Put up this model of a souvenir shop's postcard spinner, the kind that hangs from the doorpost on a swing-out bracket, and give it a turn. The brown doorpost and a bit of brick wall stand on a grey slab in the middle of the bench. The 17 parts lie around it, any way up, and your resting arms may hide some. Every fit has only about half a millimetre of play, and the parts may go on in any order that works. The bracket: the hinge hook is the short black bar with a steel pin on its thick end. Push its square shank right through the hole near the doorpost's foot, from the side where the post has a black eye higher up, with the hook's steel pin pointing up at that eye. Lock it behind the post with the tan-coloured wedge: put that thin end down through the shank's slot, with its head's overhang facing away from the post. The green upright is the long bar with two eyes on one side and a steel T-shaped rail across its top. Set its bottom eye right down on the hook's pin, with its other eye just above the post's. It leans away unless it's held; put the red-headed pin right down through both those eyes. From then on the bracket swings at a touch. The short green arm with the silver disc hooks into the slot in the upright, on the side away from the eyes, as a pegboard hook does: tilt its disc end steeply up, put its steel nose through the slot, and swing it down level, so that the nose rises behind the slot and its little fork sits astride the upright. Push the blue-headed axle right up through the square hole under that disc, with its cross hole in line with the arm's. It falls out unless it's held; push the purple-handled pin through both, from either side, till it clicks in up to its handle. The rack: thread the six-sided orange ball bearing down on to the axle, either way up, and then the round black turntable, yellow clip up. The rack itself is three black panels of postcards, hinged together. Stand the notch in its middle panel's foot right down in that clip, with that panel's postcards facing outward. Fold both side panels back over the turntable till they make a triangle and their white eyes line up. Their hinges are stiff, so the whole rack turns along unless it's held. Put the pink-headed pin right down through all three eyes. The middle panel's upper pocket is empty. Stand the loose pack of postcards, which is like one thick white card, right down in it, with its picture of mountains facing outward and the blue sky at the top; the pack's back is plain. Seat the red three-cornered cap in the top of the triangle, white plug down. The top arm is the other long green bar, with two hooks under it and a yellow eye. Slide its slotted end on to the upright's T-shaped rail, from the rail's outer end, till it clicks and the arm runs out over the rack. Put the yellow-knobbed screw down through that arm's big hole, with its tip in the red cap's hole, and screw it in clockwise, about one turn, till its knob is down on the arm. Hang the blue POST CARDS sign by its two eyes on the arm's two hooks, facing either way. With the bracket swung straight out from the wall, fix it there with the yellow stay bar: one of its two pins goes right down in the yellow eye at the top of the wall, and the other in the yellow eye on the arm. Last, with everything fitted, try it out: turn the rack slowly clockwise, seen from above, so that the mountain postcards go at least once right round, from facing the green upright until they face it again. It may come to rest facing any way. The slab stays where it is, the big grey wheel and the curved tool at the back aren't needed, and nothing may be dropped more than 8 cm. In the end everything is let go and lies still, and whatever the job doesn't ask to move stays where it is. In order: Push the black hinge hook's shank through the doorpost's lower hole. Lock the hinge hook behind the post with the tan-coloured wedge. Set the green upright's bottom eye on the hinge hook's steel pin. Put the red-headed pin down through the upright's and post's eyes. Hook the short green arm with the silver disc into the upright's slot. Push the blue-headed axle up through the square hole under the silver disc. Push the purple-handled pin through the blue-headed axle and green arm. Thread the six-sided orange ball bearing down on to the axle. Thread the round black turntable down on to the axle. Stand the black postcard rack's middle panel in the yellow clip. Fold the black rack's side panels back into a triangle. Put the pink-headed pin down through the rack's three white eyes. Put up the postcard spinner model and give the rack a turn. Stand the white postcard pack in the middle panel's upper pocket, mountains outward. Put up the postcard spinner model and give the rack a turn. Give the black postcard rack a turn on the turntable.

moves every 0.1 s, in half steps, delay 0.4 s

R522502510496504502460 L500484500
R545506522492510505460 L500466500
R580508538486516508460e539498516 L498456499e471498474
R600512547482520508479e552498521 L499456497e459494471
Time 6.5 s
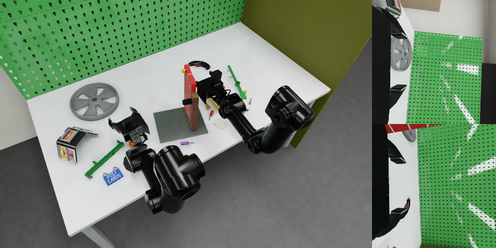C552 R519742529448500585585502552108e585735406 L414740460445484582583494555108e482738344

R620508552478520506492 L495466497497500501460
R626506551474520508500 L484472491498498496460
R625500541470520508500e559490523 L440500467493492484460e457490466
R621498534466518506500e568486531 L402520445489486475478e445486459
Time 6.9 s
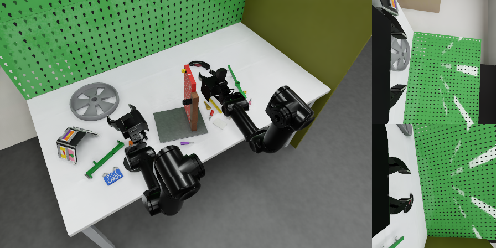C552 R530743535455505589589511544065e589735407 L413734460444485581582493556108e479738341

R604486520466510499500 L389534432482486471492
R589482506464506498500 L389538428482484468500
R559470483464498495500 L394532419476486465500
R546466469464494490500e542474543 L404528415472488460500
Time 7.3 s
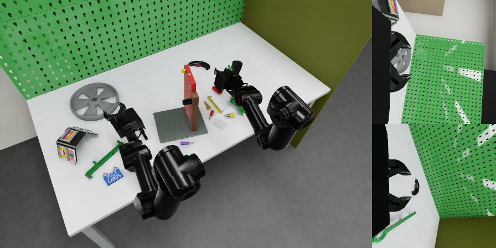C552 R554746543467522592593524527060e598734412 L405732456440492579580488559066e473737336

R528456449468486483500e538472546 L432508418470494464500
R522456434467482478500 L456498425466500466500
R515450416467476474500 L489482431463510472500e437460472
R507444405470472473500e568444558 L509470433462514473500
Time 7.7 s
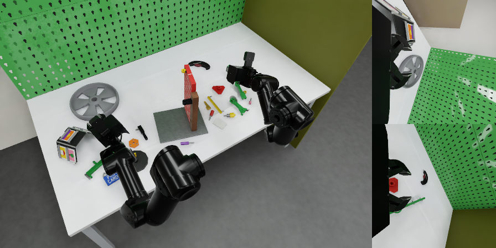C552 R569744541470548582594528518060e606730418 L385741442435522572569478569061e464733329

R510444399475468471500 L537458433458520480500
R523454379468464463500e664380536 L555450435457526482500
R532458375468464460500e675358531 L569440434457530486500
R544462377470466457500e666342526 L572436433459532490500e420414467
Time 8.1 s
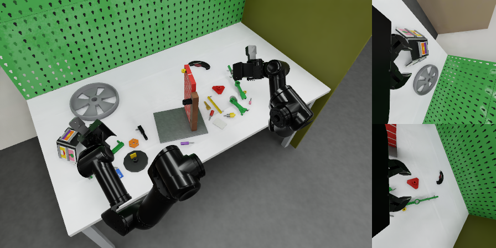C552 R572738526470572563595518524060e612724427 L381743427448556564566479572061e453727324

R549476401476474462500e629354518 L565446441465530493500e411384422
R543484439487484471500e584384510 L558464432460528497500e416366409
R525494477496494484500 L543486442467522501500
R510500494500498493500 L529492462478514501500
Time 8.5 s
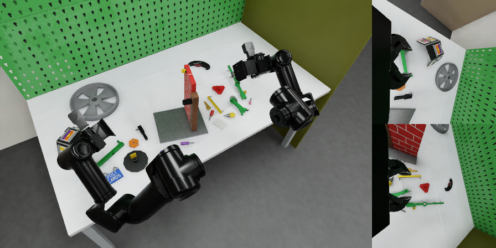C552 R571730509470583547591510540060e629711433 L395735414468580552576489564061e443718325

L516498481488506500500e485452475
Re509482501 L502500492e490470485
Re509482501 L500502496
R505500499
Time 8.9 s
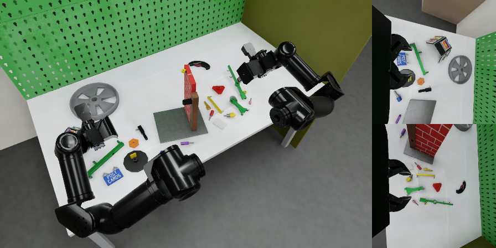C552 R576727499479590537587500549060e645692435 L405727404479589539586498551061e430699313

hold
hold
hold
hold
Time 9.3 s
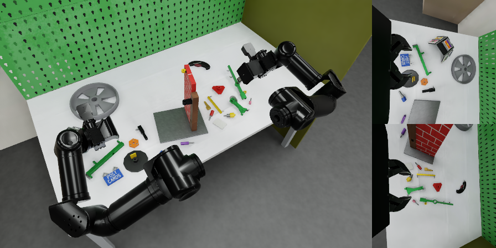C552 R576727499479590537587500549060e646691435 L406727403479591536587500549061e428694311

hold
hold
hold
hold
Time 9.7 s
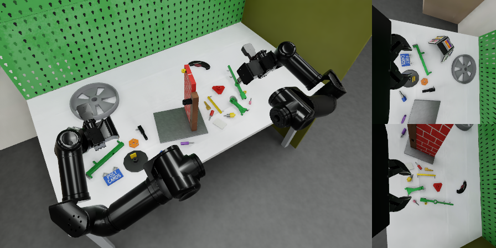C552 R576727498479590537587500549060e646691435 L407727403479591536587500549061e428694311

R493508512505498496500 L511518516502504497480
R485516521509496493500 L525534533503508495480
R479520536518492492500e485506514 L549556559507516492486e507530532
R478518550526488492500e481512512 L562566576510522492500e508536542
R487516553531476490500 L579568583509526493500
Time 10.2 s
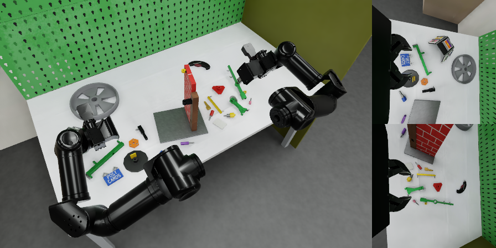C552 R576727499480590538587499549060e646690435 L407727403479591537587500549059e429695311

R491512551533468491500 L587564588509530493500
R498510531527464493500e535476476 L598556590511534493500e516538556
R506514510524460491500e565428469 L602548588513538494500e507518543
R526516495518464485500 L608544577513542498500
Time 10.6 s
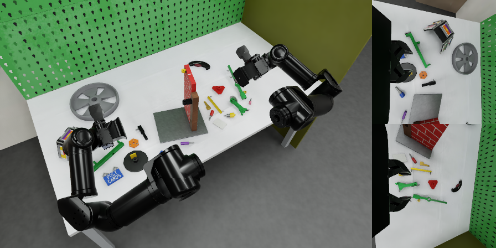C552 R574732507482585549582486555060e644692436 L416739415487590542592495539042e430701318

R531526479507468483500 L614540574510544499500
R525530473501474487500 L624534566509550501500
R522530471500478488500 L627528561511554502500e496492551
R517526471498482492500 L629526545509558505500e494486550
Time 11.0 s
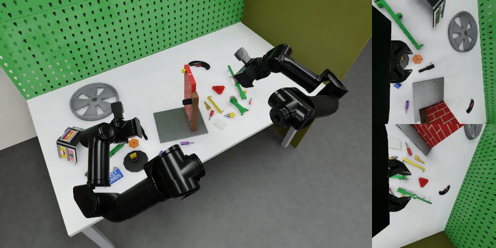C552 R572731514470575559566472570060e649689432 L434751432501586551598490515042e433708328

R516522472497486494500 L624526534507560509500
R511518481496492495500 L621522520505560508500
R506514490 L615520510502558508500
R501506498 L603522495499558513500
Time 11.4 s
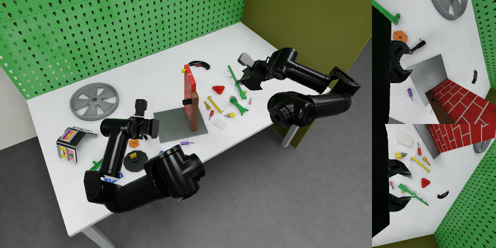C552 R575733510464575556550464579060e655682427 L457758444520582553597490479042e435710338

L597522490498558515500
L581522480497558517500
L572522475496558519500
L553526469492556521500
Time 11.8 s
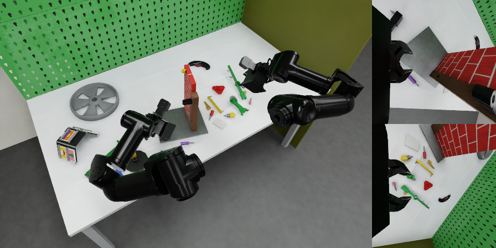C552 R577736507463577553545465582060e657681425 L480763447535583543581497441042e434707348

L545526464491554523500
L525524466492546525500
L515522467491542523500
L501514482493534519500
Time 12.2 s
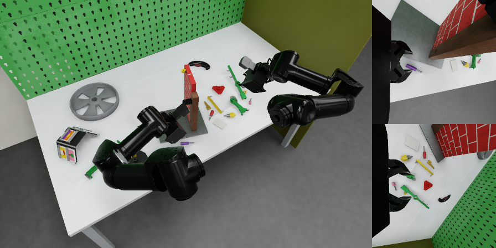C552 R577736508463577553545465582060e656681425 L496768442540588525550502413042e435703359

L490512497494526518500
L482506519498514511500
L480500534
L485498526
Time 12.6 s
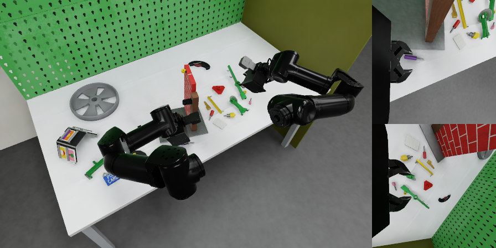C552 R577736508464577553545465582060e656681425 L501773434531595507519501402042e436697368

L493498512
hold
hold
hold
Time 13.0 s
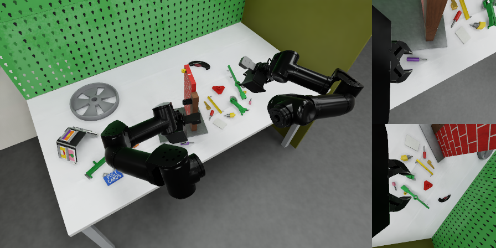C552 R577736508464577553545465582060e656681425 L498775437526597503510500401042e437694372

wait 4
L502522504
L503544506499500502500
L508556502
L513554498
L511542497
L509532496
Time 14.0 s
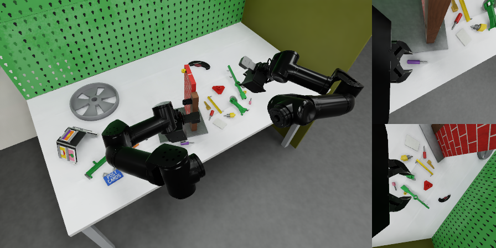C552 R577736508464577553545465582060e656681425 L498776439525597504510501401042e438694373

L505520499
L505514499
L502508501500500500460
L502504501500500500460
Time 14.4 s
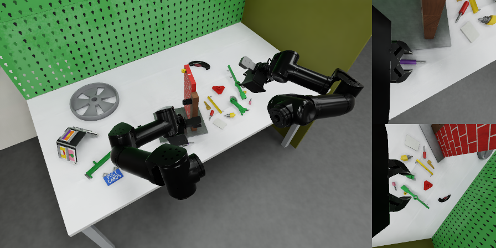C552 R577736508464577553545465582060e656681425 L500785439525597503510500401042e442698375

L500502500500500500470
L501502498500500500487
L501502498500500500487
L501502498500500500487
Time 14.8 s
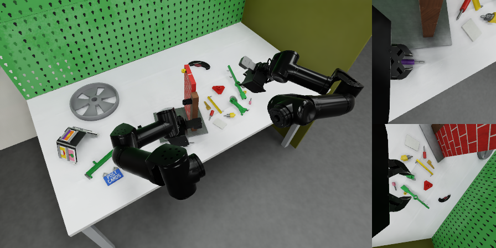C552 R577736508464577553545465582060e656681425 L500787439525597503510500401023e443700375

L501494498
L501488498
L498472499
L496458502
L497452505
L498454503
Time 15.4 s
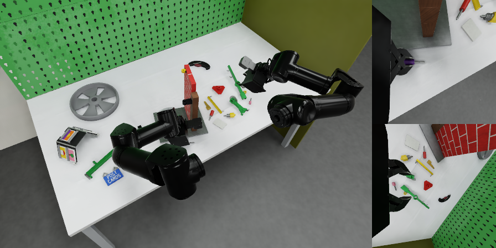C552 R577736508464577553545465582060e656681425 L501787439525597503510500401015e443699375

L496468502
L498478503
L497490501
L497494501
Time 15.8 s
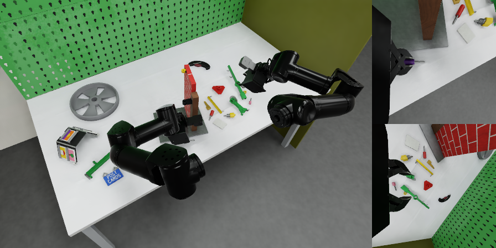C552 R577736508464577553545465582060e656681425 L501780439525597502510500401015e441697375

L497496501
hold
hold
hold
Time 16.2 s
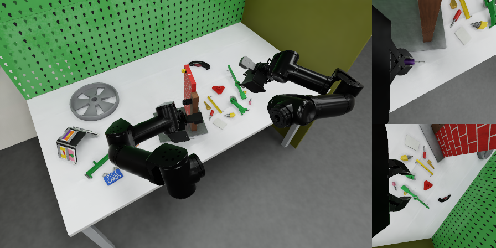C552 R577736508464577553545465582060e656681425 L501777439525597503510500401015e440695375

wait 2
L511500481
L524500463
L555504474506488485490
L577508494513478473490
L581508508514466469490
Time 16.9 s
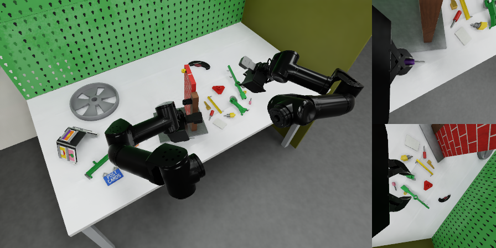C552 R577736508464577553545465582060e656681425 L501776439524597503511500401015e440695375

L581504513512460468490
L569498517509454468490
L562496518507452472490
L542498515503448479490
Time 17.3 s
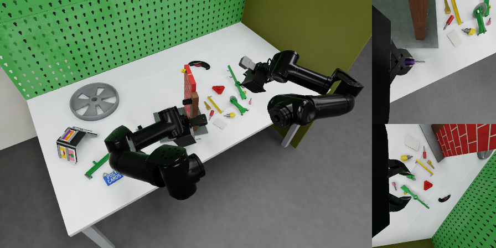C552 R577736508464577553545465582060e656681425 L511777437534593513522505403015e441702370

L535498511499446481490
L519500507494446487490
L511504502490446489490
L499508495487444495490
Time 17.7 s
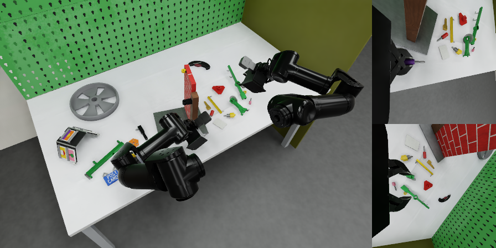C552 R577736508464577553545465582060e656681425 L522776442542584533554506416015e448716362

L494512487481446496490
L491516476478450498490
L486518473477454503490
L489518468477462503490e548510498
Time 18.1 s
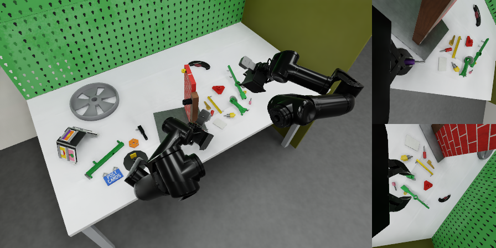C552 R577736508464577553545465582060e656681425 L523776444531584545582500443015e463729354

L481518473479470504490
L476516477482476508490
L485514477484480507490
L491512481486486504490
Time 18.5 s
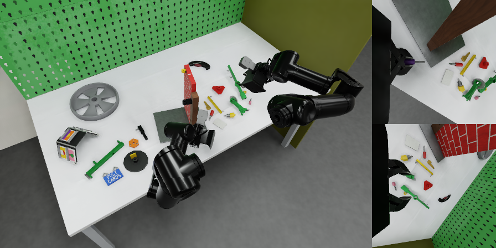C552 R577736508464577553545465582060e656681425 L520779439514590541596497473015e482737350

L495510481487488502490e507500500
L495508488494494503490
L500506496
hold
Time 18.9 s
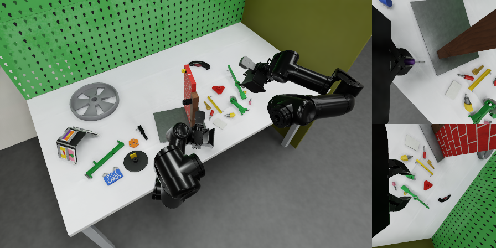C552 R577736508464577553545465582060e656681425 L516781435503595532599500490015e487738350

hold
hold
L502506501
L502512501
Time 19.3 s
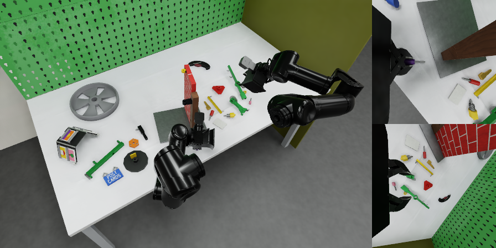C552 R577736508464577553545465582060e656681425 L515782432501596528600501493015e487738350

L500512500
L498512499e457492502
L500514500e449490505
L494516499
L498512499
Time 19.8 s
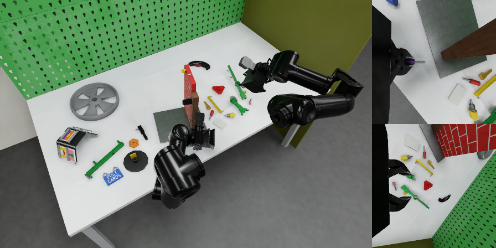C552 R577736508464577553545465582060e656681425 L516783433501596528600501493015e486737350

L501512498
L499512497e461488507
L499512497e453486509
L491508499
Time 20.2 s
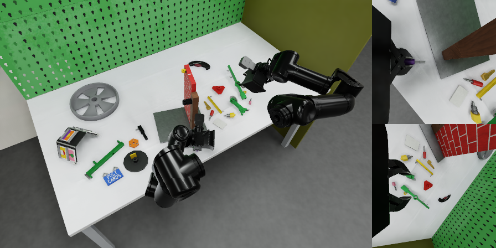C552 R577736508464577553545465582060e656681425 L516785433501596528600501493015e479736351

L497504501
hold
hold
hold
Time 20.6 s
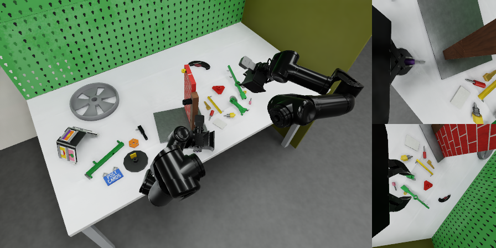C552 R577736508464577553545465582060e656681425 L516787433501596528600501493015e474735351

L500502500498500499516
L500502500498500499516
L500502500500500500513
L503498499
hold
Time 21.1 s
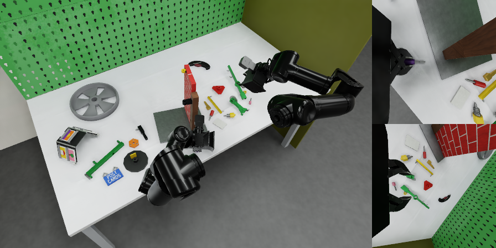C552 R577736508463577553545465582060e656681425 L516787433501596528600501493015e474735352

hold
hold
L499490497
L499480495
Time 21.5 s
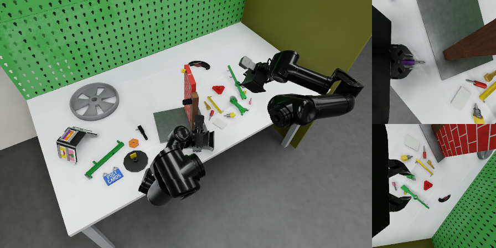C552 R577736508463577553545465582060e656681425 L516788433501596528600501493029e474735352

L499466490
L498454487e465486505
L500446488e453482509
L490446489
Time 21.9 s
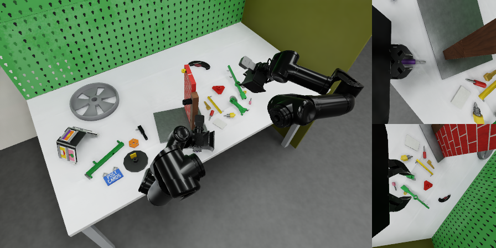C552 R577736508463577553545465582060e656681425 L516786432501596528600501493029e473734352

L494466494
L497490501e486494504
L495500501e489494503
hold
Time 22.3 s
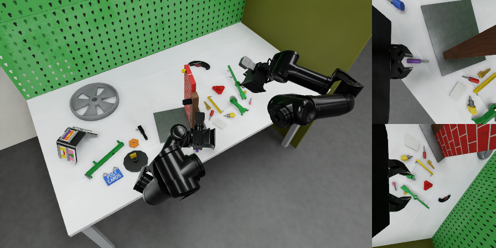C552 R577736508463577553545465582060e656681425 L516777429502596527600500493029e469733352

hold
hold
L477504507500494500518
L454506515500488500518
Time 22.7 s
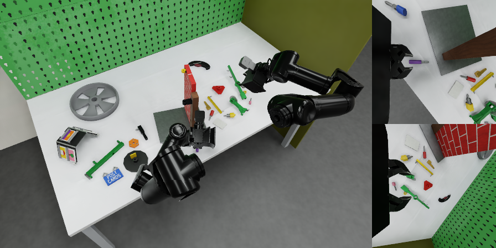C552 R577736508464577553545465582060e656681425 L516775429501596528600501493029e467732352

L418508529503478502513e449476496
L397506537506474501500e440472492
L374500544509472505500
L371496550511470504500
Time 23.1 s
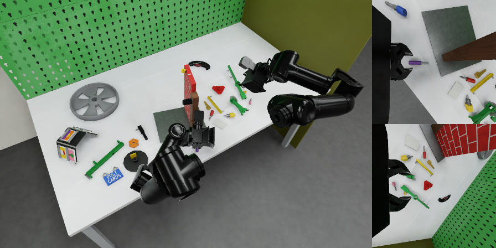C552 R577736508464577553545465582060e656681425 L513775430501596528600500495038e465731352

L368496555511468504500
L370496556511470504500
L371496554513470505500
L369494549513468505500
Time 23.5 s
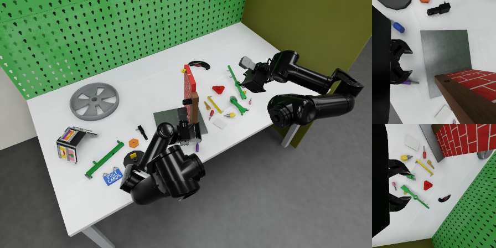C552 R577736508464577553545465582060e656681425 L494776437495595532599501512046e456727350

L378496537511472504500
L385496530510476503500
L407498520508480502500
L425498514506484501500
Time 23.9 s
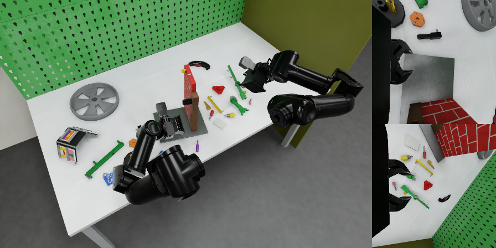C552 R577736508464577553545465582060e656681425 L468775448485591539594502533046e451724350

L447500508504488500500
L453498505503490502500
L473498503
L488500500
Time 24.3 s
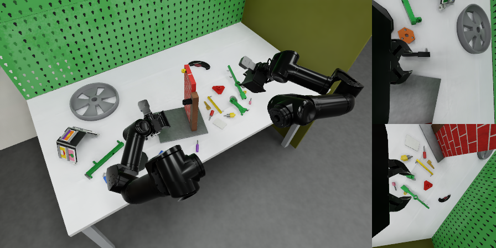C552 R577736508463577553545465582060e656681425 L448774453477588542588501547046e447721350

hold
hold
L491518511
L483536520
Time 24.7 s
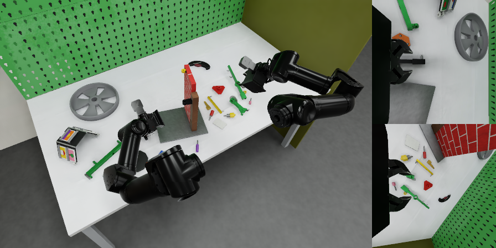C552 R577736508464577553545465582060e656681425 L441774454474587542586500551046e446720350

L485546521
L490544522
L493534517
L495526513
L497516510
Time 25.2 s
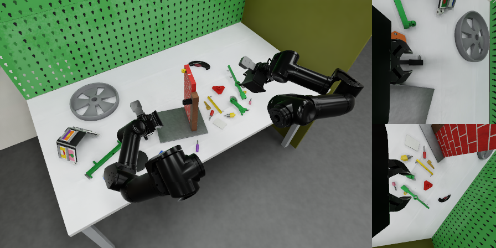C552 R577736508464577553545465582060e656681425 L439779457474587543586500551046e447720352

L499512506
L502504504500500500460
L502502501500500500460
L502500501500500500465
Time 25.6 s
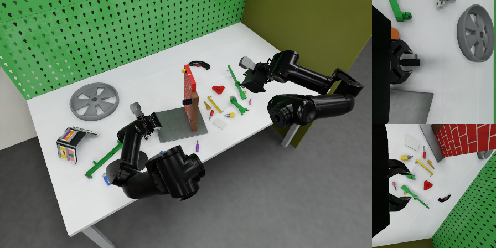C552 R577736508464577553545465582060e656681425 L437785460474587542586500552046e448720355

L502500501500500500480
L502500501500500500480
L502500501500500500480
L502494501
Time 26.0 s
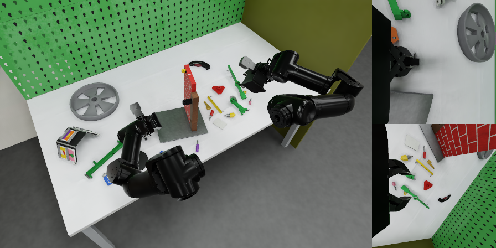C552 R577736508463577553545465582060e656681425 L437786460474587542586500552021e449720356

L502488501
L502470501
L498456503
L495452504
L494454503
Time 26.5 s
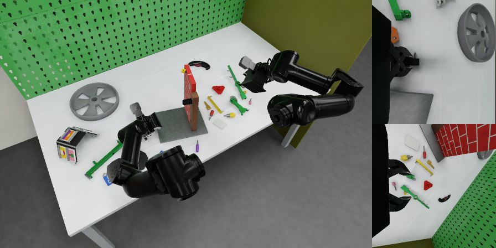C552 R577736508463577553545465582060e656681425 L437786460474587542586501552021e448720356

L495468501
L495478501
L497490501
L497494501
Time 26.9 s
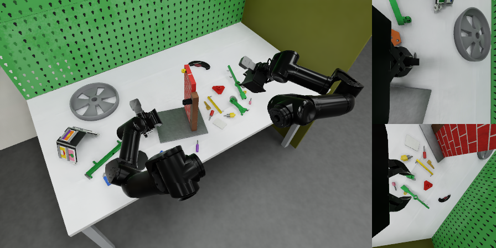C552 R577736508463577553545465582060e656681425 L438778460474587542586500552021e447719356

L496496500
L496496500
L497496501
hold
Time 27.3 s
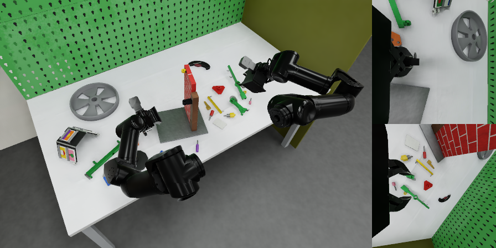C552 R577736508463577553545465582060e656681425 L438775460474587542586500552021e446718356

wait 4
R508516514511502497468 L524490503505504491490
R514532527521504496468 L547478507510508483490
R515560525532504493477 L579462504517512471490
R510572522543502490494 L600452499520516463490
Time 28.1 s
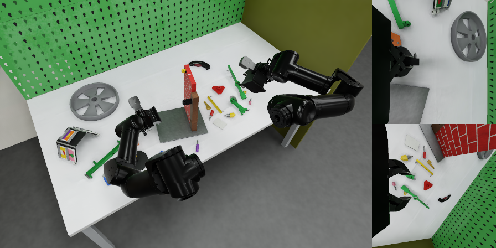C552 R577736508463577553545465582060e656681425 L437775460474587542586500552021e446718355

R483576493546494492500 L613448485518516457490
R459566471548486493500 L616448473515514455490
R429548442547478500500 L613452457510512455490
R414532429544476505500 L612454448507512456490
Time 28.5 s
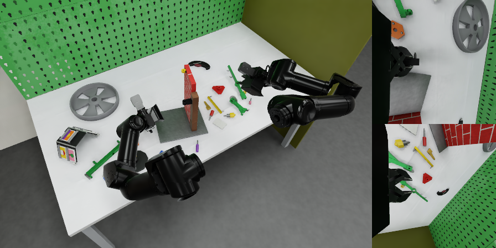C552 R579742514467565569545447572029e656684423 L449768462491586551588483545021e446719352

R405518416534476509500 L608454438501510454490
R406510412528476512500 L605454432498508452490
R409498407526476515500 L593458429494504455490
R415500404522476513500e479550465 L585462427490502454490
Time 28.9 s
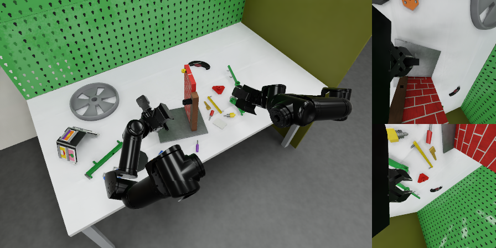C552 R570755506461540583535423553028e654692420 L473757456523578558581451533021e448723344

R420494400520476514500 L567470437490500462490
R422492396516476516500 L550478446489498471490
R427488392514476515500 L536486459490498478490
R430482394513478517500 L528488468491498483490
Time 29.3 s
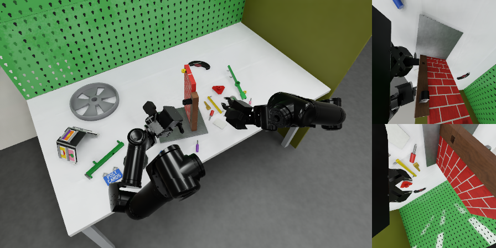C552 R551756487444519580532415542028e651702415 L493747443551567555562428531021e452726334

R435478390512478519500 L513496482496498491490
R439476387512478519500 L506500494
R444474386512476519500
R447470385509476519500
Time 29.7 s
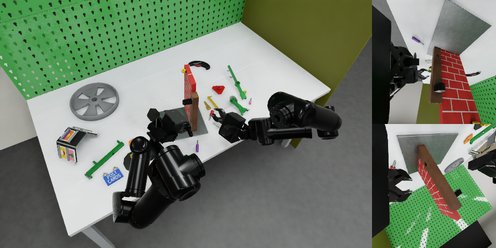C552 R536754466429503571534414537028e647709410 L503742433563559551546419536021e455728326

R456470398508480518500
R464472407506482517500
R474478426505486515500
R480480439505488512500
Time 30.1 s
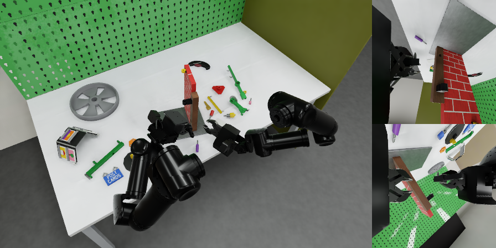C552 R525749442419487557539415536028e644714405 L504741432564558551544418537021e456729324

R484484456502492508500
R489486463501492505500e494508483
R493490480501496505500
R498498492
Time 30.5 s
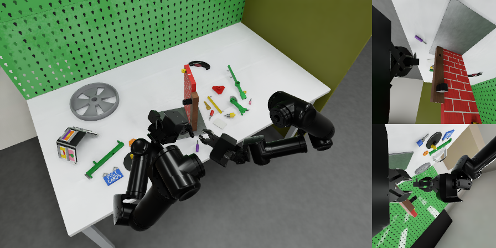C552 R518744425415476546543418537028e641717402 L504741432564558551544418537021e456729324

hold
hold
hold
R482494508501500498500
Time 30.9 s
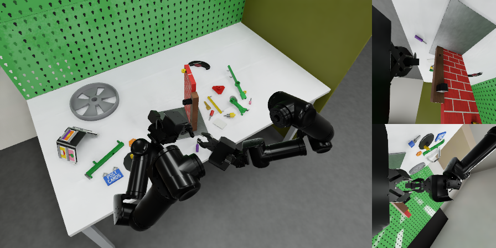C552 R516742419414472542545419538028e640718400 L504741432564557551544418537021e456729324

R463490515
R455482522
R456480523
R467486520
R475490515
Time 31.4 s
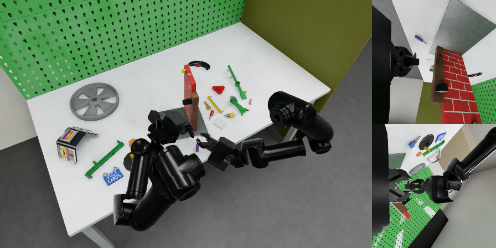C552 R514742419413473542544418538028e639719400 L504741432564557551544418537021e456729324

R484496511
R489496507
R495498504499500497472
R498500503499500497472
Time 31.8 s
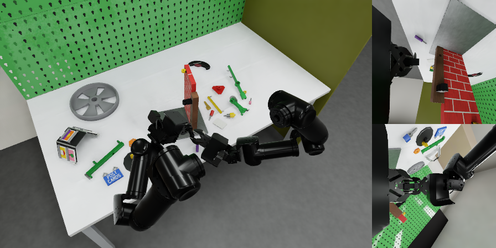C552 R507739423413472541544418537028e635723400 L504741432564557551544418537021e456729324

R499498502500500500483
R500500500500500500487
R500500500500500500487
R500500500500500500487
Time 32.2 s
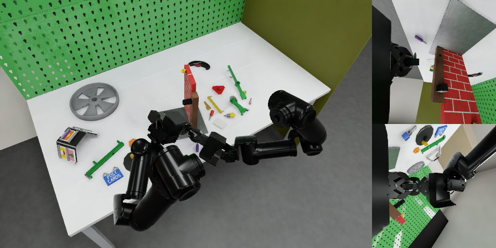C552 R505739424413473542544418537016e633724400 L504741432564558551544418537021e456729324

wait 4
L501500498500500500514
L501500498500500500513
L500500500500500500511
hold
hold
hold
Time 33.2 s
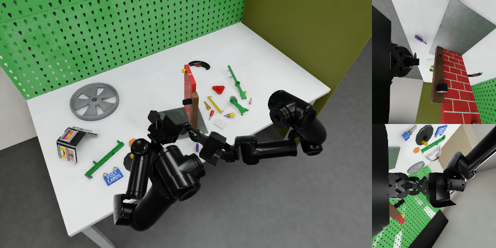C552 R505739424413473542544418537014e634724400 L504741432564557551544418537026e456729324

hold
L484486488
L468472476
L448484490499490502500
L439502508499482502500
L431534543503468502500
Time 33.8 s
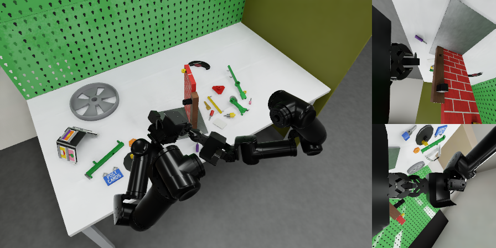C552 R505739424413473542544418537014e634724400 L504741431564557551543418537032e455728324

L420560569507458504500
L415570573510456506500
L411566568516458509500
L403556559521462515500
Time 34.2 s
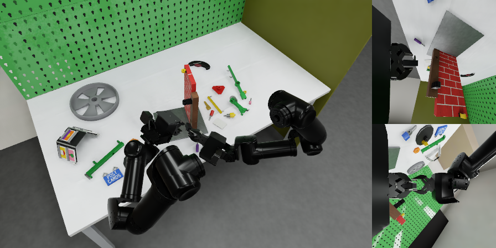C552 R505739424413473542544418537014e634724400 L494739432559557557541418540032e454727320

L397548553527464521500
L400530541532468528500
L410518531535474532500
L430500517536484533500
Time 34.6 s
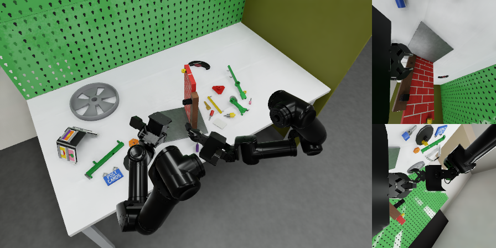C552 R505739424413473542544418537014e634724400 L476751447535553577535416542032e461731321

L444492509535490535500
L465482500536498537500
L482476494536504537500
L504472486535510539500
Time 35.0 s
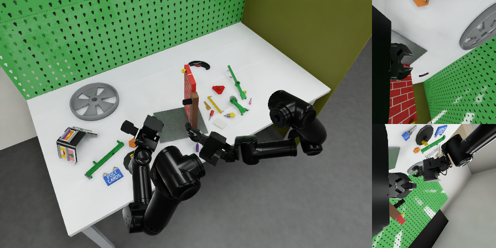C552 R505739424413473542544418537014e634724400 L456755455507535593546416528032e466734321

L514472480532512540500
L531474474532518537500
L543476470532522537500
L556482461529526538500
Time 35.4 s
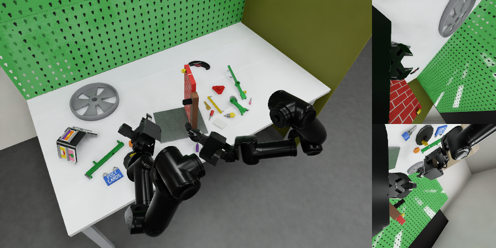C552 R505739424413473542544418537014e634724400 L450749456501508600569427505032e467734320

L565486457527528537500
L573494448525530536500
L578500442525532536500
L545506464514520520500
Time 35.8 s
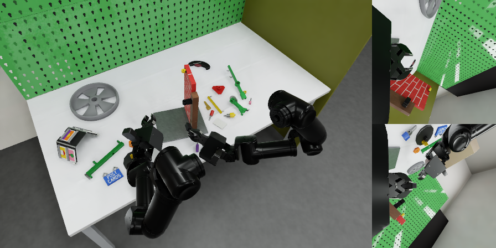C552 R505739424413473542544418537014e634724400 L457742451517486598585452478032e467733318

L511508490502506504500
hold
hold
hold
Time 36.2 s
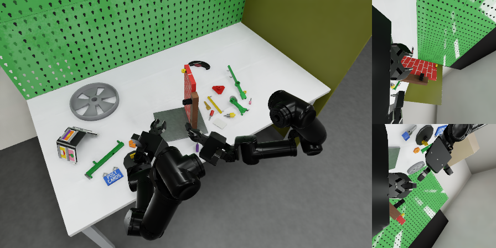C552 R505739424413473542544418537014e634724400 L472740441541475588586480454032e467733316

hold
R499500497492498502490 L534502469510516515500
R497498494485494505490 L570506439519532530500
R495496488479490508490 L574518430518534529500
R497498489474490508490 L565524434514530524500
R499498490468488511490 L551522444509524519500
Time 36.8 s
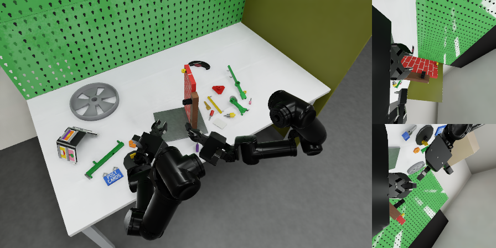C552 R505739424413473542544419538014e634724400 L474740439545475585585483450032e466733316

R499494490462488513490 L542520453508520514500
R499490495457488514490 L529516462507516511500
R499484497452488518490 L523514469504514509500
R501478503449488519490 L512508484501508505500
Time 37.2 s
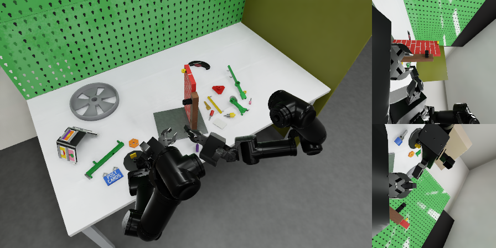C552 R505738422412474541546429554014e634723401 L487743426568476569572506431032e465732315

R501478505448490518490 L503504495e508502498
R502474508445492519490
R502472508445494519490
R501474510444496516490
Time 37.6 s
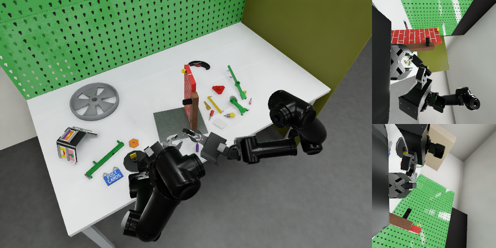C552 R505736421412478541547456577014e634723401 L493745419577478560564514424032e464731314

R498478511444496516490
R498484511444496513490
R500488512443498510490
R501496510447498508490e509496480
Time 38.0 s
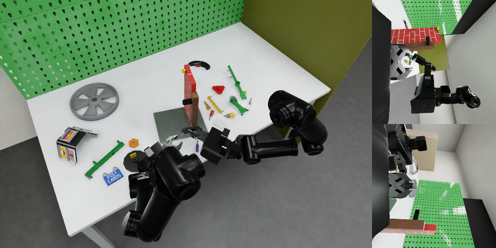C552 R505732423412484545546495589014e635723400 L493746418577479560563515424032e465732314

R503504511449500507490e508496482
R504512509453502505490
R503512506460502502490
R505514508467502501490
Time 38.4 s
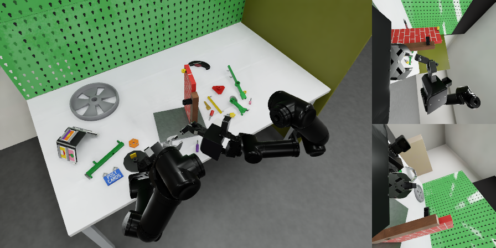C552 R505729426412496547543535583014e636722398 L493746418577479560563515424032e465732314

R505512508472502500490
R504514505475502499490
R504512505479502500490
R505512503482502499490
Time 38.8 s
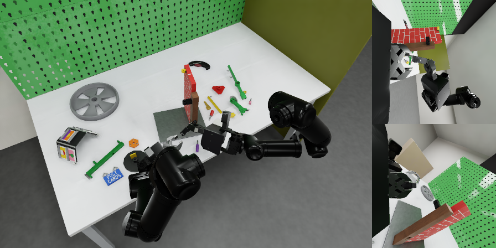C552 R505732428412509547543560568014e637722396 L493746418577479560563515424032e465732314

R505510503485502498490
R502504501491500499490
hold
hold
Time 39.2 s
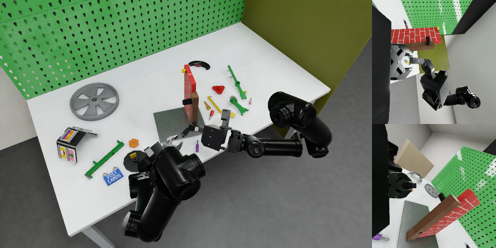C552 R506736429413518546544570556014e638721396 L493746418577479560563515424032e465732314

R500496500
hold
hold
hold
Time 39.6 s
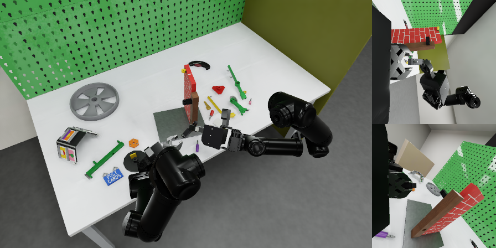C552 R507737429414521546545573552014e638721396 L493746418577479560563515424032e465732314

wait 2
L515494514
L529488526
L536484530
L535486527
L527490521
L520492517
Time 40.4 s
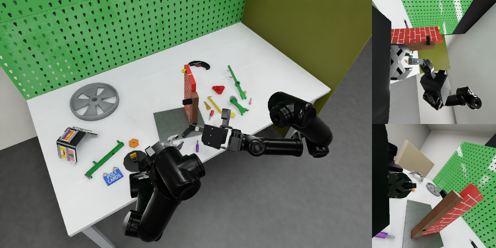C552 R507737429413521546545573552014e638721396 L495745420577480560563515424032e466732315

L512494512
L507496509
L502498504502500501468
L501498503502498501468
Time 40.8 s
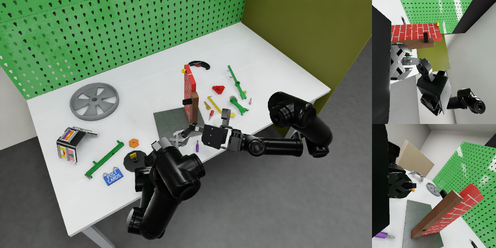C552 R507736429413521546545573552014e638721396 L501743425577479560563515424032e467733317

L501500503500498500479
L502500501500500500479
L500500500500500500479
hold
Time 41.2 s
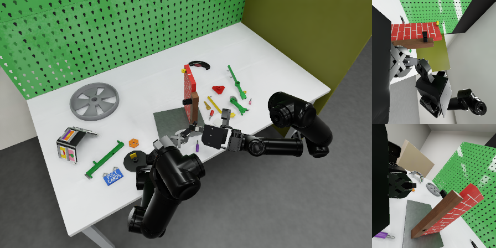C552 R507737429413521545545573552014e638721396 L502743426577479560563515424022e468734318

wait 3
R500500500500500500514
R500500500500500500512
R500500500500500500510
hold
hold
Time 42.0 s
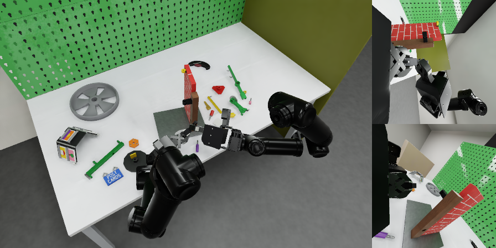C552 R507736429413521546545573552014e638721396 L502743426577479560563515424022e468734318

hold
hold
R519496491
R540490479
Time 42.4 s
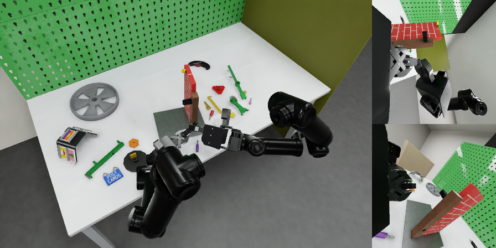C552 R507736429413521546545573552025e639720396 L503743426577479560563515424022e468734318

R546500474503494495500
R542512476508490491500
R528534496518478481500
R513552513526468471500
R518560541532468465500
R524560558533468464500
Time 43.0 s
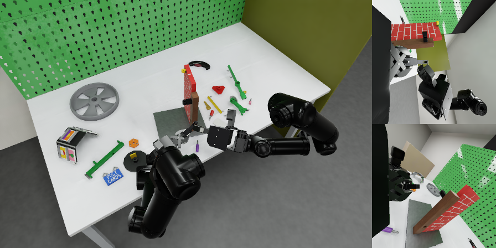C552 R513735426413521544544572554025e644715398 L503743426577479560563515424022e468734318

R538560581536472459500 L498512511498506508490
R550556601537474457500 L496524523496512514490
R561542617534480457500 L487536541491520523490
R568530626532486458500 L483542553487524530490
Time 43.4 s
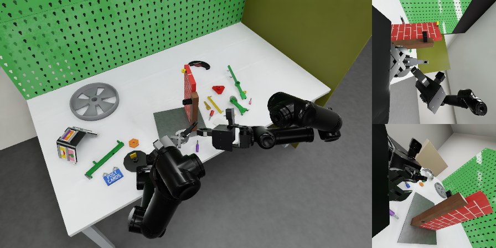C552 R517745429410532530543553573025e648707410 L503743426577479560563515424022e468734319

R575512625528492461500 L465542568483526537490
R578502624527494462500 L454544575480528542490
R581490622526498464500 L444542583474524540490
R584482621522502467500 L444540588469518540490
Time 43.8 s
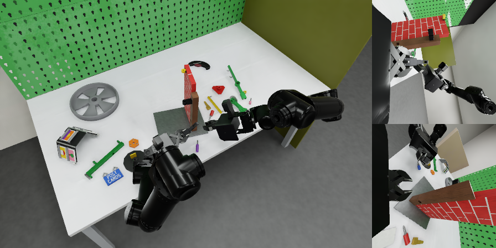C552 R526756447418551524540522589025e650695425 L501749431585492552553518417022e464733327

R585468615520504470500 L449534579469512537490
R587462612520506470500 L451528571469508533490
R592454605517508471500 L471522553479504525490
R593446599516510472500 L492518542486502515490
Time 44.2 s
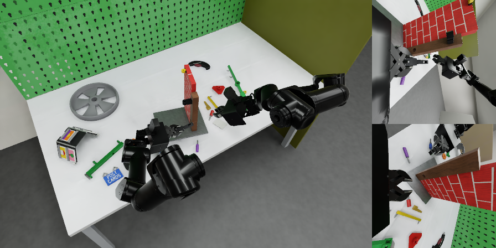C552 R541756470431566531540498592025e652680433 L492761444590525534532513406022e456728346

R587444588514510476500 L516518524493502508490
R581446575513510478500 L528516512
R566454557510510483500 L520510505
R553460545510508487500e490438497 L509506501
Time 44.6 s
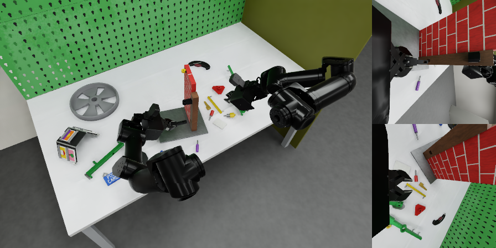C552 R558749490447573542542480589025e652664436 L484767456584549524526502404022e454721363

R541468533508506491500e490450497 L503502499
R538476527505506491500 L504500500
R523486516503504495500 L504500500
R509492508 L504500500
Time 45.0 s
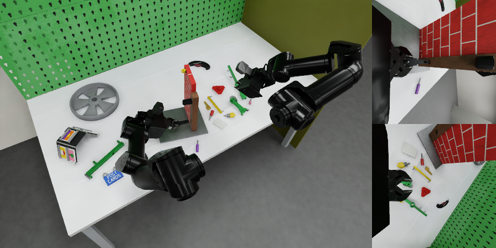C552 R572739503459576550544468584025e652649436 L487770458583551522526500403022e456720367

R502498504
hold
hold
L506500501
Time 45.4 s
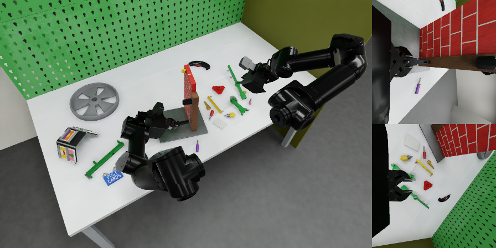C552 R577736507463576554545464582025e651643435 L487770458583551522526500403022e456720367

L511500504499500497490
L512500503
L508500502
L506500501
L510500503
L511500502
L511500502
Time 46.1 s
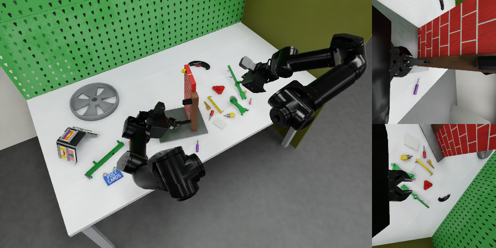C552 R577735507464576554545464582025e651643435 L489770459584550522525500403022e457720368

L509502501
L512500503e495494504
L516500505e495494504
L511500502
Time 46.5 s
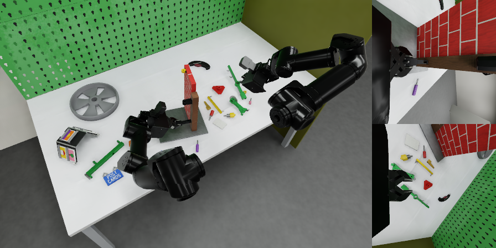C552 R577735508464576554545464582025e651643435 L491770459584550522525500403022e457720368

hold
hold
hold
hold
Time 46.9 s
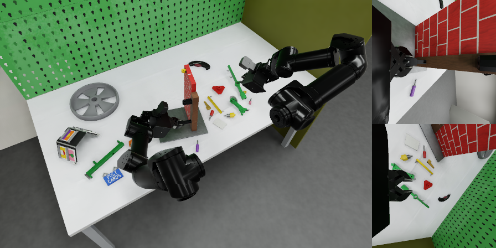C552 R577735508464576554545464582025e651643435 L493770460584550522525500403022e457720368

L503500502
L510500503
L512500503
L516498505
L516500505
L516500505
L517500503
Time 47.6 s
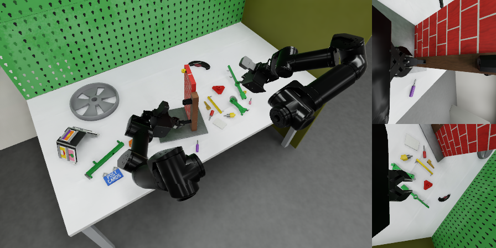C552 R577735508464576554545464582025e651643435 L494770460584550522526500403022e457720368

L519500504
L516500505
L516498505e496494507
L516500505e494494506
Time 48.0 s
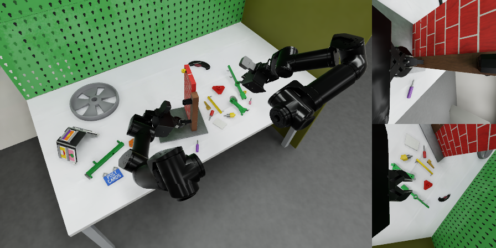C552 R577735508464576554545464582025e651643435 L497770461584550522526500403022e458720368

L512500503
L512498503
L516498505
L512500503
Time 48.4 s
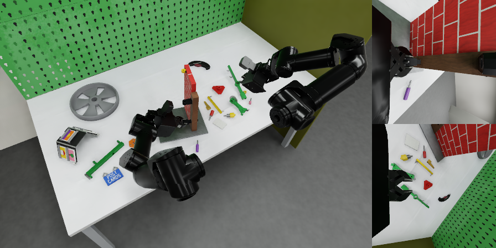C552 R577735508464576554545464582025e651643435 L500770461584550522526499403022e458720369

L512500503
L514498504
L512498503
L506498501
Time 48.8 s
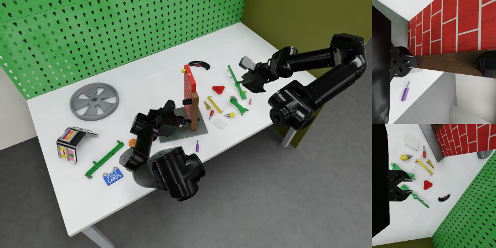C552 R577735508464576554545464582025e651643435 L502770462584550522526499403022e458720369

L504498500
L504498500
L504498500
L504498500
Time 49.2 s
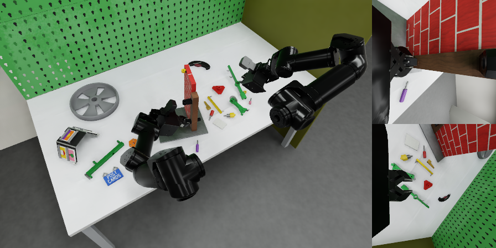C552 R577735508464576554545464582025e651643435 L503770462584550522526499403022e459720369

L504498500
L504498500
L502500501
L500500500
L500500500500500500514
L500500500500500500514
L500500500500500500512
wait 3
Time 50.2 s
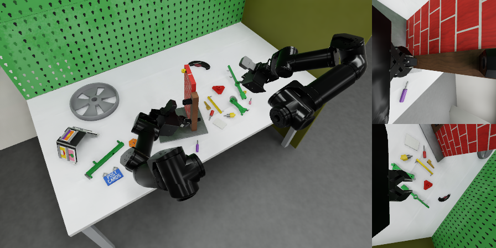C552 R577735508464576554545464582025e651643435 L503770462584550522526500403027e459720369

hold
R512506512498510503525 L478488494
R524514523497520505525 L458476489
R531528530494530510517 L434470489500496500500
R533538531492536514500 L428468492502492501500
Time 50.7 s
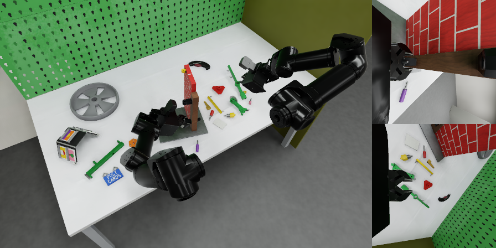C552 R577735508464576554545464582025e651643435 L503770462584550522526500403034e458720369

R526562527486544515500 L403468499502476504500
R517580522480550518500 L383468506504464505500
R481604501470546519500 L368470499505456508500
R451616485464542518500 L366468495505454508500
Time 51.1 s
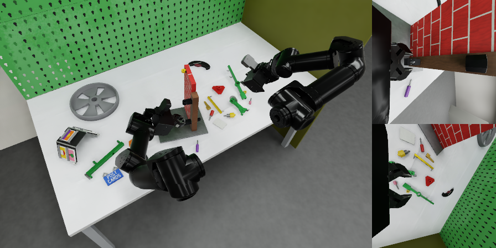C552 R582739513469576558559468574049e651649436 L495766460584550523527500404034e454719366

R402604470463532520500 L364466483502454508500
R373584467465522516500 L364464476501454510500
R354556468470510512500 L367464461500456512500
R350540467473502507500 L372464453497456512500
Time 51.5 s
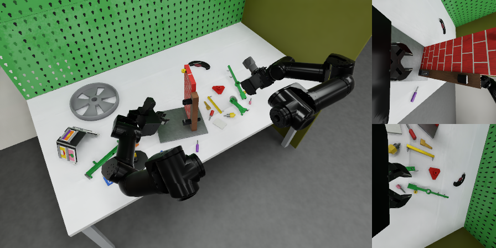C552 R587755516483582554583482553049e650671437 L472759462573551546551504414034e444716354

R353520469477494503500 L378466440494456515500
R358508472481492501500 L382464433493456517500
R380494478487490499500 L390464419492458518500
R401490483489490498500 L396466409489458519500
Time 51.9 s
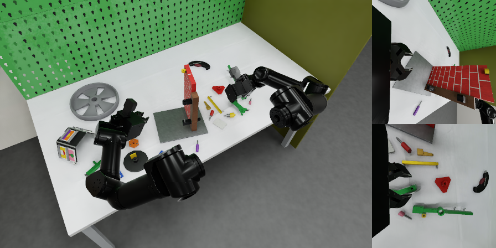C552 R568773509486593535591497542049e634699440 L445752457550555567576509436034e436712338

R429486491495492497500 L407472397485460521500
R444486493497494498500 L416474390483462525500
R468490495 L432476386481466524500
R486494501 L445480389481470521500
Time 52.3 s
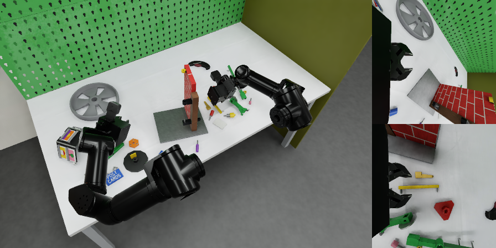C552 R546777502488597522588501547049e615707447 L421744444520562575591515463034e430702321

R497498501 L471494427485484514500
L483502439484488511500
L484498437487486511500
L486492445490488508500
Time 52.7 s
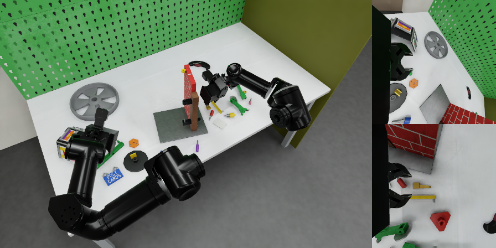C552 R537775501489598519587501550049e607707449 L404737424490570571595527487034e428686305

L491494455492490505500
L497494477497494505500
L501498494
hold
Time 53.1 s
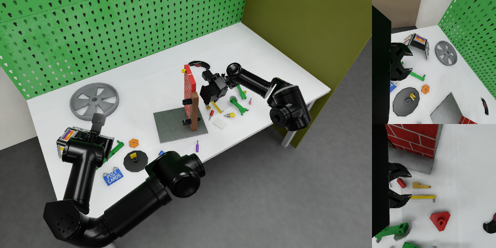C552 R537775501489598519587501550049e606707450 L399736411476575562593535494034e429681298

hold
hold
R497520505
R494540510
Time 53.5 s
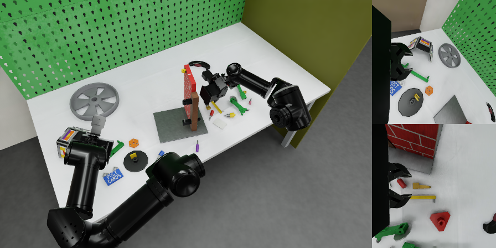C552 R537775501489598519587501550049e606707450 L398735407472576559593537497034e432684295

R494550510
R491546511
R493536508
R494526506
R495516504
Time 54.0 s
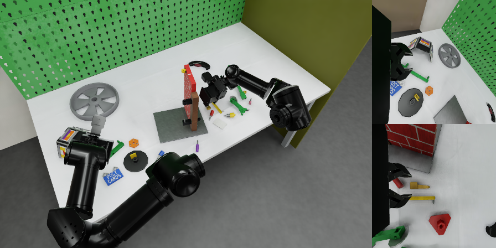C552 R536780502489598519587501550049e605708450 L398735407472576559593537497034e432684295

R498510503
R498504503502498501460
R499502502500498500460
R500500500500500500462
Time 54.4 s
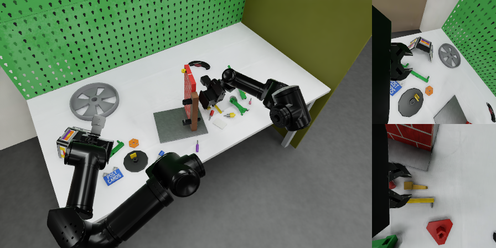C552 R535787504489598519587500550049e601708450 L398735407472576559593537497034e432684295

R502500501500500500477
R500500500500500500477
R500500500500500500477
R502494501
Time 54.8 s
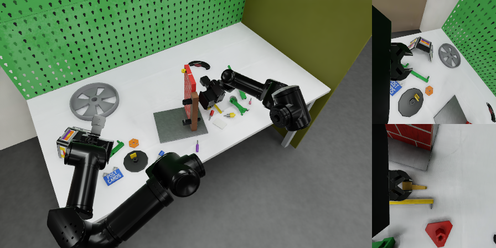C552 R535788504488597519586500550024e601708450 L398735407472576559593537497034e432684295

R502486501
R500470500
R502460501
R501456503
R502458504
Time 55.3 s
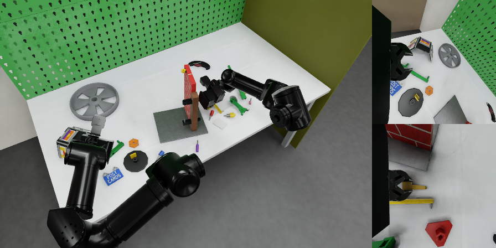C552 R535788504488597519586500550024e601708450 L398735407472576559593537497034e432684295

R501470503
R501482503
R502492501
R501494503
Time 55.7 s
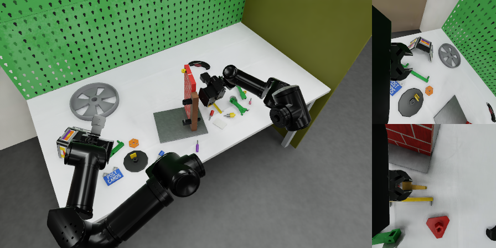C552 R535780503489598519586500550024e602707450 L398735407472576559593537497034e432684295

R501496503
hold
hold
hold
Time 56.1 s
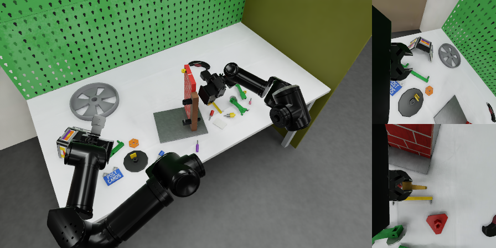C552 R535777504488598519586500550024e603707451 L398735407472576559593537497034e432684295

R507478511510496506490 L509496517507506492485
R513458521520492509490 L518494536514510488485
R519432511530484515490 L530484559527516481490
R520416493534474520490 L542476575534522478500
R517416447530464520490 L552466582538528476500
R518426413524462519490 L560458584539532477500
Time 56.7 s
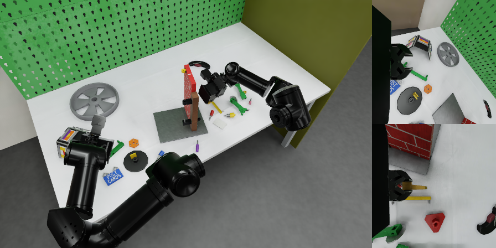C552 R535774505485596523585501553024e607706450 L400735409476574562594534495027e431684296

R512444382511460516490 L568446582541534482500
R517458373507462511490 L574440579541538485500
R515466367501466510490 L583434572541542489500
R515470365497468510490e569440466 L584430566540542491500
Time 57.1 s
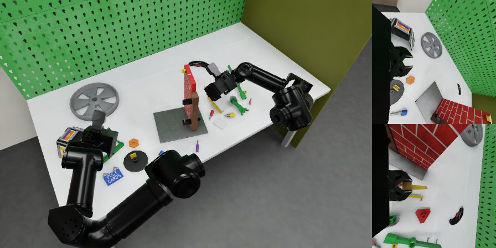C552 R534755500463585538573501569024e625701446 L410730424500559581596521484021e431687299

R505470366494466510490e554440471 L591428554538544495500
R497470364491464511490 L594430546538544499500
R470466389494458515490 L596434533536544502500
R445460419498452520490 L599438526535546504500
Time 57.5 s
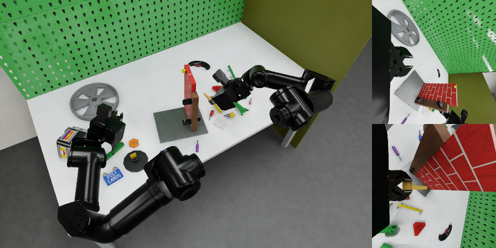C552 R534744475444578530552505585024e642690439 L427719438529534589591520463021e432698308

R428452444501448522490 L598444516534548509500
R423444450503444523490 L597450508534546513500
R428438460504444521490 L593460499532546517500
R438434464506444517490 L592466494531546518500
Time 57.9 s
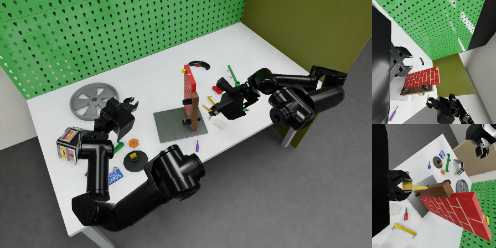C552 R530737451431572508525513596024e648683437 L446706445558513580574532441021e435708320

R452440472509450512490 L584474487530544520500
R462446478511456509490 L582480483528544523500
R474456485509466505490 L572492480527544525500
R481462489507472504490 L567496477528544528500
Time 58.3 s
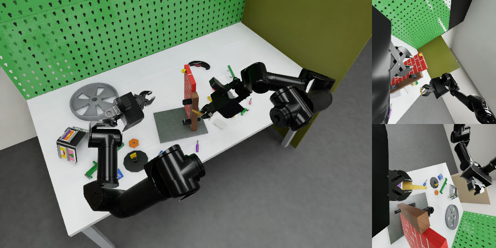C552 R518728439426563477482514597024e640691441 L466698445581505558547553429021e438714334

R488472493505478503490 L555504477525540529500
R490476494503484502490 L548508477525538529500
R492486498502492501490 L537512480522532527500
R496494500 L528514484518528525500
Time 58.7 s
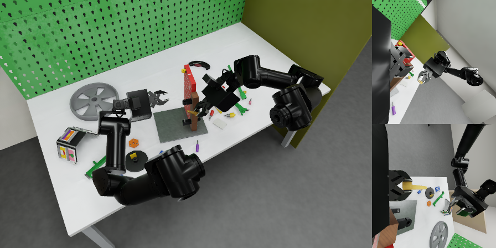C552 R513719434433562459454509589024e631693448 L482697440594512531513572432021e441715348

L517514487516524521500e487468530
L513512489513520517500e480462526
L505514491509516519500
L503514490510516518500
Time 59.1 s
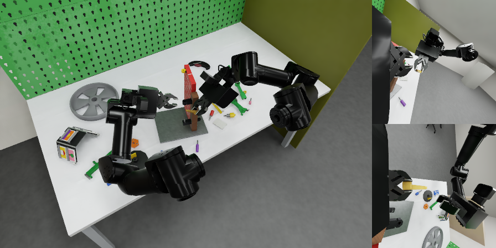C552 R511715433436562454447507584024e627692451 L491699435595528510482581444021e443713358

L501510494510514515500
L503508495507512511500e482464515
L502506497507510509500e475458511
L495510497506508513500
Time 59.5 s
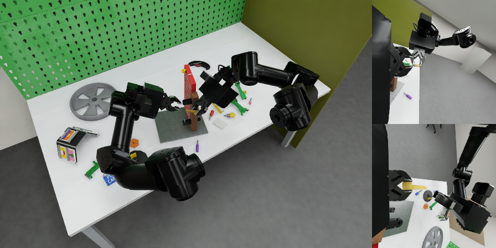C552 R511715433436562454446507584024e627692451 L494703432592540500464582455021e441708363

L496504500503504506500
hold
hold
hold
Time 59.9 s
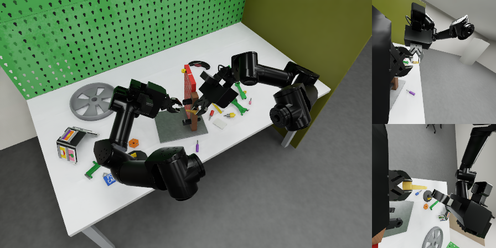C552 R511716433436562454446507584024e627692451 L494704431588547495455581463021e439704365

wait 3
L520508502500502504500
L539516504499502506500
L548518501
L544520496e496494502
L534518494e493490500
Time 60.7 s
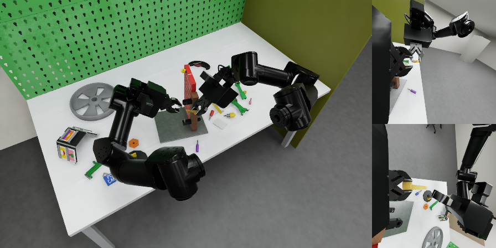C552 R511715433436562454446507584024e627692451 L494705431587549494452580464021e439703366

L519516495
L513508498
L510504499
L508502498500500500480
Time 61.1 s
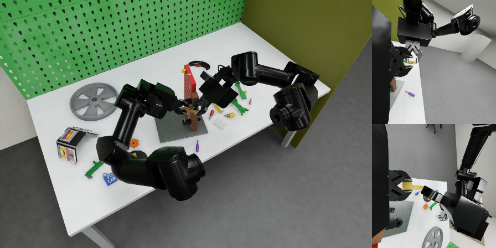C552 R511715433436562454446507584024e627692451 L503709431586550493451579464021e440703367

L505500499500500500480
L503500499499500497488
hold
hold
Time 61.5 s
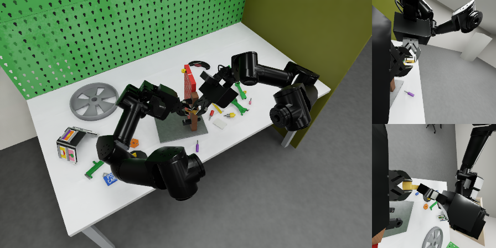C552 R511715433436562454446507584024e627692451 L505710431586551493450579464017e440703367

hold
hold
hold
hold
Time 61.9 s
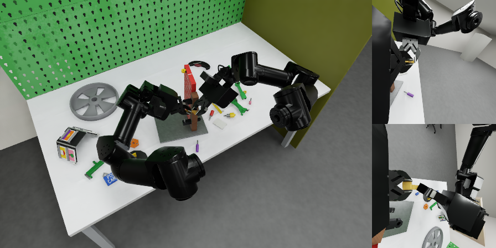C552 R511716433436562454446507584024e627692451 L505710431586550493451579464006e440703367

hold
R500500500500500500514
R500500500500500500513
R500500500500500500511
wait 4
R513488510
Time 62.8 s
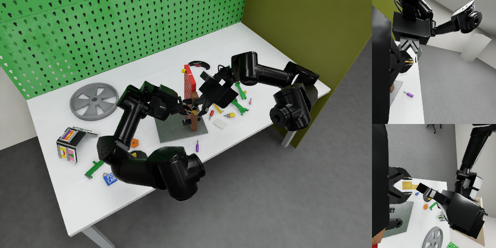C552 R511716433436562454446507584035e627692451 L505711431586550493451579464006e440703367

R524476519
R533474526505502499489
R537480528511502497489
R527512525528504496492
R515542523543508493500 Le493488500
R504556516546512497500 Le493488500
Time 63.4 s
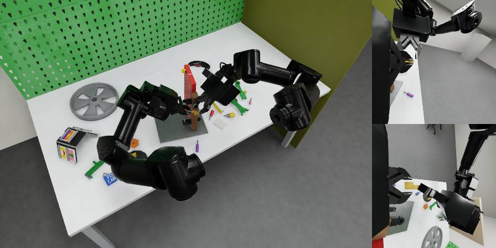C552 R514712435436562454446507584034e629690450 L505711431586550493451579464006e440703367

R495552520545514503500
R485566517538520511500
R476576514537524517500
R478576498529526522500
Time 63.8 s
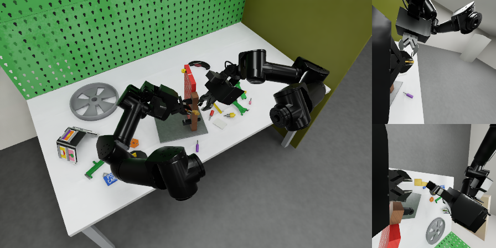C552 R517716441436571472450488586025e634686449 L506710431586550493451579464006e439703367

R480568486525526524500
R487554483524528526500
R491542483525528529500
R495524488528526531500
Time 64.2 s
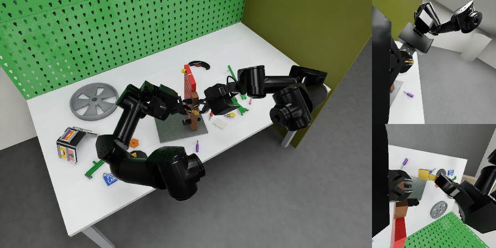C552 R513728447426567506468457585025e635691446 L505711431586550493451579464006e439702367

R502520492529524529500
R508506486531522530500
R514500480533522531500
R520488463535518532500
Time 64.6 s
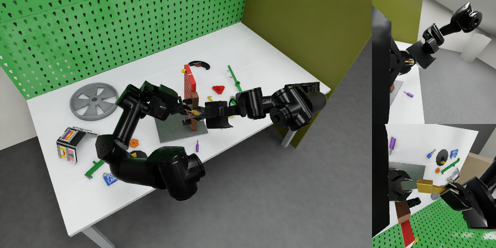C552 R509735447418545536498435576025e636701438 L505711431586550493451579464006e439702367

R523482449535516532500
R525472434530512532500e502536445
R527466426526508531500e502532445
R523468433518504525500 L500500500506498506496
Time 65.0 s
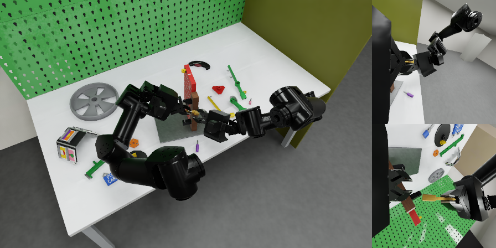C552 R511733446419512558527420554025e636709430 L505711431586550493451579464006e439702367

R518472446511502516500 L500500500510496511496
R513468466507502511500 L500494500513496510496
R510472476505500508500 L500494500513496510496
R505482487 L500496500513496510496
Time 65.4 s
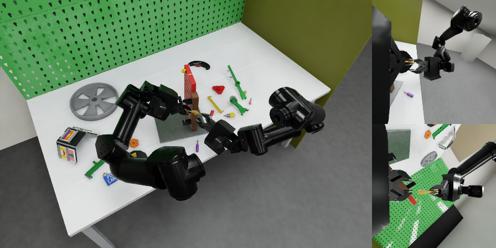C552 R517725434426480564549419532025e636714421 L505711431586551494451579464006e439702367

R503496495 L500496500512496507496
L500496500510496506496
L500498500509496505496
L501498498505498503496
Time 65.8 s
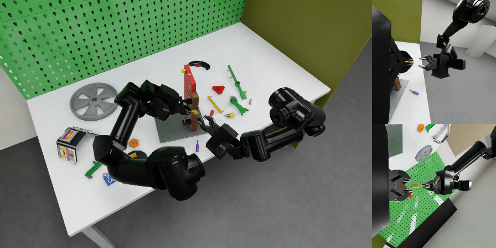C552 R519719428428471563556422527025e637716418 L505711431582557501446578469006e437701365

hold
hold
hold
hold
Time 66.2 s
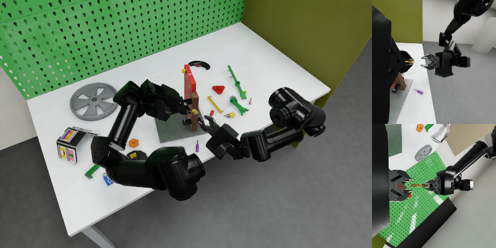C552 R519719428428470563556422527025e637716418 L505710431579560507443578473006e436700363

R486494512
R470490527502498501500
R462482533
R463482532
R470484524
R478488517
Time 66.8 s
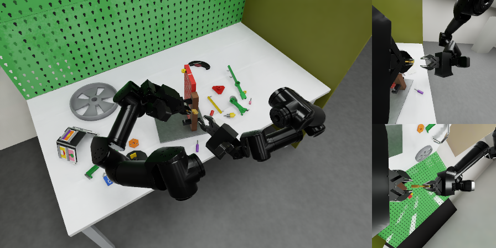C552 R518719429428471562555421528025e636716419 L505710431579561507443578473006e436700363

R486494512
R490496508
R492498505500500500475
R496498502500500500475
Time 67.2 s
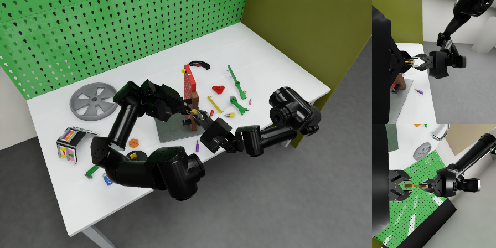C552 R512716434427470562556422527025e632718421 L505710431579561507443578473006e436701363

R496500502500500500486
R497500501500500500490
R499500502500500500490
R499500502500500500490
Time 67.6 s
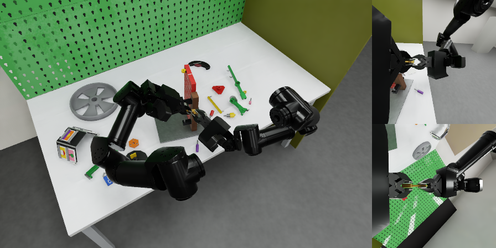C552 R510715435427470562556422527013e631718422 L505710431579561507443578473006e436701363

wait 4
L502500501500500500514
L502500501500500500513
L501500498500500500511
hold
hold
hold
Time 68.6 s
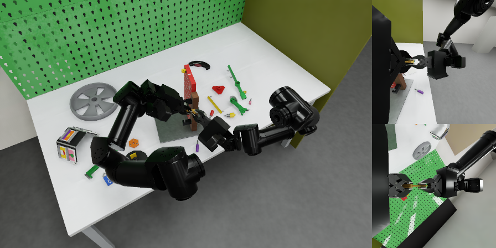C552 R510715435427470562556422527011e631718422 L505710431579561507443578473011e436700363

hold
L479486500
L462472498
L453462500498496496500
L455458501493490491500
R501500503508500498490 L463460508486478480500
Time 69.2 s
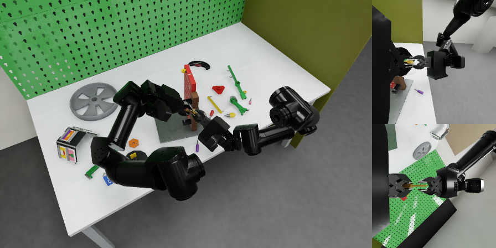C552 R510716436427470562556422527011e631718422 L505710431579560507443578473018e435700363

R501502505515498497490 L471460513480468472500
R501506510522498494490 L469464517475464467500
R503506511525498494490 L465466521476462465500
R504506514529498494490 L456472528475458467500
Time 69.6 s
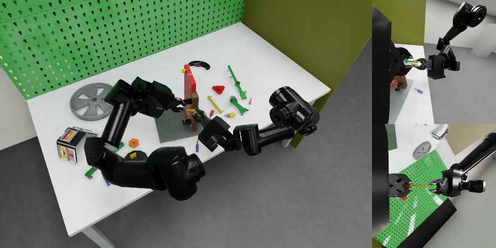C552 R510715435428469562556421526011e631718422 L497702431583556509450580467018e432697360

R503508515533498491490 L451478529474456469500
R504510516538496490490 L441488530475456471500
R506512517543494490490 L435494531476454474500
R510518522549494487490 L428504532476452477500
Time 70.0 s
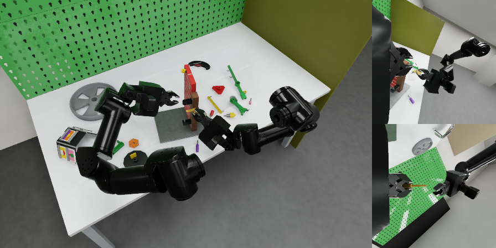C552 R510716437426462556554417515011e631716425 L491694436590537524482581444018e428696350

R511520525555494486490 L424510527475452479500
R516524528556492484490 L415522522474452480500
R518528529557492482490 L408530518475450483500
R525532533555492481490 L402542509473448487500
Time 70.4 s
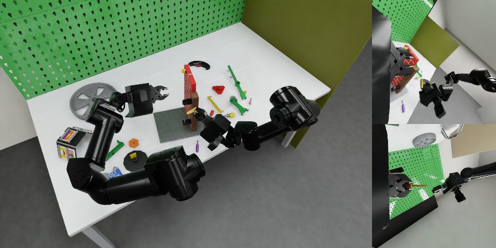C552 R511717439422453541549413493011e632712430 L479691443584524548520570431018e425694338

R528536535556490480490 L401548502474450489500
R532540540555490477490 L398556489472450493500
R535542544555490477490 L396560480471448494500
R534540541554490476490 L396566464470450499500
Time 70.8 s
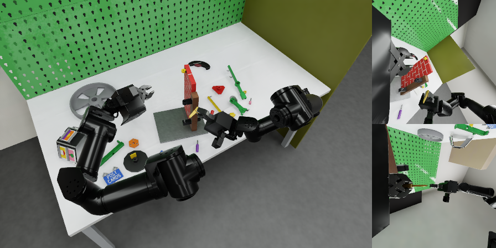C552 R514722443415450517541417463011e634706435 L460695449565524572554552434018e424689327

R531538539552490475490 L397570454471452502500
R524536535552490475490 L399572438469452505500
R517534533553490473490 L404574427466454506500
R511532532553492473490 L412568416467456509500
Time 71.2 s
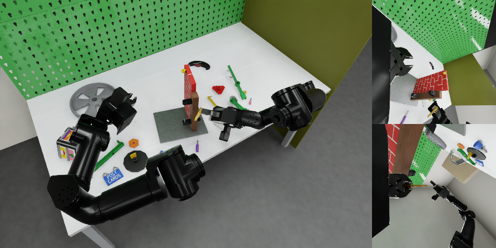C552 R520730449408462492534431436011e636699440 L439706447537536586579536451018e423681316

R508532535554494476490 L416564409469458510500
R506532541553496478490e504484505 L429556407471464511500
R508532546553498478490 L436548407471468511500
R510530550547502479490 L455534423476476509500
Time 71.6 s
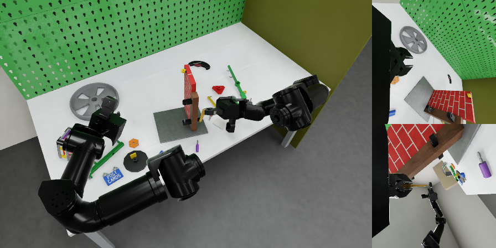C552 R524738453404485474529452417011e637693442 L418721434505556583592531474018e424671307

R514528548543502481490 L465524438482482508500
R499516541533502487490 L476518454487488506500
R487514534524502491490 L481514461488490505500e505472496
R473510514514502496490 L493508480495496501500e502478501
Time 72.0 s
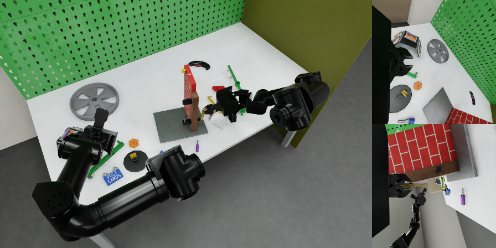C552 R525745460405511471527481406011e638690444 L403731416480571568594534492018e426662302

R467508501 L500504493
R477502496 L503502499
R491500499
R500500504
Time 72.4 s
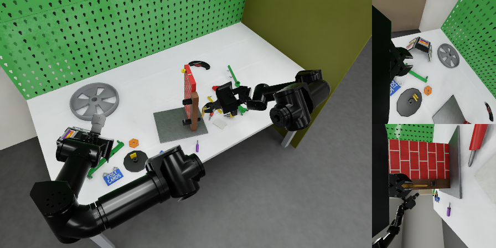C552 R524750467407526475525499403011e637688445 L398734408472575560593537497018e427658300

hold
hold
hold
hold
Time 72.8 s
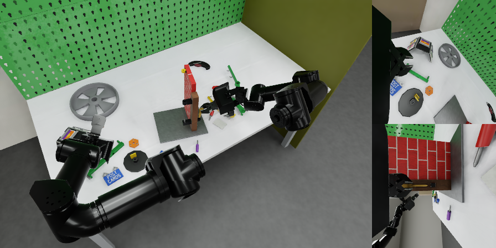C552 R521751466406526476525500403011e635690446 L398735407472576559593537496018e427657300

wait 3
R494502499
R488504497499498497490
R489504496
R490506497
R493512496
R497512498
R499510497
R500510496
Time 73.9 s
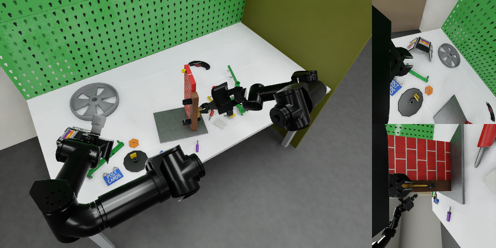C552 R519751466407527476525500403011e634691447 L398735407472575559593537496018e427657300

R500512496
R500512496
R499514497
R501518498
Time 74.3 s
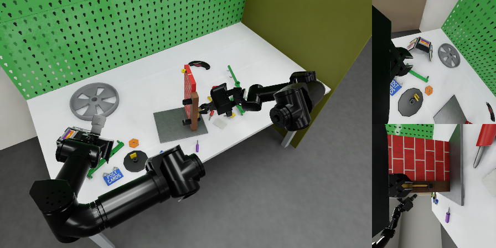C552 R518753466407527476525500403011e633692447 L398735407472575559593537496018e427657300

R503514499
R501514498
R500516500
R500516500
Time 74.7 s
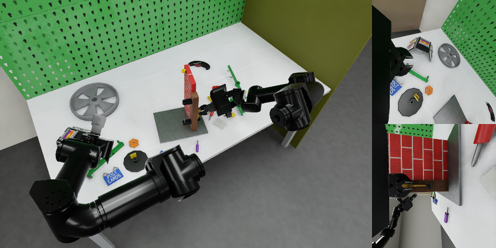C552 R518755466407527475526500403011e632693447 L398735407472575559593537496018e427657300

R500516500
R500516500
R500516500
R500516500
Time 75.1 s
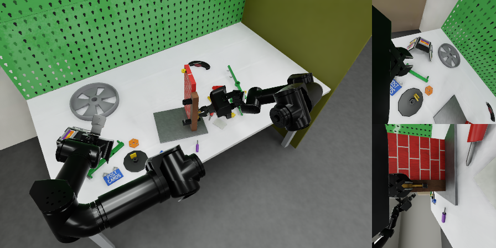C552 R518757466407527475526500403011e631694447 L398735407472575559593537496018e427657300

R498520499
R500512500
R500512500
R500514500
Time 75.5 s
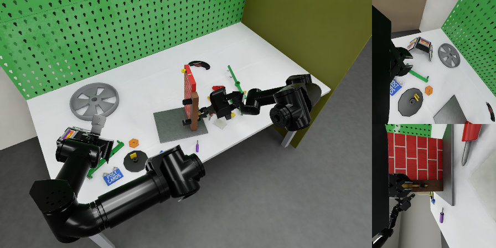C552 R518760466407527475526500403011e630696447 L398735407472575559593537496018e427657300

R500512500
R500500500500500500490
R500500500
hold
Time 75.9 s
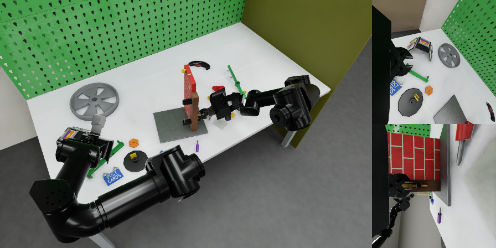C552 R518762466407526475526500403011e629697447 L398735407472575559593537496018e427657300

hold
hold
R500498500
R500498500500500500514
R500500500500500500514
R500500500500500500511
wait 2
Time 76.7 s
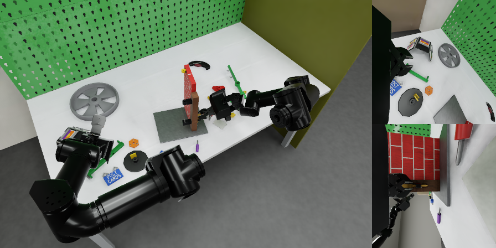C552 R518762466407526475526500403011e628698447 L398735407472575559593537496018e427657300

hold
hold
R522494506 L496528502496506495527
R544488512 L493556508491514492527
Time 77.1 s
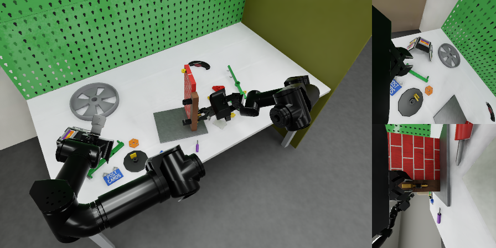C552 R518762466407526475526500403023e629697446 L398735407472575559593537496018e427657300

R556484535497510498521 L496600514480522486519
R553482552494518499521 L503626523473528482505
R527486581489532496514 L515630530464530481500
R506492601482546494500 L523622536460532486500
R495494604478552494500 L522590545461528491500
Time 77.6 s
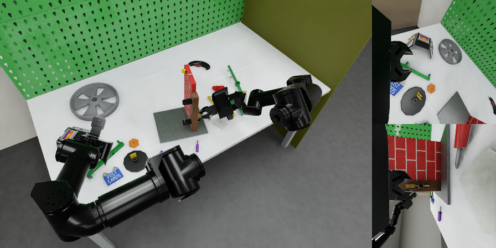C552 R522760468407526475525500403026e631696446 L398742408480580557593534486041e426664303

R497498600476550493500 L517568542463526497500
R505506591474548489500 L507536539468522502500
R509508584474548489500 L501518531472516504500
R512514567470546487500 L495504525477510507500
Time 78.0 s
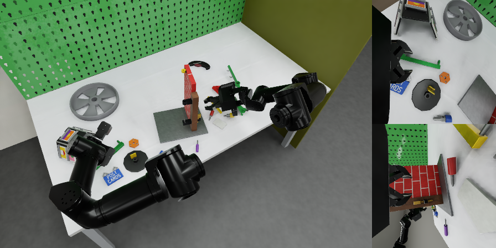C552 R526758485404527498499489401043e634692446 L401767412500594535589516457044e425687317

R516520556469544486500 L493500524482508508500
R518522536465540484500 L495496520485508505500
R519524523463538483500 L494494518487506506500
R518524501460534481500 L494494510492504505500
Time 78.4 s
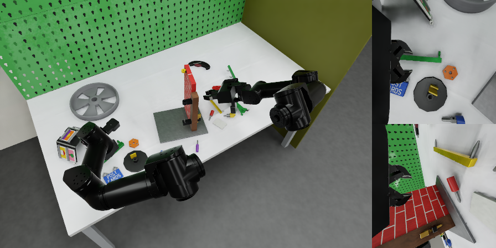C552 R528760504411538527462473411043e633691447 L402775417502599512581505442044e426695334

R518522485457530479500 L499498506
R515514462455524478500
R513508447454520475500e489500507
R511502442454516475500e483504509
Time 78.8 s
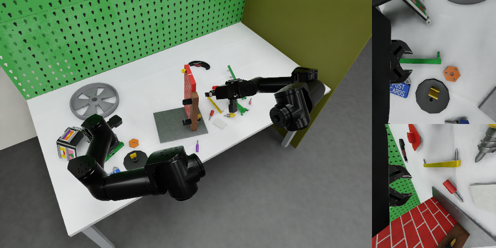C552 R533766511428557539434460436043e632689449 L401774420498600501578502438044e426695343

R512504440454516475500
R517514471457524475500
R514514504461530475500
R510516518463534476500
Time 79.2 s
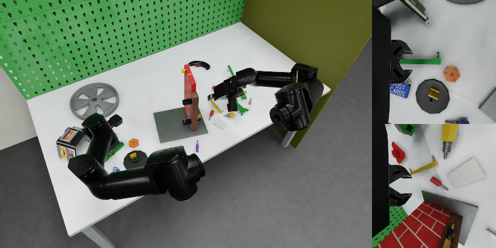C552 R538770503447580528417458464043e630688451 L401774420498600501578502438044e426695344

R503516515464534479500
R497512510468530483500
R494508503469524486500
R492502498472520488500
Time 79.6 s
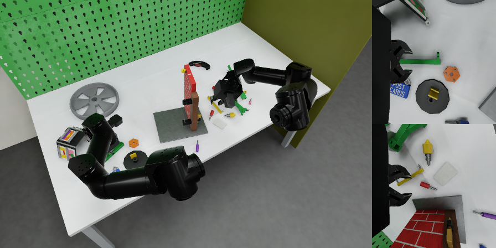C552 R544773499469595509405469493043e623690454 L401774420498600501578502437044e426695344

R490498497476518490500
R488496493476516493500
R491494492478514494500
R489492491481510496500
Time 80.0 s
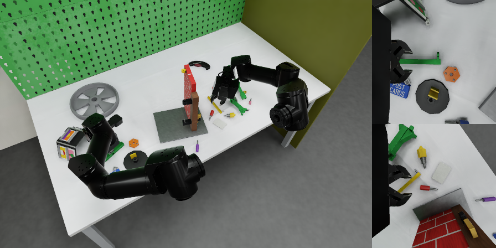C552 R545775500482598492403484519043e612693457 L401774420498600501578502437044e426695344

R489492491483508497500
R488492493485508498500
R488492493487506499500
R491494495493504500500
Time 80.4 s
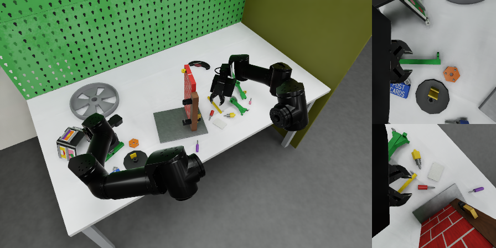C552 R545775499486596477405494531043e605694458 L401774420498600501578502437044e426695344

R494498499
hold
hold
hold
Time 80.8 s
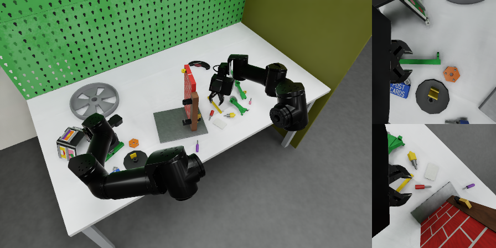C552 R544773498487594469407499536043e600695459 L401774420498600501578502437044e426695344

hold
L500522500
L499544502
L504556498
L502554497
L502544497
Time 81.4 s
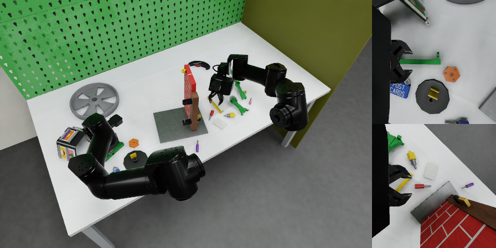C552 R543773498486594468407499537043e600695459 L401775421497600501578503438044e426695344

L502534497
L504522498
L502514497
L501508498501500498460
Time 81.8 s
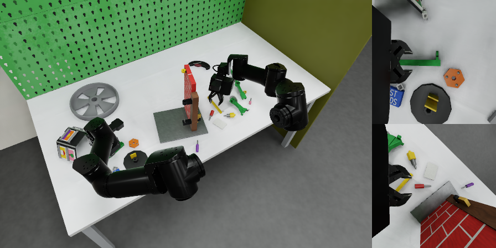C552 R543773498486594468407499537043e600695459 L400784421497600501578503437044e429698347

L501504498501500498460
L503502499500500500468
L500500500500500500483
L500500500500500500483
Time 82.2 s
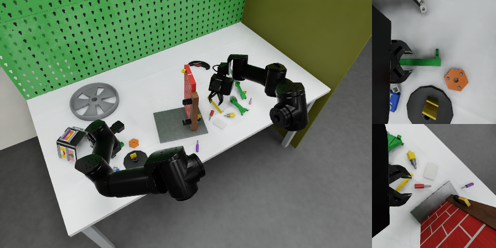C552 R543773498486594468407499537043e600695459 L400788421498600501578503438039e430700348

L501500498500500500483
L501494498
L500488500
L498470499
L497456501
L496450502
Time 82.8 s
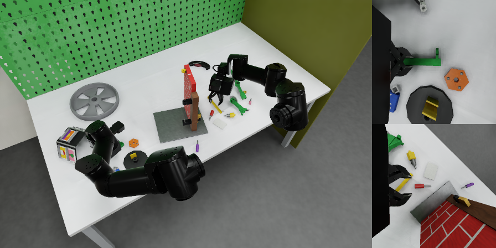C552 R543773498486594468407499537043e600695459 L401788421498600501578502437018e430700348

L496454502
L496466502
L496478502
L497488501
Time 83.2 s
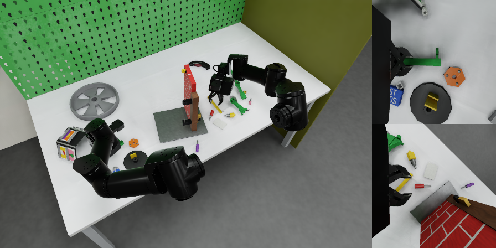C552 R543773498486594468407499537043e600695459 L401783420498600501578502438018e428698346

L497494498
L497496498
L498496499
hold
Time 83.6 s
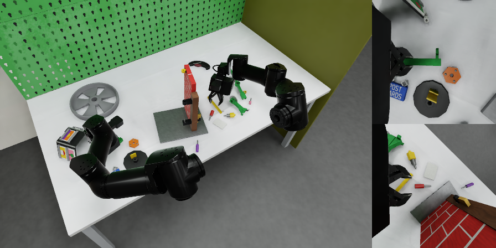C552 R543773498486594468407499537043e600695459 L401778421498600501578502437018e427696345

hold
hold
hold
hold
hold
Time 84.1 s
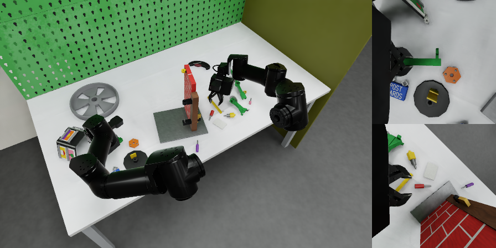C552 R543773498486594468407499537043e599695459 L401777421498600501578502437018e427696345

R495520492
R491542488500498500500
R492552482
R491550481
R491538483
R495530485
R498520492
R501514494
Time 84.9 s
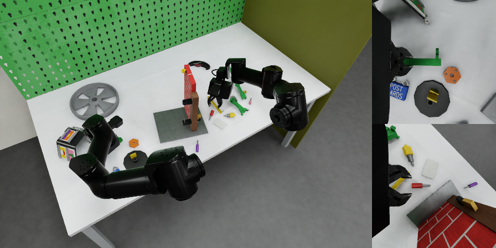C552 R542780496486594469407498537043e596697458 L401777421498600501578502438018e427695344

R499508497500498500460
R501504498500498500460
R500500500500500500469
R499498502500500500483
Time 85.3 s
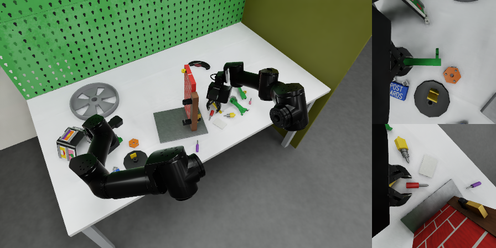C552 R540785494486594468407498536043e593699457 L401777421498600501578502438018e427695344

R502500501500500500483
R502500501500500500483
R500492500
R500486500
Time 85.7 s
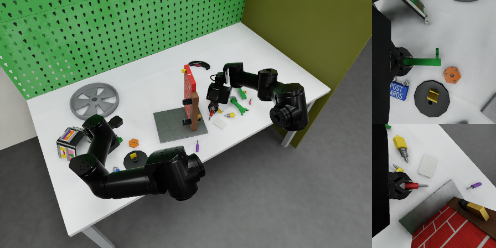C552 R540786493486594468407498536018e592700457 L401777421498600501578502438018e427695344

R503472502
R506462501
R505458503
R508460502
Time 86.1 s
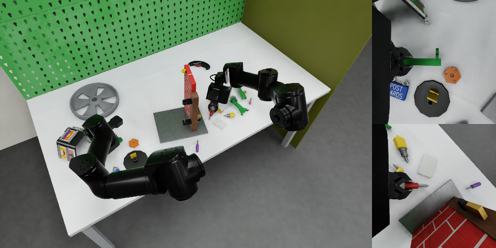C552 R540785493486594468407498535018e593699457 L401777421498600501578502438018e427695344

R507472504
R507482504
R505492503
R503496502
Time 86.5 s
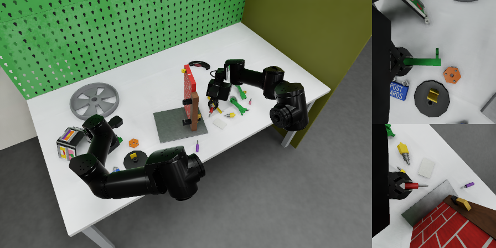C552 R540778493486594468406498535018e599697457 L401777421498600501578502438018e427695344

hold
hold
L500500500497506505490
L502500501496510511490
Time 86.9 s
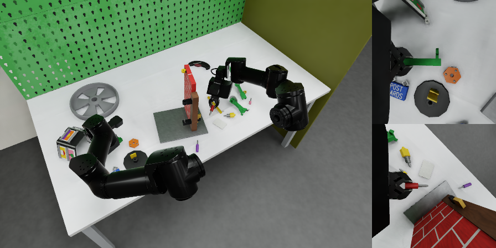C552 R540775493486594468407498535018e602696458 L401777421498600501578502438018e427695345

L507500504496516514490
L510500506495520516490
L511498509495524520490
L512496512495528525490
L522492518494534529490
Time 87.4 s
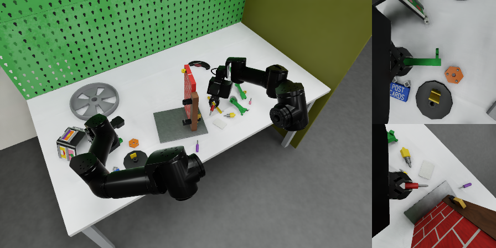C552 R541775493486594468407498536018e602696458 L401777420492600499575505434018e427695345

L528488523494538534490
L542482532498542536490
L550478537500546535490
L556474542504546533490
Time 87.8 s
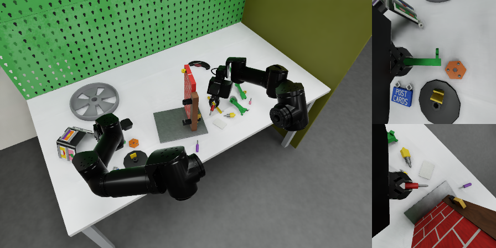C552 R541775493486594468407498536018e602696458 L402776422476597499560514421018e426694345

L557472545509546533490
R483480493501492505490 L556468551514546531490
R470460485504484514490 L554468555517546531490
R452426474512472523490 L553466556518546529490
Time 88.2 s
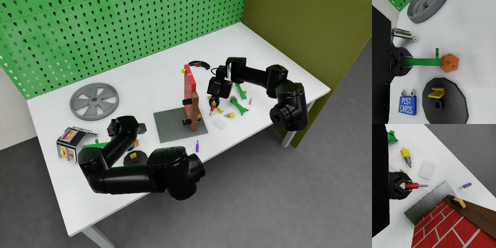C552 R541775493486594468407498536018e602696458 L409771429452587509529526408018e426693347

R448402470516466528490 L555468556518546529490
R455382469522462529490 L562466553519546530490e504510500
R467376474529462529490 L568466549518546529490e504512500
R478374473535462527490 L581468540517546526490
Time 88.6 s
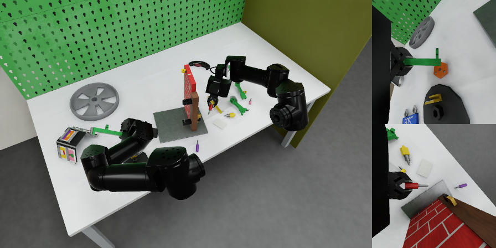C552 R536769491483593468404492528018e604695458 L418764439440571535491538408018e426693349

R486376473538464527490 L585466536518546529490
R489384471540464526490 L594466530518546529490
R490392469540464526490 L596468526518546529490
R491404460540464526490e537480489 L602470516515548530490
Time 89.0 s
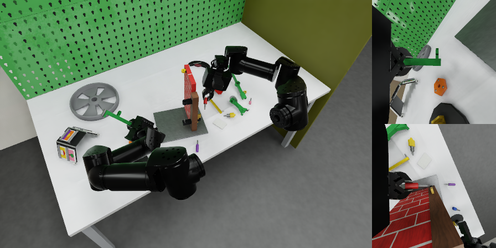C552 R527746484471593478405470499018e612688459 L430756450442551564454544423018e427693349

R491410455541464524490e534484490 L605470511515546530490
R490428450541464522490 L610472502517546531490
R489438452542466520490 L613474497518546532490e507510504
R482446459543468521490 L612480487516544532490e506510501
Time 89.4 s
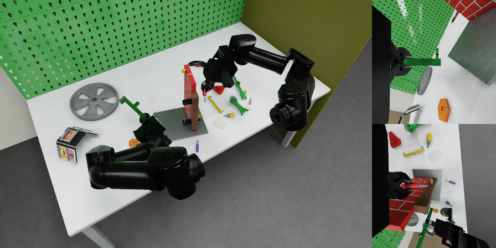C552 R524723477456590494417457465018e621681458 L448748456458530586423539449018e427694351

R477452464544470519490 L612484480516542532490
R470464468547472518490 L610488483514540531490
R462470471547474518490 L604490489512538530490
R457480475544480516490 L566492522508522518490
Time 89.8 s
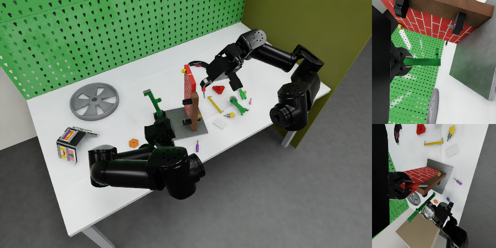C552 R520707468442581508437460434018e626678456 L470741456484510598404522482018e428694353

R451484476540482514490 L528496551504508505490
R454488480532486512490 L509496556
R457490482526490511490 L508494546
R466492487518492508490 L506496525
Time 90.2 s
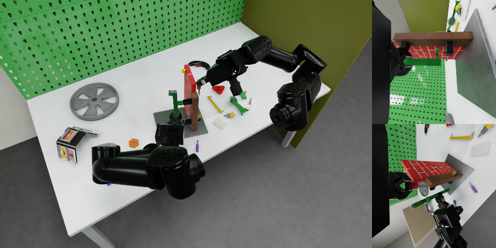C552 R514699463429567522454480413018e627678456 L490739454508500600400501508018e429695356

R472494488514494508490 L504496509e503508499
R483498493507498504490e485518503 L503498502
R493502491e488514500
R497502494
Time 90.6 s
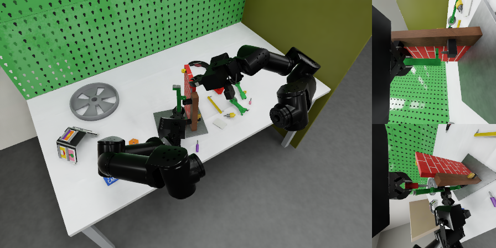C552 R506696461422555530462497407018e623681457 L492739462510499599401500510018e432695362

R499504497
R499504497
hold
hold
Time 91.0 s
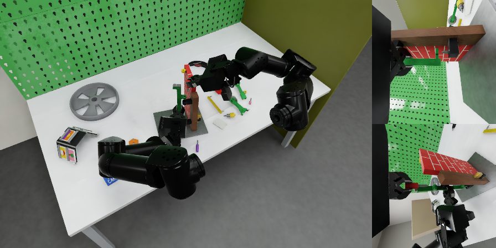C552 R503695460420551532463501407018e620684458 L492739463510499599401499510018e433696362

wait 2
L501506503497500501490
L500512504
L500510504
L499510502
L499508502
L499508502
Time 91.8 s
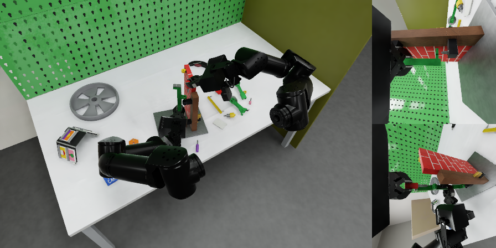C552 R503695460420552531464500407018e620684458 L493739463511500599401500511018e433696362

L497510501
L498512499
L500514500
L500516500
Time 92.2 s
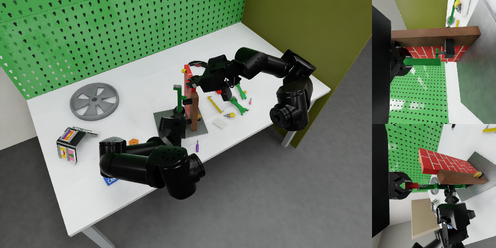C552 R503695460420552531464500407018e620684458 L493741463510500599401499510018e433697362

L500512500
L500510500
L500510500
L500508500
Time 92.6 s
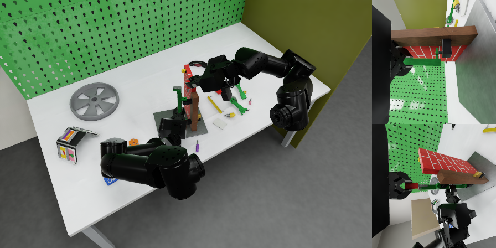C552 R503695460420552531464500407018e620684458 L493743463510500599401499510018e434699363

L500504500
hold
hold
hold
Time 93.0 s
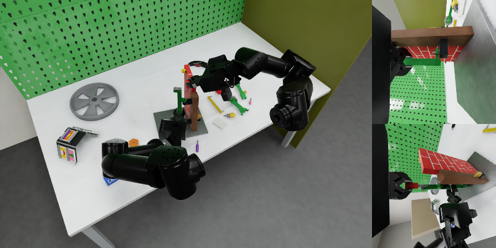C552 R503695460420552531464500407018e620684458 L493745464510500599401500510018e435700363

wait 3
R503514499
R505528499500498500490
R495540501
R483546509
R477540507
R477532503
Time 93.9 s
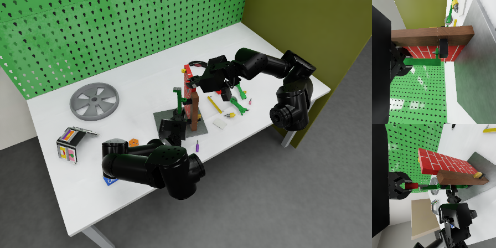C552 R503697460420551531464501407018e620685457 L493745464510500599401500510018e435700363

R486514501
R495504497
hold
hold
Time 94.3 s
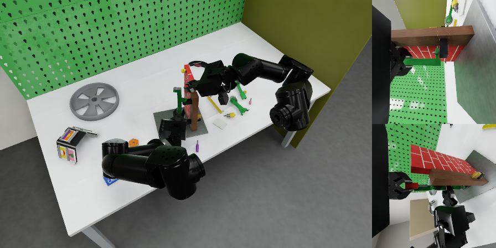C552 R500705462420552531464501407018e620689456 L493745464510500599401500510018e435700363

hold
R497504498498500499490
R497510498
R499510497
R501510498
R498510499
R500510500
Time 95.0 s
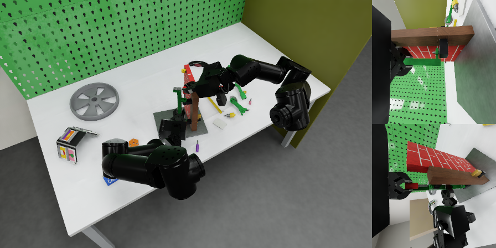C552 R499707461420552531464500407018e618690456 L493745464510500599401500510018e435700363

R501510498
R501512498
R501514498
R501508498
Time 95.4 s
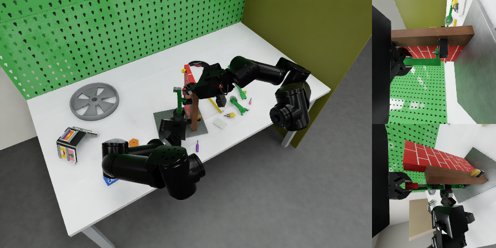C552 R499708461421552531464500407018e618691456 L493745464510500599401500510018e435700363

R501504498
R500504500
hold
R501506498 L500502500500498500514
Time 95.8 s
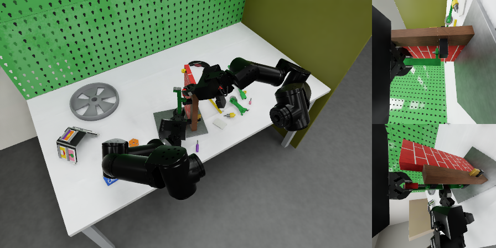C552 R499710461420552531464500407018e619692455 L493745464510500599401500510018e435700363

R502508497499500497490
R501508498
R500508500 L496500500500498500495
R499510502 L496500500500498500492
R500514500 L496500500500500500493
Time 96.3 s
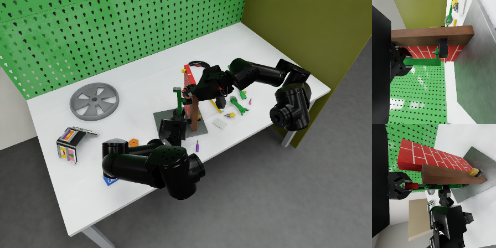C552 R499711461421553530464500407018e619692455 L493745464510500599401500510023e435700363

R500510500
R500512500
R500514500
R502514501
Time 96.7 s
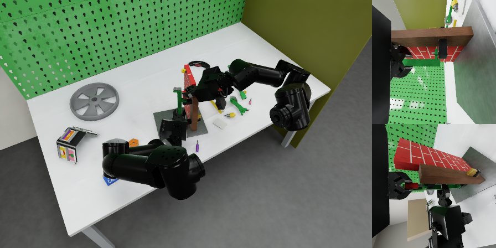C552 R499713461421553530464501407018e619693455 L493745464510500600400500510024e435700363

R502512501
R502514501
R500510500
R500504500
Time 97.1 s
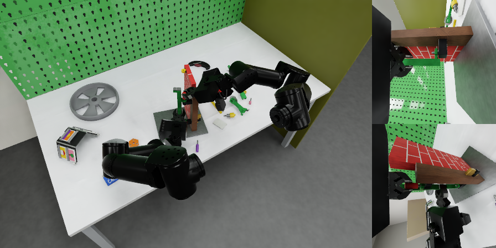C552 R499715461421553531464501407018e619694454 L493745464510500600400500510022e435700363

hold
hold
hold
R498500499
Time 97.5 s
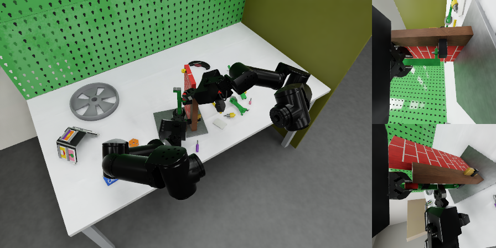C552 R499717461421553530464500407018e620694453 L493745464510500599401500510022e435700363

R498500499500500500514
R498500499500500500508
R500500500500498500506
hold
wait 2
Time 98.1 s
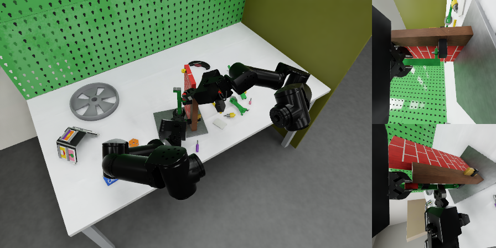C552 R499717461421553531464500407022e620694453 L493745464510500599401500510022e435700363

R507492500
R515488495
R527480490
R535478488
R540474487
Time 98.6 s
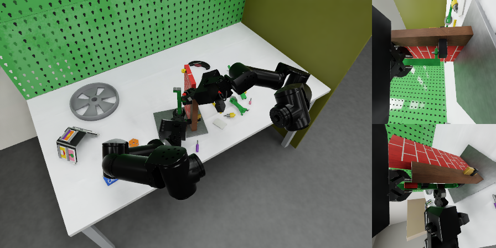C552 R499717461421553530465500406025e620694453 L493745464510500599401500510022e435700363

R544474484
R530484492
R513498498
hold
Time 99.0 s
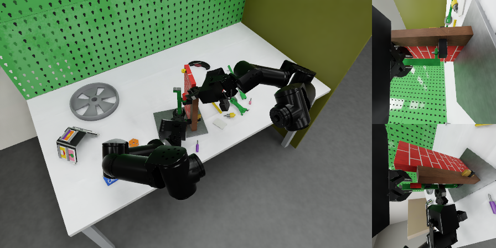C552 R504713459421553530465500406025e625691453 L493745464510500599401500510022e435700363

hold
hold
L500500500500500500513
L500500500500500500513
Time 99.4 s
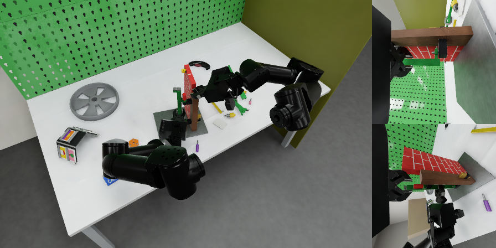C552 R508710458421553530465501406025e629687451 L493745464510500599401500510022e435700363

L500500500500500500509
hold
hold
hold
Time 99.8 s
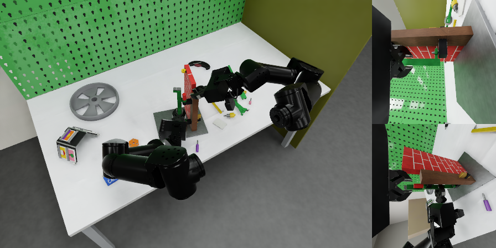C552 R508710457421553530465501406025e629687451 L493745464510500599401500510028e435700363

hold
L500498500
L498498499
L501498503
L503498506
L503498506501500498466
L502498504501500498466
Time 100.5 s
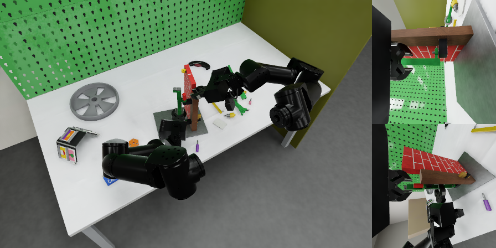C552 R508710457421553530465501406025e629687451 L492745464510500600400500510034e435700363

L502500501500500500477
L499500502500498500483
L499500502500498500483
L499500502500500500483
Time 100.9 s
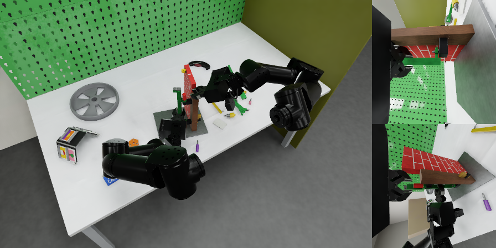C552 R508710457421553530465501406025e629687451 L492745464510500599401500510021e435700363

L498500499500486500490
L498500496500474500490
L499500495500468500490
L500500493500468500490
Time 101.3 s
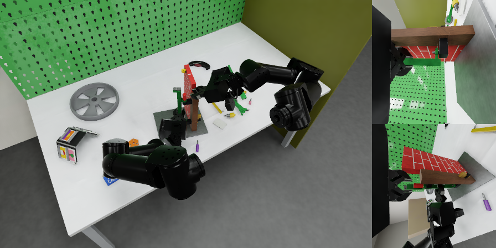C552 R508710457421553530465501406025e629687451 L493745464510500600400500510018e436700363

L500500493500470500490
L500500493498470499490
L500500493498468499490
L500500493500468500490
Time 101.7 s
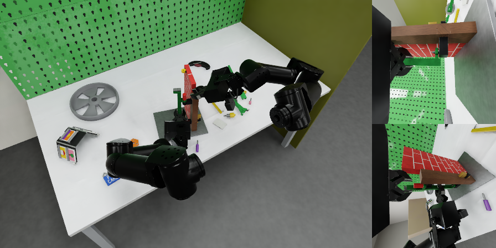C552 R508710457421553530465501406025e629687451 L492745463492499600400500492018e439703365

L501500494500468500490
L501500494500468500490e538536506
L502500497500482500490e524526498
L498502499501494498490
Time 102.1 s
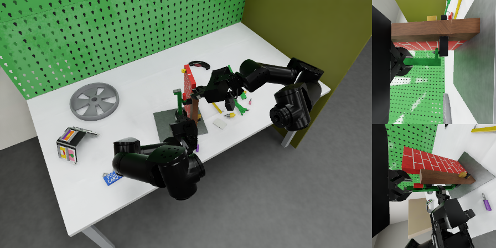C552 R508710457421553530465501406025e629687451 L492745461470500596404500470018e444707369

L500500500
hold
hold
hold
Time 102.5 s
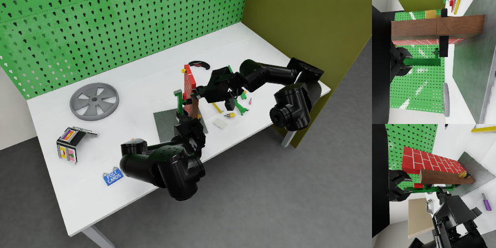C552 R508710457421553530465501406025e629687451 L492745460455500589411500455018e450712370

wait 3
L500500500500500500515
L500500500500500500515
L500500500500500500513
L500500500500500500505
hold
hold
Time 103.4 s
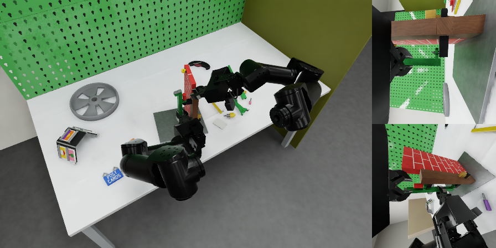C552 R508710457421553530465501406025e629687451 L492745461455500589411500455023e450712370

hold
R523506511493508500523 L510500478
R547512523487516499523 L521500457
R584522542482530499516 L525508445494502494500
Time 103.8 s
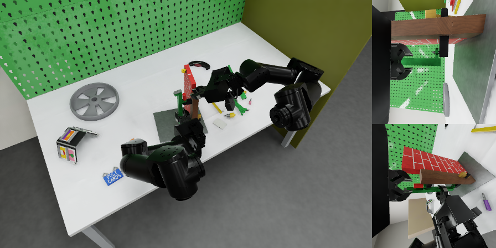C552 R508710457421553530465501406025e630687451 L492745461455499589411500455032e450712370

R608524554480538498500 L520514447491500488500e496526456
R626528565482542494500 L497522461485496470500e490526443
R631526573487544495500 L477532472477494452500
R604542591495530492500 L466524480480492444500
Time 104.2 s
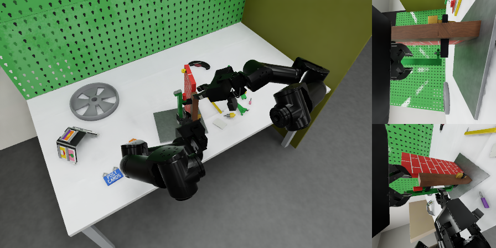C552 R514710460422554532458494410045e636683448 L494744456455500589411500455032e449713368

R576558607501514494500 L464514481482490443500
R551572611502504497500 L464508481487488444500
R542584601501500494500 L462500482490488446500e472494444
R545596585497498494500 L458494480493486445500e473494440
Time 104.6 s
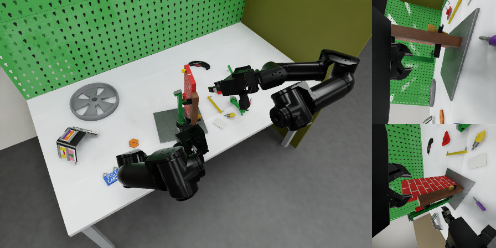C552 R534714473432557545436483425047e652664437 L493750449455522587414516451032e447716360

R550600573497500494500 L455488478496482444500
R563606558494502490500 L451480476498478443500
R569608545492500490500 L447474476500476444500
R577606534490502489500 L440468472504474446500
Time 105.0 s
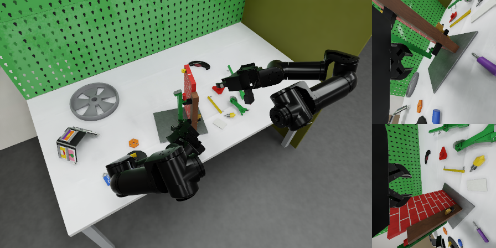C552 R545728493434559547434486426047e652664436 L486752445463548580430542442032e441714350

R583606528489504487500 L438464468506472450500
R579594516491504488500 L431464459505468452500
R575584507490504489500 L428464453504466454500
R560566500491502492500 L422488452498468464500
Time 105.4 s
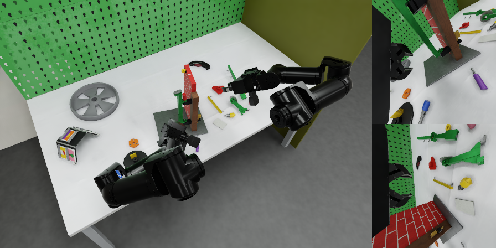C552 R557748504438565544434487426047e651671437 L477749441475563574462564433032e435710339

R551554500493502491500 L420512451490472473500
R538538499494502494500 L416538453485476477500
R530532497496502495500 L414548457484480479500
R517518498 L410544456486476480500
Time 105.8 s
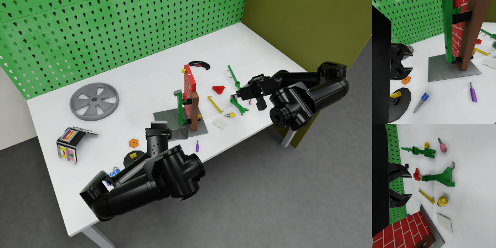C552 R573766507444572541431487429047e650675437 L464744433482569570502571430032e430703326

R505508499 L407532457490470478500e497464459
L409514461495466476500
L408504460498462476500
L405484465505456475500
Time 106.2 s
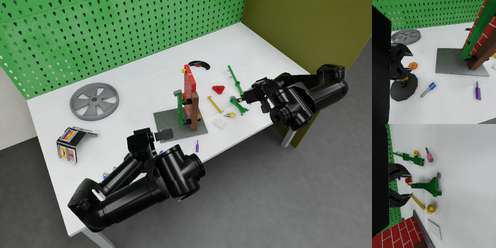C552 R580773507447575539430487430047e650676437 L449752423486579559526561425032e428695315

L403472468509452477500
L400456473512450479500
L400448476514450480500
L399440478515450486500
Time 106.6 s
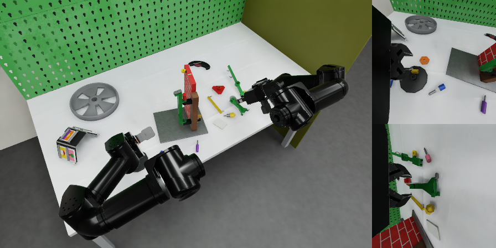C552 R580774507448576539430487430047e650677437 L433755416489584554556550434032e427685308

L403440476513452489500
L421450477511462493500
L436456483509470496500
L456466488508478498500
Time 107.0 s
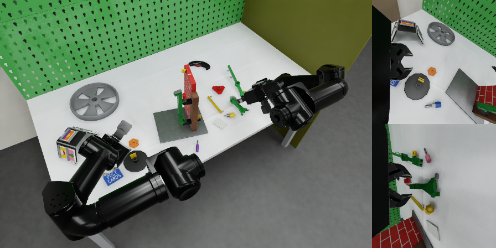C552 R580774507448576539430487430047e650677437 L415746411484581557583542464032e425668304

L465472493507482500500
L480486495503490499500
L490494497
L497498498
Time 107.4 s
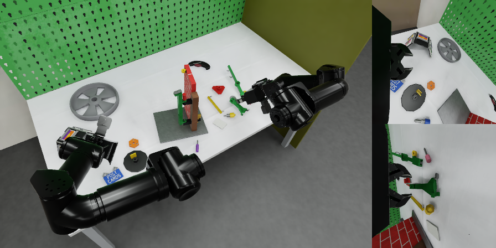C552 R580774507448576539430487430047e650677437 L402737408475577558592537490032e426652304

hold
hold
R488516509
R476532516499498502500
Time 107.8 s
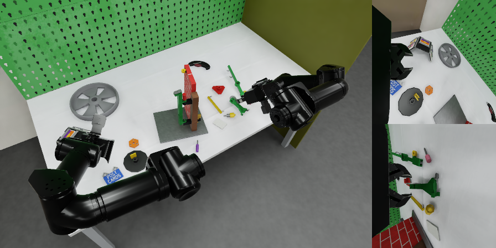C552 R580774507448576539430487430047e650677437 L399735407472576559593537496032e426650304

R465538516
R465538516
R470530512
R476524509
R484514507
R489510503
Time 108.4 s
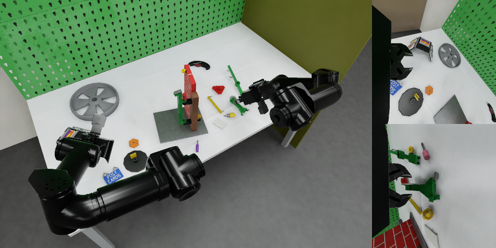C552 R577779510447576539430487429047e646684438 L398735407472576559593537496032e426650304

R496506500500500500460
R499504497500500500460
R501502498500500500464
R501502498500500500479
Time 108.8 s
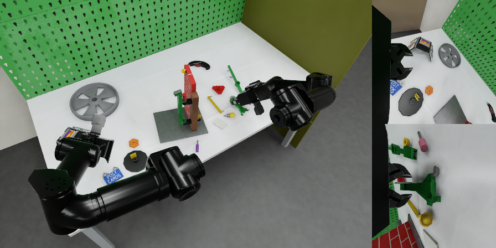C552 R573783512447575539430487429047e643689439 L398735407472576558593537496032e426650304

R501502498500500500479
R501502498500500500479
R501496498
R501490498
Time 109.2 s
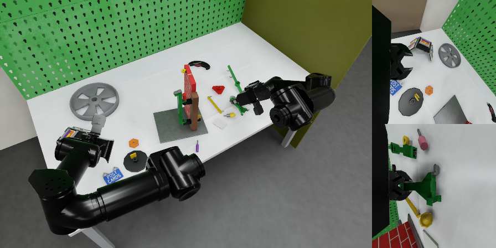C552 R572783512446575539431487429022e643690440 L398735407472576558593537496032e426650304

R503472499
R503458502
R503450506
R503452506
R501464505
R501476505
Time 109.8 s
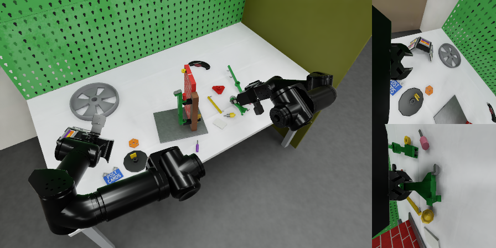C552 R572781511446575538431486429022e644688439 L398735407472576558593537496032e426650304

R500488504
R500492504
R500494504
R500494504
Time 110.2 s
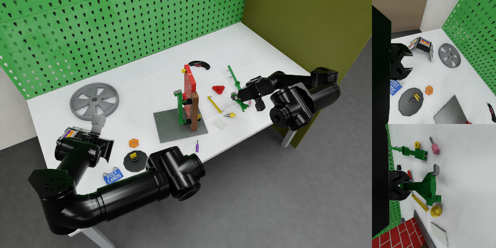C552 R572774512446575538431486429022e646683439 L398735407472576558593537496032e426650304

R500494504
R500494504
R501496503
hold
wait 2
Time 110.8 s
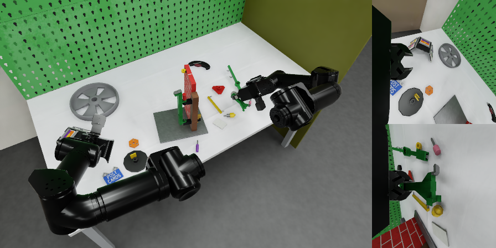C552 R572773512446575538431487429022e646683439 L398735407472576558593537496032e426650304

R482502483491506507490
R465504465483510513490
R443506439471516522490
R431508420463522527490
R424504409458524529490
R427502404454524526490
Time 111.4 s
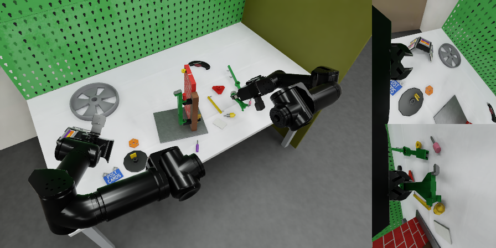C552 R571772511445575538429482432022e646683439 L398735407472576558593537496032e426650304

R429498403451522524490
R434496403449522523490
R433498400447518522490
R433500398446514521490
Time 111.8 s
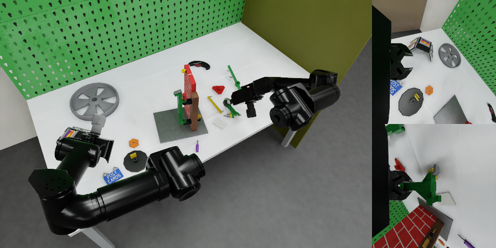C552 R557772496437573528425453453022e646685438 L398735407472576558593537496032e426650304

R430498394444512520490
R428494390444510520490
R428486393444508520490
R429480396443506522490
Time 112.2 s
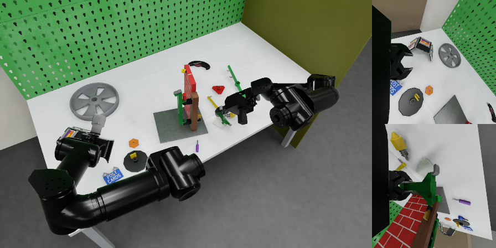C552 R544771477429569512430430485022e645689437 L398735407472576558593537496032e426650304

R430470401441506521490e478554478
R433466405442504519490e477554475
R434456410442504519490
R440452413440504518490
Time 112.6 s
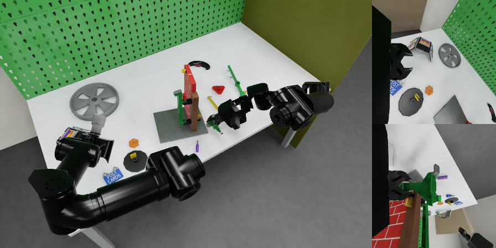C552 R530768457420559492441422520022e642697435 L398735407472576558593537496032e426650304

R442442422442502519490
R444438425442502519490
R445434435442502519490
R449434440440500518490
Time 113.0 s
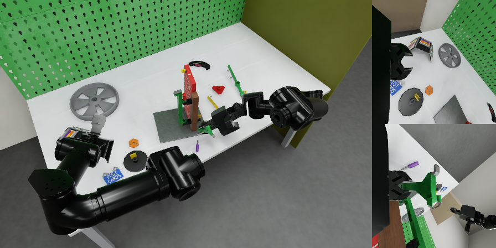C552 R518760440412541475452430553022e638706431 L398735407472576558593537496032e426650304

R453432449440498518490
R456430456440498518490
R459430464441500517490
R460432469441498517490
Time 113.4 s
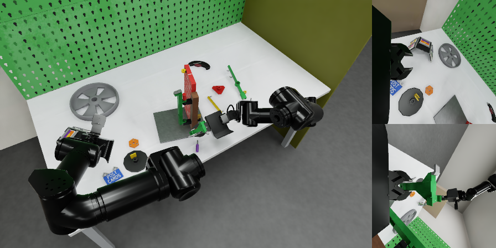C552 R508747428408517464461452578022e633713428 L398735407472576558593537496032e426650304

R477460480466498510490
R490488489489500503490
R498500496
hold
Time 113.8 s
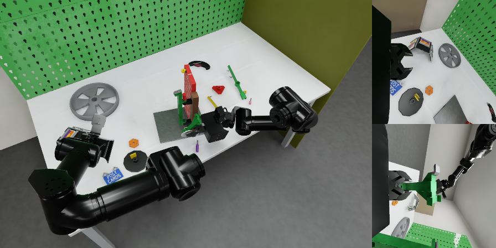C552 R499734421408491462464483592022e628719424 L398735407472576558593537496032e426650304

Re499506490
Re499506490
R500500496
hold
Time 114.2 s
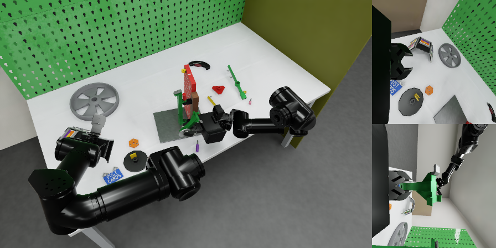C552 R497730419408485463464491593022e626721422 L398735407472576558593537496032e426650304

hold
hold
hold
hold
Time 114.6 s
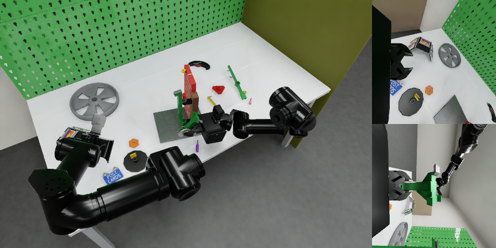C552 R497730419408485463464492593022e625722421 L398735407472576558593537496032e426650304

hold
R488476497475498506490
R475454495452498514490
R468448495443498515490
R469452498441496514490
R468456502442496512490 L512506512502510497500
R468462507440498511490 L522510522504518493500
R466470510440498511490 L541520540507530488500
R464474514440496511490 L555526556508540486500
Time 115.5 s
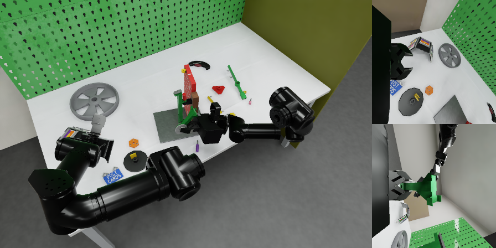C552 R493722419411467470462518591022e621726417 L398735407472576558593537496032e426650304

R461484514441496509490 L573528566505548487500
R459488515441496509490 L581528571504550489500
R457498514439496508490 L588520575502550492500
R454502515440494507490 L592512577500550496500
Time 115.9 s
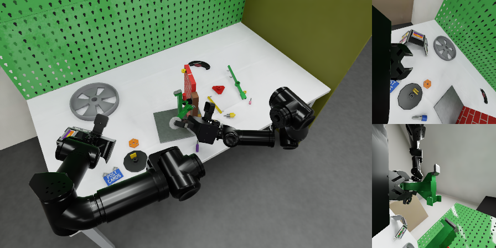C552 R487715421414450486458551575022e614731411 L404737413487576564592533480032e425658304

R456508516440492507490 L591502579496552502500
R458512517441492509490 L586500574493552508500
R462518524442494512490 L580492570490550513500
R464522530443494515490 L575490565487550518500
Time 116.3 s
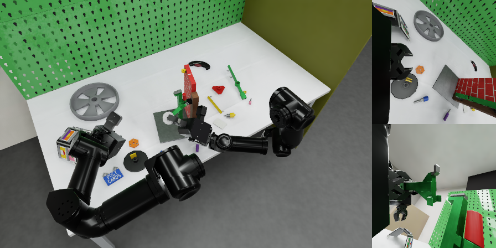C552 R479713425418443506452574547022e606734404 L421744424515577562580527447032e426685309

R469522537443496518490 L567482560487546522500
R474522540442498519490e459500499 L560478556487544527500
R481522540444500520490e464500507 L544476547487538527500
R481522540448500521490 L536474542488532525500
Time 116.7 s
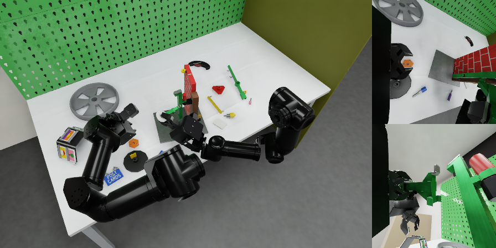C552 R471716430421444526445583511022e597736397 L437746436529584545553525419032e427697326

R487520539454504519490 L524474535491524523500
R490520533458506517490 L519476530492518521500
R499524525466504515490e487498513 L513480521493514519500
R508530521475502511490e499498530 L512480519495512516500
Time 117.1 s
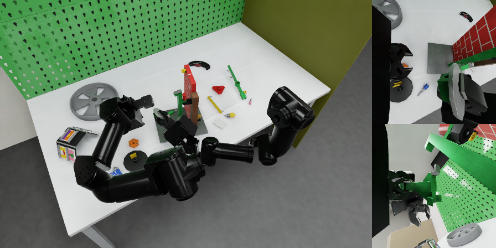C552 R467722438428449548434572478022e590737395 L447743444524593527524521405032e428698344

R516530521491500504490 L510482515496510514500
R521528519 L508484514496510511500
R513518510e514498527 L507490509499506506500
R507508504e509498524 L503496506
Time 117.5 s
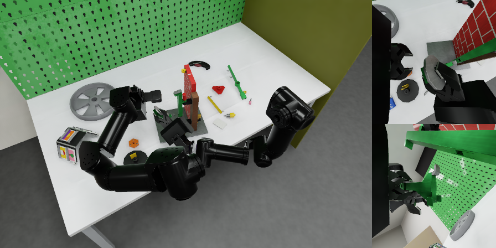C552 R467726445436457563425555462022e585737394 L449739449512597519510518402032e429695354

L503500502
L503500502
L503500502
L503500502
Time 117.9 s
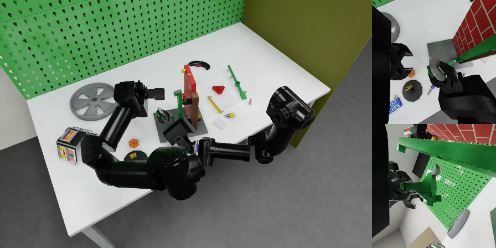C552 R469731447437458565425553460022e587737398 L450737451507598516504516401032e430693358

hold
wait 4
R503498502503502499490
R508498507
R509498505500502500490
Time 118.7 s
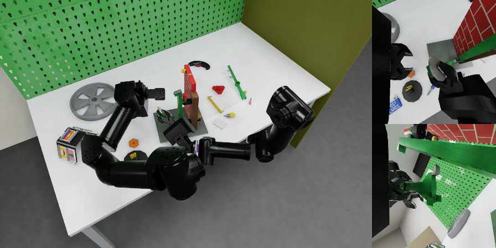C552 R470731448436458564425553461022e587736399 L450737451507598517504516401032e430693358

R507498504e508496530
R505500503e507496536
R503496506
R505496508
R505500503
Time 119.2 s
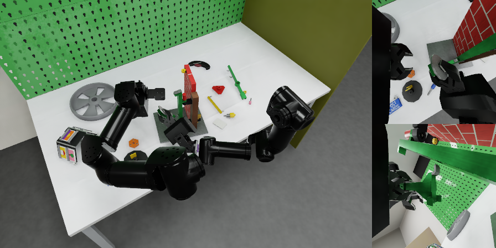C552 R471730448437458565424553462022e588736400 L451737451507598517504516401032e430693358

R505500503e505496524
R503500502e506494529
R502496504
R508496507505500496490
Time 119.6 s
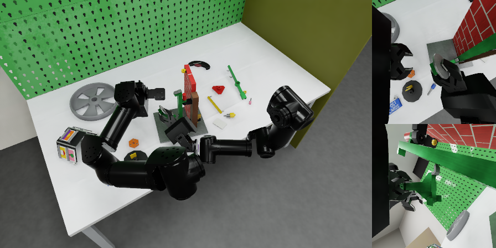C552 R472730449437457565424553462022e589736404 L451737451507598517504516401032e430693358

R509500505505500491490
R502508501508500486490
R496512495509500484490e504494521
R494512494506500485490e503494523
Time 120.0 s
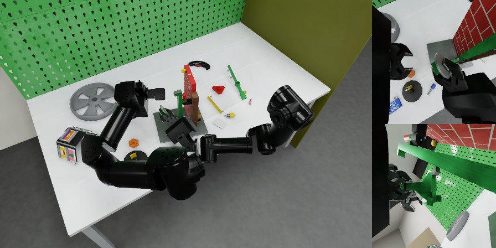C552 R473730449437458565425554462022e590735408 L451737451507598517504516401032e430693358

R493506500508500486490
R493508500508500486490
R494508499507500488490
R493510496507500488490
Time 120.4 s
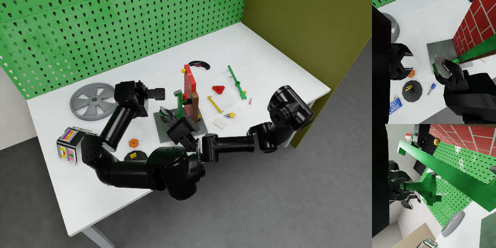C552 R473732449433461563430562465022e592735410 L451737451507598517504516401032e430693358

R493512496508500486490
R495510497505498487490
R494510499505498487490e501494519
R494512499508500486490e498494520
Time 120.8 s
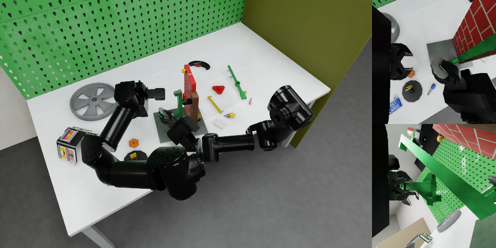C552 R472734449430464562436570468022e592734412 L451737451507598517504516401032e430693358

R496510500508500486490
R496508500508500486490
R496510500508500486490
R496510500507500488490
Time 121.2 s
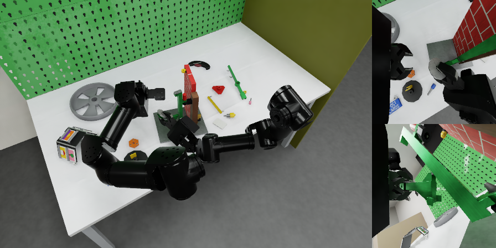C552 R470736448427468560443577471022e592734414 L451737451507598517504516401032e430693358

R496510500507500488490
R496512500508500486490
R497512501508500486490
R497512501508500486490
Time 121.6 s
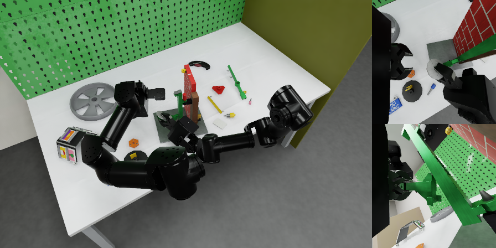C552 R470739448424473559451584475022e592733416 L451737451507598517504516401032e430693358

R497514501508500486490
R498510499507500488490
R497512501506500485490
R497514501506500485490
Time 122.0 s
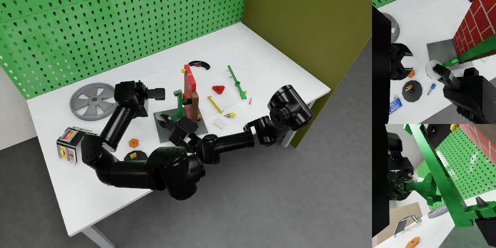C552 R469741447421477557459589480022e591732417 L451737451507598517504516401032e430693358

R497510501507500488490
R499510502507500488490
R499514502508500486490
R501512503507500488490
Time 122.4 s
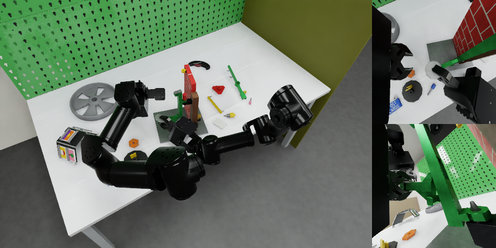C552 R468744447419483556468593484022e591732418 L451737451507598517504516401032e430693358

R501512503507500488490
R501514503508500486490
R499512502507500488490
R501512503507500488490
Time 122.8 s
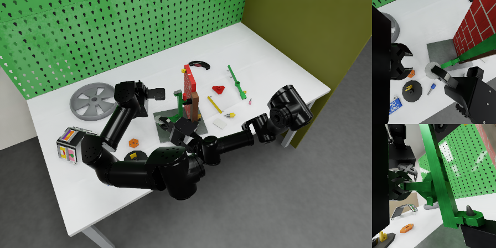C552 R468747447418487555477597488022e590731420 L451737451507598517504516401032e430693358

R501514503508500486490
R501512503507500488490
R500512504507500488490
R501512505508502486490
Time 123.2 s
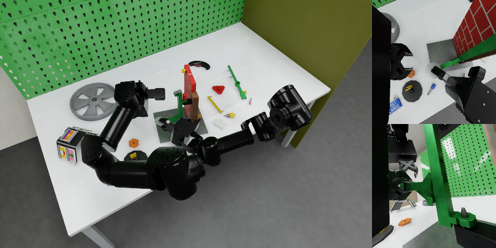C552 R468749447417492555485599492022e590731421 L451737451507598517504516401032e430693358

R502508504505500491490
R501506503504500493490
R501510503505500491490
R501506503504500493490
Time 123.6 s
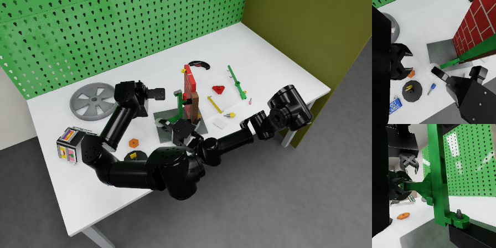C552 R468752447416497555495600497022e589730423 L451737451507598517504516401032e430693358

hold
hold
hold
hold
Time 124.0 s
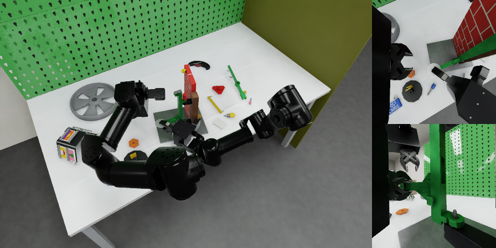C552 R469754447416501554500600500022e588730424 L451737451507598517504516401032e430693358

R499500502502500501515
R499500502502500501515
R500500500500500500513
hold
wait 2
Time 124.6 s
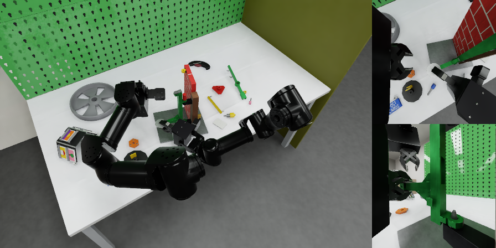C552 R469754447416500554501600501027e588729424 L451737451507598517504516401032e430693358

hold
R519502488 L495502501503504506516
R539502474 L487506502509508512516
R550504467495496492505 L481508501513512517511
R549506468492494486505 L478508498514512520500
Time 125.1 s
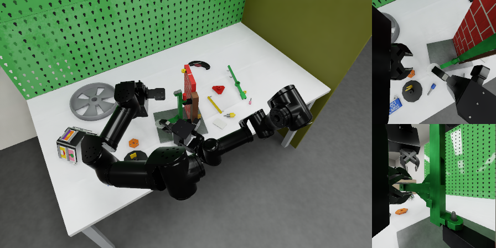C552 R469754447416500554501600501036e589729424 L451737451507598517504516401032e429693358

R537500480487488474500 L479510497515516523500
R523500488483482462500 L479512497515520525500
R530490497483480458500 L482514492518528529500
R540490496484482456500e536452561 L487516487519532530500
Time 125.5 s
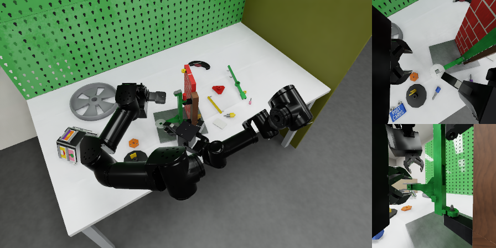C552 R475754442415504553504600498038e594729425 L448738452499597524496524403047e429693356

R553494489486482452500e537454552 L497520477519538530500
R563500484486484452500 L505522473518542529500
R557514473489484452500 L519528460514546527500
R548526466489484452500 L527530451514550524500
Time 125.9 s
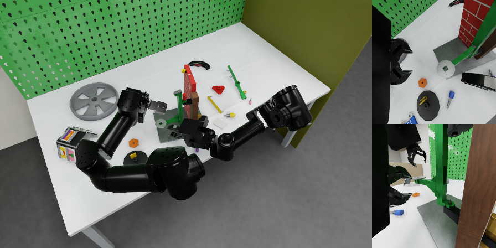C552 R481756437415536539533593486040e600722435 L444739452485591539474534410047e426692350

R535538456492486451500 L541538434509552519500
R526548452493486449500 L548542422505552515500
R525546457497486450500 L558546413503556511500
R532540470503486451500 L559546412501556510500
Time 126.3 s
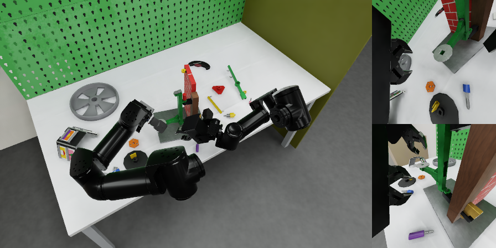C552 R494759431431568524566573482040e604715443 L447743448483580557441538429047e424690340

R534530485507490456500 L553542429504554514500
R532520498509492461500 L549536452508554514500
R527510505511494469500 L540536472509552517500
R527506509511496474500 L530538481508550518500
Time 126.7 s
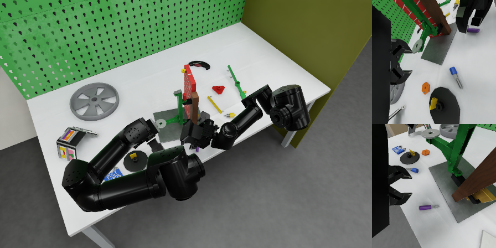C552 R502770422461591515590541487040e595712447 L458750434500575566414534461047e422686328

R523502511509498477500 L522544483505550519500
R520500514508498482500e454462524 L513552482503550523500
R516498512508498486500e447452527 L499552481500544523500
R510492515509498489500 L493552480497538521500
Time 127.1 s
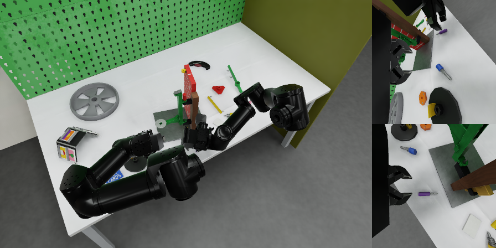C552 R511775422487597519599515493040e586710449 L467757426517571568403524500047e422685324

R498490511505498496500 L488544481496530519500
R498496503e471472511 L485538482495524516500
Re471472511 L485530486495516513500
R496494502 L484524488494512510500
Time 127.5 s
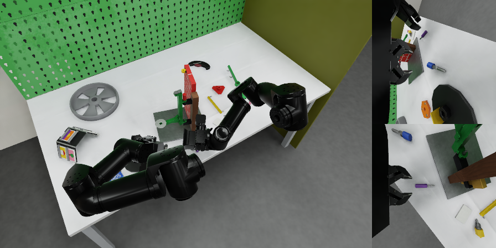C552 R516776423500597524600502493040e578704452 L469767422529574561406508534047e423687326

R494494503 L491512495497506505500
Re490494501 L494504499
L496502500
L495500501
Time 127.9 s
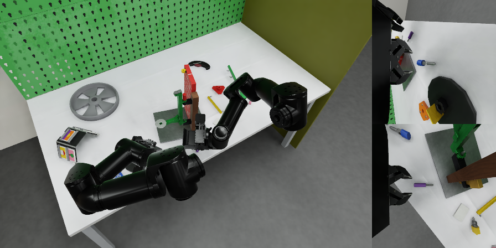C552 R516776424501597525600500494040e574700454 L467774419530578554413500549047e423688328

L495500501
hold
hold
hold
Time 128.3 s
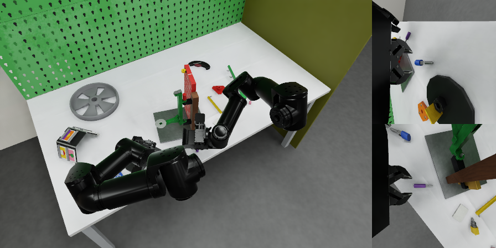C552 R516775424501597525600500494040e573698454 L467775418530579553414499550047e423688328

hold
hold
L507518511
L513536521499500502500
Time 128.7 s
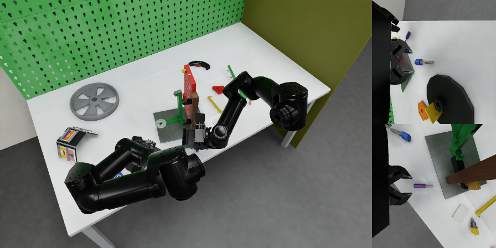C552 R516775424501597525600501494040e572698455 L466775418530579553414499550047e423688328

L520544526
L521544524
L517534519
L513526513
L508518510
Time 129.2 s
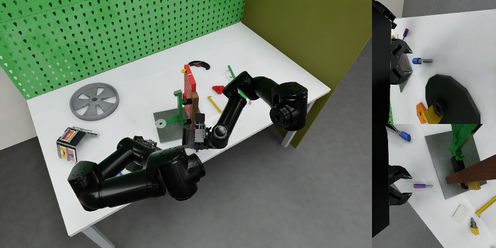C552 R516775424501597525600501494040e572698455 L467779421529580553413498550047e424691332

L508512507
L505506503500500500460
L504502500500500500460
L503502499500500500464
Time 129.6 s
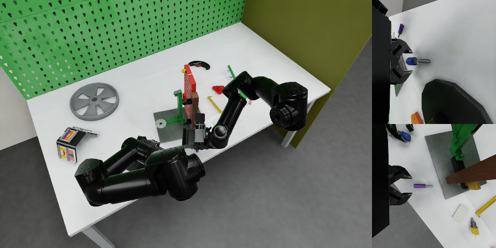C552 R516775424501597525600501494040e572698455 L470785425529580553413499550047e426695337

L504502498500502500479
L504502498500502500479
L504502498498500499479
L504494498
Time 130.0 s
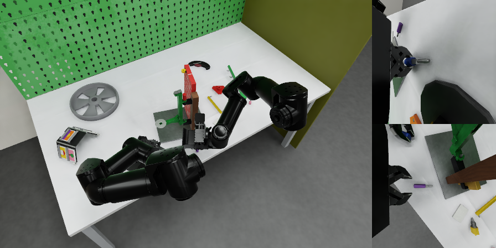C552 R516775424501597525600501494040e572698455 L470786426529580553413498550022e426696338

L501488498
L500470500
L497456505
L496450507
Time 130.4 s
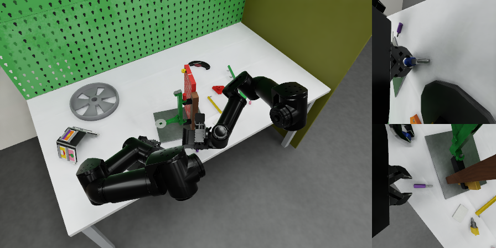C552 R516775424501597525600501494040e572698455 L470786426529580552413499550022e426696338

L496452507
L497466505
L497476505
L496488502
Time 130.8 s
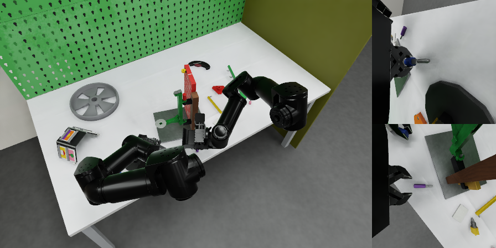C552 R516775424501597525600501494040e572698455 L471781425529581551413500550022e425694337

L496492502
L496496502
L496496502
L498496503
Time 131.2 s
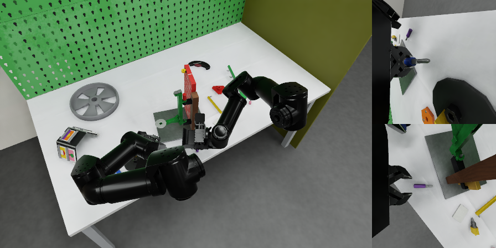C552 R516775424501597525600501494040e572698455 L471776425529580552414499550022e424692336

L498496503
hold
hold
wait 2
R500520504
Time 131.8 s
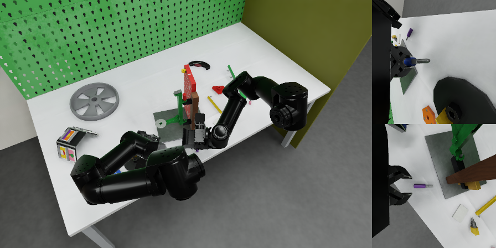C552 R516775424501597525600501494040e572698455 L471775426529580552413499550022e424691336

R501542510
R505552512
R509552512e500510493
R506542510e493504496
R504528509
R499516506
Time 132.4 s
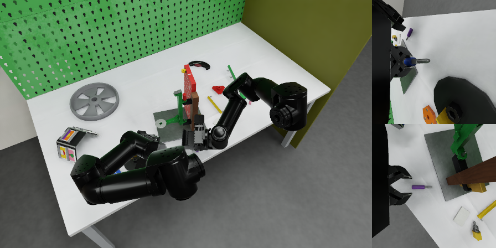C552 R515780426500597526600502495040e573700454 L470775426529580552413499550022e424691336

R502514501
R502508501500502500460
R502504501500502500460
R500502500500500500472
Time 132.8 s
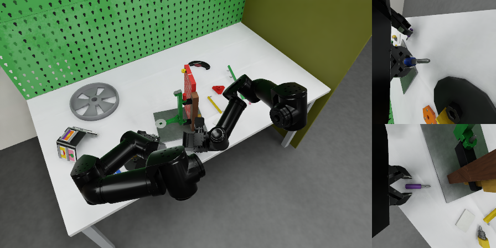C552 R516787428500597525600501494040e573701453 L470775426529580552413499550022e424691336

R503502499499500497486
R503502499499500497486
R503502499501500498486
R503496499
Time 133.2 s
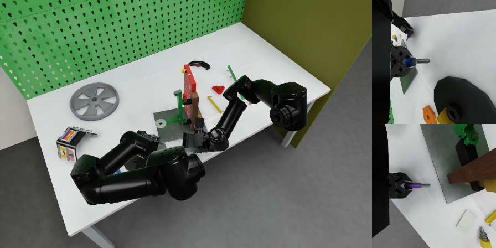C552 R516788428500597526600502494014e573702453 L470775426529580552413499550022e424691336

R503490499
R500472500
R499458502
R497454505e487462518
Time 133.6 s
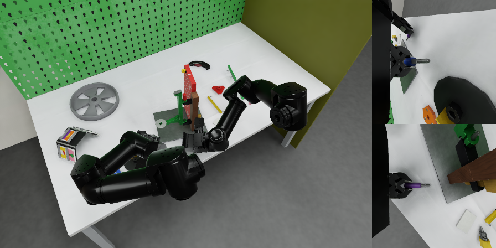C552 R516788428501597526600501494014e573701453 L470775426529580552413499550022e424691336

R499456506e485460517
R494468506
R495480504
R499490502
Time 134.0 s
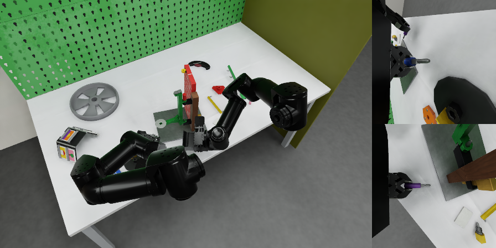C552 R517783427502597525600500494014e572699454 L470775426529580552413499550022e424691336

R499494502
hold
hold
hold
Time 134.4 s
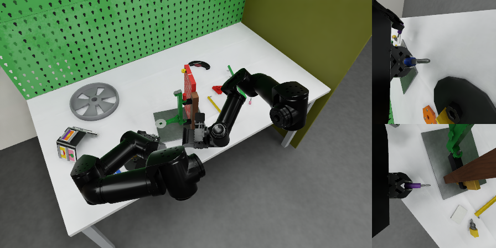C552 R516778428501597526600500494014e570694456 L470775426529580552413499550022e424691336

L505502499499494495490
L511502497495488488490
L515504497492482482490
L516506500492478479490
Re489486503 L520506502489472475490
Re486484504 L520504502487468471490
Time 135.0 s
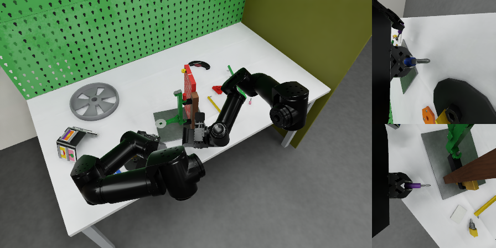C552 R516777428501597526600501494014e570694456 L471775425530580552412502548022e424692336

L518502506484464468490
L517502507483460467490
L512502507483458467490
L510502506480458467490
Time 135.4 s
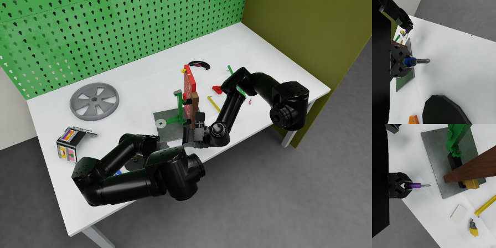C552 R516777428502597526600500493014e570693456 L475775425534579552407520531022e425693336

L505502508478458466490
L504502509478460466490
L498504508477460468490
L496504507476460470490
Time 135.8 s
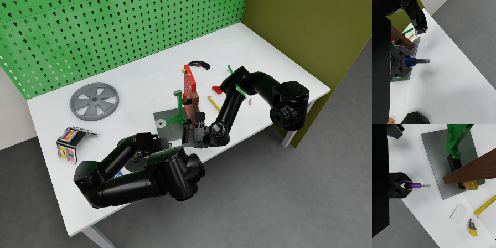C552 R516777428501597526600500494014e569692456 L478775426538577552411545499022e426696335

L492504505474460469490
L494504503474462466490
Re493490500 L490506501473464468490
Re492490502 L489506503473464468490
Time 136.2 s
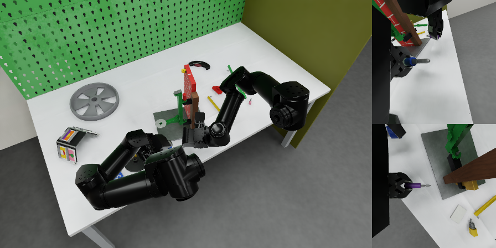C552 R516777428501597526600500494014e568692456 L479774427541575551429562466022e427699334

L489506503473466468490
L488508500474468466490
L488508500472468465490
L486510501470468464490
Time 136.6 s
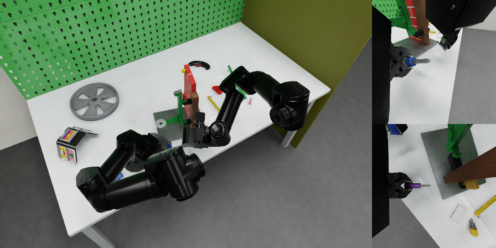C552 R516777428501597526600500494014e568692457 L478774428547574548458566438022e428700333

R481488501502490501490 L488510505471470462490e516526500
R460474502505480503490 L489512507472470460490e518528501
R432450504511466504490 L494514510470472459490
R416434504517456503490 L496518511469474461490
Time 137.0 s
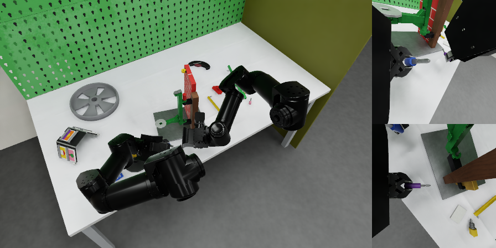C552 R516777428501597526600500494014e567690457 L476774428555571545492558419022e429702332

R409422505521450503490 L498520522472476460490
R410418503524450503490 L501520526470478459490
R415418503524450498490 L502518536473482463490
R419420503524452495490 L501516542476486465490
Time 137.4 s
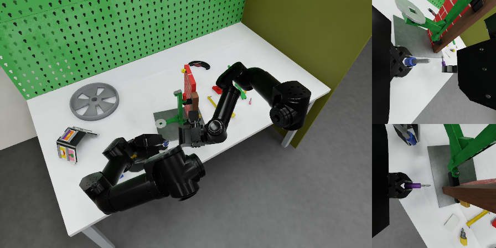C552 R508771427496595530599501511014e562684457 L474775430566562543523538410022e432707334

R427434510510462494490e491448499 L488510551486492480490
R435448513497470494490e509468508 L474506556496496495490
R452464523483482493490 L472498551
R460468525476488493490 L481498540
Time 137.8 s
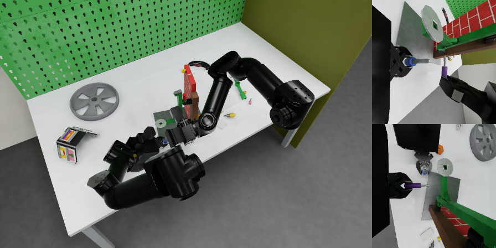C552 R491757427484591539589496545014e553670456 L474777435576550541543510410022e437713340

R468478530479492497490 L491500520
R474492533484496500490e525518512 L497500510
R485510530491500499490e518536508
R489526526
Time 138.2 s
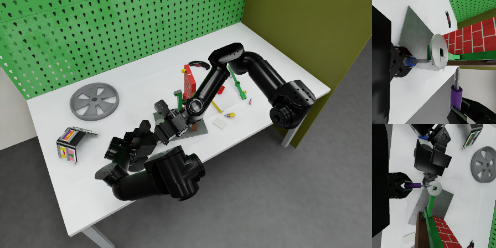C552 R480747428481593530577495564014e553662457 L470778444578548541545504411022e442716350

R497522512
R498508503
hold
hold
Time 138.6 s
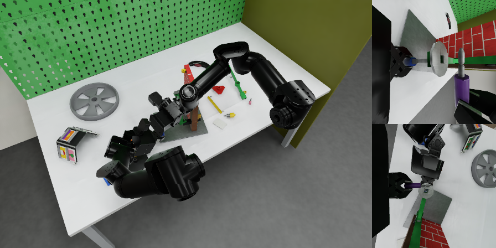C552 R474746433481596521575500566014e557663459 L469778446577548541545504411022e443716353

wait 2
R500508500
R500514500
R502512501
R500508500e506524501
R499508502e506528501
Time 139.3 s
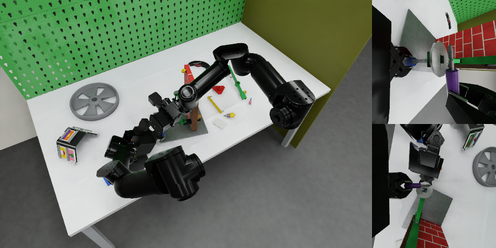C552 R474748434481596521575500566015e557665458 L470778446577548541545504411022e443716353

R502512501
R505510503
R500500500
hold
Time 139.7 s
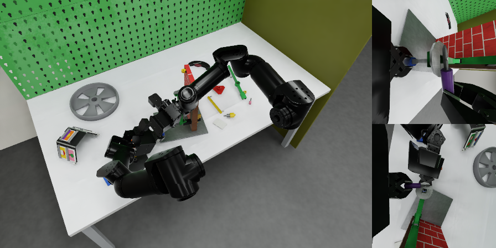C552 R474750434481596521575500566015e557667458 L470778446577548541545504411022e443716353

hold
hold
hold
L500496500501502498490
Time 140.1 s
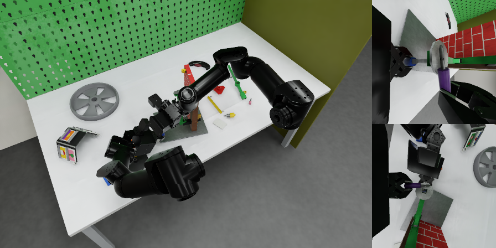C552 R473751434481596521575501566015e557669458 L470778446577548541545504411022e443716353

L501490503
L500488504
L499488502
L496490500
L496490500
L497486501
L500484500
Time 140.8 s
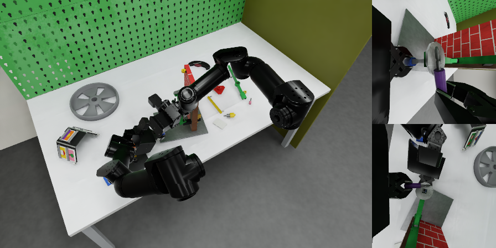C552 R473751434481596521575500566015e557669458 L470777447578547541544504410022e443716353

L500486500
L498486499
L497486501
L497486501
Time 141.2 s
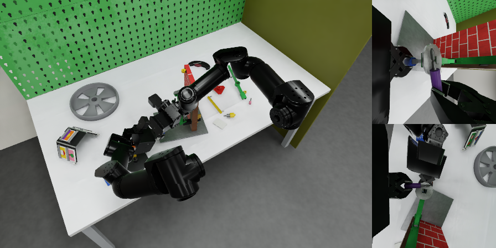C552 R473751434481596521575500566015e557669458 L470774447578547541544504410022e441715352

L497486501
L498486499
L497486501
L497486501
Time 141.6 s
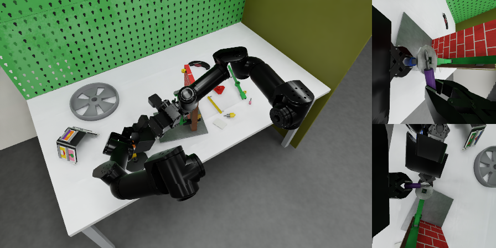C552 R473751434481596521575500566015e557669458 L470772447578547541544504410022e440713350

L497486501
L498488499
L500486500
L500482500
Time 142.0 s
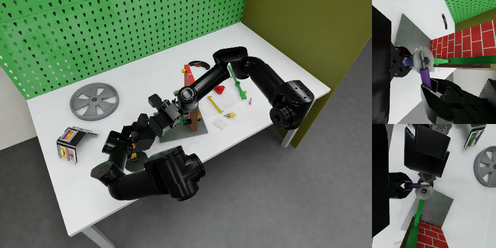C552 R473751434481596521575500566015e557669458 L470769447578547541544504410022e438712349

L499484502
L499486502
L500486500
L500490500
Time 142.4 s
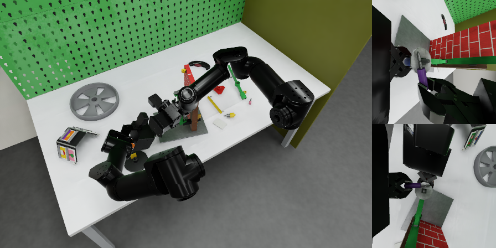C552 R473751434481596521575500566015e557669458 L470767446578547541544504411022e437711348

L499494502
L501498503
hold
R499490502
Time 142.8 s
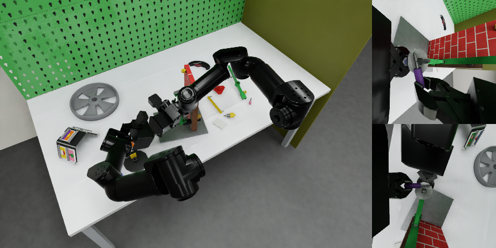C552 R473751434481596521575500566015e557669458 L470764446578547541544504410022e436710347

R500480500
R499482502
R498490503
R501496503
R499496502
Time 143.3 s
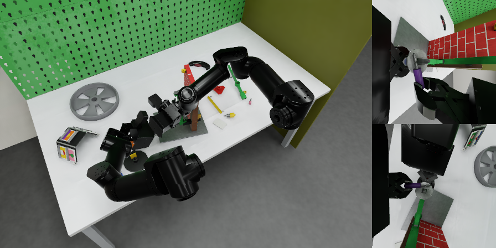C552 R474750434482596521575500566015e557669458 L470764447578547541544504411022e436710347

R499496502
R499496502
hold
hold
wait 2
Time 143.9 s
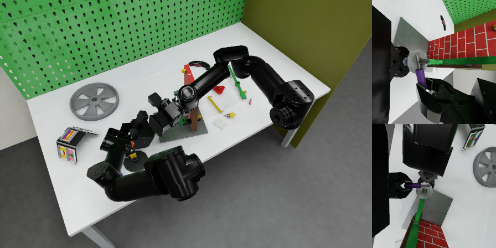C552 R474749434482596521575500566015e558668459 L470764447578547541545504411022e436710347

R508484486
R517466471
R523476453495506509490
R526494444490512513490
R531538447481522517490
R529566454475530523490
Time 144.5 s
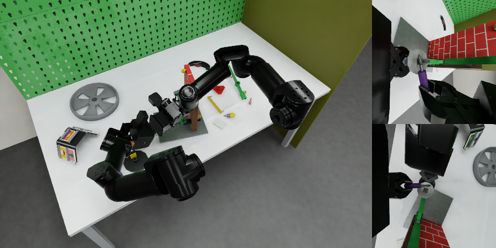C552 R475746433482596521575500566015e558668459 L470764447578547541545504411022e436710347

R525570482479528516490
R516558500485520510490e538566495
R497528521494512506490e525538496
R490516529
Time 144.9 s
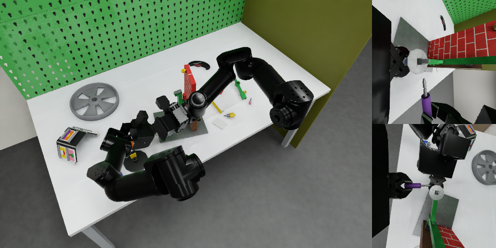C552 R479747423472595516582515556015e563673460 L470764447578547541545504411022e436710347

R489504519
R496502507
hold
hold
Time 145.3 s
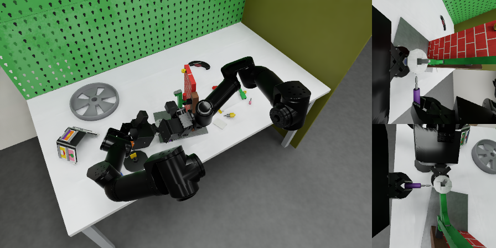C552 R480756424468594512586524544015e569684460 L470764447578547541545504411022e436710347

R494498506
R491498511499500502490
R492496514
R496500511
R494500510
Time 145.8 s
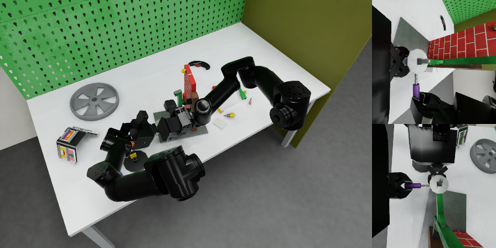C552 R479756426468594512587524544015e569684460 L470764447578547541545504411022e436710347

R494500510
R494498510e507508500
R494498510e507510500
R495502513
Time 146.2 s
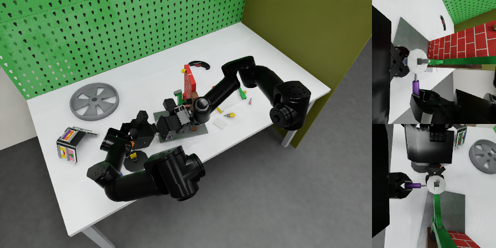C552 R478756428467594511586525544015e569683460 L470764447578547541545504411022e436710347

R493502517
R489500519
R489500519
R490500517
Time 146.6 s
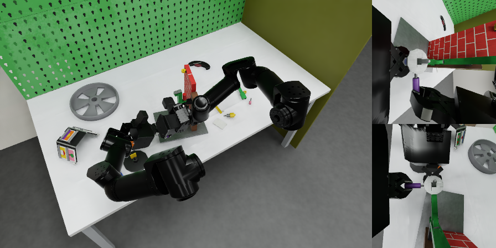C552 R477755429468594511586525544015e570684460 L469764447578547541545504411022e436710347

R491500516
R495500509
R495498509
R495498509e505508499
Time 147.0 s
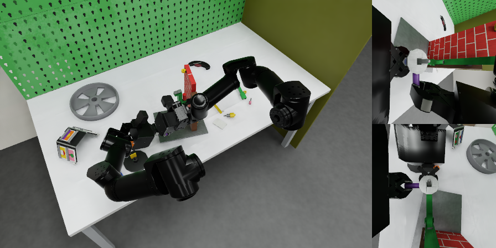C552 R476756433467594511586525544015e570684460 L469764447578547541545504411022e436710347

R495498513e505508499
R496498511
R496498511
R496498511
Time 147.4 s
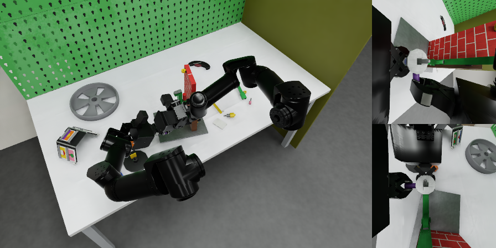C552 R475755435468594511586525544015e570683460 L469764447578547541545504411022e436710347

R496498511
R497498510
R497498510
R497498510
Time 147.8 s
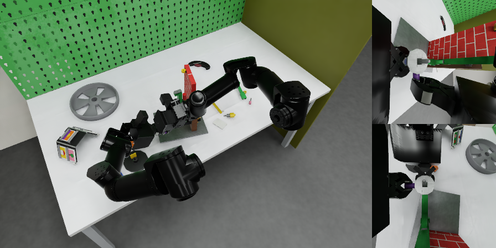C552 R475755435468594511586524544014e570684460 L469764447578547541545504411022e436710347

R497498510
R497498510
R497500505
R498500499500500500490
R500500500500500500516
R499500502500500500516
R499500502500500500513
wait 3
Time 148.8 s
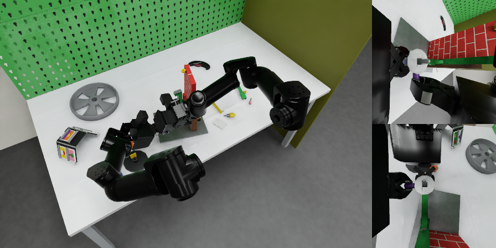C552 R475755435468594510586524544020e570684460 L469764447578547541545504411022e436710347

hold
R503490499
R505482499
R511468497
R515460497
R516452496
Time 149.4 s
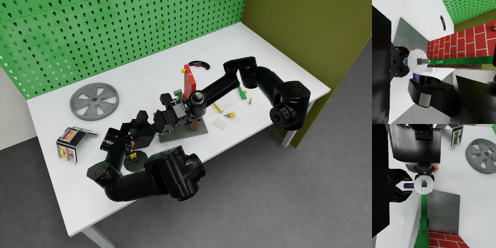C552 R474755435468594510586524544028e570684460 L470764447578547541545504411022e436710347

R518450497
R512468500
R505488503
hold
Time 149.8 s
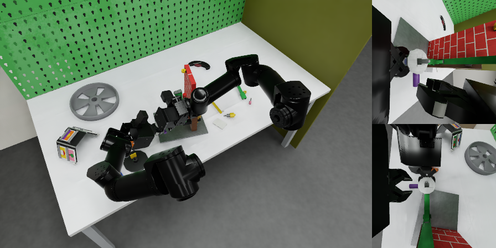C552 R477749434468594510586525545028e572682462 L470764447578547541545504411022e436710347

hold
hold
hold
L500504500
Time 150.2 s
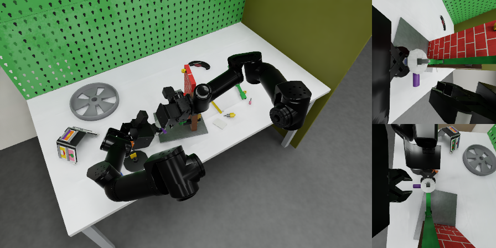C552 R478743434468594510586525545028e574679463 L470764447578547541545504411022e436710347

L500506500
L500508500
L500510500
L500512500
L500500500
L500500500500500500490
L498500499
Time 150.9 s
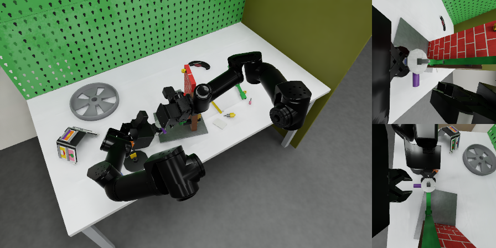C552 R478743434468594510586525544028e574679463 L469764447578547541545504411022e436710347

hold
hold
hold
L496502500
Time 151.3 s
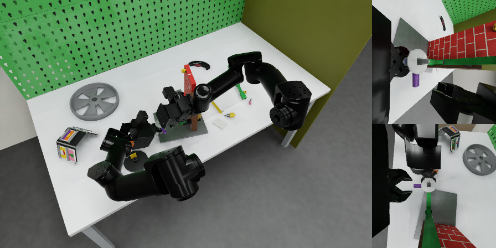C552 R478743434468594510586525544028e574679463 L469764447578547541545505411022e436710347

L491500499
L491500499500500500515
L494502499500500500515
L494502499499498502513
L494502499499498502505
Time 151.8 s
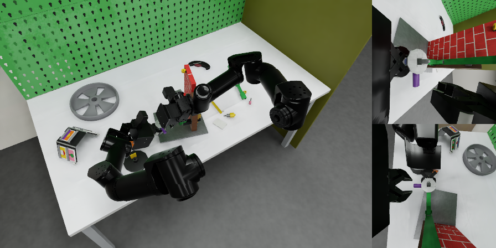C552 R478743434468594510586525544028e574679463 L469764447579546541544505410022e437711348

L494502499
L492504498
L494504499
R506480497 L477492489
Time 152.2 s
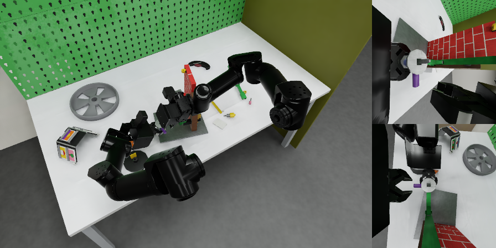C552 R478743434468594510586525544028e574679463 L469764447579546541544505410035e437711348

R515458495 L461480479
R532460517508500507500 L453482473495502504540
R551474539513502513500 L458492473490504508540
R584498559520504517500 L470528476476508521531
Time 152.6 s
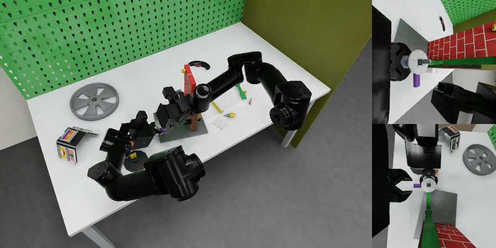C552 R479743434468594510586524544028e575679463 L468764447578546542545505411036e436710347

R605510566525504521500 L482562475464510534513
R618508556527496525500 L483566481462508540500
R618500544529492529500 L476556486464506541500
R612488547529484529500 L460544493465500544500
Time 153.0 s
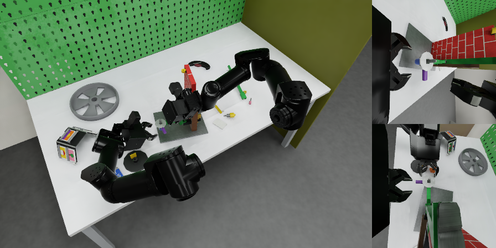C552 R486737437463591517585526546028e585676465 L460763441576553537543501410070e433707345

R607482556530478527500 L449534496468494546500
R595480584532480521500 L438514503474490548500
R585486601531482511500 L431502506476486549500
R578494616536482498500 L437486512484482544500
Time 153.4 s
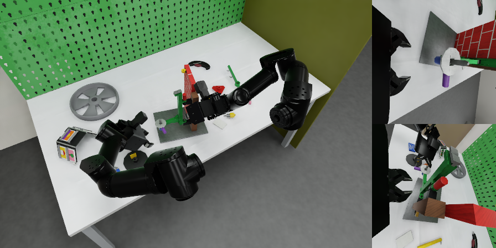C552 R507737446443576530574533558028e614675461 L453777437558580516542488410078e431702349

R578500620540482487500 L447478515491482539500
R583506616536486477500 L456476516495484532500
R588508614534490474500 L466476515497488524500
R594508604529496471500 L476478514499490518500
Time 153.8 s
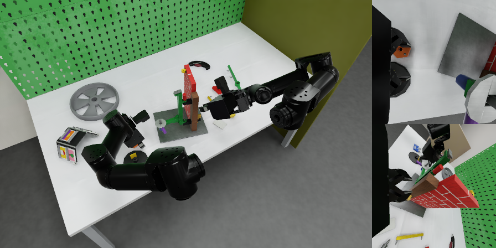C552 R522734459428561532557527578028e641669448 L439781436526597502555487418078e431698356

R600508598524500468500 L482480510501492514500
R603502589518500469500 L493488508502496508500
R606500588517502471500 L501496505
R602496576514506471500
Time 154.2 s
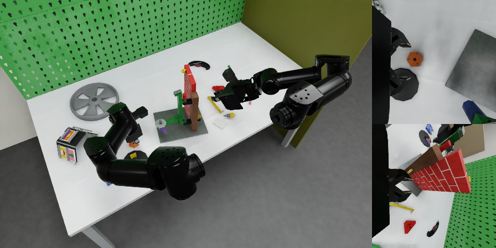C552 R539736480434564539549498587028e650666439 L429777438505600500566496425078e431695359

R594494565511506474500
R573490550508506482500
R562490541506506485500
R545492526504504489500e503488495
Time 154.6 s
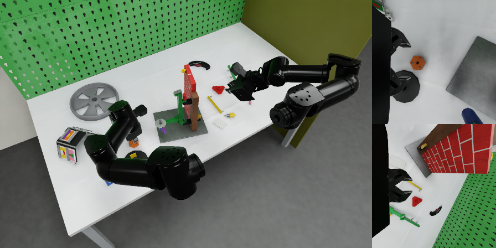C552 R559738496449572547546477586028e655664433 L428775439500600500568500427078e431694360

R538492522503504490500e502486497
R527516502498502492500
R517522491494500494500
R504506498
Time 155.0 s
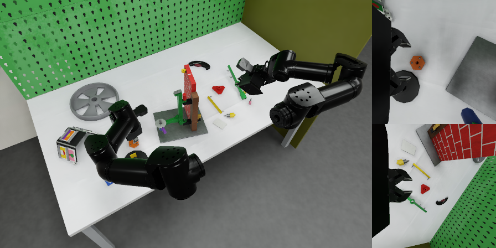C552 R572735506460575553545466582028e657664430 L428775439500600501568500427078e431694361

hold
R503502502
hold
hold
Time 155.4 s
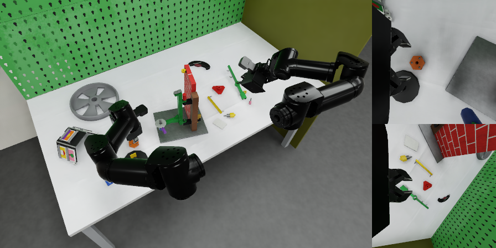C552 R576735507463576553545464582028e657662430 L428775439500600501568500427078e431694361

hold
hold
Re498486503
Re496472507
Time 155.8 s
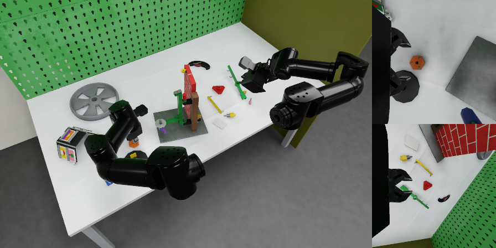C552 R576736507463576553545464582028e657662430 L428775439500600501568500427078e431694361

R504522489e492464509
R510536478493500496500e492470509
R504520489
R502512492
R497496501e494482506
R494490506e494482506
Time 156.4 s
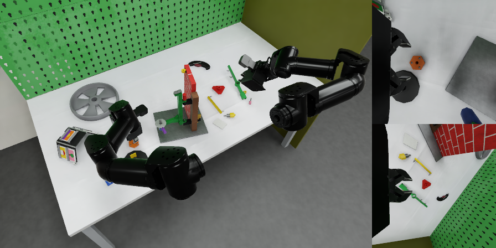C552 R576734509463575554545463582028e656659431 L428775439500600501568500427078e431694361

R503512495
R501510494
R494490506
R493488508
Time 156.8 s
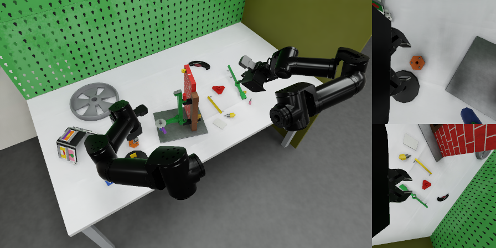C552 R576734508463575554545463582028e656657431 L428775439500600501568500427078e431694361

R497496501
hold
hold
hold
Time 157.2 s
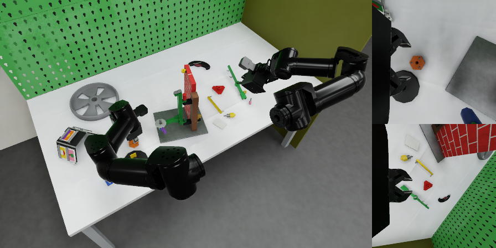C552 R577736507463576553544464582028e656657431 L428775439500600501568500427078e431694361

hold
hold
hold
hold
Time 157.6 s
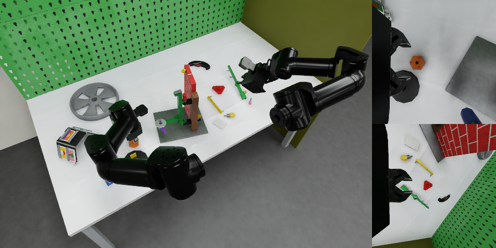C552 R577736507463576554545464582028e656656431 L428775439500600501568500427078e431694361

L503520499497500501500
L507542500
L509554496
L504556493
L501544494
L500534496
L501522498
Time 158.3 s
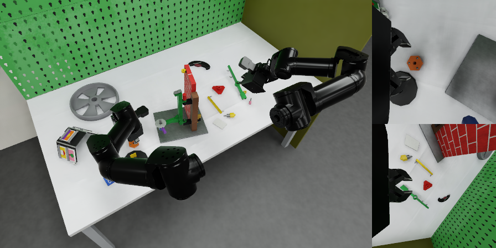C552 R577736507463576554544464582028e656656431 L429780440499600500568501427078e433696362

L501514498
L501506498500498500460
L500504500500498500460
L500502500498500499460
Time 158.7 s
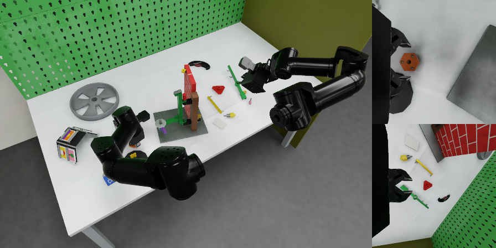C552 R577736507463576554545464582028e656656431 L429787439499600500568500427078e435699363

L501502498498500499460
L501502498500500500460
L501502498500500500460
L501494498
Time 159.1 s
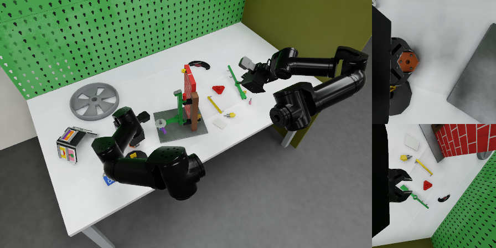C552 R577736507463576554545464582028e656656431 L429788439499600500569500427052e436700364

L499488497
L498472499
L497458501
L496452502
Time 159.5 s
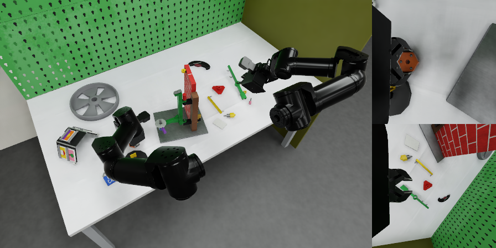C552 R577736507463576554545464582028e656656431 L429788439499600499568500427052e436700364

L496454502
L496468502
L496480502
L496490500
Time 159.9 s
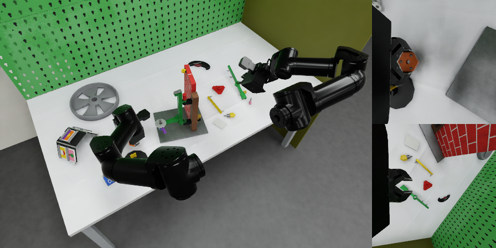C552 R577736507463576554545464582028e656656431 L430783439500600499568499427052e434698363

L496496500
hold
hold
hold
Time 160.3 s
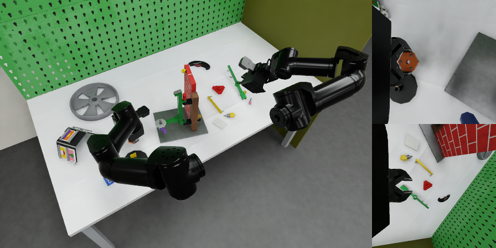C552 R577736507463576554545464582028e656656431 L430778439500600499568500427052e432695362

hold
L509482508501508498490
L521464519502518497490
L537438531508530495490
L547422535510538494490
L557408529509548496490
L561400522505552499490
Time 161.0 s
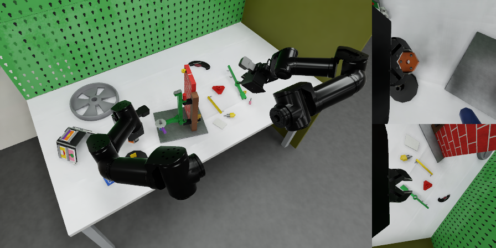C552 R577736507463576554545464582028e656656431 L431776440500600499566499425052e432694362

L565398508504554500490
L564400498503554502490
L569408494500550504490
L574414497500544507490
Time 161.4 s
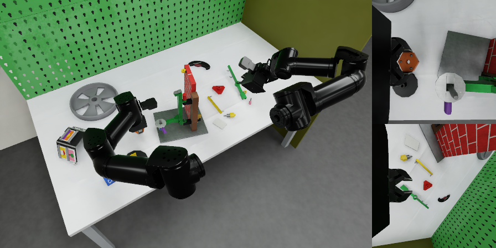C552 R577736507463576554545464582028e656656431 L441761445505600503541501409052e429687362

L582430506500532507490
L587442514501522505490
L560488512501512503490
L528526507502506501490
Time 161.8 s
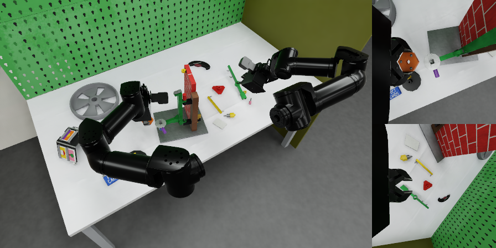C552 R577736507463576554545464582028e656656431 L454742444504600501507501400052e427679363

L507544500
L504540498
L503524499
L503510499
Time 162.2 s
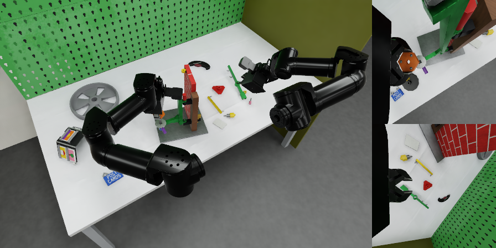C552 R577736507463576554545464582028e656656431 L467735446500600501493501400052e429676369

hold
hold
hold
hold
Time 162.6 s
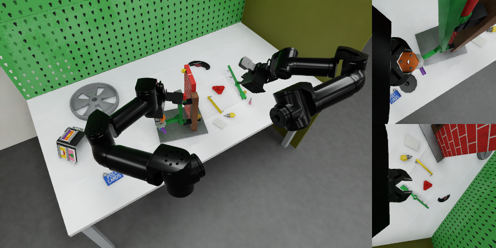C552 R577736507463576554545464582028e656656431 L468741446500600501494501400052e430679369

L502506504
L502512504
L502514501
L501512498
L500510500
L500510500
L500510500
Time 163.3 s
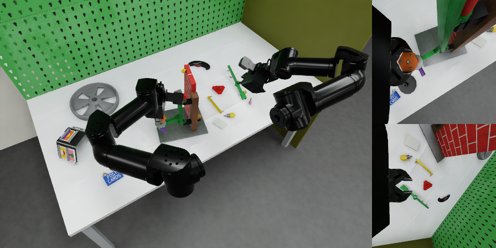C552 R577736507463576554545464582028e656656431 L468742446501600501493501400052e430679369

L500514500
L500516500
L501512498
L501512498
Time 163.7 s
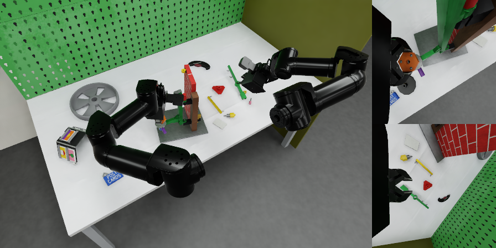C552 R577736507463576554545464582028e656656431 L468744446501600501493501400052e430680369

L500514500
L500514500
L500514500
L500516500
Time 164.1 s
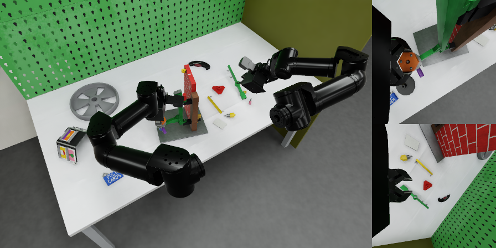C552 R577736507463576554545464582028e656656431 L468747446501600501493501400052e431681370

L501514498
L501514498
L500512500
L500508500
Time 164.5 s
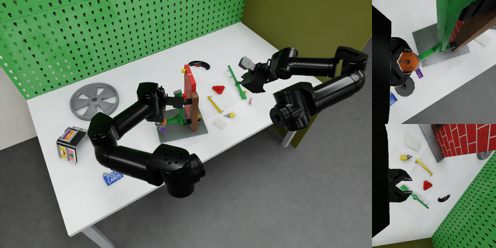C552 R577736507463576554545464582028e656656431 L468749446501600501493501400052e431682370

L501506498
L502506497
L502506497
L502506497
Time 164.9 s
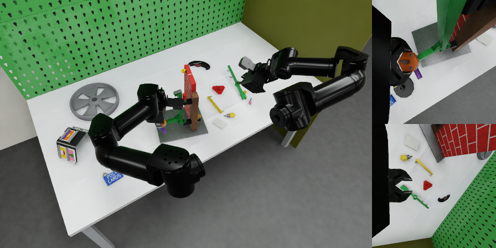C552 R577736507463576554545464582028e656656431 L468751447500600502493502400052e431683370

L502506497
L502506497
L502506497
L501502498
L500500500
L500500500500500500515
L501500498500500500515
L501500498500500500513
L500502500500500500505
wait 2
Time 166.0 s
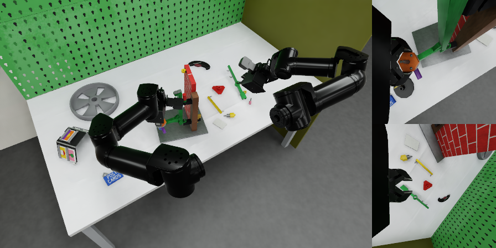C552 R577736507463576554545464582028e656656431 L468751447500600502493502400057e432683370

hold
L500476500
L500454500
L491438504503504502484
L482436508505508503484
L460476513512524507489
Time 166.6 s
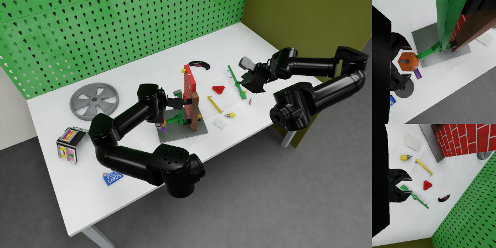C552 R577736507463576554545464582028e656656431 L468751447500600501493501400066e431682370

L440516518519536511500
L427548499513542513500
L426556484509546512500
L427562462503548511500
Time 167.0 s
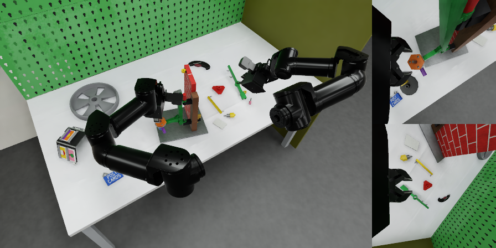C552 R577736507463576554545464582028e656656431 L466741448499600504487504401052e430679368

L429564447498548511500
L433570424491546507500
L438572408487546502500
L449568398482540499500
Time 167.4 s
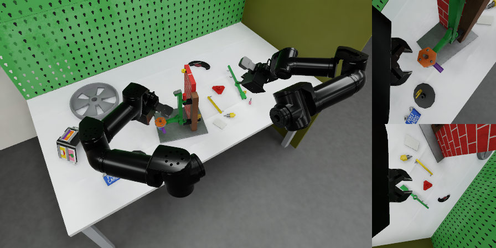C552 R577736507463576554545464582028e656656431 L453749448494598517455512412051e426678362

L455562395479534500500
L467546414483526497500
L475534428484518495500
L484522449488512497500
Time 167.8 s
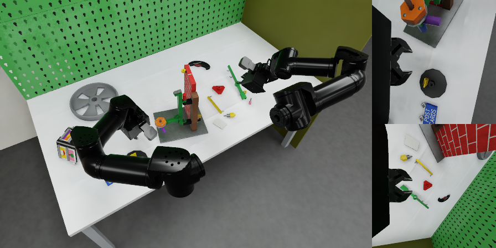C552 R577736507463576554545464582028e656656431 L442763433496599513426506433051e424678355

L487516460491510499500
L492508479496504500500
L495502492
hold
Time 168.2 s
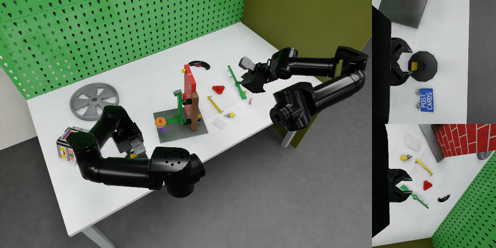C552 R577736507463576554545464582028e656656431 L436771417500600502416501446051e423679352

hold
hold
L499522497
L499544497
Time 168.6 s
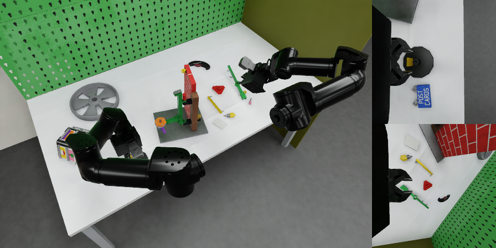C552 R577736507463576554545464582028e656656431 L435773413500600499414500449051e423679351

L504554498
L505552496
L504540498
L504532498
L502520501
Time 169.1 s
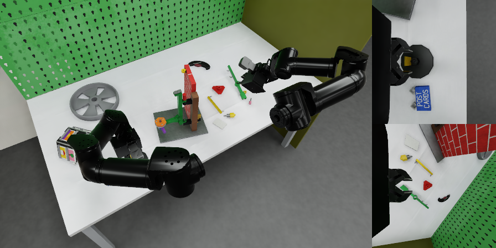C552 R577736507463576554545464582028e656656431 L434778413500600500414500449051e424681352

L503514499
L502506501500502500460
L502502501500502500460
L502500501500500500460
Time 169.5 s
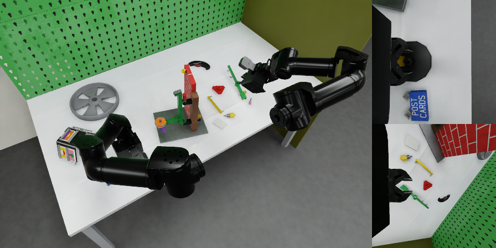C552 R577736507463576554545464582028e656656431 L435785412500600499414500449051e425685354

L502500501500500500478
L502500501500500500477
L502500501500500500477
L502494501
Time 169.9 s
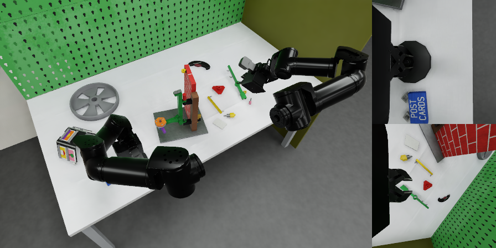C552 R577736507463576554545464582028e656656431 L435787412500600499414499449024e425685355

L500486500
L499470502
L496458502
L498454503
L498454503
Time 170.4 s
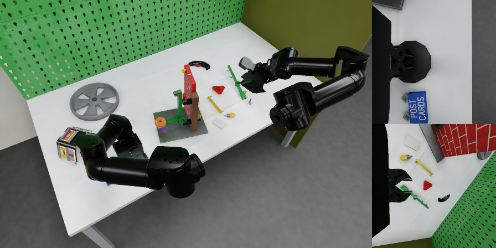C552 R577736507463576554545464582028e656656431 L435786412500600499414499449024e425685355

L498466503
L498478503
L499490502
L500496500
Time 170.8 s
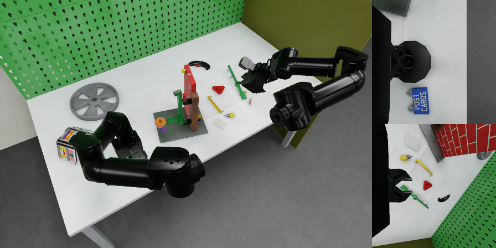C552 R577736507463576554545464582028e656656431 L435779412500600498414499449024e424682353

hold
hold
hold
hold
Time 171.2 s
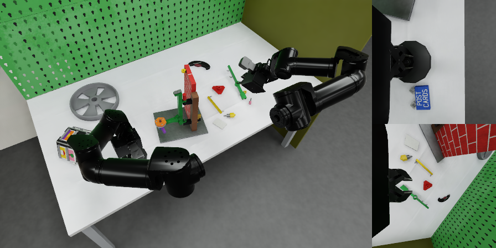C552 R577736507463576554545464582028e656656431 L435776412500600499414499449024e423681351

hold
L507484520506492501490
L516472540512486503490
L527444560520472505490
L534422569525462505490
L539402556522456502490
L539392539518454501490
L539392521511452497490
L542396508505452491490
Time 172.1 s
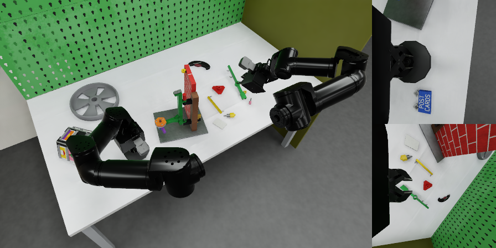C552 R577736507463576554545464582028e656656431 L438768421496600508423502436024e422679349

L553418529498454487490
L566438557493456484490
L577458578488462486490
L573468585485464489490
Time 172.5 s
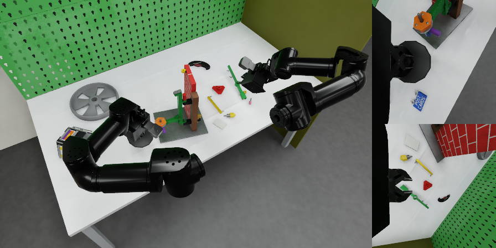C552 R577736507463576554545464582028e656656431 L446748427492599515450509414024e421677344

L562488569490474494490
L551502548493484496490
L536518526496492500490
L528524516
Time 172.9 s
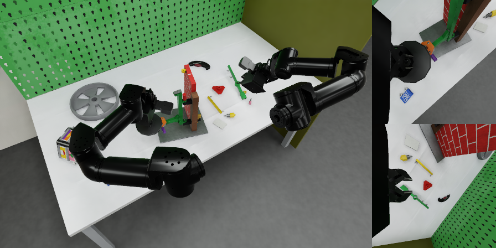C552 R577736507463576554545464582028e656656431 L458737437498600505481505402024e424677355

L515518506
L505508503
hold
hold
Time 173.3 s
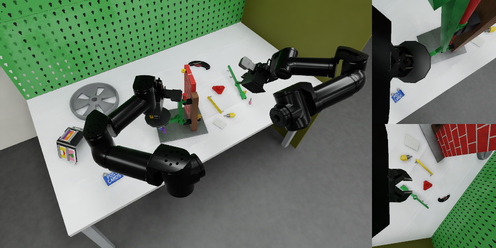C552 R577736507463576554545464582028e656656431 L467737446500600501491501400024e429678368

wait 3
L500508500499500497490
L499512502
L500512500
L500508500
L501508498
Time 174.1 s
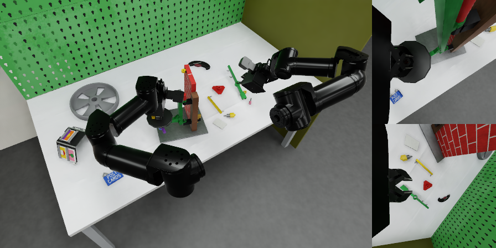C552 R577736507463576554545464582028e656656431 L468739447500600501491501400024e430679370

L500510500
L500510500
L501512498e499494502
L503514499e499494502
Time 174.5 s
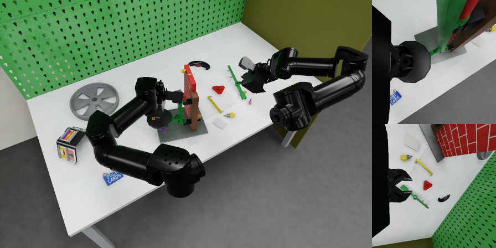C552 R577736507463576554545464582028e656656431 L468741447501600500492500400024e431680370

L500512500
L499512502
L500508500
L501510498
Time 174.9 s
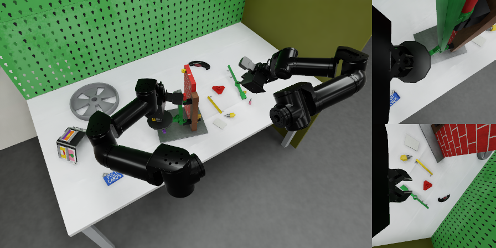C552 R577736507463576554545464582028e656656431 L468743447501600500492500400024e431680370

L500510500
L501508498
hold
hold
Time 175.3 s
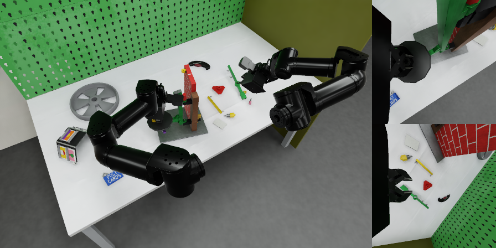C552 R577736507463576554545464582028e656656431 L468745447501600500492500400024e431681370

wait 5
L500502500
L500500500
L500500500500500500515
L500500500500500500515
L500500500500500500513
L500498500500500500505
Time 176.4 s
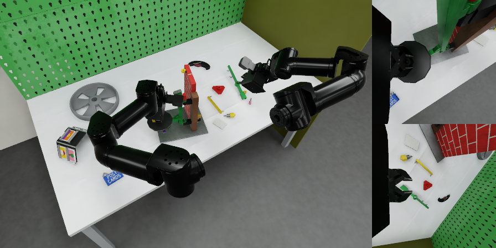C552 R577736507463576554545464582028e656656431 L468746447501600501492501400024e431681370

hold
hold
hold
L498476499
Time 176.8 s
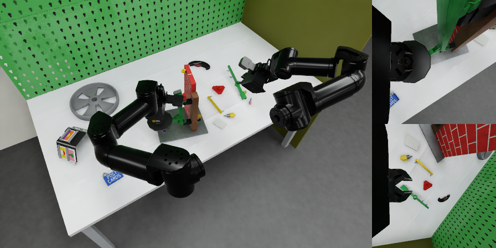C552 R577736507463576554545464582028e656656431 L468746447501600501492501400037e431681370

L498454499
L488440500503500499493
L480438498504498498493
L444466485510494494494
L410492475519490491500
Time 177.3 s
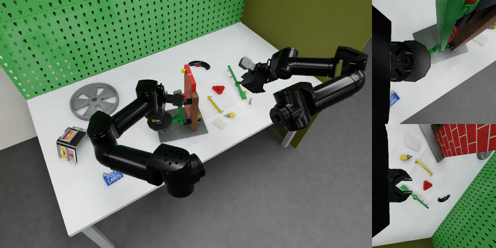C552 R577736507463576554545464582028e656656431 L468744447501600500491500400038e431680370

L396532488530480485500
L406558510540474484500
L412572520543470486500
L412574523542468488500
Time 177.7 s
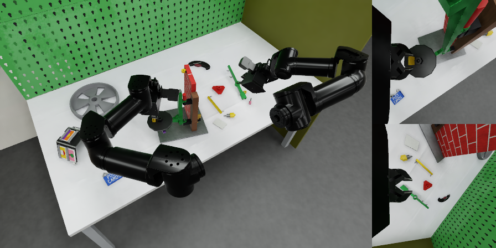C552 R577736507463576554545464582028e656656431 L461735445504600506493506400031e427677364

L402570512542464492500
L392568499541462497500
L379560477539464504500
L373554463537464508500
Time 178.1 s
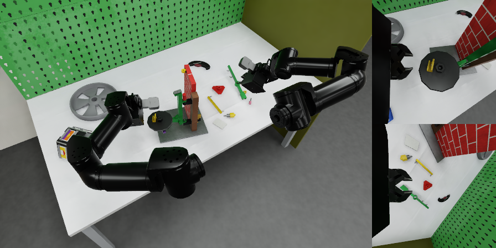C552 R577736507463576554545464582028e656656431 L443744450510592538512536408031e423682346

L371544452535464511500
L370538445535464516500
L373534439534464520500
L377534437532466524500
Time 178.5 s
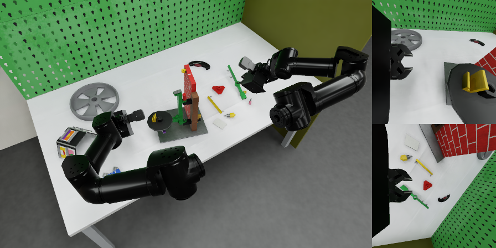C552 R577736507463576554545464582028e656656431 L421755451497574567533564431031e423688335

L389532425530468527500
L394528417531468530500e518536473
L419524420523474525500e516532477
L441522426514480520500
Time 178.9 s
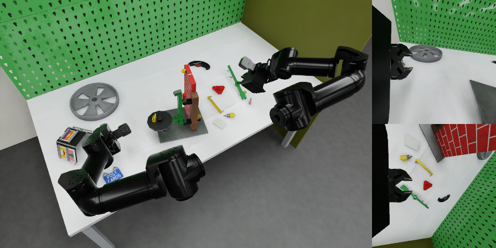C552 R577736507463576554545464582028e656656431 L395759443469550581537585461031e424690326

L464514446510486515500
L471508458507490511500
L487506479504496505500
L495504492
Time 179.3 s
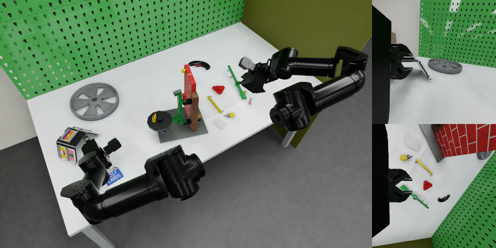C552 R577736507463576554545464582028e656656431 L376762428446525580524596487031e426695322

hold
hold
hold
hold
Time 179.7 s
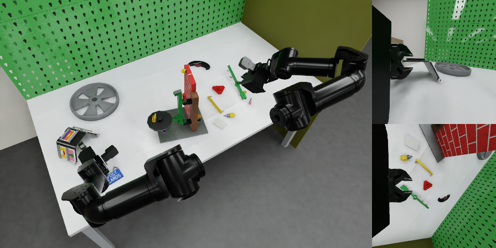C552 R577736507463576554545464582028e656656431 L371764422440517578518598492031e427697321

L485502517502500501500
L471504534
L464504541
L464502541
L472502532
L479500527
L485500517
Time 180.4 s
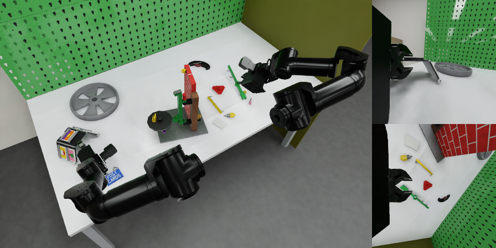C552 R577736507463576554545464582028e656656431 L368765425440517578518598493031e428700325

L491500511
L495500504501500503470
L499500502501500503470
L501500503500500500480
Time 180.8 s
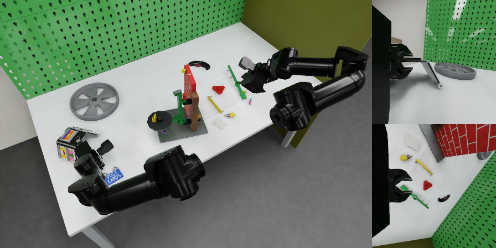C552 R577736507463576554545464582028e656656431 L363765431440516578518598493031e430703332

hold
hold
hold
L500496500
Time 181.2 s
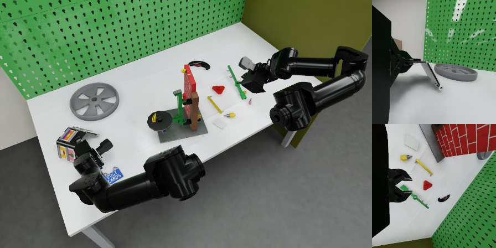C552 R577736507463576554545464582028e656656431 L362765432439515578516598494006e430704334

L500488500
L500470500
L498456499
L496448500
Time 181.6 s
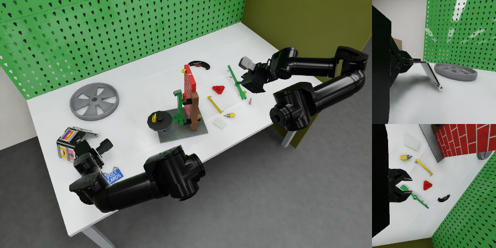C552 R577736507463576554545464582028e656656431 L362765432440515578517598494006e430703333

L495446501
L496458502
L495468501
L495482501
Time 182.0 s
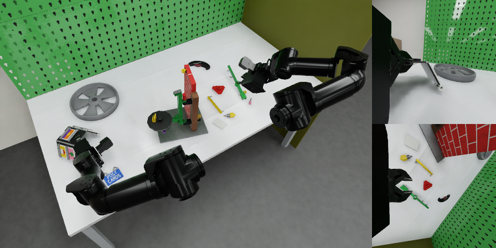C552 R577736507463576554545464582028e656656431 L363761432440517578518598492005e428701330

L495486501
L495488501
L495488501
L495488501
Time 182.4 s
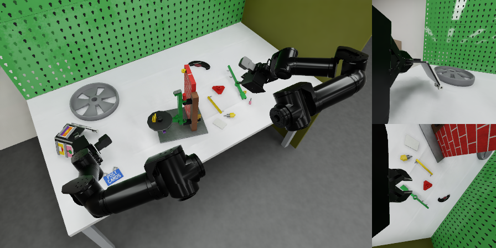C552 R577736507463576554545464582028e656656431 L363756432440517578518598493005e427698328

L495488501
L496490500
L497494501
hold
hold
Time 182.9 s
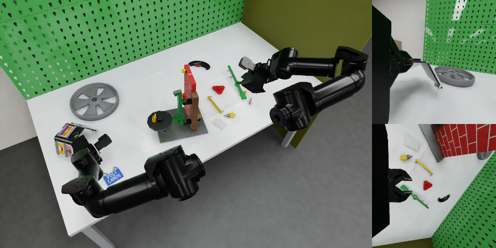C552 R577736507463576554545464582028e656656431 L363755432440516578518598493005e427697327

hold
hold
hold
R484510484492500505471 L505494491501498491496
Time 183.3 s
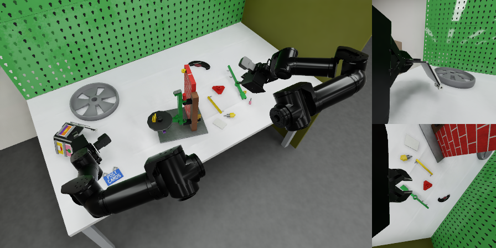C552 R577736507463576554545464582028e656656431 L362754432440516578517598493005e427697327

R471522467487498511471 L509490484501494482496
R446534438474496520482 L527482474501494470496
R430542417467496525500 L543480470500496461496
R418538403459498530500 L575474467496500451496
R416536395456500532500 L596474463495502446496
R417526393455502534500 L620474466491508448496
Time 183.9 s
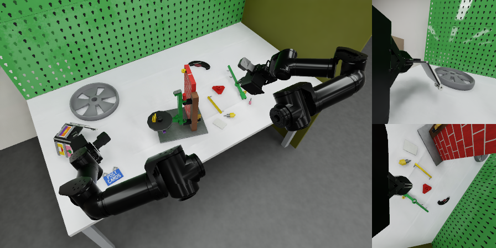C552 R573738503459577549546472584000e655657432 L363753430439521576527596495005e426694324

R418520391452504534500 L630478465489510452496
R423510399450506533500 L634482465486512457496
R428504405451508532500 L633486462484514460496
R434496415451512532500 L633488460485514463496
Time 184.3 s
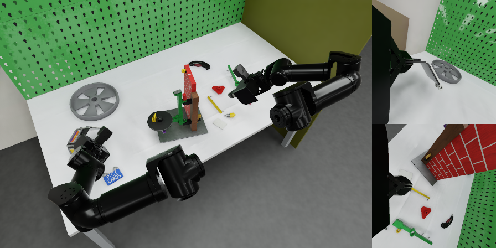C552 R557745484442577527548506587000e654661434 L378749424449543574559580494005e424682312

R438494420451514532500 L631486459484514465496
R444490433452518527500 L629490458485510459496
R450490438453518525500 L627492458485504454496
R458490452456518523500 L614494465488496449496
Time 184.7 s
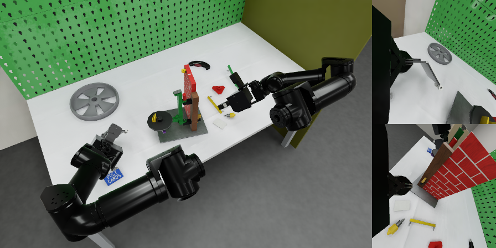C552 R543746465426567506547546575000e652667436 L404746416471564572580557482005e425669304

R468494460460518521500 L604492473492492447496
R475494471468516516500 L594486481494488448496
R480498474470514512500 L592482485492484447496
R483498481473514510500 L602484504493482452496
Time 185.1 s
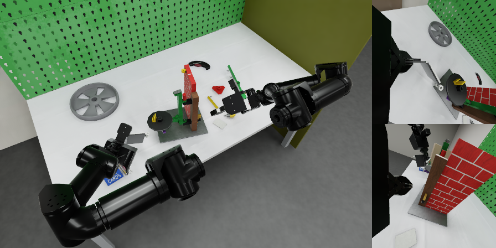C552 R532743453414551497543576549000e651672437 L430745408496576565593527474005e427662299

R486500485477512507500 L611488521496480460496
R489500487482510508500 L629498537494490475496
R492500490483510506500 L636502545493498489496
R493502491483510506500 L640504543493502489496
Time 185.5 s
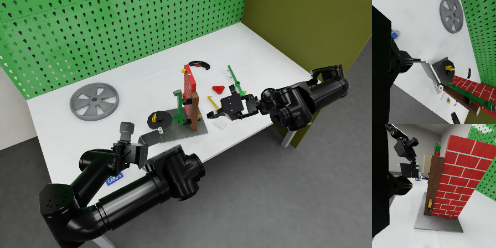C552 R528742449409541497539589525000e650676437 L449742404518577561598489485005e427661298

R493502491485508505500 L638506537492502486496
R493504491488508505500 L615512521489502487496
R494502494488508505500 L597512508488502488496e516590556
R497502494492504502500 L566512502488500493496e519570539
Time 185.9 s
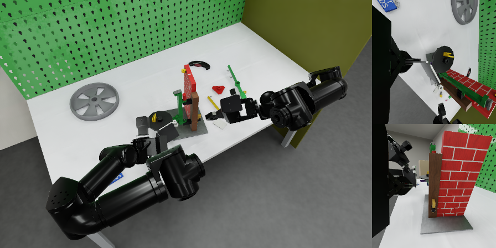C552 R526742447407537499536593510000e650678437 L471743411522578558597476496005e424673307

R499500495 L557510498491502492496
R498500496 L532506498496502495496
L517504498
L508502498
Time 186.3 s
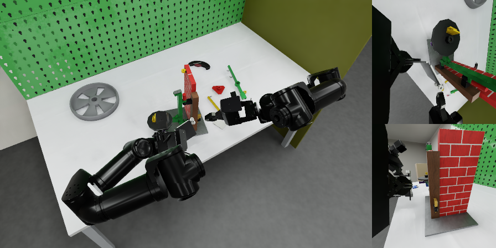C552 R525743446406534502534594501000e649679437 L490745415525582552596471499005e425690320

L506502497
L506502497
L506500497
L505500499
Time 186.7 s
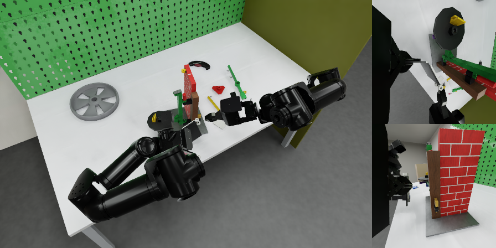C552 R525742446406534501534594500000e649679437 L495746415527582550595469499005e426696323

L504500500
hold
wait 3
R472512500501498503500
R446524501
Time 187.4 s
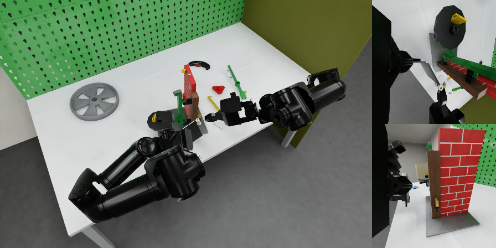C552 R525743446406534501534594500000e649681437 L496746414528582550595468499005e427696323

R440520500
R437514493
R432516490
R440512488
R461502468
R479500448
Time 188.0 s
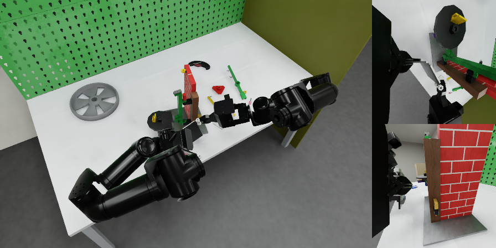C552 R517747446406534501534594500000e644689439 L496746414528582550595468499005e427696323

R491500432
R498500429
R499500442
R499500451
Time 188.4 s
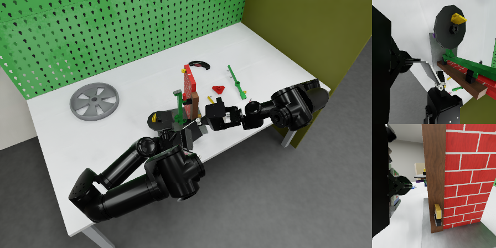C552 R508749443406533502533594501000e638697439 L496746414528582550595468499005e427696323

R499500467
R498498471
R499498486
R501498491
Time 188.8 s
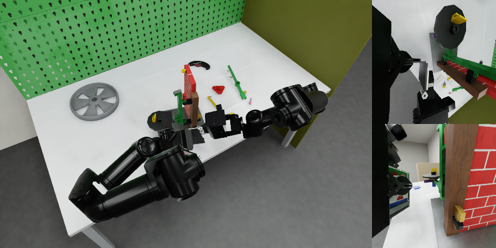C552 R507750431406533501533594501000e638701436 L496746414528582550595468499005e427696323

R526488495
R552480498
R572478500
R578480502
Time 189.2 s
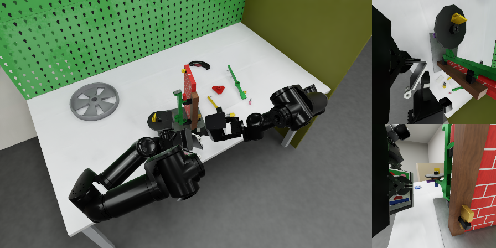C552 R507750428406533502533594500000e638701435 L496746414528582549595468499005e427696323

R572482496
R549492468
R528498440
R516498433
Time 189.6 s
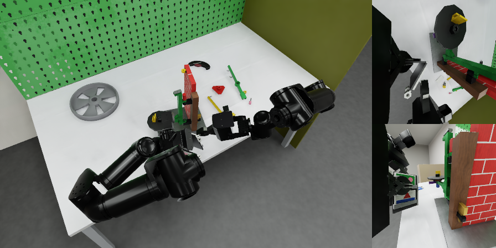C552 R516745427405532500532595500000e644694435 L496746414528582549595468499005e427696323

R507500432
R501500427
R497498419
R498498443
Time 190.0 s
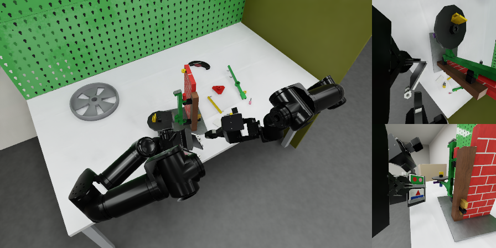C552 R524743420406533501533594501000e650687432 L496746414528582549595468499005e427696323

R497498445
R498498436
R497498419
R498500443
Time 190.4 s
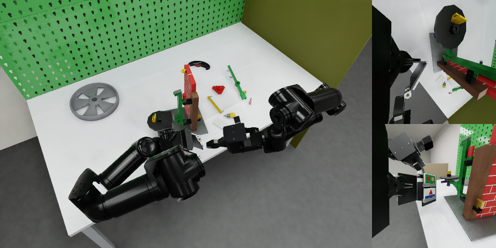C552 R525744407406533501533594501000e650693428 L496746414528582549595468499005e427696323

R496500444
R495502437
R494500420
R494500450
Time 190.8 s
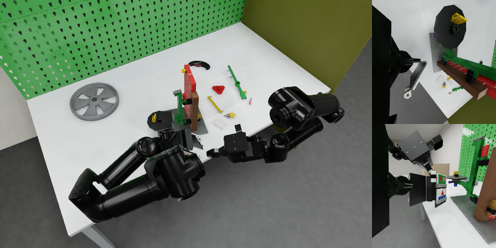C552 R525743395406533501533594501000e649699422 L496746414528582550595468499005e427696323

R469508482
R443518502
R431516503
R428514511
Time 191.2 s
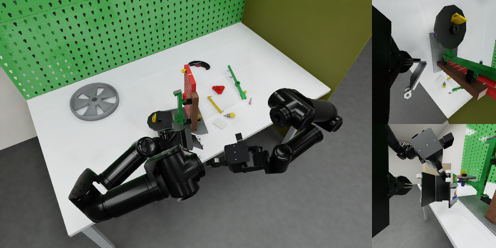C552 R524744383406533501533594501000e647706416 L496746414528582550595468499005e427696323

R429514523
R451506520
R475498534
R491500551
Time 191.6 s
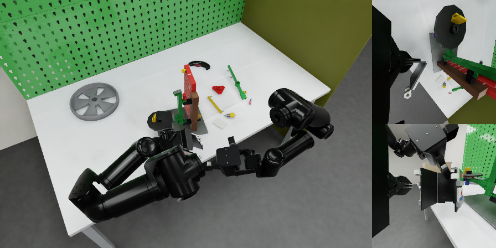C552 R515748382406534500534594500000e641714413 L496746414528582550595468499005e427696323

R496498570
R498498575 L506500494
R500498560 L506502494
R501498542 L502502497
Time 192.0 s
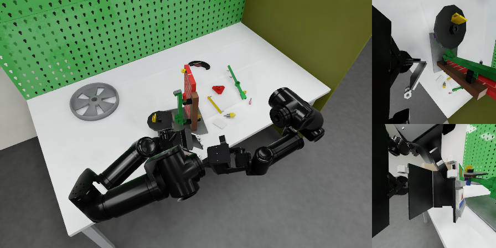C552 R507750386406533500533594499000e635719415 L495746415527582550595469500005e427696323

R500496528
R500496523
R504496514
R508494507
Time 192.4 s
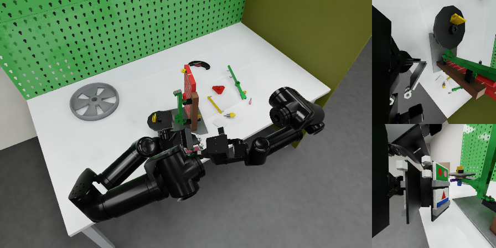C552 R507750398406533500533594499000e636715421 L496746415528582550595468499005e427696323

R534486501
R553480501
R551488500
R545492503
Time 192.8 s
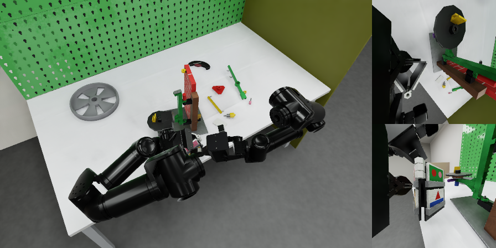C552 R507750400406533500533594500000e637713423 L496746415528582550595468499005e427696323

R537490503
R535492504
R527492505
R523494504
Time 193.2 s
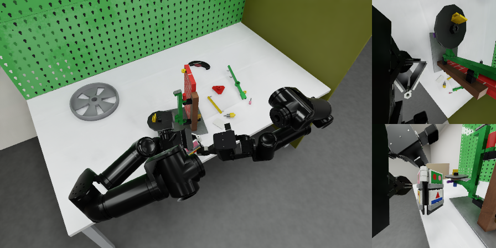C552 R515746400405532500532595500000e643706423 L496746414528582549595468499005e427696323

R520494502
R518496501
R517494503
R517494503
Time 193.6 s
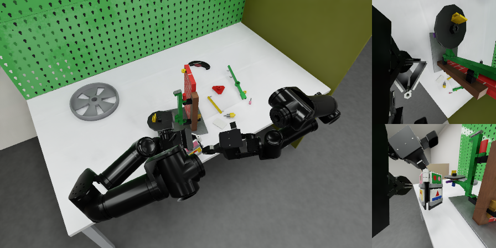C552 R521745401406533500533594500000e647700424 L496746414528582549595468499005e427696323

R512496503
R508498502
hold
hold
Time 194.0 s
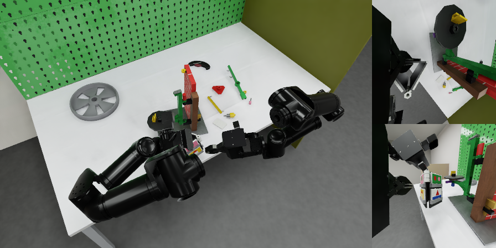C552 R524744401406533501533594500000e649697425 L496746414528582549595468499005e427696323

hold
hold
hold
hold
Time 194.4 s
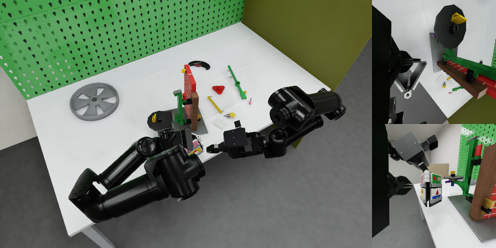C552 R525743401406533501533594500000e650695425 L496746414528582550595468499005e426696323

R500504507507496500500 L483482509498502503496
R500508516514492499500 L467462520499504506496
R502512529525486496500 L445426535503506511496
R504514537531484495500 L435400540505506512496
R510520554539480493500 L424384546506502513496
R514526566546476490500 L422384547507498511496
R522528585551476484500 L416398555507494511496
R529530593553478480500 L409410565506490513496
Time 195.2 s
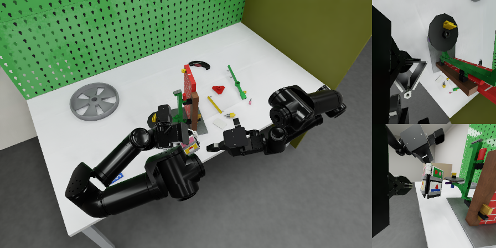C552 R525745404406534498534593513000e650692427 L490737417528584546596471496005e424691326

R537530607554480479500 L414424584506498522496
R543530616554480476500 L422434601505506531496
R550522629552484470500 L446456591503508527496
R553516635552486470500 L463474575501508522496
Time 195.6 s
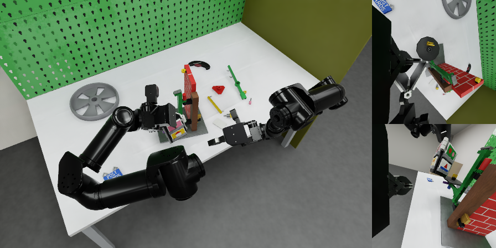C552 R529750416410543494536581546000e651685432 L475717426521585548597478497005e421682333

R556504637549490471500 L483504548500506512496
R560498635545494471500 L498522531
R561486633542496471500 L506520510
R564478633540498472500 L503510502
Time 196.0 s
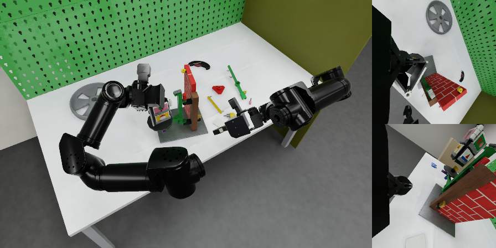C552 R538756438420560500539553575000e652675435 L461707442507586550600496493005e422678348

R565468631539500474500
R567462627537502473500
R568454621536504475500
R567446618535506476500
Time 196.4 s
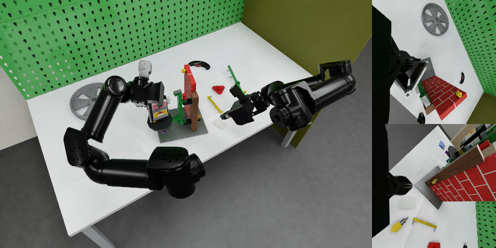C552 R549756462433573515542520589000e653667435 L460709448504586550600500492005e424679354

R564446605529508478500
R557446592527508478500 Le498488496
R546454571521506484500 Le496488495
R537460556516504489500 L497498498
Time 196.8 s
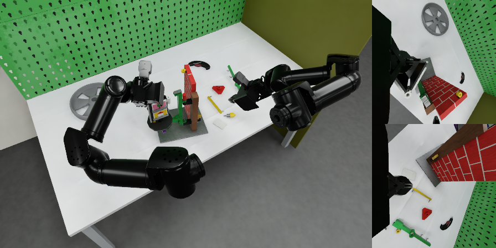C552 R562749486447578534544490589000e655661433 L460709448505586550600499492005e424679354

R530470541512504491500
R524472535511504493500
R516484521508502495500
R507490511
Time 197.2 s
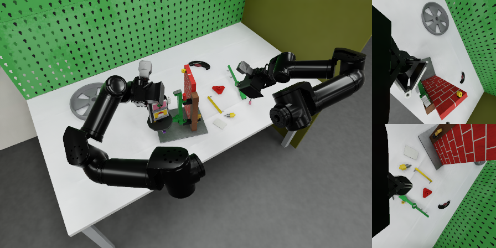C552 R573740502459577549545470584000e655657432 L460709448505587550600499492005e423678354

R503496506
R501498505
R502498504
R501498503
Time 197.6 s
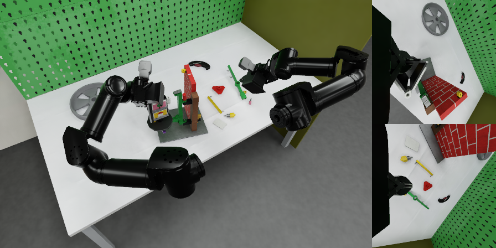C552 R576736507463576553545464582000e656655431 L460709448505587550600499492005e423678354

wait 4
L499506502
L499512502
L502514501
L503514499
L503514499
L503512499
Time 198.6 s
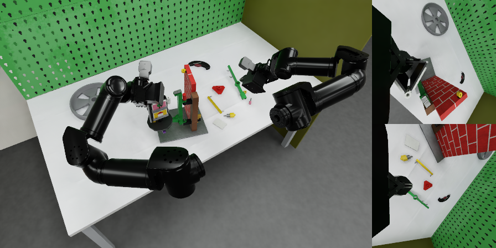C552 R577736507464576554545463582000e656655431 L460710448504586550600500492005e423678354

L503512499
L503512499
L503512499
L504512500
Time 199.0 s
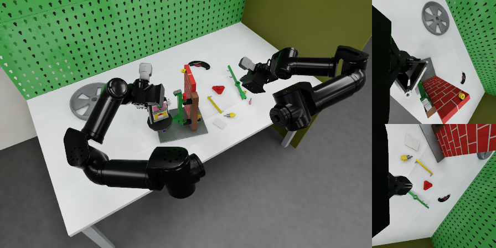C552 R577736507464576554545463582000e656655431 L460713448504586550600500492005e423679353

L504512500e498498499
L505512499e498496499
L501510498
L501508498
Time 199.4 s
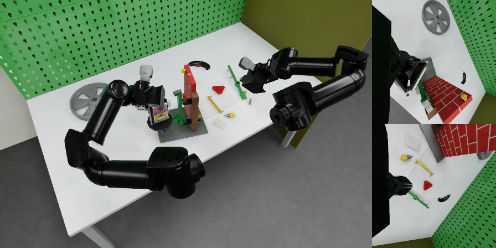C552 R577736507464576554545463582000e656655431 L460715448504586550600500492005e424680353

L503508499
L503508499
L500506500
L501506498
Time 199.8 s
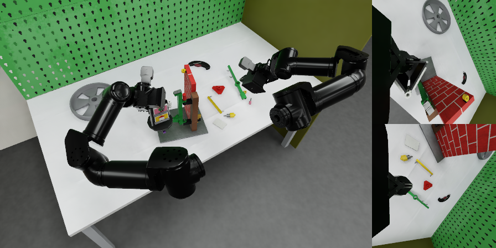C552 R577736507464576554545463582000e656655431 L461717448505586550600500492005e423680352

L501506498
L500506500
L500508500
L500512500
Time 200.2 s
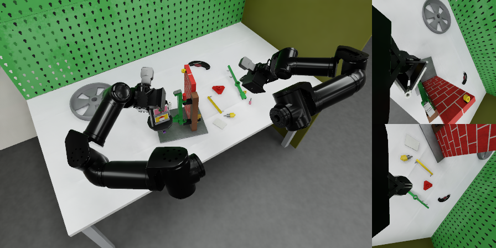C552 R577736507464576554545463582000e656655431 L461718448505586550600500492005e423681352

L500514500
L500512500
L500508500
L501506498
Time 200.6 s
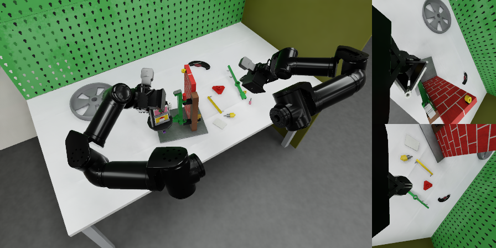C552 R577736507464576554545463582000e656655431 L461719448505586550600500492005e423681352

L502506497
L502506497
L501506498
L501506498
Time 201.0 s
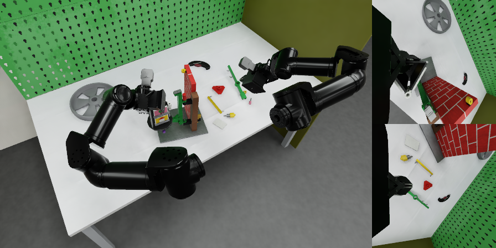C552 R577736507464576554545463582000e656655431 L461720448504586551600500492005e424682352

L501504498
L501504498
L501502503500510500496
L501500505500520500496
L501500505500524500496
L501500505500524500496
L501500503498514499496
Le499488502
Le497488498
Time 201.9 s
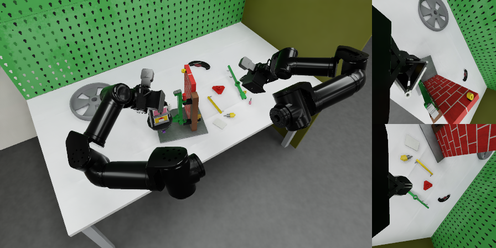C552 R577736507464576554545463582000e656655431 L461720449509586550599500483005e424682353

hold
hold
hold
hold
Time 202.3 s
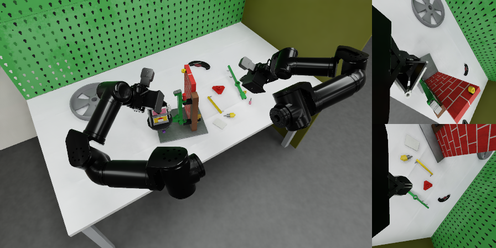C552 R577736507464576554545463582000e656655431 L461720450514586549597499475005e424681354

L501500498500500500514
L500500500500500500514
L499500502501500503512
hold
hold
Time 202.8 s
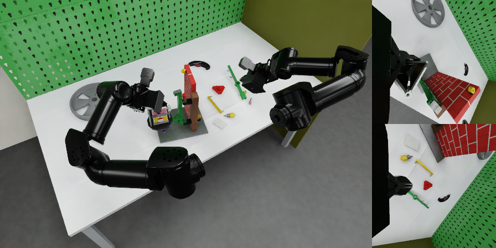C552 R577736507464576554545463582000e656655431 L461720450514586549597499475006e424680354

hold
hold
R504506509497508505540 L498484492
R507512516495518509540 L496468484
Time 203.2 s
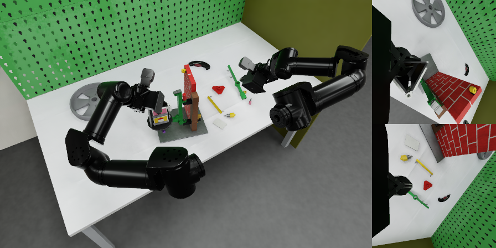C552 R577736507464576554545463582000e656656431 L461721449513586549597500475018e424680354

R508518521491526511532 L489458480500498500500
R507522523489528515513 L487456479
R513532529485538517500 L472460469502494501500e485458463
R520540533483546518500 L458462461501490503500e484456449
R522546529481548517500 L423480445500476504500
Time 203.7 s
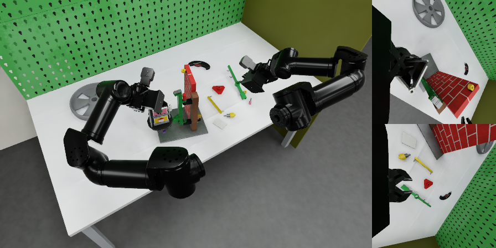C552 R578737510466576555553467578033e655657432 L461717447514586548597499474018e423678352

R523548525481550517500 L400498437501464503500
R526552515479550513500 L386538449503464502500
R529556510475550511500 L387568468507468504500
R528558503473548510500 L391580464508474507500
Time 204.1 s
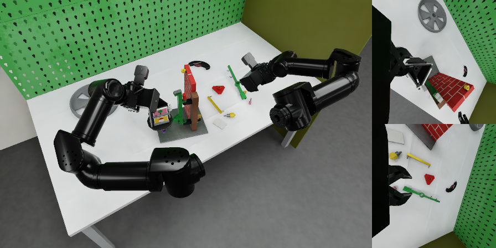C552 R582743516474578557577481561040e653662435 L455709440510586549598500480018e421672344

R529560498473548510500 L394578456506480510500
R528562488471548506500 L393568442504486516500
R527562481469548505500 L395564434505490519500
R519556476471540506500 L405556421502500524500
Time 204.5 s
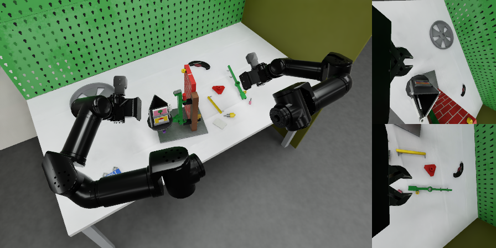C552 R589753520487585552595495531041e650669439 L432716433495583555600504503018e420671327

R516550472473536503500 L414552413497510528500
R512542475476530502500 L442538422492514525500
R507536476479524504500 L464528435491514520500
R506528478483520502500 L483516458495514513500
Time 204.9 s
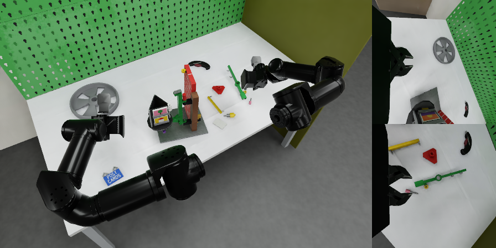C552 R595764518499593536600502498041e646675442 L410728423480578559598517511018e422669311

R505524480486518501500 L490514466494512510500
R503520483487514502500 L496508479495506504500
R505518484488512500500 L501504491
R502510489494506499500
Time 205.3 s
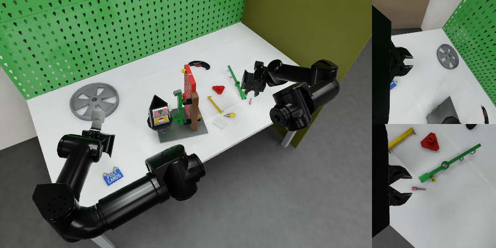C552 R598771513503598520597502477041e644679443 L399733411472575559594534501018e426664301

R499506495
R499502497
R500502496
R502502497
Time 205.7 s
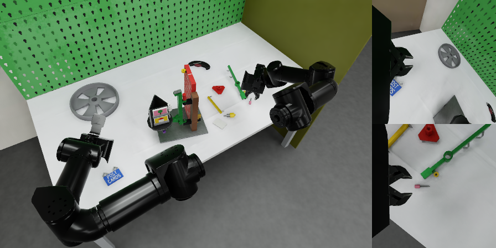C552 R599774511504599512595500468041e643681444 L398734407472576559593537497018e427662299

R502502497
hold
hold
hold
hold
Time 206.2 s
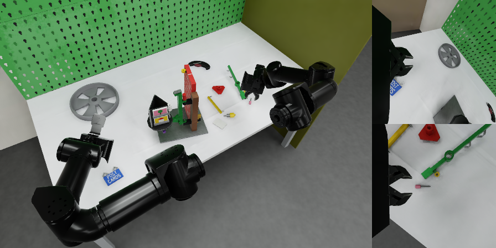C552 R598774510504599512595500468041e642682444 L398735407472576559593537496018e427662299

R501522503
R504544505
R502556504
R497554501
R495542501
R496532500
R496520502
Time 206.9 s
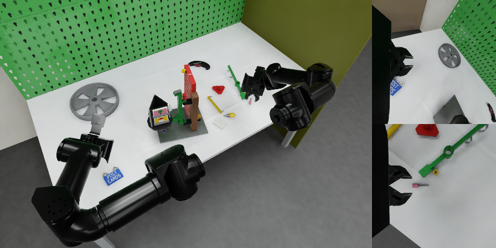C552 R600779511505599512595500467041e641684444 L398735407472576559593537496018e427662299

R497514501
R496508500499498502460
R496504500499498502460
R497500501500498500471
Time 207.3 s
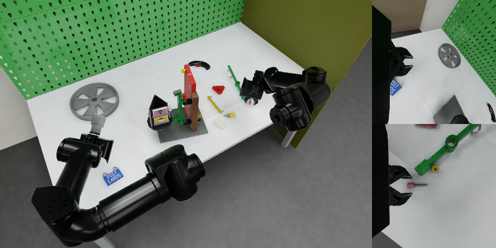C552 R600787511505599512595500467041e638688445 L398735407472576559593537496018e427662299

R496500502500500500486
R497500501500500500486
R497500501500500500486
R497492501
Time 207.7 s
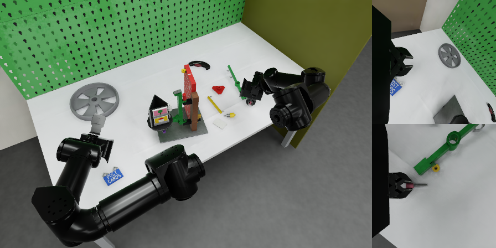C552 R600788511504599511595500468015e637689445 L398735407472576559593537496018e427662299

R497486501
R499470502
R504458505
R504452505
R504454505
R504468505
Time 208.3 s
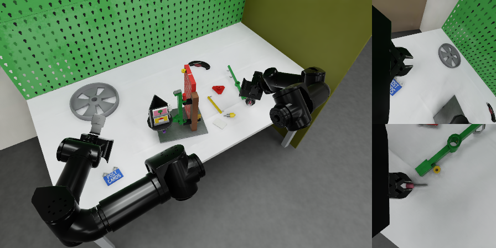C552 R599787511504599511595499468015e637688445 L398735407472576559593537496018e427662299

R506480506
R503490502
R502494501
R502496501
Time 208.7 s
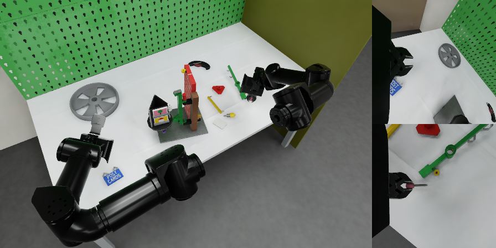C552 R599779511504599511595500468015e640684445 L398735407472576559593537496018e427662299

R502498501
R501498503
hold
R484492523511494502490
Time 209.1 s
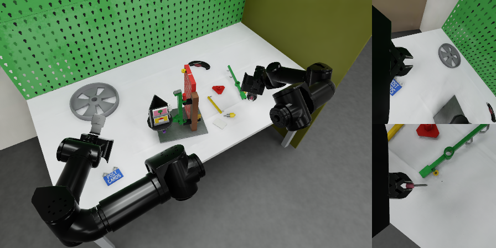C552 R599777511504599511595500468015e641683444 L398735407472576559593537496018e427662299

R467488544521490503490
R437470567535482507490
R418458580543476509490
R405442583547474511490
R401434578546474513490
R398424567546472513490
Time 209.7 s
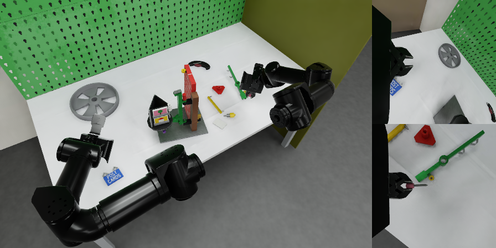C552 R596775518502597522596504473015e640684445 L398735407472576559593537496018e427662299

R397418560544472512490
R395412548541470513490
R395408540541470513490
R396402527541470513490
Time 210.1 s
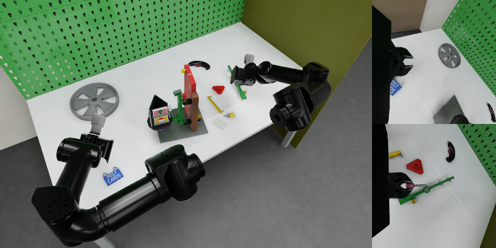C552 R578764534489585552598516494015e637685447 L398735407472576559593537496018e427662299

R397400518541470513490
R398398507540470512490
R401396500540470512490
R400394488540468512490
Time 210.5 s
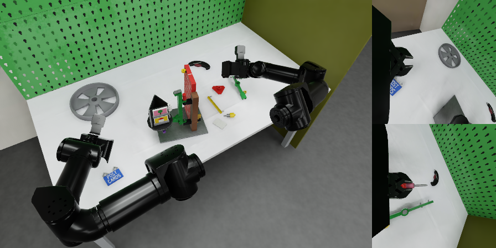C552 R559746544470564570595522521015e635686448 L398735407472576559593537496018e427662299

R404394478538468511490
R406396466538468511490
R409396458538468511490
R413400447537466508490
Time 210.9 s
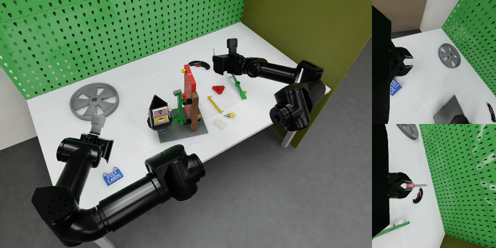C552 R539725545450540577586520546015e632686450 L398735407472576559593537496018e427662299

R417400440537466508490
R422402431540466507490
R425406423540466507490
R429412412538466506490
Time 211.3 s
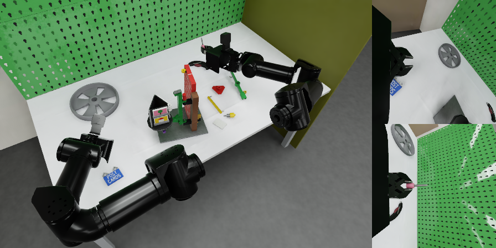C552 R521704538431515570572509569015e630687452 L398735407472576559593537496018e427662299

R433414405539466504490
R441422396542466504490
R445426391542466504490
R452436384543464502490
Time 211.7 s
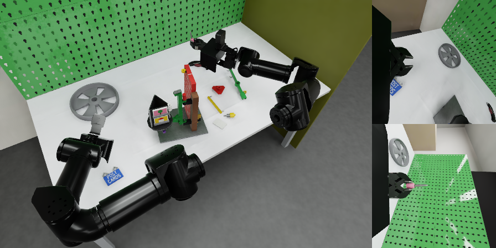C552 R506685524416494553554490584015e627686453 L398735407472576559593537496018e427662299

R455438379543464502490
R464450372544464500490
R469456368547464500490
R478470368549466499490
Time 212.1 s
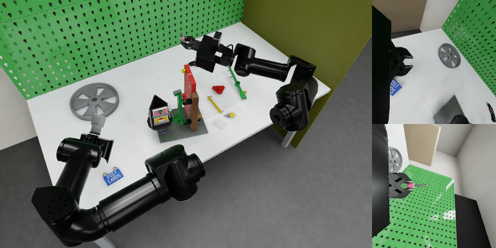C552 R495670503406481527533466588014e624685455 L398735407472576559593537496018e427662299

R483478367549466499490
R489488419529480498490
R495492474509494501490
hold
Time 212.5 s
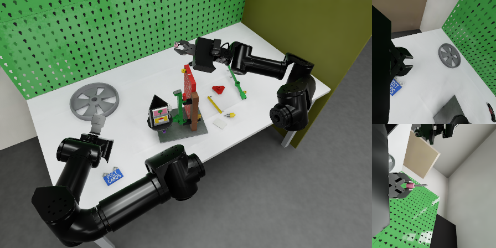C552 R489661477403477496511438578014e622684457 L398735407472576559593537496018e427662299

hold
hold
R497508450521486496490
R494514399542472495490
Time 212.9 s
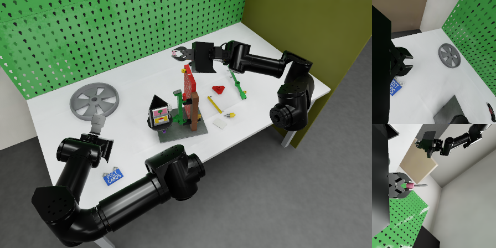C552 R487659464404480481503426567014e620683458 L398735407472576559593537496018e427662299

R498516381551468495490
R504518386551470495490
R511528398551474495490
R514534406553474496490
R515544419555476493490
R516546429557478494490
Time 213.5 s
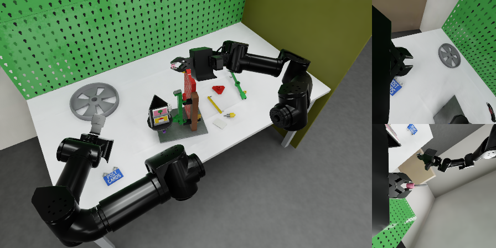C552 R487663446408492461490410542014e617682460 L398735407472576559593537496018e427662299

R517550443556480496490
R517556452556482496490
R515558467559484495490
R517556475559484495490
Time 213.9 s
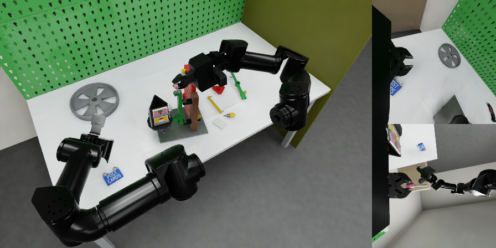C552 R490671428417514447481402503014e614679461 L398735407472576559593537496018e427662299

R512552491559488495490
R512552500559490498490
R506546513559492498490
R506544522559494498490
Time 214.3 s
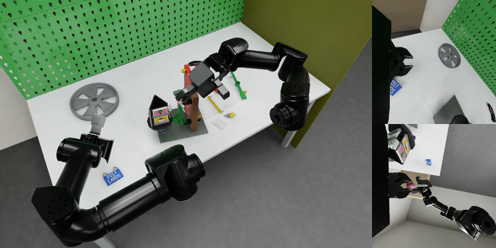C552 R493684420424540448480410461014e612676463 L398735407472576559593537496018e427662299

R502532532560496500490
R501526538559496502490
R495516548559500502490
R492510553561502503490
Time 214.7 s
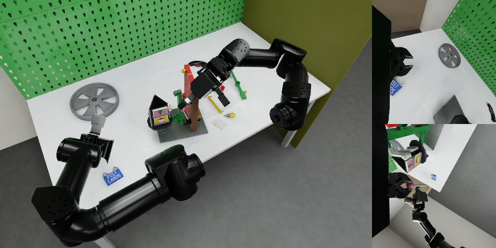C552 R495695422428560466480435427014e609672464 L398735407472576559593537496018e427662299

R484500555558506508490
R475494558555510514490
R458488547544518528490
R446486533533524538490
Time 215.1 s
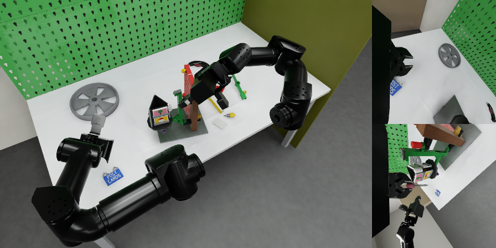C552 R495700432428569494481471406014e607669465 L398735407472576559593537496018e427662299

R453490512518524541490
R462488498508520542490
R476498493501514533490
R489510491499510525490
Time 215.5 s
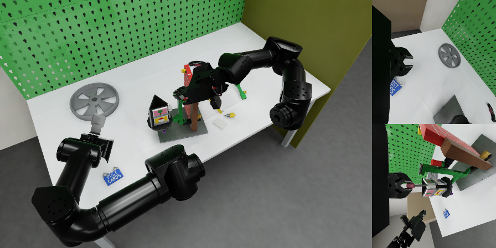C552 R488697444420553526471503404014e604670465 L398735407472576559593537496018e427662299

R497528494497506512490
R501542494
R502530497
R500512500
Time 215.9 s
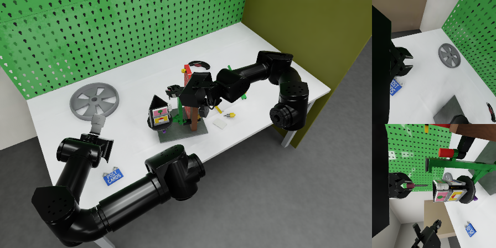C552 R481694446413527541457501410014e602682463 L398735407472576559593537496018e427662299

hold
hold
hold
hold
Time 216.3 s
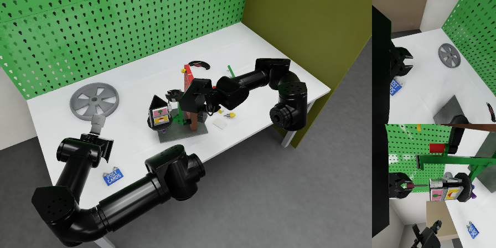C552 R480699445413525542456498410014e603687462 L398735407472576559593537496018e427662299

R500508500501500498490
R500514500
R500512500
R501510498
R500508500
R500510500
R502510501
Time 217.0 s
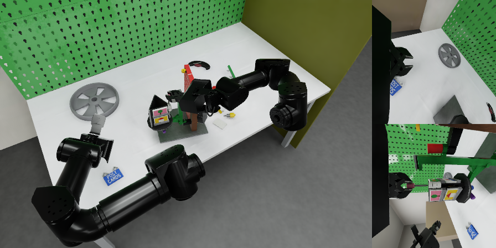C552 R480700445413525542456499410014e603687461 L398735407472576559593537496018e427662299

R502514501
R502518501
R502516501
R502516501
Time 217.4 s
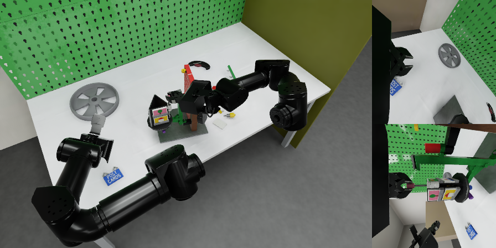C552 R480702445413525542456499410014e603688461 L398735407472576559593537496018e427662299

R502516501
R502516501
R502516501
R501516503
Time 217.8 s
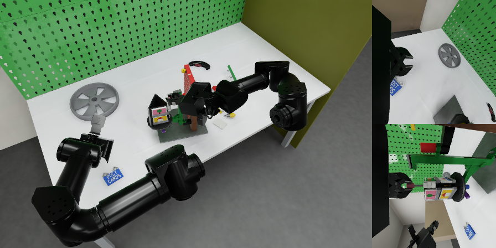C552 R480704445413525542456499410014e603690461 L398735407472576559593537496018e427662299

R501516503
R503516502
R502516501
R502514501
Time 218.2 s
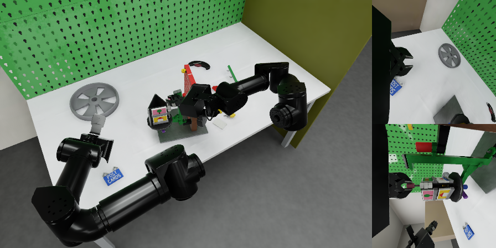C552 R480707445413525542456499410014e603691460 L398735407472576559593537496018e427662299

R502512501
R502512501
R502510501
R502506501
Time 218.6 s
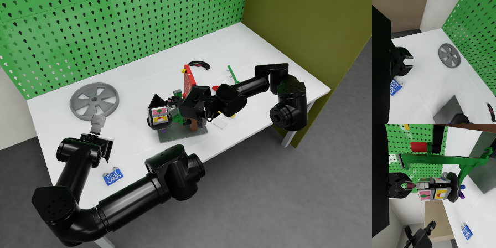C552 R480710445413525542456499410014e604692459 L398735407472576559593537496018e427662299

R502506501
R502506501
R502506501
R502506501
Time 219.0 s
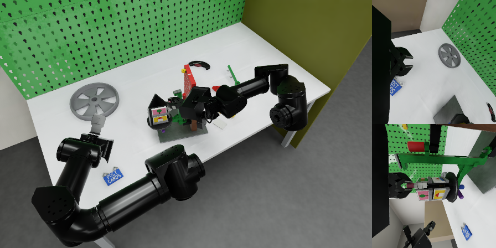C552 R480711445413525542456499410014e604693459 L398735407472576559593537496018e427662299

R502504501
R502504501
hold
hold
R500504500501500498516
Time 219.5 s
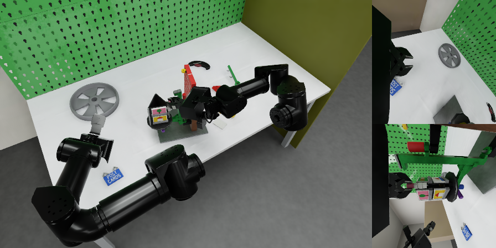C552 R480711445413525542456499410014e604693459 L398735407472576559593537496018e427662299

R500504500501500498516
R500502500501500498513
R498492499
R498492499
R498494499
R498496499
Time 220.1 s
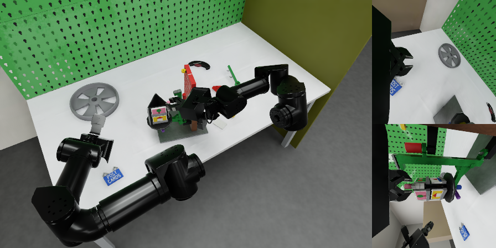C552 R481713445413527542456500410027e604693459 L398735407472576559593537496018e427662299

R522490490
R544484480
R555500465487496499522
R557520455474490496522
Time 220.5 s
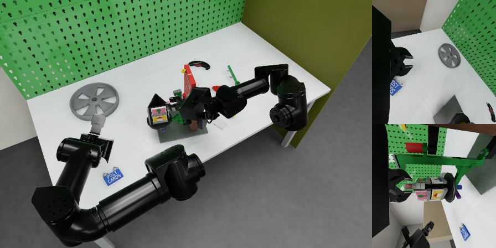C552 R481712445413526542456500410028e605693459 L398735407472576559593537496018e427662299

R544540445458486496515
R532552442446484496500
R523550444443486499500
R523542449442488501500
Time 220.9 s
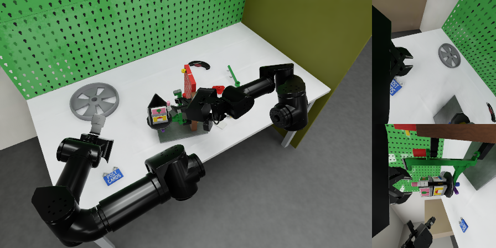C552 R488710439412528538459494409041e611691458 L398735407472576559593537496018e427662299

R522528455440490504500
R522520462441494505500
R520510477442500508500
R521504484442504512500
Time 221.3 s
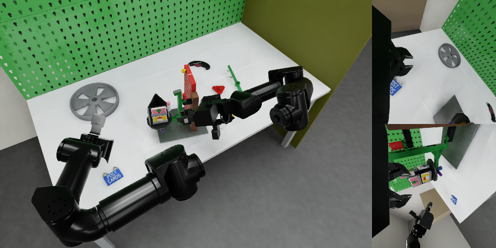C552 R493717427408537514470461413050e621692454 L398735407472576559593537496018e427662299

R523500500443508515500
R526500511443512515500
R528500531447518515500
R531502542449522516500
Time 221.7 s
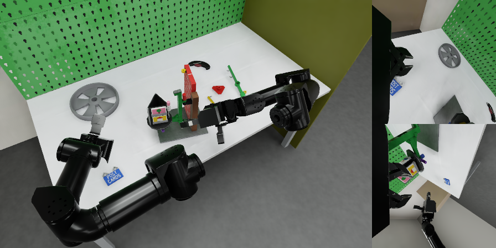C552 R496718418406532494479426436050e628692450 L398735407472576559593537496018e427662299

R537508559450528517500
R545514570451534516500
R557524585457540514500
R565530591461542514500
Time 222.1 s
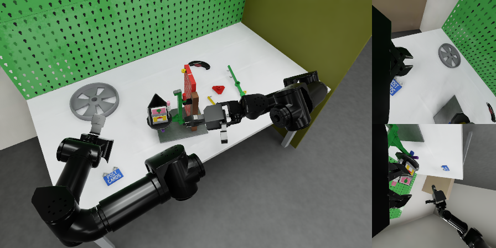C552 R500715421401515492488405471050e636691445 L398735407472576559593537496018e427662299

R569536603467546517500
R568538614472548520500
R560532619477546524500
R554522622482544527500
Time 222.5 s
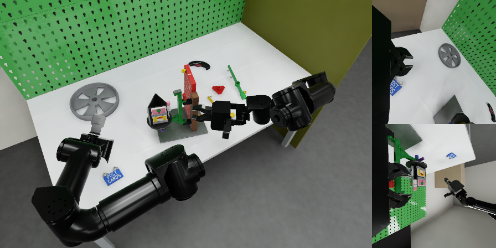C552 R509716435401501513500400505050e643688440 L398735407472576559593537496018e427662299

R542512627490542522500
R530508627494540518500
R515502576499524509500
R503502523499508502500
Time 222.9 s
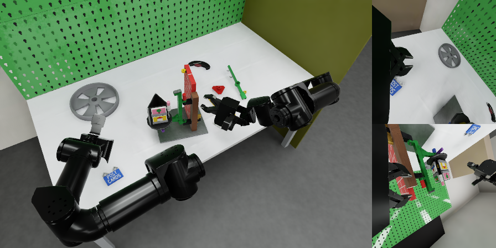C552 R521720459412489546522405520050e646687438 L398735407472576559593537496018e427662299

hold
hold
hold
hold
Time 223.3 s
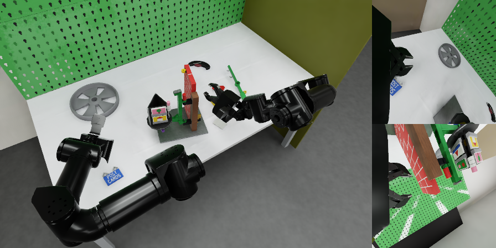C552 R527721478425483564536408517050e643690439 L398735407472576559593537496018e427662299

R509496556500516504500
R517490612498532508500
R525482640498540508500
R528480635496540511500
R539482632492540514500
R547486630489540515500
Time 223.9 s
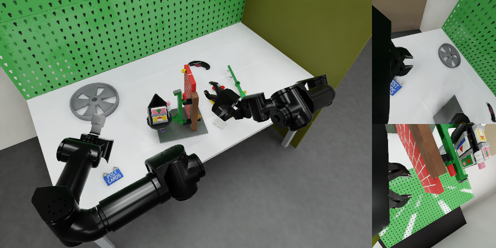C552 R528721485430483570539409516050e642691439 L398735407472576559593537496018e427662299

R559492625485542514500
R565498622481544517500
R574510611476544521500
R578522604472546523500
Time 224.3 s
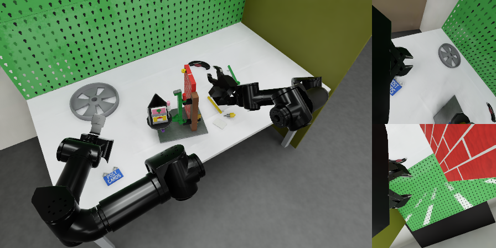C552 R536718513455482587549413508050e636695442 L398735407472576559593537496018e427662299

R578540585467544525500
R572550570465540528500
R561564550461536531500
R555574537459532530500
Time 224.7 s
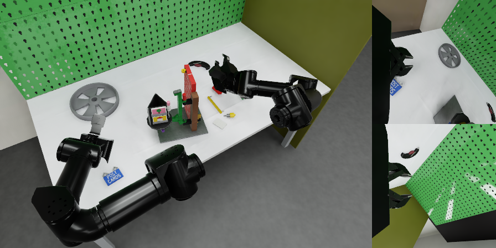C552 R550719537486493599561421503050e630699445 L398735407472576559593537496018e427662299

R537582517458528531500
R527588505457526533500
R507594488455522536500
R496596479455518536500
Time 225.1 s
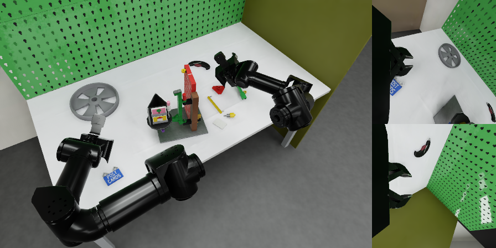C552 R565730550513520597576435503050e623703446 L398735407472576559593537496018e427662299

R475594464454514538500
R464592455454512538500
R455576455461508535500
R454564457467506529500
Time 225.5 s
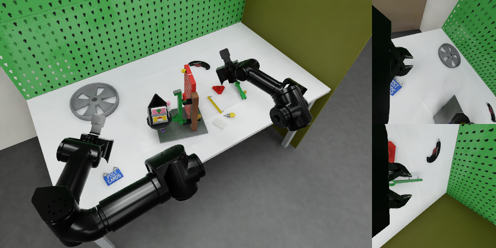C552 R570748551520552583590457506050e617707446 L398735407472576559593537496018e427662299

R455546462474504524500
R459536467478502522500
R467526474484500519500
R475520479487500513500
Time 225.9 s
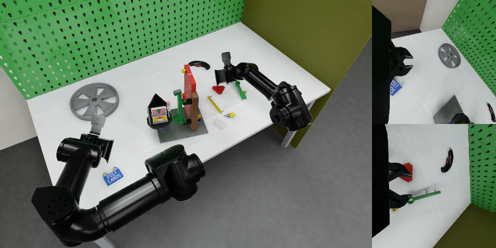C552 R563765542509578562598483507050e611710446 L398735407472576559593537496018e427662299

R487512487491500507500
R496506495
hold
hold
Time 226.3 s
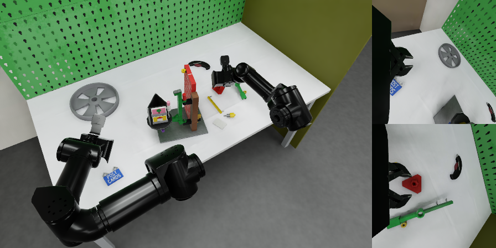C552 R556771536497586551600498508050e608712445 L398735407472576559593537496018e427662299

hold
hold
R498520511
R500540521502502501500
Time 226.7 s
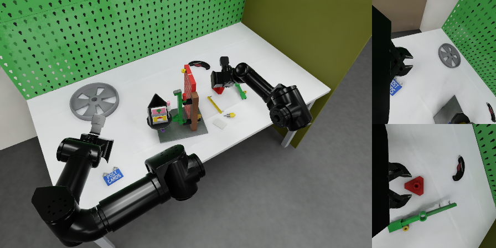C552 R555772535496587549600500508050e607712445 L398735407472576559593537496018e427662299

R500546523
R497540524
R497528521
R496520519
R497512512
R498508508
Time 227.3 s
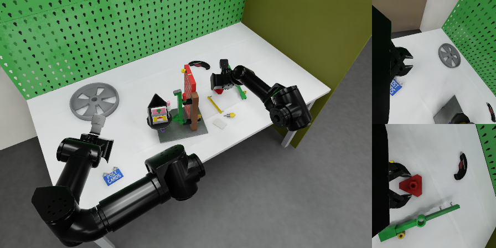C552 R555780538496587549600501507050e604711447 L398735407472576559593537496018e427662299

R497502505501500498460
R499500502501500498460
R499498502501500498461
R502500501501500498475
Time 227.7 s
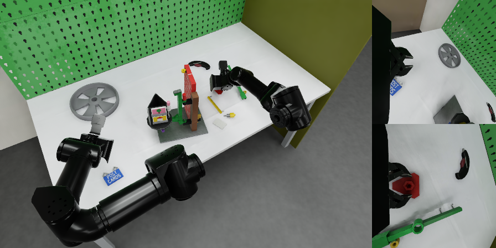C552 R554784541496587549600501507050e600710449 L398735407472576559593537496018e427662299

R502500501500500500475
R502500501500500500475
R502492501
R502486501
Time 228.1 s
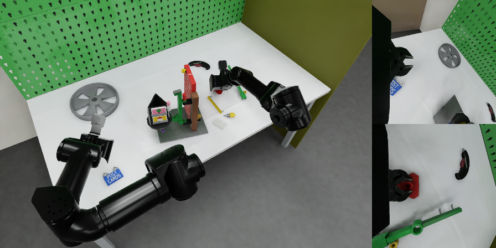C552 R554784542496587549600501507026e599710449 L398735407472576559593537496018e427662299

R502470501
R504460500
R503458502
R504460500
R504472500
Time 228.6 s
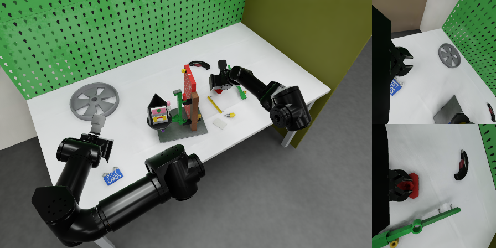C552 R554782541496587549600501507026e599710449 L398735407472576559593537496018e427662299

R503482502
R504494500
hold
hold
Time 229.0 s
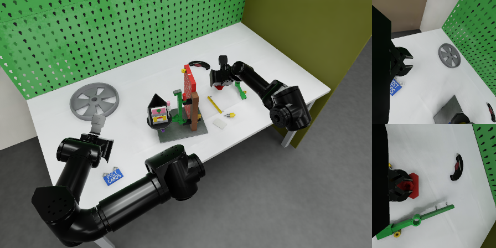C552 R554774542496587549600501507026e602709449 L398735407472576559593537496018e427662299

hold
R486478504501498503490
R470458503501494505490
R446422505503490511490
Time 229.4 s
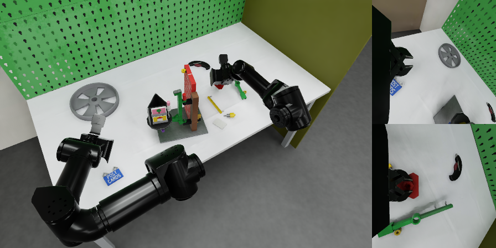C552 R554773542496587549600501507026e602708450 L398735407472576559593537496018e427662299

R433402503504486514490
R425384498505482515490
R424378490505482515490
R427376482505480515490
R429376475505476512490
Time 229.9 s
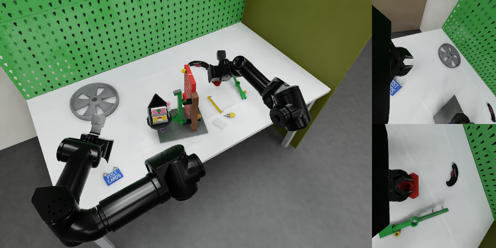C552 R547764541489587549599505512026e602707451 L398735407472576559593537496018e427662299

R432376462506474510490
R435374457506474510490
R442378445504472509490
R449380437505470508490
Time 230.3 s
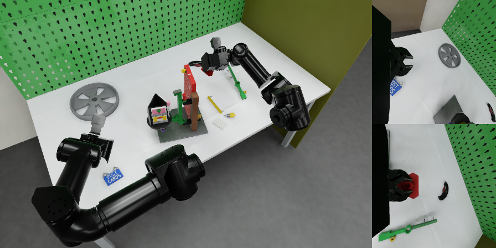C552 R533741538475584548596514526026e600702454 L398735407472576559593537496018e427662299

R456382428508468507490
R462388422507468504490e525444524
R467398414506466501490e535434523
R479400413510468499490
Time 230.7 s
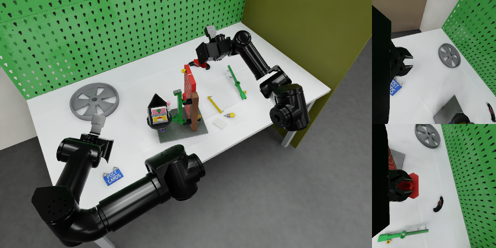C552 R521717527462581544588518544026e598696458 L398735407472576559593537496018e427662299

R452430412508470498490
R421466405505468496490e476454516
R400494402501470494490e459458515
R400496409503474495490
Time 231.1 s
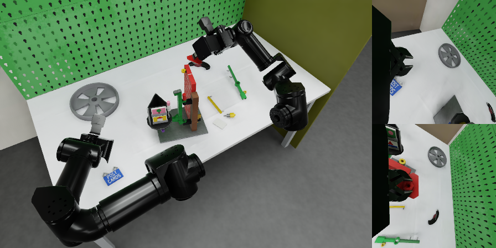C552 R513697509450579535575518564026e600687462 L398735407472576559593537496018e427662299

R399502404503474495490
R399510392503472495490e430470505
R405512386504472493490e433462503
R416508390511474490490
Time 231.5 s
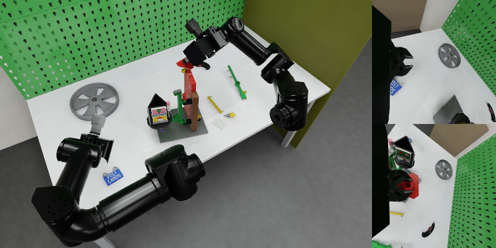C552 R498693491447581527561514578026e595679465 L398735407472576559593537496018e427662299

R422512387511474490490
R428520381509472489490
R448528407507478492490e448468490
R463532432506484494490e468468495
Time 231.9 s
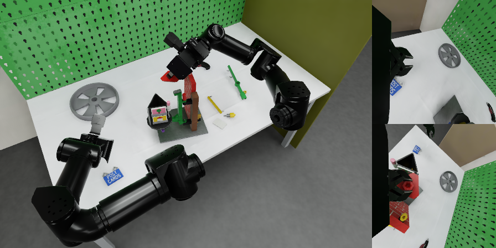C552 R480696471448583519546509588026e582675465 L398735407472576559593537496018e427662299

R484530476508494498490
R493530491
R500524496
R501512498e503496502
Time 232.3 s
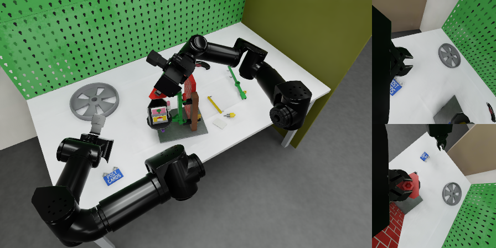C552 R469702451451586515532502595026e569672463 L398735407472576559593537496018e427662299

Re502490501
hold
hold
hold
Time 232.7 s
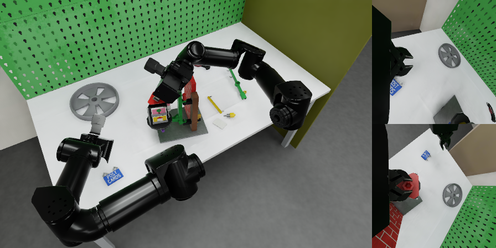C552 R467707448451586516530499595026e568672462 L398735407472576559593537496018e427662299

hold
R500506500
R501512498
R501514498498502499490
R501516498
R500514500
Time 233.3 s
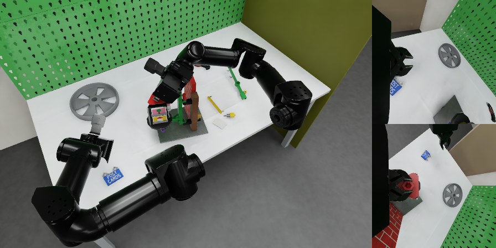C552 R467707449451586516530499595026e568671463 L398735407472576559593537496018e427662299

R502514501e505494503
R501512498e505494503
R501508503
R500508500
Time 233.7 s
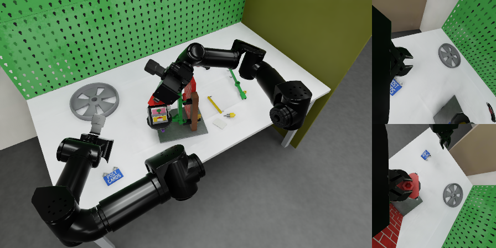C552 R467709449451586517531499595026e569672463 L398735407472576559593537496018e427662299

R502512501
R503516499
R500512500
R501508498
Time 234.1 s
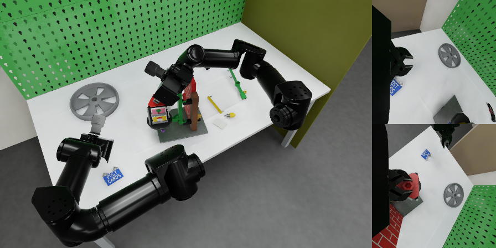C552 R467711449451586517531499595026e569672463 L398735407472576559593537496018e427662299

R501506498
R501506498
R501506498
R501506498
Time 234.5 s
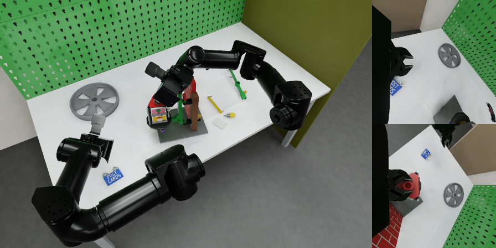C552 R467712449451585517531499595026e569673463 L398735407472576559593537496018e427662299

R501506498
R501506498
R501504498
R500500500
R500500500500500500514
R499502497500500500514
R499502497500500500512
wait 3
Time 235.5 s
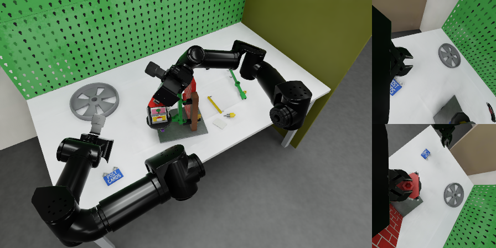C552 R467712449451586517531500595031e569673463 L398735407472576559593537496018e427662299

hold
R510480494
R521462492
R538442506503506506500
R551434523509512512500
R580452554518522525500e619498519
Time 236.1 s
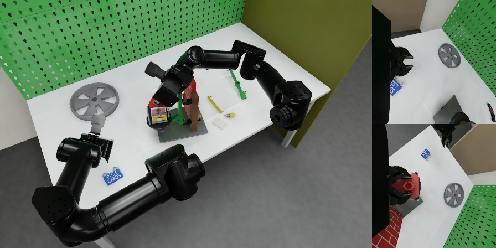C552 R468712448451586516531500595038e570673463 L398735407472576559593537496018e427662299

R600470579524532535500e656518511
R628488575526532534500
R639498556526528531500
R645526522522522518500
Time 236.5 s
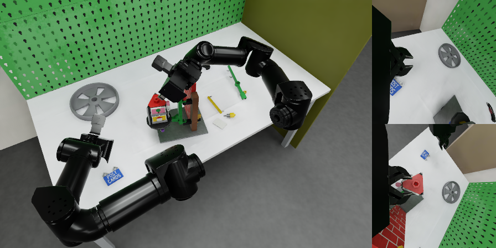C552 R475701449447581523536498593038e580671465 L398735407472576559593537496018e427662299

R646546504519518507500
R624552529526522504500
R606550565533530503500
R588542579536530502500
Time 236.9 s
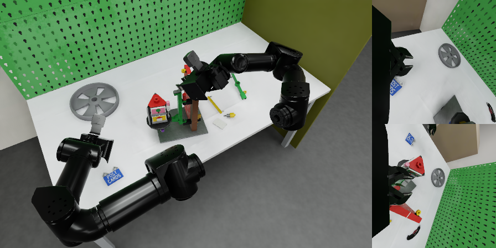C552 R497697460435560547554492584038e610676463 L398735407472576559593537496018e427662299

R576532580537528503500
R545506585543516506500
R522488589547506507500
R502468587552494503500
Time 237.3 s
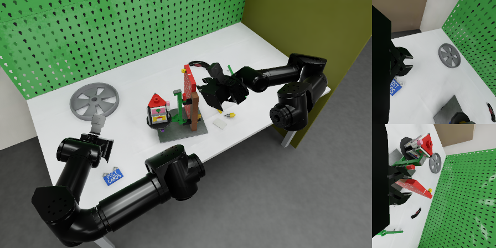C552 R519704468442543569568478571038e633678452 L398735407472576559593537496018e427662299

R490462580555488497500
R488466567554486490500
R488476556553484485500
R490490541550482478500
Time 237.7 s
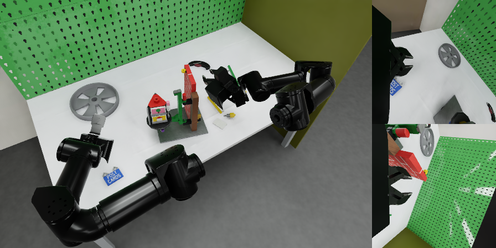C552 R525702485445514583574462555038e640679447 L398735407472576559593537496018e427662299

R492502533549484471500
R498504520529492482500
R503498511509498496500
R501496503
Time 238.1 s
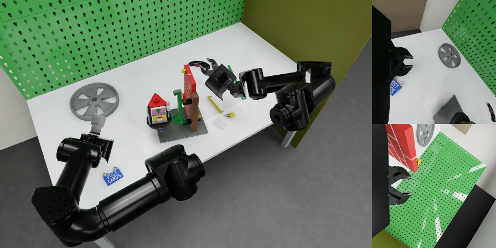C552 R522696497435487575564437545038e640679447 L398735407472576559593537496018e427662299

R502500504
R502500504
R502500504
hold
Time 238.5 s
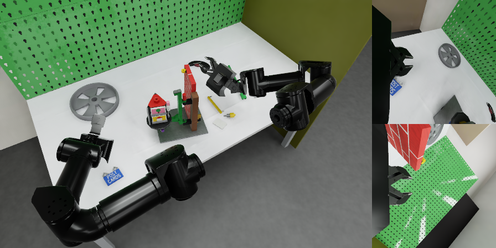C552 R521696499430481569555425536038e640679447 L398735407472576559593537496018e427662299

hold
hold
hold
R497514505517494482500
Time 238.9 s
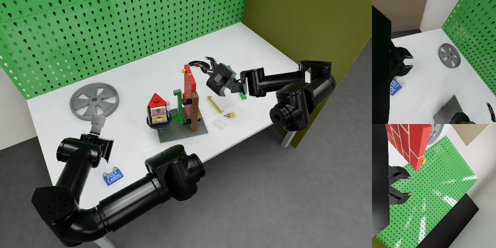C552 R522696500430482569555425536038e640678447 L398735407472576559593537496018e427662299

R493530512535488467500
R501548519539488458500
R503556518537488457500
R510566518535490453500
R517576519533492452500
R525582521531494451500
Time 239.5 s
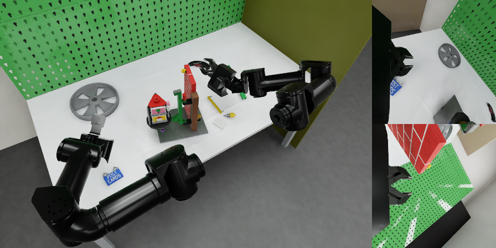C552 R521701501423483561540412526038e640678447 L398735407472576559593537496018e427662299

R530588524529496450500
R539592528526498448500
R546594532526498448500
R556594535524500447500
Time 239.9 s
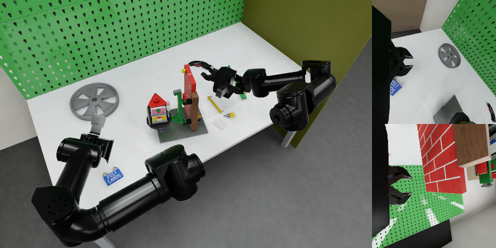C552 R523716504414498552506400505038e641678447 L398735407472576559593537496018e427662299

R564594537524502447500
R571590537524502447500
R579588539522502446500
R588582540520504447500
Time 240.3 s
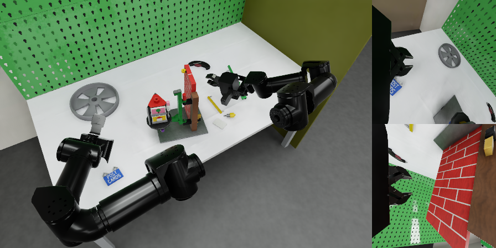C552 R531736509417521552468406486038e641678447 L398735407472576559593537496018e427662299

R592576540520506447500
R600568543522506446500
R605562543522506446500
R606550541520506449500
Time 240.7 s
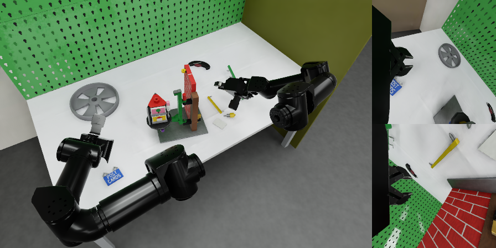C552 R548755517431543558434430473038e640678446 L398735407472576559593537496018e427662299

R603542537518506453500
R584528531515506462500
R564520521513504470500
R542512515509502477500
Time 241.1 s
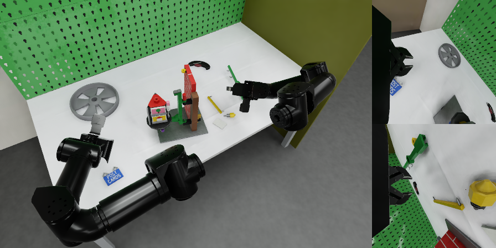C552 R570769525454557569411466469038e640679446 L398735407472576559593537496018e427662299

R535510511506502482500
R515504506504500493500e503508495
Re503508495
R501508494
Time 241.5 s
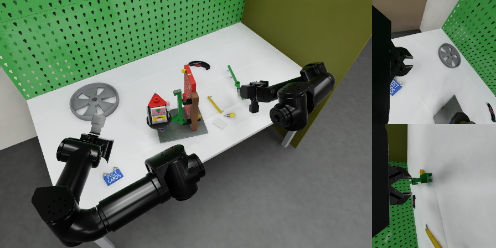C552 R587775531473559576405493471038e640680446 L398735407472576559593537496018e427662299

R504508493
hold
hold
hold
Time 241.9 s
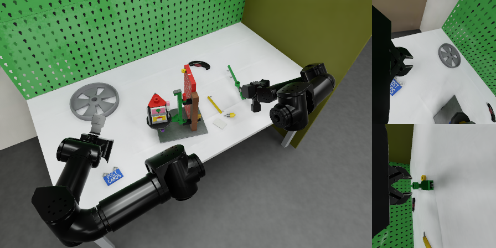C552 R589775533476558578404499471038e640681446 L398735407472576559593537496018e427662299

hold
R493512517
R485526533
R478532541
R474532536
R480526530
R482522522
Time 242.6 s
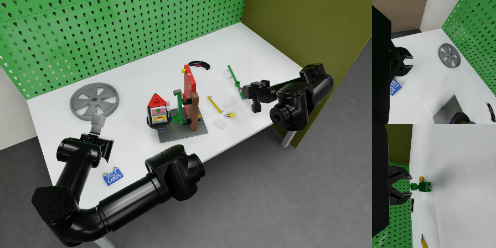C552 R590777535476558578404499471038e639682447 L398735407472576559593537496018e427662299

R487514513
R489510507
R494506503498500499462
R496502500498500499462
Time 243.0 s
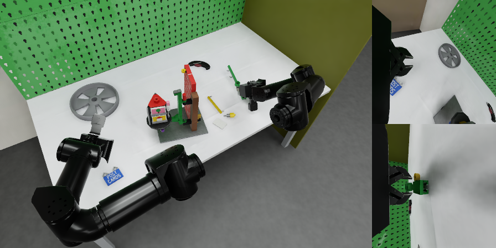C552 R587782542476558578404499471038e632687450 L398735407472576559593537496018e427662299

R497498501500500500474
R496498502502500501487
R498498503502500501487
R499500502500500500487
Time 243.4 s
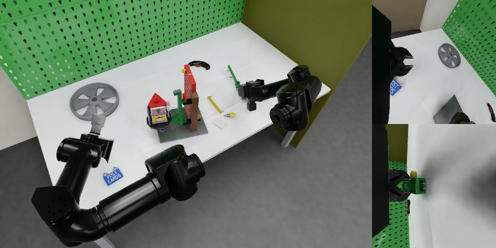C552 R586784543476559577404500471020e629689451 L398735407472576559593537496018e427662299

R500492500
R500486500
R501468503
R502456504
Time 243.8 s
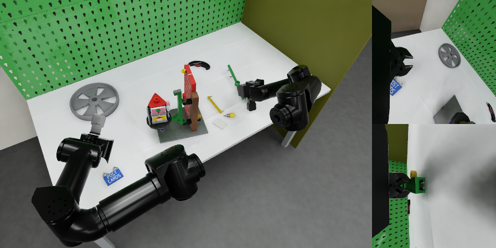C552 R586784543476559577404499471014e629689451 L398735407472576559593537496018e427662299

R503450506
R505450508
R505464508
R503474506
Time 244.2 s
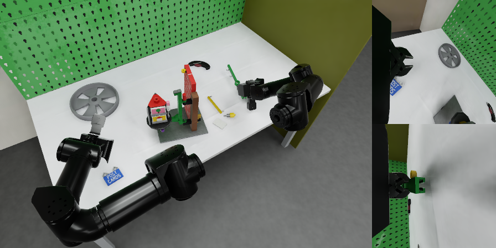C552 R586781542476560577404499471014e631686451 L398735407472576559593537496018e427662299

R502488504
R501494503
R501496503
R501496503
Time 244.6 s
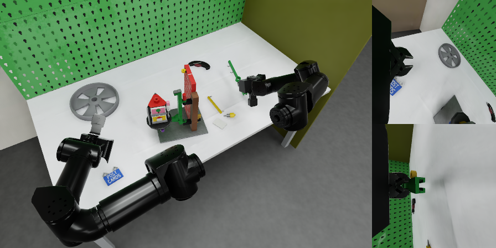C552 R586774543476559577404499471014e634682450 L398735407472576559593537496018e427662299

R502496504
hold
hold
hold
R477490496499500502490 L521506512502504497500
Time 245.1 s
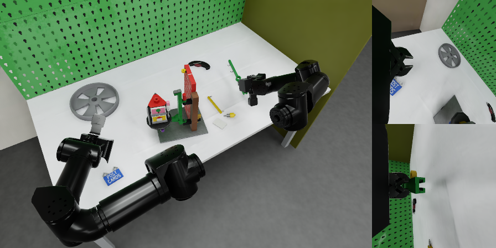C552 R586773543476559577404499471014e635682450 L398735407472576559593537496018e427662299

R454480492495498504490 L541510524503508495500
R421458484495494509490 L572516543506514490500
R404444481495492509490 L591520551510518487500
R391428476498488508490 L612520554512520484500
R388418474498486508490 L622522553512520479500
R393408469500486507490 L630516551513520478500
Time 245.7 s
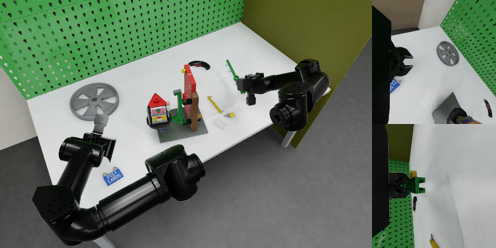C552 R580770542475560576405498470014e635680451 L403736410476576561594535494018e426664300

R399404466501486505490 L629512545513520478500
R408400460505482503490 L634506540512520475500
R411396457508482502490 L635500535513518473500
R421390453509482501490 L635492531513516473500
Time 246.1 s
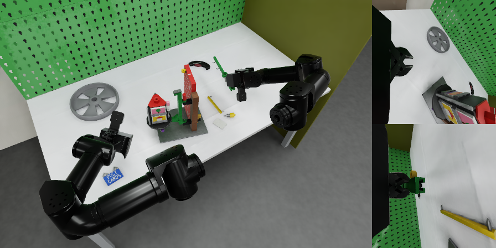C552 R560757536466561572407493463014e634676452 L424739421493572569596525484018e424669305

R425388449512480500490 L636486524514514471500
R435384448515480497490 L637476520517514468500
R442382445518480497490 L635472515515514467500
R448380439521480496490 L629462509516510465500e508552518
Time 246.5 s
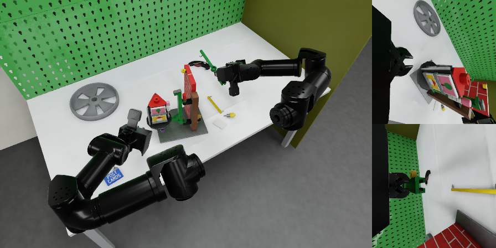C552 R542738527458559569412493452014e634671453 L450739429514564576596510474018e423675311

R454380436524478495490 L629450506518510462500e512556519
R439404427515466497490 L618444509517504455500
R423424422507456500490 L606442516516498449500
R415458420493450500490 L581450524514490445500
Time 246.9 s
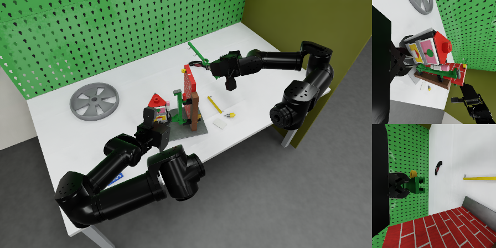C552 R530716516450553568420501440014e634666454 L476733433533550580594493466018e423682316

R410478420483446502490 L560462528509484445500
R420488418478446501490 L538480529505480447500
R428486414477448500490 L529488529503480448500
R428482409479448497490 L520498526500480453500
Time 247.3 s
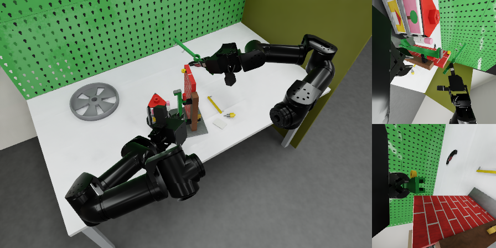C552 R517700501434549557438507422014e633661455 L497721437545526585588469463018e426694320

R422478403481446496490 L516502524498480460500
R403482408493448496490 L512508519495482465500
R388490414504452493490 L510510515496486467500
R383500408510454487490 L506510513496486472500
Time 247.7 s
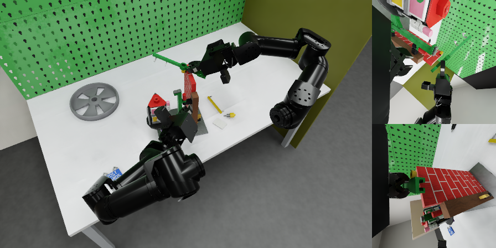C552 R502698484419556520472493404014e625658459 L504715443538506592575440473018e434708326

R383504403514454485490 L506510510495488474500e544540500
R393510402518456485490 L507510509495490476500
R403518404520460482490 L502510508496488479500
R438534431513472487490 L502512508496490484500
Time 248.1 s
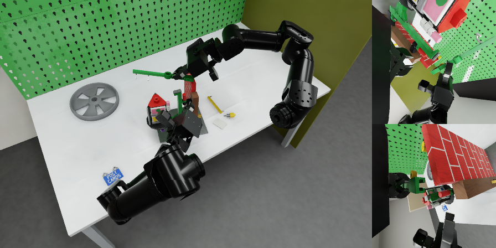C552 R485695468421560490505490401014e607654465 L505716446528500596562423482018e442719328

R466544459509486493490 L503510506496492484500
R490550485 L502510504496492486500
R498546492 L504508505497492489500
R499528495 L503506502497496494500
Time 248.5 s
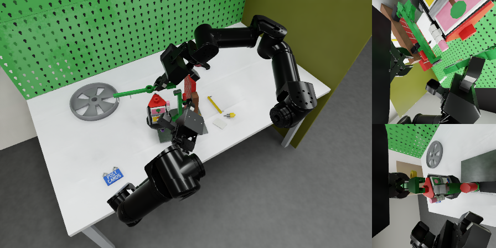C552 R466698451432570477531499405014e582648465 L506718448520499598550414489018e449725328

R500514496
R499504495
R500502496
R500502496
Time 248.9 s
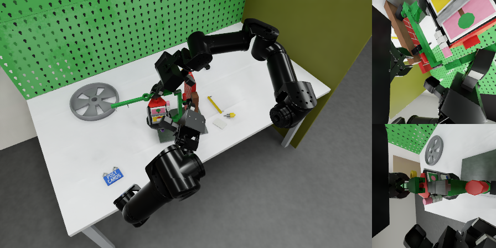C552 R463706449435572477534501406014e577650465 L506719449515500599544410493018e454728329

R499502497
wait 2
R504502500
R511502502497500501490
R512502503
R510500506
R509500505
R507500504
R507500504
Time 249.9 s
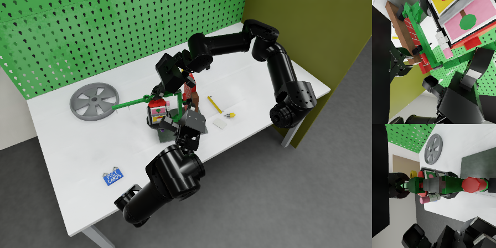C552 R464707448434572476534500406014e578651465 L507719449515500599543410494018e454728329

R505500503
R507500504
R509500505
R510502506
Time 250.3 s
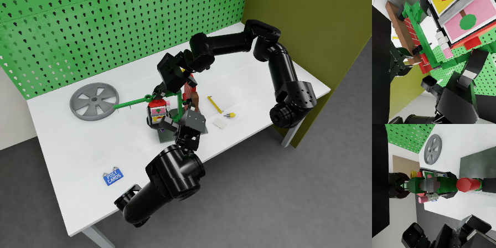C552 R466707449434571476534500406014e579651465 L507719449515500599543410494018e454728329

R512502507
R517502507
R514502508
R514502508
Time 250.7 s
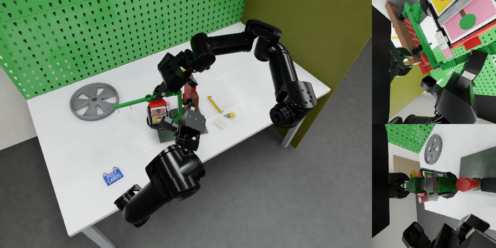C552 R466707449434571476534500406014e580651465 L507719449515500599543410494018e454728329

R517502507
R517502507
R516502509
R516502509
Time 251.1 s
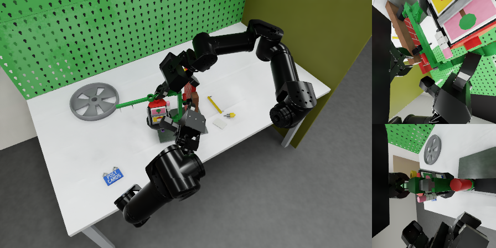C552 R468707449434571476534500406014e582651466 L507719449515500599543410494018e454728329

R514502508
R515502506
R517502507
R514502508
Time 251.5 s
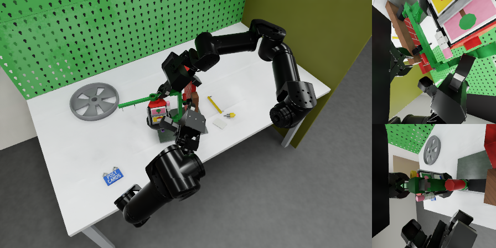C552 R471707450434571476534500406014e585651466 L507719449515500599543410494018e454728329

R512502507
R513502505
R509502505
R505502503
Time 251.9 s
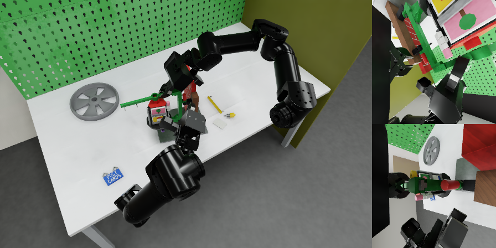C552 R473707451434571476534500406014e587651466 L507719449515500599543410494018e454728329

R504502505
R504502505
R504502505
R504502505
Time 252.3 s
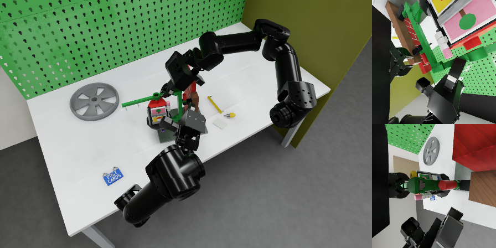C552 R474707452434571476534500406014e588651466 L507719449515500599543410494018e454728329

R504502505
R503502502
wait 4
R498502499498500499490
R498502499498500499515
R499502497500500500515
R499500497500498500512
R498498496
R497498498
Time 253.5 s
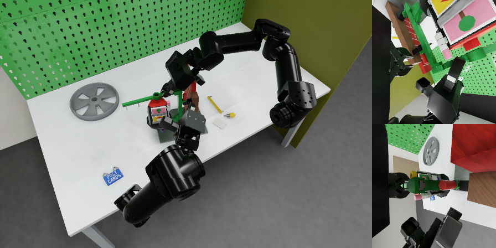C552 R475707452434571476534499406015e588651466 L507719449515500599543410494018e454728329

R497496498
R497496498
R512480503 L499504497499502506500
R529464510 L499506495498506515500
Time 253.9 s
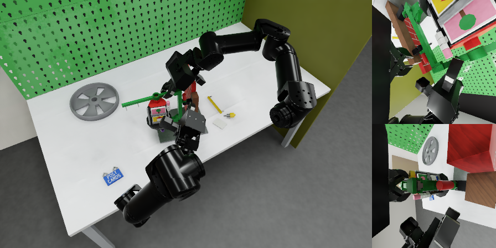C552 R475707452435572475535499406027e589651466 L507719449515500599543410494018e454728329

R542452515496502502527 L495510492496508523500
R546450516492504505527 L492510490496506526500
R545464503479510508518 L489512487495508532500
R539476493465516512505 L488518486491508534500
R542484492457520514500 L473522482491508543500
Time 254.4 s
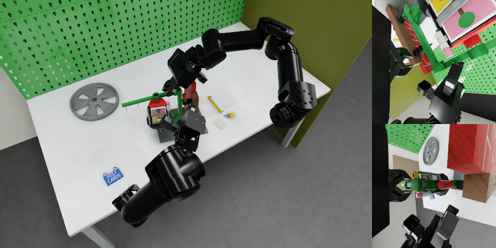C552 R478703453435571474535498406031e592649466 L507720448517503598548413494018e452727328

R549484496453524517500 L467524478489508549500
R557480506451530516500 L451528476488506556500
R564480514450532515500 L444528474487504557500
R563482528451534513500 L430526473487502557500
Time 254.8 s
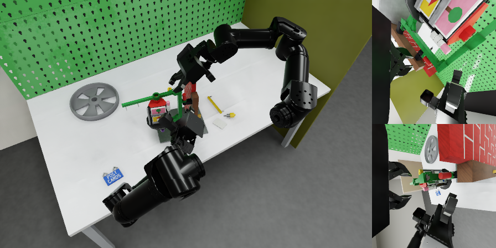C552 R486696451428561467529484406053e604651465 L505724446521512597566425495018e444720327

R560488535452536511500 L424522472489500558500
R551492544453538509500 L413518470489496558500
R542498550454538508500 L409514470488494556500
R522498562454538508500 L401506467490492557500
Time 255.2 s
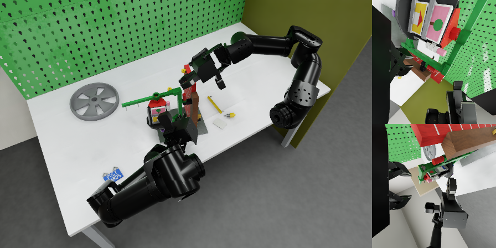C552 R496691452416540465515454412054e621658461 L495730440517528594589455498018e434709323

R505494570455540509500 L396498467490492557500
R500498579458542505500 L386494465488492556500
R503508581457542502500 L376492466488490556500
R512522586457542502500 L369504474482494543500
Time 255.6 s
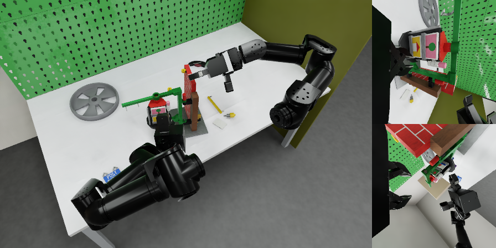C552 R504688460406523477499428430054e634662454 L478734434500540592600494503018e428696318

R518532587456540500500 L369516479476498530500
R527548588456540495500 L360518478472498520500
R533554586457540494500 L359518475471498513500
R541568580457540491500 L359508468473496507500
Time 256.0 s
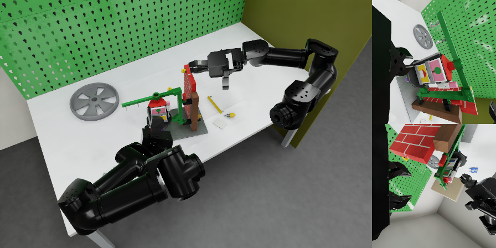C552 R504687476401516500486410458054e637665452 L456735427480545587595531506018e425683311

R547574574457540491500 L359500459473492503500
R555586565455540490500 L367486454477490500500
R561592559456538488500 L376478450479490500500
R568600547455536485500 L401476456485492498500
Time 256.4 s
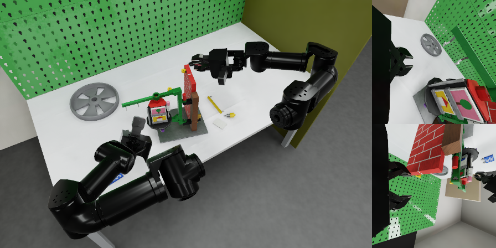C552 R509695494405522523476403493054e638667451 L432740422475559577591541498018e424673306

R572604540455536485500 L422476463488492497500
R575608526455536483500 L445480472492494498500
R580610514455534483500 L456480476494494499500
R582608499455532483500 L476488486
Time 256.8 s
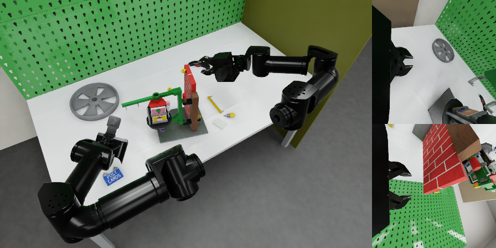C552 R520712507416539538472409531054e640668449 L409739413474572565592539495018e426665301

R587610491453534482500 L487492495
R587606475453532482500 L494498499
R589604464453530482500 L495498497
R589600450450530482500 L497498498
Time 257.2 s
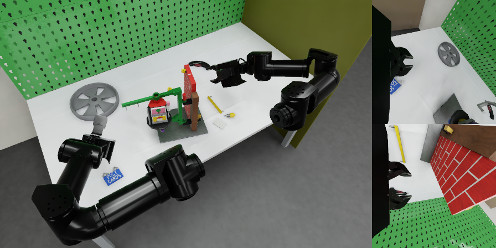C552 R535733512432561541474428564054e641670448 L399736408473576559593536496018e427661299

R590594442450530482500 L497498498
R580580435455526483500
R573568434458522485500
R557550443466518487500
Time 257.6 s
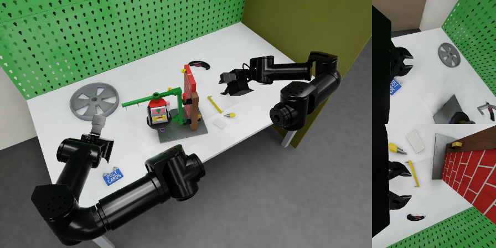C552 R552754506449581530484457589054e642671447 L399735408473576559593536496018e427661299

R548538454474516489500
R531526463481510493500
R528522468484508495500
R517512482490504497500
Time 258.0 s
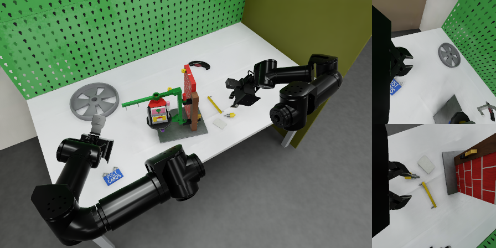C552 R567769494463592510498488599054e644672445 L398735407473576559593536496018e427661299

R509504493
hold
hold
hold
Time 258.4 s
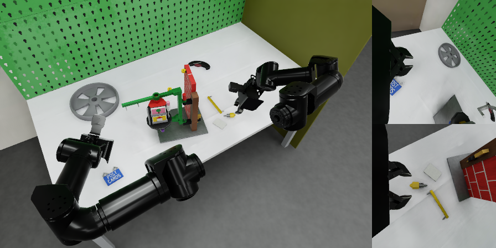C552 R573774487467594500504501600054e644672445 L398735407473576559593536496018e427661299

R492520502
R485540505503502499500
R482552499
R481550493
R485540494
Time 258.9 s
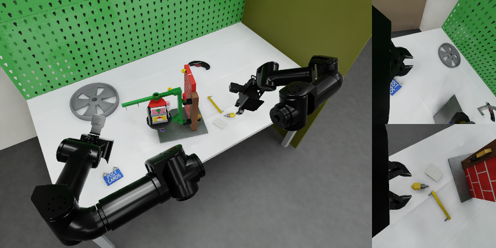C552 R574775487468595500505502600054e644672445 L398735407473576559593536496018e427661299

R487530495
R491520495
R493514496
R495508497499500502460
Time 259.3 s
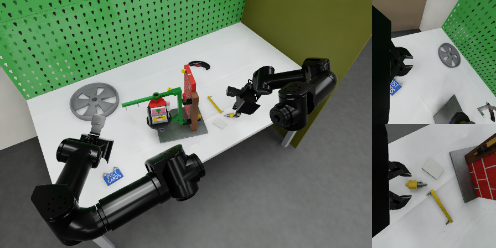C552 R571783488468595501506501600054e640676448 L398735407473576559593536496018e427661299

R497504498499500502460
R498502499500500500460
R499502497498500499473
R499502497498500499473
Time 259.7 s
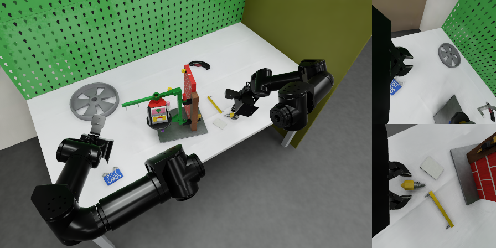C552 R570787487468595501506501600048e638678449 L398735407473576559593536496018e427661299

R499502497500500500473
R499496497
R501488498
R502472501
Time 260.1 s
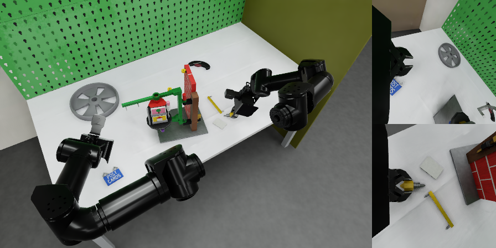C552 R569787487468595501506501600028e638678449 L398735407473576559593536496018e427661299

R500456504
R499450506
R499454506
R501468505
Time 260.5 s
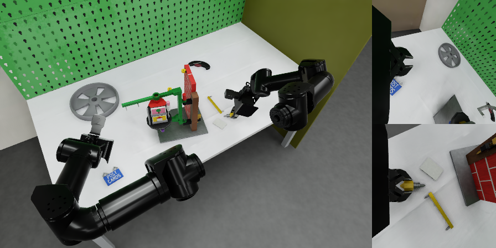C552 R570786486468595500506502600028e638678449 L398735407473576559593536496018e427661299

R500478504
R500488504
R500492504
R501496503
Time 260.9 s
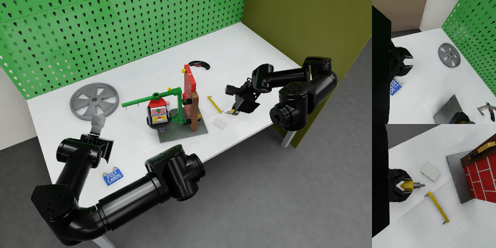C552 R569778486468595500506502600028e641675447 L398735407473576559593536496018e427661299

R501496503
R499496502
hold
hold
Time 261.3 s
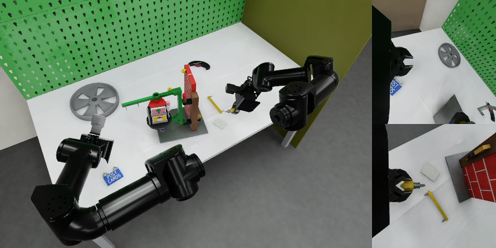C552 R570776487468595500506502600028e641674447 L398735407473576559593536496018e427661299

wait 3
R481486505504492505490
R462472510511482509490
R432446513520470517490
R415430510524460519490
R410418503527454521490
R412414495528452519490
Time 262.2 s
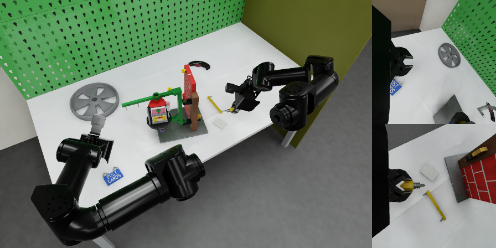C552 R567774487466594501502500600028e642673447 L398735407473576559593536496018e427661299

R418414482529450517490
R425414477530450515490
R436418467531450511490
R442422464532450509490
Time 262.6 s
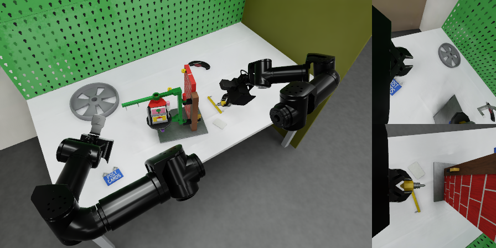C552 R551761488454588505475482595028e641672447 L398735407473576559593536496018e427661299

R449426456533450508490
R457430454533450508490
R466434452535450507490
R474438454536454505490
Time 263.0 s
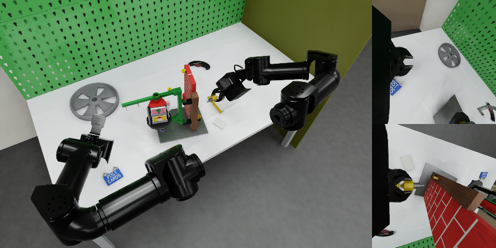C552 R537744482444583504446460574028e642670448 L398735407473576559593536496018e427661299

R480442451536454505490
R481444449537454503490
R477434452536458502490
R470422452532458500490
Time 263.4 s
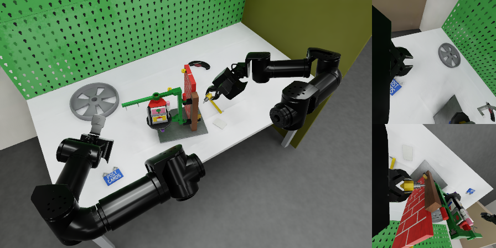C552 R529731473439579503428443540028e642667447 L398735407473576559593536496018e427661299

R450408459528462500490
R432398462525466501490
R417414467534464501490
R413436474544462500490
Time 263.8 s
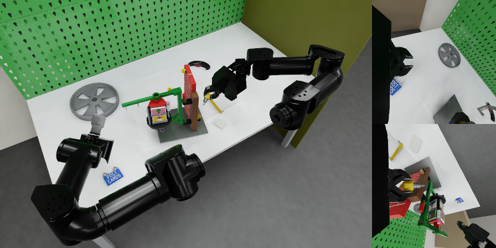C552 R525719462437578502422437501028e641665448 L398735407473576559593536496018e427661299

R413456479548462501490
R412462481550464502490
R411468482553466501490
R409468481553468501490
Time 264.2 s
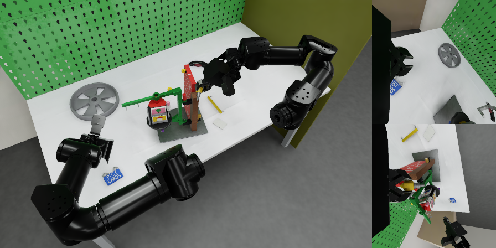C552 R513702456438578505425442469028e631661455 L398735407473576559593536496018e427661299

R406470478554470504490
R403468476555472505490
R406472470552474503490
R409470470549476503490
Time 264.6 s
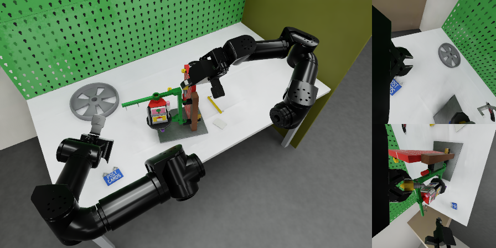C552 R497695455435574518436460434028e614657463 L398735407473576559593536496018e427661299

R422482475539482504490
R434494482528486503490e430496496
R452510495513492501490
R463520504
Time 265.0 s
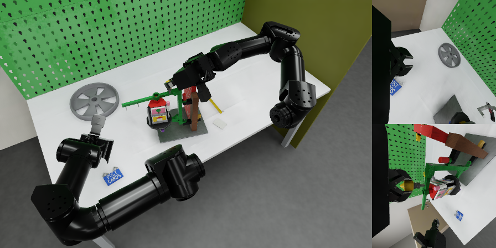C552 R479689452429562532450487414028e595652466 L398735407473576559593536496018e427661299

R479518504
R491510499
R497504498
R498504499
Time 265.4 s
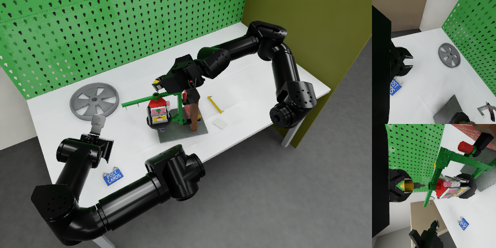C552 R467688450425555536457500410028e583650466 L398735407473576559593536496018e427661299

R498504499
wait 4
R501506498
R501512498501500498490
R499514497
R499512497
R500512500
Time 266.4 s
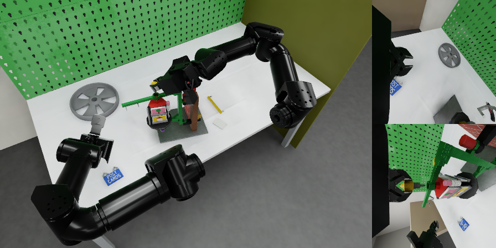C552 R465690450425555536457500410028e582652466 L398735407473576559593536496018e427661299

R502512501
R501514498
R501514498
R501512498
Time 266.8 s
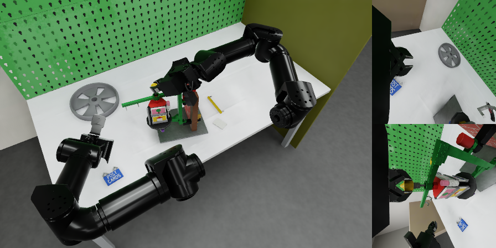C552 R465692450425556536457501410028e581653466 L398735407473576559593536496018e427661299

R501506498
hold
hold
hold
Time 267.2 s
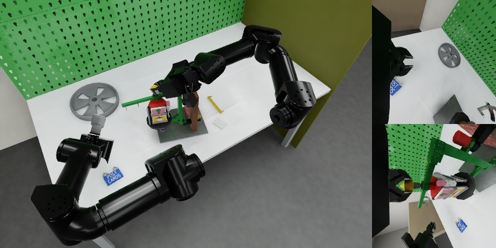C552 R465695450425556536457501410028e581654466 L398735407473576559593536496018e427661299

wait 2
R502504501
R501508503
R501510503
R502510501
R502512501
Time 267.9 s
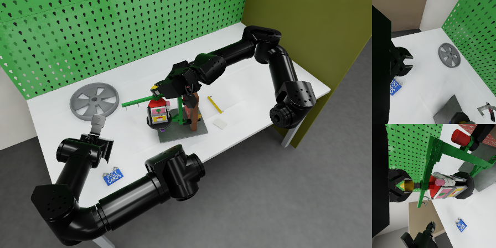C552 R465695450425556536457501410028e581654466 L398735407473576559593536496018e427661299

R500514500
R500510500
R500510500
R500514500
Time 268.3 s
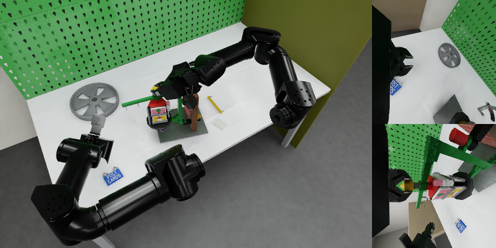C552 R466697450425556536457501410028e581655466 L398735407473576559593536496018e427661299

R500510500
R501506498
R502506497
R501506498
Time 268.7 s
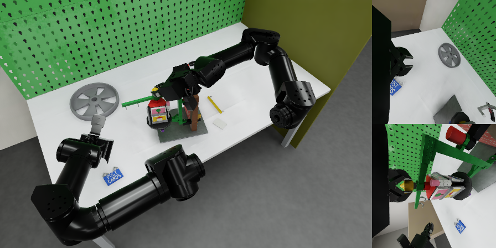C552 R465699450425555536457501410028e581657466 L398735407473576559593536496018e427661299

R501506498
R501506498
R501506498
R501506498
R501502498
R500500500
R500500500500500500515
R500500500500500500515
R500502500500500500513
hold
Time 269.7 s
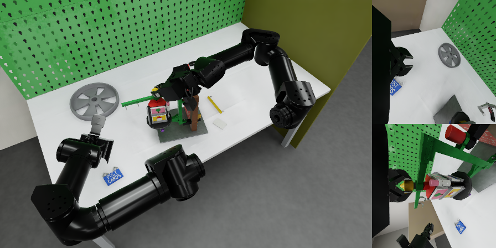C552 R465699450425555537457501410028e581657466 L398735407473576559593536496018e427661299

hold
hold
hold
R519486491 L517494515501510498526
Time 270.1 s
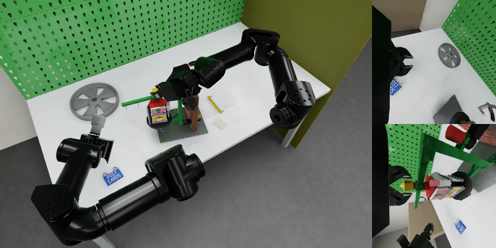C552 R465699451425555537457501410041e581657466 L398735407473576559593536496018e427661299

R538472483 L536488530502522497526
R558468492490508501500 L563474551502538497518
R569474506480514502500 L581464564502550497505
R580488526466524503500 L589454562500554500500
R587502542454532503500 L589452554496556502500
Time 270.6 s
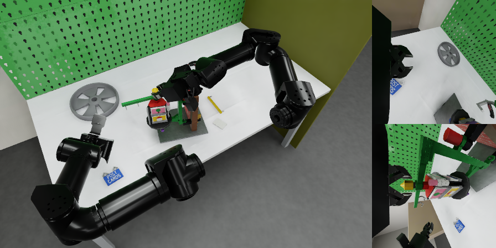C552 R468698449425556536457501410041e583657466 L400735409476576560593536492032e427661300

R588512547451536504500 L584450542493556508500
R588514544451536504500 L577448534491554511500
R586518539449532505500 L568448522486550515500
R584520538448530506500 L562446518482548519500
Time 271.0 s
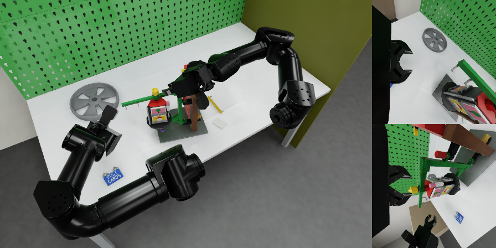C552 R481694449428561533448484416041e596657466 L415728419499578563585534459044e425665304

R574518532447528508500 L555446516480544523500
R563512528446526513500 L553446517478542526500
R549504527448524518500 L556442523472536528500
R540500531449526519500 L560436533468532530500
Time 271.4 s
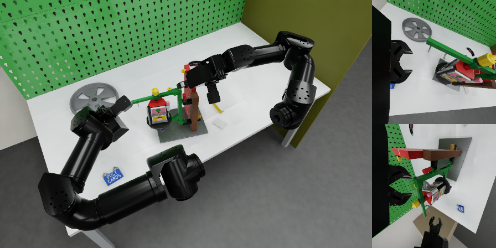C552 R497697456433570525433456440041e616662463 L429719423513585551560534427044e422670311

R530496536451532520500 L577426559471526522500
R523492539453534521500 L586422574471520513500
R523496548456536520500 L591422581477510507500
R523500555458538520500 L587426581481498505500
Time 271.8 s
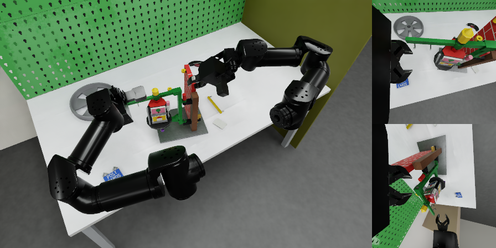C552 R507698459428569509432432473041e631664456 L438710424506596528531524408044e420674329

R525506564459542518500 L566440569488488505500
R529510568460542516500 L551456560494484503500
R538518573464544514500 L539480544496484500500
R546524576465548512500 L532490537498484499500
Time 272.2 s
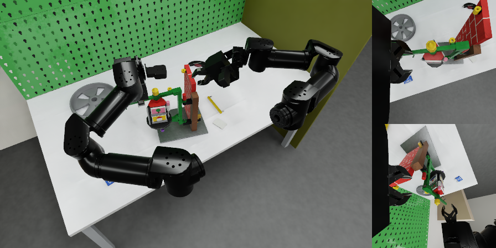C552 R511696467419559505442419513041e639665450 L455696437502600507521506402044e424667358

R558534578466550510500 L517498519498492499500e519466518
R566540578467550509500 L508500507e509464501
R578550576469552505500 L496496502
R586556571470552503500 L499496502
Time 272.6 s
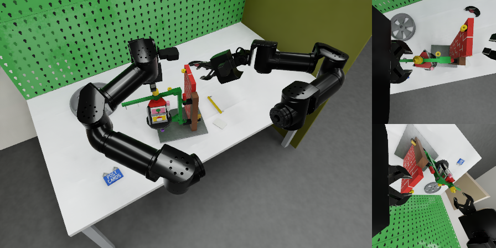C552 R517698480416551515462422550041e644665445 L465689448501600502532502405044e432654373

R599564565470554499500
R606568560472554497500 Le503472495
R613570545474552494500 Le504466493
R619572538475552492500 L495494501
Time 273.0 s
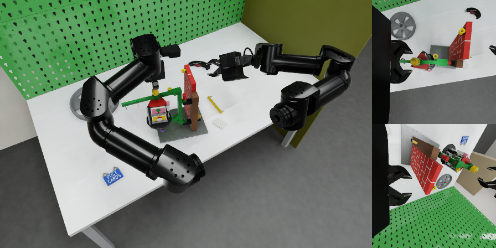C552 R530706495421552533489435575041e649664440 L466689449501600501534501406044e434649375

R616568524476548490500
R612564515477544489500 L504504498
R590548504483534490500 L503504499e507470492
R574536500489526491500 Le507464492
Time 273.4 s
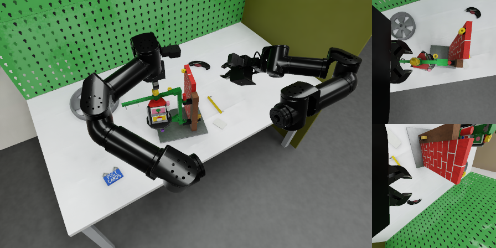C552 R550720506438562549519451585041e653662435 L466689450501600501533501406044e434646374

R555526497492520493500 L495494501
R544522496491516495500
R523510500495508497500
R511502502
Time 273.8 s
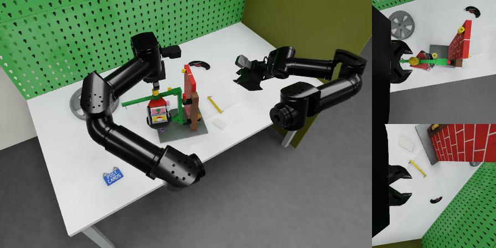C552 R570732508457573554539461584041e656661432 L467690449502600501533500406044e435644374

R503498502
R502498504
hold
hold
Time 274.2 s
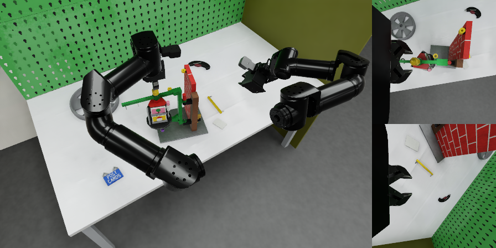C552 R577735507464576553545464582041e657660430 L466689449501600501533501406044e435642373

hold
hold
L500514500
L500530500
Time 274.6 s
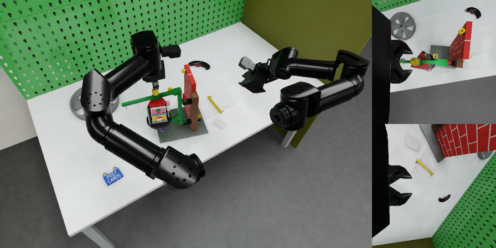C552 R577735507464577554545464582041e657660430 L466689450501600501533501406044e435641373

L499526497
L499524497
L499524497e500500500
L499526497e500500500
L497514498
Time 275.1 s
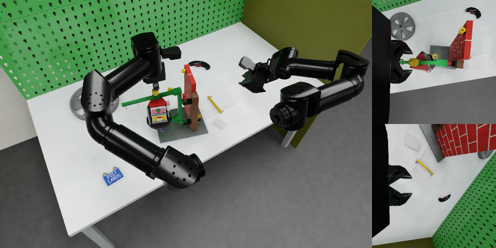C552 R577735507464576554545464582041e657660430 L467692450501600502533501406044e435642373

L498510499
L499514497
L499518497
L499518497
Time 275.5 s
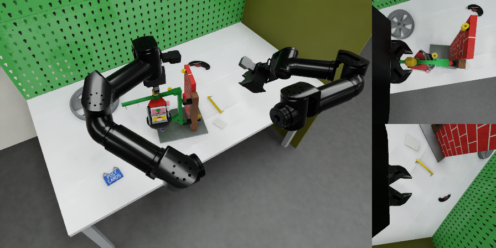C552 R577735507464576554545464582041e657660430 L467696450501600501533501406044e435643373

L499518497
L499512497498500499478
L499506497498500499478
L499502497500498500484
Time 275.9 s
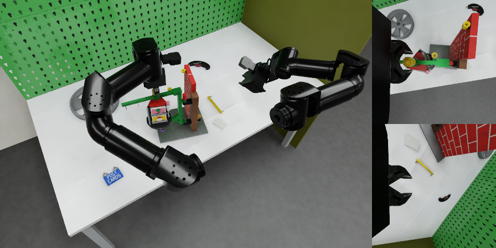C552 R577735507464576554545464582041e657660430 L467698450501600502533501406044e434644374

L499502497500498500494
L498502499500500500494
L498500499500500500494
L498500499500500500504
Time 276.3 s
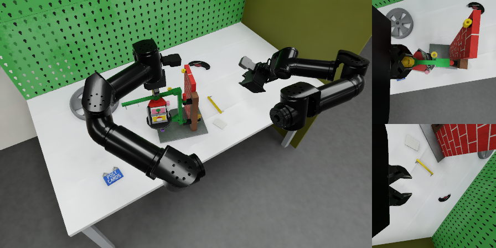C552 R577735507464576554545464582041e657660430 L467700450501600501533501406028e434645374

hold
hold
hold
L498502499499544502500
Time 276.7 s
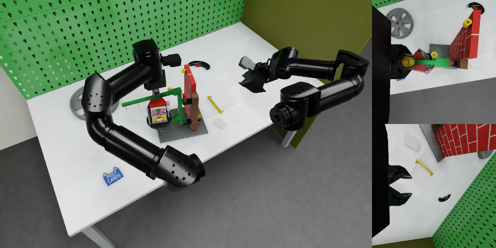C552 R577735507464576554545464582041e657660430 L467700450501600502533501406028e434645373

L500502500499590502500
L497502498500608500500
L497502498500612500500
L497504501502616501500
L497504501502622501500
L497502501502628501500
L496502502502634501500e555514576
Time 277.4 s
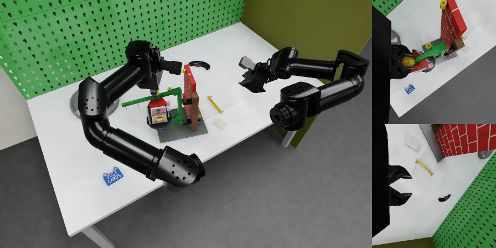C552 R577735507464576554545464582041e657660430 L467700450501600501478501402028e432647371

L498502503502596501500e546506560
L498502503502556501500e532502540
L497502505499518502500
hold
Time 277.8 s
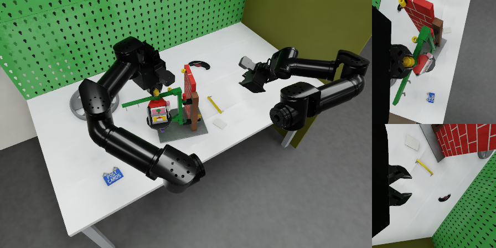C552 R577735507464576554545464582041e657660430 L467701449501600501422501438028e434651376

hold
hold
hold
L500500500500500500514
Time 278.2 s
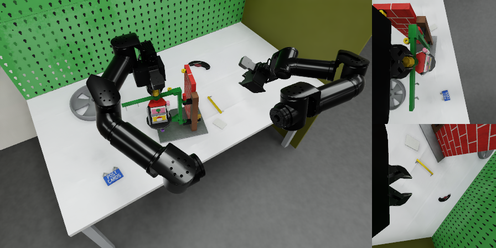C552 R577735507464576554545464582041e657660430 L467701450502600501406502466028e439651382

L500500500500500500510
L502500501500500500507
hold
hold
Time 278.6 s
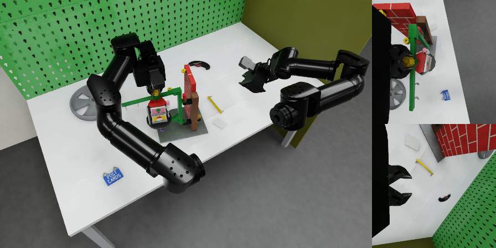C552 R577735507464576554545464582041e657660430 L466701450501600501406501467029e439651382

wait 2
L503500502
L503500502501454498500
L502500501501410498500e464456442
L497496494500392500500e464448435
L496496491499388502500
L498498492497384501500
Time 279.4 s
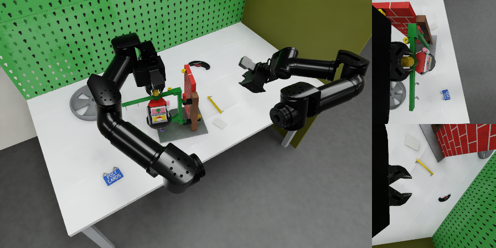C552 R577735507464576554545464582041e657660430 L467701450501600500408501461037e439651381

L500498493497382501500
L498500492499418502500
L498500492498412503500
L500498496499408502500
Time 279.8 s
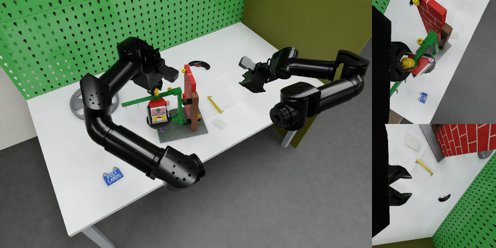C552 R577735507464576554545464582041e657660430 L467701451502600501452502412038e434644373

L505496499499438502500
L505496499500480500484
L503498499500498500484e497508501
L500500500500500500488
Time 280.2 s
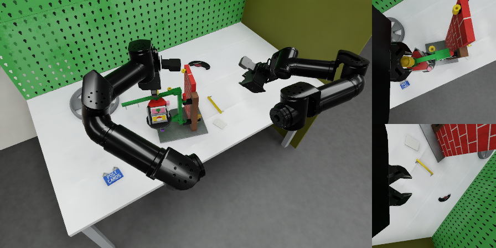C552 R577735507464576554545464582041e657660430 L466702450502600501516500401038e434640371

L501502498501500498492
L501500498501500498492
L500500500500500500492
hold
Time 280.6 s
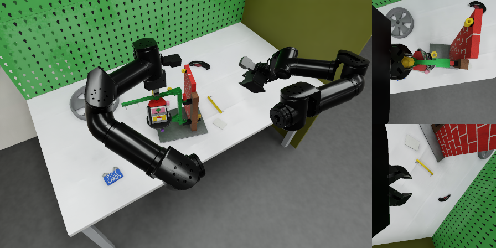C552 R577735507464576554545464582041e657660430 L467701450501600501533500406030e436640374

hold
hold
hold
L500500500500546500490
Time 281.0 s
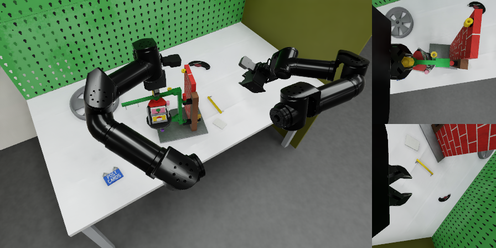C552 R577735507464576554545464582041e657660430 L467701450501600501534500406030e436640373

L502502501502584501490
L498504496500564500490
L496504495500566500490
L499502497500592500490
L498504499500608500490
L499502502500612500490
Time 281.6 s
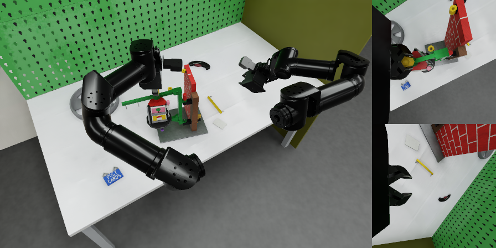C552 R577735507464576554545464582041e657660430 L467701450501600501500501400030e434641371

L498502503500616500490
L498504503501622498490e548532572
L498504503501582498490e536522554
L498502503501544498490e523514532
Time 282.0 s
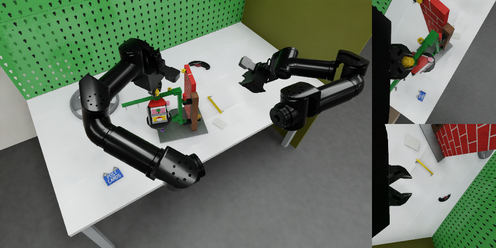C552 R577735507464576554545464582041e657660430 L467701450500600501443501418030e434645373

L500500504500510500490
L499500502
hold
hold
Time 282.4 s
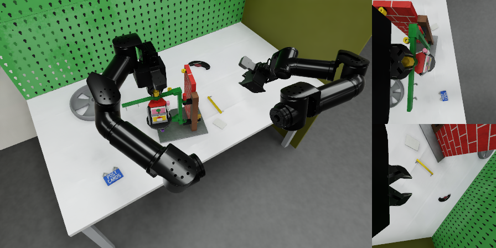C552 R577735507464576554545464582041e657660430 L467701450501600501407501464030e439649381

hold
L500500500500500500514
L500500500500500500508
L500500500500500500505
hold
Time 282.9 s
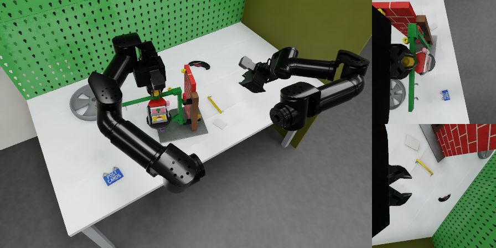C552 R577735507464576554545464582041e657660430 L467701450501600500406501466030e440650383

hold
hold
L500500500500456500500
L500500500500410500500
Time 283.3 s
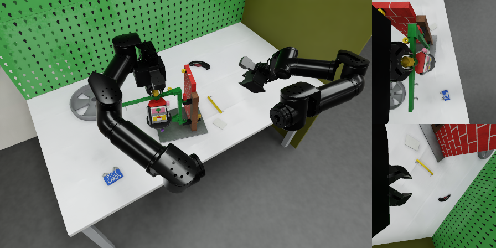C552 R577735507464576554545464582041e657660430 L467701450501600500406501466038e439649382

L499498495500392500500
L498498492500388500500
L498498492500382500500e484466460
L499498495500380500500e497470477
L498498492499416502500
L498498492499412502500
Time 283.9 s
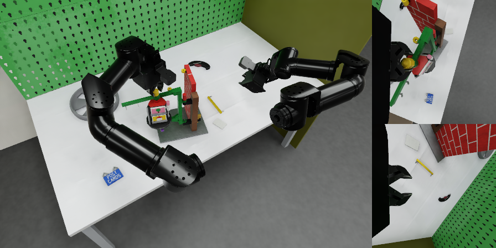C552 R577735507464576554545464582041e657660430 L467702451502600500437501422038e435646375

L499498497499408502500
L505496499499440502500
L507496500502480501484
L502500501502498501484
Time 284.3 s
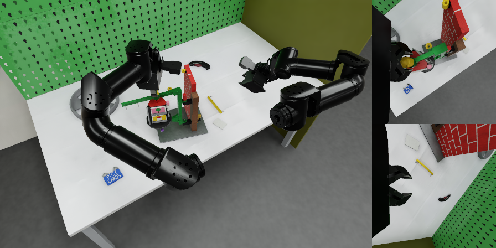C552 R577735507464576554545464582041e657660430 L466702450502600501499501400038e434642371

L500502500500500500488
L498500499500500500493
L498500499500500500493
L500500500500500500493
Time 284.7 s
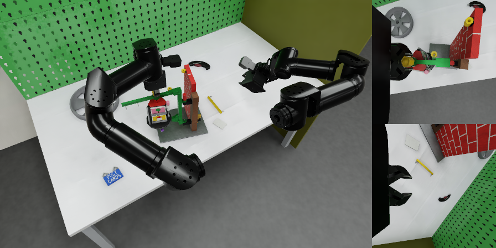C552 R577735507464576554545464582041e657660430 L467701450501600501533501406031e436640373

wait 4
L500500500500526500490
L500502500500552500490
L499502497500560500490
L498502499500560500490
L498502499500560500490
L497502501500560500490
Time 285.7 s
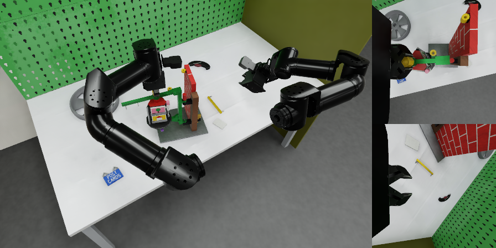C552 R577735507464576554545464582041e657660430 L467701450501600501521501402029e435640373

L497502501500560500490
L499502502501558498490
L499502502500558500490
L498502503502560501490
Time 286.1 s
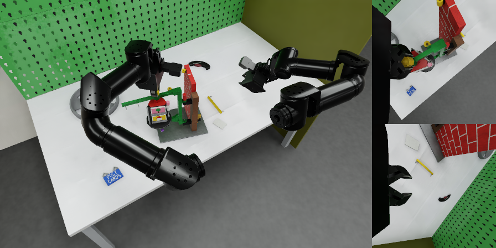C552 R577735507464576554545464582041e657660430 L467702450501600501476501403029e433642371

L500502504502560501490
L500502504500560500490
L500502504500560500490
L500502504500560500490
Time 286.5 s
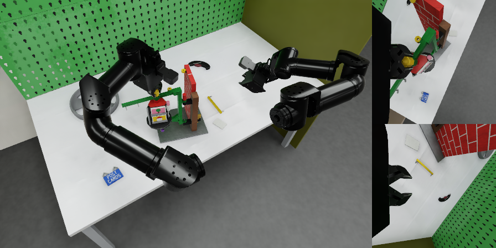C552 R577735507464576554545464582041e657660430 L467702449501600501437501423029e434645373

L500502504500534500490
L501502505500508500490
Le503492502
hold
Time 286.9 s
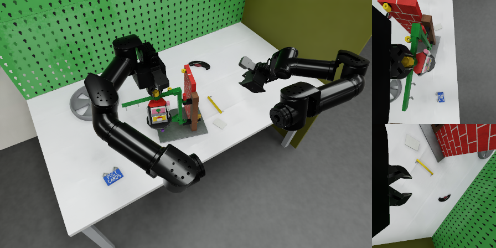C552 R577735507464576554545464582041e657660430 L467702449501600501409501458029e438649380

hold
hold
hold
L502500501500500500514
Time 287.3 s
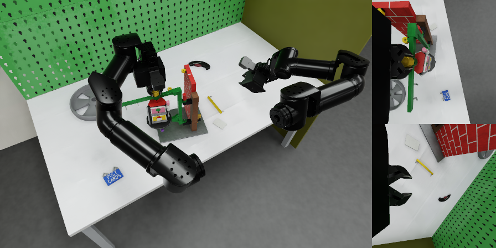C552 R577735507464576554545464582041e657660430 L467702450501600501406501467029e440649382

L502500501500500500509
L502500501500500500506
hold
hold
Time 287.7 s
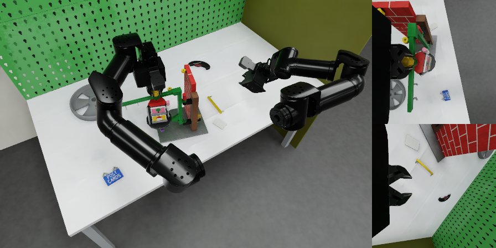C552 R577735507464576554545464582041e657660430 L467702450501600501406501467030e440649383

hold
L500498500500454500500
L500500500500410500500
L497498494500392500500
L498498492498386499500
L499498490498382499500e484468460
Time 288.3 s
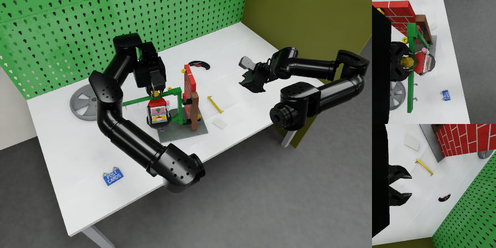C552 R577735507464576554545464582041e657660430 L467702450501600501408501461038e439648382

L498500492497382501500e495474476
L499500490499416502500
L499500490499412502500
L500496496500408500500
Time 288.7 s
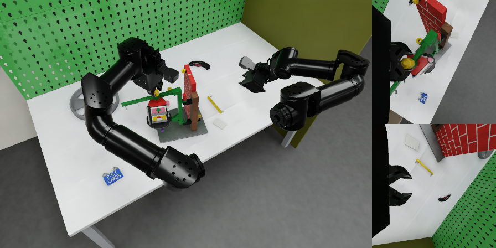C552 R577735507464576554545464582041e657660430 L467702451502600501452502412038e434644373

L504496498499440502500
L508496498499482502484
L505500499500498500484
L503502499500500500488
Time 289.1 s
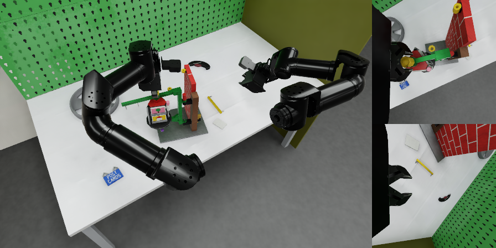C552 R577735507464576554545464582041e657660430 L466703450502600501517501401038e434640371

L501502498500500500493
L501502498500500500493
L501502498500500500493
hold
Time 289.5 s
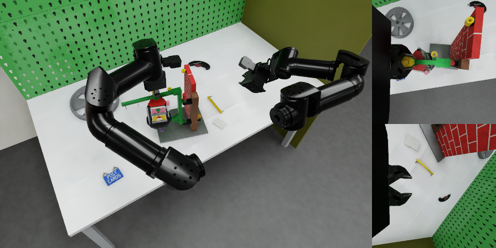C552 R577735507464576554545464582041e657660430 L467702450501600501534501406029e436639373

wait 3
L500500500500526500490
L500500500500552500490
L501502498498562499490
L501502498498560499504
L499502497500560500500
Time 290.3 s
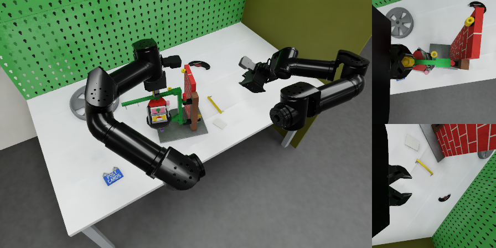C552 R577735507464576554545464582041e657660430 L467702450500600502530501405029e436639373

L500500500500500500490
L500500500500500500490
L502496501503514502490
L501498498500510500490
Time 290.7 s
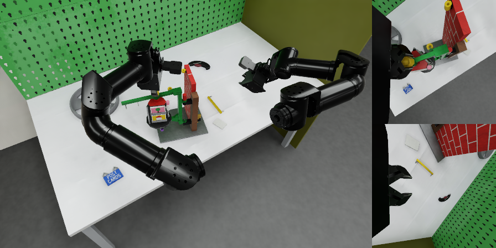C552 R577735507464576554545464582041e657660430 L467702451501600502488502401029e434640371

L502498497
hold
hold
L501498498
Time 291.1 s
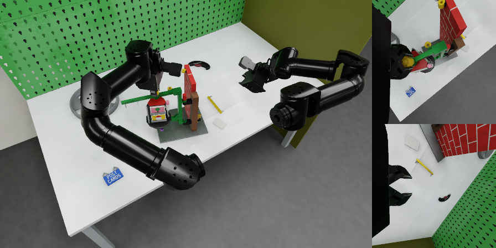C552 R577735507464576554545464582041e657660430 L467702451501600503483503401030e433641370

L499496502
L501496503
L503496502
L505496503
L507498504
L505498503
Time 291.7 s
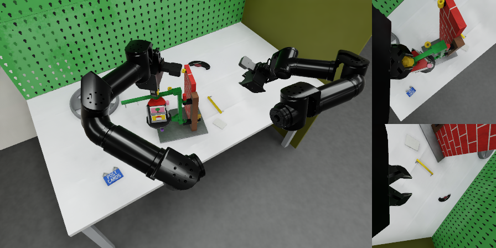C552 R577735507464576554545464582041e657660430 L467702451501600502482502402030e434641370

L505498503
L503498502
L503498502
L503498502
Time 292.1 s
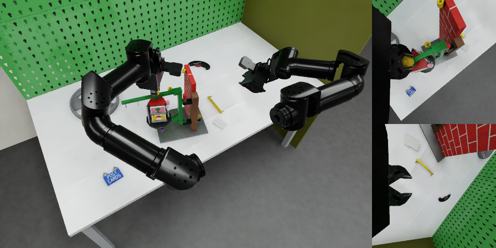C552 R577735507464576554545464582041e657660430 L467702451500600502482502402030e434641371

L503498502
L503498502
L503498502
L502498508500506500490
L499498513500510500490
L500498512500508500490
L501498505
L502498504
L503498502
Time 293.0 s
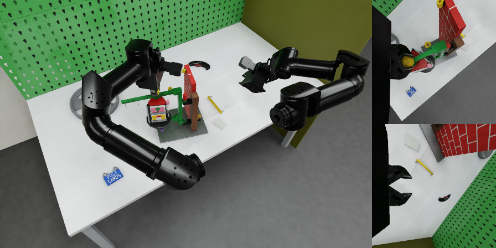C552 R577735507464576554545464582041e657660430 L467702451500600502480502402030e434641371

L503498502
L503498502
L503498502
hold
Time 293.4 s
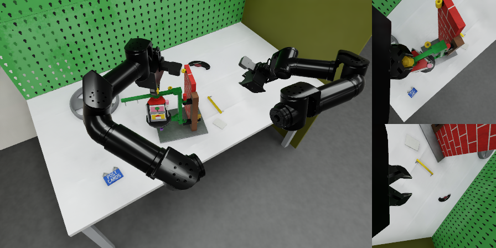C552 R577735507464576554545464582041e657660430 L467702452500600501478501402030e434641372

hold
L500498500
L500496500498502499490
L500496500498502499514
L500498500498500499512
L498498503500498500509
L496500502
L496500502
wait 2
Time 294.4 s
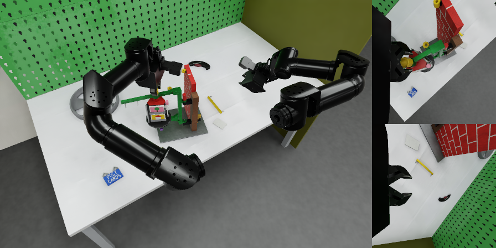C552 R577735507464576554545464582041e657660430 L467701452501600500477500403039e435641373

R499516513495508501496 L498478499
R500534528489518503500 L498456499
R492564537479528500500 L487444495503496495500
R481584540470534499500 L475446488504490489500
R460594528464536498500 L445476463505476475500
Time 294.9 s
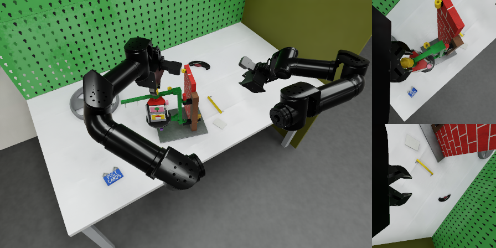C552 R577735508465577554546464581041e656661431 L467701452501600500478500403040e435641372

R447596515463536497500 L423502445507468465500
R429596491459532495500 L409534430505462464500
R421594477458530492500 L410552424504460465500
R404580458457526491500 L422562431515462467500
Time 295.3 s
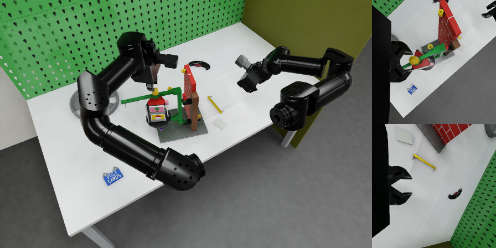C552 R578748516477585548564476573038e647666442 L464692450507600501483502402040e432640367

R395568445457522491500 L429568440524462470500
R403546448466514494500 L446558454528462472500
R419530452474508496500 L455548466529460475500
R442518464481506496500 L459538483526458480500
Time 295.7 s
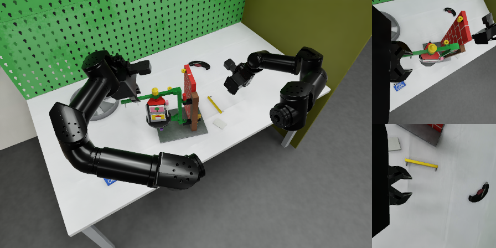C552 R568766515492596526581491558038e628675456 L447698437530595512510510401040e422649346

R456512472486504496500 L457534491522454483500
R474506485494500499500 L452536495517450487500
R488502493 L446538494513448489500
L440544483507446492500
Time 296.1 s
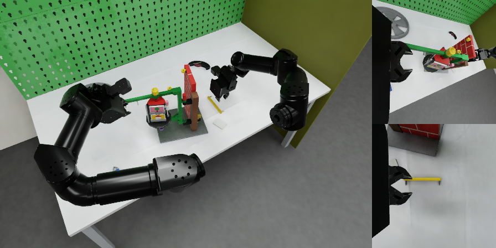C552 R553774506498600505587499549038e609682462 L436708431539583541540525412040e420659324

L435548476503444495500
L430552461500446500500
L428556449498446503500
L430556433494448506500
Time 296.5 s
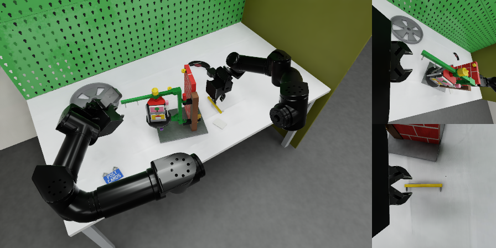C552 R548775503499600501587500549038e604683463 L425714431526573564571531436040e422664313

L437556426490452506500
L449544433490462506500
L462534443491470507500
L474522457494478506500
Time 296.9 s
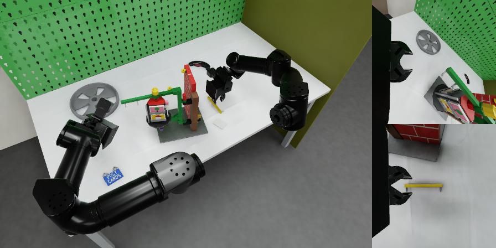C552 R548775503499600501587500549038e604683463 L409724423497572569590532470040e424666305

L484518465494486506500
L493510480496494502500
L501504491
hold
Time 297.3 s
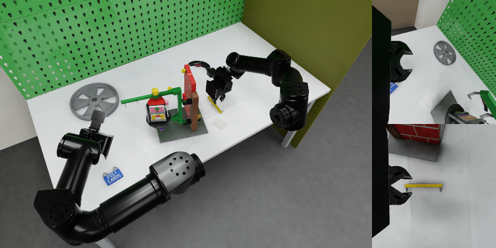C552 R548775503499600501587500549038e604683463 L399732411476576561593536492040e427668299

hold
hold
Le500488500
Le498476503
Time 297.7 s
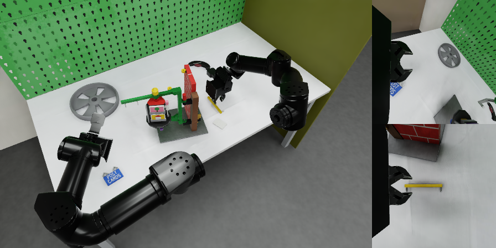C552 R548775503499600501587500549038e604683463 L398734408473576558593537495040e428668298

L499506497e497468505
L501510498e495464509
L502506501e495460513
L502500504e496466511
L501498505e496468511
L501498505e497474510
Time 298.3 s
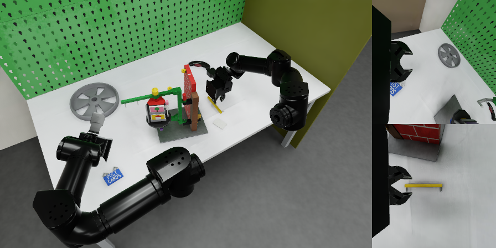C552 R548775503499600501587500549038e604683463 L398733407472576558593537495040e427665298

L501498505
L501498505
L501496505e498484508
L501496505e499484506
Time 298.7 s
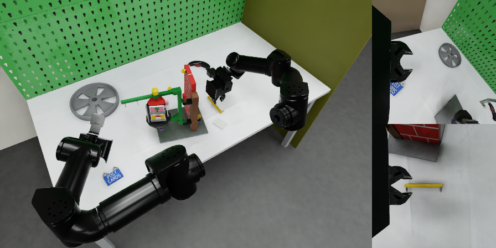C552 R548775503499600501587500549038e604683463 L398734407473577558593537495040e427663298

hold
hold
L500496504
L500496504
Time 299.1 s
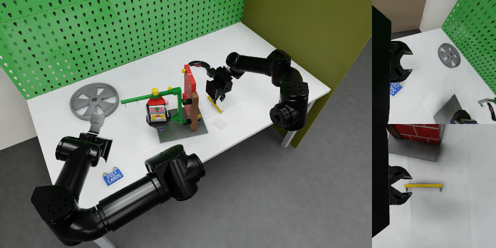C552 R548775503499600501587500549038e604683463 L398733407473576558593537495040e427661299

hold
hold
hold
hold
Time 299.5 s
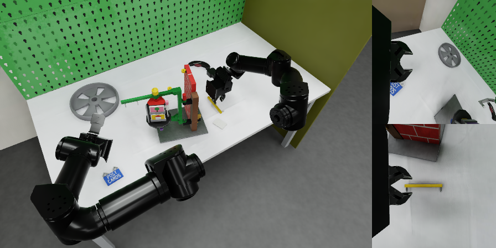C552 R548775503499600501587500549038e604683463 L398734407473577558593537495040e427661299

R500522500
R500544500498502499500
R501554498
R498552496
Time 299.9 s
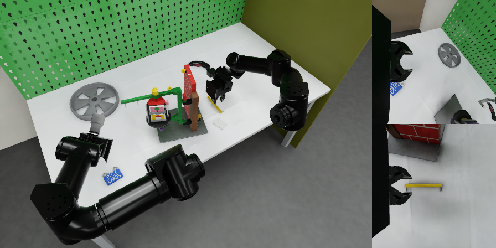C552 R548775503499600501587500549038e604683463 L398734407473577558593537495040e427660299

R498540496
R499532497
R498520499
R498514499
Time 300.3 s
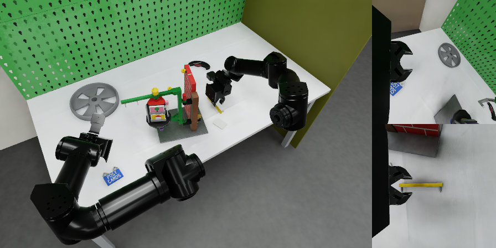C552 R549783504500600501588500548038e601686462 L398734407473577558593537495040e427660299

R498506499499500502462
R500502500499500502462
R502500501500500500474
R503500499500502500489
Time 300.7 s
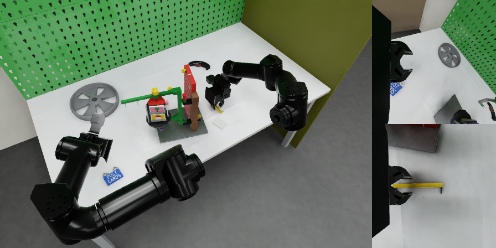C552 R548788503500600500588500548038e598688462 L398734407473577558593537495040e427660299

R503500499500502500489
R503500499500500500489
R502494501
R502486501
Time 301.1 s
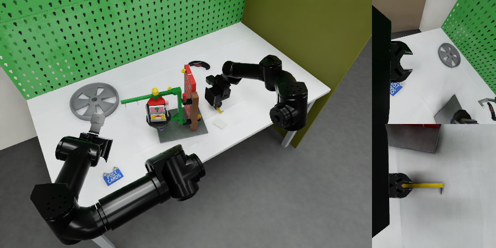C552 R548789503500600500588500548012e597689462 L398734407473577558593537495040e427660299

R502470501
R498456503
R499452506
R500454504
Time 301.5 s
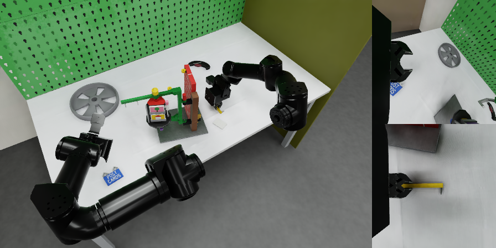C552 R548788503500600500587500548012e598688462 L398734407473577558593537495040e427660299

R500466504
R500478504
R501488503
R499494502
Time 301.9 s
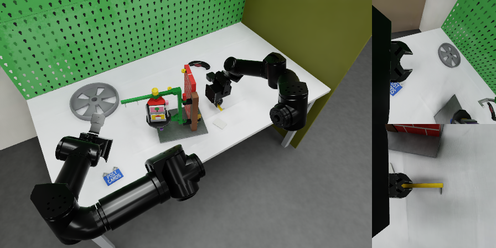C552 R548781503500600500587500548012e601686462 L398734407473577558593537495040e427660299

R499496502
R499496502
R499496502
R499496502
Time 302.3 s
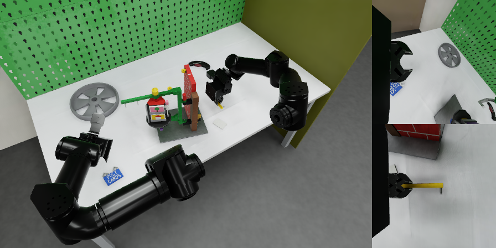C552 R549778503500600500588500548012e602684463 L398734407473577558593537495040e427660299

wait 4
R491490481495496509490 L516488521505508499486
R484480460488490516490 L530478541514516496486
R480464431481484524490 L558460564522530494490
R480452412478480529490 L575450577524540495500
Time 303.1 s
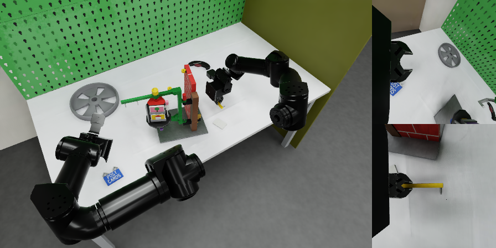C552 R548778503500600500588500548012e603684463 L398734407473577558593537495040e427660300

R484440400477478531490 L594442576525546496500
R494438396477478528490 L604434572528550496500
R502434394478480526490 L613434557524554498500
R506432395479480525490 L613436545522556502500
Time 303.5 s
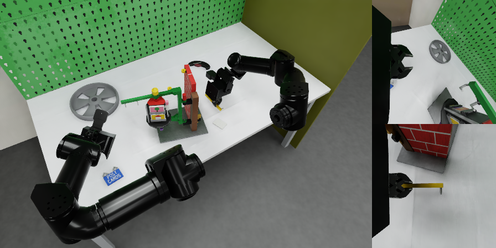C552 R544772493486599490582517555012e609682462 L405728416484570569592536485027e426661300

R515432395478480522490 L616440528521556503500
R520432396478480522490 L616444515520556505500
R514432397479480520490 L613454501518556508500
R506430399482480519490 L612458494517558510500
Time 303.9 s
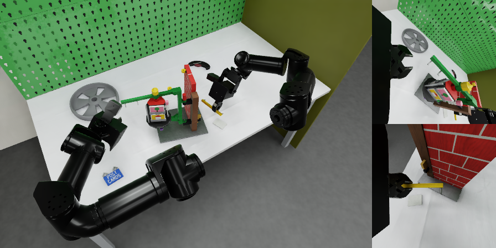C552 R541758471470591471566542562012e621679459 L426715429513557581582540459027e425665303

R473428408486484524490 L609468497513556513500
R448426418488490528490 L604472501514556515500
R424424437491496527490 L602476509515556518500
R412426448495498525490 L598480516514554520500
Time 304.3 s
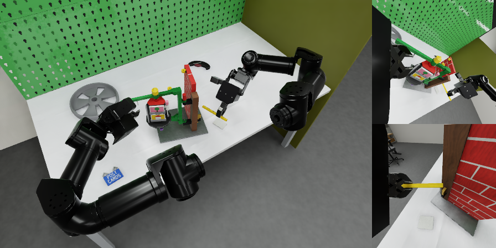C552 R542744450462579453548561563012e630675455 L449705431543548576558551436027e424669307

R409434465498500522490 L593486515515552523500
R413440470498500520490e462516517 L588488512514552527500
R431452480499502513490e466518515 L576494510512548528500
R444464477497502510490 L568496510512542528500
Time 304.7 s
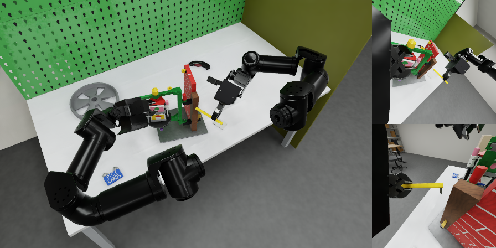C552 R531729435451568445533573560012e631674455 L469702431564549558522561424027e422678317

R460476481498500508490 L553500508508536526500
R467478485499500506490 L544500505506532525500
R482486492 L531502507507524523500
R492494493 L527502505507522520500
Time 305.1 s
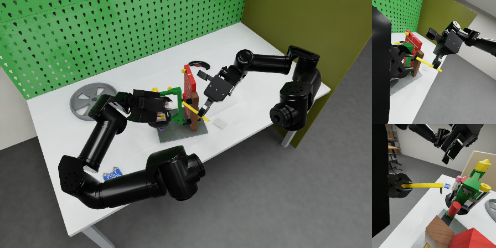C552 R516718431443561446525576559012e625676458 L485701432571559539483568429027e422686334

L521502503503518518500
L519502504504516516500
L515502502505514515500
L513502501504512514500
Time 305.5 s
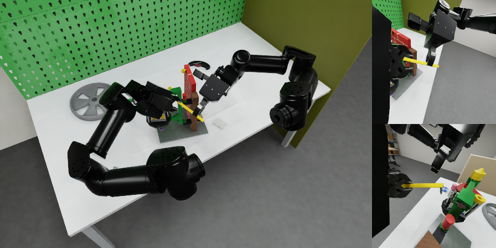C552 R511714429441559445523578559012e622676459 L492702433566569528457566438027e424688346

L511502502502510513500
L510502503503510511500
L507502504501506505500
L503500502
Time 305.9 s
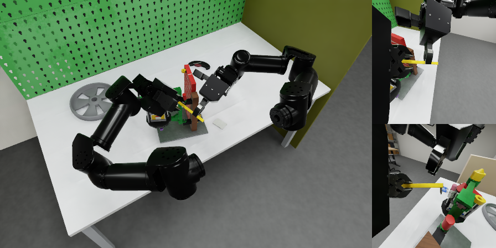C552 R510714428440559445523578559012e622676459 L495703433561576523444562445027e425687353

hold
hold
hold
L512518500498498499500
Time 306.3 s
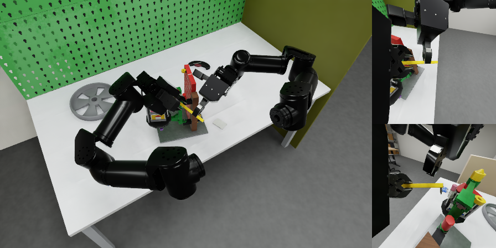C552 R510714428440559445523578559012e622676459 L497703434558579521438559448027e426687356

L524536503499496495500
L531544502
L530540504
L525528505
L520522505
L512514503
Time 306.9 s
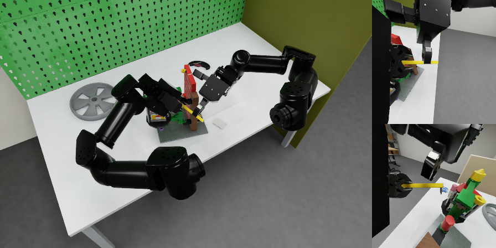C552 R510714428440559445523578559012e622676459 L499707435559578522440560447027e427688356

L508510502
L503506502500498500473
L504502500500498500473
L503500499500500500484
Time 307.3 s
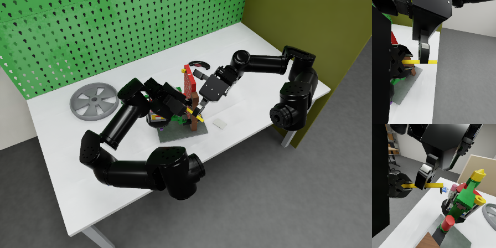C552 R510714428440559445523578559012e622676459 L503712436559578522440560447027e428691358

L503500499500502500489
L503500499500502500489
L504500498500500500489
hold
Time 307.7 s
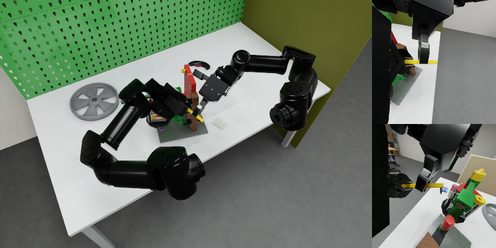C552 R510714428440559445523578559012e622676459 L504713436559578522441560446012e429691358

hold
hold
hold
R499500502500500500514
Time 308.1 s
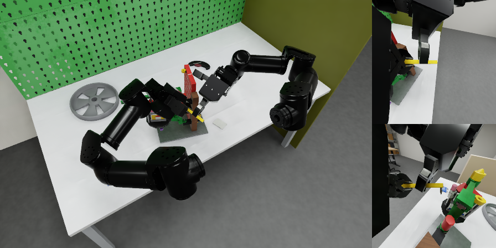C552 R510714428441559445523578559012e622676459 L504713436559578522441560446012e429691358

R499500502500500500512
R499500502500500500510
hold
hold
hold
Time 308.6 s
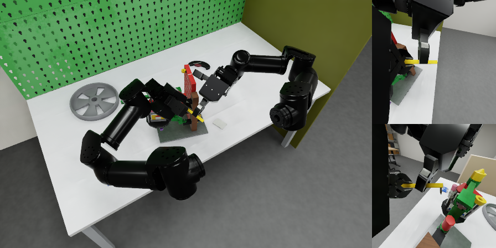C552 R510714428441559445523578559017e622676459 L504713436559578522441560446012e429691358

hold
R515486511
R526474522
R534480548505506499500
R540492563510508499500
R543530581524514495500 L505486508498496492490
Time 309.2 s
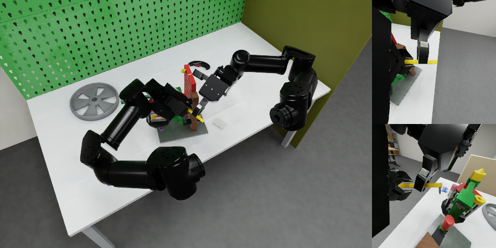C552 R511714428441559445523578559023e622676459 L504713436559578522441560446012e429691358

R544564595535520492500 L513470513496490484490
R549576598536522491500 L517452522495482474490
R553574596536520491500 L523440525494480466490
R562566597538518490500 L520428533491474460490
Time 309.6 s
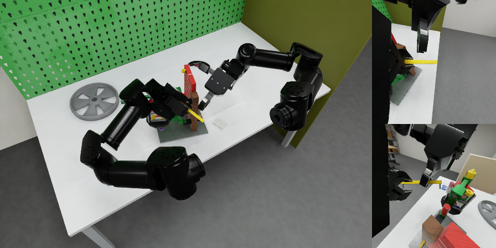C552 R517712437440562450525574562023e627673457 L505713436560577522442560446012e429691358

R567560595538516490500 L517422538489470456490
R576552596539514488500 L508424542488468458490
R580546596540512487500 L501428542486466461490
R587536593540510487500 L491436543483464462490
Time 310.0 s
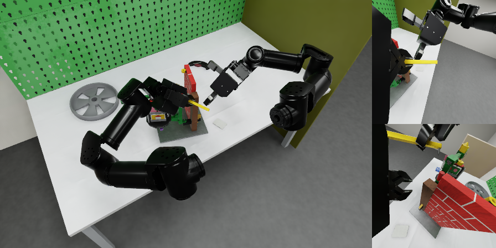C552 R526726457439576477538554575023e636671452 L508703441572564527463568436012e429692358

R591530590540510487500 L486444543482464464490
R599520588542508483500 L477458542480464467490
R603512586543504481500 L474466540476462470490
R602500579543500481500 L468484535473460475490
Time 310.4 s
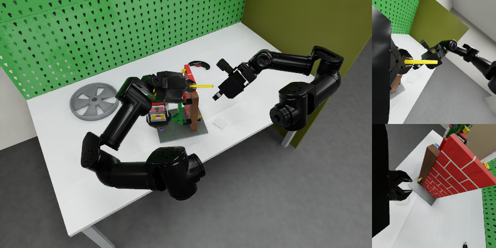C552 R540736477444583505547527584023e643669446 L509688450580544540502565424012e429693357

R602494571542498480500 L468494527471462478490
R584488554534498481500 L467510517466462482490
R567488540528498484500 L465518512466462487490
R546488525520496489500 L468522511465462493490
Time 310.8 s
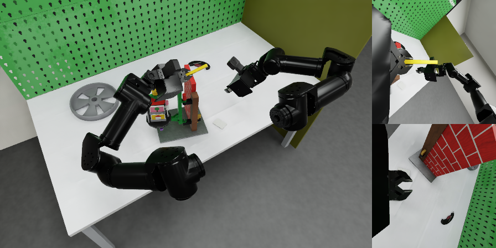C552 R558739495454582533551495586023e650664439 L504680459576534556538547420012e430694358

R539492516514496492500 L469524514464462495490
R521494508508498495500 L476518525461464500490
R511500502 L480516534459466503490
L490510536459474511490
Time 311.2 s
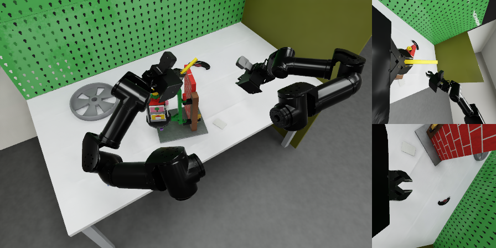C552 R573736506462577551547469583023e655660433 L497684463562542567565521427012e431694360

L493512535457480514490e524398581
L487510534461484519490
L472508532464482525490
L480510526473488522490e517400533
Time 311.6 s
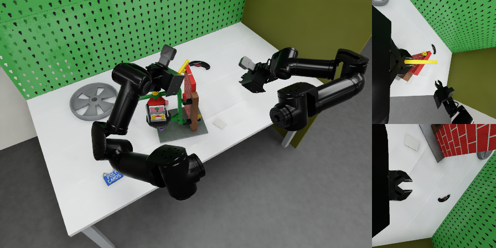C552 R577736507463576554545464582023e656659430 L492691467543563564582502443012e438691374

L482512527484490519490
L492520521494494510490
L504526516
L507518509e497486498
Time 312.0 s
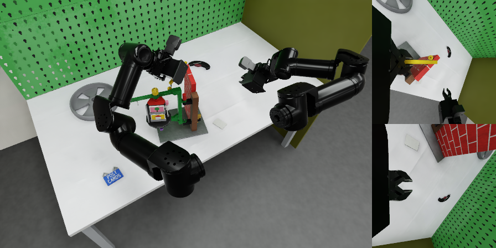C552 R577736507464576554545464582023e656659430 L490695472528583548588498452012e442673386

L505508503e494482494
L495498501
L496496500
L497498501
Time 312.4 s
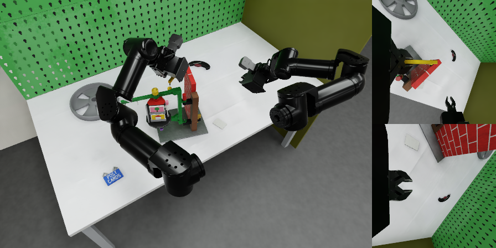C552 R577736507464576554545464582023e656659430 L489699476522587545589501455012e445667389

hold
hold
hold
hold
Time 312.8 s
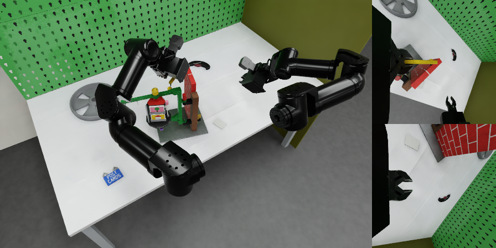C552 R577736507464576554545464582023e656659430 L489700476521587545589501455012e444665389

L498506499
L497510498500504500490
L497512498
L499510497e485478486
L501510498e484470484
L491510499
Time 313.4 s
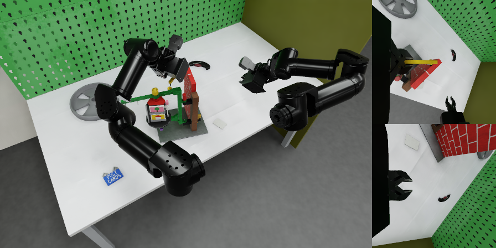C552 R577736507464576554545464582023e656659430 L489700476522587545589501455012e443665388

L494510499
L498510499
L500512500e492484490
L500518500e490482489
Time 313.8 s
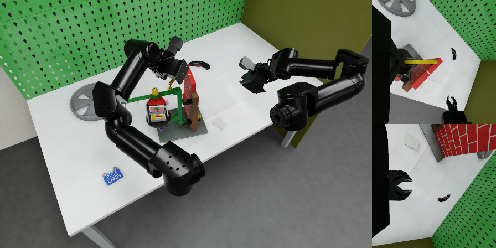C552 R577736507464576554545464582023e656659430 L489702476523587545589501454012e442662387

L499520497
L501516498
L503516499
L503514499
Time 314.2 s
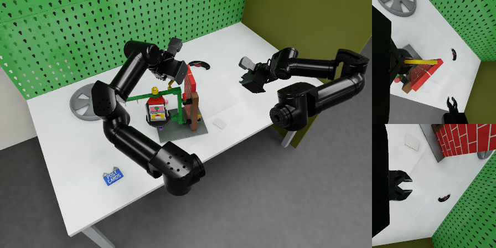C552 R577736507464576554545464582023e656659430 L488703476523586545589501454012e441661386

L503510499e496494495
L503506499e496490495
L503504499
L503504499
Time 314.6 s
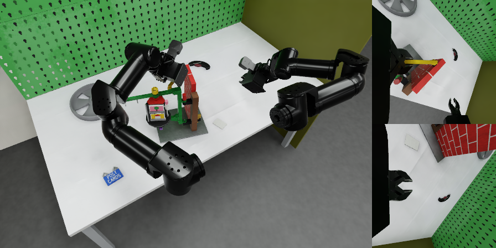C552 R577736507464576554545464582023e656659430 L488706476522587545589501454012e440660385

L503504499
L503504499
L503504499
L503504499
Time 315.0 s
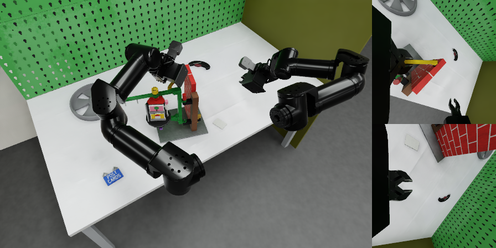C552 R577736507464576554545464582023e656659430 L488706476522587545589501454012e440659384

L503502499
L500500500
L500500500500500500515
L503500499500500500515
L502500501500500500513
L500500500
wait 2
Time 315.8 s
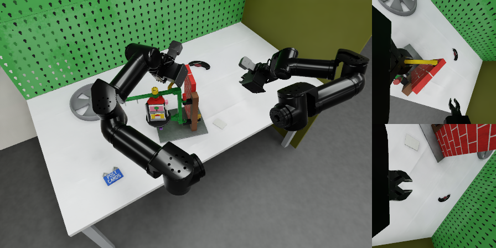C552 R577736507464576554545464582023e656659430 L488706476522587545589501454017e440659384

hold
L494480490
L489460480
L486446473506498501474
L486446469511496502474e470468459
L495468449519488499484e449498433
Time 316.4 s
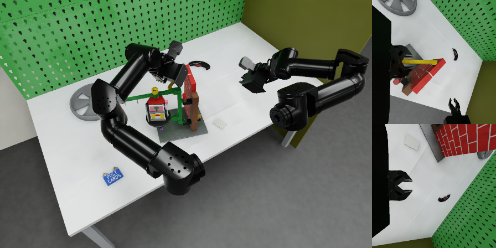C552 R577736507464576554545464582023e656659430 L488706476522587544589501454026e439658384

L497488433528480500500
L499516402523474500500
L496530384517470498500
L478554387518474508500
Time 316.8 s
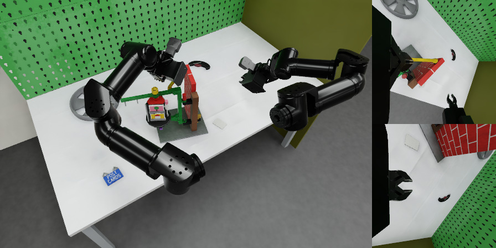C552 R577736507464576554545464582023e656659430 L487697470521584550590503457000e435656377

L461576396521478519500
L462578419525482521500
L468570440528484519500
L480554463532482509500
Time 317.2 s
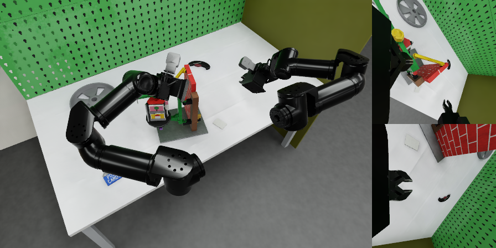C552 R577736507464576554545464582023e656659430 L485698452507574567597511477000e424663359

L494548475531480502500
L503538483532480493500
L509536484533484487500
L496546486534484481500
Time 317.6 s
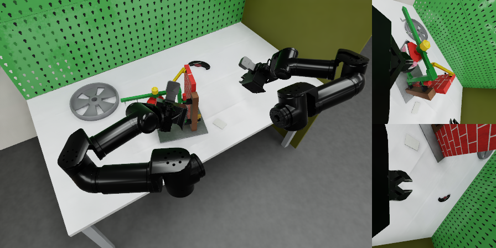C552 R577736507464576554545464582023e656659430 L476709441486555582596529497000e420674341

L484564488532484477500
L469594486526488480500
L461610484524492484500
L472616465522500490500
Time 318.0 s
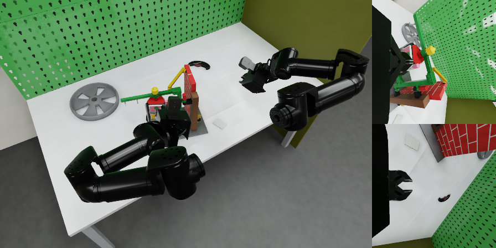C552 R577736507464576554545464582023e656659430 L475712439476530592596523518000e422686335

L491612448522508494500
L502592457514510496500
L505570475508510498500
L501532505505506499500
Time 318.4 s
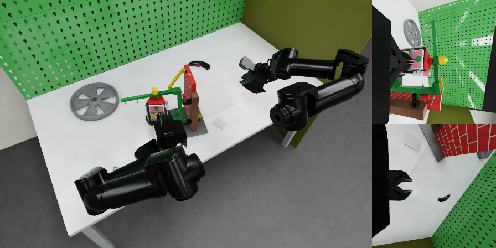C552 R577736507464576554545464582023e656659430 L470725437472510596596506527000e427697329

L495516525
L497500521
L498496511
hold
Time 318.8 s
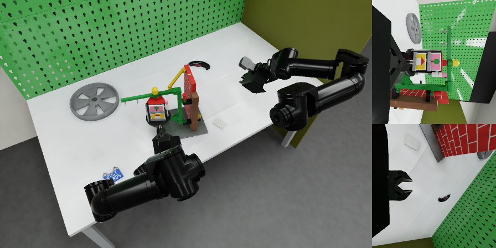C552 R577736507464576554545464582023e656659430 L470740431479499598598500521000e431705327

hold
hold
hold
L494500526
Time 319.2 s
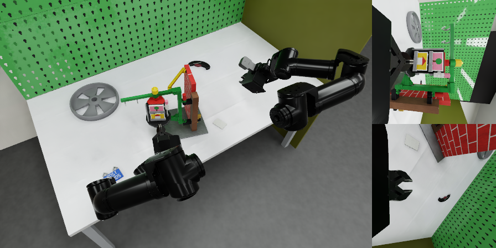C552 R577736507464576554545464582023e656659430 L469741434479499598598500521000e432707329

L490502552
L500496547500494500500
L513494529500488500500
L526496515500484500500
L530498513501482498500
L530498513501482498500
L529500514501482498500
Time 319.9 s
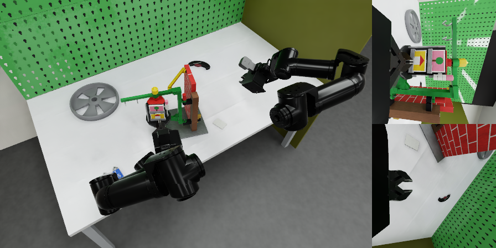C552 R577736507464576554545464582023e656659430 L468741442476500597597501524000e433709334

L525500517500482500500
L524500519500482500500
L521500515501486498500e539536509
L520500509501490498500e539536497
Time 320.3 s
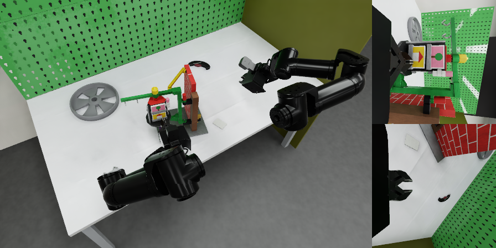C552 R577736507464576554545464582023e656659430 L473741445463500593593500537000e438714340

L527506481499498497500
L539504458498506499500
L507504448498518499500
L467506446498528499500e454462417
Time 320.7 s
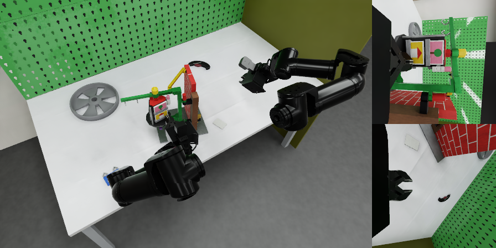C552 R577736507464576554545464582023e656659430 L477740448454499589589501546000e443719344

L451504457499520502500e459462427
L444504465499520502500
L441500474500528500500
L440502476499520502500
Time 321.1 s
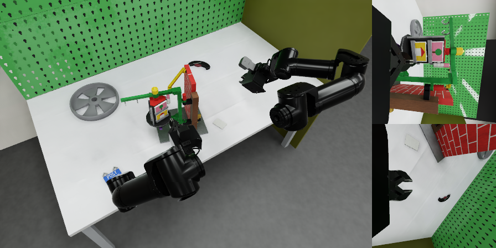C552 R577736507464576554545464582023e656659430 L481740442462499593593500538000e443719338

L437502489499520502500
L434500501500526500500
L434500501501518503500
L441500514501518503500
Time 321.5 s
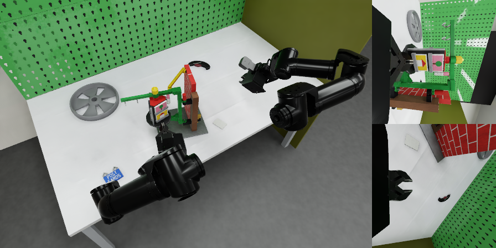C552 R577736507464576554545464582023e656659430 L471741436479500598598500521000e435710326

L447500522499524502500
L442498524501520503500
L464496514502510504500
L476496516501508503500
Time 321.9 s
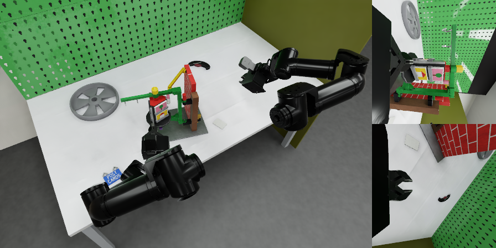C552 R577736507464576554545464582023e656659430 L460741436496500600600499504000e430703323

L485498521500512500500
L480496523502510501500
L484498519502506501500
L486498515502506501500
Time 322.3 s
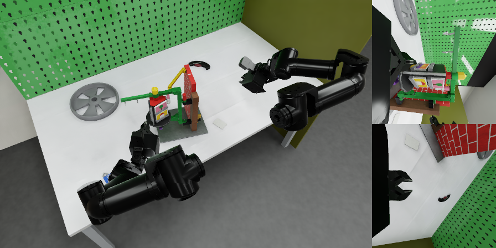C552 R577736507464576554545464582023e656659430 L452741440508500600600500492000e429700324

L490498513502506501500
L490496513500506500500
L490496513
L490498513502504501500
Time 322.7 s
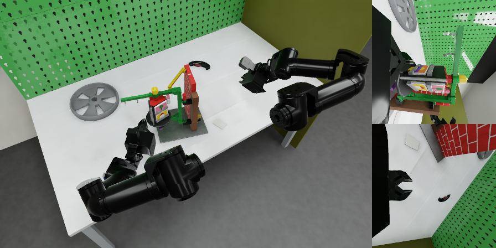C552 R577736507464576554545464582023e656659430 L449742444515500599599500485000e429701326

L496500507
hold
hold
hold
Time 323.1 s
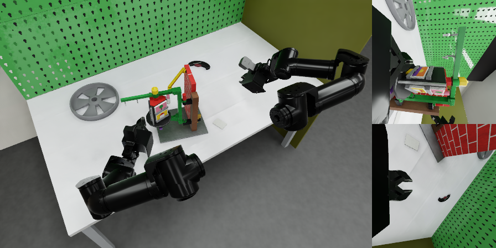C552 R577736507464576554545464582023e656659430 L448741446519500598598500481000e428701328

L523496509
L547496518498502499500
L550498506499496497500
L534498490501488498500
L527504478499484497500
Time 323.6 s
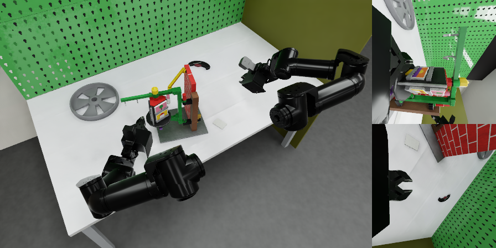C552 R577736507464576554545464582023e656659430 L448741447520500598598501480000e429701329

L524504475498484499500
L526506476498482499500
L527506478498482499500
L532504482498482499500
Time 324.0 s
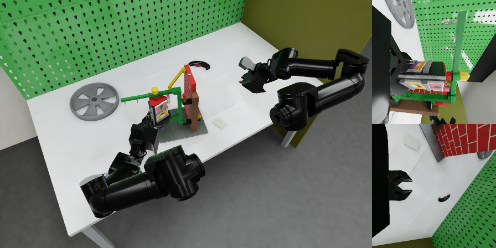C552 R577736507464576554545464582023e656659430 L455740448514499599599500486000e429703329

L532502484499482497500
L537502489499482497500
L537504492498482499500
L537502496499482497500
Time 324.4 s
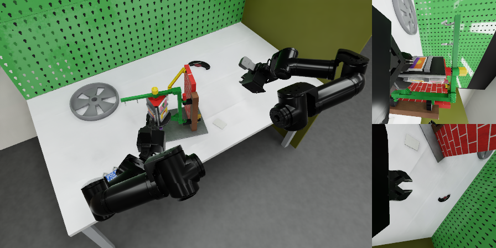C552 R577736507464576554545464582023e656659430 L458740444500499600600501500000e430704327

L534500501499482497500
L535500504499482497500
L534500506501482498500
L534500509500482500500
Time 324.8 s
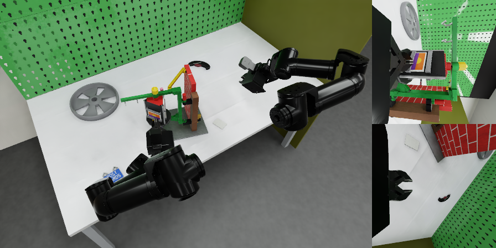C552 R577736507464576554545464582023e656659430 L464741442485500599599501515000e432707328

L533500510498480499500
L530498515501480498500
L529498517501482498500
L524502519498482499500
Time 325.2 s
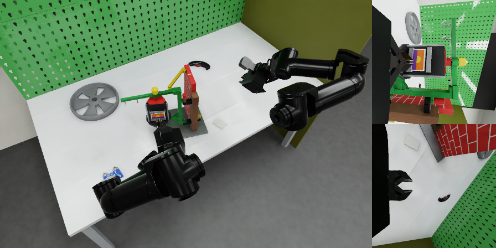C552 R577736507464576554545464582023e656659430 L470741443471500596596500529000e437713332

L518502520500484500500
L528500496500494500500e529526494
L535502472500504500500e518520469
L526506471
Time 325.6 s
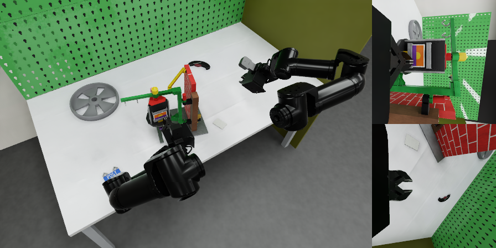C552 R577736507464576554545464582023e656659430 L475741446458500591591500542000e442719338

L515506470
L514502469
L517504468
L513504473e510510467
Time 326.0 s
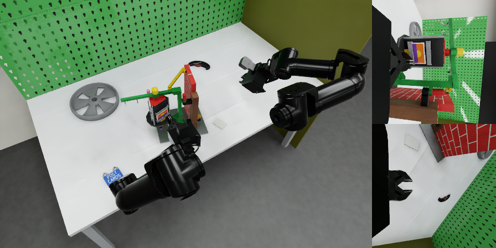C552 R577736507464576554545464582023e656659430 L480740445456499590590500544000e447723338

L511504477e513510466
L506506478
L506504482498502499500
L505502484
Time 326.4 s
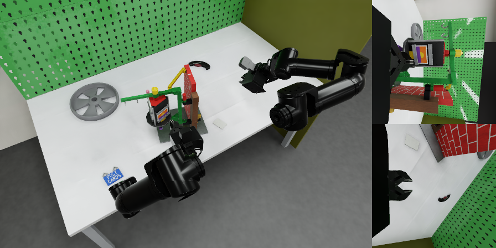C552 R577736507464576554545464582023e656659430 L483740440456499590590500544000e447723335

L507502483e510506476
L509502484e513510473
L503504490
L502502497
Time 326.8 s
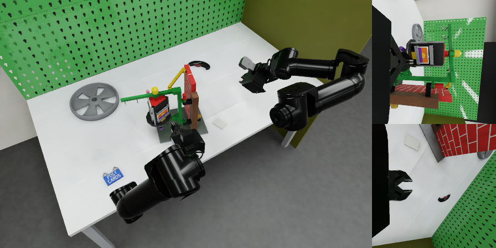C552 R577736507464576554545464582023e656659430 L485741437456500590590500544000e449725331

hold
hold
hold
hold
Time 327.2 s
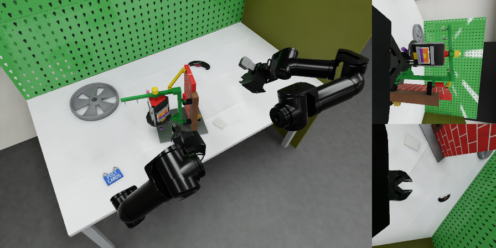C552 R577736507464576554545464582023e656659430 L486741435457500590590500543000e450725327

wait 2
R494520499492508502540 L475504499491502507500
R486542496485514503540 L448506497485504514500
R469574486474518501540 L406504491471506525500
R454594475468520500521 L383502482460510532500
R439602457463520497509 L374490465456512535500
R433600444460516493500 L380484455455512534500
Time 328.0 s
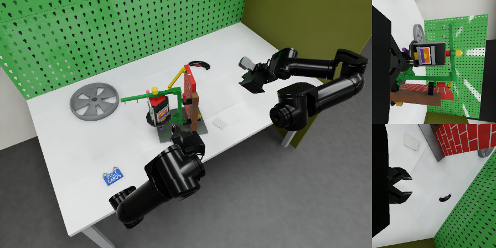C552 R577738508465577553548466581044e655660432 L483742434458503591591504542000e447722326

R428590430459510490500 L387484448452514530500
R426582421460508488500 L387486443452514527500
R426568417462504485500 L374494458457508519500
R430556415465500484500 L361502476459504511500
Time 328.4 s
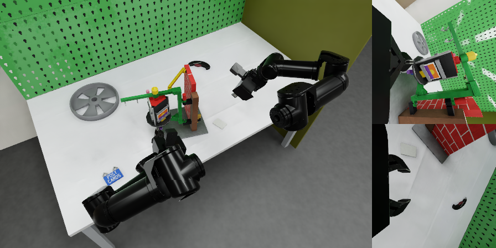C552 R570755502475589539561483577073e646670443 L463745429463523590590533528000e432703317

R438536429473496487500 L351494482465500505500
R448522442478496490500 L344480481469494501500
R460512458483496493500 L351464473475490495500
R469508466488496493500 L361452467477490491500
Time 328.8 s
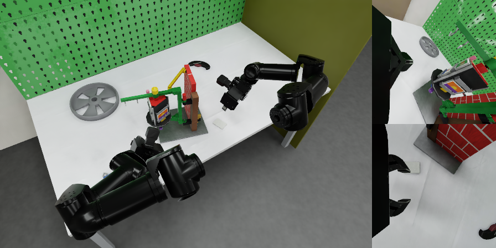C552 R559771487487598516565496576073e632680452 L441746419468549581587550504000e425680307

R482502483495498497500 L388446466484490491500
R490500494 L411446473491488492500
L440458479495492492500
L455464483497494494500
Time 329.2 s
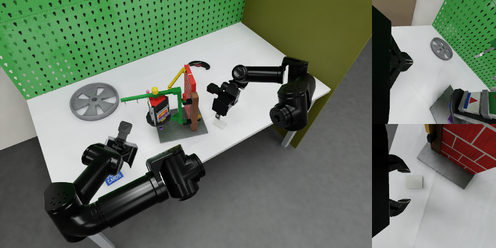C552 R551775477495600501564502577073e621685457 L415745414471569567589545493000e425668303

L474478489
L486488496
L496498500
L497498498
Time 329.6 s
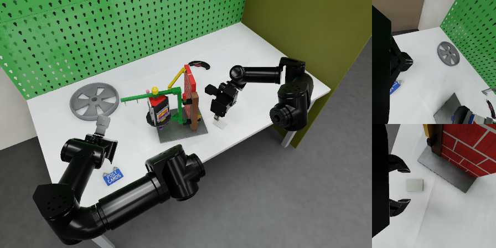C552 R550776475496600499564503577073e619686457 L401737408473576560593537495000e426662300

L497498498
L496498500
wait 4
R497522498501502498500
R493544496500504496500
R497554489
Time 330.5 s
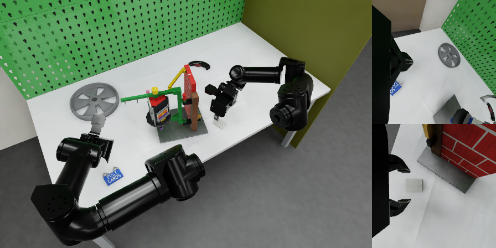C552 R550776475496600499563503577073e618686457 L398734407473576559593537496000e427661299

R499554490
R500542493
R501534494
R500522496
R502516497
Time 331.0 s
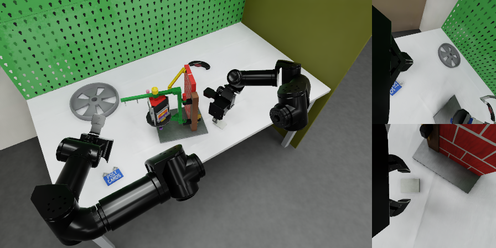C552 R548783475497600500565502576073e616689457 L398734407472576559593537496000e427661299

R500508496500500500460
R502504497500500500460
R503502495500500500460
R502502497498500499460
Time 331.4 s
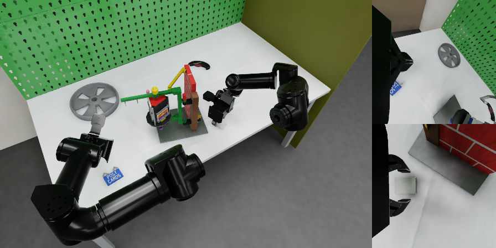C552 R548788475497600500565502576073e614692457 L398734407472576559593537496000e427661299

R504502498498500499460
R504502498501500498460
R504496498
R504488498
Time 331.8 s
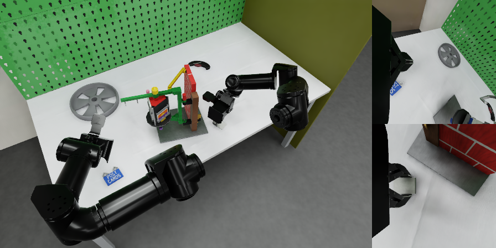C552 R548789475497600500565502576047e614692457 L398734407472576559593537496000e427661299

R503472499
R501458503
R499454506
R499456506
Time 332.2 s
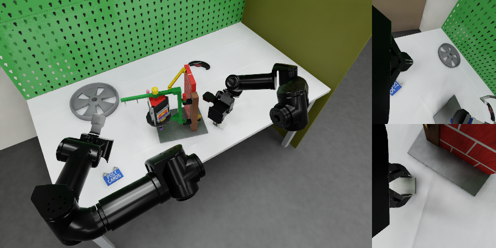C552 R548789474497600500565501576047e614692457 L398734407472576559593537496000e427661299

R500468504
R498478503
R500488504
R498494503
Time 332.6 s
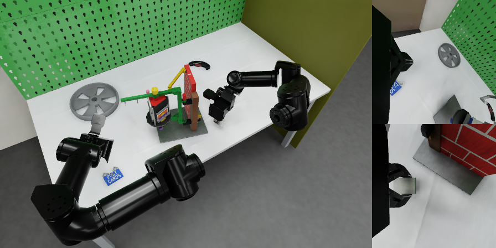C552 R549782474498600500565501576047e616689457 L398734407472576559593537496000e427661299

R499496502
hold
hold
hold
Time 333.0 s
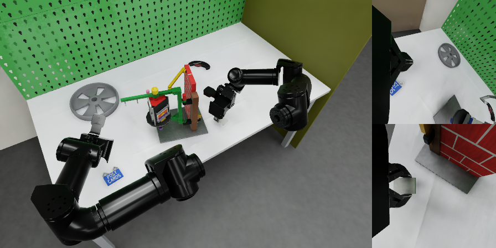C552 R549778474498600500565501576047e617688458 L398734407472576559593537496000e427661299

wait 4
R487498483491502507490 L520504514503506495540
R471494467485504514490 L540506531507514488540
R452486444476506525490 L576510549514524480540
R442480429470506531490 L596514558515528474540
R437468421465508535490 L616512559518534469540
R434458419463508539490 L624504557521536468531
R436446423463508539490 L630498544522538467516
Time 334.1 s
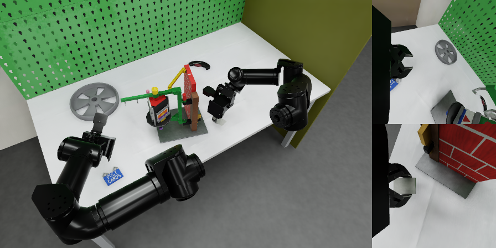C552 R544777470490599493566512574047e618688457 L404734412481575564594532491033e426663300

R439440427463510539490 L633492539522540467505
R441428435465510540490 L631482526522540467500
R445422440465508540490 L633476515525540466500
R452412448465508540490 L626468502526540467500
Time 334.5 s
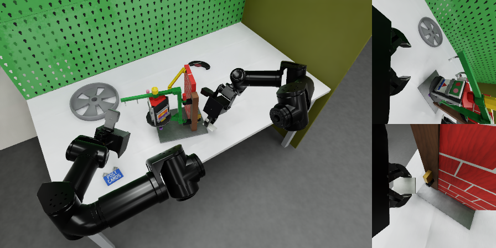C552 R530768455463588471561547564047e621689455 L427734424513565575595515471079e425669304

R456408453465510540490 L623466491526542467500
R461400463464510541490 L621460483527540470500
R466398466464508541490 L622458479529538471500
R474404478469506537490 L618460481524532475500
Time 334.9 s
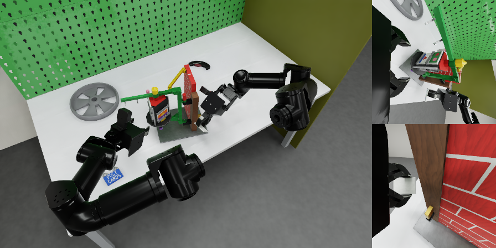C552 R517751442438564454546577544047e625690453 L454729429548544576584501446082e424676309

R481410482473506535490 L614466488521526480500
R487426490478506526490 L595470493516520484500
R495444492482504519490 L577474494512516488500
R497458498486504515490 L554480495510512492500
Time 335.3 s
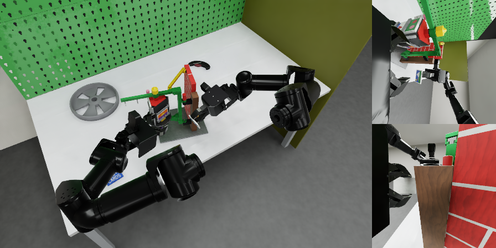C552 R508730435421529447521596521047e628691451 L477720427574517565566499425082e424685314

R498466499489504515490 L544480496509510493500
R498482499493502508490 L525490496505506496500
L512496495
L503500495
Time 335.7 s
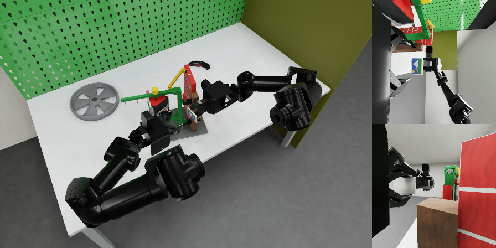C552 R506715433416506447504600506047e630691449 L494714426583503556556502417082e426693319

L502500497
L502500497
hold
hold
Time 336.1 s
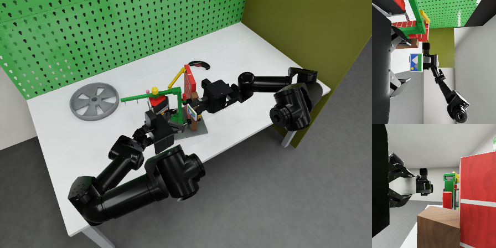C552 R506712433415500448499600502047e630691449 L498712426584500554554503416082e426695321

L518498508499500497500
L536496521
L545496526
L541494524
L531496518
L524496514
L515498511
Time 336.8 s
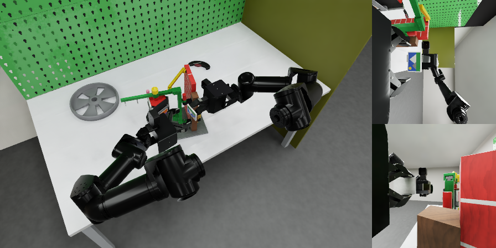C552 R505712433415500448499600502047e630691449 L503712428584499554554502416082e427697323

L509498508
L504500505500500500460
L502500504500500500460
L501500503500500500460
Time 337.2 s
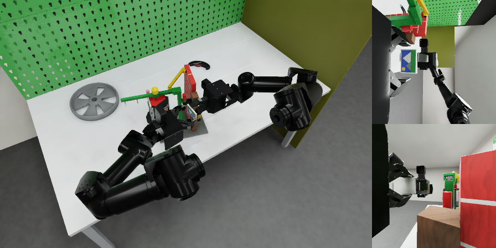C552 R505712433415500448499600502047e630691449 L508712431585499553553502416082e428701327

L502500501500500500460
L502500501500500500460
L502500501500500500460
hold
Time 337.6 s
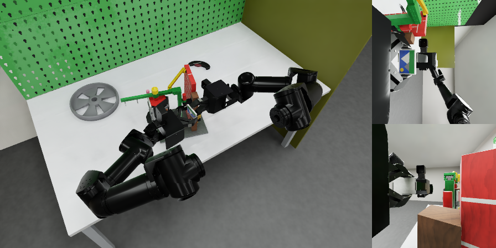C552 R506712433415500448499600502047e630692449 L509712432584498554554502416067e429701328

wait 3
R500500500502500501514
R500500500502500501514
R500500500500500500512
hold
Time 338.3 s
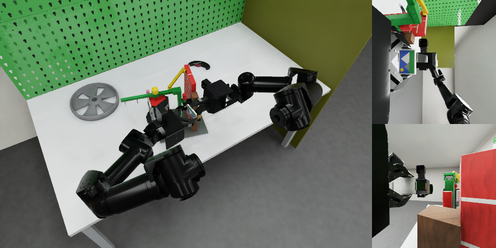C552 R506712433415500448499600502047e630692449 L509712432584498554554502416067e429701328

hold
hold
hold
R521500512
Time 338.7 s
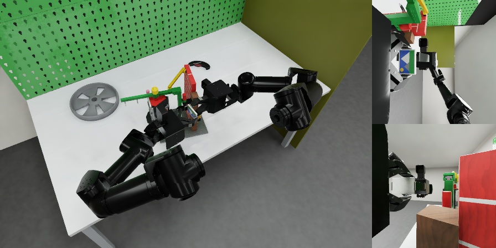C552 R505712433415500448499600502059e631691449 L509712432585498553553502416067e429701329

R541498524
R560526544514504492500 L513502487505506508490
R568552549526506483500 L527504474511512513490
R568578554540506475500 L542506460517520522490
R565590555548508470500 L550510450523524528490
R565586559550508469500 L552514447526526534490
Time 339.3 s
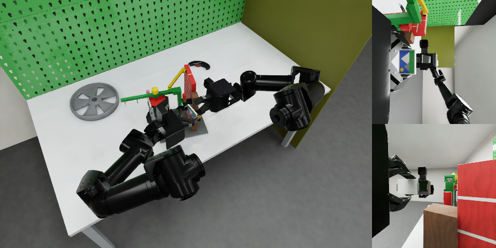C552 R510712435415501447499600503059e633689448 L510712431585499553553503415067e429701329

R567580563552506470500 L550520446529528538490
R572572570552506470500 L540524452530526541490
R574562576552506470500 L533530456529522542490
R579552583552506470500 L522532467530518543490
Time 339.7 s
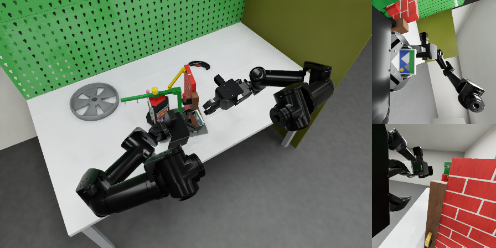C552 R523728445416530455517594531059e641681445 L518714423591509541538524411067e428701329

R580542584552506470500 L512532475530516543490
R583528588552504470500 L500532488529512545490
R584518591552504470500 L493530496530508548490
R583504595554502471500 L483524506530504548490
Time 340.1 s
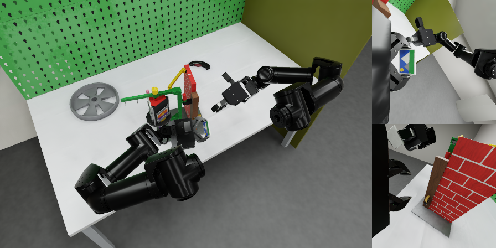C552 R537742459424560475536571561059e646674442 L526721414591529530512551415067e427699331

R581494594553500473500 L475518511531502546490
R579478595553500473500 L464510523531496546490
R575468593553500473500 L459504527531492546490
R562460580548498477500 L455496534531488546490
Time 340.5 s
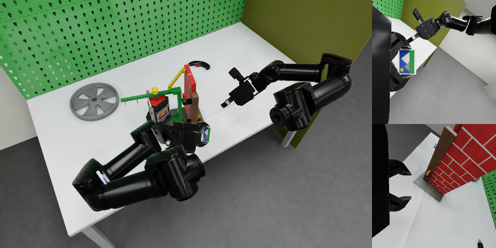C552 R553748477439579503549535580059e651667438 L525728413579552533485568428067e426696333

R553458568542498480500 L454494535530488543490
R539460553532498484500 L458500540529490545490
R530464543526496487500 L464510541528490547490
R521472531521496492500 L470516543526492546490
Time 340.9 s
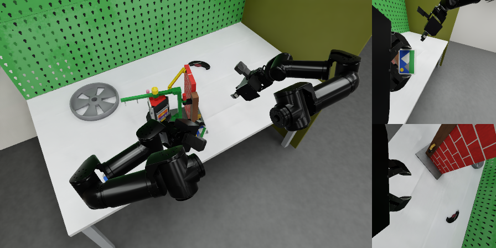C552 R568745495455583533550494586059e654661434 L517730418556566550463574444067e425693333

R518476525518498492500 L471522541524492546490
R511486513509500496500 L465522544520488549490
R504494505 L464518541518486548490
R503496502 L462508540518484548490
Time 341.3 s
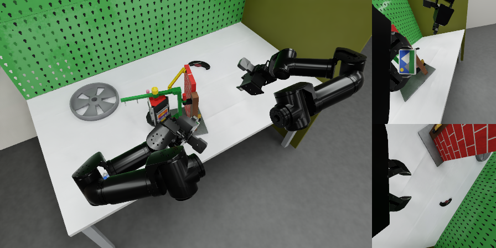C552 R575738505462578549546470583059e655658432 L507730428527566570442569457067e425694337

L460504537517482550490
L460496532516480549490
L458492529516478549490
L458480524517476547490
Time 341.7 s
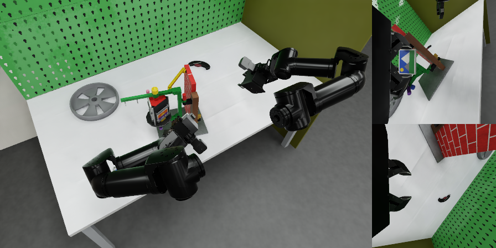C552 R576736507463576554545464582059e656657431 L498732437497558581424552460067e429699346

L458476517515472546490
L460466509515470546490
L463460504516470544490
L469458501514472539490e547568483
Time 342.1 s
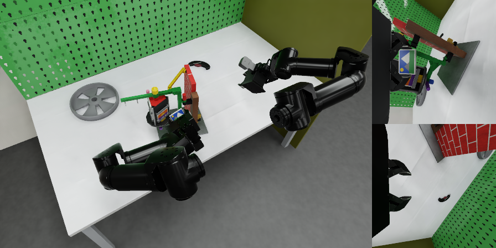C552 R577736507464576554545464582059e656657431 L489730443465540585417528453067e433703355

L473460495512472535490e566604451
L470482492505474519490
L472492500503480511490
L470492515503490506490e515518490
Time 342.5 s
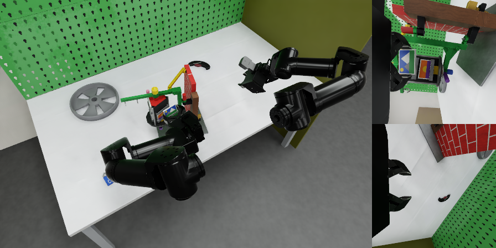C552 R577735507463576554545464582059e656657431 L480721445439513578422508438067e438706361

L471500522
L480504511
L489504503e506508494
L497504501e506508494
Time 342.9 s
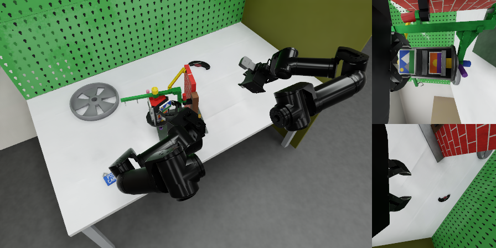C552 R577735507463576554545464582059e656657431 L475715445428498569431501428067e446717356

L498504499
hold
hold
L496504502
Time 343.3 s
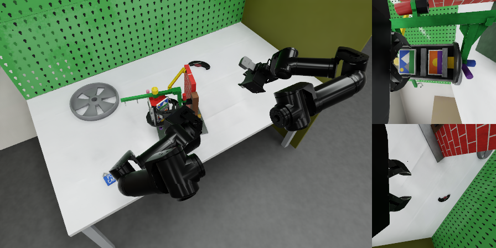C552 R577735507463576554545464582059e656657431 L472715447427498568432501427067e447719355

L493506508498498499490
L493506508e521522487
L494506506e527528481
L494516503
L496512502
L497508501
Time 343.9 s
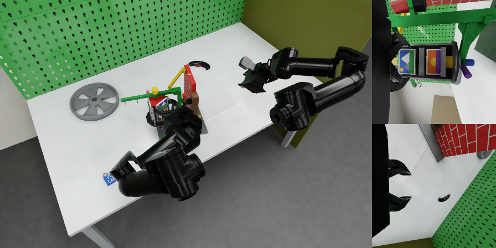C552 R577735507463576554545464582059e656657431 L471716448427499568432501427067e448719354

L500504500e527524481
L500506500e532530477
L500510496
L499508497
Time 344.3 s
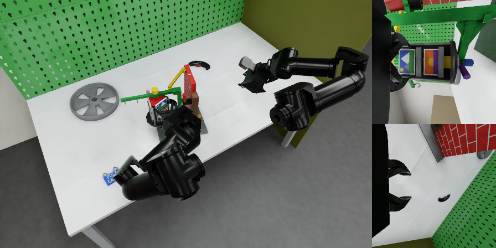C552 R577735507463576554545464582059e656657431 L470718449426499568432501426067e451723352

L500504500
L500504500e524518486
L500508500e529522482
L502516497
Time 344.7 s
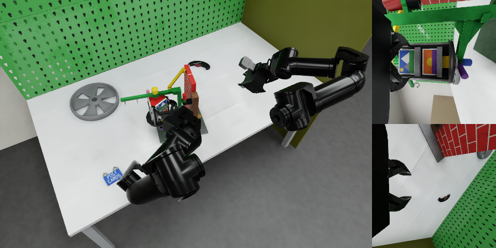C552 R577735507463576554545464582059e656657431 L470719449426499567433501426067e455727349

L501514498
L500514500
L500508500e515510490
L501504498e514510492
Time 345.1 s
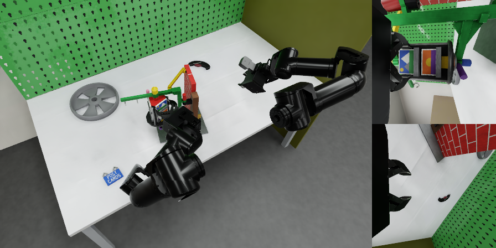C552 R577735507463576554545464582059e656657431 L470719449426499568432501426067e457729347

L501504498
hold
hold
hold
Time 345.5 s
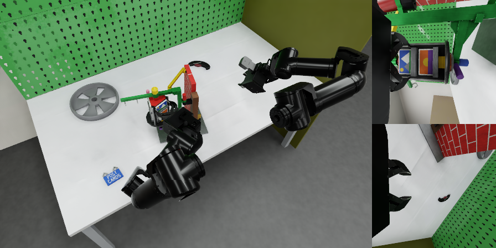C552 R577735507463576554545464582059e656657431 L470721449426499568432501426067e459730345

L500502500498500499516
L500502500498500499516
L500502500500500500514
L500500500500500500505
hold
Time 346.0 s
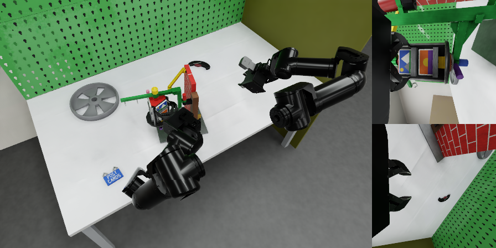C552 R577735507463576554545464582059e656657431 L470721449426499567433501426068e460730345

hold
hold
L515498486
L533498471
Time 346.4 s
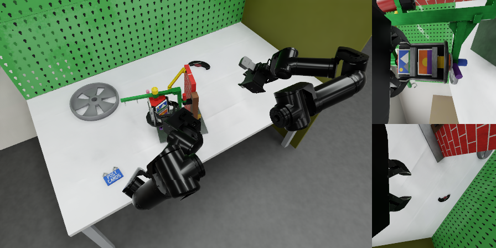C552 R577735507463576554545464582059e656657431 L470722449426500567433501426082e460731345

L547516463496506495526
L552534463491510488526e528518461
L535570476480518474520e519514448
L521598492472526460506
L508598491471524458500
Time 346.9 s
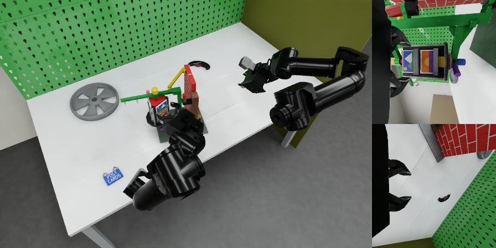C552 R577735507463576554545464582060e656657431 L474722445426500568432501426085e461731343

L505590487474522457500
L509580480479520453500
L510572476480516451500
L513560470483512450500e469480461
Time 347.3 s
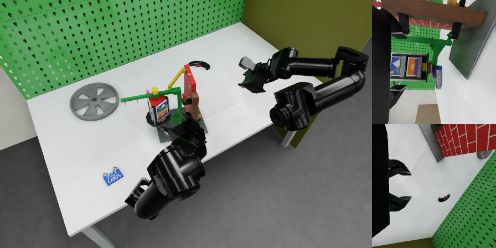C552 R577735507463576554545464582060e656657431 L482737442441525577422506438109e463733335

L511550469484510449500e467476462
L510538467486508448500
L508528467489502447500
L503518467490498446500
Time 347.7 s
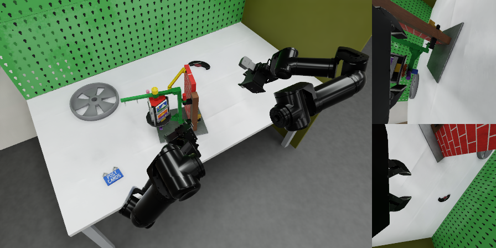C552 R577735507463576554545464582060e656657431 L487753439468555577419526448109e459731326

L499508469490494446500
L489498475492488447500
L487492479494486448500
L477486484494482448500e482474464
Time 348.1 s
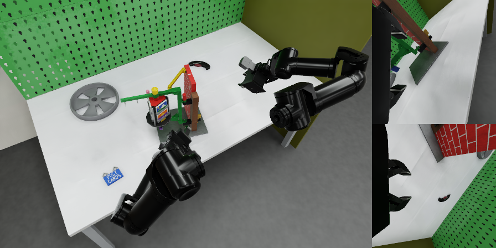C552 R577735507463576554545464582060e656657431 L491760432498568573432553449109e454727319

L470480487494478448500e484474465
L457476491496472451500
L453476493495470453500
L445478495494466455500
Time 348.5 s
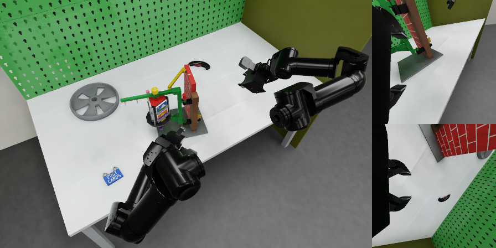C552 R577735507463576554545464582060e656657431 L492758428522567570462573442109e452723311

L437476497495464458500
L457488498496478475500
L482498499499492495500
hold
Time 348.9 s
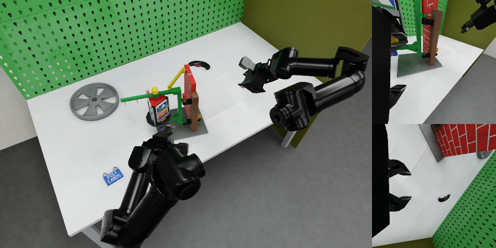C552 R577735507463576554545464582060e656657431 L485752427533559574502577437109e451719305

Le494494499
Le493494500
hold
hold
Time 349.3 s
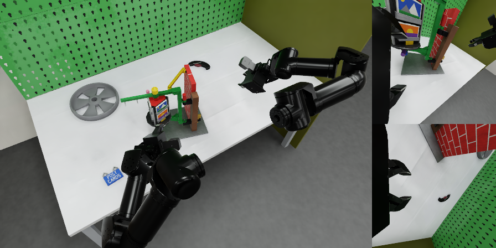C552 R577735507463576554545464582060e656657431 L479750426532556577521575437109e452719301

hold
L469490501498482483500
L442482501495466465500
L420486497492456463500
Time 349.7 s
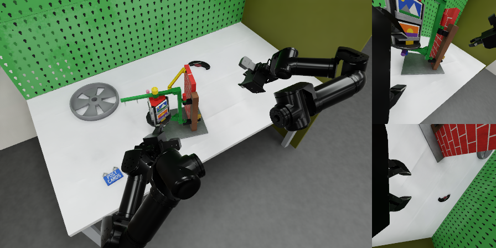C552 R577735507463576554545464582060e656657431 L479750426532556577522574437109e452718301

L415488494490452466500
L416494490489452468500
L416498485488452470500e527510490
L412510481483450474500e521510496
L408516479483448478500
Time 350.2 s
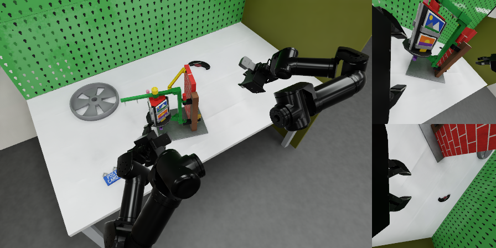C552 R577735507463576554545464582060e656657431 L467747426525553581552564443109e456720298

L402530477482448480500
L392542478481448484500
L390552475480446486500
L393558469479446485500
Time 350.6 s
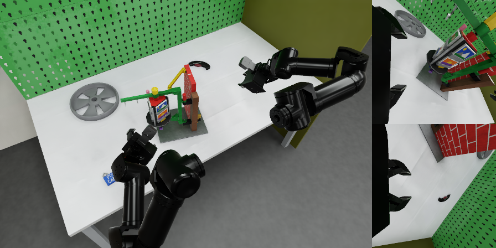C552 R577735507463576554545464582060e656657431 L449748423507559581580545461109e462723297

L402558461477448484500e487514546
L409558458477450484500e482510547
L423554450474452485500
L435554445472452481500
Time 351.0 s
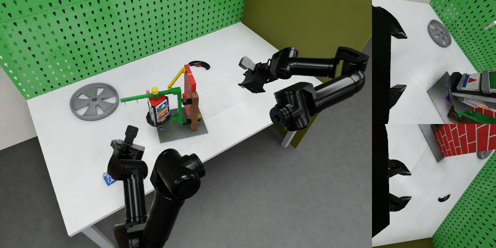C552 R577735507463576554545464582060e656657431 L428758417486571569595530489109e465727303

L454546445471454478500
L466540447472456477500
L483530453473460475500
L507534453469458466500e561532645
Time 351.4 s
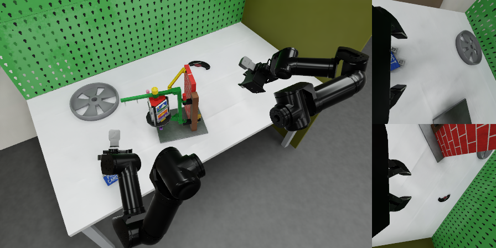C552 R577735507463576554545464582060e656657431 L411771406474584547596519519109e463730313

L525528454465458461500e553520647
L537518461463460457500e602514697
L545514475470466464500e598508676
L557518485475474464500e582502641
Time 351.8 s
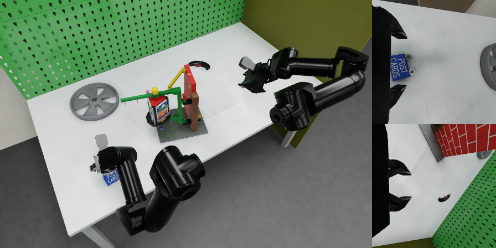C552 R577735507463576554545464582060e656657431 L403777396475593527591513539109e465733325

L564524494480484467500e558496599
L548520505491492476500e532496556
L517510507501498491500
hold
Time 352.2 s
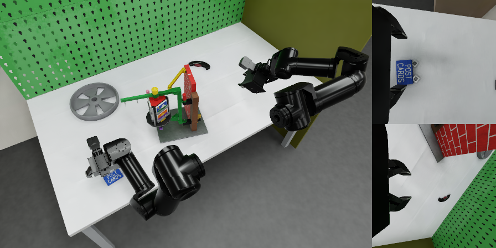C552 R577735507463576554545464582060e656657431 L401777390480597513585511552109e473736341

hold
hold
L505496496508496502500
L510492494518494506500
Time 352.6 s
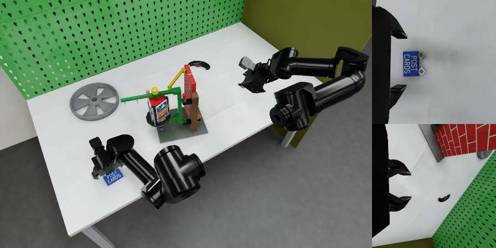C552 R577735507463576554545464582060e656657431 L408780390491599507583504556109e479736352

L513492489521494508500
L516492489521494508500
L511496490511496504500
L506498494
hold
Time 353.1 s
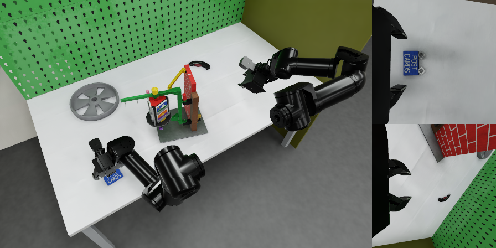C552 R577735507463576554545464582060e656657431 L409778390488598515581501558109e481737349

hold
hold
hold
L498522503
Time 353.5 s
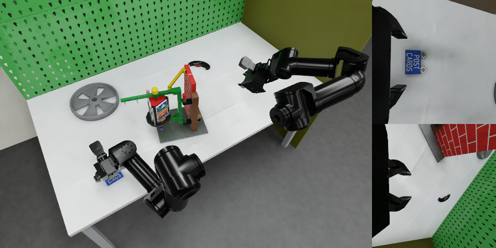C552 R577735507463576554545464582060e656657431 L410778389485597521580499560109e484738344

L496542507
L496550507
L496548507
L496536507
L495526504
L496516502
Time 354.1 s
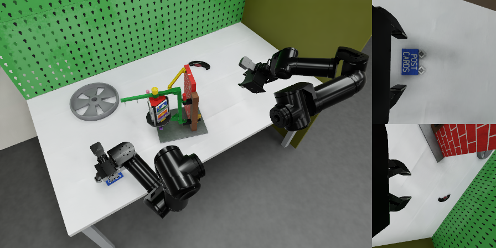C552 R577735507463576554545464582060e656657431 L410783390485596522580499560109e484738344

L499512502
L499506502500500500460
L500504500500500500460
L498502499500500500460
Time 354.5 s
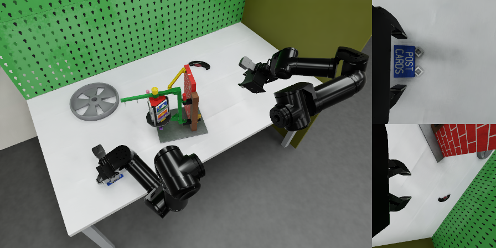C552 R577735507463576554545464582060e656657431 L409789391485597522580499560109e484738344

L498500499500500500460
L498500499500500500460
L498502499500500500460
L498494499
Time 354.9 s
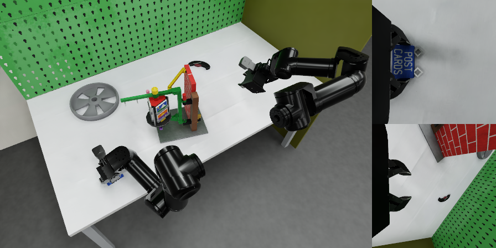C552 R577735507463576554545464582060e656657431 L409790392485597522580499560085e484738344

L500488500
L500472500
L499458502e467496478
L496454502e464496479
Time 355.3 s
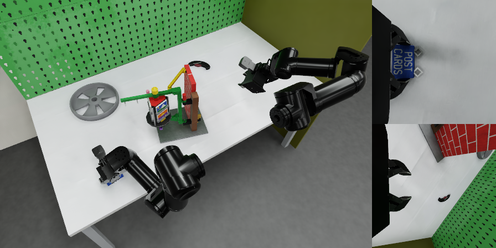C552 R577735507463576554545464582060e656657431 L409790391486597522580498560086e483738344

L497458501
L501472503
L500482504
L501492503
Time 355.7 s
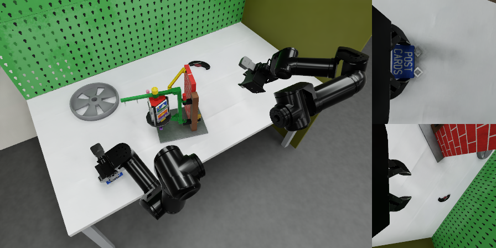C552 R577735507463576554545464582060e656657431 L409785391486597522580498561086e480738342

hold
hold
hold
L501508498499510502490
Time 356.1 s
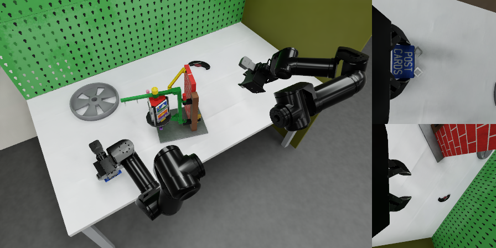C552 R577735507463576554545464582060e656657431 L409779391485597522580499560086e477738341

L501516494498518503490
L501520494499528509490
L502522497504536514490
L506512513511540520490
L509504524518542525490e530504429
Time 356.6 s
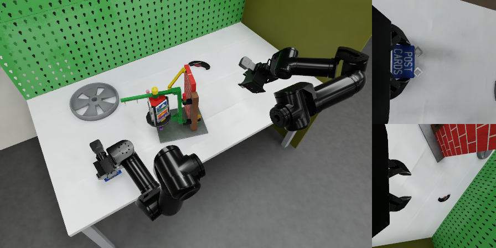C552 R577735507463576554545464582060e656657431 L409780391486596522583500556086e478738339

L521484543527540525490e528500424
L525468545531538530490
L538444555539532528490
L545430554545524522490e539492442
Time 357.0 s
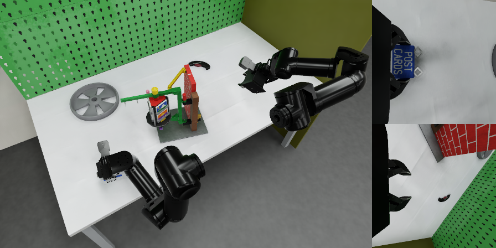C552 R577735507463576554545464582060e656657431 L409783395481593532594508533086e484739332

L550406553552516519490e534488439
L552394542550514518490
L555388541553508513490
L553386540554504506490e534490469
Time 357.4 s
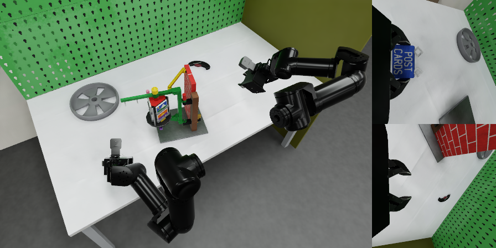C552 R577735507463576554545464582060e656657431 L415774407476576561597521512086e492739321

L558402555556506500490e511492477
L562418571555512497490
L557432573556510491490
L546432569558506488490e487508522
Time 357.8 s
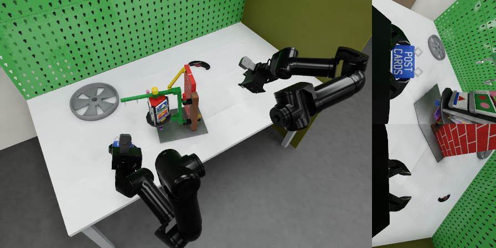C552 R577735507463576554545464582060e656657431 L425752418476544586596526514086e500738314

L533442550552502486490e483506520
L524448535548500486490
L511458529536496486490
L501466531526496487490e474506524
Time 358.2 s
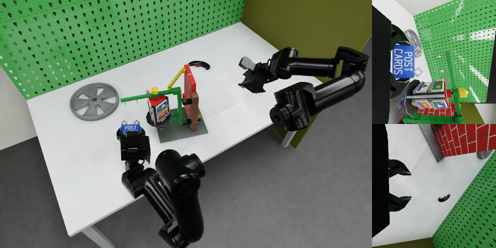C552 R577735507463576554545464582060e656657431 L436734431481505598597516518086e501737314

L496476535515498495490e454504515
L496486539
L499492525
L498494511e483500502
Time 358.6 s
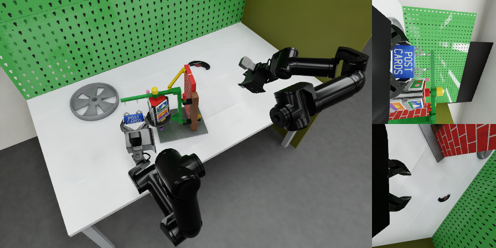C552 R577735507463576554545464582060e656657431 L439723437479478595598500522086e499739319

Le485498494
hold
hold
hold
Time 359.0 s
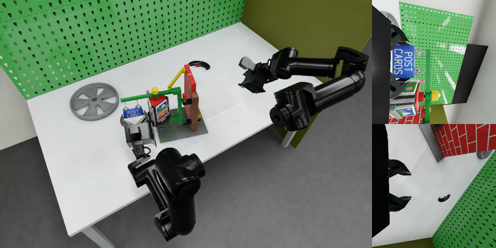C552 R577735507463576554545464582060e656657431 L439721443478474594597498522086e494739321

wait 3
L500502504
L498502511
L498502511e458496489
L497500512e446494485
L504502514
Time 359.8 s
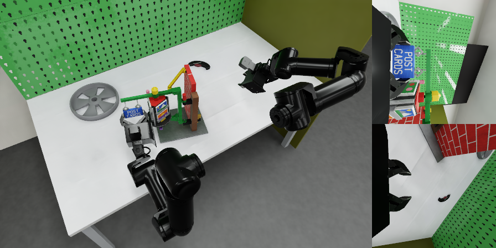C552 R577735507463576554545464582060e656657431 L439721443478474594597498522086e491739321

L504500514
L499500509e460492493
L498502508e451490489
L503504511
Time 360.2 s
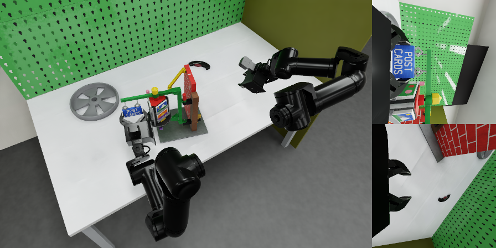C552 R577735507463576554545464582060e656657431 L438721445477474594597498523086e485738320

L502506513
L497508512
L498506511e471494502
L500506507e467492497
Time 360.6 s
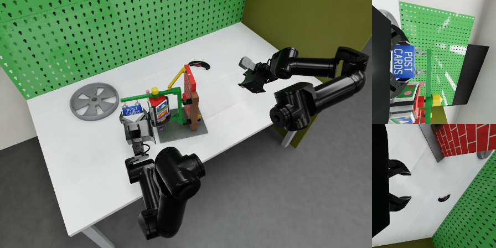C552 R577735507463576554545464582060e656657431 L437721447477474594597498523086e479737320

L501508505
L502508504
L502504501
hold
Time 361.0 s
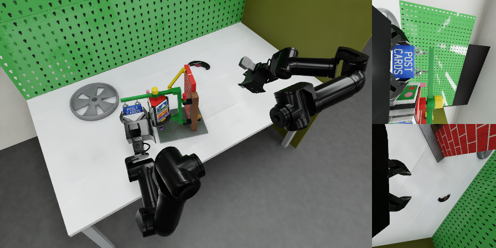C552 R577735507463576554545464582060e656657431 L437723449477474594597498523086e477737321

hold
L500500500498502499516
L500500500498502499516
L500500500500500500514
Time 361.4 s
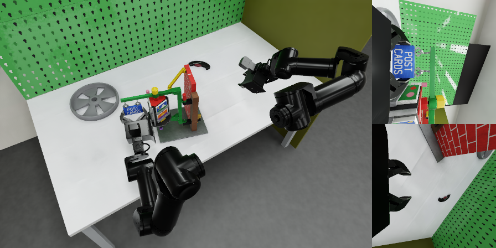C552 R577735507463576554545464582060e656657431 L437723449478474594597498523086e474736321

L500502500500500500505
hold
hold
hold
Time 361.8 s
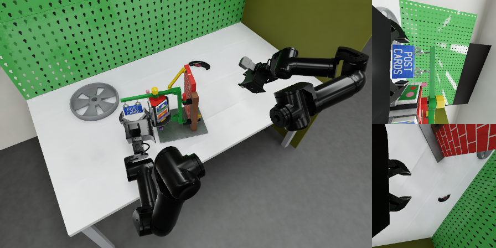C552 R577735507463576554545464582060e656657431 L437723449478474594598498522098e474736321

L506506478
L510512455
L529518438498500499460
L544522433497500498460
L575528444491498495460e524482428
L595532456486496492460e529482431
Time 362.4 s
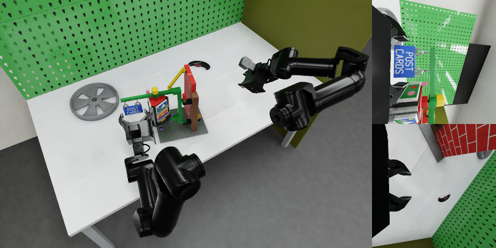C552 R577735507463576554545464582060e656657431 L438724447478474594598498522101e475736318

L615536477483496490460
L614540491483492490460
L619544498480488491466
L621548499478486494480e540500491
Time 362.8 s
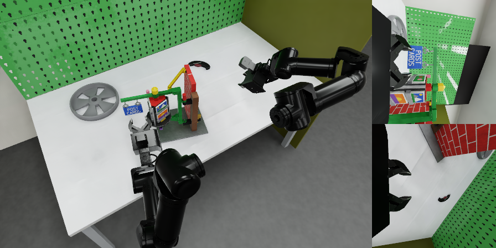C552 R577735507463576554545464582060e656657431 L448728436476478594597497524055e480734306

L593536504483490497494e513502501
L566524511487496502500
L522506522495496501500
L500498532e476512530
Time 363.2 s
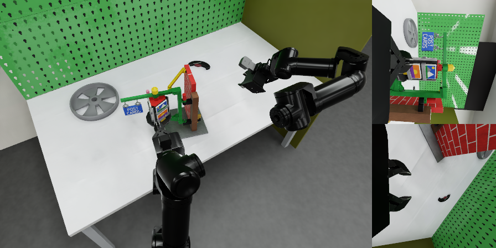C552 R577735507463576554545464582060e656657431 L469737434467493594594497533003e490733301

L491496523e468508523
L498496511
hold
hold
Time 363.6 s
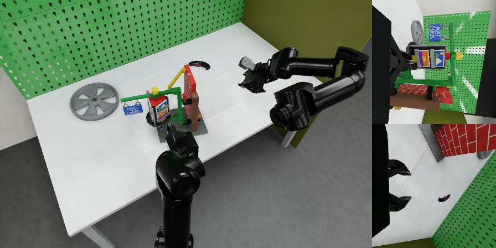C552 R577735507463576554545464582060e656657431 L479742436463501593593499537000e493734302

hold
L481502521
L464502541499502502500
L458496531501508503500e451502524
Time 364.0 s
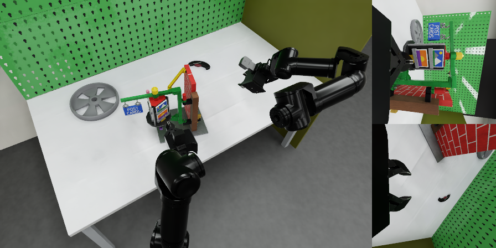C552 R577735507463576554545464582060e656657431 L479741438463500593593499537000e489735305

L464494509502514501500e439492501
L468496495501520503500
L470498492501522503500
L466496491501520503500
L465496493501520503500
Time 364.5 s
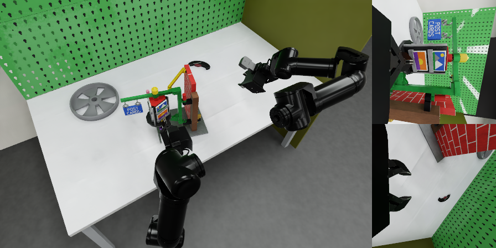C552 R577735507463576554545464582060e656657431 L473742443467501594594499533000e484735308

L466496499502520501500
L465498500502518501500
L466498506501518503500
L467498509501520503500
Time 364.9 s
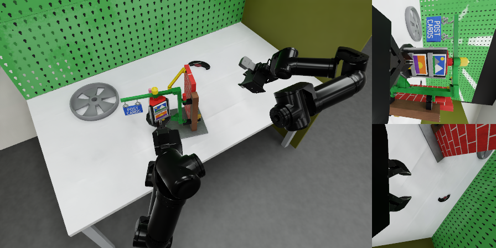C552 R577735507463576554545464582060e656657431 L468742442482501598598499518000e473732306

L467496513501520503500
L468496516501518503500
L470494519502518501500
L473494522502518501500
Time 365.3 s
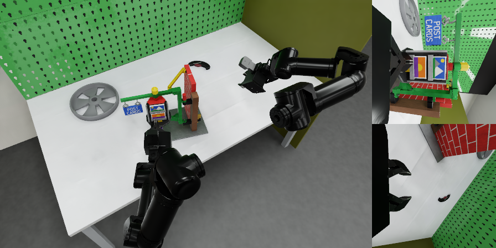C552 R577735507463576554545464582060e656657431 L463742442497500600600499504000e465729306

L477494524501518503500
L480494526502516501500
L471496502502506501500
L460496477502496501500
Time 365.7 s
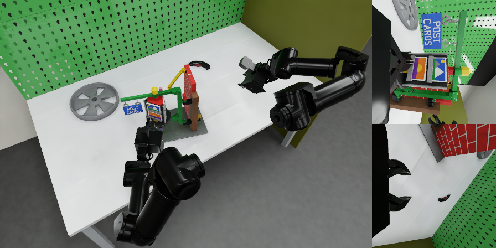C552 R577735507463576554545464582060e656657431 L457742445511500599599499489000e459727310

L485500450500482500500
L516502437500472500500
L532502454500484500500
L543504467498484499500e520494463
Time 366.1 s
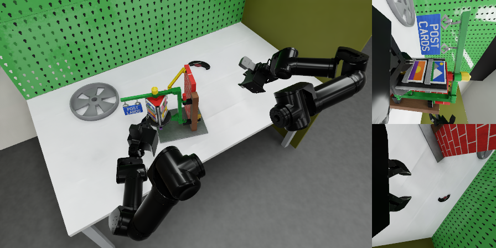C552 R577735507463576554545464582060e656657431 L452741447518500598598500482000e456727313

L554498471500474500500e532502465
L566500474499480497500
L571502486500478496500
L572498496501472498500
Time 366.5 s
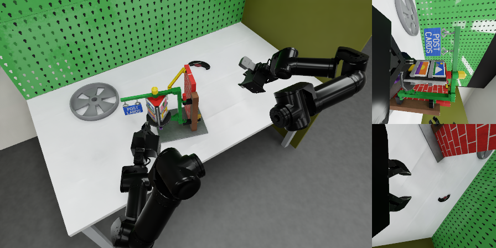C552 R577735507463576554545464582060e656657431 L453742438503500600600501497000e460725304

L569498501500478496500
L565498512500478496500
L559498523501474498500
L561496527502478497500
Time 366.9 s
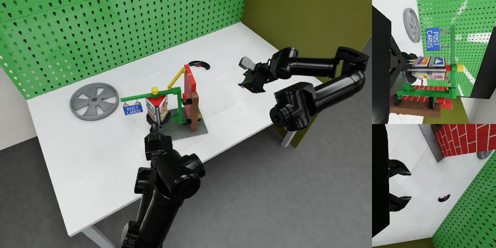C552 R577735507463576554545464582060e656657431 L464741435483500599599502517000e467727300

L535496516502488497500
L524498519502490497500
L517498522501488498500e511514532
L523498525501490498500e507512536
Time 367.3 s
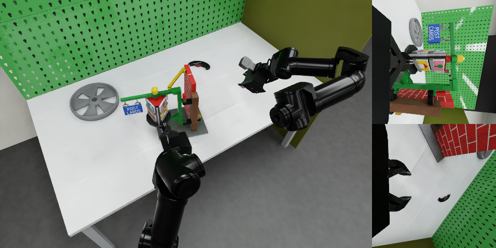C552 R577735507463576554545464582060e656657431 L476742437466500594594502534000e480733303

L517496522500492500500
L515496518500494500500
L512496514500494500500
L511498513500494500500e490506524
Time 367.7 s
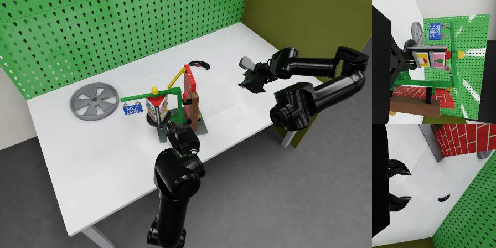C552 R577735507463576554545464582060e656657431 L480742441458500591591500542000e487736309

L511498513501494498500e484506528
L512496514502496501500
L510498511
L506498506
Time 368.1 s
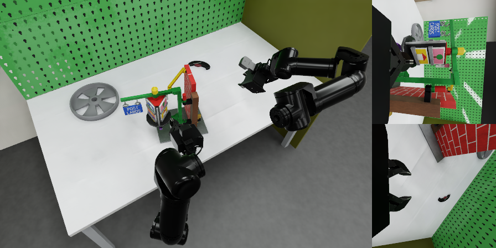C552 R577735507463576554545464582060e656657431 L483742444453501588588500547000e488737313

Le489500507
Le490500506
hold
hold
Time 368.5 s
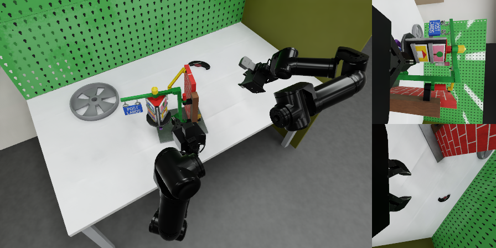C552 R577735507463576554545464582060e656657431 L484741446451501587587500549000e487738317

hold
hold
L475500504500502500500
L448500509500506500500
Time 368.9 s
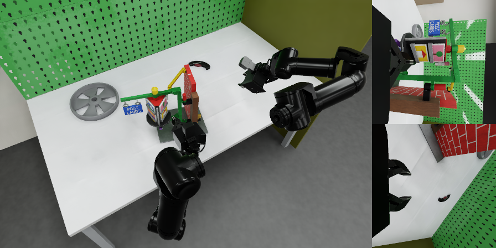C552 R577735507463576554545464582060e656657431 L484741446451500587587500549000e486738317

L445496503502510501500
L457492494503514502500e442484484
L470496487501518503500e441480477
L472496484501520503500
L473496482502518501500
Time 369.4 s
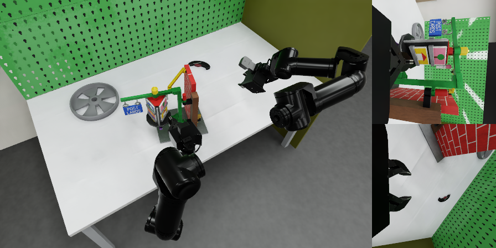C552 R577735507463576554545464582060e656657431 L479742447454501589589499546000e482737317

L471498483501518503500
L470498487499520502500
L468498491499520502500
L467498492501520503500
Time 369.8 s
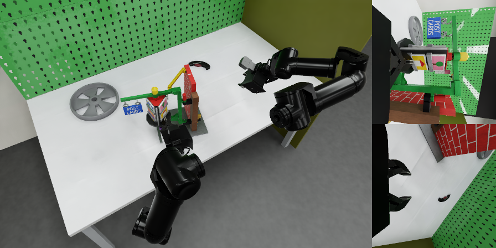C552 R577735507463576554545464582060e656657431 L474741445466500594594499534000e472734313

L466500494501518503500
L463500499501518503500
L466498503502518501500
L465498508501518503500
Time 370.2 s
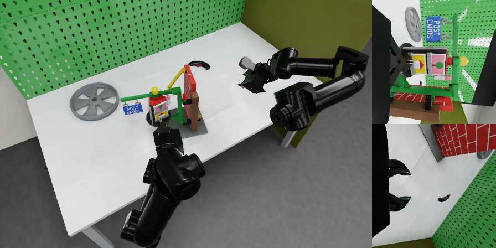C552 R577735507463576554545464582060e656657431 L469741443480500598598499520000e463729309

L466498510499518502500
L467498513501518503500
L469496517501518503500
L472498520502518501500
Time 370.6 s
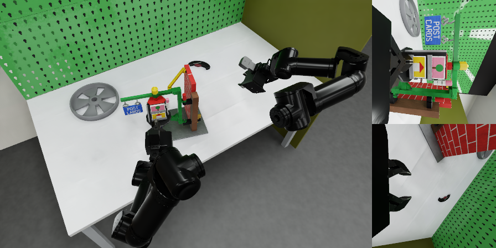C552 R577735507463576554545464582060e656657431 L463742442495500600600499505000e457725308

L472496523502518501500
L477496524501516503500
L480496523501514503500
L469498498500502500500
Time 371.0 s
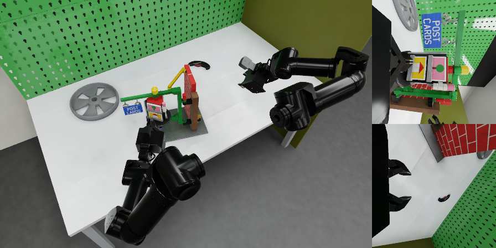C552 R577735507463576554545464582060e656657431 L458742445509500600600499491000e452723311

L454498471500492500500
L486500448499480502500
L521502440499472502500
L539504453499484497500
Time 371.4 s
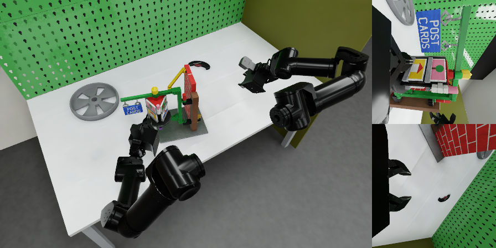C552 R577735507463576554545464582060e656657431 L454741448520500598598500480000e449722315

L545506466499482497500e513496470
L556500472500472500500e524506475
L565500476499480497500
L567502488499480495500
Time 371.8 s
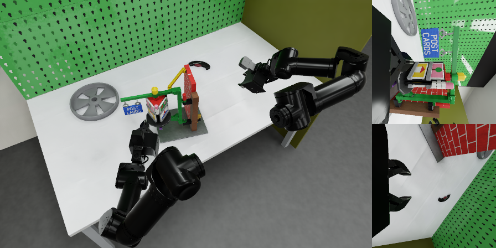C552 R577735507463576554545464582060e656657431 L453741440505500600600501495000e450720308

L568500498499472497500
L566498502502478497500
L564500514500478496500
L556500523499476497500
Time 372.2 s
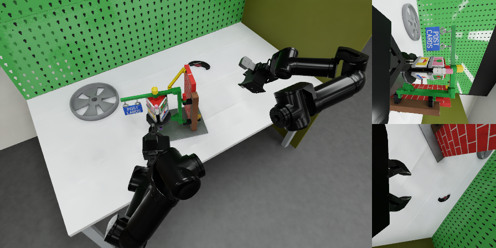C552 R577735507463576554545464582060e656657431 L462741435488500599599501512000e455722303

L556494526502480497500
L532494517501488498500
L522500518498490499500
L517500522500488500500
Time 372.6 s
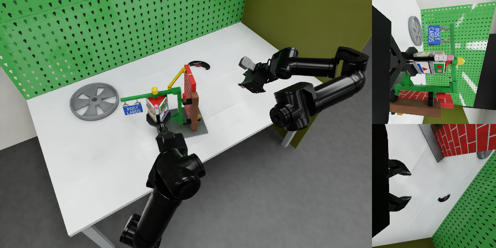C552 R577735507463576554545464582060e656657431 L473742436470500595595501530000e466729305

L519498523501488498500
L514500520500490500500
L511500516500492500500
L511500513500494500500
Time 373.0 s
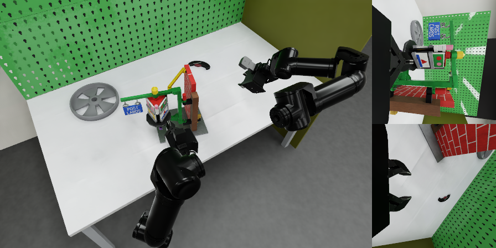C552 R577735507463576554545464582060e656657431 L480741440460500592592501540000e475734310

L511500513500494500500
L511500513500494500500
L511500513500494500500e499504525
L507500509e489502519
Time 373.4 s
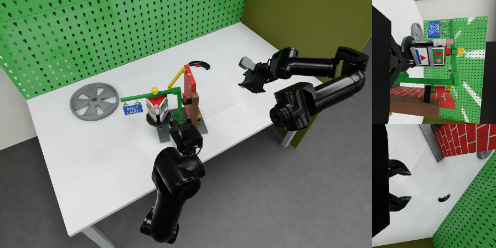C552 R577735507463576554545464582060e656657431 L482741444454500589589500546000e480737315

L504498505
hold
hold
hold
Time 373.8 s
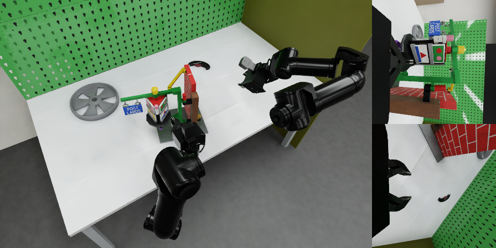C552 R577735507463576554545464582060e656657431 L484741446451500587587500549000e482738318

L476502502500504500500
L451502504500510500500
L445496498502512501500
L456492495502512501500
L469494489502516501500
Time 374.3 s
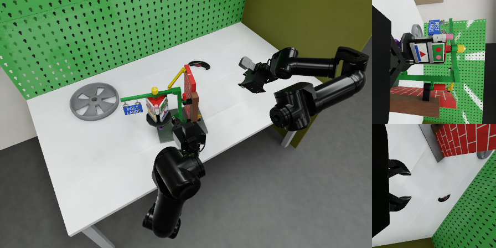C552 R577735507463576554545464582060e656657431 L484741446451500587587500549000e480737319

L472496484502518501500
L473500482501518503500
L472500484499520502500
L470498487500520500500
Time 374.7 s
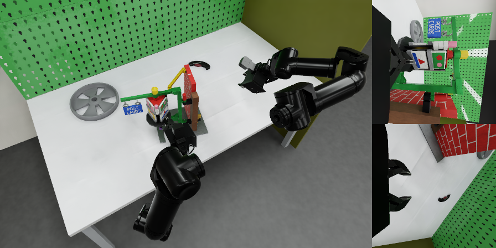C552 R577735507463576554545464582060e656657431 L476742446460501592592499540000e472735316

L468496491502520501500
L469498493501520503500
L465500496501518503500
L465498500501518503500
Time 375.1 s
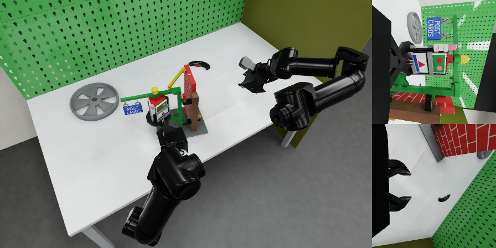C552 R577735507463576554545464582060e656657431 L471742443473501596596499527000e464730311

L466498503501518503500
L466498506501518503500
L469498510502518501500
L469498514500518500500
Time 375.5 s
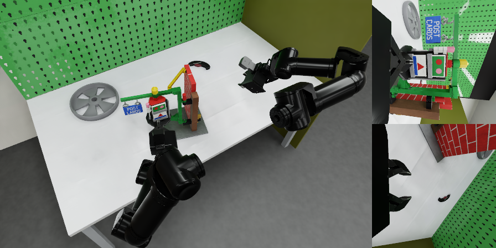C552 R577735507463576554545464582060e656657431 L466742442488500599599499512000e456725309

L469496517499518502500e472486520
L472494520501518503500
L477496524503518502500
L480498523502516501500
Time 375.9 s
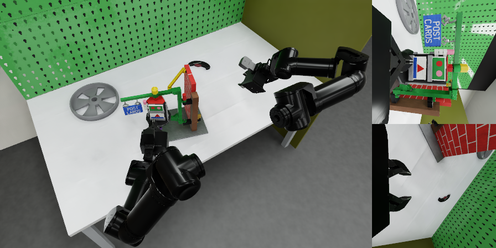C552 R577735507463576554545464582060e656657431 L461742443502500600600499498000e451722310

L482498522500514500500
L470496496502504501500
L457498470502492501500
L486502448499480502500
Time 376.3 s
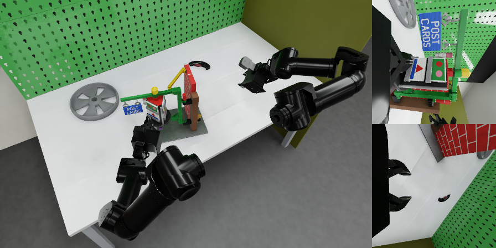C552 R577735507463576554545464582060e656657431 L456742447516500599599500484000e447720314

L526504441497472501500
L542502455499484497500
L551504465499482497500
L557500471500474500500
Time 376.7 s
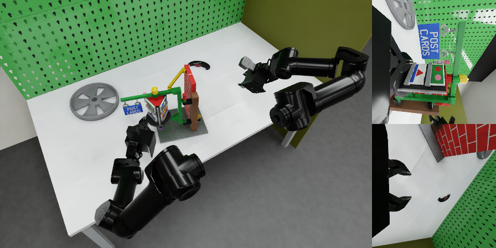C552 R577735507463576554545464582060e656657431 L450741445514499599599500486000e446719314

L565500476500480496500
L567502488500478496500
L570500499499472497500
L565498504500480496500e545534510
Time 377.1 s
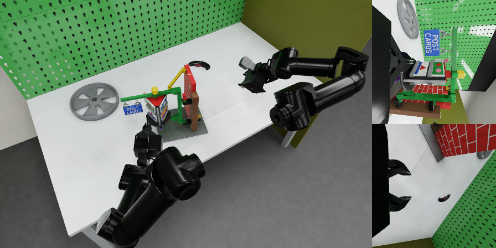C552 R577735507463576554545464582060e656657431 L456741437496500600600502504000e449718306

L561496515500480496500
L558498525501476498500
L561494527502478497500
L535496516501488498500
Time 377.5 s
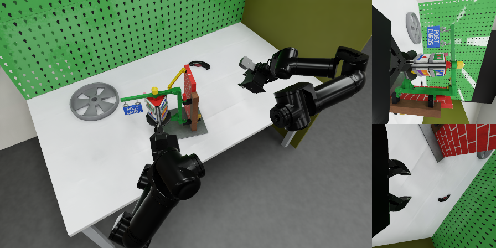C552 R577735507463576554545464582060e656657431 L468742435478500598598501522000e458724305

L522498518501492498500
L515500523500488500500
L519500523501488498500
L517498519501490498500
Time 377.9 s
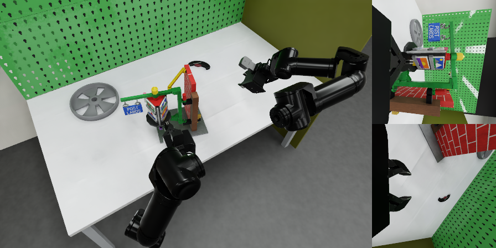C552 R577735507463576554545464582060e656657431 L478741439464500593593500536000e468732310

L513500517500494500500
L512498514500494500500
L509500512500494500500
L511498513501494498500
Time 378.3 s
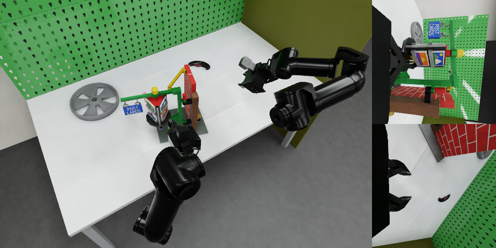C552 R577735507463576554545464582060e656657431 L481741442457500590590500543000e474735314

L509500512500494500500
L508498510
L504500505
Le491500507
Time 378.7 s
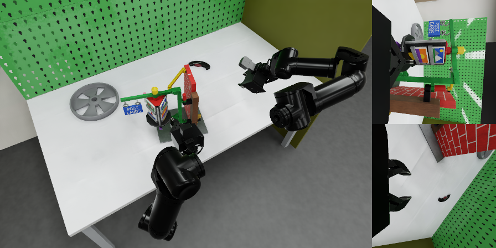C552 R577735507463576554545464582060e656657431 L483741445453500588588500547000e478737318

Le491498504
hold
hold
hold
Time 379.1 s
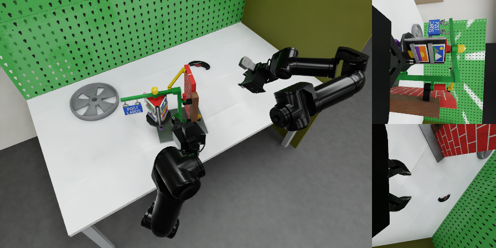C552 R577735507463576554545464582060e656657431 L484741446451500587587500549000e480737320

L474500505
L448500514501504498500
L447498504502510501500
L459496490501514503500
L472498481499518502500
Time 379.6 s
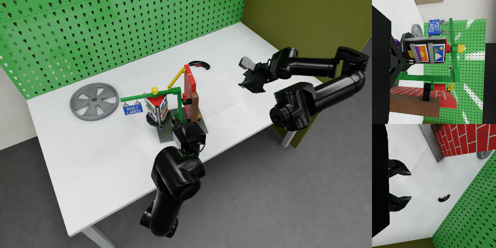C552 R577735507463576554545464582060e656657431 L484741446451500587587500549000e478737320

L475498479500518500500
L474498480500518500500
L472500484499520502500
L470498487501520503500
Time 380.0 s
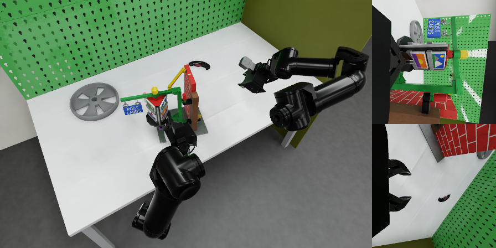C552 R577735507463576554545464582060e656657431 L476742447459500591591499541000e471735318

L468498491502520501500
L467502492500520500500
L466502494499518502500
L466500499501518503500
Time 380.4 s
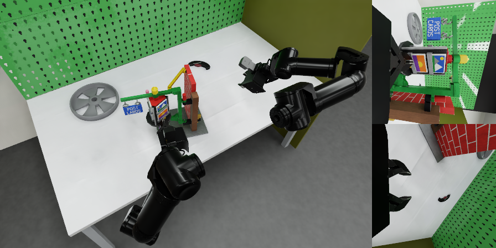C552 R577735507463576554545464582060e656657431 L471741443473500596596499527000e462729312

L466498503501518503500
L465500508501518503500
L466498510501518503500
L467498513499518502500
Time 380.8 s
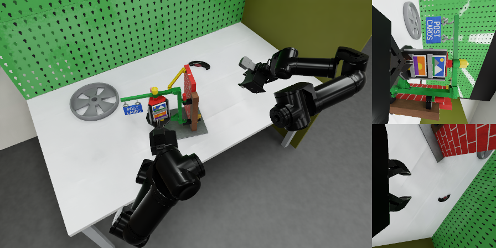C552 R577735507463576554545464582060e656657431 L466742442487500599599499513000e455724310

L469496517499518502500
L472496520502518501500
L474496524502518501500
L476496525502516501500
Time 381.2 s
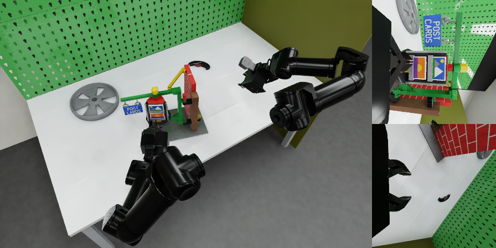C552 R577735507463576554545464582060e656657431 L461742443502500600600499498000e449721311

L480496526502514501500
L470496499502504501500
L458498473500492500500
L485502450497480501500
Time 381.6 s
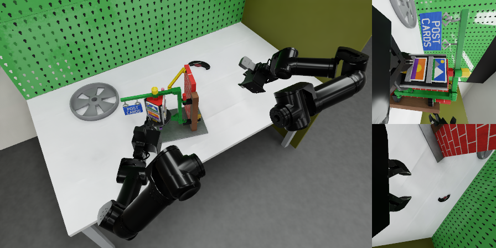C552 R577735507463576554545464582060e656657431 L456742447516500599599499484000e446720314

L522502439497472501500
L536502454499484497500
L547506467499482497500
L556502472500472500500
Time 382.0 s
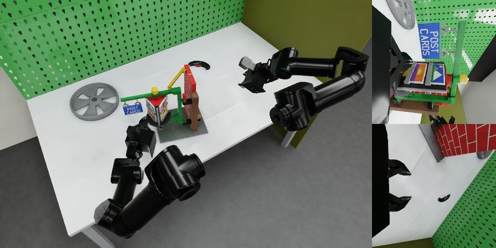C552 R577735507463576554545464582060e656657431 L450741445514499599599500486000e445718314

L565500476499480497500e522510483
L568502487499480495500e530522497
L570500499499474497500
L568500503500478496500
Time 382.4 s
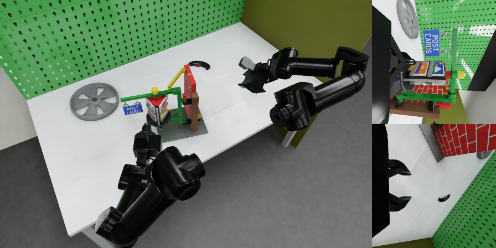C552 R577735507463576554545464582060e656657431 L455741437496499600600502504000e447717307

L564500514500478496500
L557500522499474497500
L558496525500478496500
L534494518501488498500
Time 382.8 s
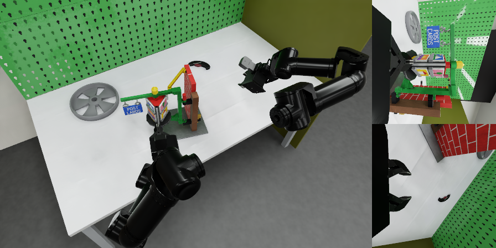C552 R577735507463576554545464582060e656657431 L468741435479500598598501521000e455723306

L523496520501490498500
L517500522500488500500
L521500524501490498500
L517500519500492500500
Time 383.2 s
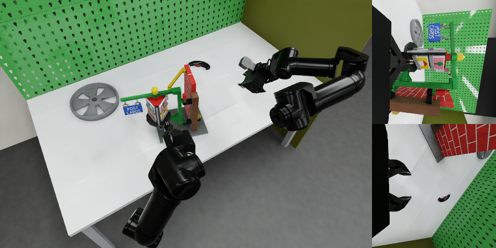C552 R577735507463576554545464582060e656657431 L478741438464500593593500536000e466731311

L511500516500492500500
L511500513500492500500
L511500513498494499500
L511500513498494499500
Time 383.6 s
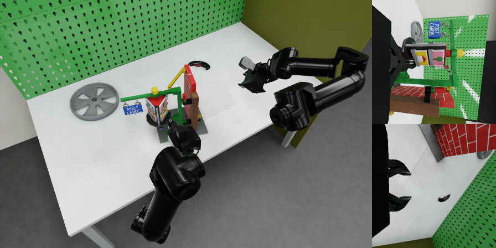C552 R577735507463576554545464582060e656657431 L481741442457500590590500543000e472735315

L509498512500494500500
L508500507
L505500503
hold
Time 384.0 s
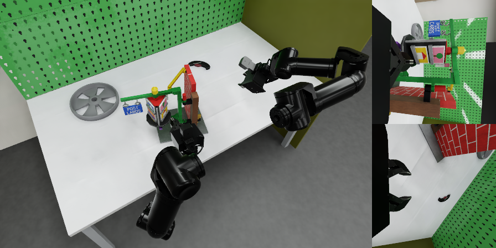C552 R577735507463576554545464582060e656657431 L483741445453500588588500547000e476736318

hold
hold
hold
L475500504500504500500
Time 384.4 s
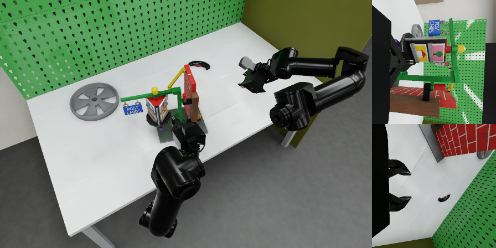C552 R577735507463576554545464582060e656657431 L484741446451500587587500549000e477737320

L450500506500508500500
L444496500502510501500
L457494494502512501500
L470496487502516501500
L473498482502518501500
L473500482499520502500
L471500483499520502500
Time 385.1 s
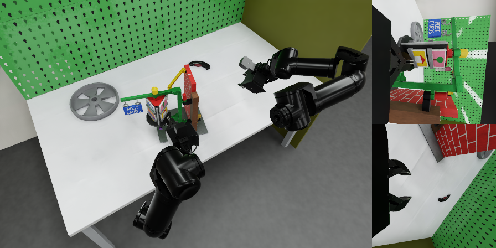C552 R577735507463576554545464582060e656657431 L477742447457501590590499543000e472735318

L469496486502520501500
L468498491502520501500
L466500494501520503500
L465500496501518503500
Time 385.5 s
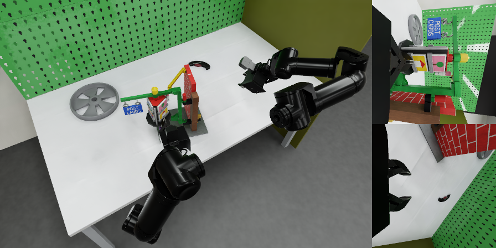C552 R577735507463576554545464582060e656657431 L472742444469501595595499531000e463730314

L466498499501518503500
L467498501499518502500
L466498506499518502500
L466496510502520501500
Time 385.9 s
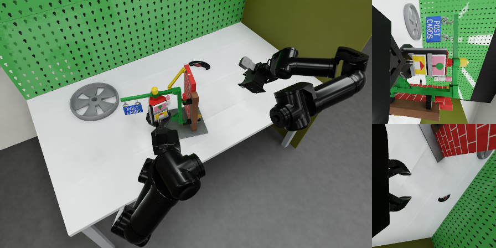C552 R577735507463576554545464582060e656657431 L467742442484500599599499516000e455725311

L467496513502518501500
L468496516501518503500
L472496520501518503500
L472496523501518503500
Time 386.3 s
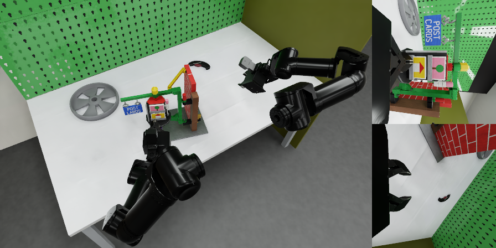C552 R577735507463576554545464582060e656657431 L462742443498500600600499502000e450721311

L478496522502516501500
L481494521502514501500
L470496496502502501500
L455496469502492501500
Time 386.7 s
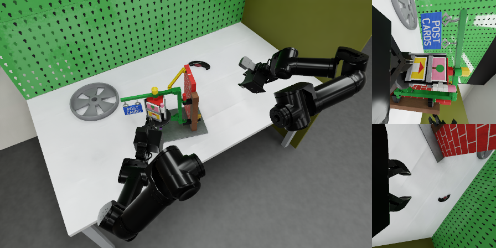C552 R577735507463576554545464582060e656657431 L457742446513500599599499487000e446719314

L486502448500480500500
L524502440498472499500
L541502454499484497500
L548504466499484497500
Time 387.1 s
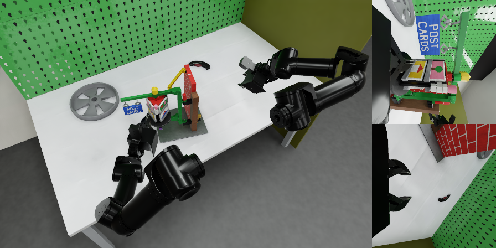C552 R577735507463576554545464582060e656657431 L452741447518499598598500482000e445719316

L557500471500474500500
L564500475499480497500e522512483
L567502488499478495500e533524496
L572500500499472497500
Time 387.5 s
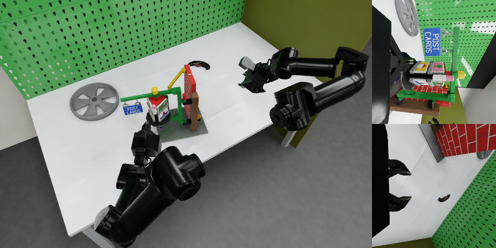C552 R577735507463576554545464582060e656657431 L454741438502499600600500498000e446717308

L570498504500480496500
L562498513500480496500
L554498522501476498500
L558494525502478497500
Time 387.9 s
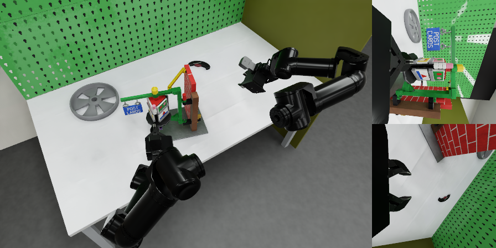C552 R577735507463576554545464582060e656657431 L464742435482500598598501518000e452720306

L533496515501488498500
L522500518499492497500
L515500523500488500500
L519496523500488500500
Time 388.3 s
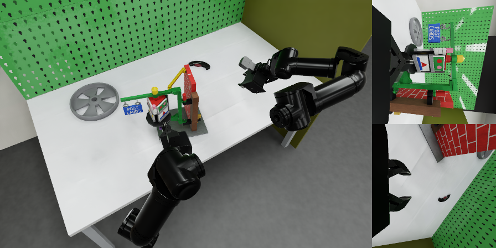C552 R577735507463576554545464582060e656657431 L476742438466500594594500534000e463729310

L517500519500492500500
L514500515501494498500
L511500513500494500500
L509498512500494500500
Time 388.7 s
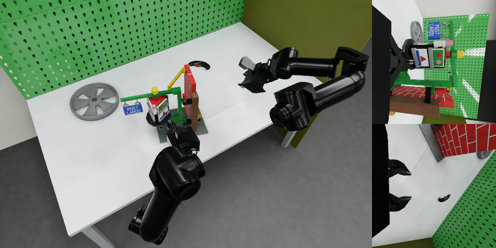C552 R577735507463576554545464582060e656657431 L480741441458500591591500542000e470734314

L509500512500494500500
L509500512500494500500
L507500509
L502500504
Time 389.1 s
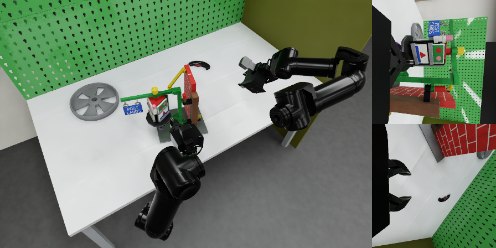C552 R577735507463576554545464582060e656657431 L483741444454500589589500546000e475736318

hold
hold
hold
hold
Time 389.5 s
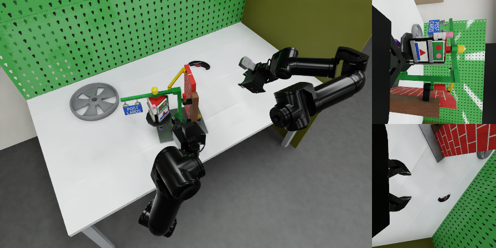C552 R577735507463576554545464582060e656657431 L484741446451500587587500549000e477737320

L478498494501508498500
L458500489501514498500
L447498492501512503500
L453498500501510503500
L464496498502514501500
L469496489502518501500
L471500486499520502500
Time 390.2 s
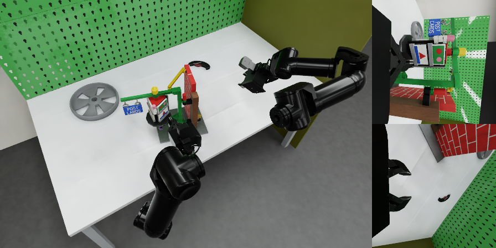C552 R577735507463576554545464582060e656657431 L479742445456500590590499544000e472735318

L471500486499520502500
L470498487501518503500
L469498489502518501500
L467502492500520500500
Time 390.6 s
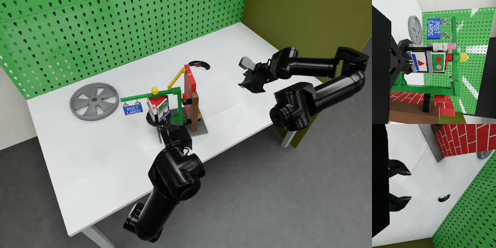C552 R577735507463576554545464582060e656657431 L473742445467500594594499533000e464731315

L465502496499520502500
L465498500501518503500
L466498503501518503500
L468498507499518502500
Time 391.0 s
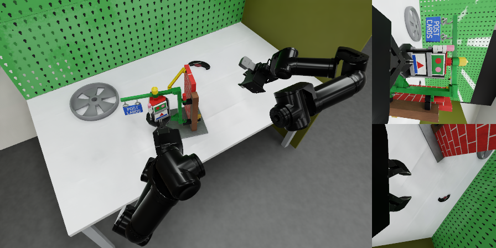C552 R577735507463576554545464582060e656657431 L468741443481499598598498519000e456726311

L467498509501518503500
L470496512501518503500
L470498515501516503500
L473496519502518501500
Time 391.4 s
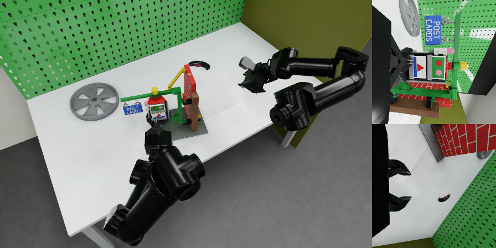C552 R577735507463576554545464582060e656657431 L463742443495500600600499505000e450722311

L475496523502518501500
L477496524501516503500
L481496524502514501500
L472496497500504500500
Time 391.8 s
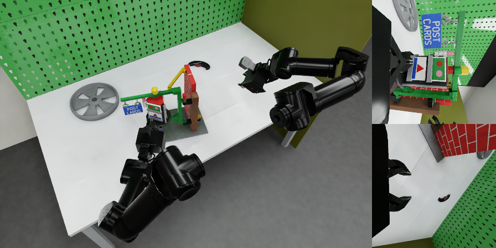C552 R577735507463576554545464582060e656657431 L458742445509500600600499491000e446719313

L461498475500494500500
L471500474
L487502471
L493498468
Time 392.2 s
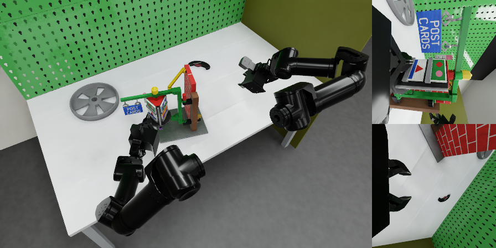C552 R577735507463576554545464582060e656657431 L454742449519499598598499481000e444719317

L491500467
L493500473
L494500478
L497500482500498500500
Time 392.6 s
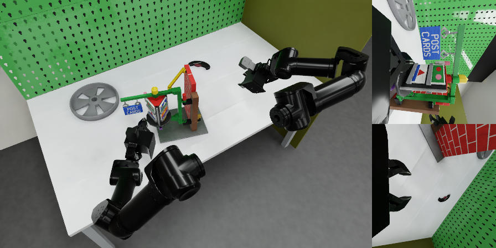C552 R577735507463576554545464582060e656657431 L449742444517499599599500483000e443717314

L498500483
L498498483
L496498484
L496498486
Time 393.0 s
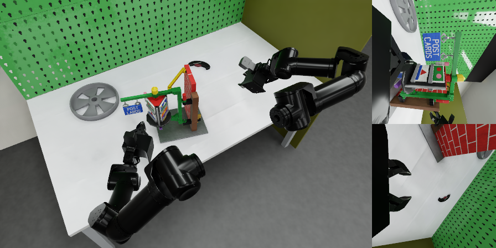C552 R577735507463576554545464582060e656657431 L448742439516499599599500484000e442714310

L500500493
hold
hold
hold
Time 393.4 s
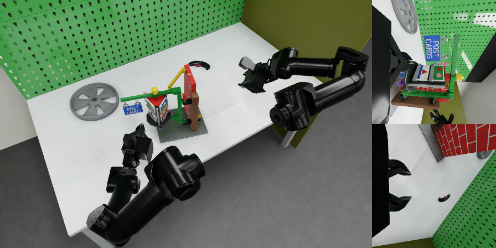C552 R577735507463576554545464582060e656657431 L447742436516500599599500484000e442713308

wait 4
L498498499500500500540
L498498499500500500540
L500500500500500500540
L500500500500500500533
L500500500500500500521
L500500500500500500511
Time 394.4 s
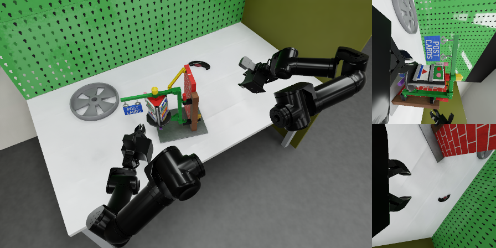C552 R577735507463576554545464582060e656657431 L447742435516499599599500484018e442712308

hold
hold
hold
hold
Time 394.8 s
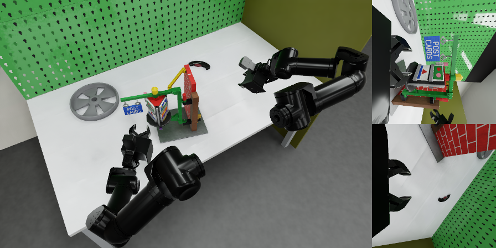C552 R577735507463576554545464582060e656657431 L447741435516499599599500484059e441712308

L499502486
L498502476
L496504472
L496502484
L496502486
L498500487
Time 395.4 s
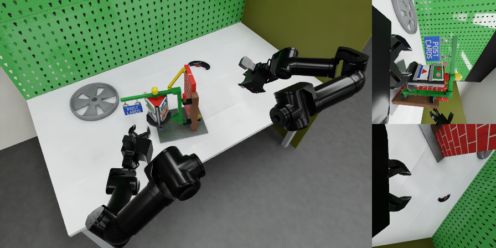C552 R577735507463576554545464582060e656657431 L447741434516499599599500484060e441712307

L497500485
L497500485
L496500484
L496502486
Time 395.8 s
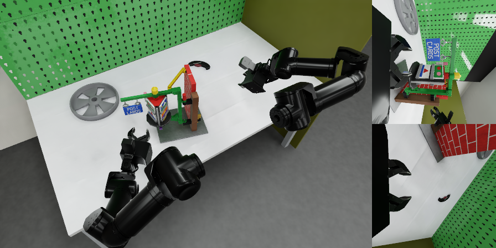C552 R577735507463576554545464582060e656657431 L447742430516499599599500484060e441710305

L498502492
hold
hold
hold
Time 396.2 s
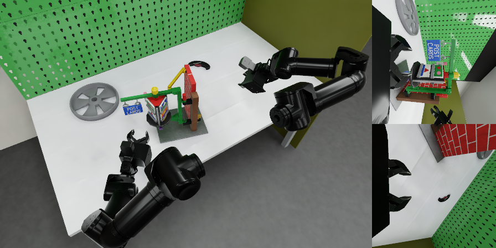C552 R577735507463576554545464582060e656657431 L446742427516499599599500484060e440708303

hold
hold
hold
hold
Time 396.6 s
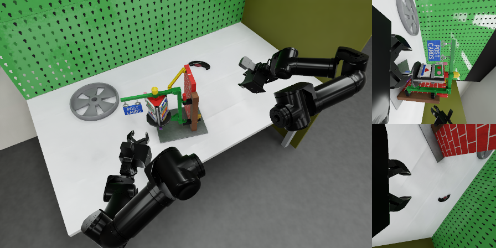C552 R577735507463576554545464582060e656657431 L446742427516499599599500484060e440708303

hold
hold
hold
hold
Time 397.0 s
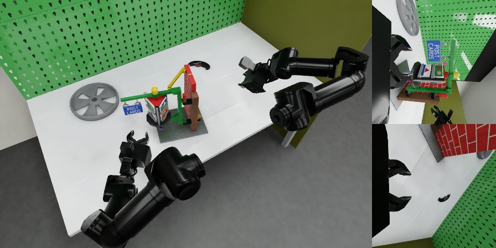C552 R577735507463576554545464582060e656657431 L446742427516499599599500484060e440708303

hold
hold
hold
hold
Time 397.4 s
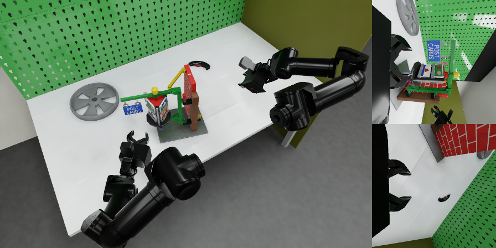C552 R577735507463576554545464582060e656657431 L446742427516499599599500484060e440708303

done
